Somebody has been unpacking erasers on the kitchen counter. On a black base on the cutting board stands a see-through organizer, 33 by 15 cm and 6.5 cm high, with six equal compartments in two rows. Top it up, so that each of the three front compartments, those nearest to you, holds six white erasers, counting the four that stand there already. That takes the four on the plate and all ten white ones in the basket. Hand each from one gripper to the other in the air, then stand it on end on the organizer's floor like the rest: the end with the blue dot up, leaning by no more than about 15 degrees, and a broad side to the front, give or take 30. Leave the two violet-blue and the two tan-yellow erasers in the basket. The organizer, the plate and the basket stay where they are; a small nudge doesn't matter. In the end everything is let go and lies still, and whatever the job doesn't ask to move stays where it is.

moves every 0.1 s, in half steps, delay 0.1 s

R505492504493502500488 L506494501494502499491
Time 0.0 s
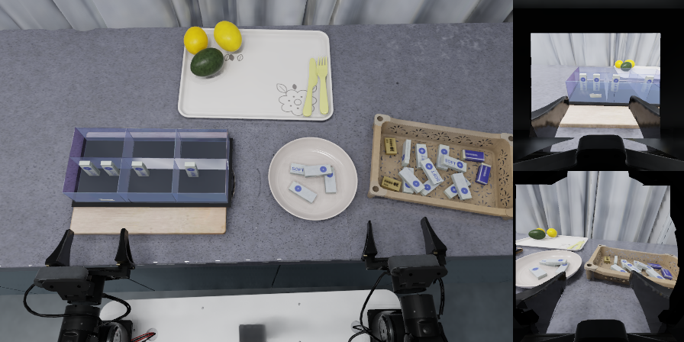C567 R573690304498509600600492503100 L426689298499509600600497502100

R509484506484504498488 L509488503492506498491
R525458527457512497483 L525466510476512496487
R538416544439518494488 L540434517468520495490
R553396578426522496483 L552412528461522495486
R563406600417522497488 L556412538453520495490
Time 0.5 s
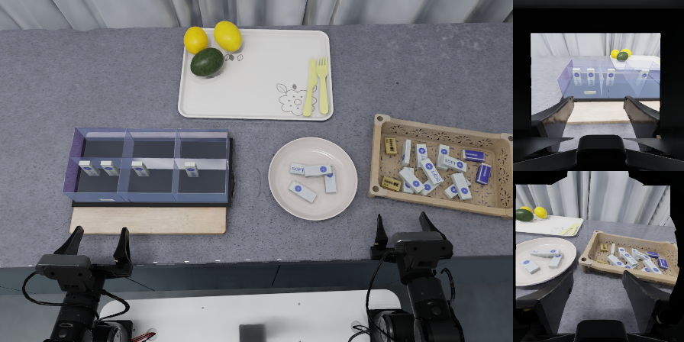C567 R576688308504539592600491499074 L430686299505526596600497495080

R568444618410518501483 L557420547451516498487
R569472627409514507488 L557428554452510500491
R572508620412512512482 L557438558457504507486
R572530610417510516487 L555444562459500510490
R558542577433506515487 L553456559464496511490
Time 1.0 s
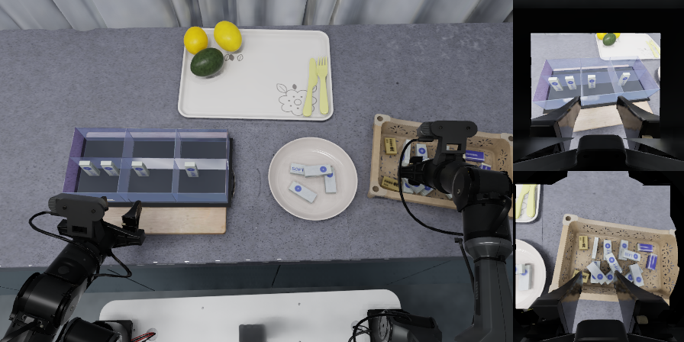C567 R590686334511588546599491493046 L442674310514558580599494487058

R543540548447504513493 L552462554468494514494
R522516515468500509500 L537472535479492511500
R508490495483500507500 L520476520487492509500
R501466483 L502476506496494505500
R497454481 L493476500
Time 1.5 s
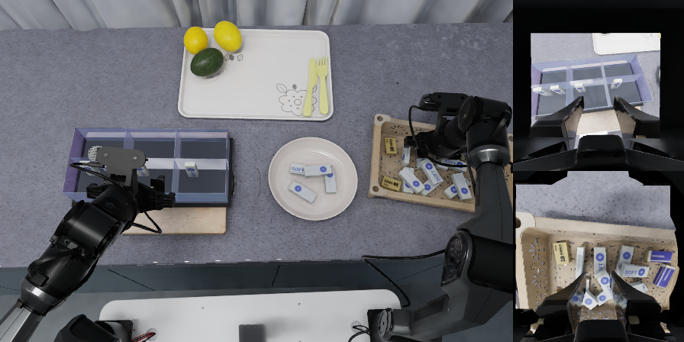C567 R598700345505599515600496492036 L452672319508574567599499488050

R497450481 L490474495
R497450481 L488474493
R497452481 L488474493
R496452479 L490480495
R497458481 L492484495
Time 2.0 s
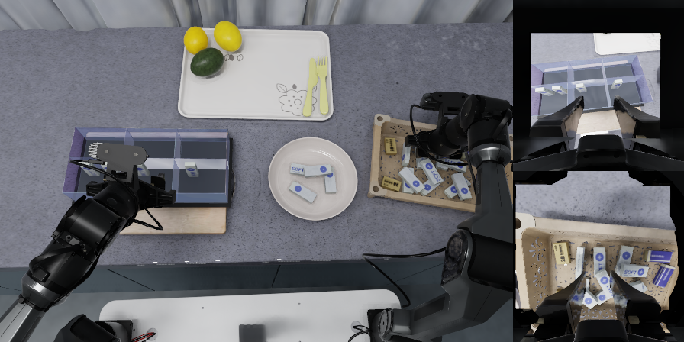C567 R598699345505599515600496492036 L452671320507575566599500490050

R497470485 L496490498
R498484489 L499494498
R498496494
hold
hold
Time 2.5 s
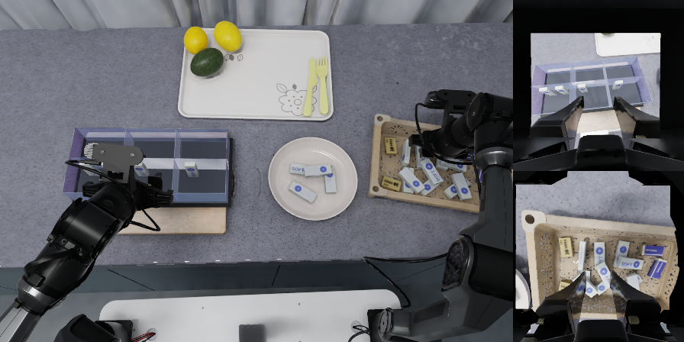C567 R598694343505599516600497492036 L451669319506574567600501490050

hold
R492502510501504502500
R484502520502508503500
R467510541502518506494
R452520558501526509494
R457534547495522510494
R469542530491516508500
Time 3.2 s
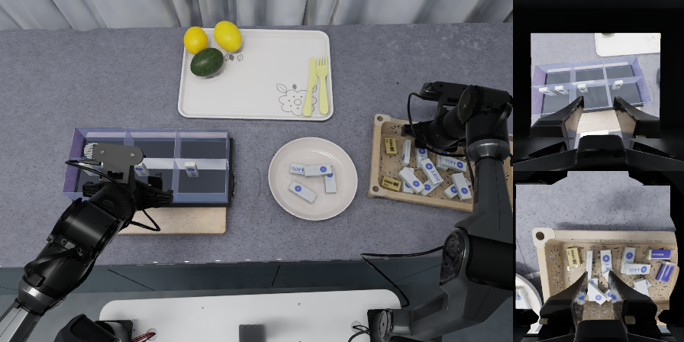C567 R593695349503599516599499483030 L451669319506574567600501490050

R484546515489506505500
R493546507487504502500
R496544505489502502500
R497540502491502501500
R497530502493502500500
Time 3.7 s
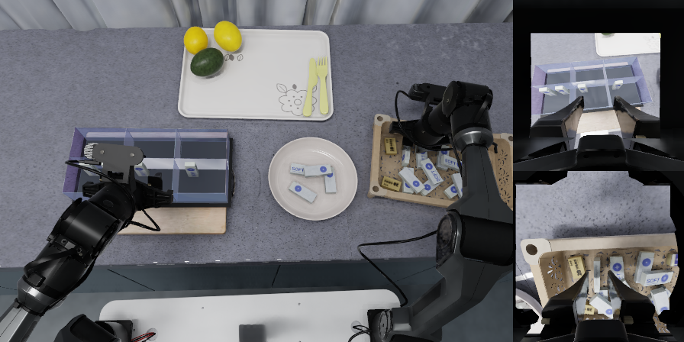C567 R591704351501600509598501479028 L451669319506574567600501490050

R497522502
R497516502
R498510501
R497508499
R497508499
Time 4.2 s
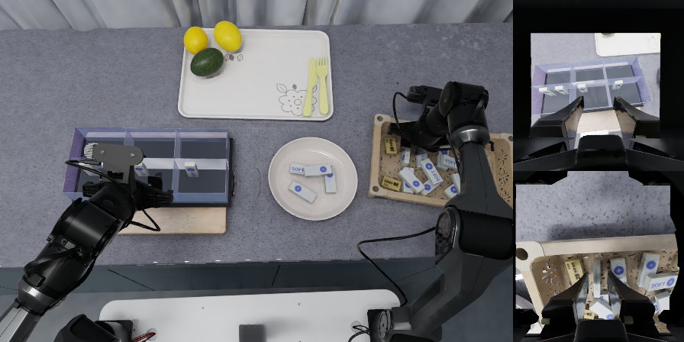C567 R591706351500600507598501479028 L451669319506574567600501490050

R497508499
R497506499
R499504498499500498478 L504500502501500497500
R500504500500500500478 L508500505
R502502499500500500491 L523498509502498489500
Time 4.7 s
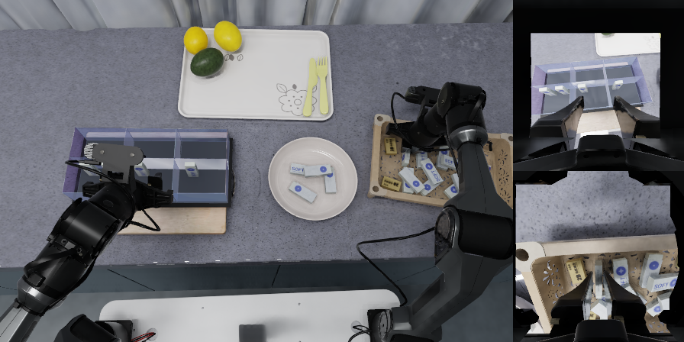C567 R590707351500600507598501478012 L451669319506574567600501490050

L540498514503498483500
R502494499 L554498520502496477500
R502486499504500499500 L560498523502496475500
R500456500511500498500 L562498522501496473500
R500428500519500497500 L565498519501498473500
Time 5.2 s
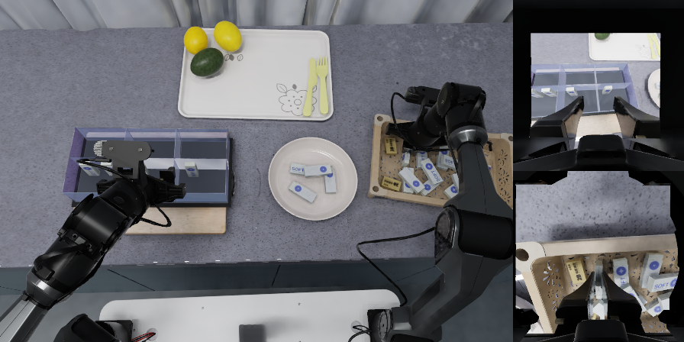C567 R590707351500600507598501478009 L458668322512572569599490493050

R491404501526502500500 L566496517500498471500
R482394502530506502500 L568494516500498471500
R443406504527514516500 L566494514500498471500
R405420508522522531500 L568494513499498469500
R371432508516528547500 L569492510499498469500
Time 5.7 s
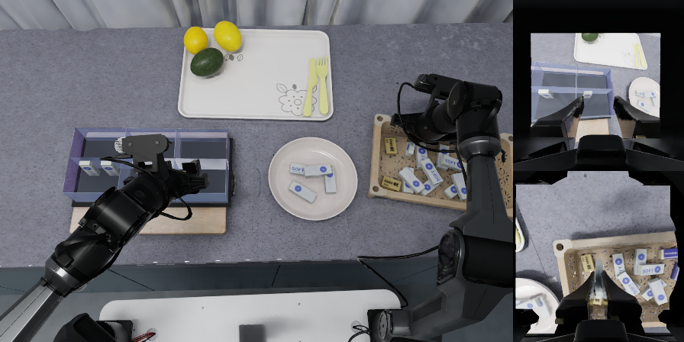C567 R586691351499598522596506474009 L470668325522569569596474496050

R354438507510532556500 L569490510499498469500
R350434500503532560500 L568488508499498469500
R347430493500532562500 L568488506498498468500
R349432484493530562500 L569488503498498468500
R348436480488528563500 L569486503497498466500
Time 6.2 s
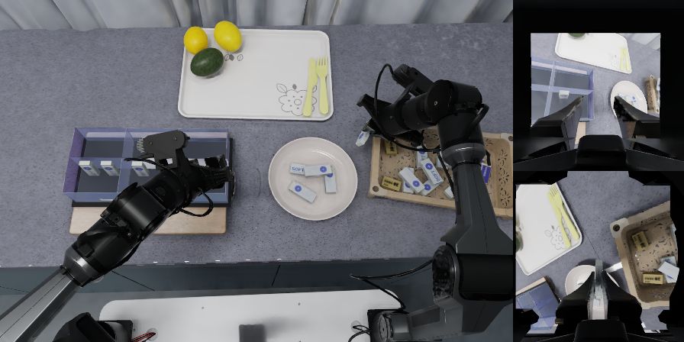C567 R558682351473592527580538453009 L482668326531566568591458499050

R347458471477526563500 L568486501497498466500
R346478465466524565500 L566484502496498469500
R344494459456524565500 L554488503498498475500
R346498458448526563500 L544492505499500479500
R352498456443526559500 L532496508502500484500
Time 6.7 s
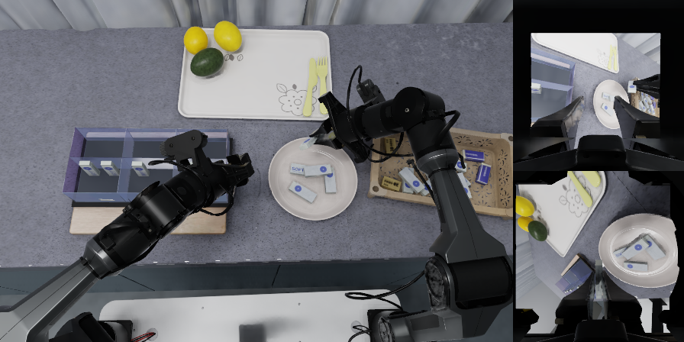C567 R529679343444582516552549430009 L493669327539563567584445503050

R359498453439526557500 L525496510504502488500
R393494465452520543500 L520494506503502491500
R425488477464516533500 L514492503505502492500
R457482492481510522500 L510490501503500493500
R473480499489506517500 L507488500503500493500
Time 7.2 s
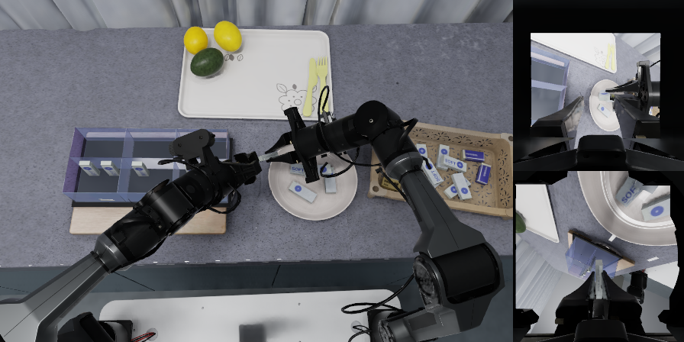C567 R509682334428569501530533410009 L496671328541562567582443503050

R481480500495502515500 L507488500503500493500
R483480499497500514500 L507486500503502493500
R483480499499500513500 L506486498503502493500
R484480501499500513500 L506488498503502493500
R487482502499500510500 L503490498
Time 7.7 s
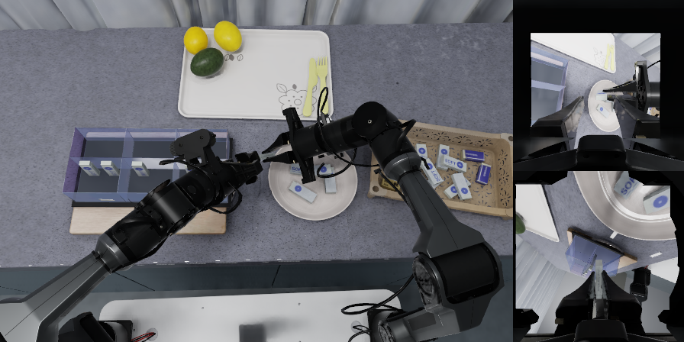C567 R507681334426567501527531409009 L497671328541562567582442503050

R491488501500498507500 L502492499
R496492501 L499496498
R497494499
R500494500
hold
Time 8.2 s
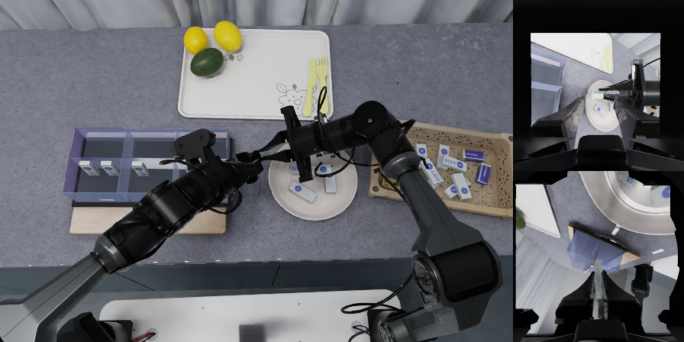C567 R506680334423564501526532409009 L498670328543560567580441502050

hold
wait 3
L505506504
L510512508
L521526517
L528540525499498498500
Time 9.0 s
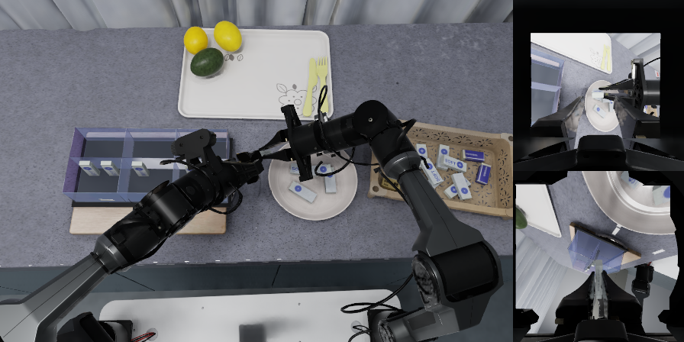C567 R506680335423564501526532409009 L498670329544560567580440501050

L526538521
L520528516
L512516507
L505508504
L504506502
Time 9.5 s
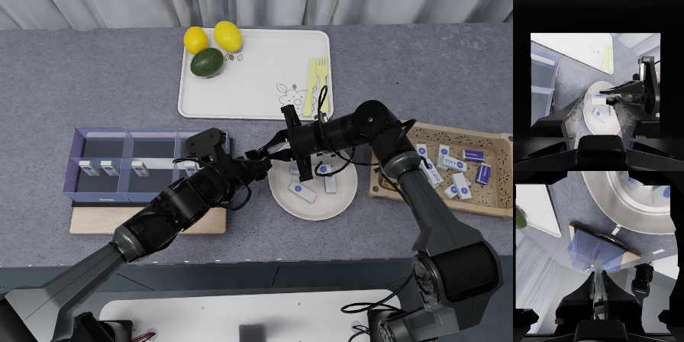C567 R506680335423564501526532409009 L502675332544559568579439502050

L503506501
L503506501499500503465
L501506502499500503465
L501504502499500503479
L500502500500500500494
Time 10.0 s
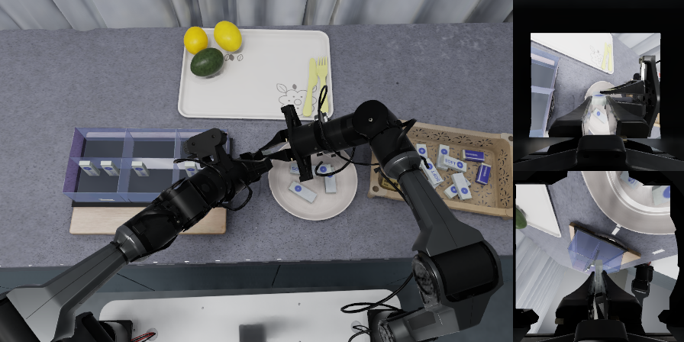C567 R506680335423564501526532409009 L502676332543559568580440502021

L500500500500500500494
L500500500500500500495
R500500500500500500513 L500500500500500500505
R500500500500500500513
R500500500500500500508
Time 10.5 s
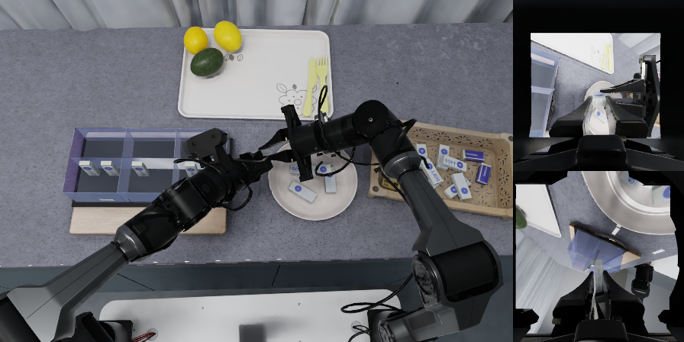C567 R506680335423564501526532409017 L502676332543560568580440502020

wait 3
R507496500 L499496498
R514490500 L496494498
R548488514501506494500 L488486493
R578488528502512489500 L482478488
R613504545503522479500 L473478491498500508500
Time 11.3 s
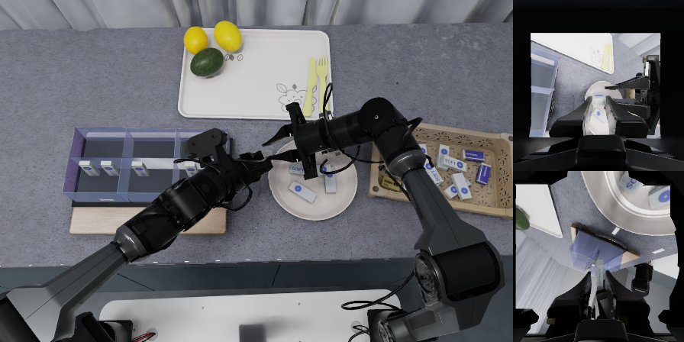C567 R510678336424564502525532408020 L502675332544559568580440502020

R634518555503528472500 L465484497495500515500
R648528554502534467500 L457492507493500526500
R654532552501536466500 L452494515494500530500
R659532542499536465500 L449498514491502534500
R663528537499536465500 L449506514488502537500
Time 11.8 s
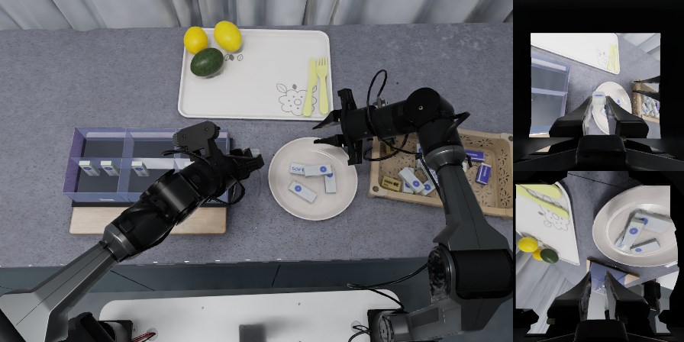C567 R537682347438577517511530405020 L495671332536566566587450502021

R666526527499536465506 L446510509484504537500
R669526521496536464506 L446510505481506536500
R671524510496536464507 L447508499481508536500
R675522500495538463505 L448508493480510535500
R674522489493538464506 L448508491479512533500
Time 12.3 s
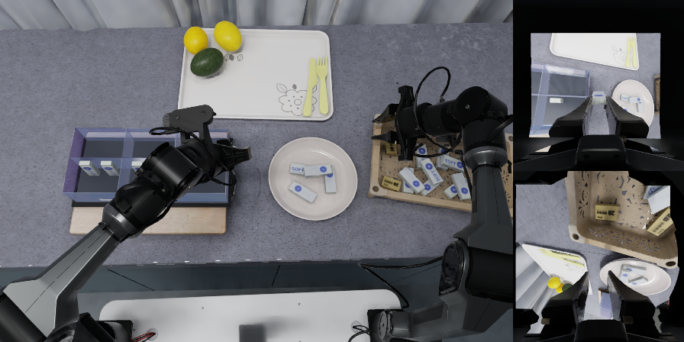C567 R569686351460587527495527404029 L486671334522578558596471501021

R677518482491538465500 L450508485476512533500
R675514472490538463505 L460514486477510527500
R674512463490538463500 L469520485480506520500
R645522462486530468500 L478526488483502514500
R618526465485524474500 L483530489485500510500
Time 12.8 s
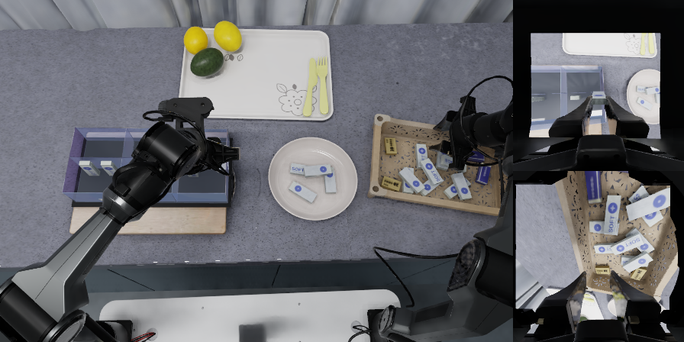C567 R601688347484594529476525406036 L480671333513586549599487496021

R577526478488514482500 L488524489488500508500
R549526487490508488500 L488520489488500508500
R532520494492504488500 L488518489490498507500
R527514494495504489500 L488516489490498507500
R526510495495502489500 L488512489491498504500
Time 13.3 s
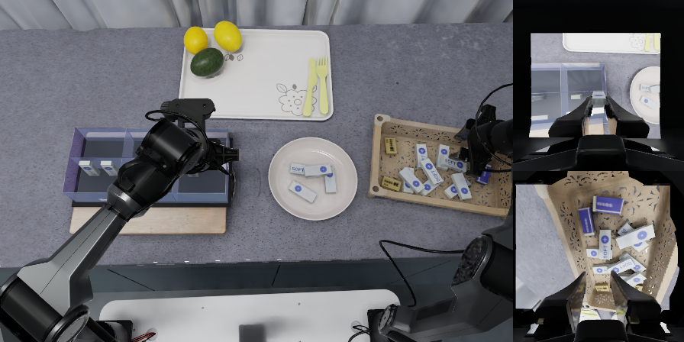C567 R610691344489596525471521407036 L480673333512588547599489496021

R526508495495502489500 L487512487492500505500
R524508494495502489500 L487512487492500505500
R524508494495504489500 L489510490493500504500
R523506495496504491500 L493508493495498503500
R515504497498502494500 L495506496
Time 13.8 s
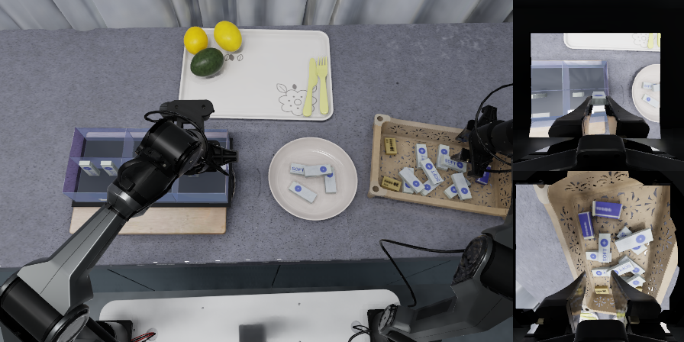C567 R612692343492597524471520407036 L479674332510589544599490497022

R510502501 L498504497
R507500503
R504500502
hold
hold
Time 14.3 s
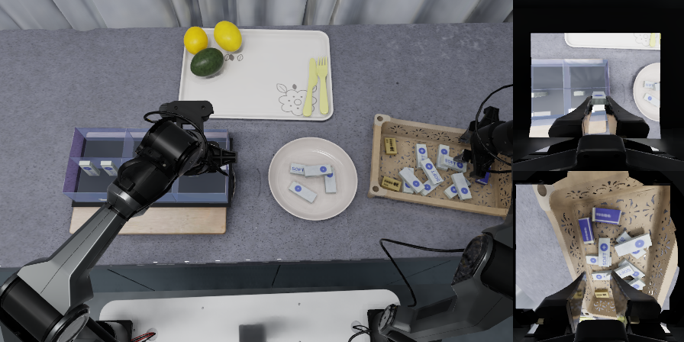C567 R613692343494597523471520407036 L478674332510589544600491497022

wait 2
R498504501 L500504500
R498508501497498499500 L500508500498500501500
R497524499493498500500 L499524503495500503500
R497538499487496502500 L501538504492498505500
R496550498485496503500 L503556508488498508500
R493554497483496504500 L505564508487496509500
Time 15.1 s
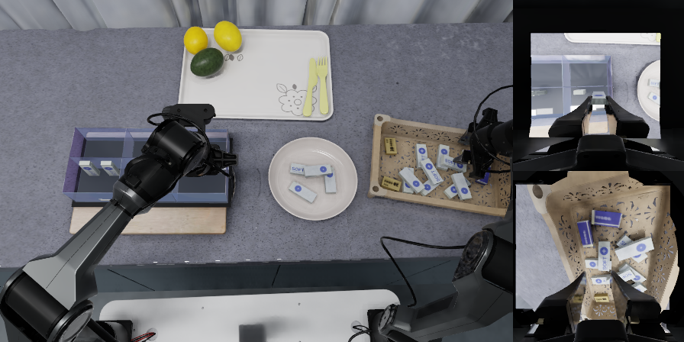C567 R614696343494598520471517406036 L478679332507592540600494498022

R492550495484496505500 L507566510487496509500
R492546495486496507500 L507564510488498508500
R491538494489496505500 L504544509493498504500
R491528494491496504500 L503528505497500502500
R491518494494496502500 L502508503
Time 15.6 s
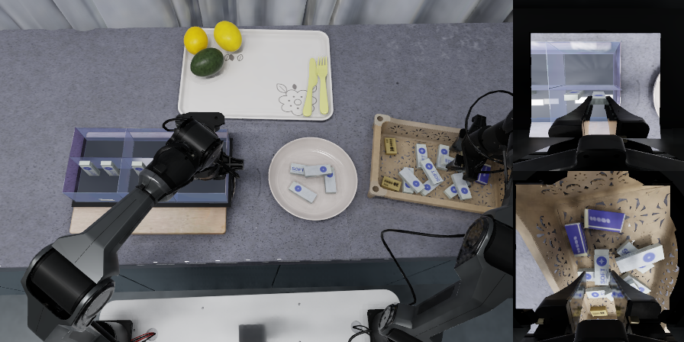C567 R614705344491599512471509405036 L479692333500595531600500500022

R492512491494496502500
R490508492
R490506492
R490504492 L500500500
R490504492 L500504500
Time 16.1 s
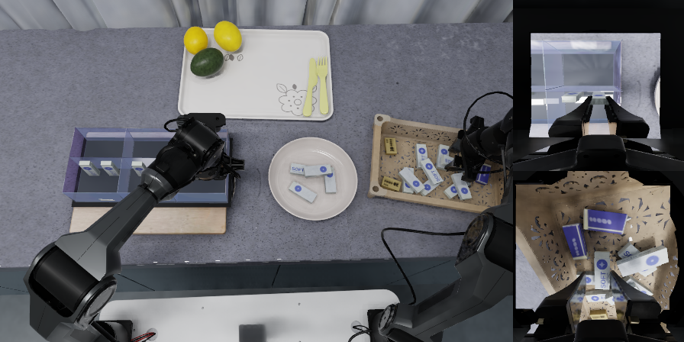C567 R614707344490599511472508404036 L479693333500595530600500500022

R490502492 L500506500
R492502491 L500506500
R495502492497498502478 L500504500500498500514
R496500493498500501478 L500504500500498500509
R497498495498500501489
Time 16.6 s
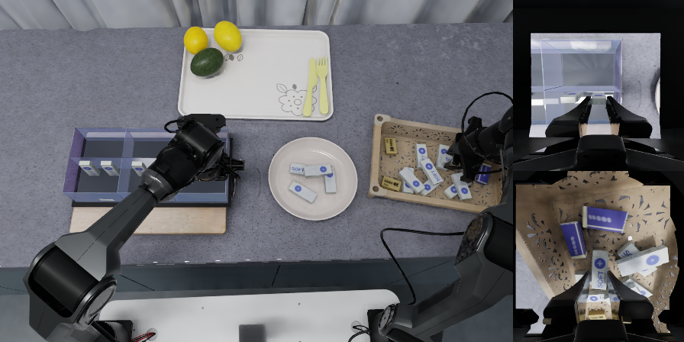C567 R614707344490599510473507404024 L479694333500595531600500500029

R498498497498500501494
R498498497498500501494
R498500497498500501494
R498498497498500501504
R498498497
hold
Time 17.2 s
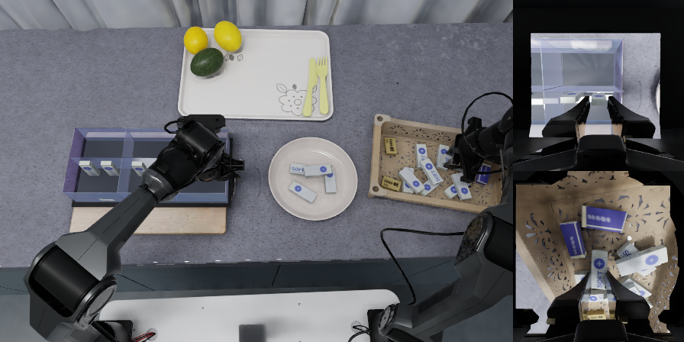C567 R614707343490599509473506404021 L479695333500595530600500501031

R500492500503502498500 L498496501
R501484502 L500492500
R495462503511494491500 L500478500
R490444507518488484500 L500466500503502498500
R474442512521464470500 L499454498505502497500
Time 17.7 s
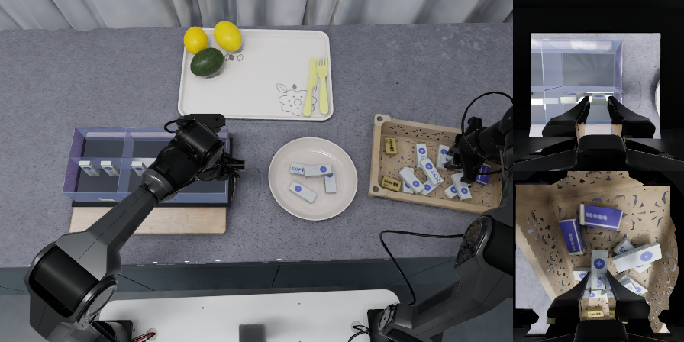C567 R612704343491599510475508404021 L479694333500595531600499501031

R462452518520444458500 L498448497508502495500
R453462526520428451500 L509446492506502487500
R449464531520420446500 L518452488504500481500
R446462535522418445500 L537462480496496469500
R445458536523416444500 L553470475491494458500
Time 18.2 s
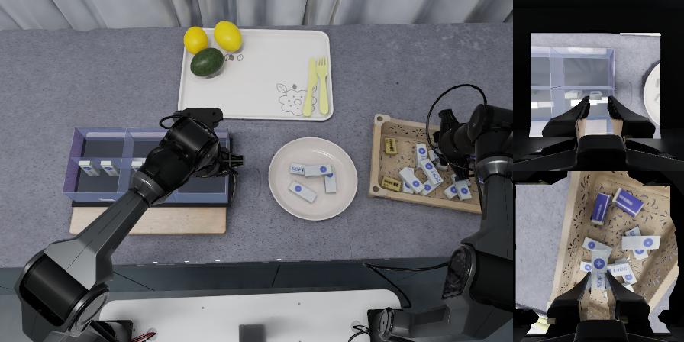C567 R601695343510597520521518404021 L480687333506594534600493501031

R442456536525416443500 L566470476489492450500
R440452537525414443500 L571466477487490447500
R435450536527414442500 L572462479487488447506
R430446536528414444500 L571456480485486445506
R421444533530412444500 L570448483485484445507
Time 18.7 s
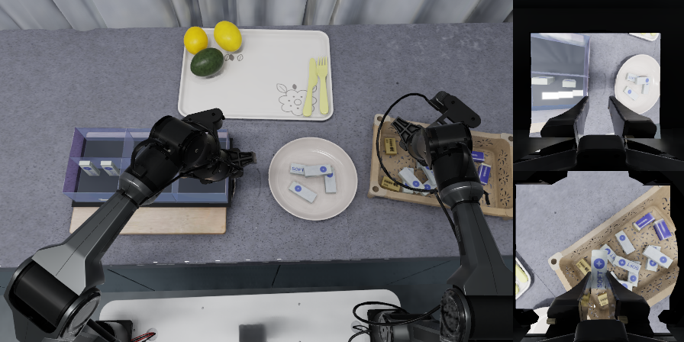C567 R587688344524588540576508436021 L492683328531591527593465509034

R415444531530412444500 L569442486486484442500
R409442526533412445500 L567434489486482442505
R404442522536412445500 L564428492486482442500
R397442515536410445500 L562422496485482441505
R391442509539410446500 L558416498485480441500
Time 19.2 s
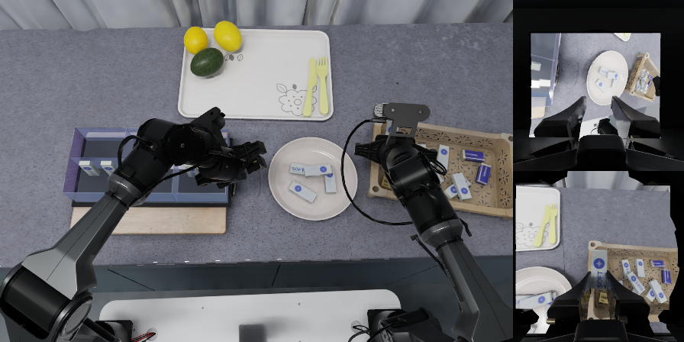C567 R570680343520573566598482489020 L502675326555580523577440524043

R385444499539410446500 L553410501485480441505
R379444491541410447500 L550406503485478441500
R375448481543412448500 L545414506485480445500
R373450471544412450500 L540422507487482451500
R377456461543414453500 L539442505490488463500
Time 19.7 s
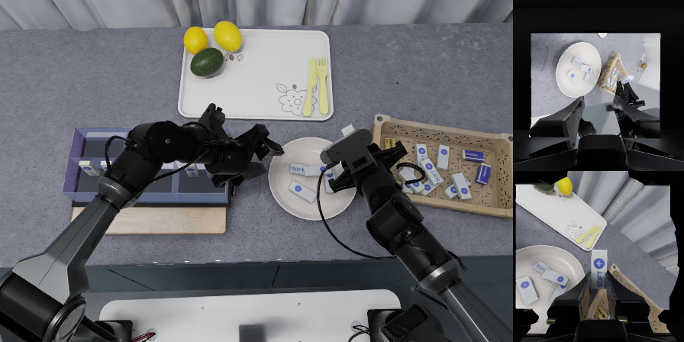C567 R550673337498553584576446536020 L510665326573563525553424538048

R379460455543418455500 L538456504494492473500
R403468465534436468500 L532466501496494479500
R425476477527454480500 L528472499495496482500
R450482492517472489500 L523474499493498483500
R461488502511480495500 L521474499493498483500
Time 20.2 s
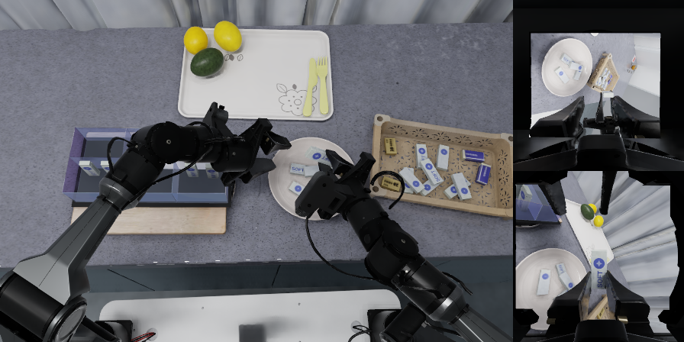C567 R535668328473540588542423548020 L513662327576558528546421540048

R468488506507486500500 L521472499495498484500
R469490508506488501500 L518470498495498484500
R472490509506490501500 L518470498495498484500
R472490509506490501500 L516472499497498485500
R475492509504492502500 L512476500498498489500
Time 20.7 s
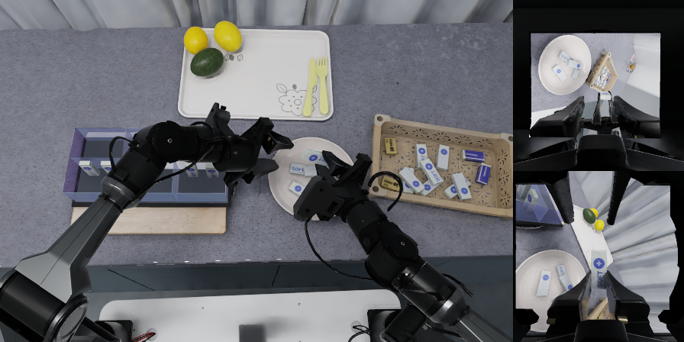C567 R533668327470538587539421548020 L515661327578556527543420543048

R481494508501494502500 L507484500500498493500
R489496505 L503490498
R497496502 L502496499
hold
hold
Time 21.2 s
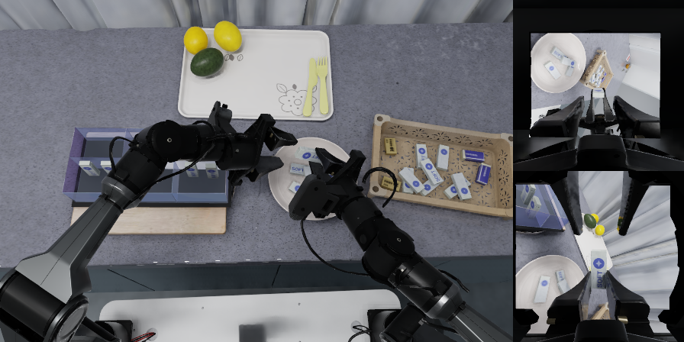C567 R530667329467537587538421548020 L516659327580553528539419543048

hold
hold
L507504500
L517508501501502502500
L535516503
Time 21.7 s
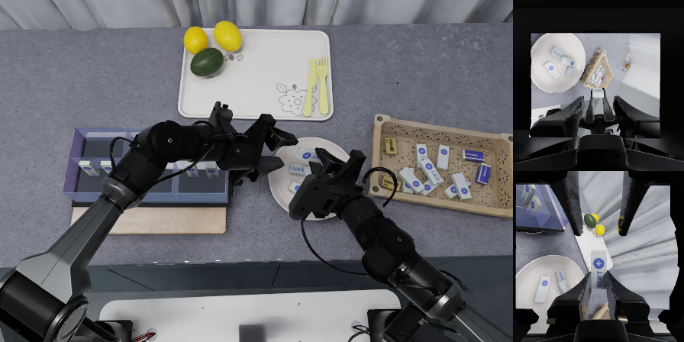C567 R530667328467537587538421548020 L517659327580553528539419543048

L549526509501504502500
L541526511
L527520511
L513510508
L506502506
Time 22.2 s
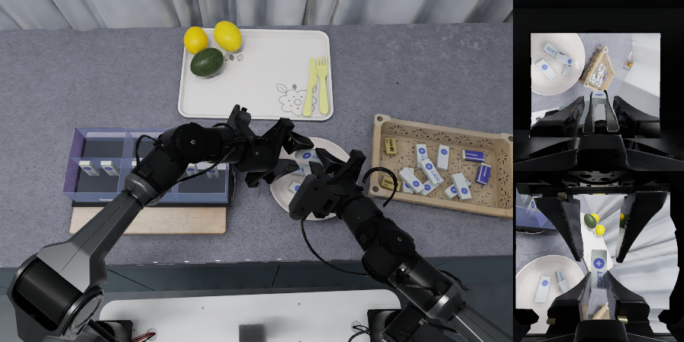C567 R530667328467537587538421548020 L524663328580554526540419543048

L502498503
L502498503
L501498504503500501466
L499500503501500502466
L498500501501500502480
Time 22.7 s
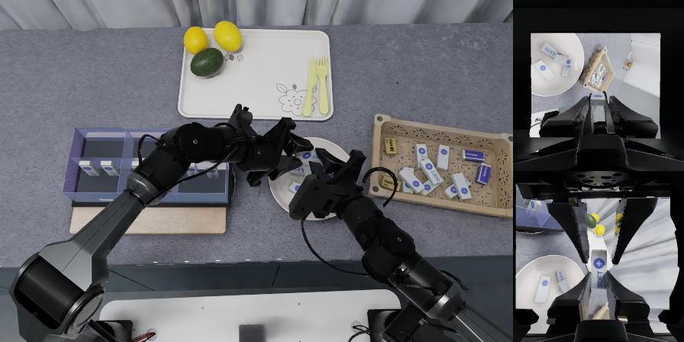C567 R530667329467537587538421548020 L525663328580553526540419542028

L500500500501500502494
L500500500501500502494
L498500501501500502494
R499502498500500500514 L498500501500500500504
R499502498500500500514
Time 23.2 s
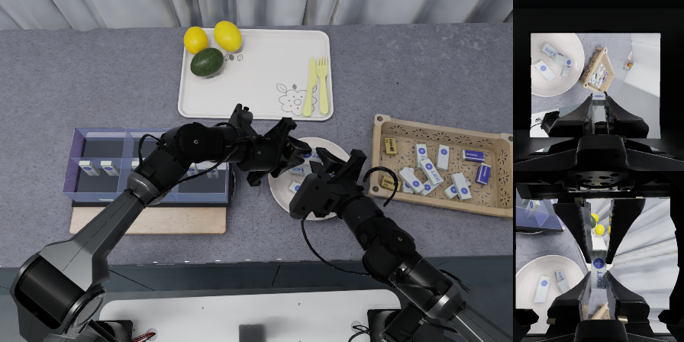C567 R531667329467537587538421548023 L525663328580554526541419542021

R500502500500500500508
hold
hold
hold
R503498493 L494498499
R507494486 L490496499
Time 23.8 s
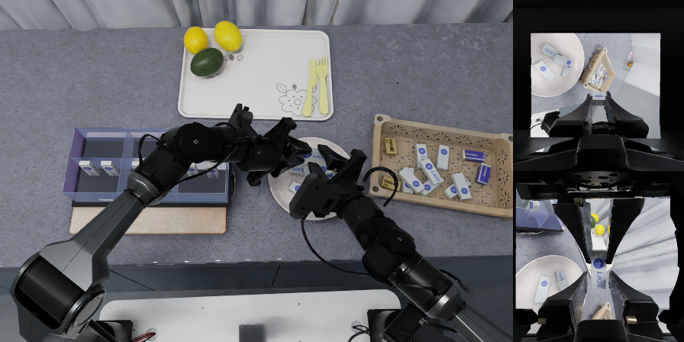C567 R531667329467537587539421548033 L525663328580554527541419542021

R536494493496512498500 L475496495503504505500
R565496501490526495500 L459494489505506511500
R602508529481544493500 L448510479512512526500
R629512552474558493500 L441526472518518538500
R645524558468562495500 L436542472523522550500
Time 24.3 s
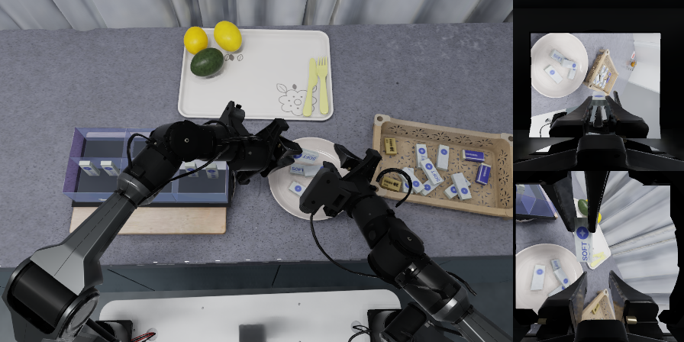C567 R541666330481543588544423546033 L519663327577559526549420536021

R651536552462564494500 L430548477526522555500
R654544538458562499500 L422544484527520556500
R655546525456560502500 L417540490528520558500
R654548509453558509500 L410534497527518559500
R653550496450556516500 L404530503526514562500
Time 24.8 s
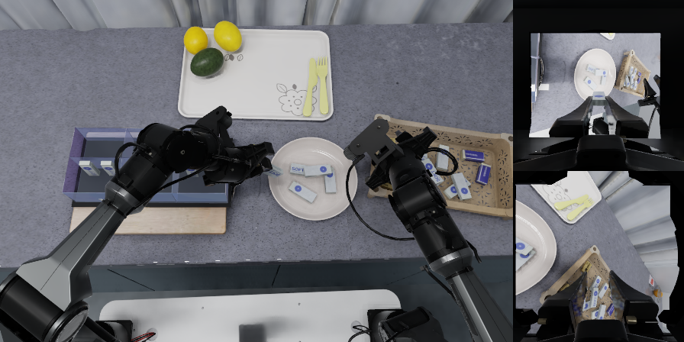C567 R573674340521566573563434541033 L504671324556578528578439514021

R648552477449554524500 L397522510527512563500
R645554465449552531500 L393512515529510562500
R636552452454550542505 L393506520527506559500
R628550443457546552505 L397502522523504557500
R595546448466534551500 L422512520515502548500
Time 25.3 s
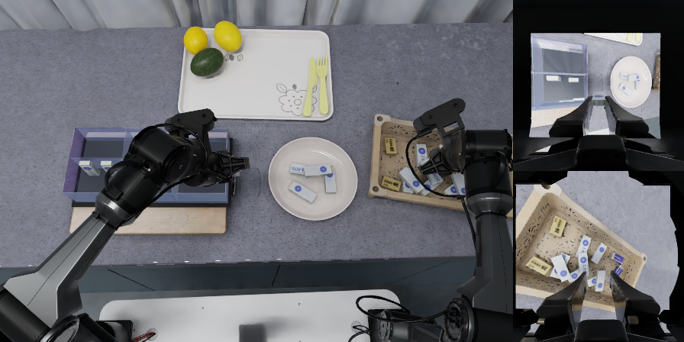C567 R605685336528590534588462527036 L486672325527588538596470500021

R566544455474524548500 L442522517508502538500
R526532471484510534500 L464522514505500526500
R498518482491502523500 L474524512503500519500
R483504489497498514500 L476522511501500516500
R477496491499498510500 L478522510501500516500
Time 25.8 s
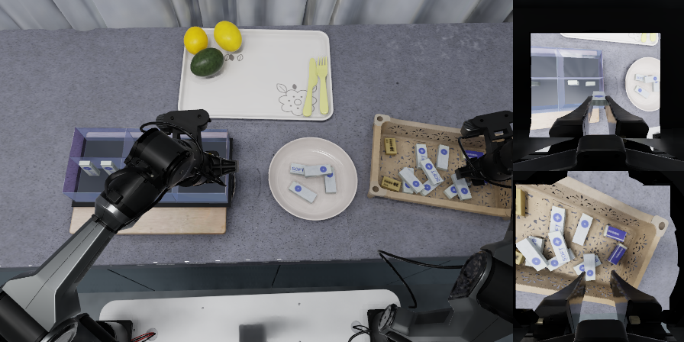C567 R620693330513598516598485516037 L480673326517590541598483498021

R477492491499498510500 L479520511501500516500
R477492491499498510500 L479520511501500516500
R477492491499498510500 L478520510501500516500
R477492491501498509500 L479516509500500512500
R481492493500496507500 L486510504500500507500
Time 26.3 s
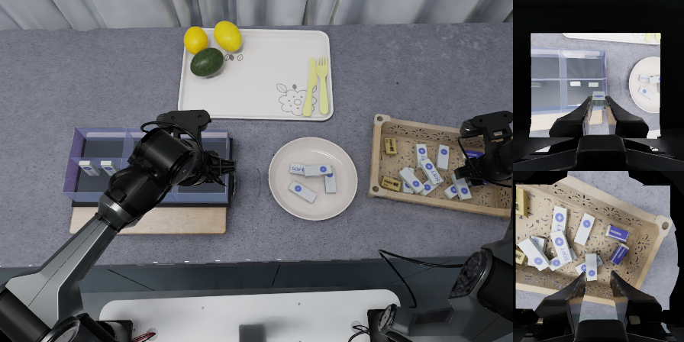C567 R619694330511598515598487516037 L479674326513590541599486498021

R488492493 L492506503
R492494495 L496502501
R498496497
hold
hold
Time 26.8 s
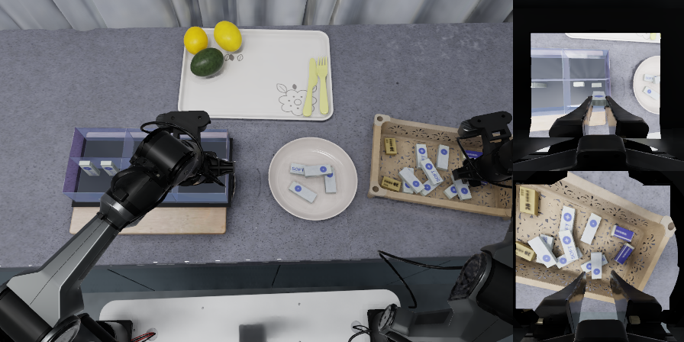C567 R617693329508598515598489517037 L478675327511590541599489497021

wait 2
R501506502 L500502500498500501500
R499510503 L501506502
R499524506495502503500 L502522506496500505500
R499538510489502505500 L504538509493500507500
R499552510486502507500 L504556509488498510500
R498558508484500508500 L507566510486498512500
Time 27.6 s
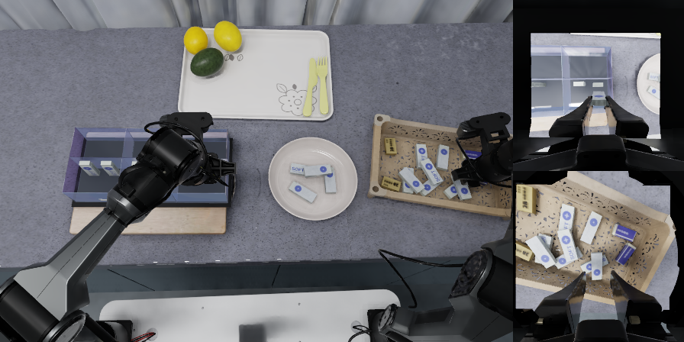C567 R617695329507599512598491518037 L478680327508592538600492498021

R499554506486500507500 L507566510486498512500
R501548504487500506500 L505564508487496509500
R499540503489502505500 L506544506492496505500
R499532503491502504500 L505528504495496503500
R499524503494502502500 L504512502
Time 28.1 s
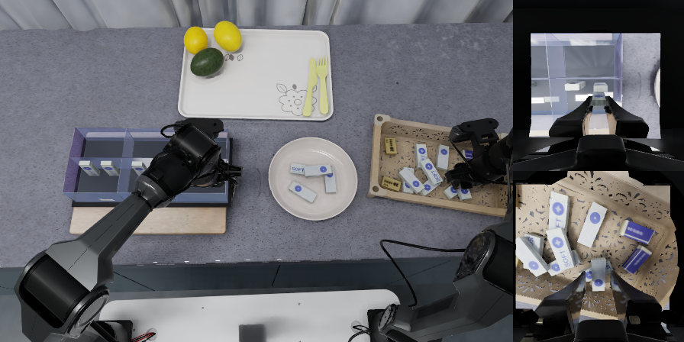C567 R617704330502600504598498518037 L478693329500596528600500499021

R498516501
R498510501
R498508501 L502494499
R497508499 L502498499
R499508498 L502502499
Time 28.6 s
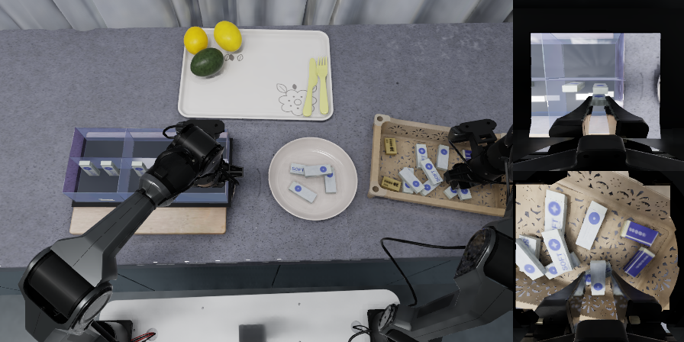C567 R617706330501600503598498518037 L478694329500596527600501500021

R499508498 L500506500
R499506498 L500508500
R499504498498500501477 L500506500500500500514
R501502497498500501477 L500506500500500500510
R501500497500500500489 L499504498
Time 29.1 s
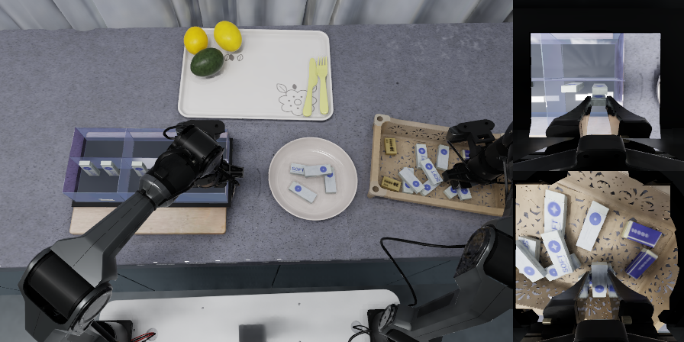C567 R617707330501600502598499517024 L479694329500596528600500500028

R501500497500500500494
R501500497500500500494
R501500497500500500494
R499500498500500500504
hold
R499492498 L500496500
R502482499503500498500 L500490500
R494456502511502495500 L500474500503500498500
R489432505521502491500 L500458500507500496500
R454430521524510501500 L501442497510504493500
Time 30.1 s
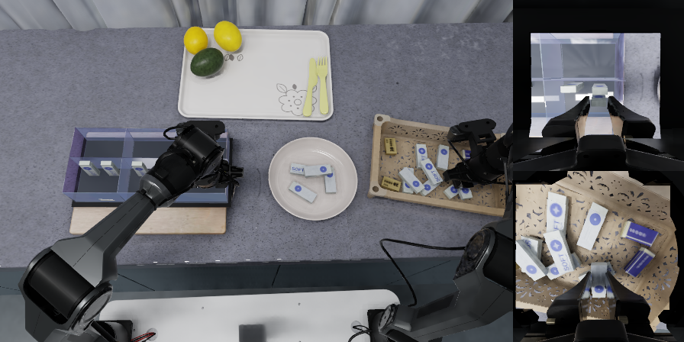C567 R617704330502600505598497517021 L479694329500596528600500500031

R421440537525516512500 L501434494513508491500
R383458548520522527500 L505438490520522494500
R359468552516524540500 L512444485525534498500
R346470546512526544500 L517452479529546500500
R340468540509528547500 L522458479531552504500
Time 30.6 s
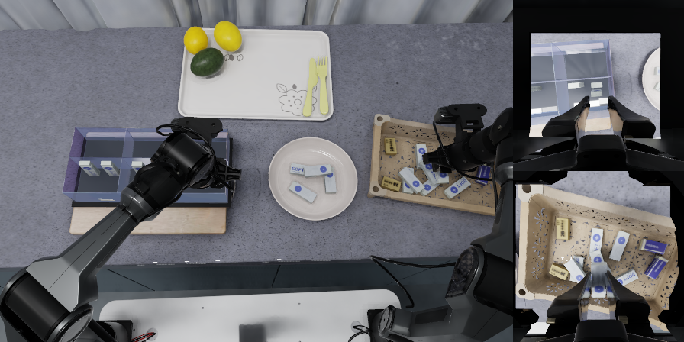C567 R599695337493598517600506505021 L479684327507592538599497489031

R338462530504528550500 L523458480534556504504
R337458525501528549500 L525458479537556505500
R335454515496526553500 L525458479539556505506
R334452506492524553500 L527458480539556505500
R335452496486524555500 L527458480542556506506
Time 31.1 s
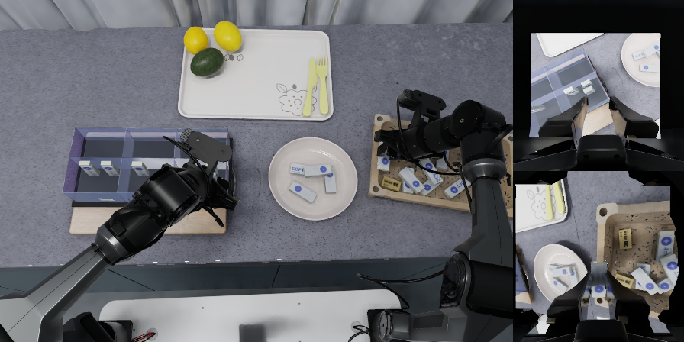C567 R568690341469593520593534486021 L482677320521584551588506453037

R332454488481522555500 L529456479542556506500
R333458478474522555500 L528456477544554505505
R333460471470522556500 L530456476545554504500
R336460464462522556500 L530456473545552504505
R338458458460522555500 L532456472548552504500
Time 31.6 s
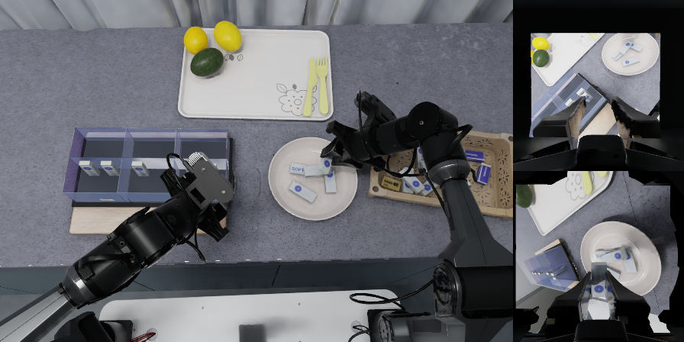C567 R536686336444582510575555463021 L485670313538572559565525428045

R340454449451522553500 L531460475545548504500
R343452443446522552500 L532464479543544503500
R354450438442520547500 L533478495532532498500
R365450436439520545500 L533488510524522496500
R400456453452514536500 L530492516514512496500
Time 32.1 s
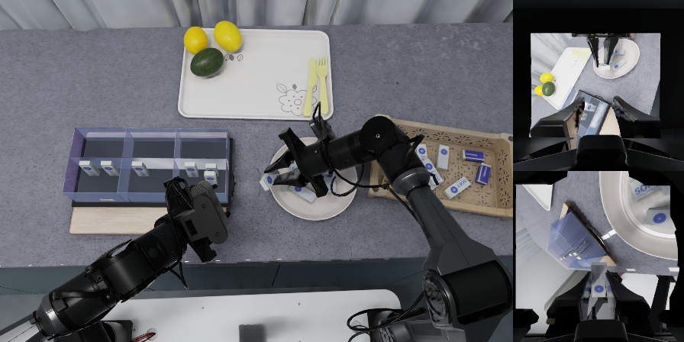C567 R507681323425565494553554435021 L487667307551560561541545421047

R428462471465512527500 L528490517510508493500
R457470490480508520500 L524490515507506493500
R473474499489504517500 L524490515506504494500
R481474503494502513500 L525490512506504494500
R482476505494502513500 L525490512505504492500
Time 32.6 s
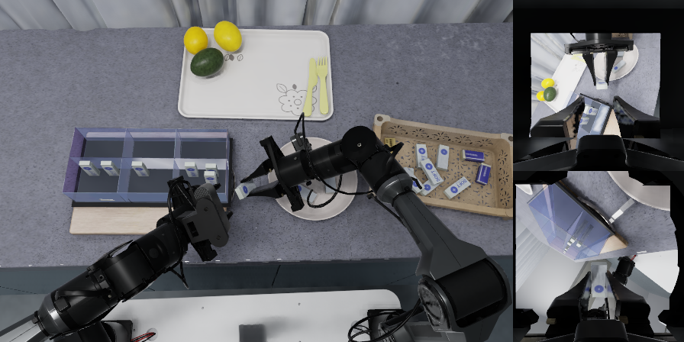C567 R498680317419558488544546423021 L488667307553559561538548421047

R483474504494502513500 L522490512505502492500
R483474504497502514500 L522490512506504494500
R485476503499500513500 L518490510504502495500
R489480502499500510500 L512490507
R493488500 L508490505
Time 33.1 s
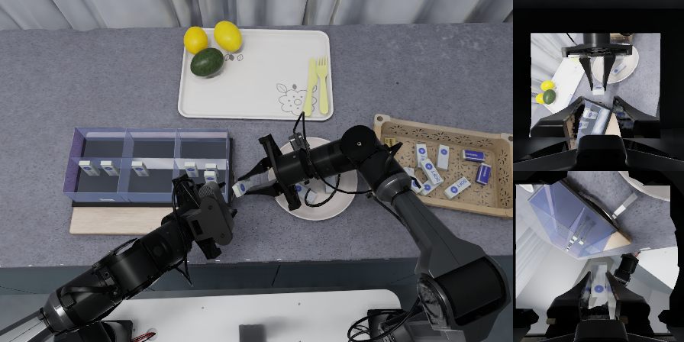C567 R496678318417554488541546421021 L490668308555557561538548421047

R497492499 L504490502
L501492502
hold
hold
hold
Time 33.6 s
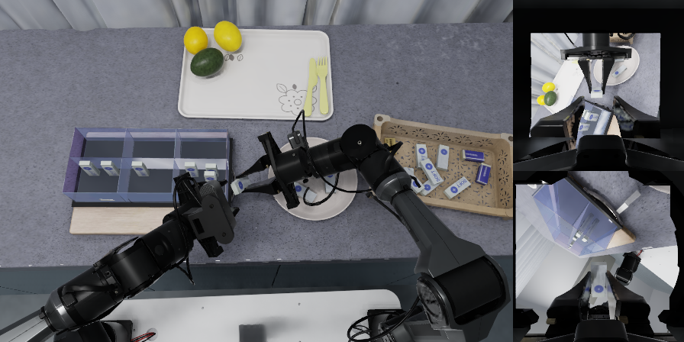C567 R496677318416552489540547421021 L491666309555556562539548421047

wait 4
L503506505
L505512511499500498500
L509524525498502497500
L513538535498502497500
L513538527
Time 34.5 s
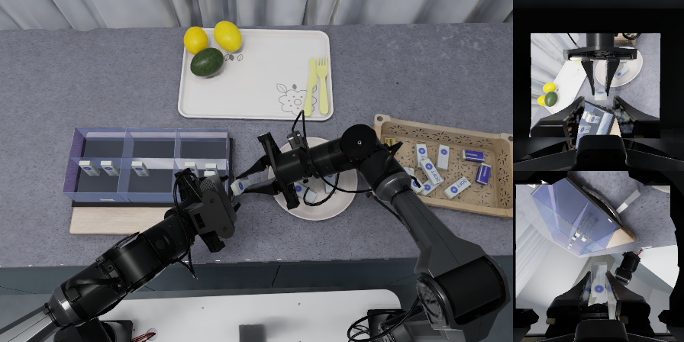C567 R496677318416552488540547422021 L492667312556555562540548422047

L511532517
L506518506
L503512501
L501510497
L501508497
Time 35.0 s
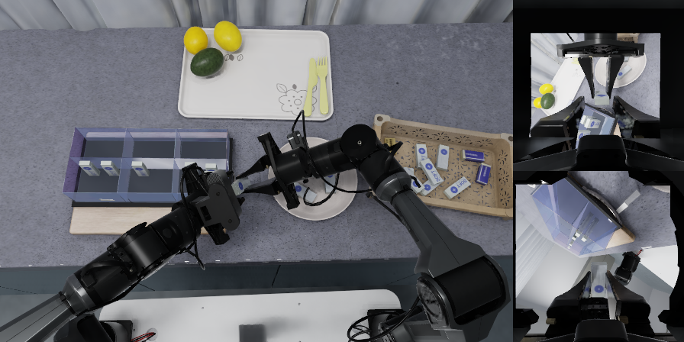C567 R496677318416552488540547422021 L493671315557555562539548421047

L501508497497500499467
L501508497497500499467
L499508498499500498481
R501502497 L497504499499500498493
R499502496 L497504499500500500494
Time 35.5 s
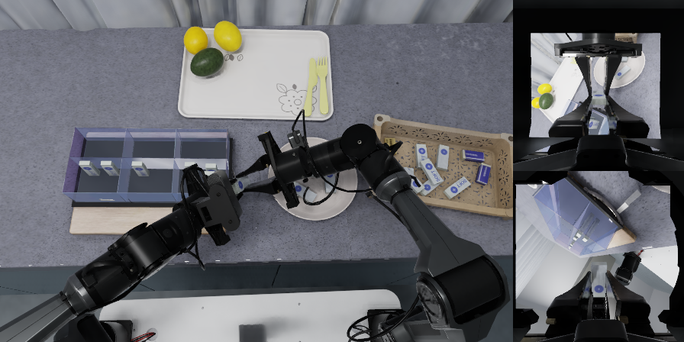C567 R496677318415552489540547421021 L494672315557555561539547421021

R499500496 L497502499498500501494
R499500496502498499514 L497502499500500500504
R499500496502498499513
R499500496502498499507
L502494499
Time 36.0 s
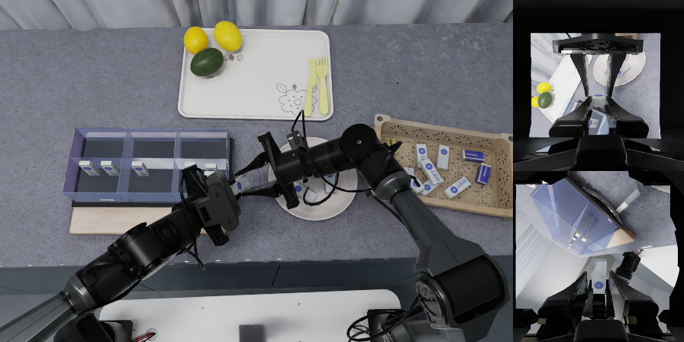C567 R495677318415552488540547421033 L493673315557556561539547421021

L502494499
L502494499
R509496503 L499488496
R518492505 L497486492
R549496516518496491500 L489480490494494499500
R575500527533490485500 L479478490487486499500
R604520542559478473500 L468484506475470495500
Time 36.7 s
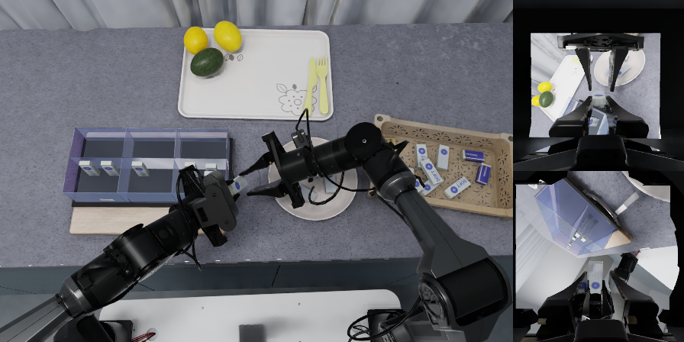C567 R500676318417555489543550425033 L492671314556556561541545421021

R618538549574468463500 L462492522466460491500
R633550554582460454500 L455502534460450490500
R643554554582456446500 L451514539456444491500
R652548549574450442500 L452518536453442490500
R659544546569448438500 L451520532452440489500
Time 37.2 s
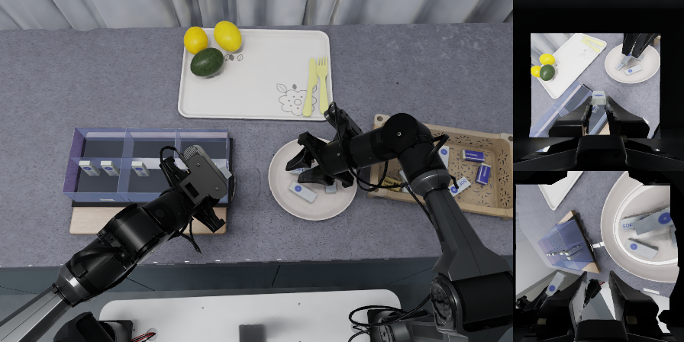C567 R524683327436577503573562470033 L484669319542566563567524430022

R667538539560446434500 L450518526455440489500
R671534534552446433500 L447518521456438488500
R675526526543446431500 L446516516457438490500
R679520521538446430500 L444514513457438490500
R681512513528446429505 L446516509458438491500
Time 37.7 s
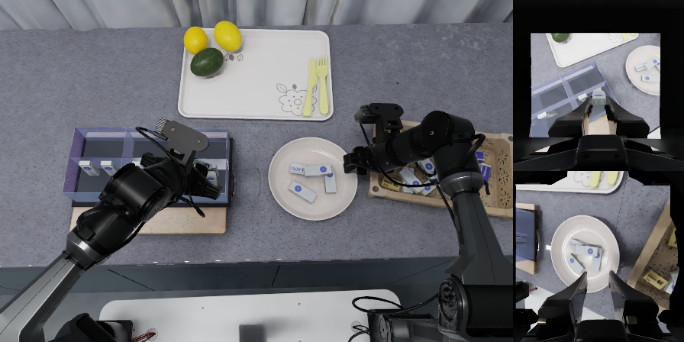C567 R556689332468593515593528524033 L475670326524579556592500461022

R682506508519446427505 L447518503460440493500
R653510503510456439500 L457526497466454499500
R626518499500466450500 L467532490471468503500
R582520501495482467500 L478530488477482505500
R554522505496492479500 L483524485483490507500
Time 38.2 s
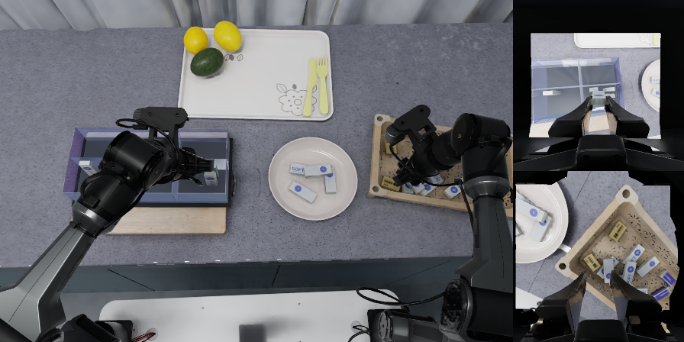C567 R583690331496598519583493556037 L468673329512588546599490493022

R536520508496498486500 L487516484487494506500
R530516509498502489500 L486512483489496505500
R530514509498502489500 L486510483489496505500
R530514509498504489500 L486508483490496507500
R530514509498504489500 L486508483490496507500
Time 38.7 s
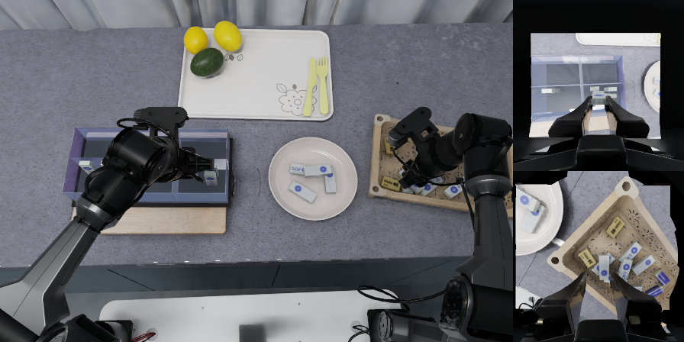C567 R585691331498598517580491559037 L468675329511589544599490495022

R527512509498504489500 L486508483490496507500
R524508508501504490500 L490506485493498504500
R515504509503502493500 L495504492
R510500508 L495502496
R503500505 L496502498
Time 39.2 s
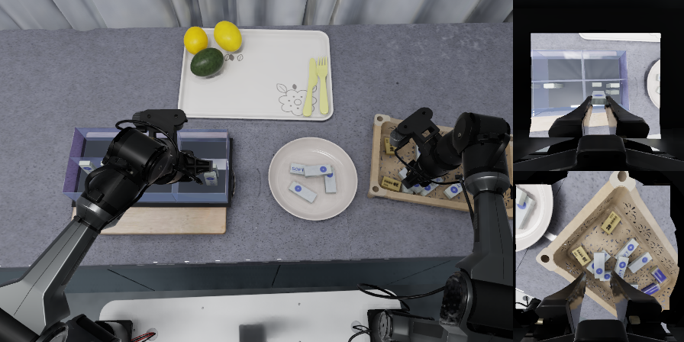C567 R588692332502599516580489559037 L467675327509591541600492497022

hold
hold
hold
R498504501498500501500 L498504501
R499508503 L498508501497500502500
R501522504491500501500 L501524504493498504500
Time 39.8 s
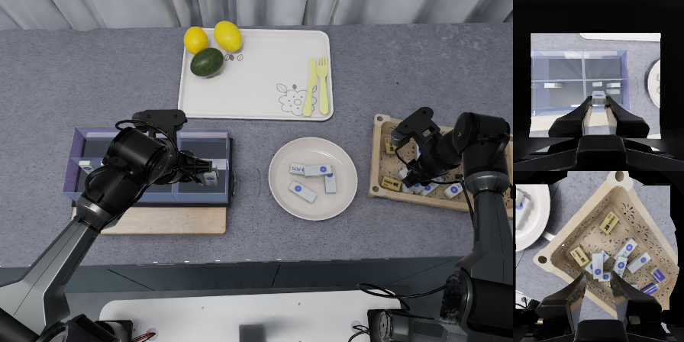C567 R588693332502599516580488558037 L467676327508591541600492497022

R501534509488500500500 L503540508490498507500
R502544506485500503500 L504558509488498508500
R499548503482500502500 L504568509486498507500
R500544500483498504500 L505570508486498507500
R499540498485498503500 L507568510487498506500
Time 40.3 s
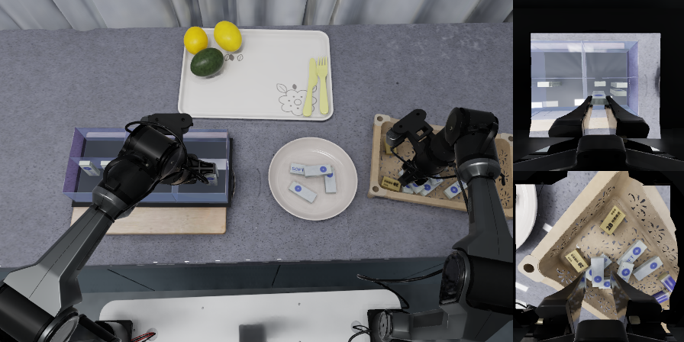C567 R589701334501600507581495559037 L467685328503594533600497499022

R498528497489498502500 L504550507492498505500
R498522494494500502500 L503534505495500503500
R497512492 L501516502
R496508491 L502508499
R497506488494500502500 L502504499
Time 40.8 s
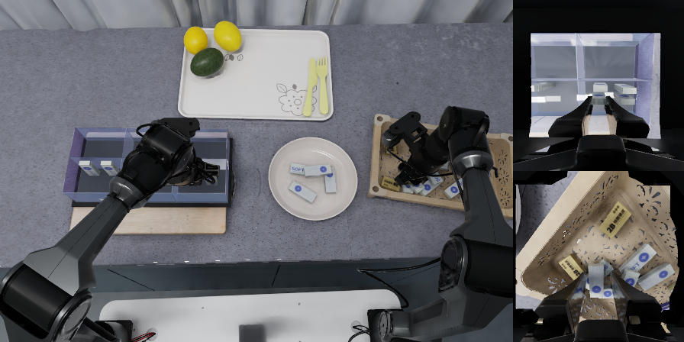C567 R589706335501600503581498559037 L467693329500596528600500500022

R497506488494498502500 L502504499
R497504488494498502500 L502508499
R497500488 L502510499
R497500488 L501512497
R497498488 L501512497
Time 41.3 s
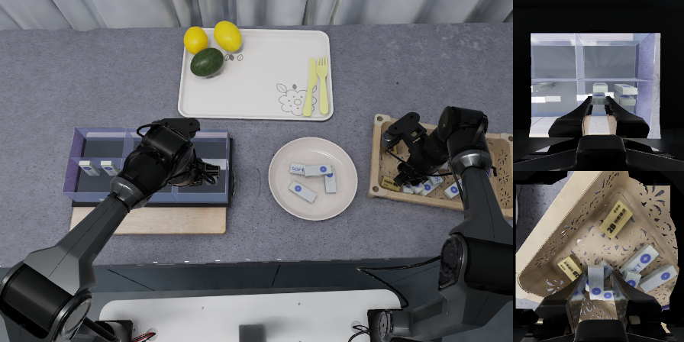C567 R589707335500600502581498559037 L467693329500596528600500500022

R498498489497500499477 L502510499500500500514
R498498489497500499477 L502506499500500500509
R498498489497500499489 L502504499
R497500492497500499494 L501504497
R498498494498500501494 L501504497
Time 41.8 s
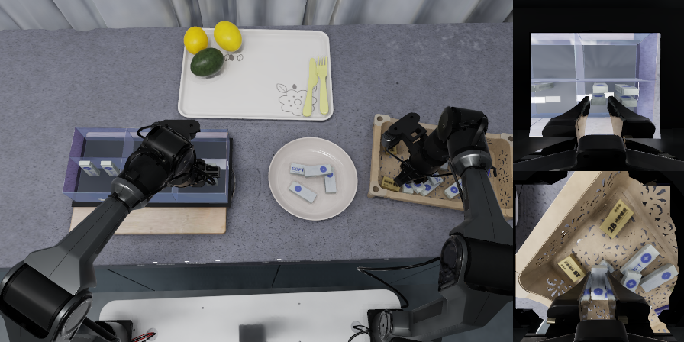C567 R589707334500600502581499559021 L467694329500596529600500500031

R499498496498500501495 L501504497
R498500497500500500505
hold
hold
R501492504 L500496500
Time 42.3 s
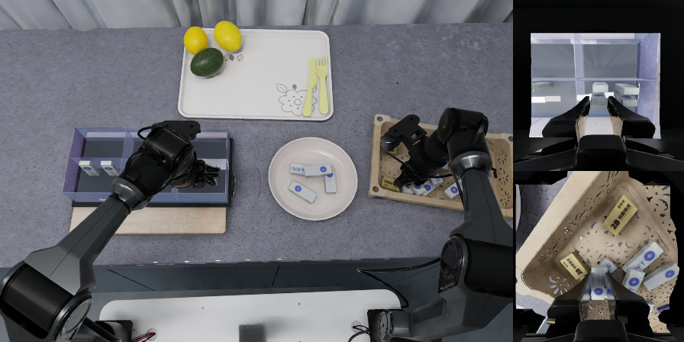C567 R589707333500600501581500559020 L467695329500596528600500500030

R501484504504500499500 L500490500
R501456504515500497500 L500472500
R501428504524500496500 L500454500502500499500
R492414505529502497500 L502442496508506497500
R484412508532506501500 L505436492514512496500
R445438515524518518500 L515438486522528497500
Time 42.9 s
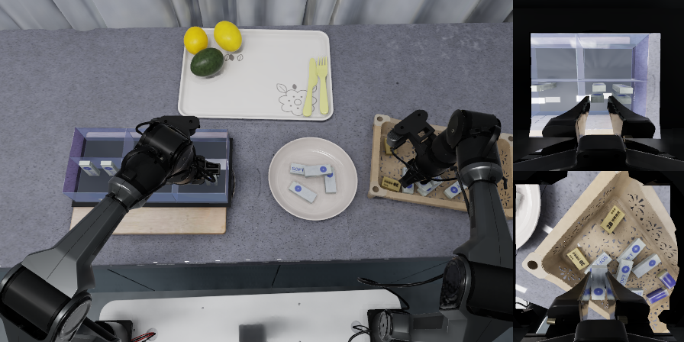C567 R589697332502599512581491558020 L468690329501595530600499499030

R409462521516528532500 L524440482529542500500
R371484525505538547500 L533448478534554504500
R351492524498542556500 L538454478538558506500
R343492516490546561500 L540454476540560507506
R340494511484548563500 L540454476540560507506
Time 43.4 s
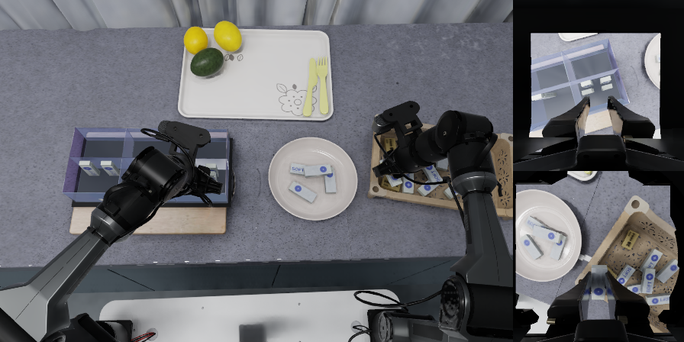C567 R569690333484597518592508539020 L473680324512588545595503469032

R340490507474550562500 L540452476542560506507
R337486504470552563500 L541450475545560506505
R337480496460554562500 L543450474547560505506
R338474489455552563500 L544448472548560504500
R340466483447552561500 L544448469548558504506
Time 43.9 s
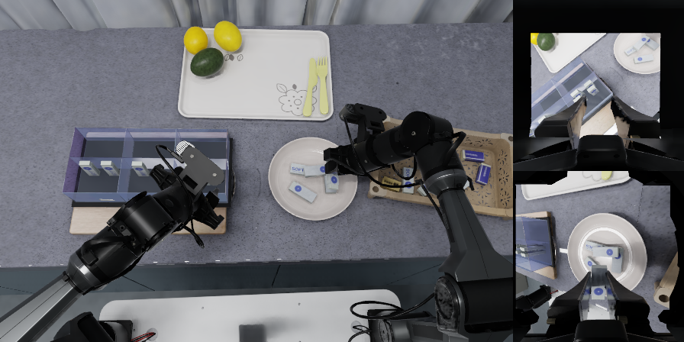C567 R539688330454588509589546501020 L480673316530576557574519436042

R343460479440552561500 L545446466550558503500
R348452473431552559500 L544448469549554502500
R352448468425550557500 L542452470549552502500
R365444466424544552500 L540466488538538499500
R375442467424540548500 L535480503527526497500
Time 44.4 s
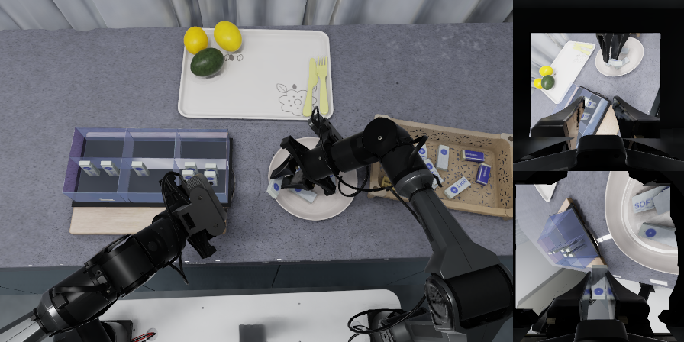C567 R510683322429570494563560450020 L486667308549562562546542422047

R406452478440530537500 L530486514518514495500
R434462491456522528500 L527488516513508494500
R461472502475514521500 L523486514509504492500
R474476508487510516500 L520484513507504493500
R480478510493508514500 L519486511506504494500
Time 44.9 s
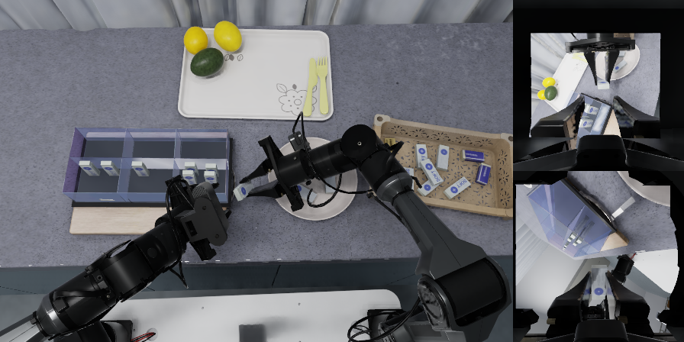C567 R497678316418556487545548425020 L487667308553558562540548421047

R482480509496506512500 L519484511506504494500
R482480509496504512500 L521484510506504494500
R482480509496504512500 L519484511506504494500
R486482507496504512500 L517484511506502494500
R490484507499504510500 L512486507506502494500
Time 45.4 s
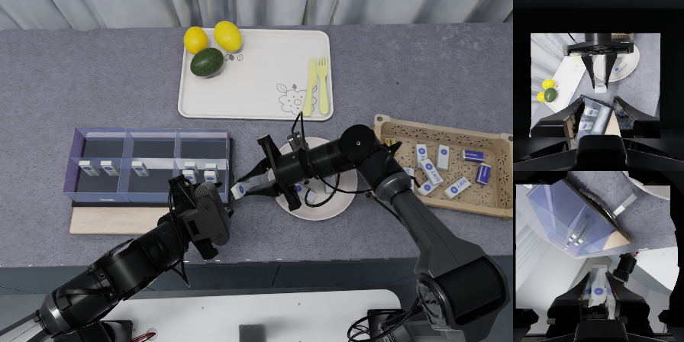C567 R496678317417554487542547423020 L489667308554557562539548421047

R493488504502502506500 L506490506
R497494502 L502494503
hold
hold
hold
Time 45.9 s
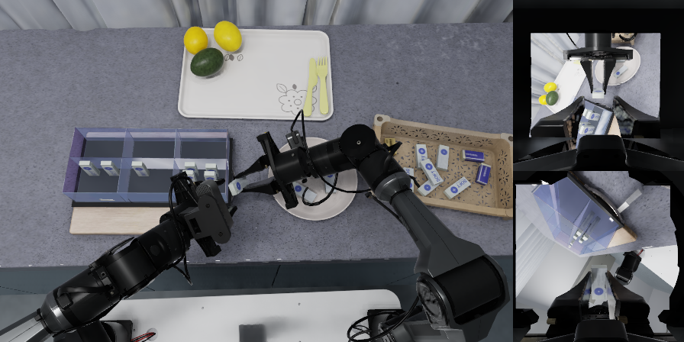C567 R495676318415551488540548422020 L490665309556555562539549422047

L503504505
L505510511
L509524521
L513536527
L510536522
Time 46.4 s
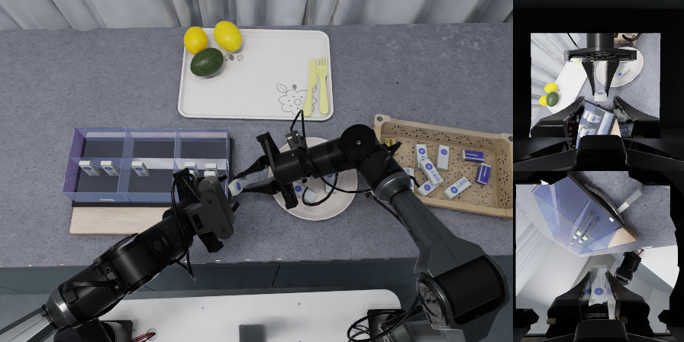C567 R495676318415551488540548422020 L491667312556554563540549423047

L504530514
L501518504
L500512500
L498508497
L498508497
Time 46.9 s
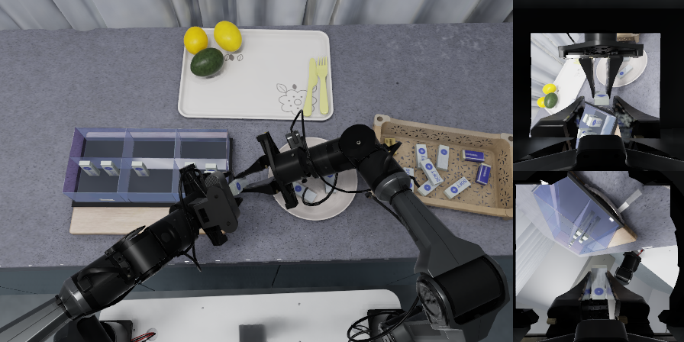C567 R495676318415551488540548422020 L492670315556554563539550423047

L497508495498498501467
L497508495498498501467
L498506497498498501481
R502502496 L499504498500500500494
R502502496 L497504499500500500495
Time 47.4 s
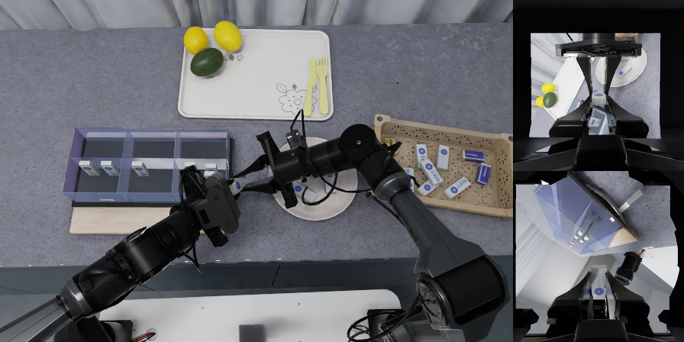C567 R495676318415551489539549422020 L493671314556554563540549422021

L497504499500500500495
R501500497497498499514 L497504499498500501505
R501500497497498499514 L497502499
R501500497497498499508
hold
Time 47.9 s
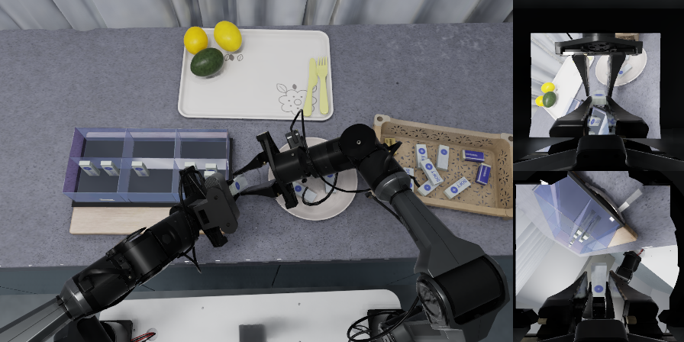C567 R495676318415551488540549422033 L492671314555555563540549422020

hold
hold
R509500503500502500500 L499492496
R518496505502500499500 L497488492
R551500519516496492500 L492478488496496498500
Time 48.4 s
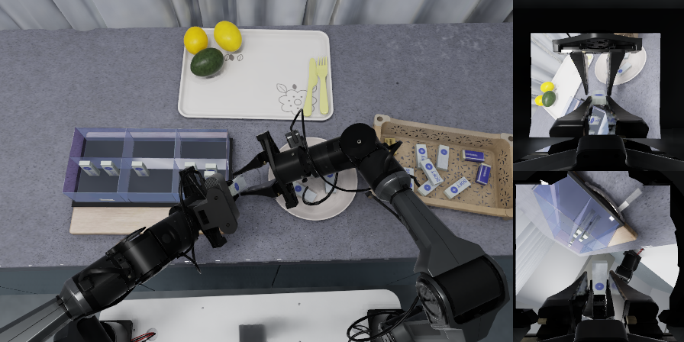C567 R495675318415551488540548422033 L492672314555556562539549422020

R578504532532492484500 L486470485492490495500
R609520550556484473500 L483474497482478490500
R627534558571478463500 L482484509472466487500
R639544559575472453500 L480494520466458484500
R648546558574468449500 L480506528461454485500
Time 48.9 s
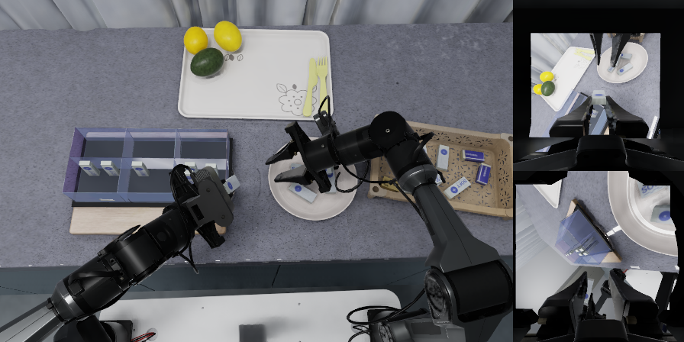C567 R513679327424565497554560441033 L489668314549560563551538423020

R654542552568466443500 L477512527460450486500
R659540546563464442500 L476512525460448486500
R664534539554462441500 L475510521460448486500
R668530534548462438500 L474510519461446485500
R671524524541462435500 L475510514461446485500
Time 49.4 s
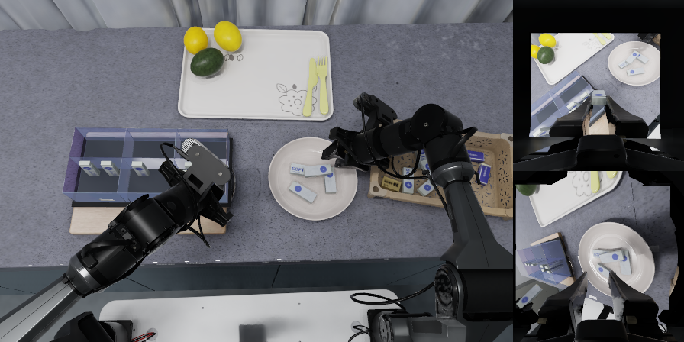C567 R544687336449585513584552483033 L485669319534572560579513440020

R674518518536460434500 L474512512462446486500
R677512508528460434505 L472512509461446487500
R680508502523460433505 L473510506462444489500
R679502493516462432500 L472512501465446490500
R679498485508462432500 L475514498466448491500
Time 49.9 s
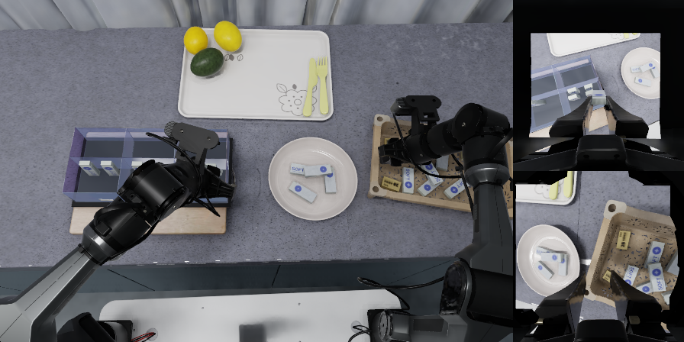C567 R577690338480596520597517516037 L481671323521583551596492473020

R651502482500468442500 L478520495472462497500
R625510483495474453500 L483526492475474502500
R582514490494484468500 L486524490484486505500
R553516497494492480500 L488518489487492506500
R536512500497496485500 L487510487492494505500
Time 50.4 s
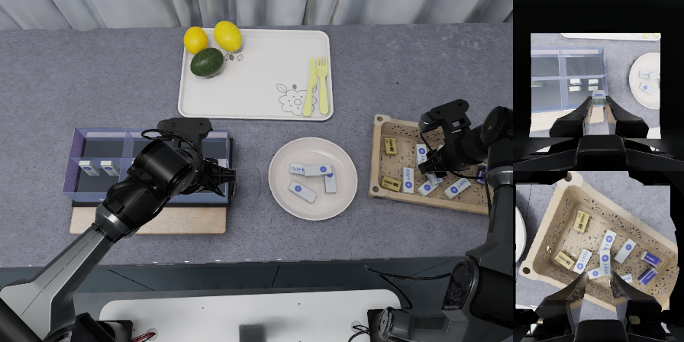C567 R598691334500598518594494535037 L479675324514589543599487494020

R530508502498498487500 L487506487493496504500
R529506500500500486500 L487502487493496504500
R529504500500500486500 L487502487493496504500
R529504500500500486500 L487502487496496505500
R527504501498500487500 L487502487496496505500
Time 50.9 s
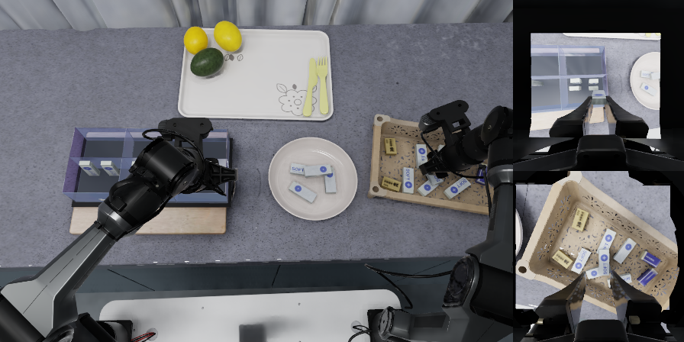C567 R599692334501599517593493536037 L479675324513590542599488495020

R523504502500500488500 L490502488
R515504505502500492500 L490500492
R508502505 L494500494
R504502502 L495500496
hold
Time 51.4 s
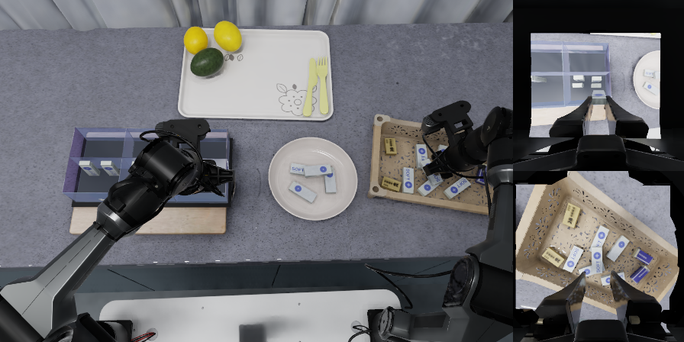C567 R602692335506598517593488536037 L478675323511591541599489497020

hold
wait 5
R498504501498500501500 L501504502498500501500
R499508503 L503506501
R501522504493500504500 L504524502493500504500
R502536506489500505500 L505540504490500507500
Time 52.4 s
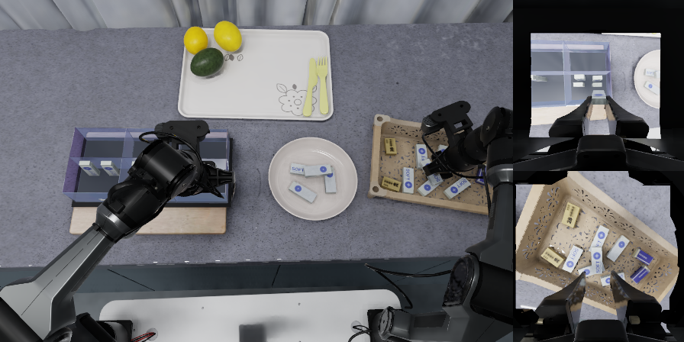C567 R602693335506598517593488536037 L477676322511591541599490497021

R501546504486500507500 L507562507486500512500
R502550503483500507500 L507574507483498514500
R501546502484500505500 L508576509484498513500
R500540500487500506500 L508572509485498510500
R499528498491500504500 L505554508488498508500
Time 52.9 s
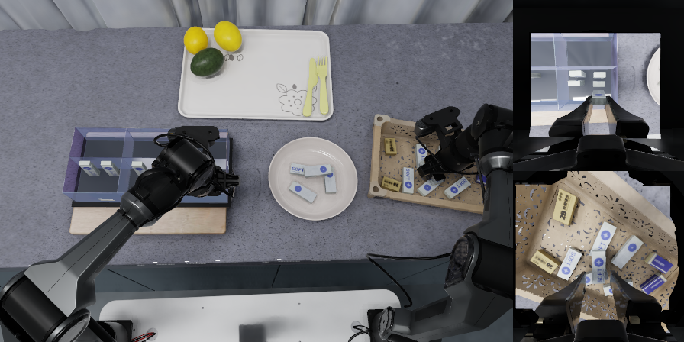C567 R602703336502600506593496537037 L478688323503595531600497499021

R501520497492500503500 L503536505492498505500
R499512496495500503500 L502520503
R498508494 L501508502
R498502494 L501504502
R500500493
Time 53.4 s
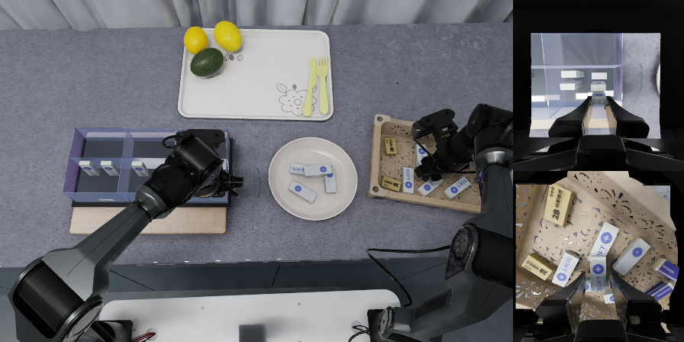C567 R602707336501600503593498537037 L479693324500596527600500499022

R499498491 L501506502
R497498492 L501510502
R497498492 L501512502
R497498492 L500514500
R498498494497500502477 L499510498500500500514
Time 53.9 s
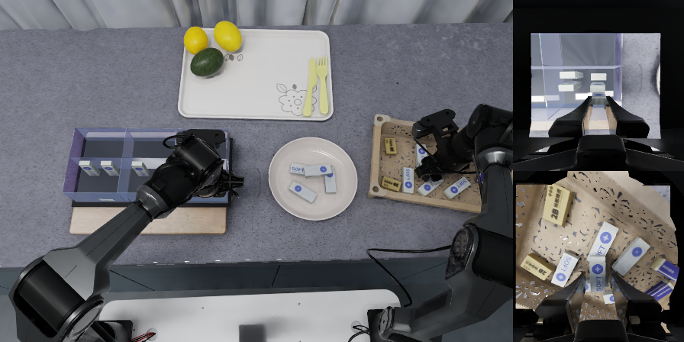C567 R603707336501600503593498537037 L479694324500596528600500499022

R498498497497500502477 L499508498500500500509
R498498497498500501489 L499506498
R497500499498500501494
R497500499498500501495
R497498499498500501495
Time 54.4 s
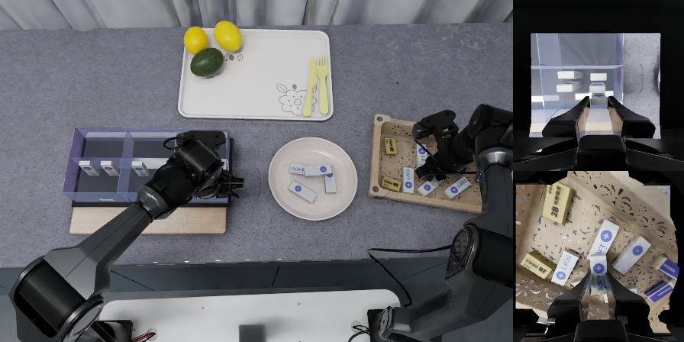C567 R603707336501600502593498537020 L479695324500596528600500499031

R498498501500500500505
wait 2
R499490503504500499500 L499494498
R499482503506500498500 L499488498
R494456506516500492500 L499470498503500498500
R488430508525498486500 L499450498504500495500
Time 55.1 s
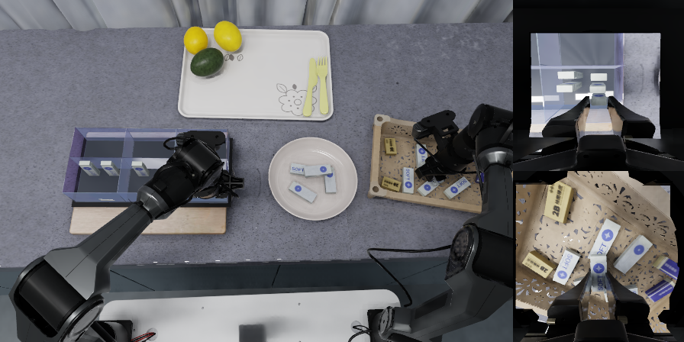C567 R602706335501600502593499537020 L479695324500596528600500499031

R454430525536490474500 L505442497505496485500
R424442540542484465500 L510442493503492479500
R391460552547474462500 L528460489491482465500
R374464559554470465500 L542472487479472454500
R362462552559464473500 L553476489472464447506
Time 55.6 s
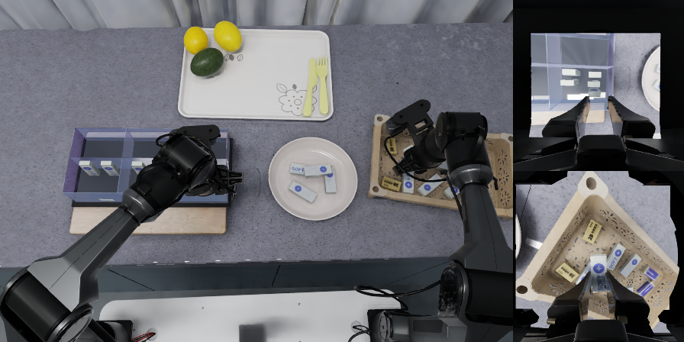C567 R587696340515596525585475546020 L481687323510595528599488505031

R356458546562462481500 L559474492469462441506
R352454533559458492500 L563464502469460439508
R348452523558454498500 L566458509470460436505
R344450506554452505500 L566446517469458434507
R341450494553450511500 L565438522469458434505
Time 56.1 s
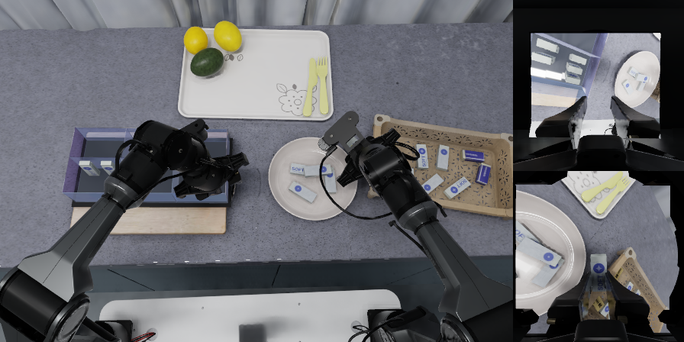C567 R556691342511581557568451555020 L490683321538591516584459536041

R342452477547448517500 L562430529470460436507
R340452464542444520500 L560426533473462437505
R348456451536444522500 L556440528479470447500
R355458442533446524500 L554456520485480459500
R391464454526458519500 L544472512491488472500
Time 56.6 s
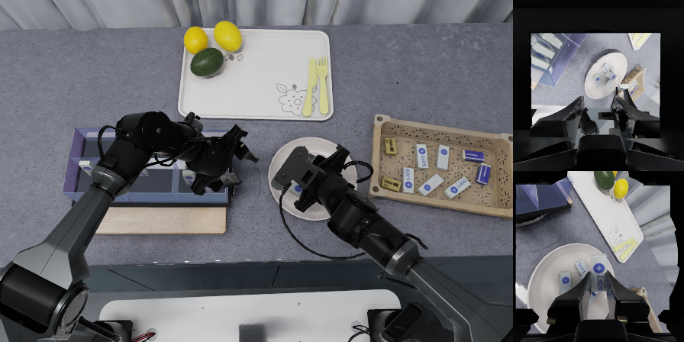C567 R527686333482566573553444564020 L499675326562578514556444561049

R420468469520468516500 L535482506492492481500
R451472487515478512500 L527482504493494483500
R465478497513484508500 L524480501495496484500
R472480501512488507500 L522480500495496484500
R475480502510490505500 L522480500495498484500
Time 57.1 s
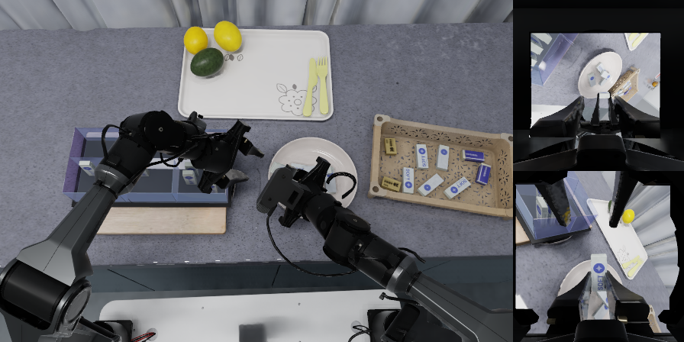C567 R518684327470560574548443567020 L501675327564575515552443564049

R476480504510490505500 L522480500495498484500
R476480504509490506500 L521478499496498486500
R479482504509490506500 L517480501497498488500
R485488503505494504500 L513484501499498491500
R492492503 L508488502498498494500
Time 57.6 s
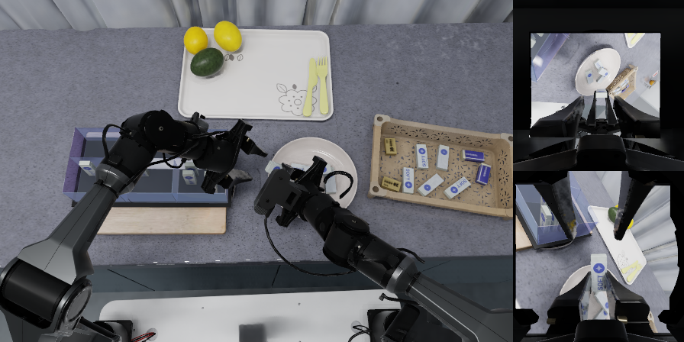C567 R515682327465557574547442566020 L503674327567573514548442566049

R498496501 L504492502
L501494502
hold
hold
hold
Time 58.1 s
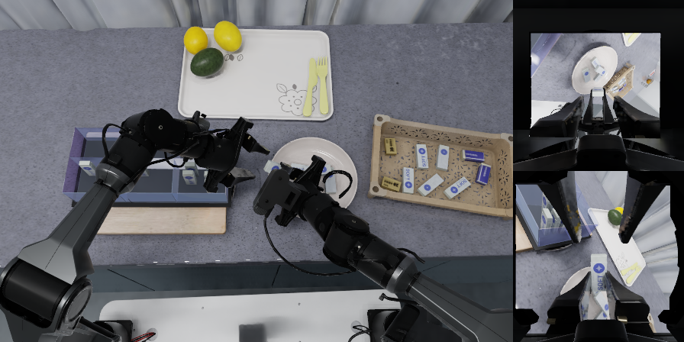C567 R515682327465556575547441566020 L504672327568571515547441566049

hold
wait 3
L506506498
L513512498501502497500
L529524500
L543536503499500496500
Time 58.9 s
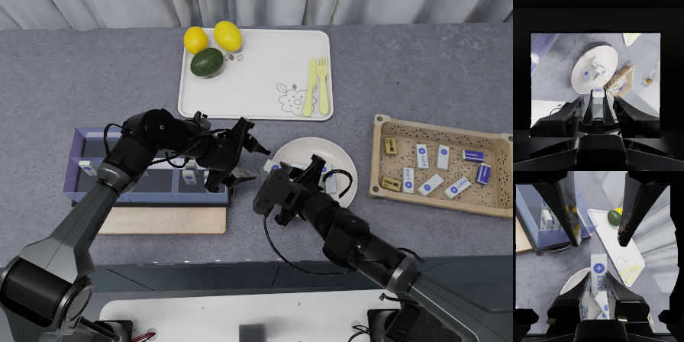C567 R515681327465556575547441566020 L505673327569571514546441566049

L537534502
L527528501
L512514500
L504508499
L502504499
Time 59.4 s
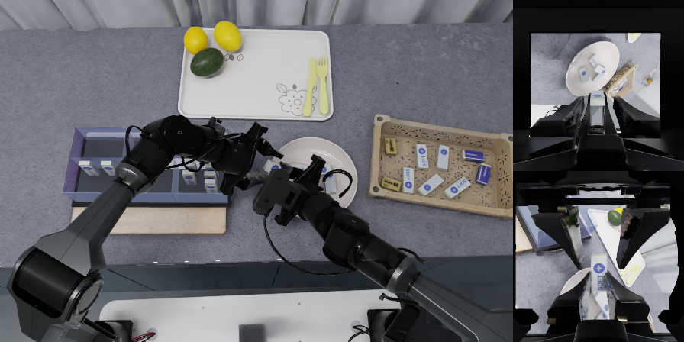C567 R515681327464556575547441566020 L511678328570570514545441567049

L501504497
L499504498503500501465
L499504498503500501465
L499502498502500499480
L499498498502500499494
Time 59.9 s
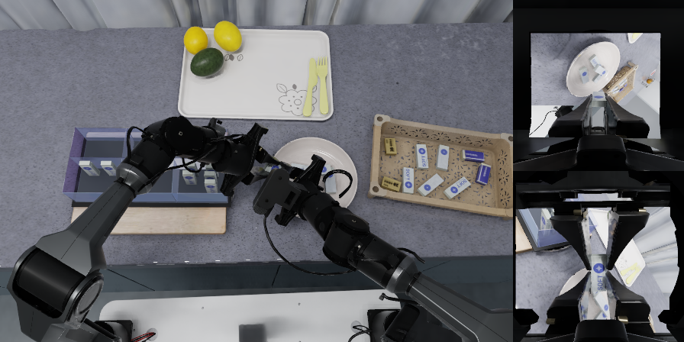C567 R515682327465556575547441566021 L511679328570570514545441567021

L499498498502500499494
L499498498501502502494
R498500501501500502514 L500498500500502500504
R500500500501500502513
R500500500501500502508
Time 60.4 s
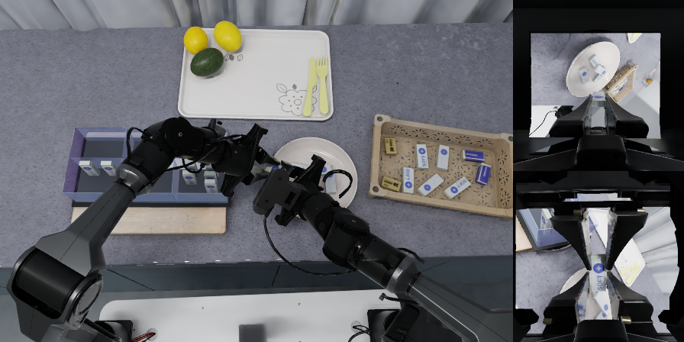C567 R515682327465556575547442566029 L511679327570570514545441567021

hold
hold
hold
R506498494 L494496499
R510494489 L490494499
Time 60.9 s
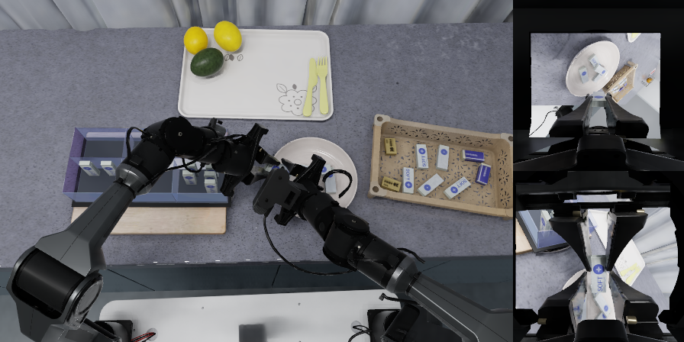C567 R515681327464556575547441566033 L511678327570570514546441566021

R536488496494512499500 L472488494507504507500
R563488504487526499500 L455480494513510513500
R602502531477546498500 L439480483525520527500
R634512558470564498500 L428492473533530540500
R669526569463578495500 L412508464536536555500
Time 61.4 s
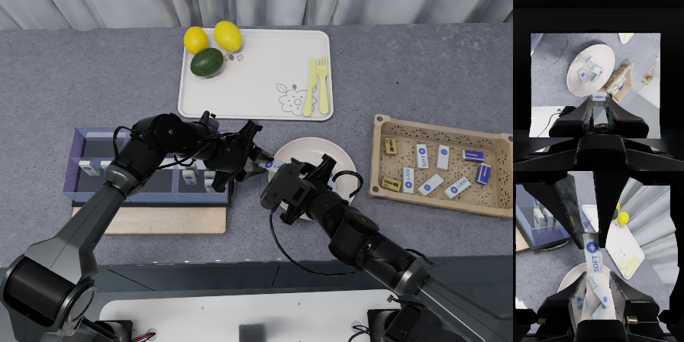C567 R521679328470559575556447564034 L506673327568571518551437558021

R689538565456584495500 L404518463537540564500
R664540539454576506500 L405506486541532559500
R655540525453572512500 L404500496544532557500
R654542505448574520500 L400504504544530560500
R653542489445574526500 L394508510545530561500
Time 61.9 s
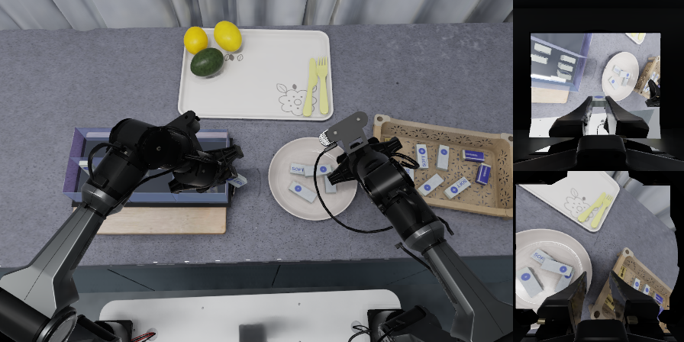C567 R557685340510579560587463534034 L488673321542588524584453526021

R645540470443574537500 L393512515542528564500
R634536460446572545500 L392510518539528563500
R600536459452558543504 L415516520528520553500
R567536461460542541500 L435524521517514544500
R526530471471522529500 L460528519508508531500
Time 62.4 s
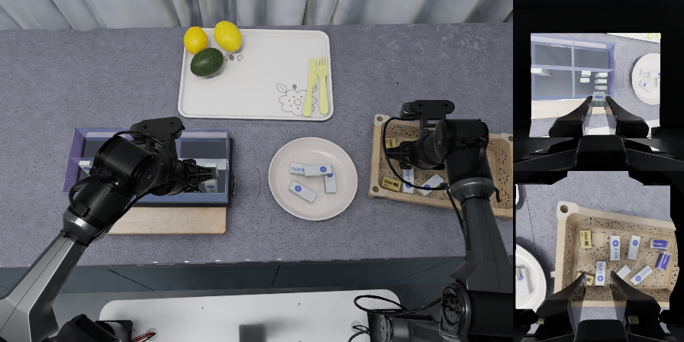C567 R588691337512596524599490491036 L471672320518591538598481500021

R499524477480508520500 L472526519505504523500
R486514483487500513500 L479522519505502518500
R480508484490498511500 L482518519505502516500
R483504485492496510500 L482516519504502514500
R483502485492498510500 L482516519504500514500
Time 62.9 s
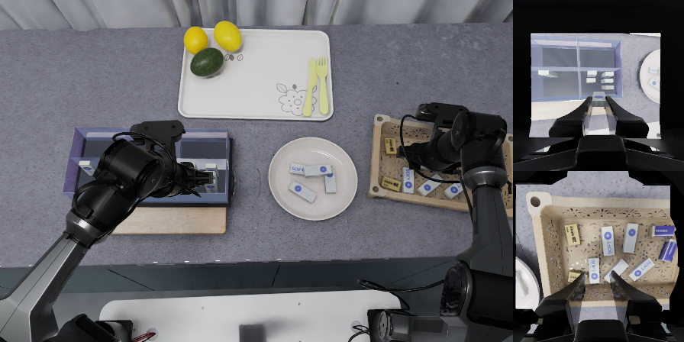C567 R591695336507598516599496484037 L469674320514591539599486498021

R483502485492498510500 L482516519504500514500
R483502485492498510500 L482516519504500514500
R487502487493498507500 L485514517505502511500
R490502492496498505500 L492508513504502507500
R494502494 L497502509
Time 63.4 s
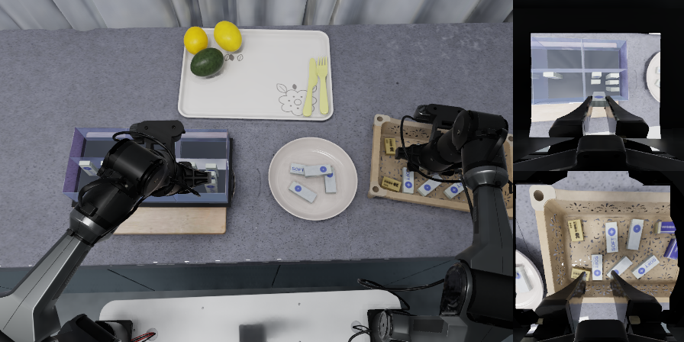C567 R590695334503599513599499485037 L467675322509592539600491498021

L500500507
hold
hold
hold
hold
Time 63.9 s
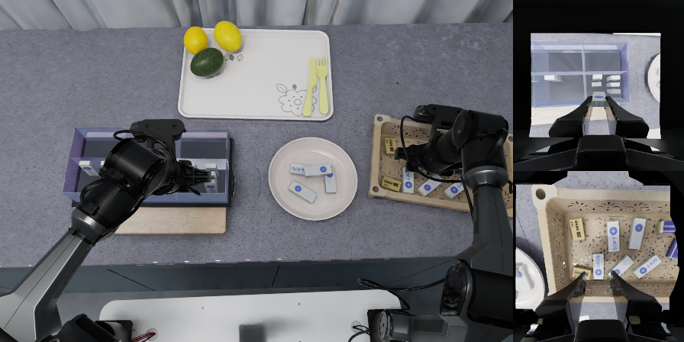C567 R589695334502599513599500485037 L467676323509591540600492497021

hold
R501504502 L500502500
R501508504497500499500 L499506503498498501500
R500520512494500502500 L500522507493498504500
R502532518489500502500 L500536512490498507500
R501542521487500502500 L503552512487496509500
R502546518487500502500 L502560511485496510500
R500544512488500500500 L503564508485496510500
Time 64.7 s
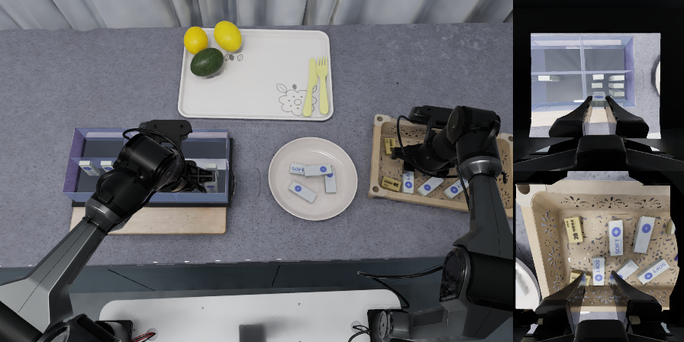C567 R589701335501600506599500485037 L467682324505594535600496497021

R501540509491500501500 L502564503484496508500
R501530509 L501546502487496506500
R500524507 L499530498491496504500
R499518503 L498512497496496501500
R498512501 L497502495
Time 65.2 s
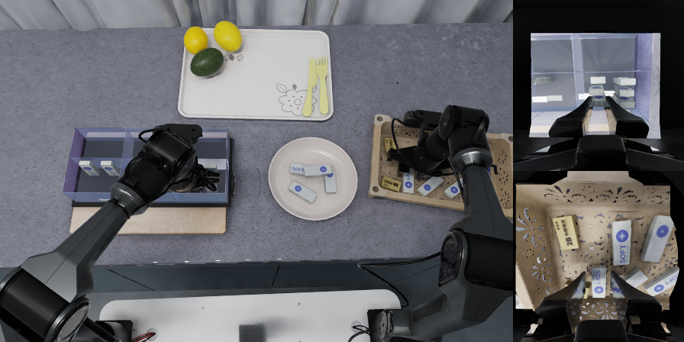C567 R590709336500600500599500485037 L468693326500596527600501498021

R500506500 L496498493
L495498492
L495502492
L497504492
L498506494
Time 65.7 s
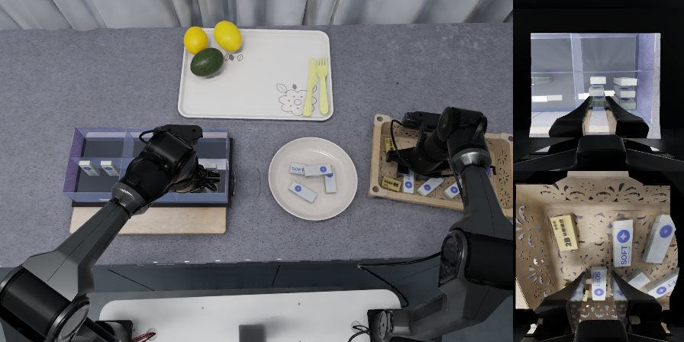C567 R590709336500600501599500485037 L468694326499596527600501499021

L499506496
R501500502500500500477 L499502496500498500514
R498500501500500500477 L498502497500498500510
R500500500500500500488
R500500500500500500494
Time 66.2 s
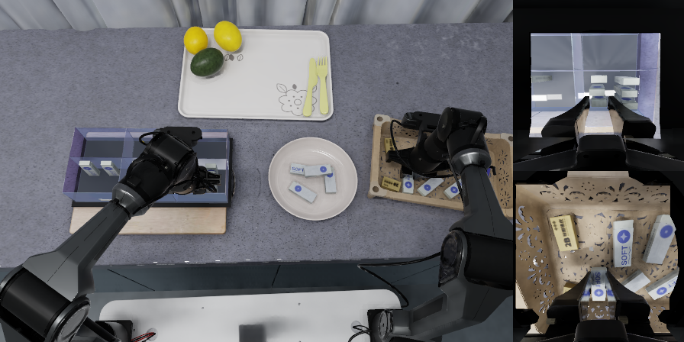C567 R590710336500600501599500485021 L468695326499596526600501499031

R500500500500500500494
R500500500500500500494
R500500500500500500504
hold
R500490500 L499492498
R500482500 L499488498
R500452500509500499500 L499468498502500499500
R500422500517500496500 L499450498505502497500
R484402501526502500500 L505436497514510496500
R471396503531506504500 L510434493518520495500
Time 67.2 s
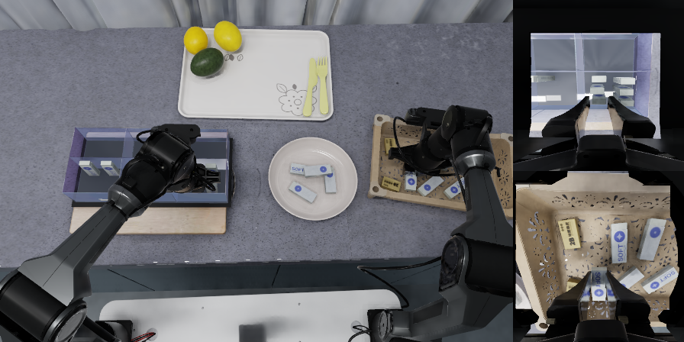C567 R590704337501600506599500485021 L468691325500596529600500500031

R427414509528512520500 L525442491527540497500
R387430514521518536500 L536448489532554501500
R357442512513522549500 L545456485538564504500
R343442509507522555500 L548460485542568506500
R338438501502522558500 L550458484545568506508
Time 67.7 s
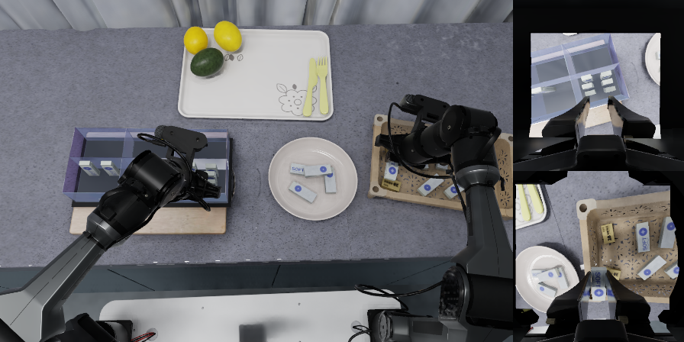C567 R572690338485597519595519476021 L472680321512589544595501470031

R338432494501522559500 L551454483545568506508
R336430483493520562500 L552452480548568507508
R339432476487518564500 L555450478549568506500
R338450468475516564500 L555448474554566505506
R335468460463512565500 L556446473555566504505
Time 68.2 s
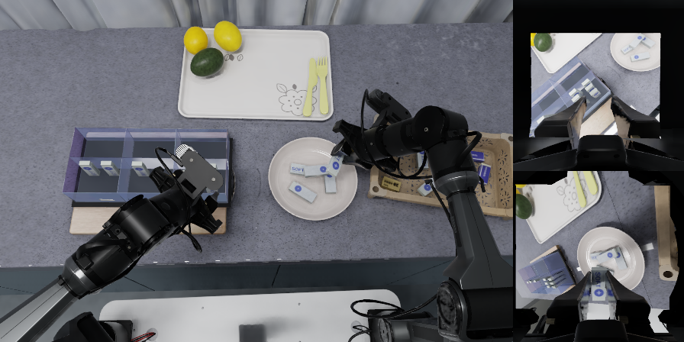C567 R541680335454587518578549461021 L480673315532576556572520433043

R333480454452512565500 L553446472554562503506
R332486452445514565500 L553446472553558501500
R341488451437516560500 L549462487542544499500
R350484450433518558500 L547478503532532498500
R387480462444516546500 L539488513521518496500
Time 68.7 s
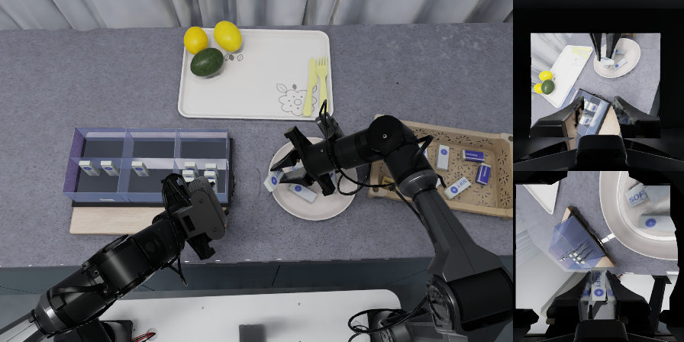C567 R510680323426567496553555436021 L486666308551561560542543420049

R421476475461512535500 L534490516514512496500
R457474490478508524500 L529486515510508493500
R475474495488504518500 L528486513508506495500
R483474497493502514500 L527488511507506493500
R484476498494502513500 L527488511505504492500
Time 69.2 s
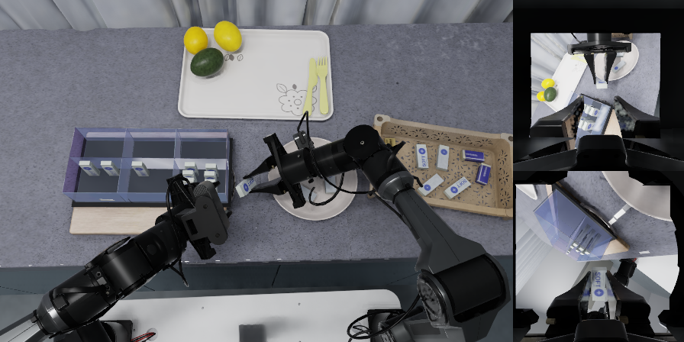C567 R499681319418556490542547423021 L488667308553559561538548421049

R486476497494502513500 L525488512506504494500
R486476497494500513500 L525488512506504494500
R488480496495500510500 L521486510505504492500
R492486495497500507500 L514486507506502494500
R495490496 L510488505504502495500
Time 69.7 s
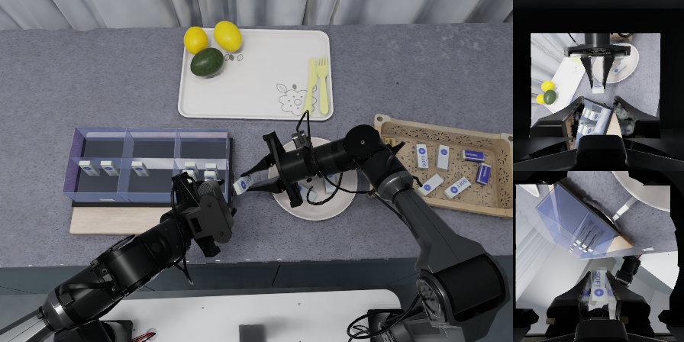C567 R498679320415552490539548421021 L490667309555557561537548421049

R498494497 L504492502
R499496496 L501496502
R501496497
hold
hold
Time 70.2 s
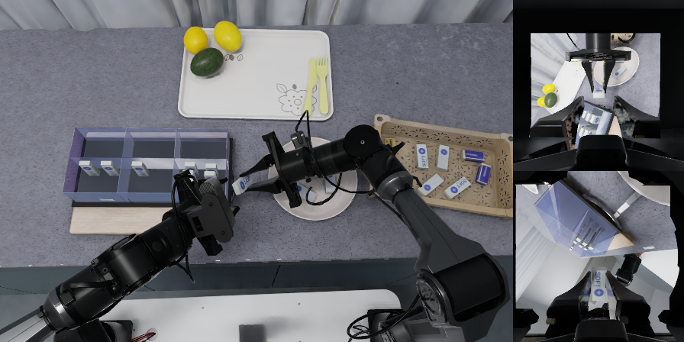C567 R497678319415551489538547421021 L491665309556556561537548421049

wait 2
L502506506
L505514511502498499500
L513530523
L515548531501498497500
L510546527
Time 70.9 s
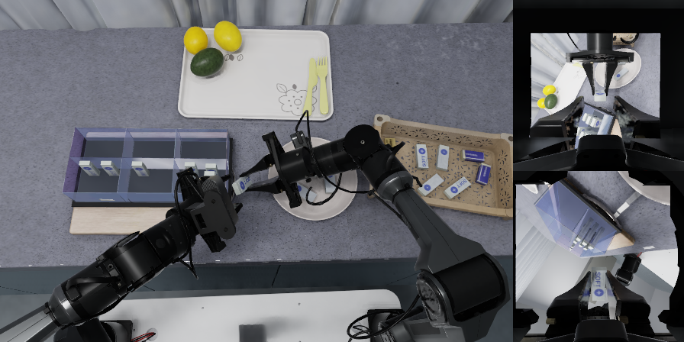C567 R497678319415551489538547421021 L493667312557554562539549422049

L507534517
L503518508
L499510503
L497508499
L496508498
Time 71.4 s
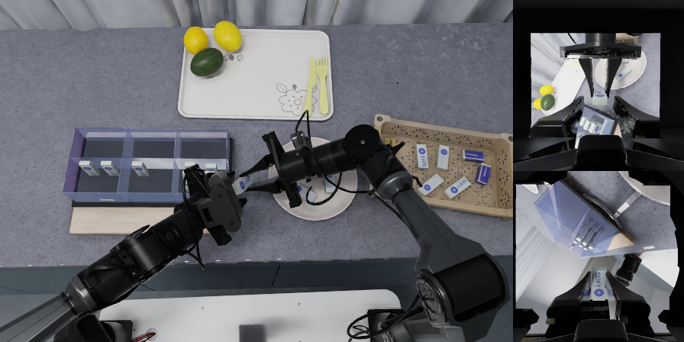C567 R497678319415551489538547421021 L494672315557553562540548422049

L496508498499500503465
L496508498499500503465
L498506497498500501479
L497504499499500503493
L497504499499500503494
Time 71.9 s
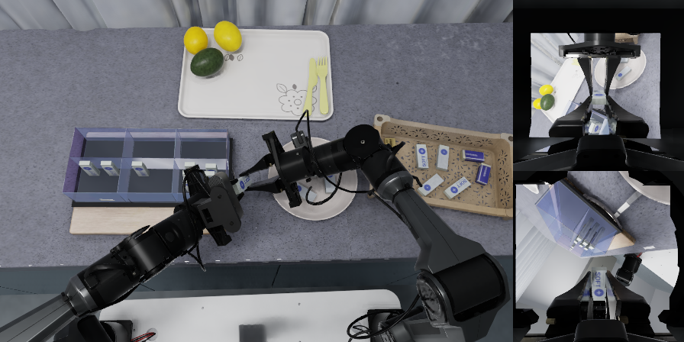C567 R497678319415551490538547421021 L494672315557554562540548422021

L497504499498500501494
R499500498500498500514 L497504499498500501504
R499500498500498500513 L497504499
R500500500500498500508
hold
hold
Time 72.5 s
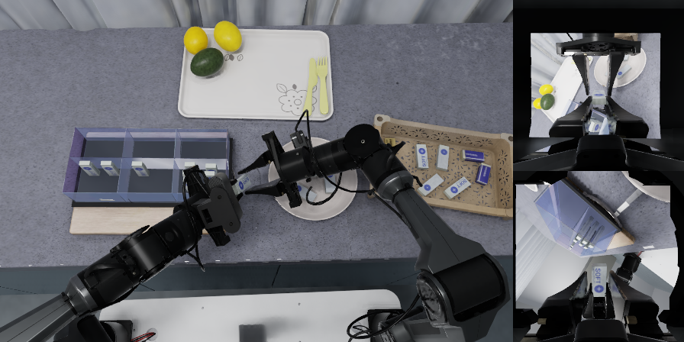C567 R497678319415551489539547421033 L494673315557554562538549422021

R501504502
R508500505 L499494496
R515496505 L497488492
R546500520513498491500 L487480492497494499500
R574506533525496484500 L476470492495488496500
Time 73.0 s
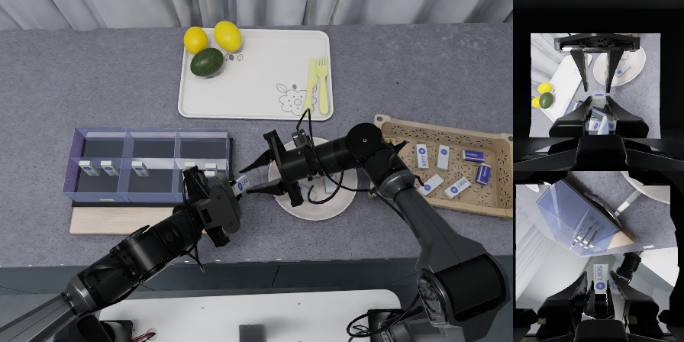C567 R498677320415551489539548421033 L493673315556556562539548421021

R602524550541492471500 L463472512486474493500
R617540562551486462500 L451480532478462493500
R629550566555482452500 L440490547471452493500
R638554568554480448500 L435502550466448491500
R644554563547480448500 L432508547465446490500
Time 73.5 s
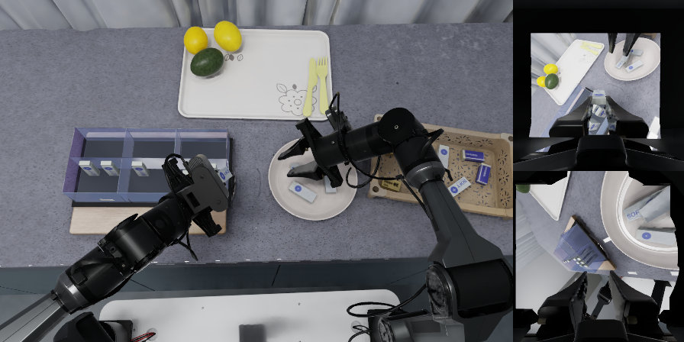C567 R520681331428570501556559441033 L484670319543562565557537427021

R648552561543480445500 L432508542463446488500
R654548552537480443500 L431508538463446488500
R659542549534480442500 L430506532465446487500
R662536542528480441500 L430506524465444487500
R666532537524480441500 L429506520465444487500
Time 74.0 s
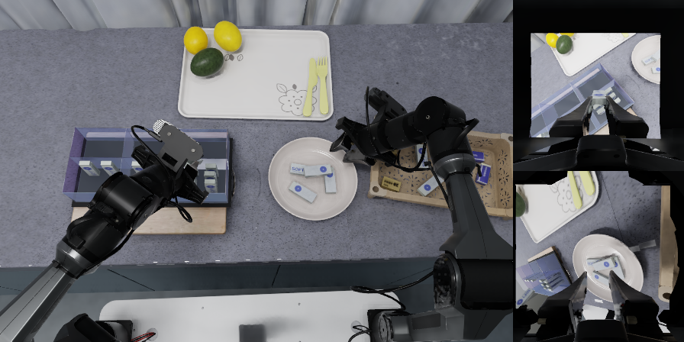C567 R549689341455588514582547467033 L470671328524575562584515449021

R670524530518480440500 L431506514465444487500
R674520525515480440500 L429506508465444487500
R675512515510480439505 L435508502465446487500
R675508508507480438505 L437510498468450488500
R647514502499484448500 L454516492471464493500
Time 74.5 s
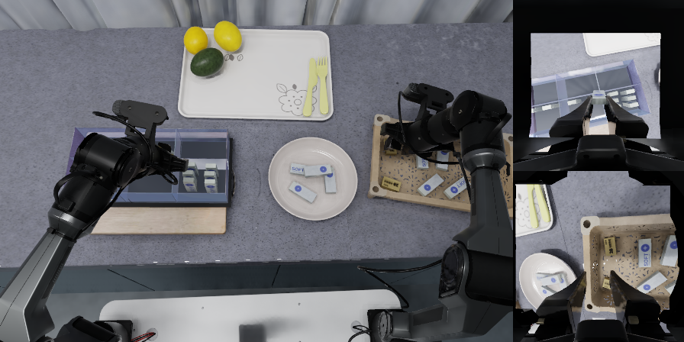C567 R580691345485597519597518485037 L456672333509585551599499483020

R619522499496486457500 L469524489476476496500
R579524501493492471500 L486522485483486499500
R553522504494496480500 L493518486487492502500
R537512505497500485500 L495510484489496502500
R529506505501500487500 L495506484491498501500
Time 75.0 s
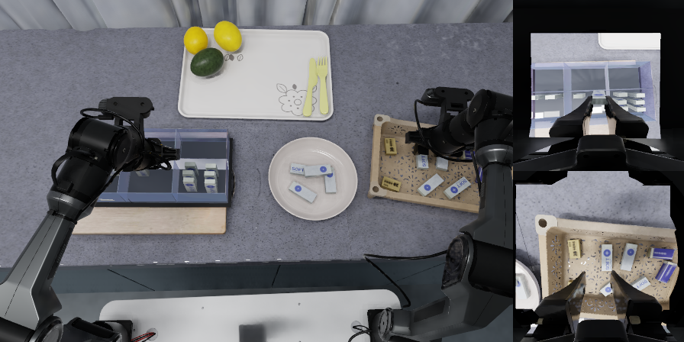C567 R595694344499599516600503493038 L452675334505590544600495497020

R528504503501500487500 L495502484493498500500
R528502503501500487500 L495500484494498502500
R528502503501500487500 L495500484494498502500
R528504503501500487500 L495500484494498502500
R524502504502502489500 L496500486
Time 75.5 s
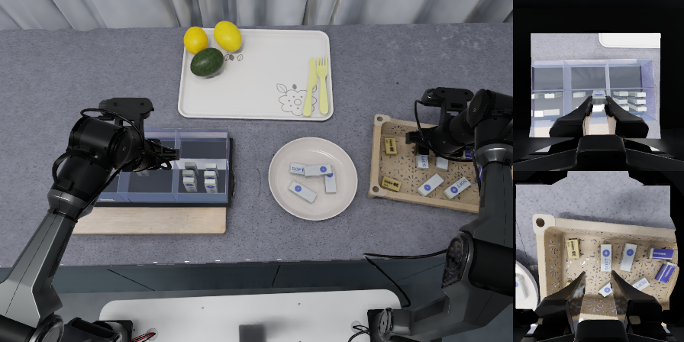C567 R596695344500599515600501493038 L451676333505591542600495498020

R516502506502502492500 L498498489
R509502506 L498498494
R505502504 L501498497
hold
hold
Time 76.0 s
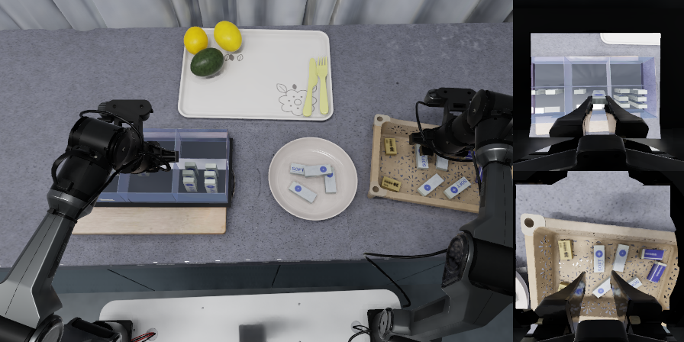C567 R598695344504599516600497494038 L451676332505591540600496499020

hold
hold
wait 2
R499506503 L498506501498500501500
R501510504498500501500 L498512501
R502530506492500503500 L501538504491500504500
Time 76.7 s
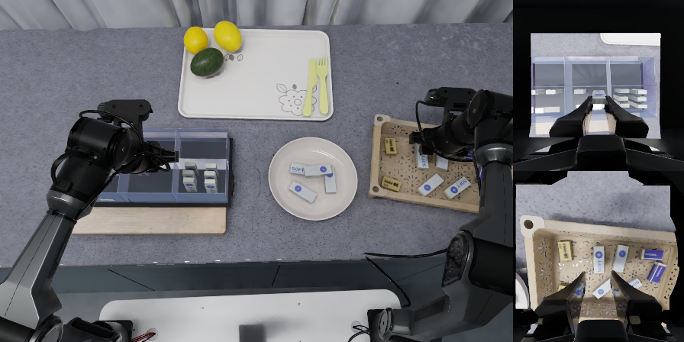C567 R598695345504599516600497493038 L451676332505591540600495499020

R503546508486500504500 L502564506484498505500
R503556508483500504500 L502588511479498509500
R503556505483500504500 L503600512478498507500
R502544503488500503500 L502578511483500507500
R501532502491500504500 L501556504489500505500
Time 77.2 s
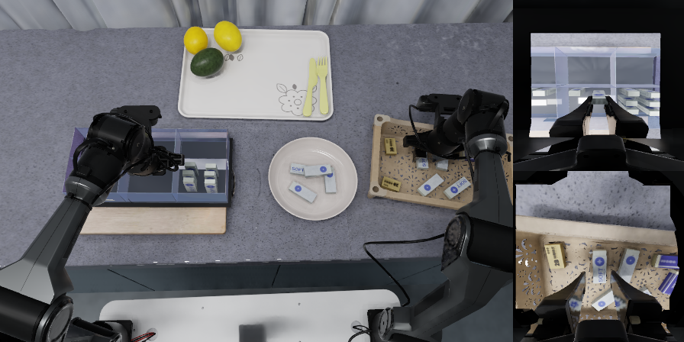C567 R599706346501600505600499493038 L451688333501595530600499501020

R502516499 L500530500495500503500
R502506499 L499518498
L499512498
R501496497 L499512498
R499494496 L499516498
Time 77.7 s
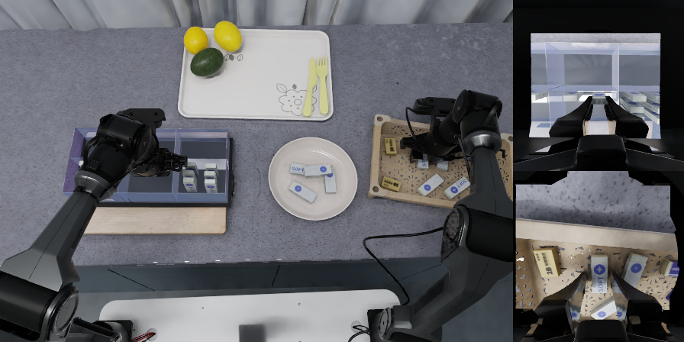C567 R599710346501600503600499493038 L451692333501596528600499501020

R499494496 L499518498
R499494496 L499518498
R499494496 L498518497
R499496496498500501477 L498514497498502501514
R499496498500500500477 L499510498498502501510
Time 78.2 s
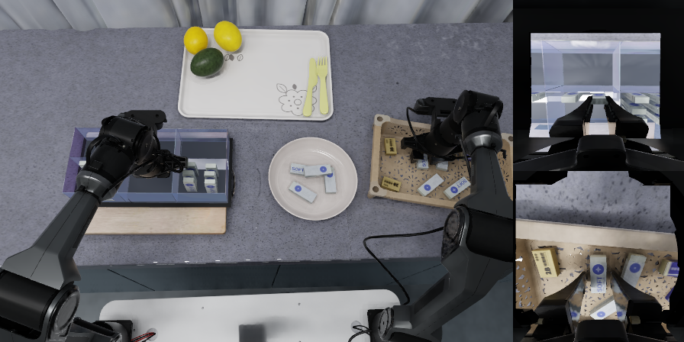C567 R599710346501600503600499493032 L451694333500596528600500501023

R499496498500500500488 L499508498498502501505
R499496498500500500493 L499508498
R499496498500500500493 L499508498
R499498498500500500493 L499506498
R499498498500500500504 L499506498
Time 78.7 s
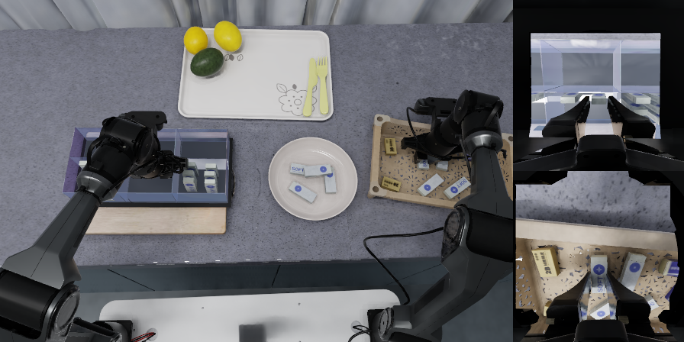C567 R599710346501600502600500493022 L451694333500596528600500500031

R500498500
R500490500502500499500 L499496498
R498482501504500499490 L499490498
R498456501512500497490 L499472498
R497432502520498494504 L499454498502500499500
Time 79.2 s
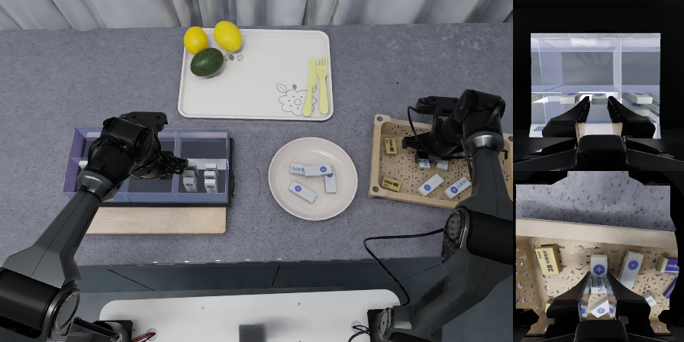C567 R599708346501600504600499493021 L451694333500596527600500500031

R475426509528490484500 L507444496504496495500
R454430518531482475500 L514442493507494488500
R413452528535466465500 L540450488502484475500
R388468540540454459500 L565460486498476461500
R370474542546446460500 L587468484490468449500
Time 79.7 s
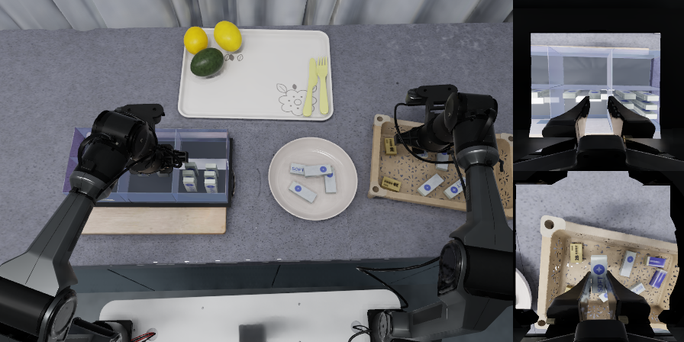C567 R589694347512597523599486504021 L454687333505595530600493504031

R363470542548442464500 L599468483487466444500
R359466533551442472500 L604462484485464441508
R356462525551440476500 L608458486482464440508
R355462512550438484500 L608452489478464438508
R349462503547438488500 L607446492476464437505
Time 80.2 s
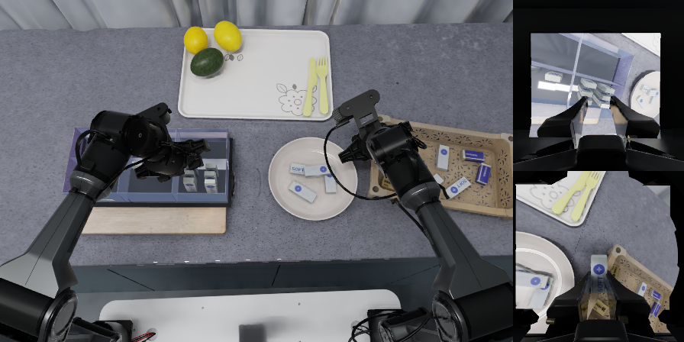C567 R560688349515582555586462535021 L472683330531592525588463529039

R346462488545436492500 L604440491473464437506
R346464477543436496500 L603432493473464437500
R348466461540434500500 L598430493472468439506
R347470449537432502500 L594430494472470442500
R356474441532434505500 L579446493478480455500
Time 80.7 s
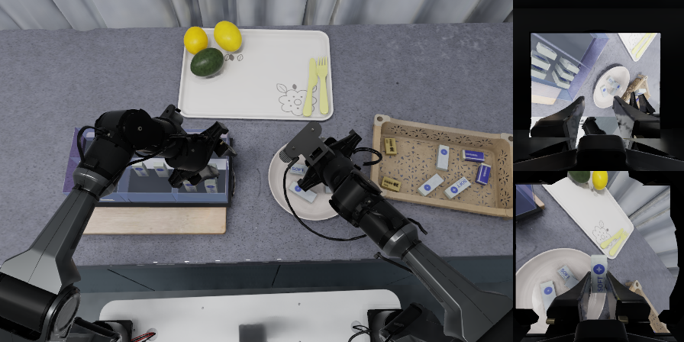C567 R532683341490566575565448555021 L489675329556581521561444556048

R364478434530436506500 L569462496485486467500
R396482446523450506500 L551472498492492477500
R421488463517464503500 L539476498493494483500
R449492483511478502500 L528476496495496484500
R463496495507484503500 L523474495496496486500
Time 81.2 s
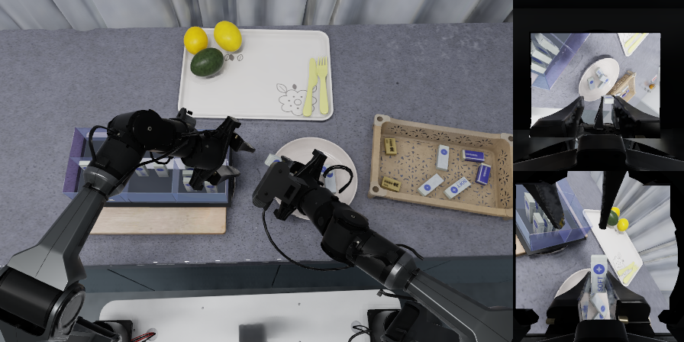C567 R514679329466555576549441565021 L497673329563575520550442564049

R471498500507488503500 L521472496497498485500
R472498501506488501500 L521472496496498486500
R475498502506490501500 L518472495496498486500
R473498503506488501500 L517476496497498488500
R478500503504490499500 L511482495499498491500
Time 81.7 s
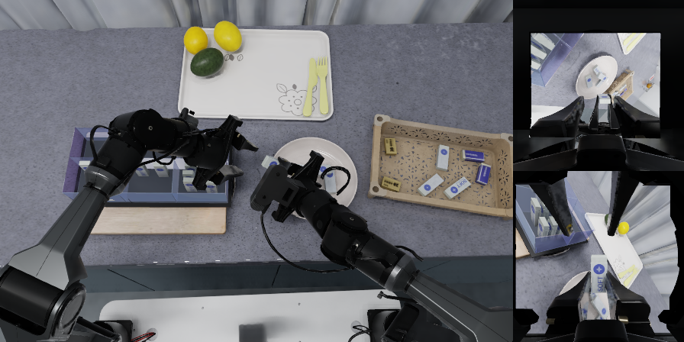C567 R513679329464554576548441565021 L499672329565573519548441565049

R484502501502494499500 L505488497
R492504503 L502492499
R497502502 L500494500
hold
R498496501
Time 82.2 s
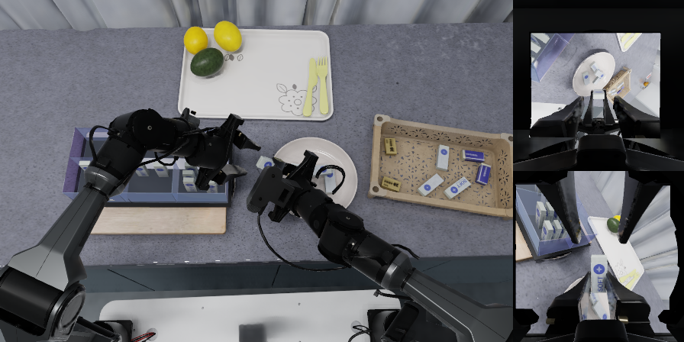C567 R511679329461553575545440566021 L500670328567572519545440566049

hold
hold
hold
hold
hold
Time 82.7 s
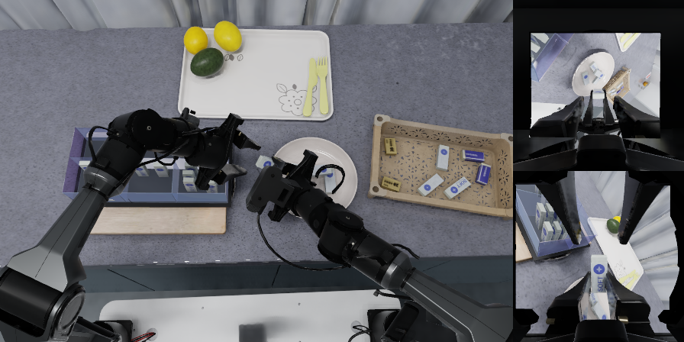C567 R510679329461553575545440566021 L500670328567571520545439565049

hold
L508506497498502501500
L515510497
L532518498
L543530500498504501500
L537530502
L525524502
L514514503
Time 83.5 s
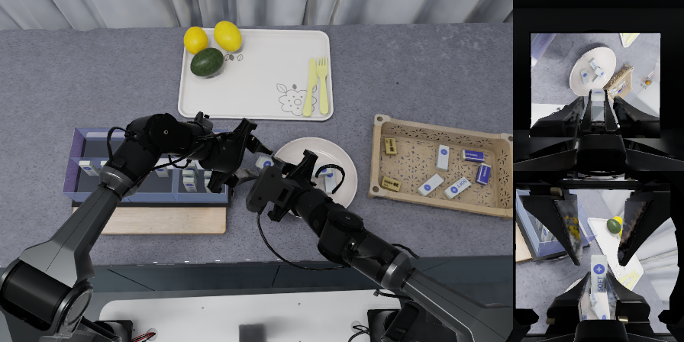C567 R510679329461553575545440566021 L506673328567572518547440565049

L507508503
L504506502
L503506501
L503506501498500501465
L503506501498500501465
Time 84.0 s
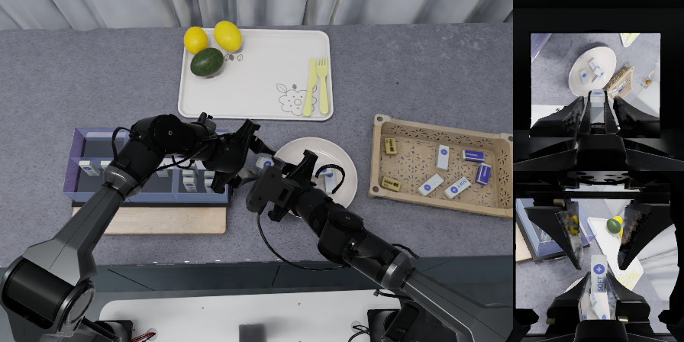C567 R510679329461553575545440566021 L507674328567572518547440565042

L503504501498500501479
L501502502500500500494
L501502502500500500494
L500502500500500500495
L500500500500500500505
R499500498501498502514
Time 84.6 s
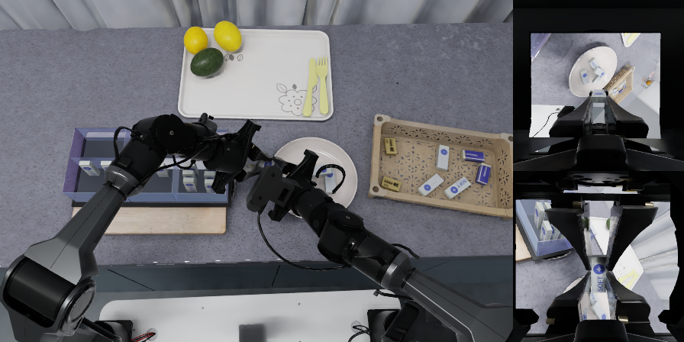C567 R511679329462553576545440566021 L507674328567572517547440565020

R499500498501498502513
R497500499501498502508
hold
hold
hold
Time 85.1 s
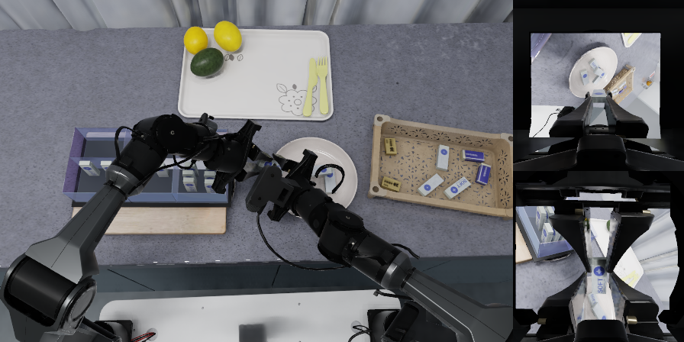C567 R510679329460552575545440566033 L507675328567572517547441565020

R508498495 L494494499
R512492490500502500500 L490492499
R536484500496514501500 L473486499503502505500
R560482511492524498500 L457480497507506507500
R593492544484542498500 L437488496518512520500
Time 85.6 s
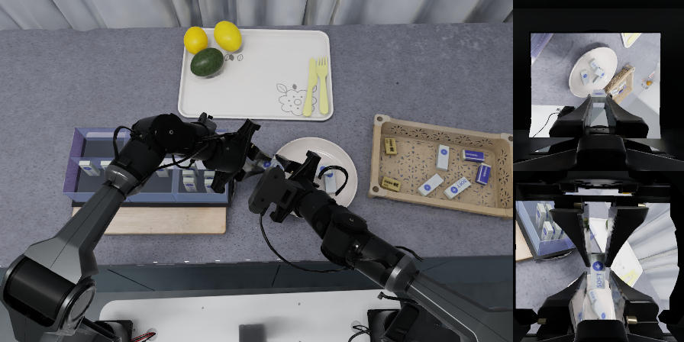C567 R513678328462553576547440565033 L506674328567572518547440565020

R619498573480556499500 L425500494527520530500
R636508583474564500500 L417512494533524540500
R641520580469564501500 L411518496536526544500
R646528567466564503500 L404520496533526547500
R652528556466564506500 L400522496533528550500
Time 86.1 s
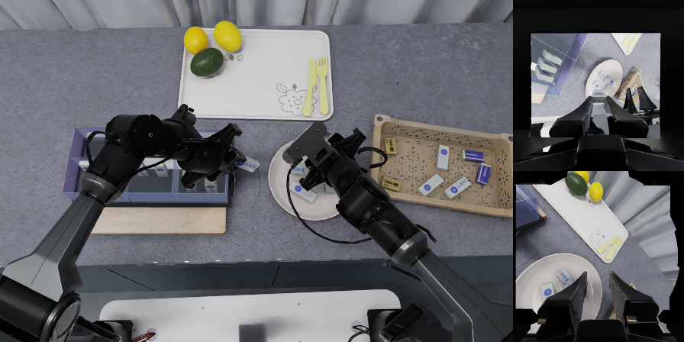C567 R538678343493564576571449549033 L492672328555580525566440546020

R653530541465562509500 L396520499530528552500
R654530531464562511500 L393518501531526554500
R653532515463560517500 L390516503529526555500
R654532505464560521500 L388514504527524556500
R653532489464560529500 L385510503524524558500
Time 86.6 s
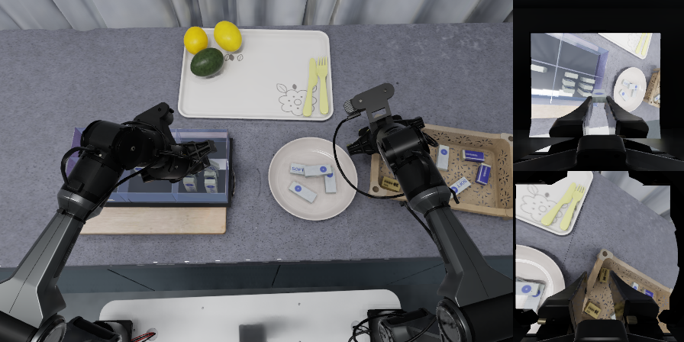C567 R570684352519581556591464521033 L474673327535587534588456520020

R651530478464558533500 L385506503522524560500
R643528463466556539505 L391506505517522556500
R636526456468554542505 L396506506513518553500
R603528456471542540500 L418518506507512543500
R572532460476530537500 L438530507500508536500
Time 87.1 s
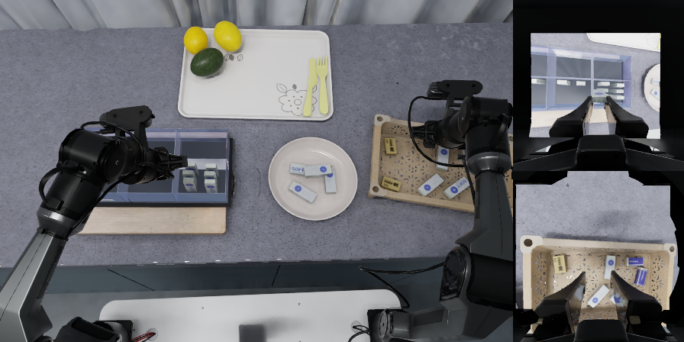C567 R604691348518595527598486483038 L458671326515589542598482501020

R529526471483516525500 L455532508498504525500
R500518481490504518500 L465528509496502519500
R483504489494498513500 L469524511497502517500
R480498492497498509500 L471520510497502517500
R481496489497498509500 L471520510497502517500
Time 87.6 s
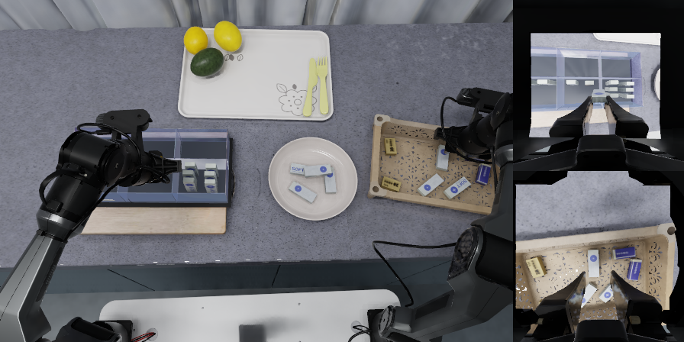C567 R613696345511598517596494473038 L455673326511590542599488499020

R481494489497498509500 L472520511498500516500
R481494489497498509500 L472518511498500516500
R481494489497498509500 L475514509500500514500
R485494491497498507500 L484510505499500510500
R491494494 L492506503
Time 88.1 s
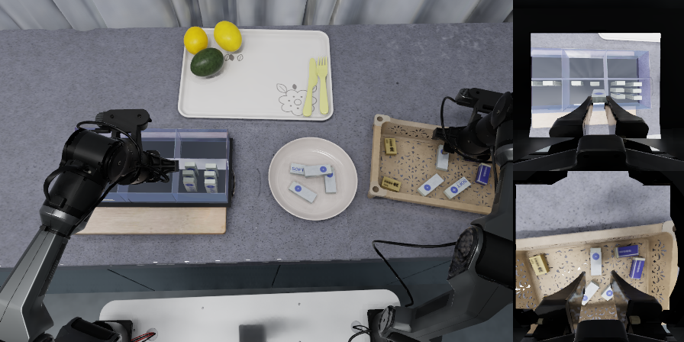C567 R611696344508598516596496473038 L452675327506591541600493499020

R495494496
R497496499
R499496498
hold
hold
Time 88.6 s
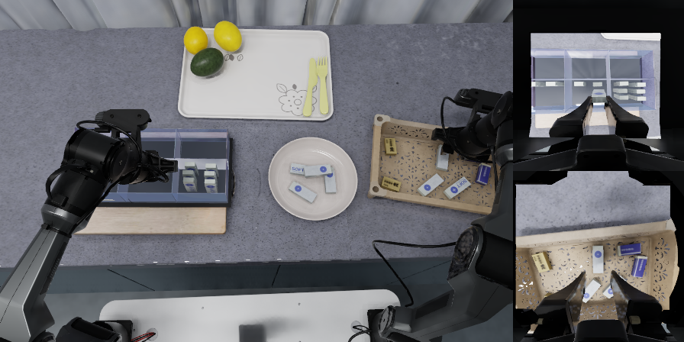C567 R610695344507599515597498474038 L451675327505591541600495499020

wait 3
R501506502 L498502501
R501510502 L498506501498500501500
R502524506495498503500 L499524503495500503500
R504538509491498504500 L501538504492500505500
R502554511487498506500 L500556507487500506500
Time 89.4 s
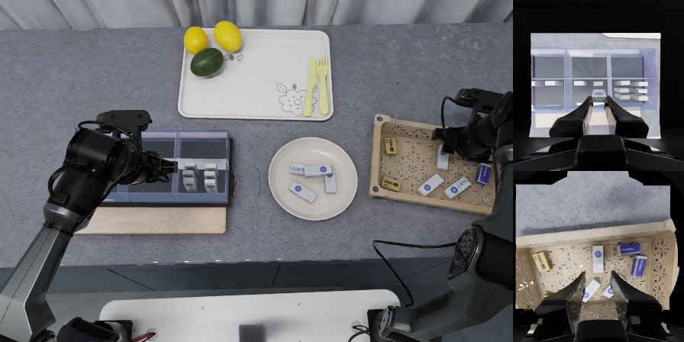C567 R611696344506599515597498474038 L451677327504592538600496499020

R503560508484498505500 L504562509486498504500
R501556504486500504500 L505564511488498503500
R499550503489500505500 L505562508488498503500
R501540502491500504500 L504544507492498503500
R501534502492500503500 L502528503
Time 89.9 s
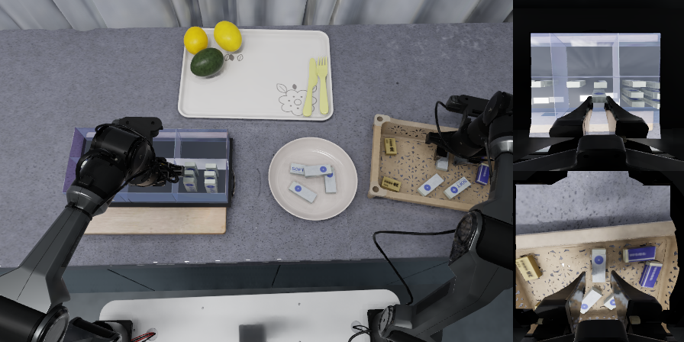C567 R611706345503600506597499475038 L451690328500596529600500500020

R501526502 L503512501
R501518502
R501512502
R500510500
R500510500 L502502499
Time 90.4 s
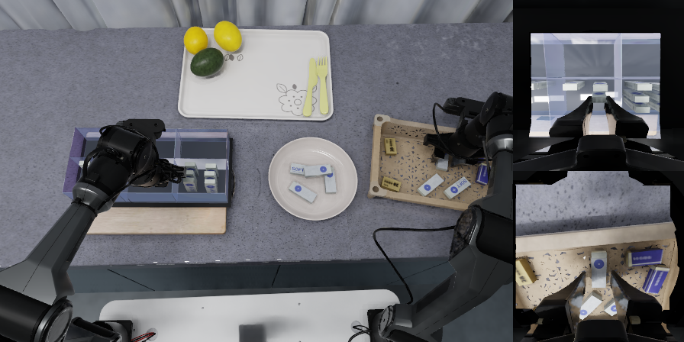C567 R611708345502600504597499475038 L451693329499596528600501500020

R500510500 L502504499
R499508498 L502506499
R499506498 L502508499
R499504498498500501477 L502506499500500500514
R499504498498500501477 L500504500500500500510
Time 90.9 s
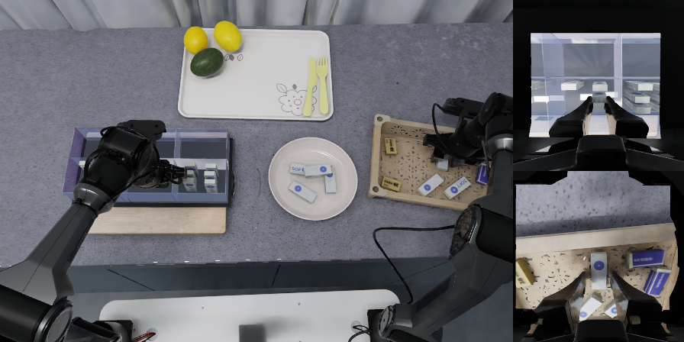C567 R611709345502600504597499475032 L451694329499596528600501500023

R501502497498500501488
R501502497498500501494
R499500498500500500494
R499500498500500500494
R499502498498500501504
hold
R499492498502500499500 L500496500
R499484498 L500492500
R499456498511500495500 L499476498
R497426499519500492500 L499460498
R474412512527490482500 L503448498502498496500
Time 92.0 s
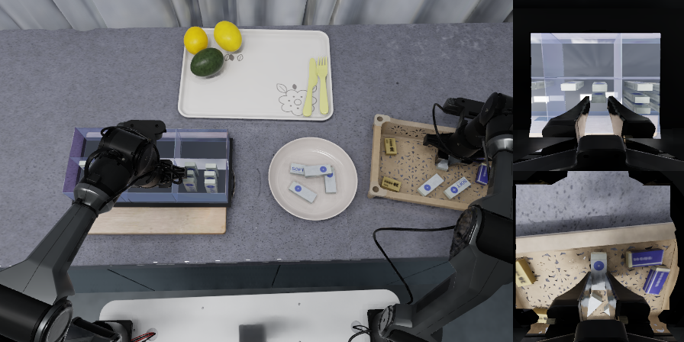C567 R611707345502600506597499475021 L451693329499596528600501500031

R452412522530480473500 L507442496505498492500
R413430538532464462500 L526450492504490481500
R388444552537452454500 L547456491501482468500
R371450555541446457500 L568464491496474457500
R366450554545442459500 L581466492492470451500
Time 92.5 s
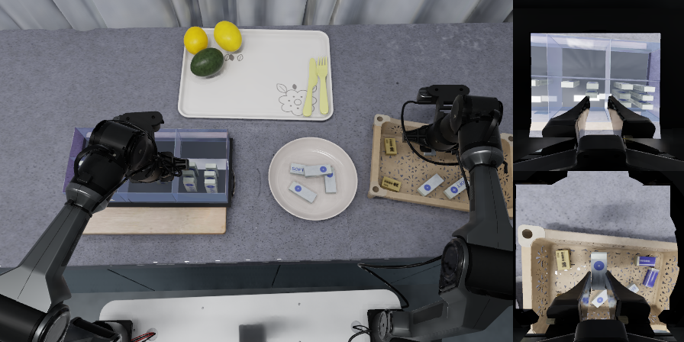C567 R595695349517595525599484496021 L456686329506595530599491506031

R362444545546442465500 L588464492488468446506
R358442538550442470500 L591462493487468444506
R354440526550440477500 L592458497484468443507
R352438518550440482500 L594452501483468442500
R349438506549438487500 L593444504483468442506
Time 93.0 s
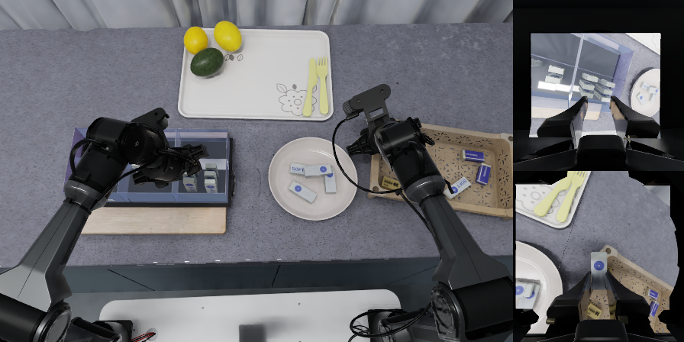C567 R565689352517582555588462529021 L471681327530592526588463530039

R346438495548438490500 L590436503481468441500
R347440481546436494500 L587428505479468439506
R343442469544436498500 L586424503477470439500
R346444455542436501500 L582424504479472442500
R347446442538434504500 L577426505479474447500
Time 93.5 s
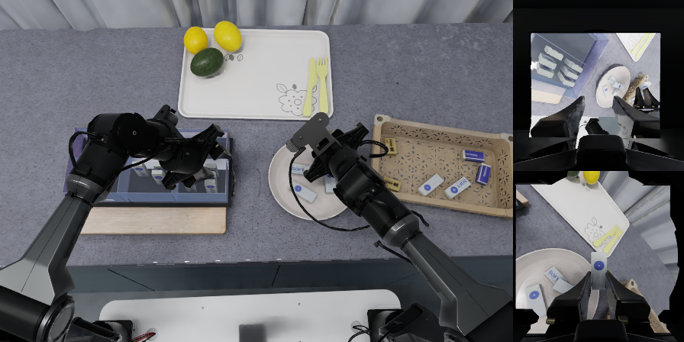C567 R536683345494566575567447552021 L486673327553581523563444553047

R356450434535436506500 L567444504484482458500
R366454427533438507500 L557460503491490468500
R396460444526452507500 L546470501496496476500
R423466459520464508500 L538472499498496482500
R450470482514478507500 L527472497497498485500
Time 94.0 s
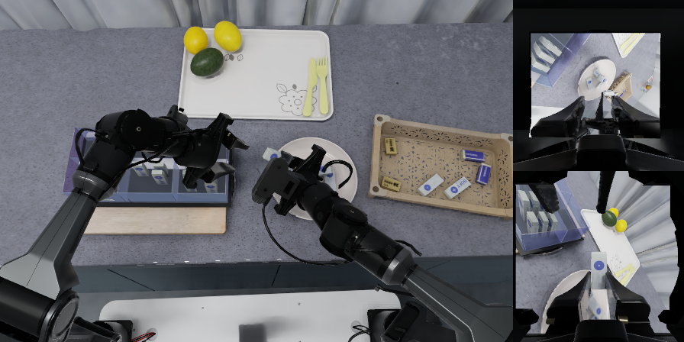C567 R514679331466554577546439564021 L494669329563574523549439563047

R465474494512486507500 L523472495497498485500
R473474499509490506500 L519472497500498486500
R474474500509490506500 L519470497500498486500
R475474502509490506500 L518470495500498486500
R475476502509490506500 L516474495498500487500
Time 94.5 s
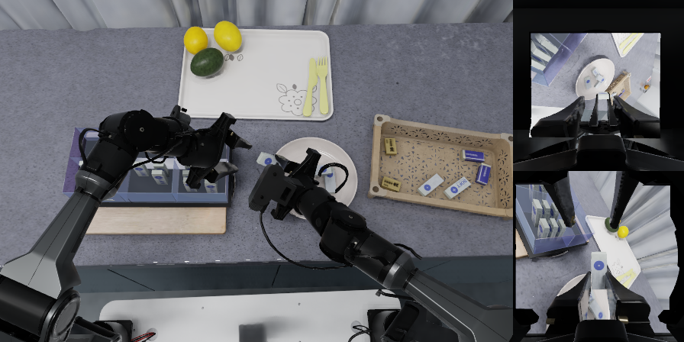C567 R512678329462553576544438565021 L496669329564573523547439564047

R479478501508492505500 L511478495499500491500
R485482503507496503500 L506484498
R491488501 L502488499
R494494502 L501492497
hold
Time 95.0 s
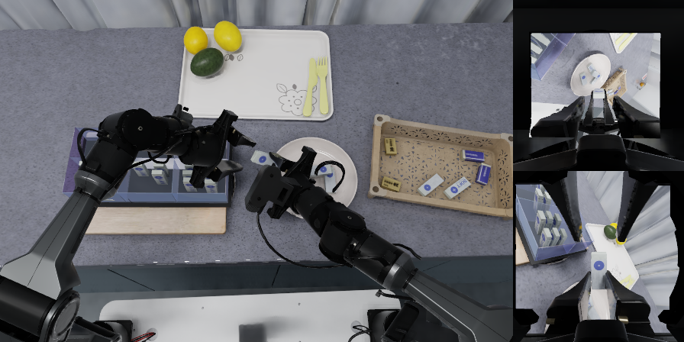C567 R509675329458549577543436564021 L498666329567570523544437564047

hold
R501504502
R500504500
R501504502
hold
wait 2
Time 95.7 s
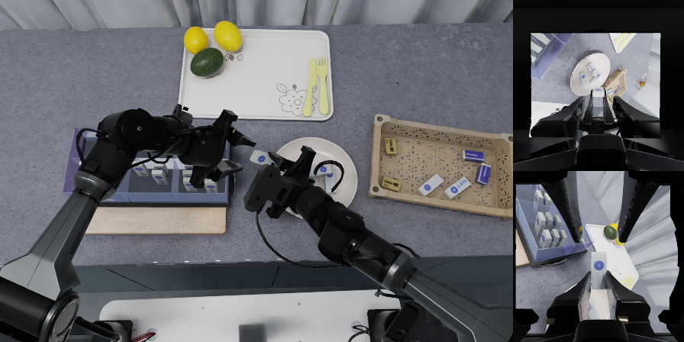C567 R509675330458549577544437564021 L498666328567570523544437564047

hold
L507506503
L514512503501500497500
L529522505
L540534510499500496500
L535536510
L525532510
L513522508
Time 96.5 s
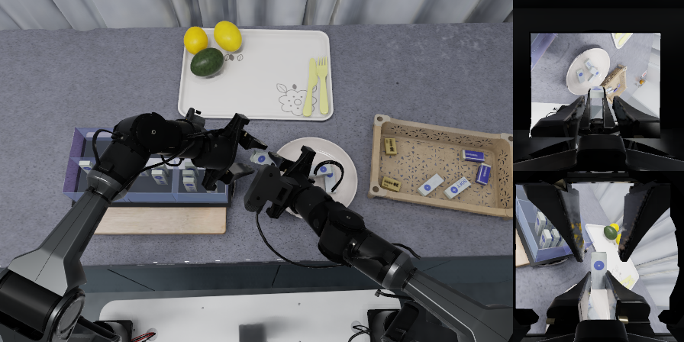C567 R509675330458549577544437564021 L503669328569569522543436564047

L504514507
L502514506
L501514504
L501512504501498502467
L501512504501498502467
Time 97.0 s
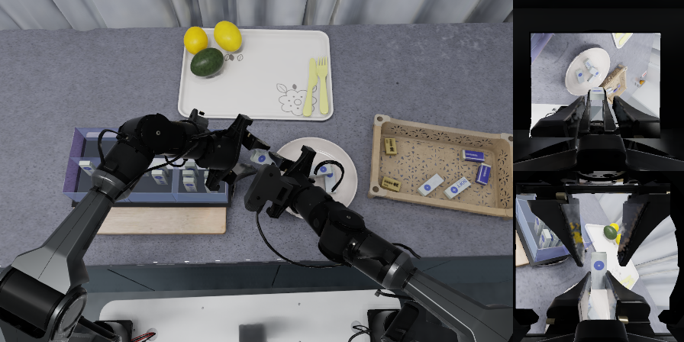C567 R509675330458549577544437564021 L504669329569569522543436564041

L501510504501498502481
L501506504501498502494
L501504504501500502495
L499504503500500500495
R498500497498498501514 L499504503500500500505
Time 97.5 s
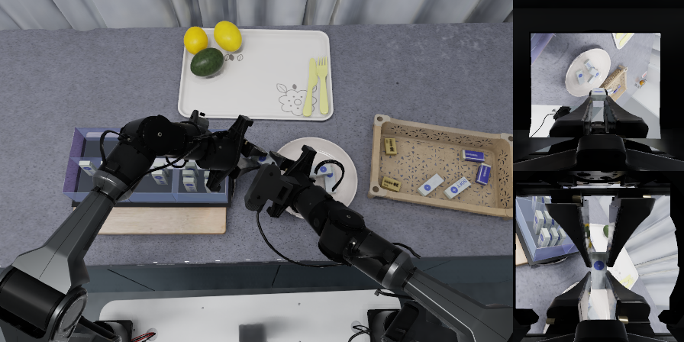C567 R509675330459549577543436564021 L505670329569569523543436564020

R498498497498498501513 L499504503
R498500497500500500508
hold
L498494497
L498494497
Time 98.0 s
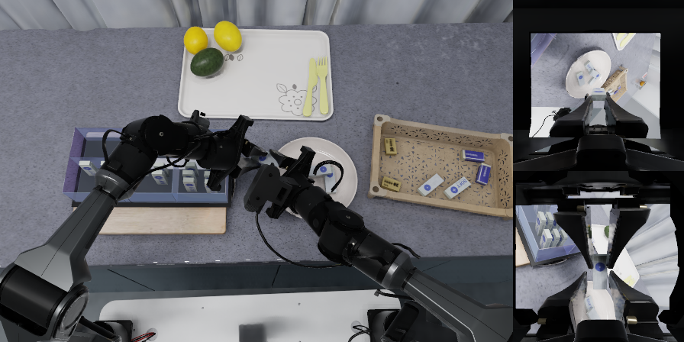C567 R508675330458549576543437564033 L505672329569569523543436564020

R507496496 L495492496
R512492490 L491490497
R539488498494514502500 L473486496502502503500
R564490506489524502500 L456480495507504507500
R598502536480544506500 L437488496516510518500
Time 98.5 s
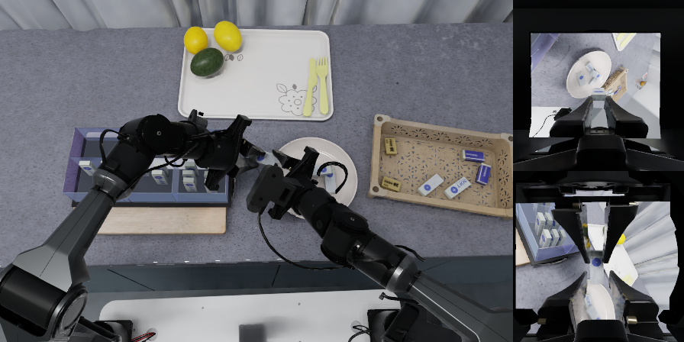C567 R511674329460549577546438563033 L503671329568569523543436564020

R620512563476560511500 L424500497526516529500
R637520570471568514500 L413510499531520540500
R643528569470572517500 L407518501531522544500
R647536557469574518500 L403522499531522547500
R650538547468574521500 L402522500529522548500
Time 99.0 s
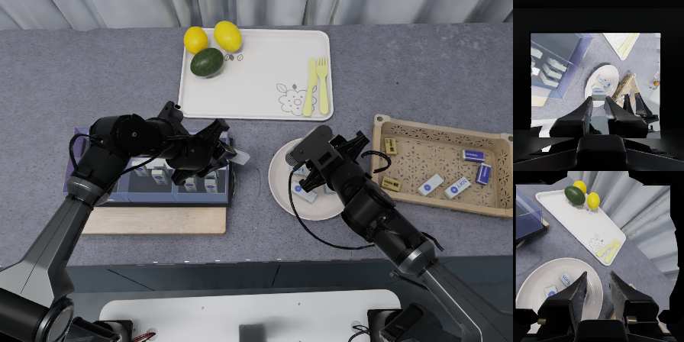C567 R537675341490560579575452546033 L488670330557577529563437546020

R653538533468576524500 L400520501527522549500
R653538522467576526500 L398518502526522550500
R654540505468578531500 L396516501523522550500
R653542493469580532500 L395514500521520551500
R652544477469582537500 L395512500520520552500
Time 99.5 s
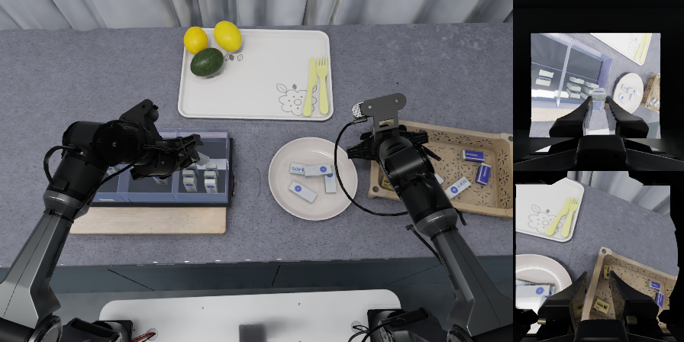C567 R569681347518576562596473505033 L470672329538585536585452523021

R648544467470584539500 L393510501518520553500
R643542452471586543505 L390506500515518552500
R636540442471588547505 L389504499513518553500
R624538431474586551500 L395506497510516551500
R613534424477584553500 L401508495506514549500
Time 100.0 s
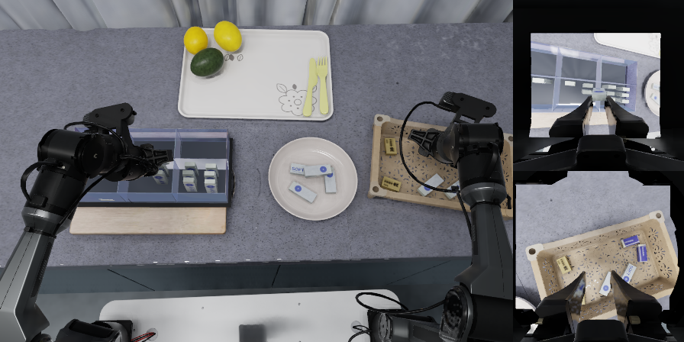C567 R601688340524591532586495449038 L452672328518589543597477506021

R582538432479568548500 L423518500499510539500
R554540443481554544500 L442524502495506529500
R519536464485530531500 L460524505494502520500
R496528479488514522500 L468524506494502516500
R485518488492504513500 L474520508495500515500
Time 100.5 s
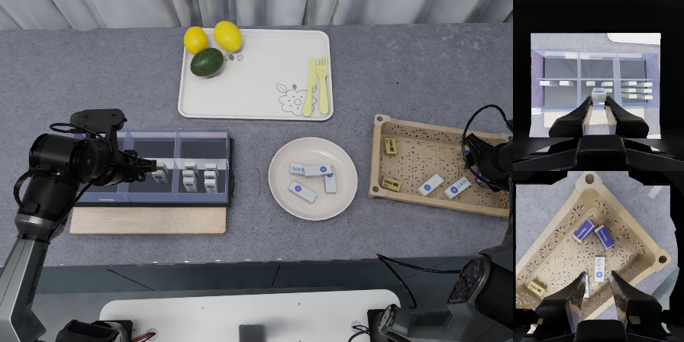C567 R619693330511598514557505418038 L443673326508590542600491500021

R483512489495502510500 L474518508495500515500
R482508490497500509500 L474516508497500514500
R482508490495500508500 L474514508497500514500
R482508490495500508500 L477514508497500514500
R482508490495500508500 L477514508497500514500
R483508489495500508500 L480510506498500511500
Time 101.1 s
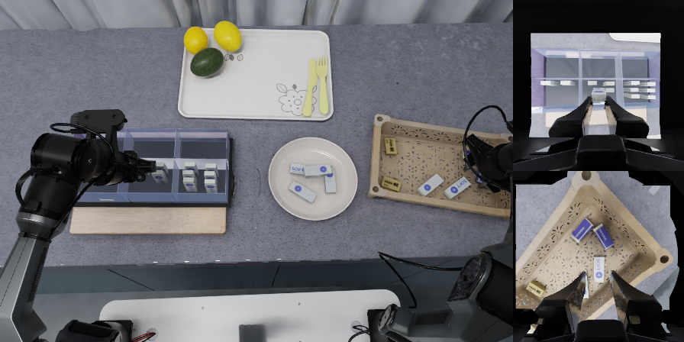C567 R619694330510599513557505418038 L442674326506591541600493499021

R487506492495500508500 L486506504499500506500
R493504493 L494504502
R496502498 L496502501
hold
hold
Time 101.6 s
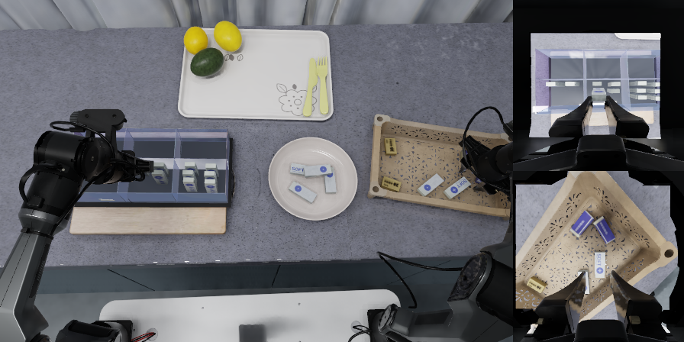C567 R617695329506599511556506417038 L440675327503591541600497499021

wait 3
R503504501 L502504499498500501500
R503508501498500501500 L501506497
R505522504494500502500 L501522497494498502500
R509534506491500504500 L501538497489498502500
R509544506487500506500 L502554503487498502500
R508546505487500506500 L504564507487498502500
R507542503491500504500 L504564509488498500500
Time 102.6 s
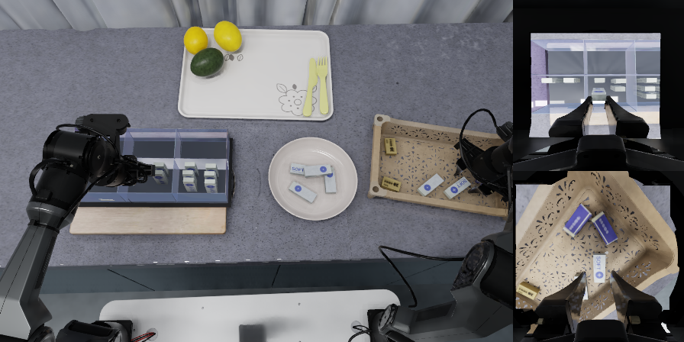C567 R617702329502600505556502417038 L439682326501594534600499500021

R506536501492500503500 L504562509488498500500
R506528501 L504544507493498500500
R504524499 L505528504494498499500
R505516497 L506510501
R505510497 L504502499
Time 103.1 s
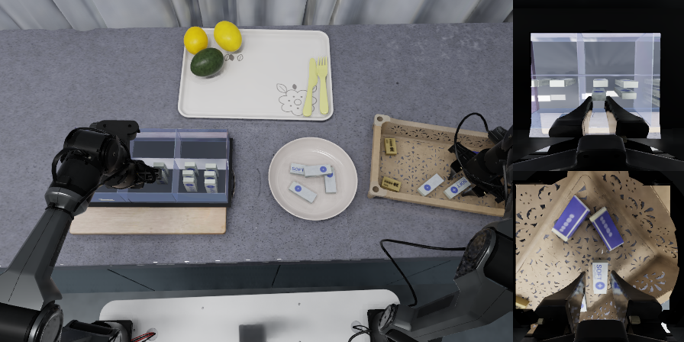C567 R617709330500600500556500417038 L439693327500596527600500500021

R503504498 L504498499
R503502498 L504498499
R502502496 L504500499
R502500496 L504504499
R502500496 L504508499
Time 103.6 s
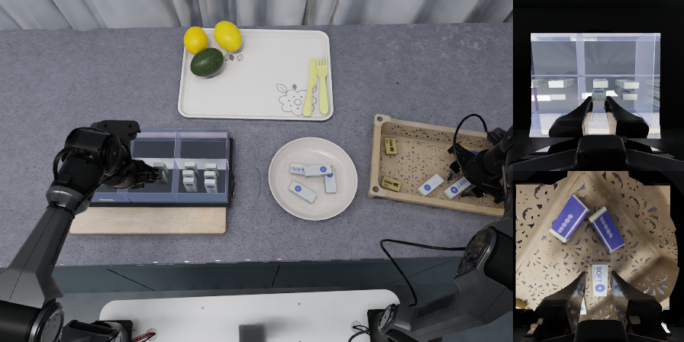C567 R617710330500600500556500417038 L439693328500596527600500500021

L502510499
R503498498502500499477 L502508499500500500514
R503498498502500499477 L502506499500500500510
R502496499502500499488 L502506499
R500496500500500500493 L503502498
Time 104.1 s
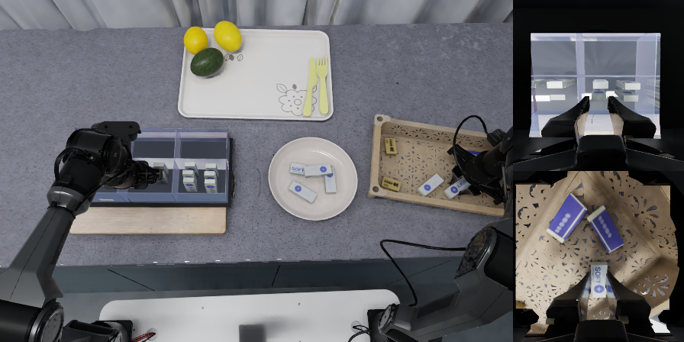C567 R617710329500600500556500417022 L439694328500596527600500500031

R500496500500500500494 L503502498
R500496500500500500494
R500498500500500500504
hold
R500490500 L500496500
R500480500502500499500 L499492498
R501452502508500495500 L499476498
R500426500513500491500 L499462498
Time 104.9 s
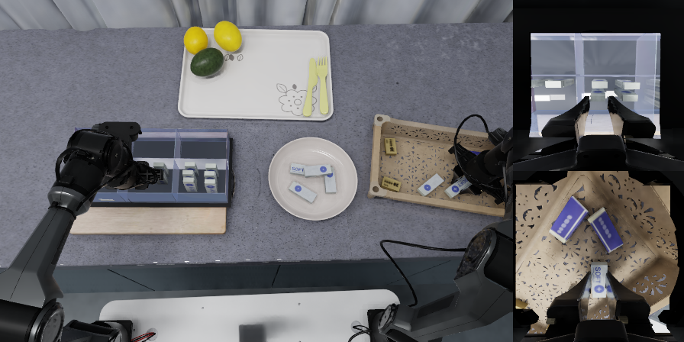C567 R618708330501600501556501417021 L440695328500596527600500500031

R489414505521500491500 L502446499504500499500
R478414510524498494500 L502442496507502500500
R439442528523496506500 L517444493513514501500
R405466548521492517500 L532448494519524504500
R370488557517490530500 L547454495526538507500
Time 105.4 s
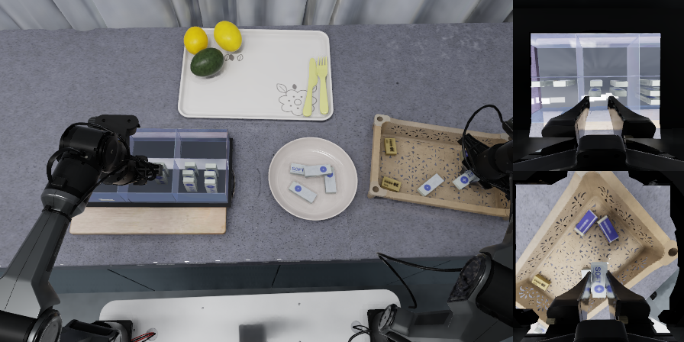C567 R613693330504599515557510418021 L442687328501595531600500497031

R352498559514488536500 L557460496530546509500
R342500551511490538500 L563464494533550510500
R339498546509490539500 L566464495534550509500
R337494535506490542500 L567460492536550508506
R335490529505492544500 L567458492536550508506
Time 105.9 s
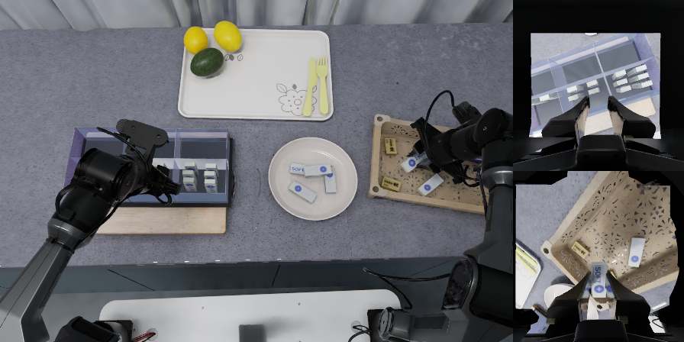C567 R585692339481596520560528425021 L455680325509589545594507467032

R333488519501492545500 L569456488538552506506
R330486511499492546500 L569454486539552505500
R331480501495492547500 L570452483541552504505
R331478494493492548500 L571452480541550504500
R333474483489494548500 L570450476542550501505
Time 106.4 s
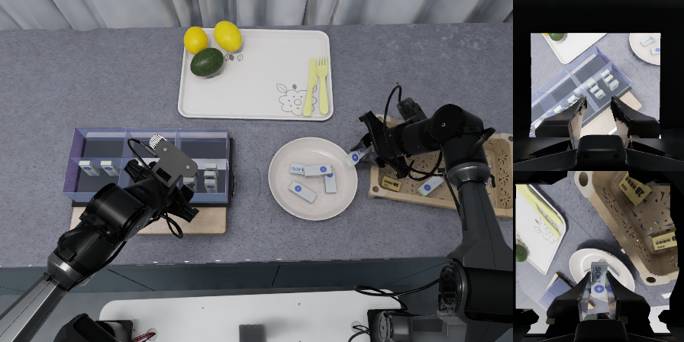C567 R553689340456588517557542430021 L469674319525578557576520439041

R333474475484494549500 L571446473543550500500
R336470464481494548500 L570444468544550498505
R337466456479492548500 L570442464544550498500
R342462445474492548500 L565448467541546497500
R345458439470492549500 L561452472537542495500
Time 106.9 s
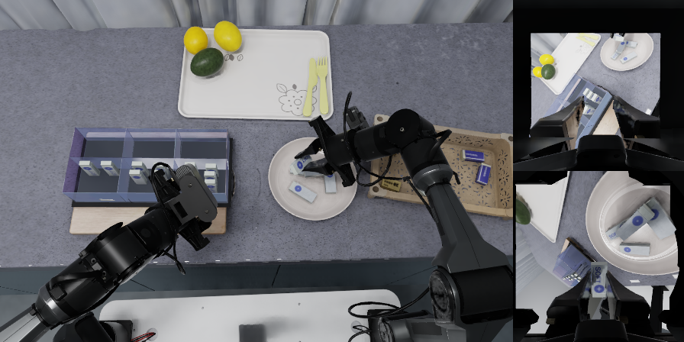C567 R522684332434575505551550430021 L481668310544566561552536423048

R357456436467494545500 L548468493530528495500
R367454432466494544500 L539478508523518495500
R399462449471498533500 L527484516516510492500
R428470466477500527500 L523484516513506494500
R456480488483502518500 L520484516511506495500
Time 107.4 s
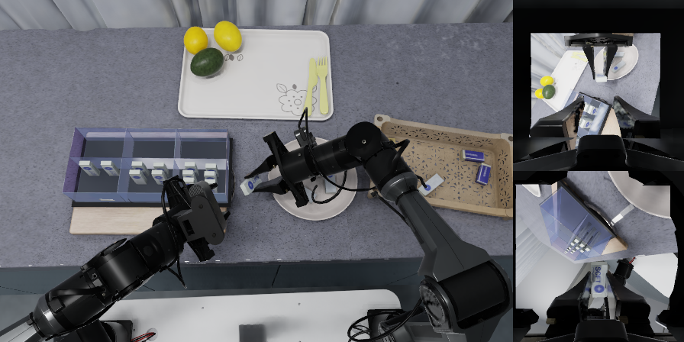C567 R499677318420559490545549425021 L487667307554559561540545420048

R472486497487502516500 L517482515508504495500
R478488500489502512500 L516480513510504493500
R479488501490502514500 L516480513510502493500
R481486500490502514500 L516480513507502493500
R481488500492502513500 L512484511506502494500
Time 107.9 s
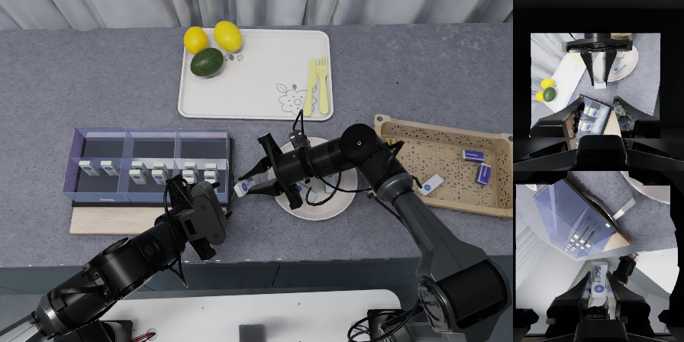C567 R497677317419557489544548424021 L488666308555558561539546421048

R484488498492502510500 L507486507505502497500
R489492498495500508500 L505486504
R493494500 L504490502
R497498499 L503494501
hold
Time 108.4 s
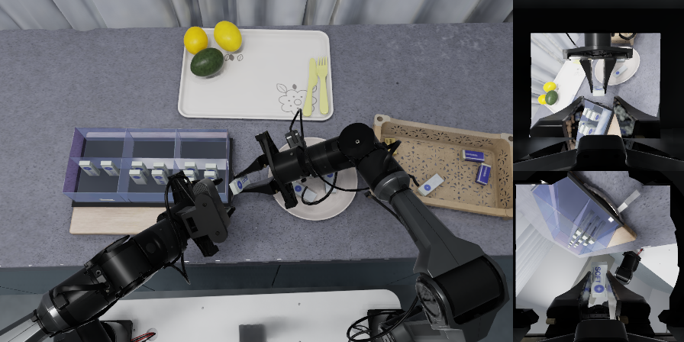C567 R495676318416552488540547422021 L489665309556555562539548421048

hold
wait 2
L503506505
L506512513502498499500
L514528522503498498500
L518542531505496497500
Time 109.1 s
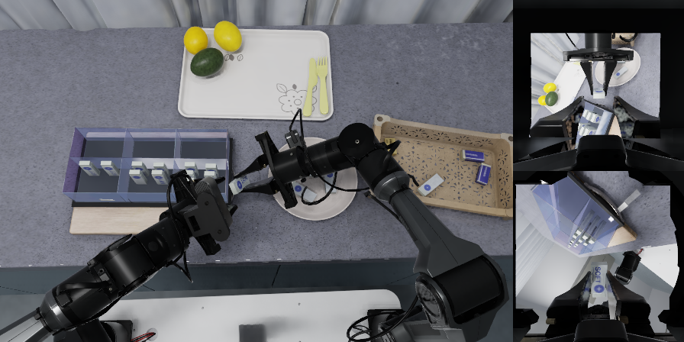C567 R494676318416552488541547422021 L491665310557554562540548422048

L512542526
L505530518
L499516510
L496510505
L496508501
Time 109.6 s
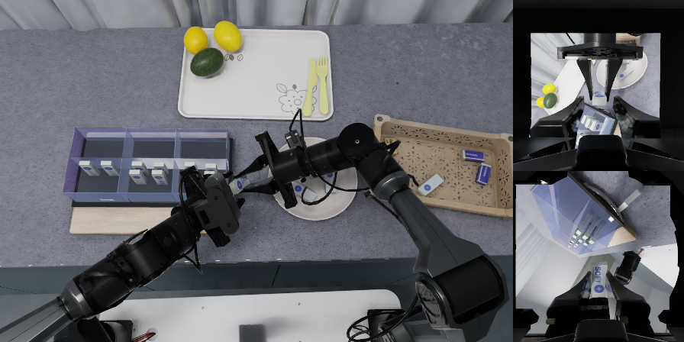C567 R494676318416552488541547422021 L493670315557552564542549423048

L494508499
L493508497499500503466
L493508497499500503466
L494506499499500503480
L494504499499500503493
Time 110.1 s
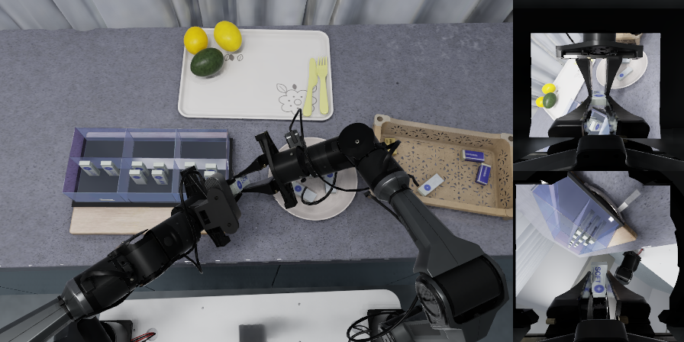C567 R494676318416552488540547422021 L493671315556552564542549423022

L494504499499500503494
L494504499499500503494
R500498500500500500514 L494504499499500503504
R500498500500500500513 L496504501
R500498500500500500508 L497502499
L503496498
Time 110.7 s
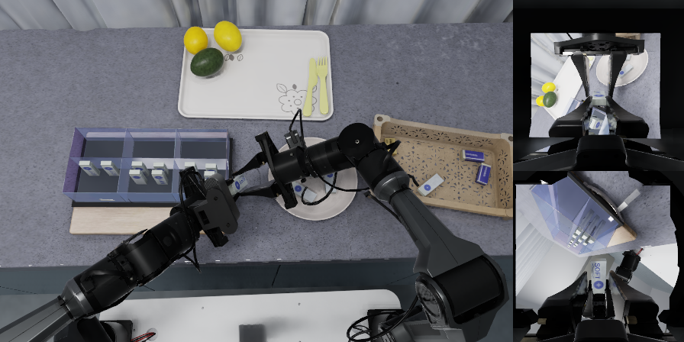C567 R494676317416552487541547422033 L492672315555553564540550423021

L503494498
L503492498
R509496503 L501490494
R518492505 L499486491
R548496519506504491500 L487480492497494495500
R578502532513506484500 L479474490492490495500
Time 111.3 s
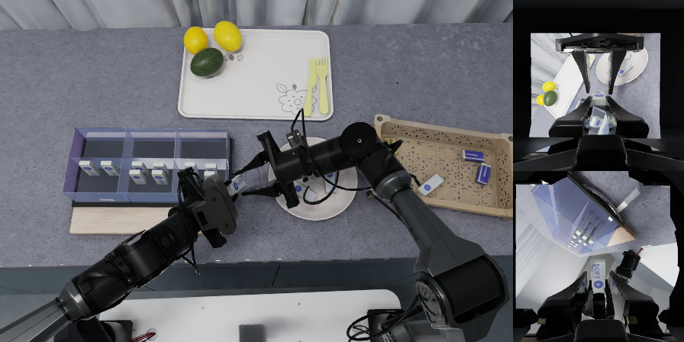C567 R496675318416552488540547421033 L491671314555554564541549423021

R611522549521508470500 L462480508482476495500
R629540559527510461500 L449492524474462493500
R642552560527510454500 L438504536468452492500
R649554560528510451500 L434512541466448491500
R655550551524510449500 L431518538463448491500
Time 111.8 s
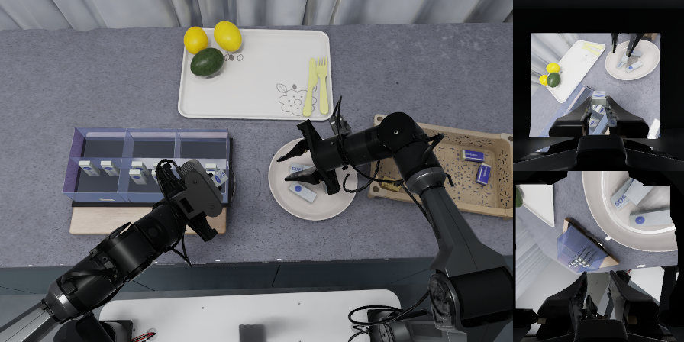C567 R519681328428569501545548425033 L482668317543560567560536429021

R659546546523510447500 L431518533462448489500
R666540537518510447500 L431518526462446489500
R670538530515510447500 L432518521462446489500
R675532519513510446500 L432518513463446488500
R678528513510510443500 L433518511463446488500
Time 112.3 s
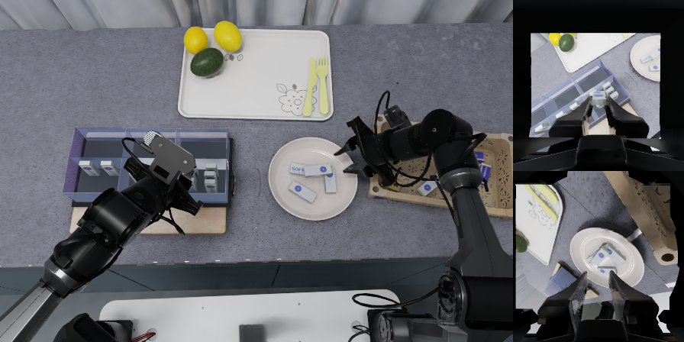C567 R551688335454588514554540426033 L468670323524573564586515451021

R680522504508510442500 L433516503462446486500
R684518497505510442500 L435514499461446487500
R684512485500510442505 L441516493462450489500
R683508476498508442505 L446518490463452488500
R654512476493506452500 L461528487467464493500
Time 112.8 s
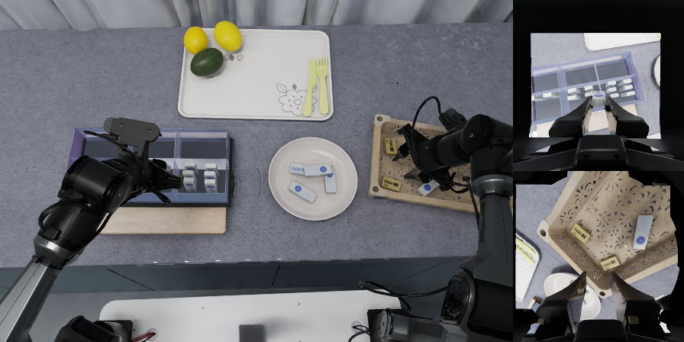C567 R583692333484597517559523423037 L455670325510584553599498484021

R629518478490504459500 L474534486472476497500
R588520488490502471500 L487534487479488501500
R559522495491500479500 L492528488483494504500
R542518501495500484500 L495522489488496503500
R535512503497498485500 L494518487488498503500
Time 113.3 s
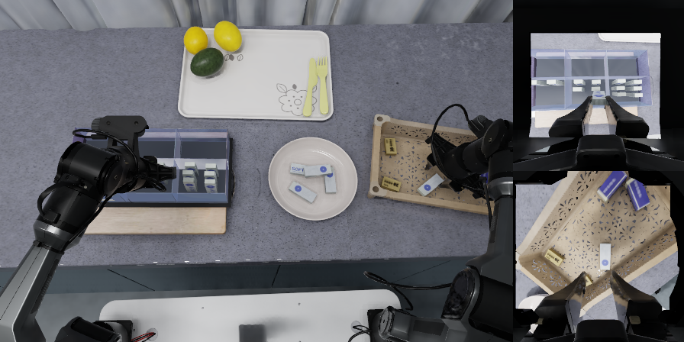C567 R598694330498599513560512421038 L451673324507589545600494498021

R533510502497500485500 L494514487489498502500
R533508502497500485500 L494514487489498502500
R533508502497500485500 L494514487491500504500
R533508502497500485500 L495512489492500503500
R528506503498500487500 L497508492494500502500
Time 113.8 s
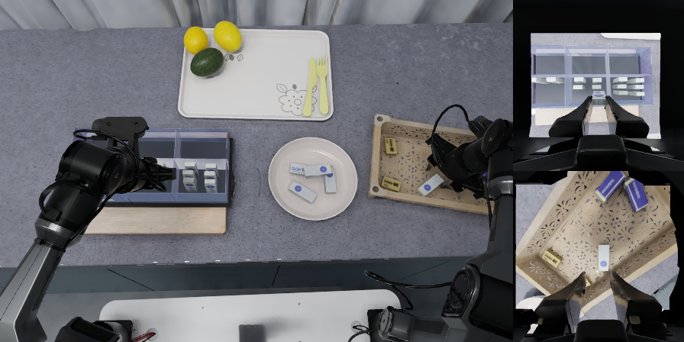C567 R599694329499599511560510421038 L451674324506590543600494499021

R522502505501500490500 L498506497
R513500506501500494500 L499504498
R507500503
hold
hold
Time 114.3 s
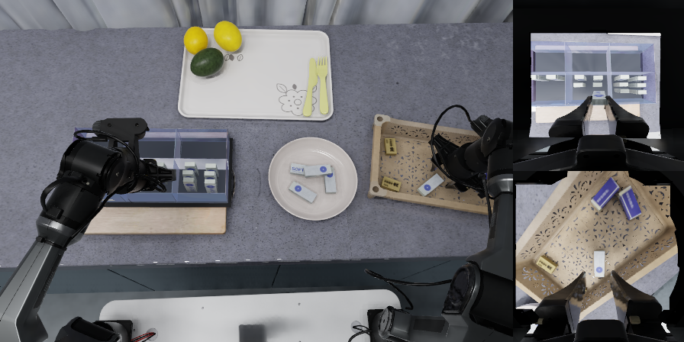C567 R602695330503599511561507421038 L451675323505591540600495499021

hold
hold
R501504502 L500504500
R501508502498500501500 L501506502498500501500
R503522505494500502500 L502524503495500503500
R504536507488500503500 L503540508490500507500
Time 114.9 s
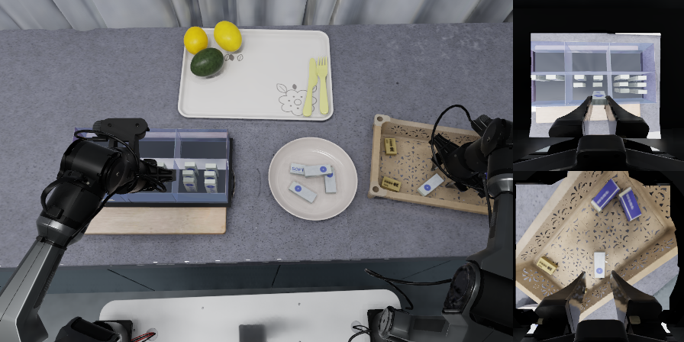C567 R602696330503599511561506421038 L451676323505592540600495499021

R503546505486500504500 L503558508488500508500
R504550502486500504500 L504568509487498506500
R502546499489500505500 L504570509487498506500
R499544496491500504500 L504566509487498506500
R497538492492500503500 L503550505492498505500
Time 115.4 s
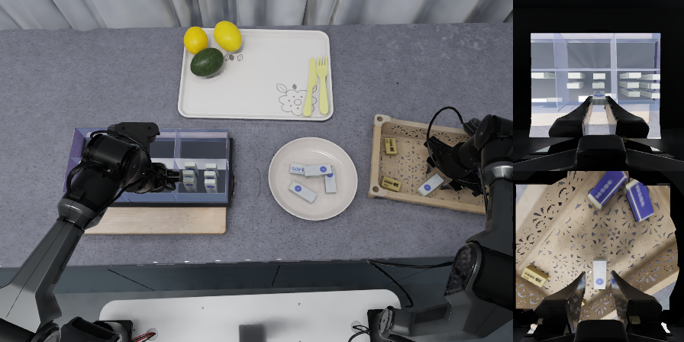C567 R603705332501600503560502420038 L451688324501595530600499500021

R496530491 L501532502
R496520491 L502516499
R496514491 L499508498
R496508491 L499504496
R495506489 L499504496
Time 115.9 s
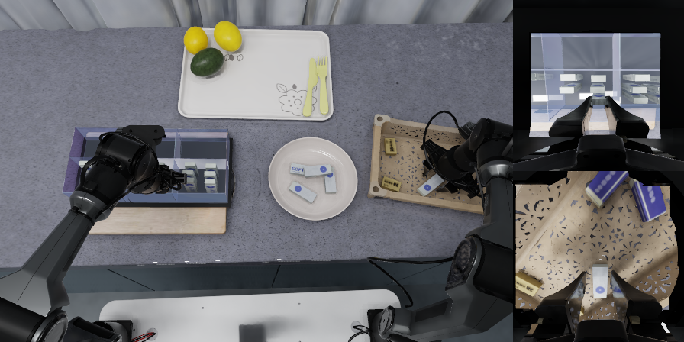C567 R604709332501600502560501420038 L452693325500596527600500500021

R495506489 L498506497
R495506489 L498508497
R495504489 L499510498
R496504491 L499510498
R497502492498500501477 L501508497500500500514
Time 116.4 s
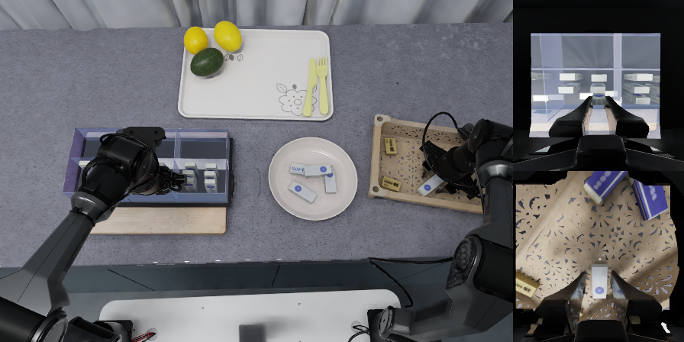C567 R603710332500600501560501420038 L451694325500596528600500500021

R497500495498500501477 L501506497500500500510
R499498498500500500488 L499504498
R499498498500500500493 L501504497
R499496498500500500494 L501504497
R499498498500500500494 L499504498
R499498498500500500504 L499502498
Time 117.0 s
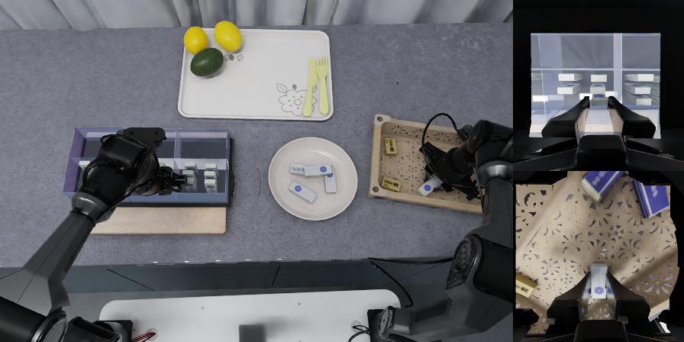C567 R603710331500600500560500420021 L451695325500596528600500500031

hold
R500490500 L499496498
R500482500 L499490498
R500454500508500497500 L499474498
R501426502514500496500 L499458498
R491412508523498495500 L502444496504504499500
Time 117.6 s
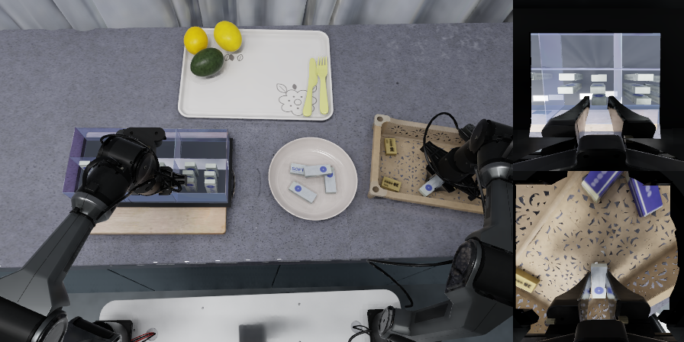C567 R603707330501600502560501420021 L451694325500596528600500500031

R480410510527498497500 L504440495509506499500
R442436524524496511500 L519444492517520501500
R404460536521492522500 L531448492523534502500
R368482543515490533500 L542454491528546506500
R350490545512488540500 L548458493533552507500
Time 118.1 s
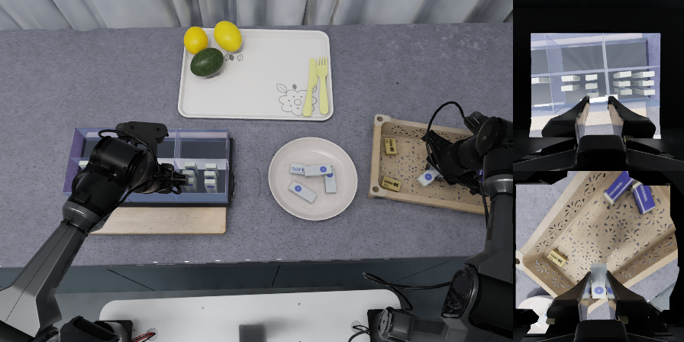C567 R594693332497599515562514423021 L455684324504593535599500489031

R342492536507490543500 L554460491536554508500
R339492531506490546500 L556460490538554506500
R336490524502492547500 L556456490539554505507
R335490517498492549500 L557454489539556505507
R332484507497492550500 L558452486541556504507
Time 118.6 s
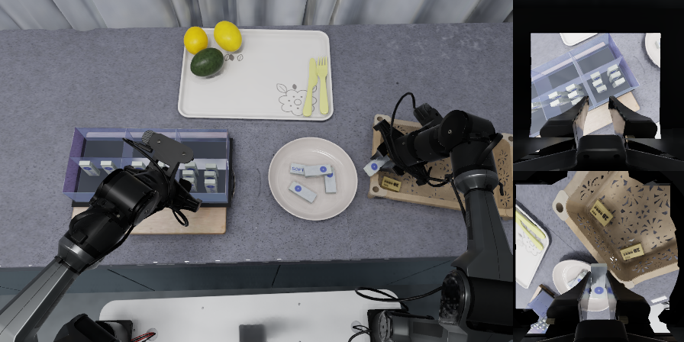C567 R564691336471594516562532428021 L466678320516585551589510455036

R332480500494492549500 L558450483543554503500
R334474491491492552500 L559448481544554502506
R334468484488494551500 L562446478546554501500
R336462476483494551500 L562444474546554501505
R338458468482494553500 L561440469548554500500
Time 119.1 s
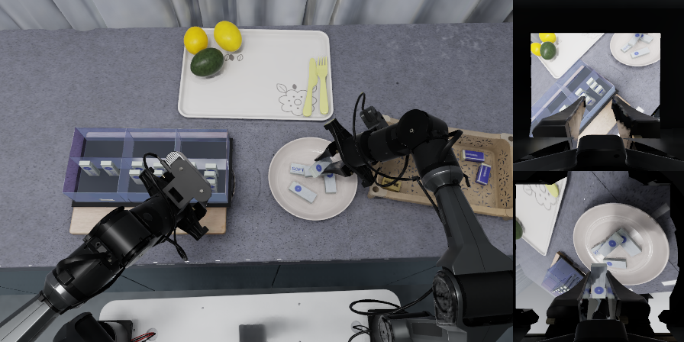C567 R534688333445583508556544430021 L476671313535572560566526429045

R341452458477494553500 L558444472544548498500
R344448452475496552500 L556448476543544496500
R355444447471496550500 L546464494533532495500
R363442444470496549500 L539476508526522495500
R396450458475498538500 L529482515517512493500
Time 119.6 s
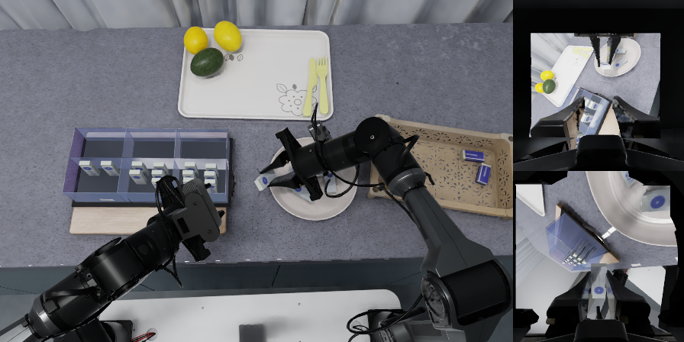C567 R505681322425566493549548427021 L484666307551561561543544421047

R426460474481500529500 L526484514512508492500
R456470491486502523500 L523482514509504492500
R471476500490504518500 L520482513509504492500
R478478503493504514500 L519482511507504493500
R479478504494502513500 L518482512507502493500
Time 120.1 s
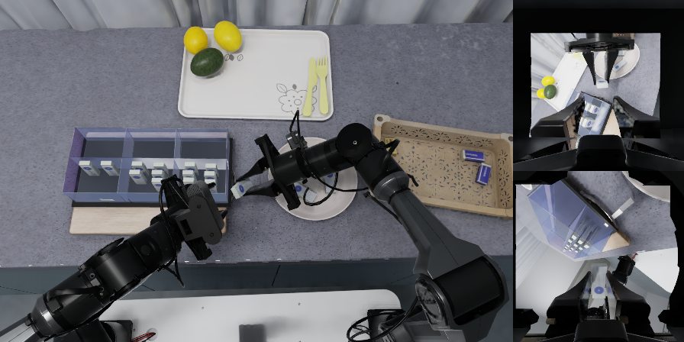C567 R496678317419558488545546424021 L486667308553559561540546421047

R481478503494502513500 L518482510507502493500
R481478503495502515500 L518482510507502493500
R482478502497502514500 L514482510507502493500
R485480503498500511500 L510484508506502494500
R491488501499500506500 L506488506
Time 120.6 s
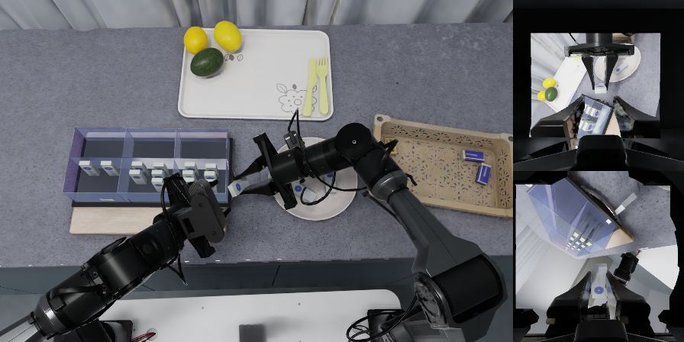C567 R494677317417554487542546422021 L487666309555556562541547422047

R496492501 L504492502
R499496498 L501496502
L500496500
hold
hold
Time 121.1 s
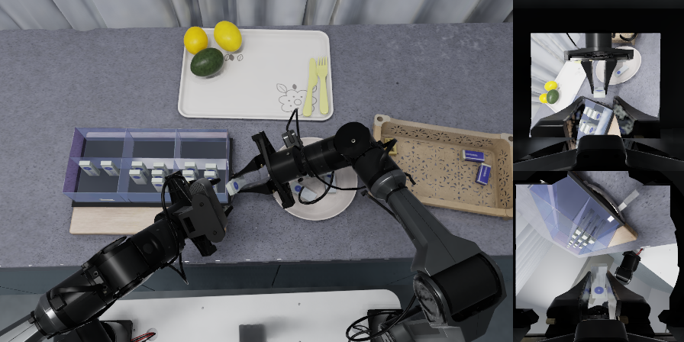C567 R493676318416553487541546422021 L488665309556555562541548422047

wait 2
L503506505
L507514510502500499500
L513528520503500498500
L516544528
L511544524
L507534517
L502518506
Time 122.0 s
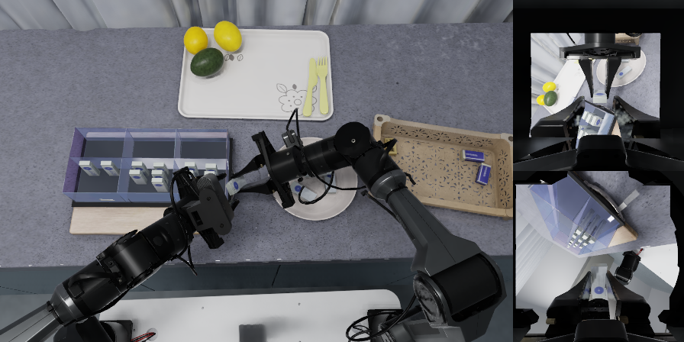C567 R493676318416553487541546422021 L491669314557553563542548423047

L500512500
L499510498
L498510497
L498510497501500502467
L498510497501500502467
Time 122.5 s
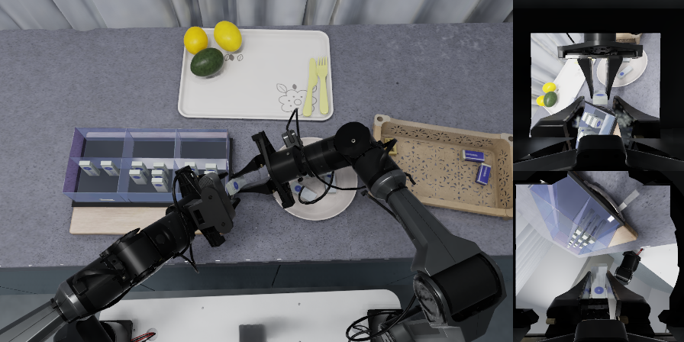C567 R493676318416553487541546422021 L491670314557553563542548423041

L499506498500500500481
L499502498500500500494
L499502498500500500494
L499502498500500500495
R500498500498500501514 L499502498500500500505
R500498500498500501513
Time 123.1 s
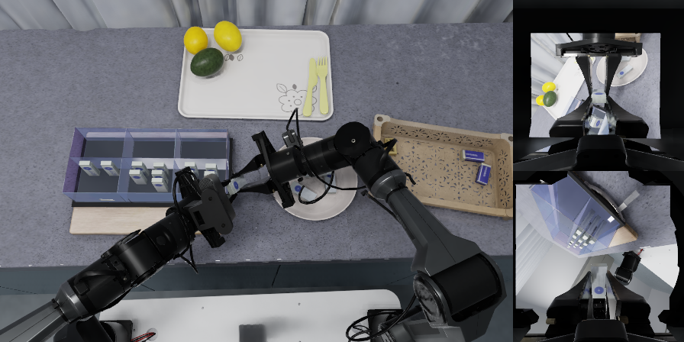C567 R493676318416553487541547422024 L491671314557552564542548423020

R500498500500500500507
L500494500
L500494500
L500494500
R507498503 L498490497
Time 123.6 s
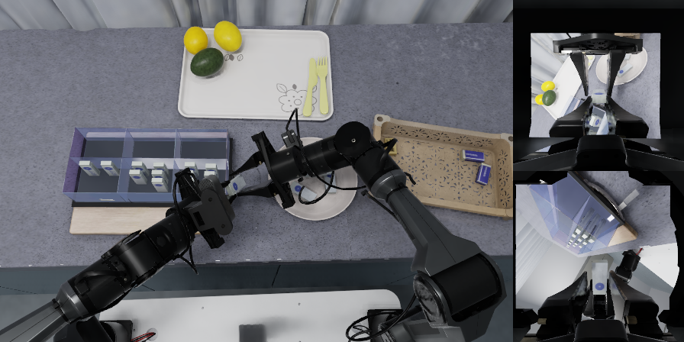C567 R493675317416553487542547422033 L491672314556553564542548423020

R515494505 L496486493
R532498501514490493500 L480482494494492499500
R546502496527480487500 L466478496490484499500
R550524489551462476500 L443486516479468497500
R551546486567450468500 L425498535472456497500
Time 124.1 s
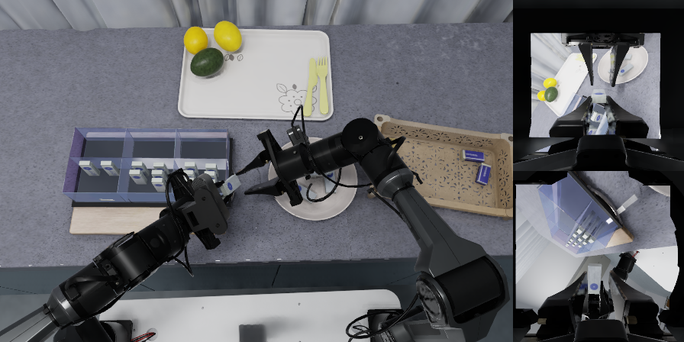C567 R497675317419556486548551429033 L487669313553554565546546424020

R550558489574440463500 L410510545463446495500
R552562492576434460500 L407518544460440493500
R555558497575428458500 L406522535456438491500
R560554504572426457500 L404524529456438491500
R565548512570424457500 L405522519456440488500
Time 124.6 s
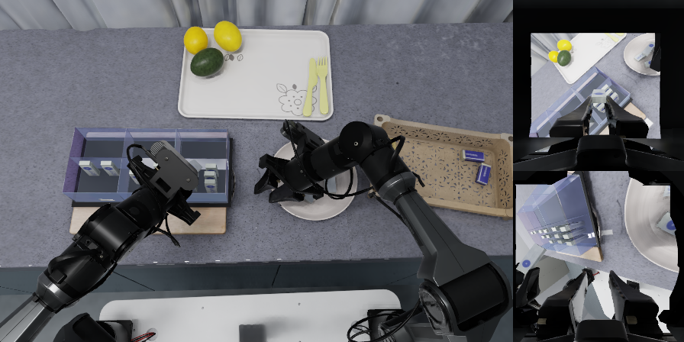C567 R507684315440579488580558485033 L469669322530567568576527440020

R571544518569422455500 L405522512456440488500
R575536527565420453500 L410520501457440485500
R577530533564420451500 L411520496457440485500
R580522541560420449500 L417520487459442484500
R580518546556420447500 L423520481457444482500
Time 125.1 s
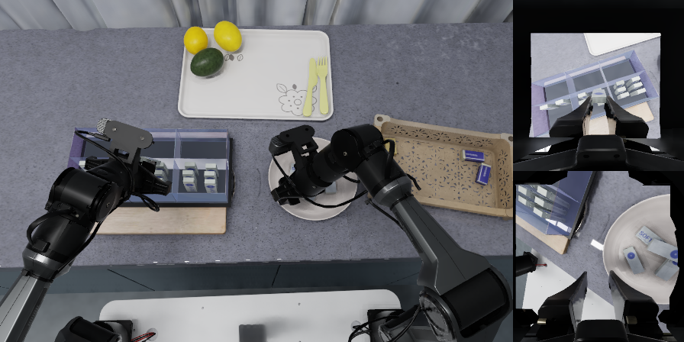C567 R519690316467594499581529552033 L450670326510580559596507475020

R570518545545434452500 L447528477461458487500
R558524541531446456500 L466536477466472491500
R541524533520468468500 L484536479473486496500
R529524529512482478500 L495530482480494499500
R523520523506492484500 L499522484483498499500
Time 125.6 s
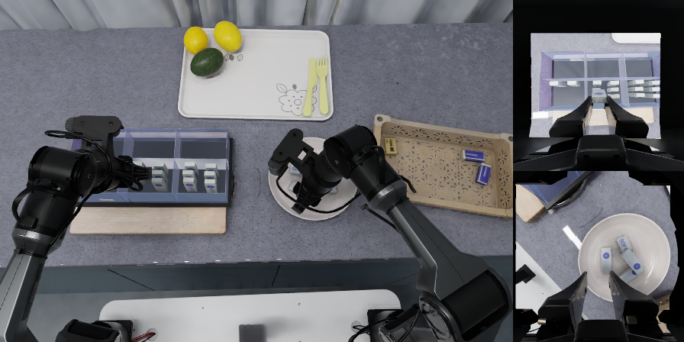C567 R528692320486599510557500582033 L440673325503588547600498498020

R520518523507496486500 L501518483486498500500
R520514523508498487500 L500516481486500500500
R520512523508498487500 L500514481487500499500
R519512521507498488500 L500514481487500499500
R519512521507498488500 L500512486490500499500
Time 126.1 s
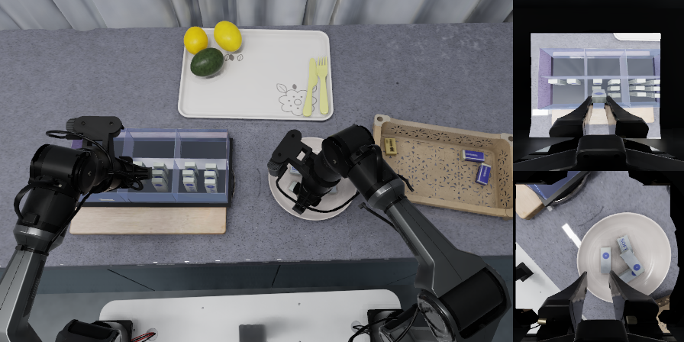C567 R528693321487599509555499583033 L440674324503590544600497499020

R515510519508498490500 L501508490493500500500
R510506515507500493500 L501504494
R505504511
R502504503
hold
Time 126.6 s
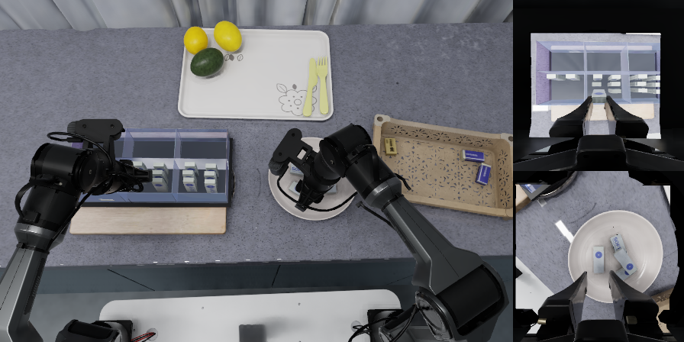C567 R530694323492599513554494584033 L440676323503591541600497500020

hold
hold
hold
hold
hold
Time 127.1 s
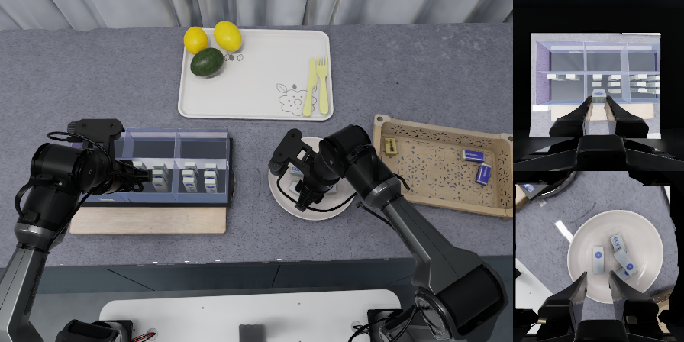C567 R530695323492599512554494584033 L440675323503591541600497500020

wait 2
R501504502497500499500 L500506500498500501500
R499508503 L500512500
R501528504491498497500 L499538503491500504500
R503546508486500493500 L499564506484498505500
R503558508482500490500 L501584509480498506500
R503560505482498490500 L502592511482498505500
R502550503487498494500 L500570507486498504500
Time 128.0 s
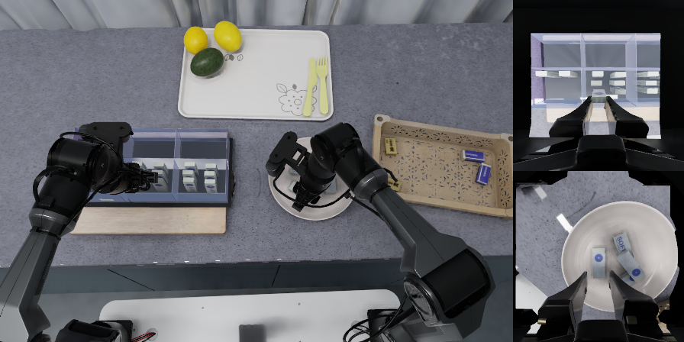C567 R530703324497600505555498584033 L440685323501595532600499500021

R503538501491498497500 L499548503492500503500
R504524499494498499500 L500524500
R505514497 L499512498
R505506497 L498506497
R506502494 L498506494
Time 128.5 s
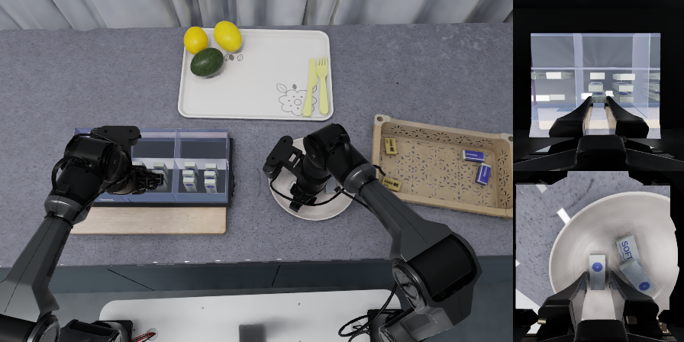C567 R530709325499600501554500584033 L441692325500596527600500500021

R506500494 L498508494
R506500494 L497512495
R504500495 L498512497
R504500495 L498512497
R501500494497500499481 L498508497498500501514
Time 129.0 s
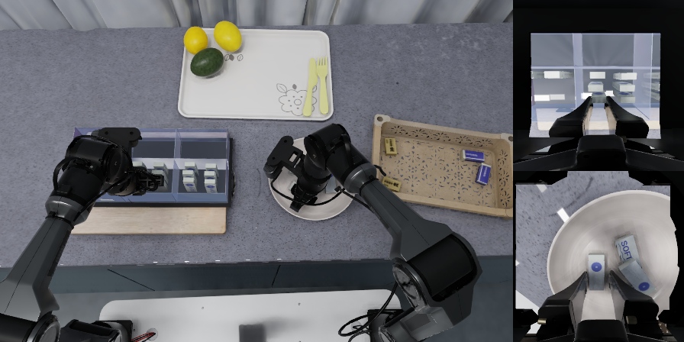C567 R531709325499600501554500584033 L441694324500596527600500500021

R499500496497500499481 L498506497498500501510
R499500496497502499491 L498504497
R499498496497502499493 L498502497
R501498497497500499494 L498502497
R501498497498500501494 L498502497
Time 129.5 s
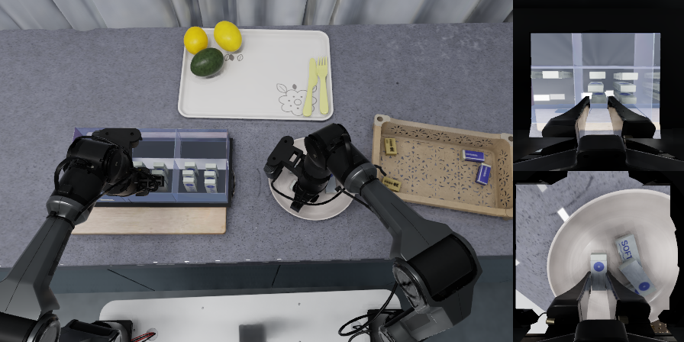C567 R531709325499600500554500584021 L441694324500596527600500500031

R499498498500500500504 L498502497
hold
R501492502 L499492498
R498484501 L500484500
R498460501510500505500 L504460499503498498500
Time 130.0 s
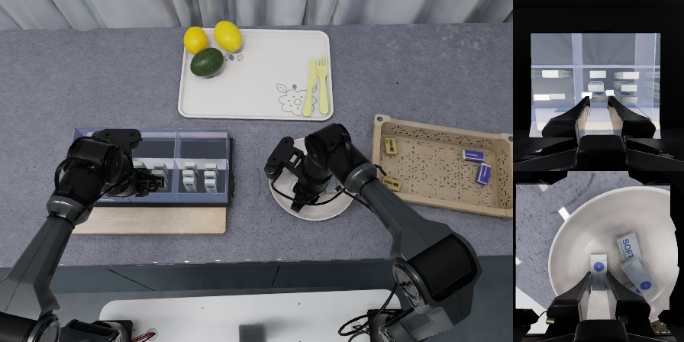C567 R531709324499600499554501584021 L440695324500596526600500500031

R499436503515500509500 L509438499504496495500
R498426511530502509500 L542434499504482476500
R498424518540504507500 L574440497501470458500
R487438539560504504500 L614450495493456438506
R481452558577504500500 L640454495486448423506
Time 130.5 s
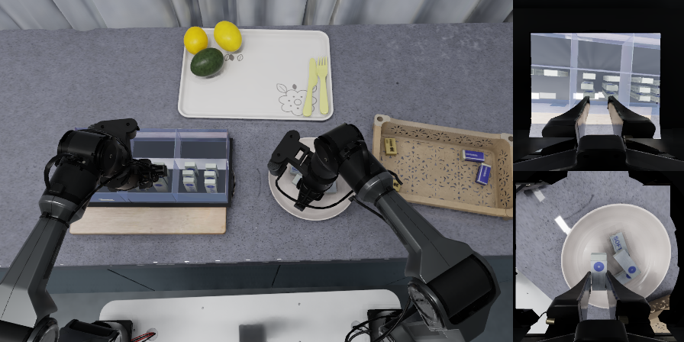C567 R531698324495599513555492583021 L447686325509595529599488511032

R455452566585496506500 L653446496476442415509
R432442564591486515500 L655442499470442414506
R406428542587472527500 L651428504466444415508
R386416522581462533500 L648418503461446415506
R377416495569454536500 L626428503466458429505
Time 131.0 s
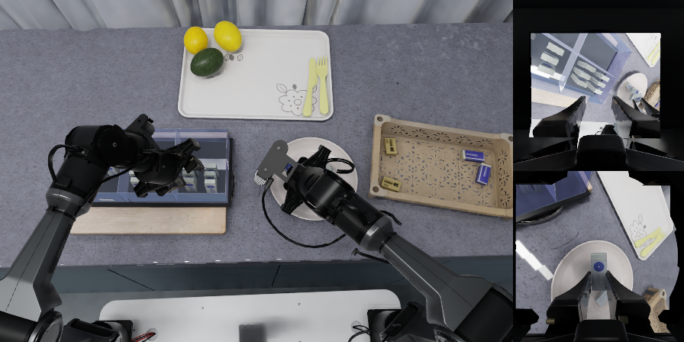C567 R522691331489581558551455573021 L474677324544586524570450551045

R375420474557450537500 L609442503472468442500
R400434472541456530500 L576460503484482460500
R424446476528464525500 L553472501491490472500
R448458486518476517500 L534476501495494482500
R462466494515484512500 L525478498497496485500
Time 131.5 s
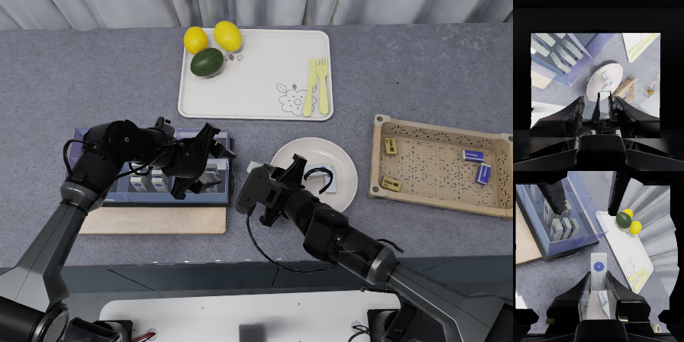C567 R507684327463560571544444570021 L488673325560577522547444568049

R469468496513488508500 L522478497496496486500
R472470497511488510500 L519478497497496488500
R473470499511488510500 L519478497497498488500
R474470500511488510500 L519478497498498487500
R477474498510490508500 L515478497500498488500
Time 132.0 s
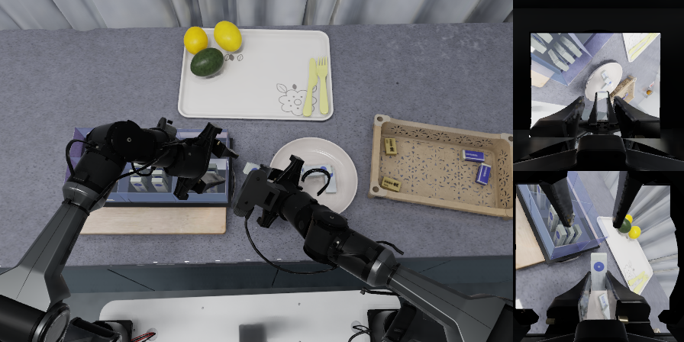C567 R505682326460558571543443570021 L489672325561576522545444569049

R484482498506492506500 L512484500499498491500
R492490498 L506488498
R496494501 L503492498
L502494499
L500494500
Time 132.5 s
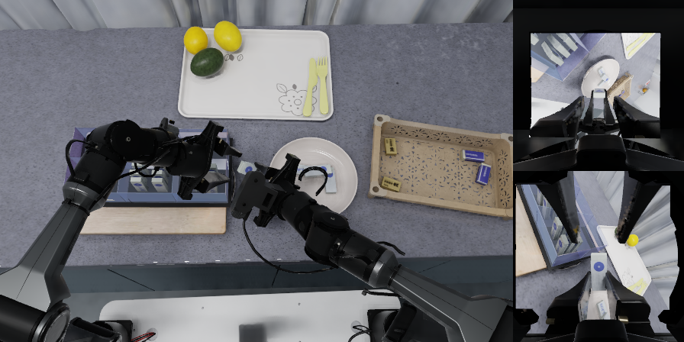C567 R502680326456554572541442570021 L491671325564574522542443570049

L500494500
L500496500
hold
hold
hold
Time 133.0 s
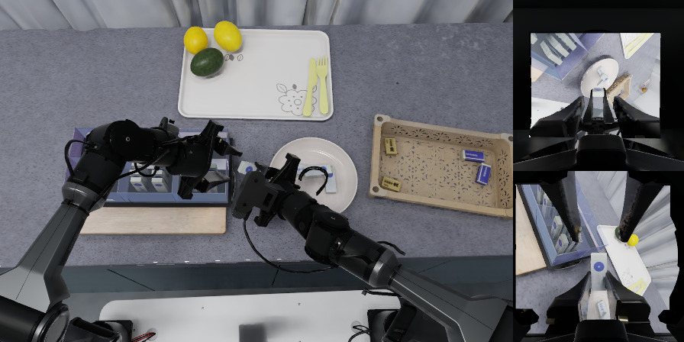C567 R502680326456554571541441570021 L491670325564573522542442570049

L507506500
L513512501501502497500
L529524505499502496500
L539540508498504494500
L535544506
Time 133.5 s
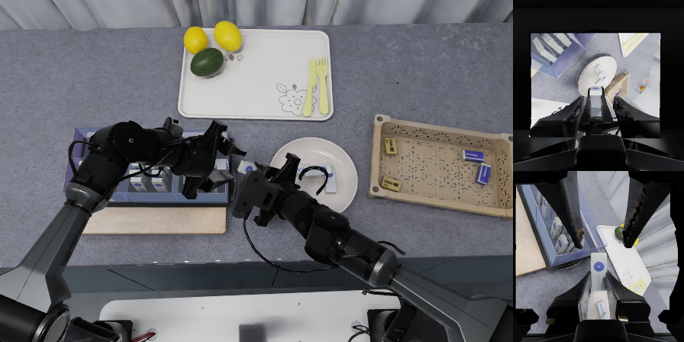C567 R502680326456554571541442570021 L494670325566571523541440569049

L522538505
L511524502
L503518501
L500516500
L499516498
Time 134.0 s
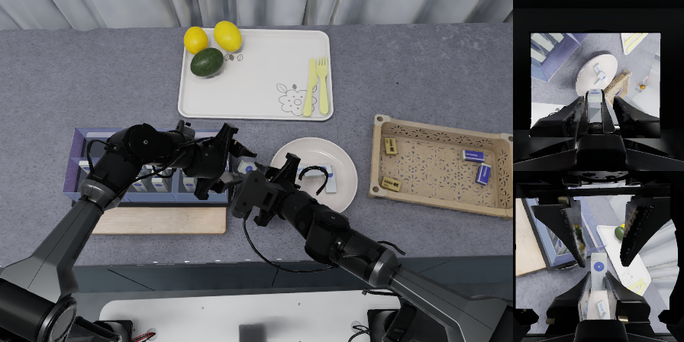C567 R502680326456554572541442570021 L498674326568570522540440569049

L499516498498500504466
L499516498498500504466
L499514498497502502480
R498502497 L498508501498500501493
R497502495 L498506501498500501494
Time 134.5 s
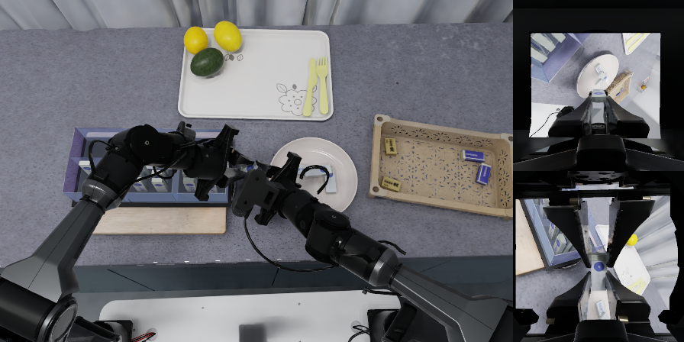C567 R503680327456554572542442569021 L498675326567571522541440569022

R497502495 L498506501498500501494
R498500497500500500514 L498506501498500501504
R499500498500500500513 L498506501
R499500498500500500507 L499502498
L499494498
R502500503 L499492498
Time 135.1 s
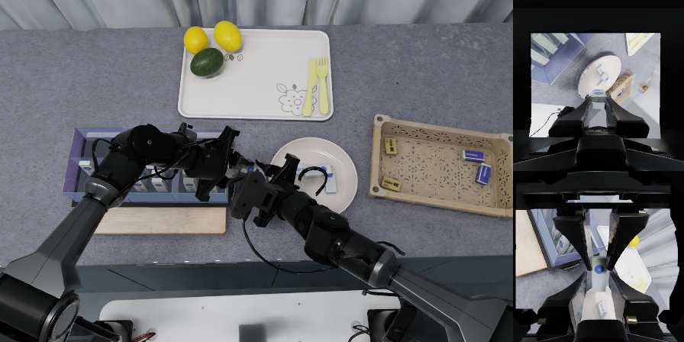C567 R502680326455554571541442570033 L499677326567572520541442570021

L499492498
R506496498 L492488498503502501500
R510492493 L483484499504502502500
R529488497499506491500 L443484504516508513500
R549490502497510481500 L408482510528516525500
R575508530489514462500 L372492517543526544500
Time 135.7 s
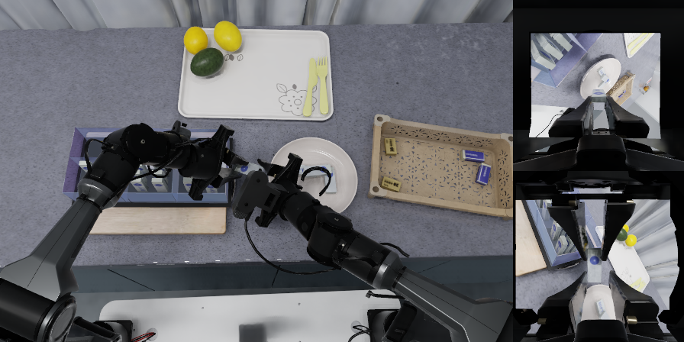C567 R504678326457554572542441569033 L493676327564573522545440567021

R594522553483516449500 L350502519553534559500
R606540560471510438500 L337506518552538569500
R605558551460504435500 L331506515548538574500
R595562531449488440500 L328502507539538577500
R585558516440478448500 L326498504535536580500
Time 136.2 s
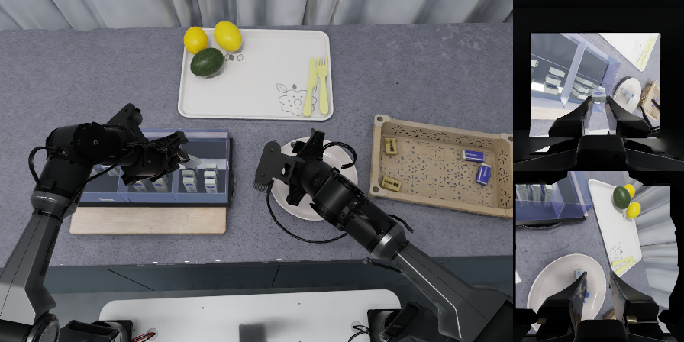C567 R522680336485574565527440575033 L463675330540584536579449532021

R568550498437464462500 L326494494525534579500
R555544485436454475500 L326490490519534581500
R535542480444458487505 L354502485507528569500
R521544477452464493505 L380512488500522558500
R506538477465478497500 L422520494494512538500
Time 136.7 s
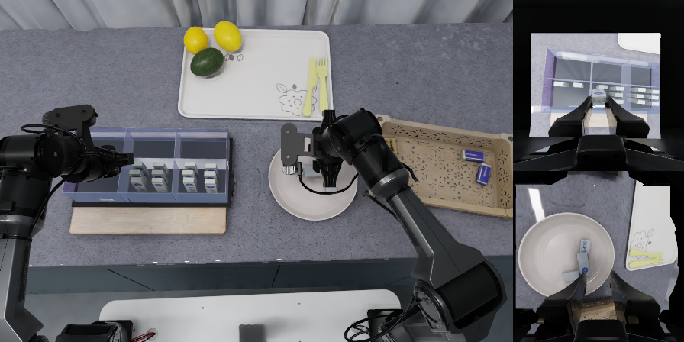C567 R535687339492594533497467594037 L432673328509589544599488505021

R501532476476486499500 L451522498493506522500
R498522475481492500500 L471516503494502513500
R498516475487496502500 L476514504496502512500
R498514475487498502500 L479512504497502509500
R498512475487498502500 L479512504497500509500
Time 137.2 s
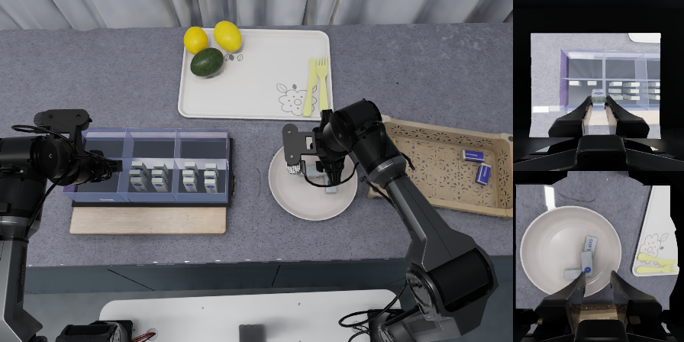C567 R536690340492596525491474596038 L427674326503590542600496501021

R498514475487498502500 L480512506497500509500
R498514475487498502500 L480512506497500509500
R500512478488498500500 L483510507497500509500
R502510484490498499500 L488506503499500506500
R501506490494498499500 L492502503
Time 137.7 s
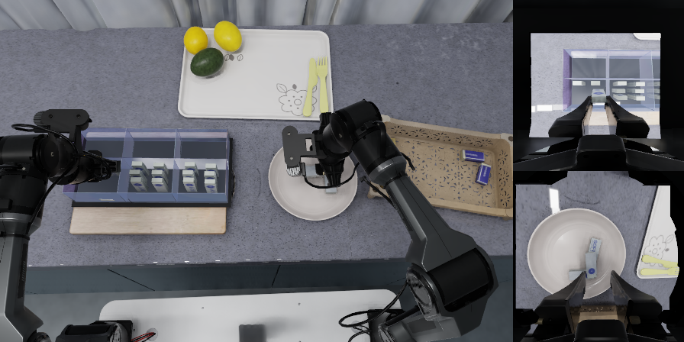C567 R535691337491597521490478597038 L425675327500591541600499501021

R501504494
hold
hold
hold
hold
hold
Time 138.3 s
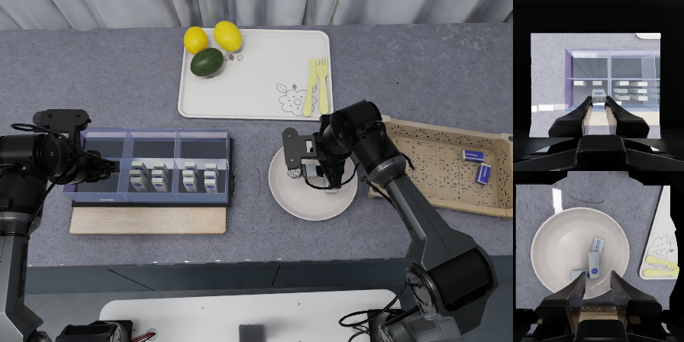C567 R536692337491598520490480597038 L425675327500591541600500501021

hold
hold
R498504501 L500504500
R498510501497500499500 L500508500497500499500
R497524499493498497500 L499524503493500500500
R496538501490498495500 L498538504489500498500
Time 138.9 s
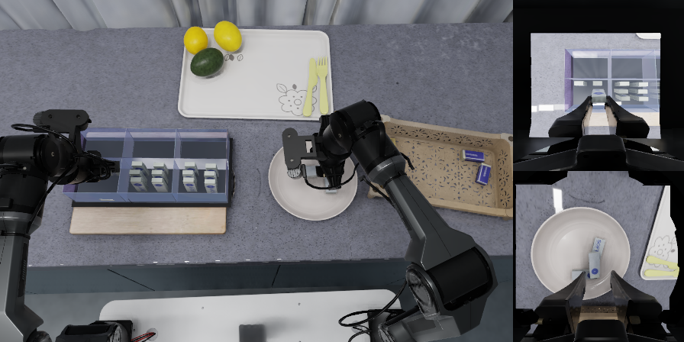C567 R536693336492598519490481598038 L424676327500591540600500501021

R497548499487498494500 L499556506484500498500
R497552499484498494500 L499566506484500498500
R497548499487498494500 L503566505484500498500
R497542499488498493500 L503564505486500497500
R499530498492500495500 L504546502489502498500
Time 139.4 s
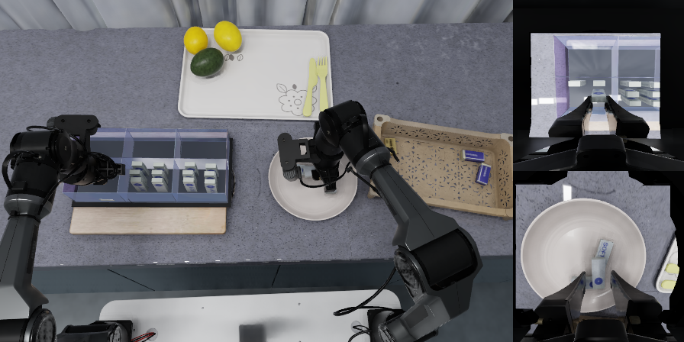C567 R536702336496600509488491599038 L424688328500595531600500501021

R499524498493500497500 L504530499492502498500
R499514498 L505512497
R497508499 L506504494
L506502494
L506500494
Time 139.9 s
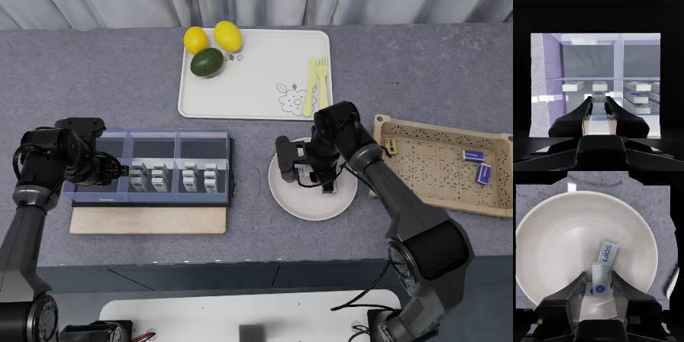C567 R536707336498600505488495599038 L423693329500596528600500500021

L506504494
L506508494
L506510494
L506510494
R499498498500500500477 L504508495498500497514
R500498500500500500477 L504506495498500497509
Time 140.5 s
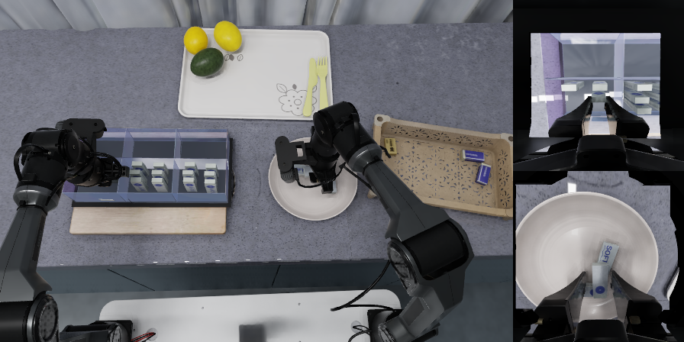C567 R535707336498600505488495599032 L423694329500596528600500500024

R500498500500500500488 L506506494
R500498500500500500493 L505502497
R500498500500500500493 L504502495
R500498500500500500493 L504502495
L502500496
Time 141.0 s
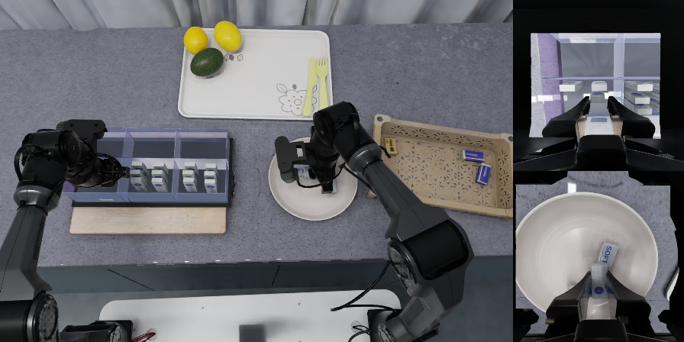C567 R535707336498600505488495599022 L424695329501596527600499500030

hold
hold
R501490502503500501490 L501494497
R500482500506500501490 L501490497
R498452501513502506504 L501472497
R497426499521502510500 L500452500503500501500
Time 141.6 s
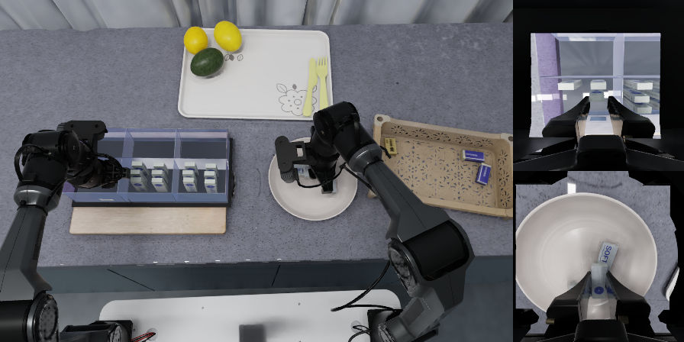C567 R535706336497600506488494599022 L424695328501597526600499500030

R481418496518518520500 L507440500509504503500
R463424491511532528500 L513436498513508506500
R434442483493556540500 L532442498522522515500
R414456478480570549500 L551448498528534520500
R400460475467580552500 L564452496535544525500
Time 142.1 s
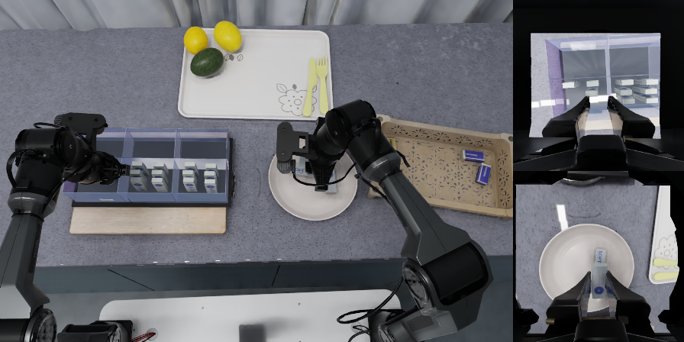C567 R529693335483598514510488599021 L428685328500594533600502492030

R394458474461582554500 L570458497538550525500
R393452475454582554500 L573456498541554526506
R393450475447582554500 L574454497543556525506
R395450478440578551500 L576452496545556521507
R398450479434576548500 L577450493546556520505
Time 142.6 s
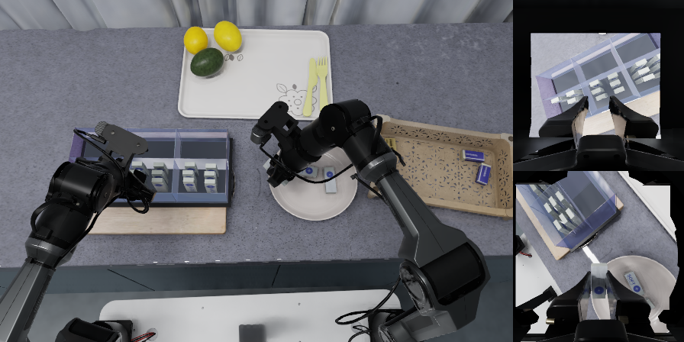C567 R510685329457590504561526575022 L443678324503585553589522460036

R400460482429572544500 L579448489549558516506
R401466484423568543500 L581446485549558516500
R403468487419566541500 L584442479551558512506
R406466492417566538500 L586440475550560510500
R414466497415564534500 L582444472549556506500
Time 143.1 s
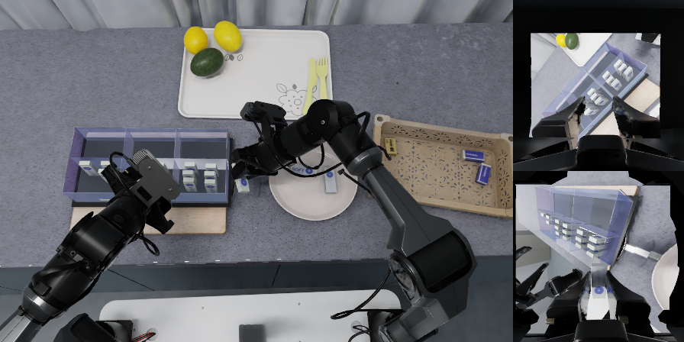C567 R492681324436576489575565515022 L459671317520570569565543438046

R418464499411560532500 L581448473545554504500
R426464500412556529500 L564464492537540502500
R432462502413552528500 L549476509529528500500
R449466502434538524500 L534482519521518499500
R462468504455526520500 L525484520516512499500
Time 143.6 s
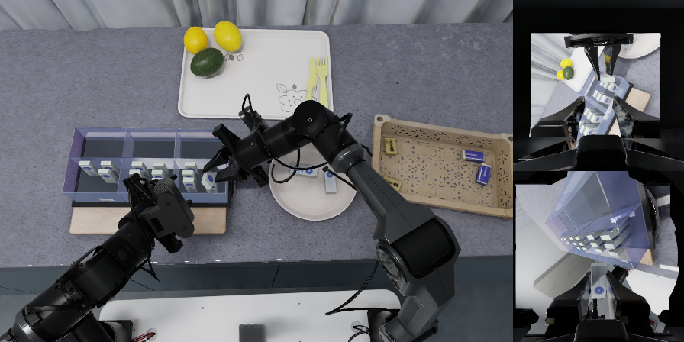C567 R479679324421558480559562448022 L469667312538558573546556431047

R476470504477514515500 L521482517513508498500
R484470501487508513500 L518482517512506497500
R488472500494504513500 L517482515512504497500
R490472499496502512500 L517482515511504498500
R490472499496502512500 L517482515511504498500
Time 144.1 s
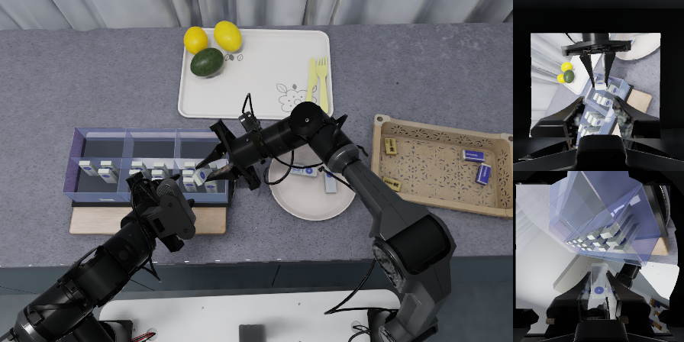C567 R476678324418553479552556436022 L470667312539556573545558432047

R490474499498502511500 L519480514511506498500
R493476500499502510500 L515482512509504496500
R496482501500502507500 L511486510506504498500
R497488499 L506490506
R499492498 L504492502
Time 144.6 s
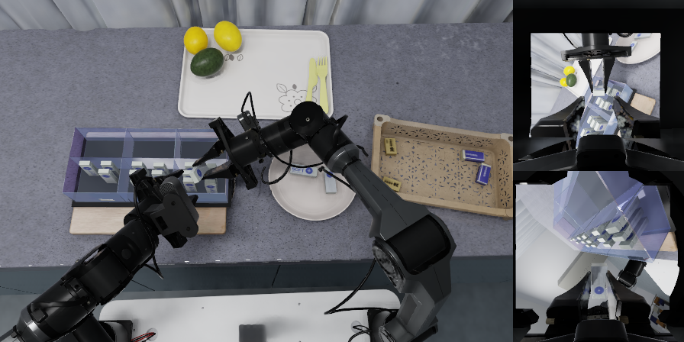C567 R475676324415549480549557434022 L472666314541553574543560433047

R502496499 L502496499
R501496497
hold
hold
hold
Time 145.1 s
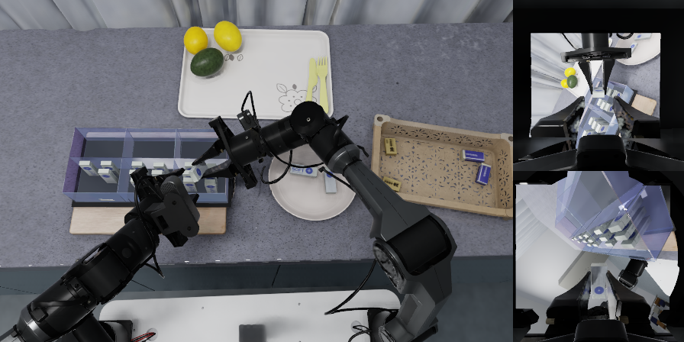C567 R475675325415549480548558434022 L472665314541553574543561433047

hold
hold
L502506506499500498500
L503510512
L508522526499500496500
L509534535499500496500
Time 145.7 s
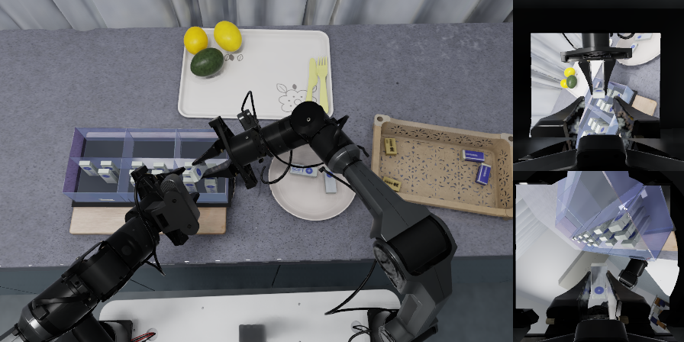C567 R475675324415549480548558434022 L473666316542552574544560433047

L507534529
L503528519
L501516509
L499510503
L500508500
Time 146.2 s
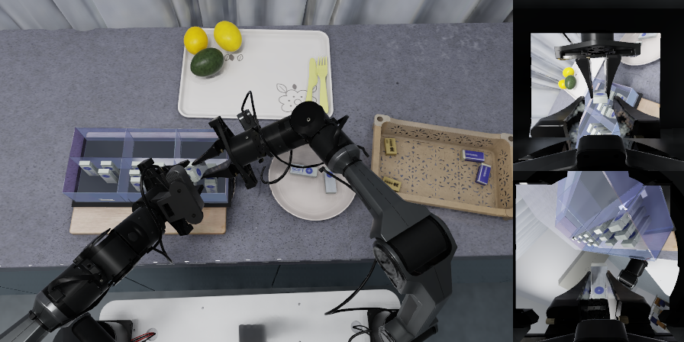C567 R475675324415549480548558434022 L474670320542552574544559433047

L502508499
L501506497497500499467
L501506497496500498467
L499506498499500498481
L497504499499498498493
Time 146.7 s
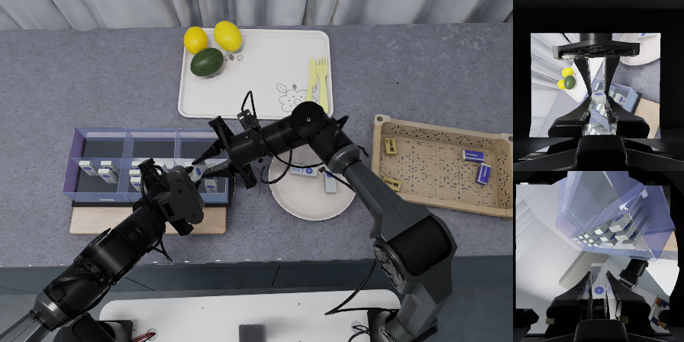C567 R475675325415548481548558434022 L474670320543552574544559432022

L499502498499498498494
L499502498499498498494
R502500499500498500514 L499502498499498498504
R502500499500498500512
R502500499500498500507
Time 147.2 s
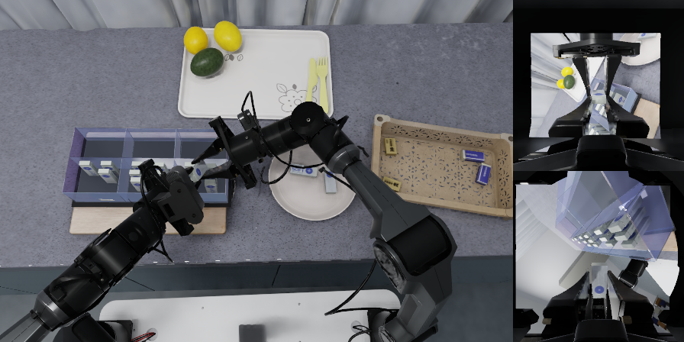C567 R475675325415549481548558434029 L474671320543552574546558432021

L500496500
L500496500
L501496502
R507494503 L498492497
R513486506 L497488492
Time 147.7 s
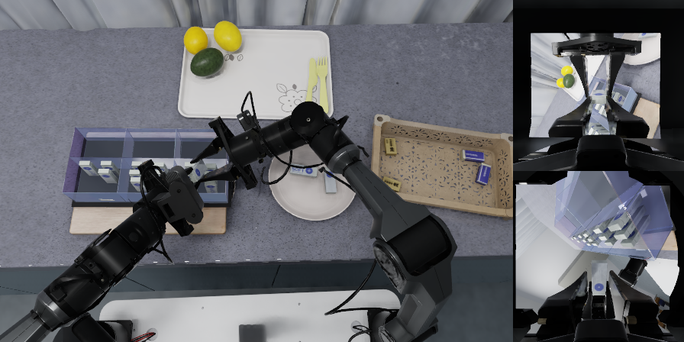C567 R475675324415548480549558434033 L473671320542552574546558433021

R530482506512494497500 L486482490498496501500
R546480508523490492500 L475476488496490501500
R555504507548476485500 L452480507487476499500
R558530505567466478500 L433488525481464496500
R559550507581454473500 L415498539474454493500
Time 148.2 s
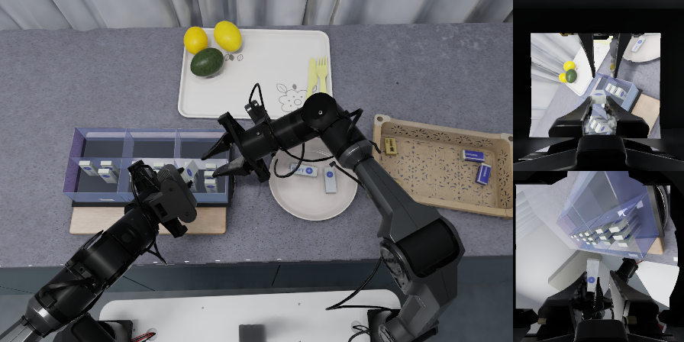C567 R482673325419555480556565449033 L468668320536555575551556434021

R563560509585448469500 L409510540470450491500
R569562514583444467500 L408516534469448489500
R573560519582440465500 L405516531468448488500
R579558522577436461500 L403516523467448486500
R581558526574434459500 L404514517467448483500
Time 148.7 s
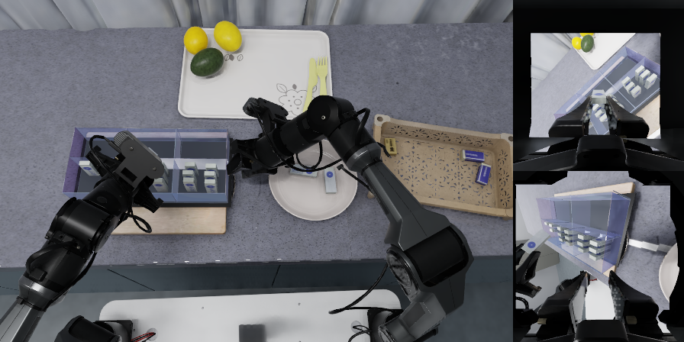C567 R494682326438577489576563516033 L449669328513567573575541449021

R587552531570432457500 L403514509466446481500
R591548533569430455500 L401516502466446477500
R596542537564428451500 L403514494466446474500
R600536540561426448500 L406514488467446471500
R602530546555426445500 L416514481469450470500
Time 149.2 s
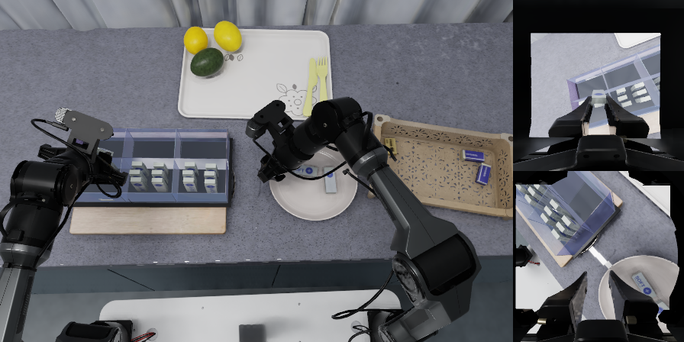C567 R510688330462592502562524575033 L427671331496580560595522476021

R604524546551426443500 L423514477470454469500
R591528543538438449500 L449522476474466474500
R576532536527452454500 L472528480477478479500
R553534530514472467500 L495526482481490486500
R537532524508488476500 L507520486486498490500
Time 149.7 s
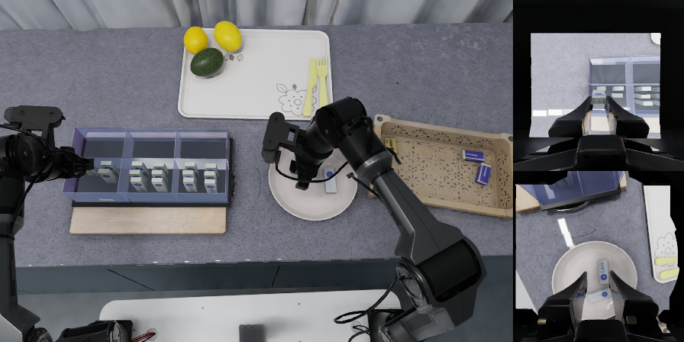C567 R524691335483597515522489597033 L412674329493589546600507501021

R525526520505496485500 L512512485490500492500
R521526517503500486500 L512506485493500493500
R521524517504502488500 L512504485493500493500
R521524517504502488500 L512504485493500493500
R519522518504502488500 L513504487493500493500
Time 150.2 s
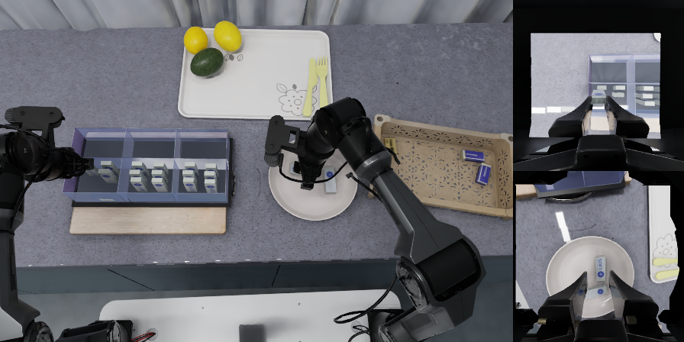C567 R526692335485598515517487598033 L412675329494590544600506502021

R519522518504502488500 L511504488494500494500
R516518518505502490500 L507502493
R510512512503502493500 L504502495
R505504508 L502500499499500498490
hold
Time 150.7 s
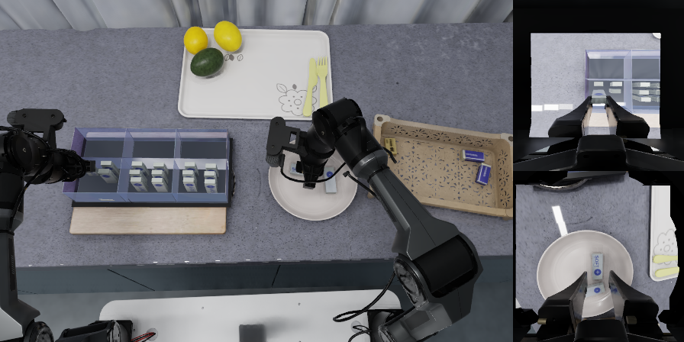C567 R528695337490598516516486598033 L413676327496591541600503501022

L500500500500500500504
hold
L500502500500500500490
hold
L500502500500500500504
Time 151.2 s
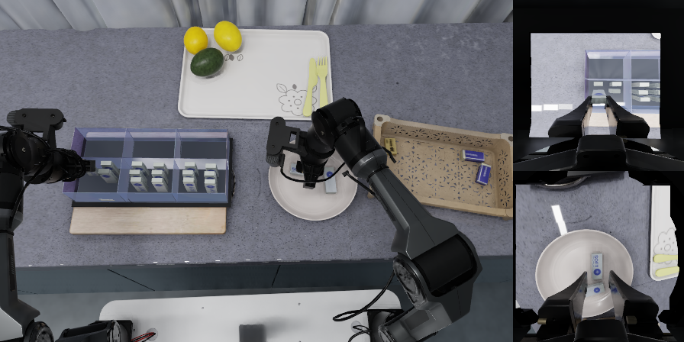C567 R528695337491598516516486598033 L413675327497591541600503501022

R498504501500500500505 L500506500
R498510501499500498505 L498512501497500499490
R496530505493500497500 L498540504489500498490
R496548505488500493500 L498564508483502497504
R496558505485500491500 L499582510481502496500
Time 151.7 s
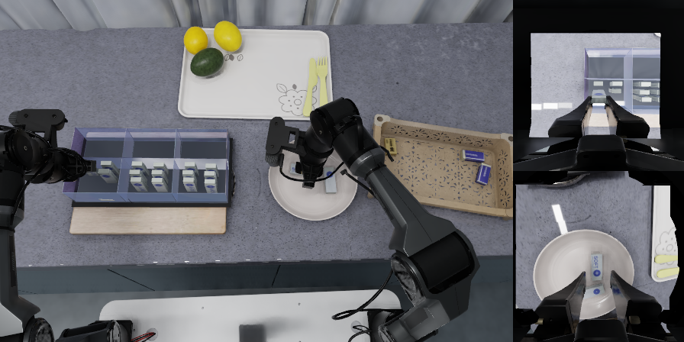C567 R528697338492599514517487598037 L413678327497592538600502502022

R497560502485500491500 L498588511481502496490
R499548498488500493500 L498568508486502497490
R499536496491500494500 L498546504491502497504
R499522496495498496500 L500522500
R500514493 L501508497499502498490
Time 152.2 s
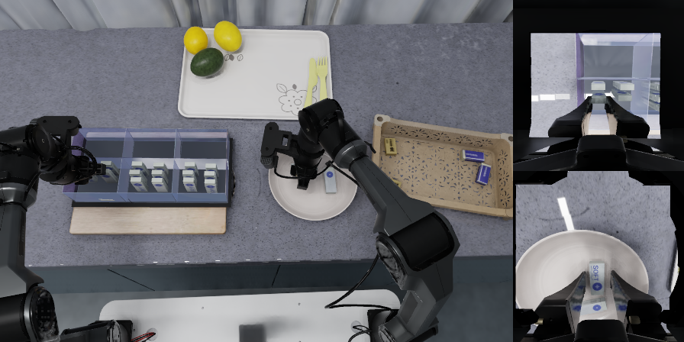C567 R528708339497600506517495598037 L413692329500596527600500501022

R500506493 L502504496
R502504492 L501502494500502500504
R502504489 L501506494
R502502489 L501510494498502501490
R502502489 L501510497
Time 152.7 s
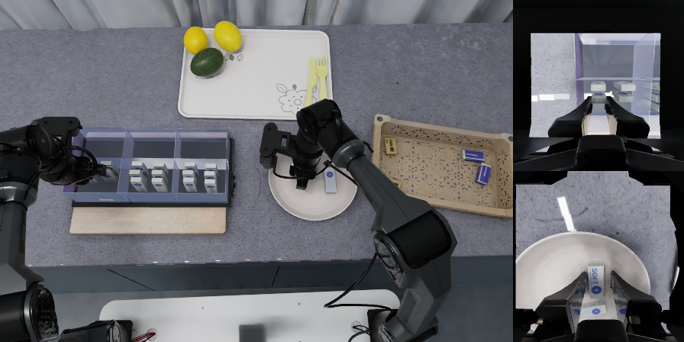C567 R528709339497600506517495598037 L413693329500596527600499501022

R502500492 L501508497500502500504
R503500493497500499477 L501508497500502500514
R502498496497500499477 L501506497500502500509
R501498497500500500488 L501504497
R501498497500500500493 L501502497
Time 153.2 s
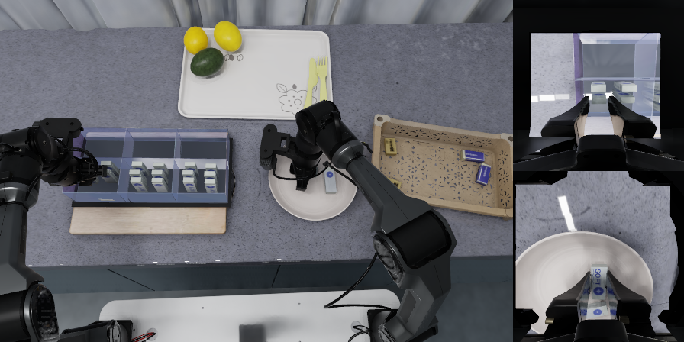C567 R527710339498600505517495599022 L413694329500596527600500500032

R501498497500500500493 L502502496
R501498497498500501493 L502502496
hold
hold
hold
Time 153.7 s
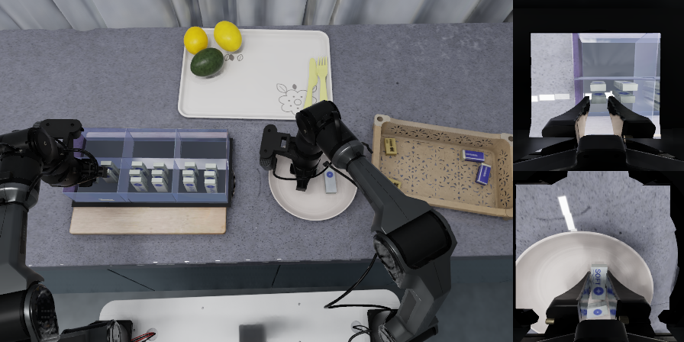C567 R528710339498600505517495599022 L413695329501596527600499500031

R502490499501500502490 L500492500
R502482499504500502490 L500488500
R500454500512500507504 L500468500
R501430502518500510500 L502450499503500501500
R494414499520506516490 L511438498509504506500
R486410497519512521490 L521436496514508510500
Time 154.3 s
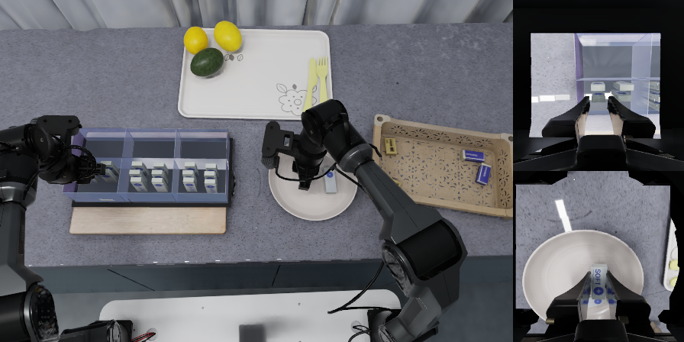C567 R528702338494599511517490598022 L413691329501596528600500499031

R458426491505534533504 L550442496521524517500
R432438487494554545500 L573450498525536524500
R409446481478570555500 L590456499529546526500
R398448476470576560500 L593460499532548527500
R392440473461576561500 L593460496536550526506
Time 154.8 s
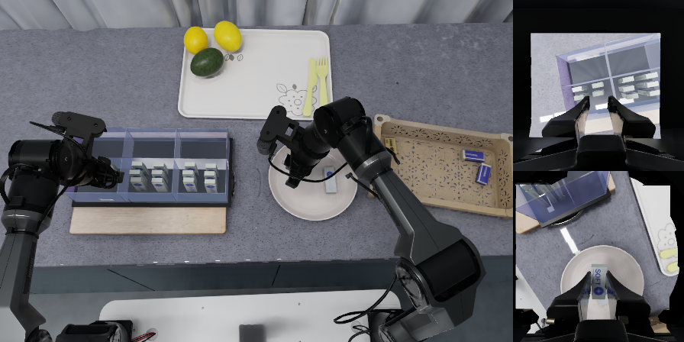C567 R520689334477596513546499589021 L427681328498591542597513478031

R390432474455576563500 L595458495540552524506
R391428476448574560500 L593456492540552521507
R394428474443570559500 L593452489543552518500
R395444475435566554500 L593452482542552513506
R398460479427562550500 L594450479543552510500
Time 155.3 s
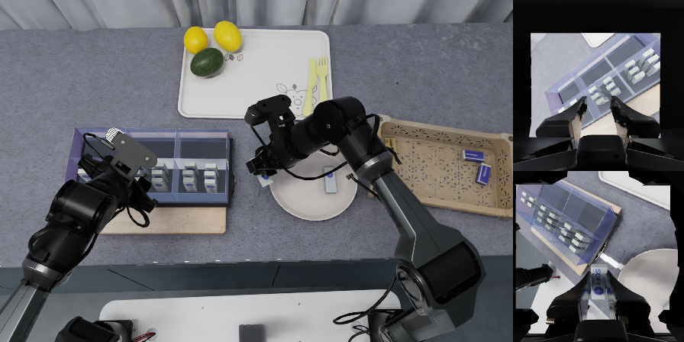C567 R502679327450586502577544547021 L447674323507578562579533449041

R400474486421560547500 L592450473543554508505
R405484493416560543500 L592448469544554505500
R409486500413558538500 L588452466543552503500
R413484502411556536500 L585454469542550501500
R421480507414554533500 L566470488533536500500
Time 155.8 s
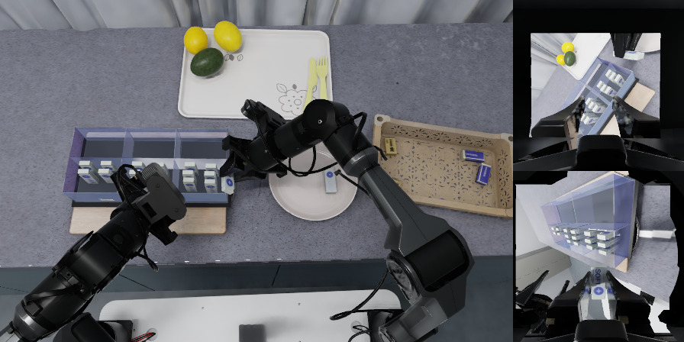C567 R487677322430570485571568483021 L465667313530563572555550433046

R427478509415550531500 L549482506525526498500
R443476511435538526500 L533488517518514498500
R456476512454528521500 L525488520513510498500
R469476511475516516500 L519486518512506500500
R477476508487510516500 L516486518510504501500
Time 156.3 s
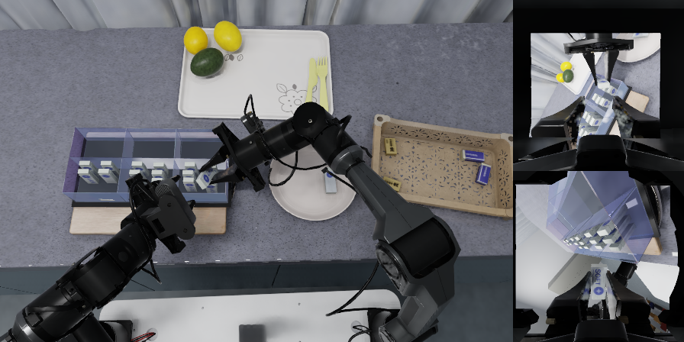C567 R478678323419555479555557438021 L471667312540556573547556431046

R480476506493506514500 L515488516509504499500
R483476507494506513500 L515488516509504499500
R483476507494506513500 L515488516509504499500
R483476507494504513500 L514488515509504499500
R484480505495504510500 L510488512507502500500
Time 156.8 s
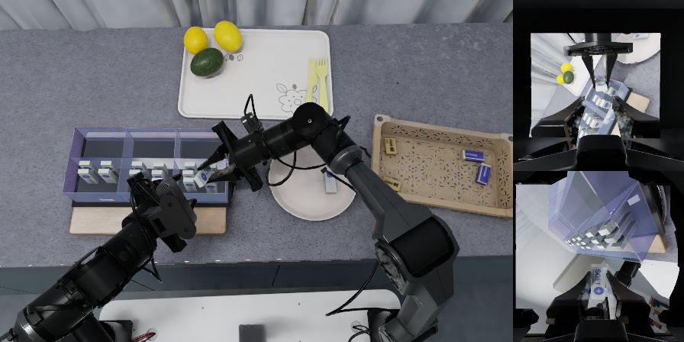C567 R477677323417552479552556435021 L471666312541555573547556432046

R489484502498502508500 L507490510
R494488502 L503492505
R496490501 L504492502
R500494500 L503494501
L500496500
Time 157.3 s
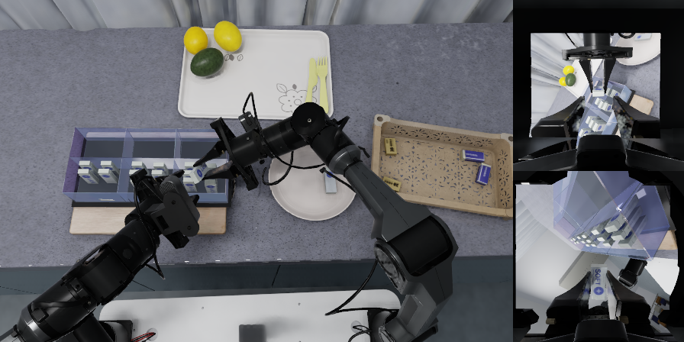C567 R475676324415549480548556433021 L472666314541553574546558433046

L500498500
hold
hold
hold
hold
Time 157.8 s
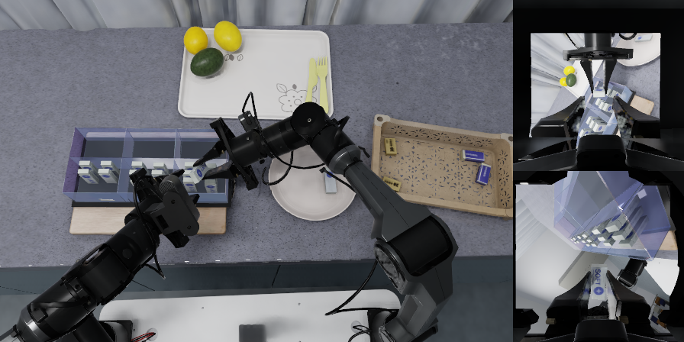C567 R475676324415549480548557434021 L472665314541553574546558433046

L502506506
L505510511501500497500
L508524523499500496500
L509538532498498494500
L508538526
L505530518
L502518506
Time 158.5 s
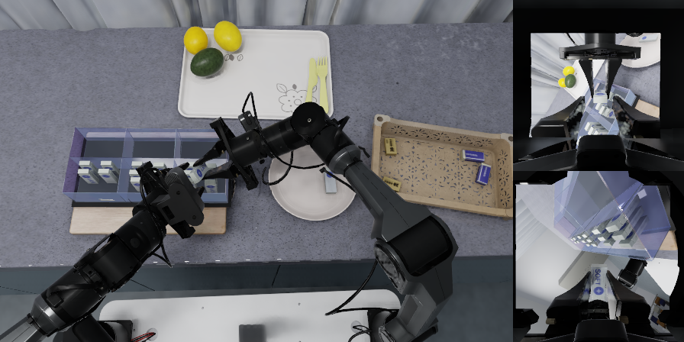C567 R475676324415549480548557434021 L474669319542552575548557434046

L500512500
L499510498
L498508497
L498508497498500501468
L498506497498500501468
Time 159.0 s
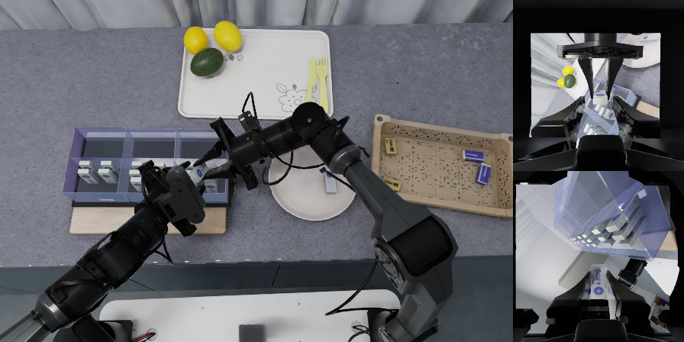C567 R475676324415549480548557434021 L474670320542551575549557434040

L499504498500500500482
L499502498500500500493
L499502498500500500494
L499502498500500500494
R499500498499500498514 L499502498500500500504
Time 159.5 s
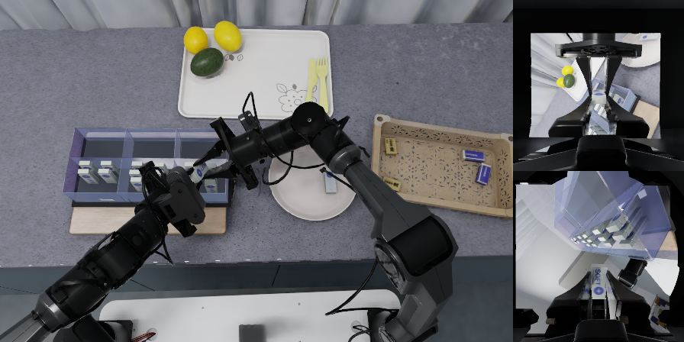C567 R475675324415549480548557434021 L474671320542552575549557434022

R499500498499500498513
R499500498500500500507
L501494502
L501494502
L501494502
R507500500 L498488497
R517498503 L495484492
R551508505513496487500 L472480494493486497500
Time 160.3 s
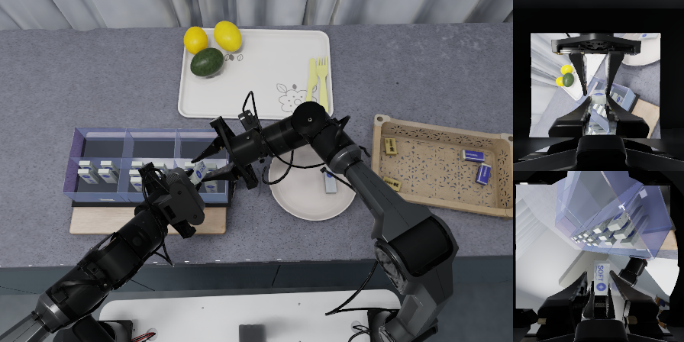C567 R475675324415548480548558434033 L474671319542552575549557433022

R581524507524492475500 L450478500484474498500
R615552508544484454500 L417490519471452493500
R635576509555478442500 L389504535461436487500
R650584514560474432500 L374518534455428482500
R658584519559472430500 L373526528451426480500
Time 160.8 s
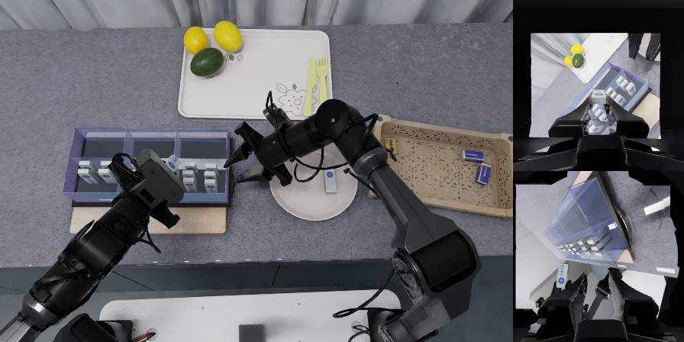C567 R494679325430570487567558454033 L459668323524560576569545443022

R665572526556470428500 L377526513450426475500
R670562530550470427500 L381524501450426471500
R674550532544472425500 L390522489449428466500
R677540533542472425500 L399522480450430464500
R651538530530478433500 L427526476458446468500
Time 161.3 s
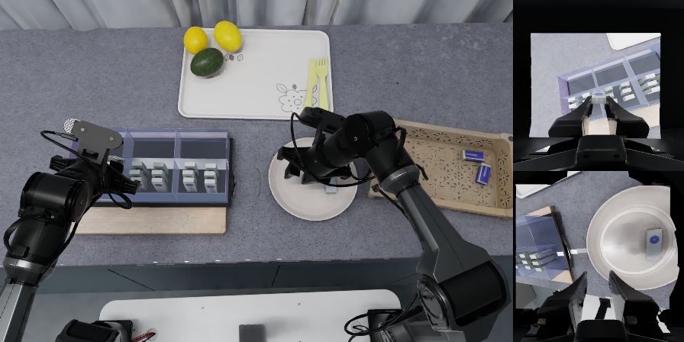C567 R526688326469595506594532489033 L433670326499580560597516480022

R626540528519482442500 L452532474461460473500
R583540525507490460500 L480532477472480483500
R553538523501494473500 L498528482480492487500
R535530520501496480500 L506520484486498493500
R528528520501498483500 L509514485488500493500
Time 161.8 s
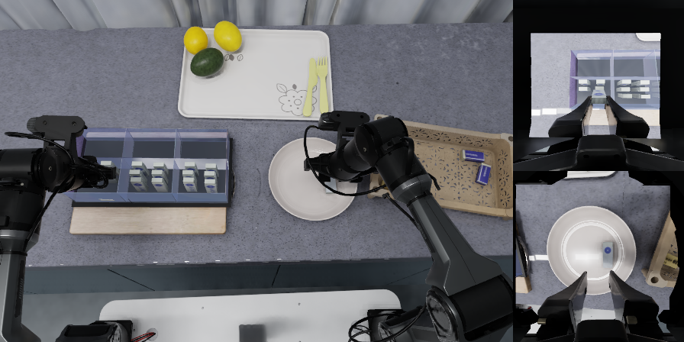C567 R541691328490599513599510501033 L423674325497589546600503501022

R526528519502500484500 L509512485490500495500
R526528519502500484500 L509512485490500495500
R525528520502500484500 L509510485490500495500
R524524522502500484500 L509510485490500495500
R520520520502500489500 L508508487492500495500
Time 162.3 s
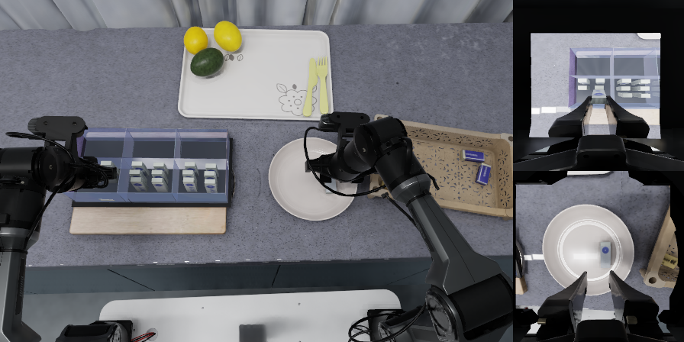C567 R542692328492599512600508501033 L423675324497590544600503501022

R514514515502500492500 L506504491
R508506509 L504502495
R505502504
hold
hold
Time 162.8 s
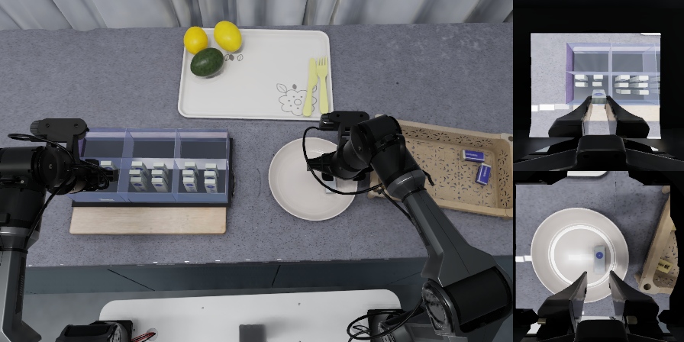C567 R544695330497599513600503502033 L424675323499591541600501501022

hold
R500504500 L500504500
R498508501497500499500 L500508500497502499500
R499522503493498497500 L499526503493502500500
R499534503488496496500 L498542504488502500500
R499544503487496494500 L496560505484502501500
R499548503485496495500 L498570508484502501500
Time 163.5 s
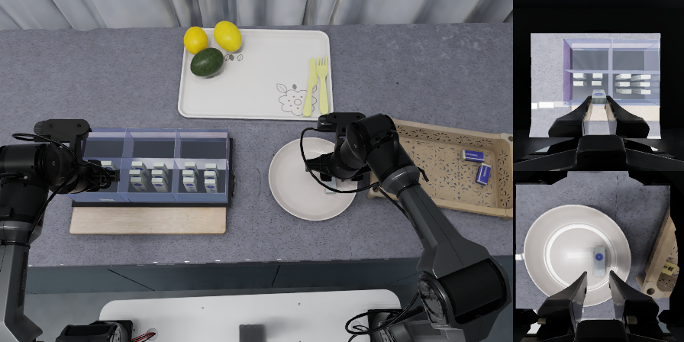C567 R544699330498600508600501502033 L424679323499593537600500501022

R500544500488498496500 L497572509486502500500
R502542496488498496500 L498570508487502499500
R501532494493498497500 L499552506490502499500
R501524494 L499536503493502500500
R501514494 L497518499
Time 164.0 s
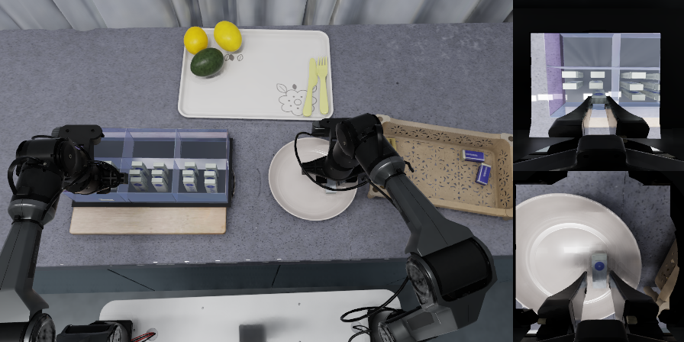C567 R544707331501600502600499502033 L424691324500596528600500501022

R501508494 L498510497
R502504492 L499506496
R502502492 L499506496
R502500492 L499510496
R502500492 L499510496
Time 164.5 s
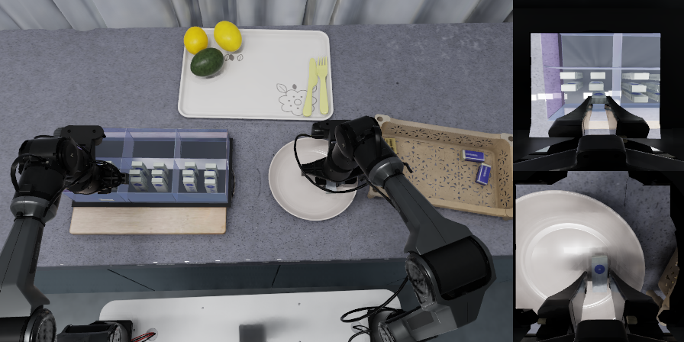C567 R544709331501600502600499502033 L424693324500596527600500501022

R502500492 L499510498
R501498494 L500510500
R501498494497498499481 L500508500500502500514
R501498494497498499481 L499506498500502500509
R501498497498498501491 L499504498
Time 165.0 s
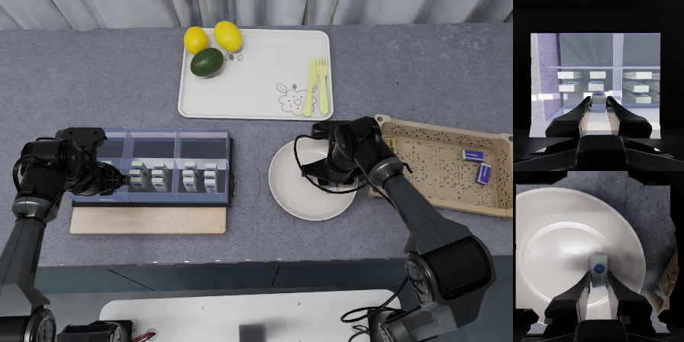C567 R544709331501600501600499503023 L424694324500596527600500500029

R499498498500500500493
R499498498500500500493
R499498498498500501493
hold
hold
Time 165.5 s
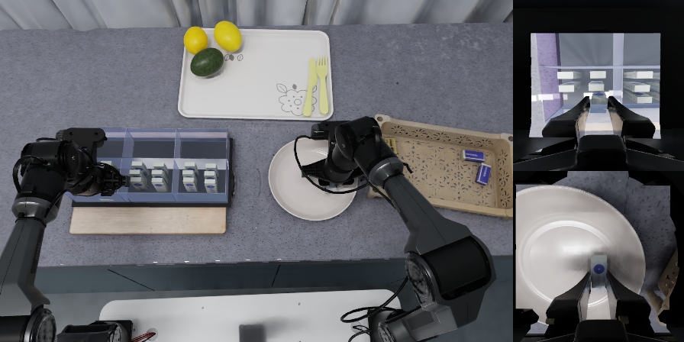C567 R545709331501600501600499504022 L424695324500596527600500499031

hold
R499490503 L500492500
R499482503503500501490 L500484500
R499460503508500502490 L506460501503498498500
R499440503517498503504 L510438501505496497500
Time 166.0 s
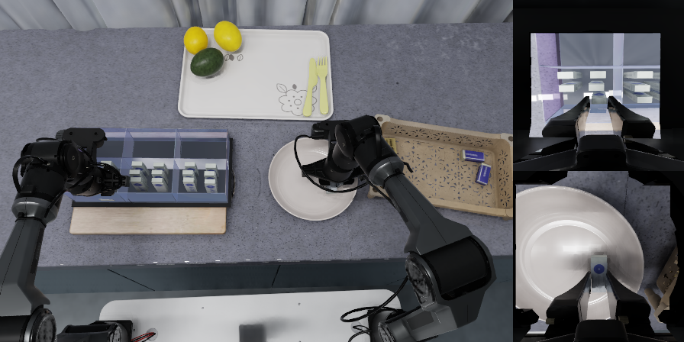C567 R545708331501600501600499504022 L424694324500596527600500499031

R494436513532488498500 L545434506507486481500
R488444525544476490500 L580440512507476467500
R475456538557460482500 L622454515500466450500
R462466548564448477500 L648462518496460438500
R444464549570438478500 L662464514488458434509
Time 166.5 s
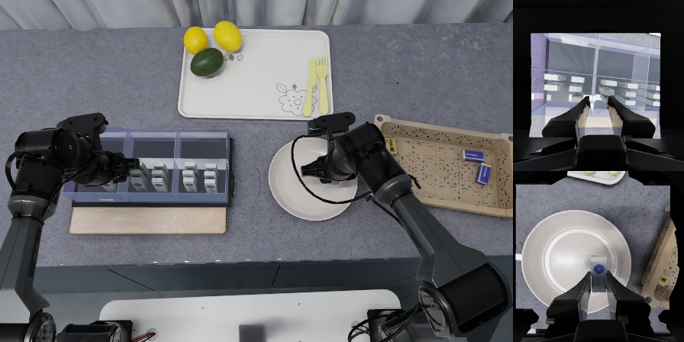C567 R542698333504597524598492517021 L437684328513594532597482513031

R428456547571434480500 L665462511483458430509
R410446535571430485500 L665452507477458429509
R398438526569426488500 L667442503475460428505
R385432506566422491490 L664434495467462428507
R374430490563418494490 L663430489463464429506
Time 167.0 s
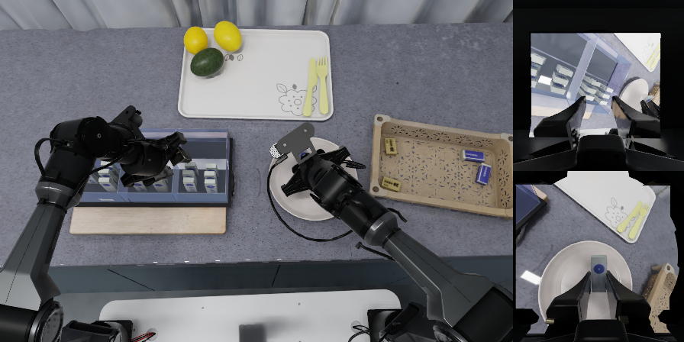C567 R528691336495579561579465551022 L468679329544586527573448545044

R373434471557420496504 L640440487466472441500
R373440456552422499500 L620452486472478454500
R401452462539440501490 L583466491482486469500
R425462470528456503490 L555474493491492479500
R452470486519474504490 L533476495496496486500
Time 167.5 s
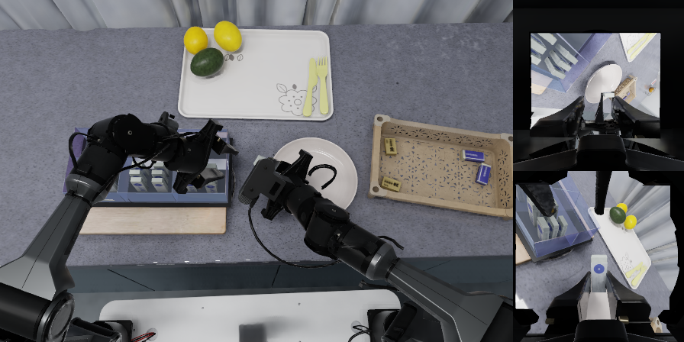C567 R509683330467560573549445567022 L489674328561576522548442566048

R467476493513482506490 L524476496498498487500
R475480498509488506490 L520476494498500489500
R477482498507490507490 L520474494498500489500
R477482498507490507490 L519474492498500489500
R477482498507490507490 L519474492500500488500
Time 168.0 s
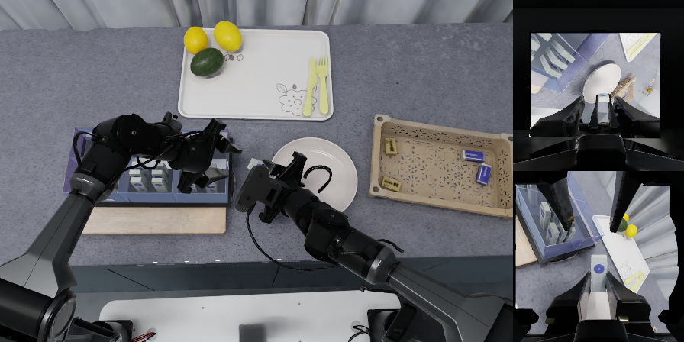C567 R506682329463557573544441568022 L491674328562575522547442567048

R480484499504492507490 L514476493499500491500
R487490499503496505490 L510482493500500493500
R494494499 L504486495
R497496499 L502492496
L501496497
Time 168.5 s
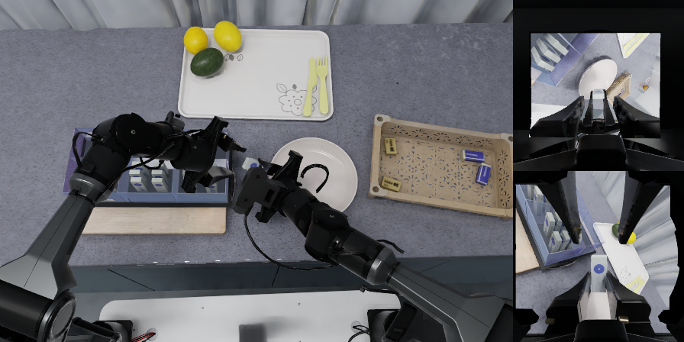C567 R504680329458554573543441568022 L493671328565572522544440567048

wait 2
L506506498
L515512497
L530524502497500499500
L540536507
L533538510
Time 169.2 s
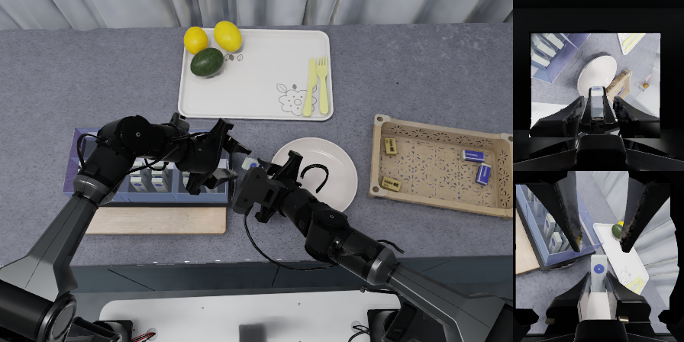C567 R504680328458553573544441568022 L496672327566572521545439566048

L521534510
L509524511
L504516509
L500514507
L499512506
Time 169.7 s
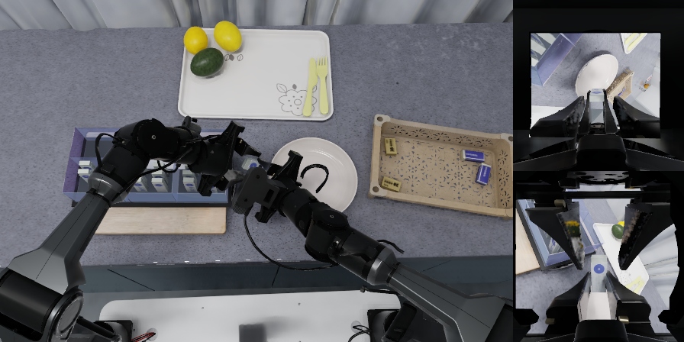C567 R504680328458553573544441568022 L500675327566572521544440567048

L499512506498498501466
L499512506498498501466
L501510504498498501480
L499506506500498500493
L499504506500498500494
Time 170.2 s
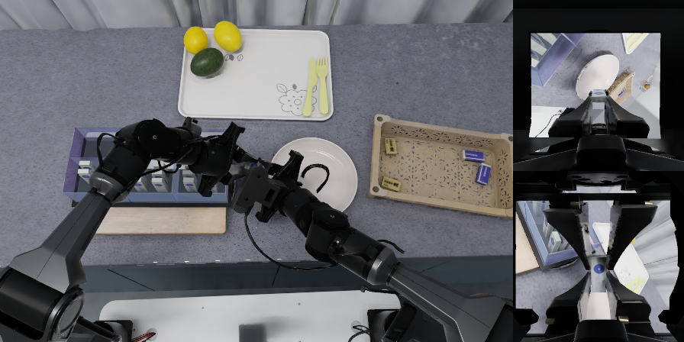C567 R504680329458553574544441568022 L500676327566572520544441567022

L499504506500498500494
R498498501500500500514 L499504506500498500504
R498498501500500500513 L499502503
R498498501500500500508 L499502503
L499496496
L498496494
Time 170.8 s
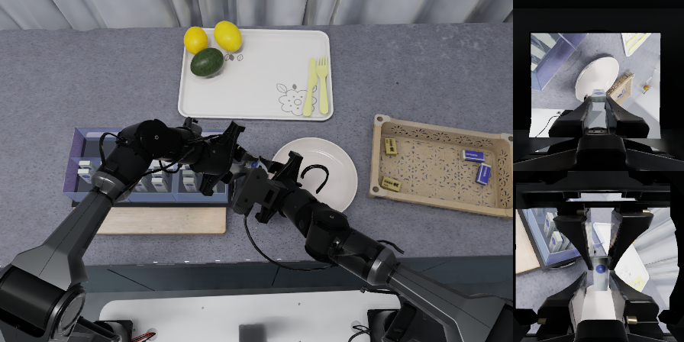C567 R504680328458554573544441568033 L500677329566572521543441568021

L498496494
R505496497 L492492495
R508494490 L485488495
R531486489497506499500 L452482500510506508500
R553484489496514501500 L422478508520510516500
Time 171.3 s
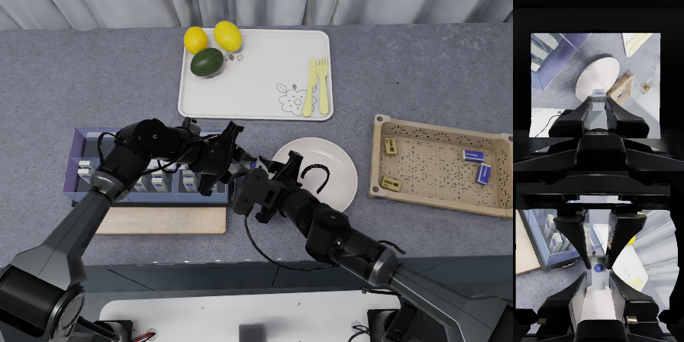C567 R504679328458553574544441568033 L499677329566572521543441568021

R584492507488526500500 L387484514534518530500
R608504527484536501500 L366494518543522541500
R626516535479542501500 L356500518547526550500
R629520533479544501500 L351506514543526555500
R630522523476544504500 L349510506538526559500
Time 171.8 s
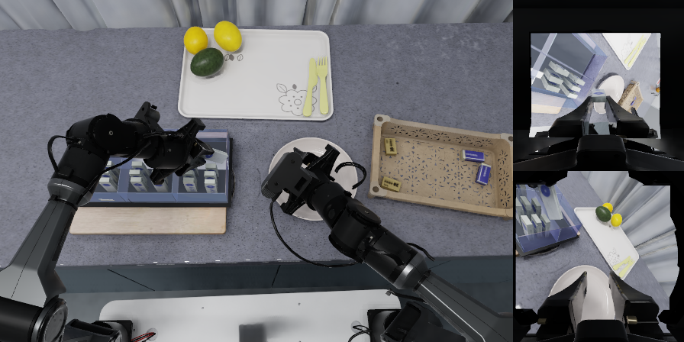C567 R522676331472557577558446561033 L476674332553579532563438547021

R630524516476544506500 L347512500535526561500
R631526503474544508500 L345508494529526562500
R627524493473544510500 L345506489526526565500
R626526480472546516500 L344504480519526566500
R622524471471546521500 L342502474513526568500
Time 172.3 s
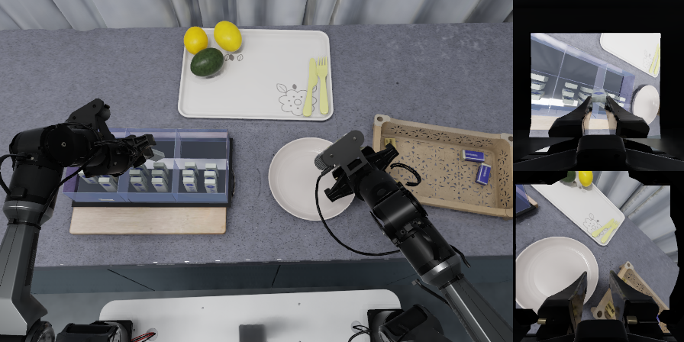C567 R550678333494568573579458546033 L446673331528585544588459523021

R615522456471546529500 L347500467507526569500
R609522443470546534500 L348500461503526567500
R588512433475542543500 L374510465496522555500
R571504430480540549500 L400520472491518544500
R538500449489528541500 L435524485488510529500
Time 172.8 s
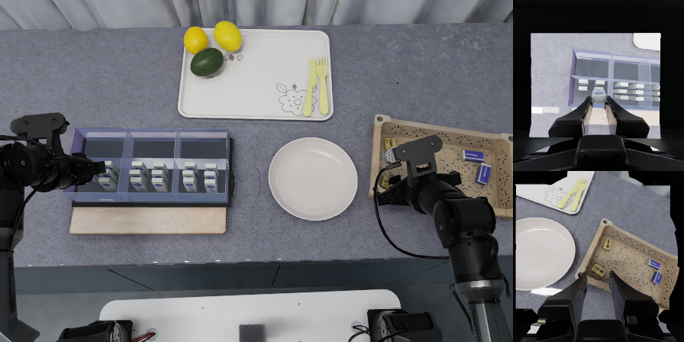C567 R576679322502580560597483519033 L420672324504589546600493506021

R512500468495516532500 L460524493490506518500
R495504489497506521500 L470516498493504514500
R491508501495502515500 L474514500493504512500
R487512506496500512500 L475512502496502512500
R487510509498500511500 L476512504496502512500
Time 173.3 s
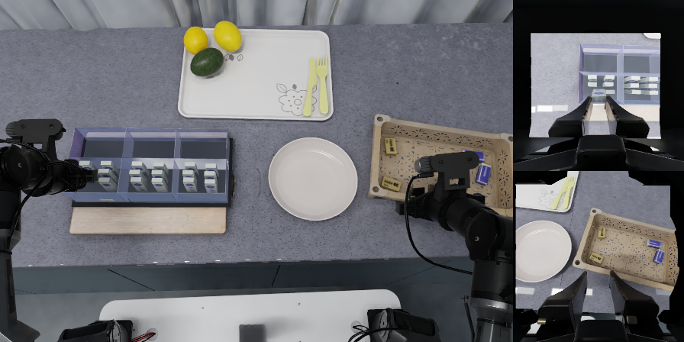C567 R581677315499581558599495509033 L416674322500590543600499502021

R488510510498500511500 L478512503495502510500
R488512510498500511500 L477510505498502511500
R489512509497500509500 L482508505497502509500
R494510506496500505500 L487506506499500506500
R498508504 L492502505
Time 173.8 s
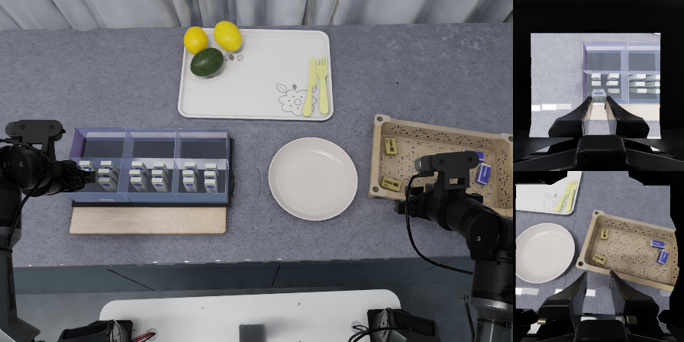C567 R579677316496581559600499509033 L414675322497591541600502501021

R499506503 L496500505
hold
hold
hold
hold
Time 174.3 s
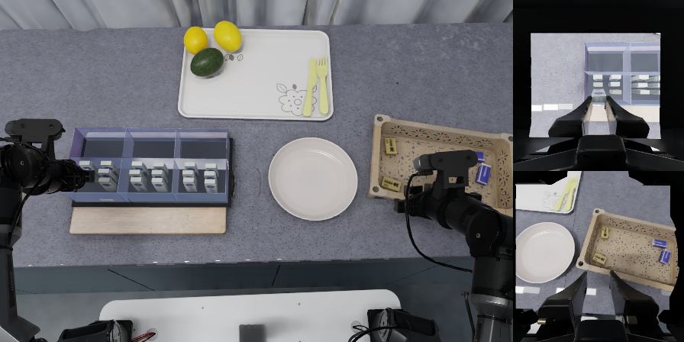C567 R579678316495582558600499509033 L414676323496591542600503501022

L500506500497500499500
L500510500
L497536502489502498500
L496560505483502497500
L497580507478502495500
L500586507477502494500
L502566503482502495500
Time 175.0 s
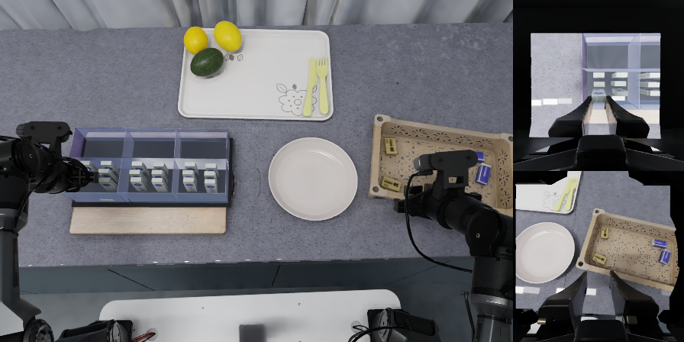C567 R579678316495582558600499509033 L413686324498594533600502500022

L503542501490502495500
L505518497495502496500
L506506494
L507502493
L507502493
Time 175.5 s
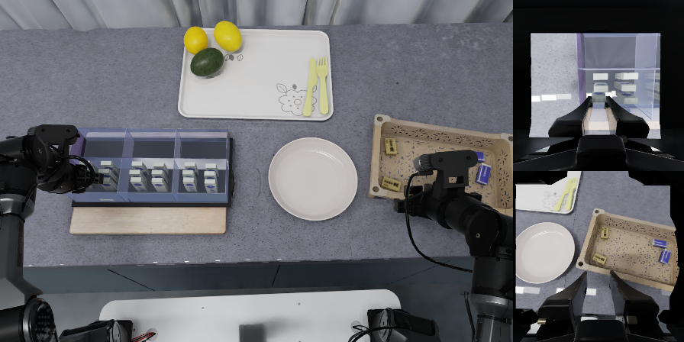C567 R579678316495582558600500509033 L412693325499596528600501499022

L507504493
L509506492
L507510493
L506510494
L504506495499500498514
L506504494499500498509
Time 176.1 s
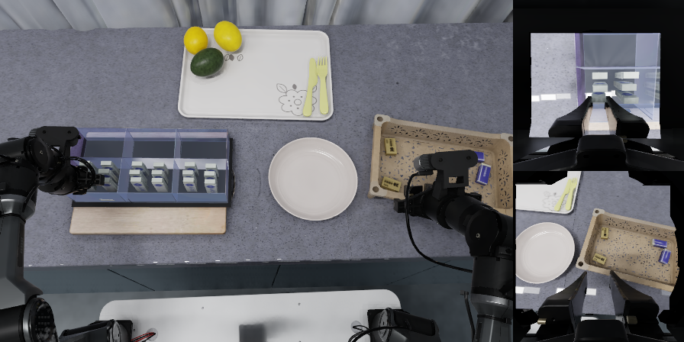C567 R579678316495582558600500509033 L412694325500596527600501499024

L506504494
L506502494
L507500496
L505500497
L505500497
L502500496
L502500496
L501490497
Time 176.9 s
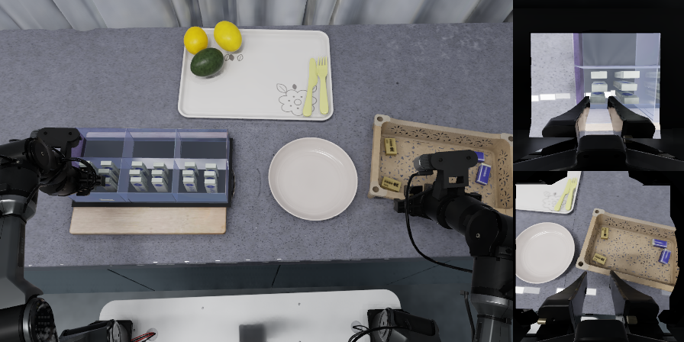C567 R579678316495582558600500509033 L412695324500596527600500499031

L501482497
L506456498504498502500
L512430500510498505500
L544414495523500509509
L573410488529504512509
L604414477540506510515
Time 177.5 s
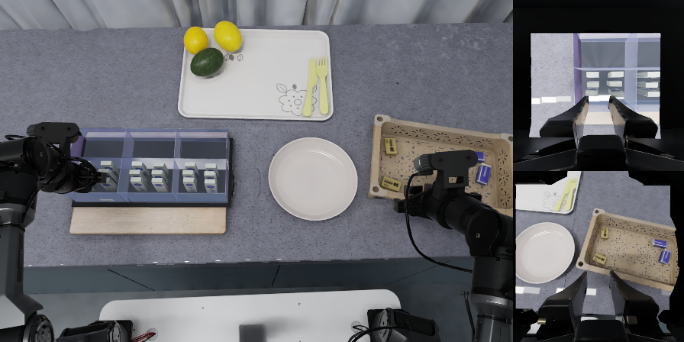C567 R579678316495582558600500509033 L417685324498594534600502499036

L618420468545506506511
L615426463548508497515
L607426466553508489511
L574442478543508489515
L548458493532504491511
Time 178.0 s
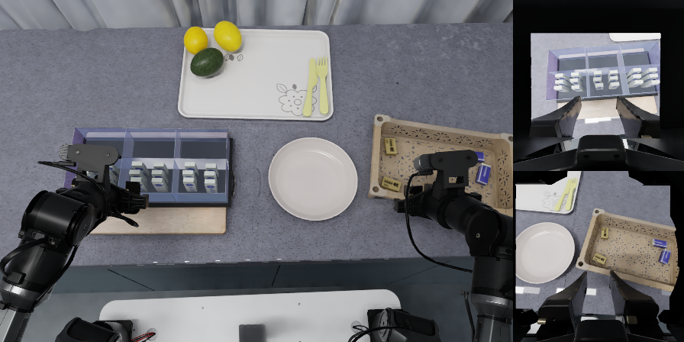C567 R579678316495582558600500509033 L442669314502581559600502493061

L520474508519502497505
L509484518513502501500
L503488522509502503500
L503490522509502503500
L501490523509502503500
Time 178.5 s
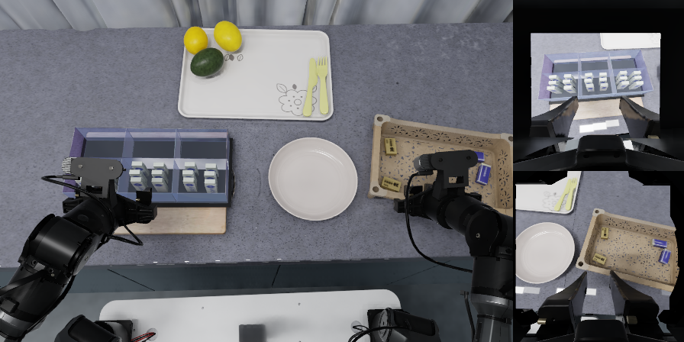C567 R579678316495582558600500509033 L446667311506576564600499493069

L501490523509502503500
L500492519508500505500
L500496514
L501498509
L501498504
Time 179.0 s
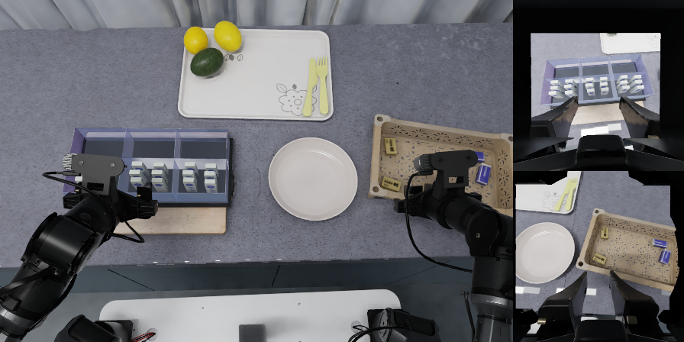C567 R579678316495582558600500509033 L446666314505574567600501492069

hold
hold
hold
hold
hold
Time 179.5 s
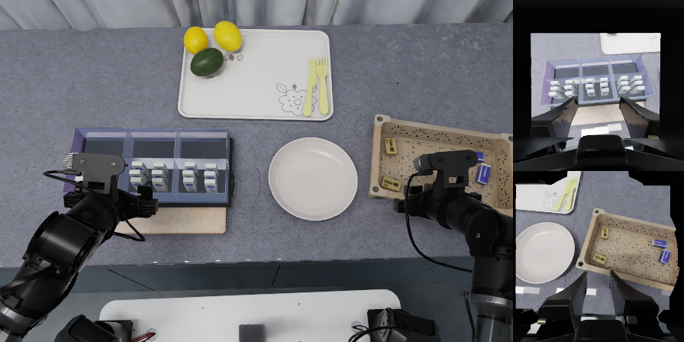C567 R579678316495582558600500509033 L446666314505574567600501492069

hold
hold
hold
hold
hold
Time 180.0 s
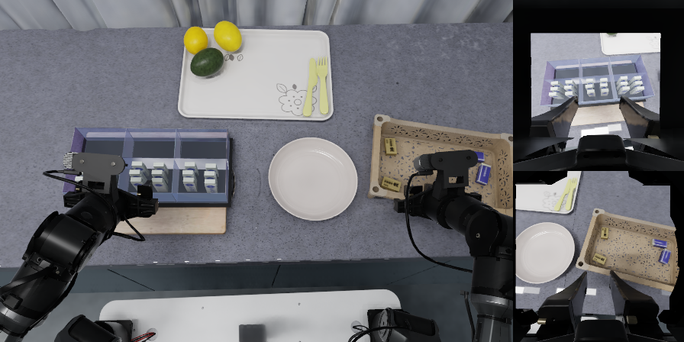C567 R579678316495582558600500509033 L446665314505574567600501492069

hold
hold
hold
hold
hold
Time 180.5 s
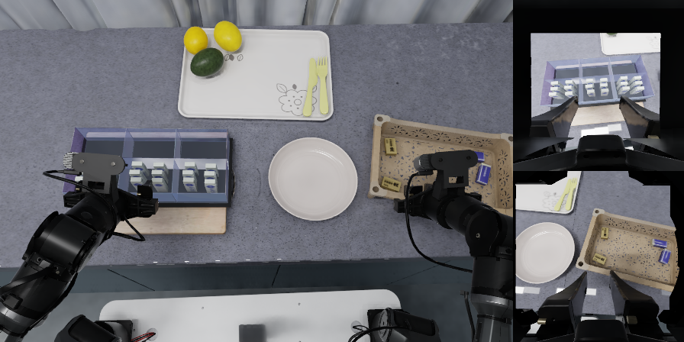C567 R579678316495582558600500509033 L446665314505574567600501492069

done
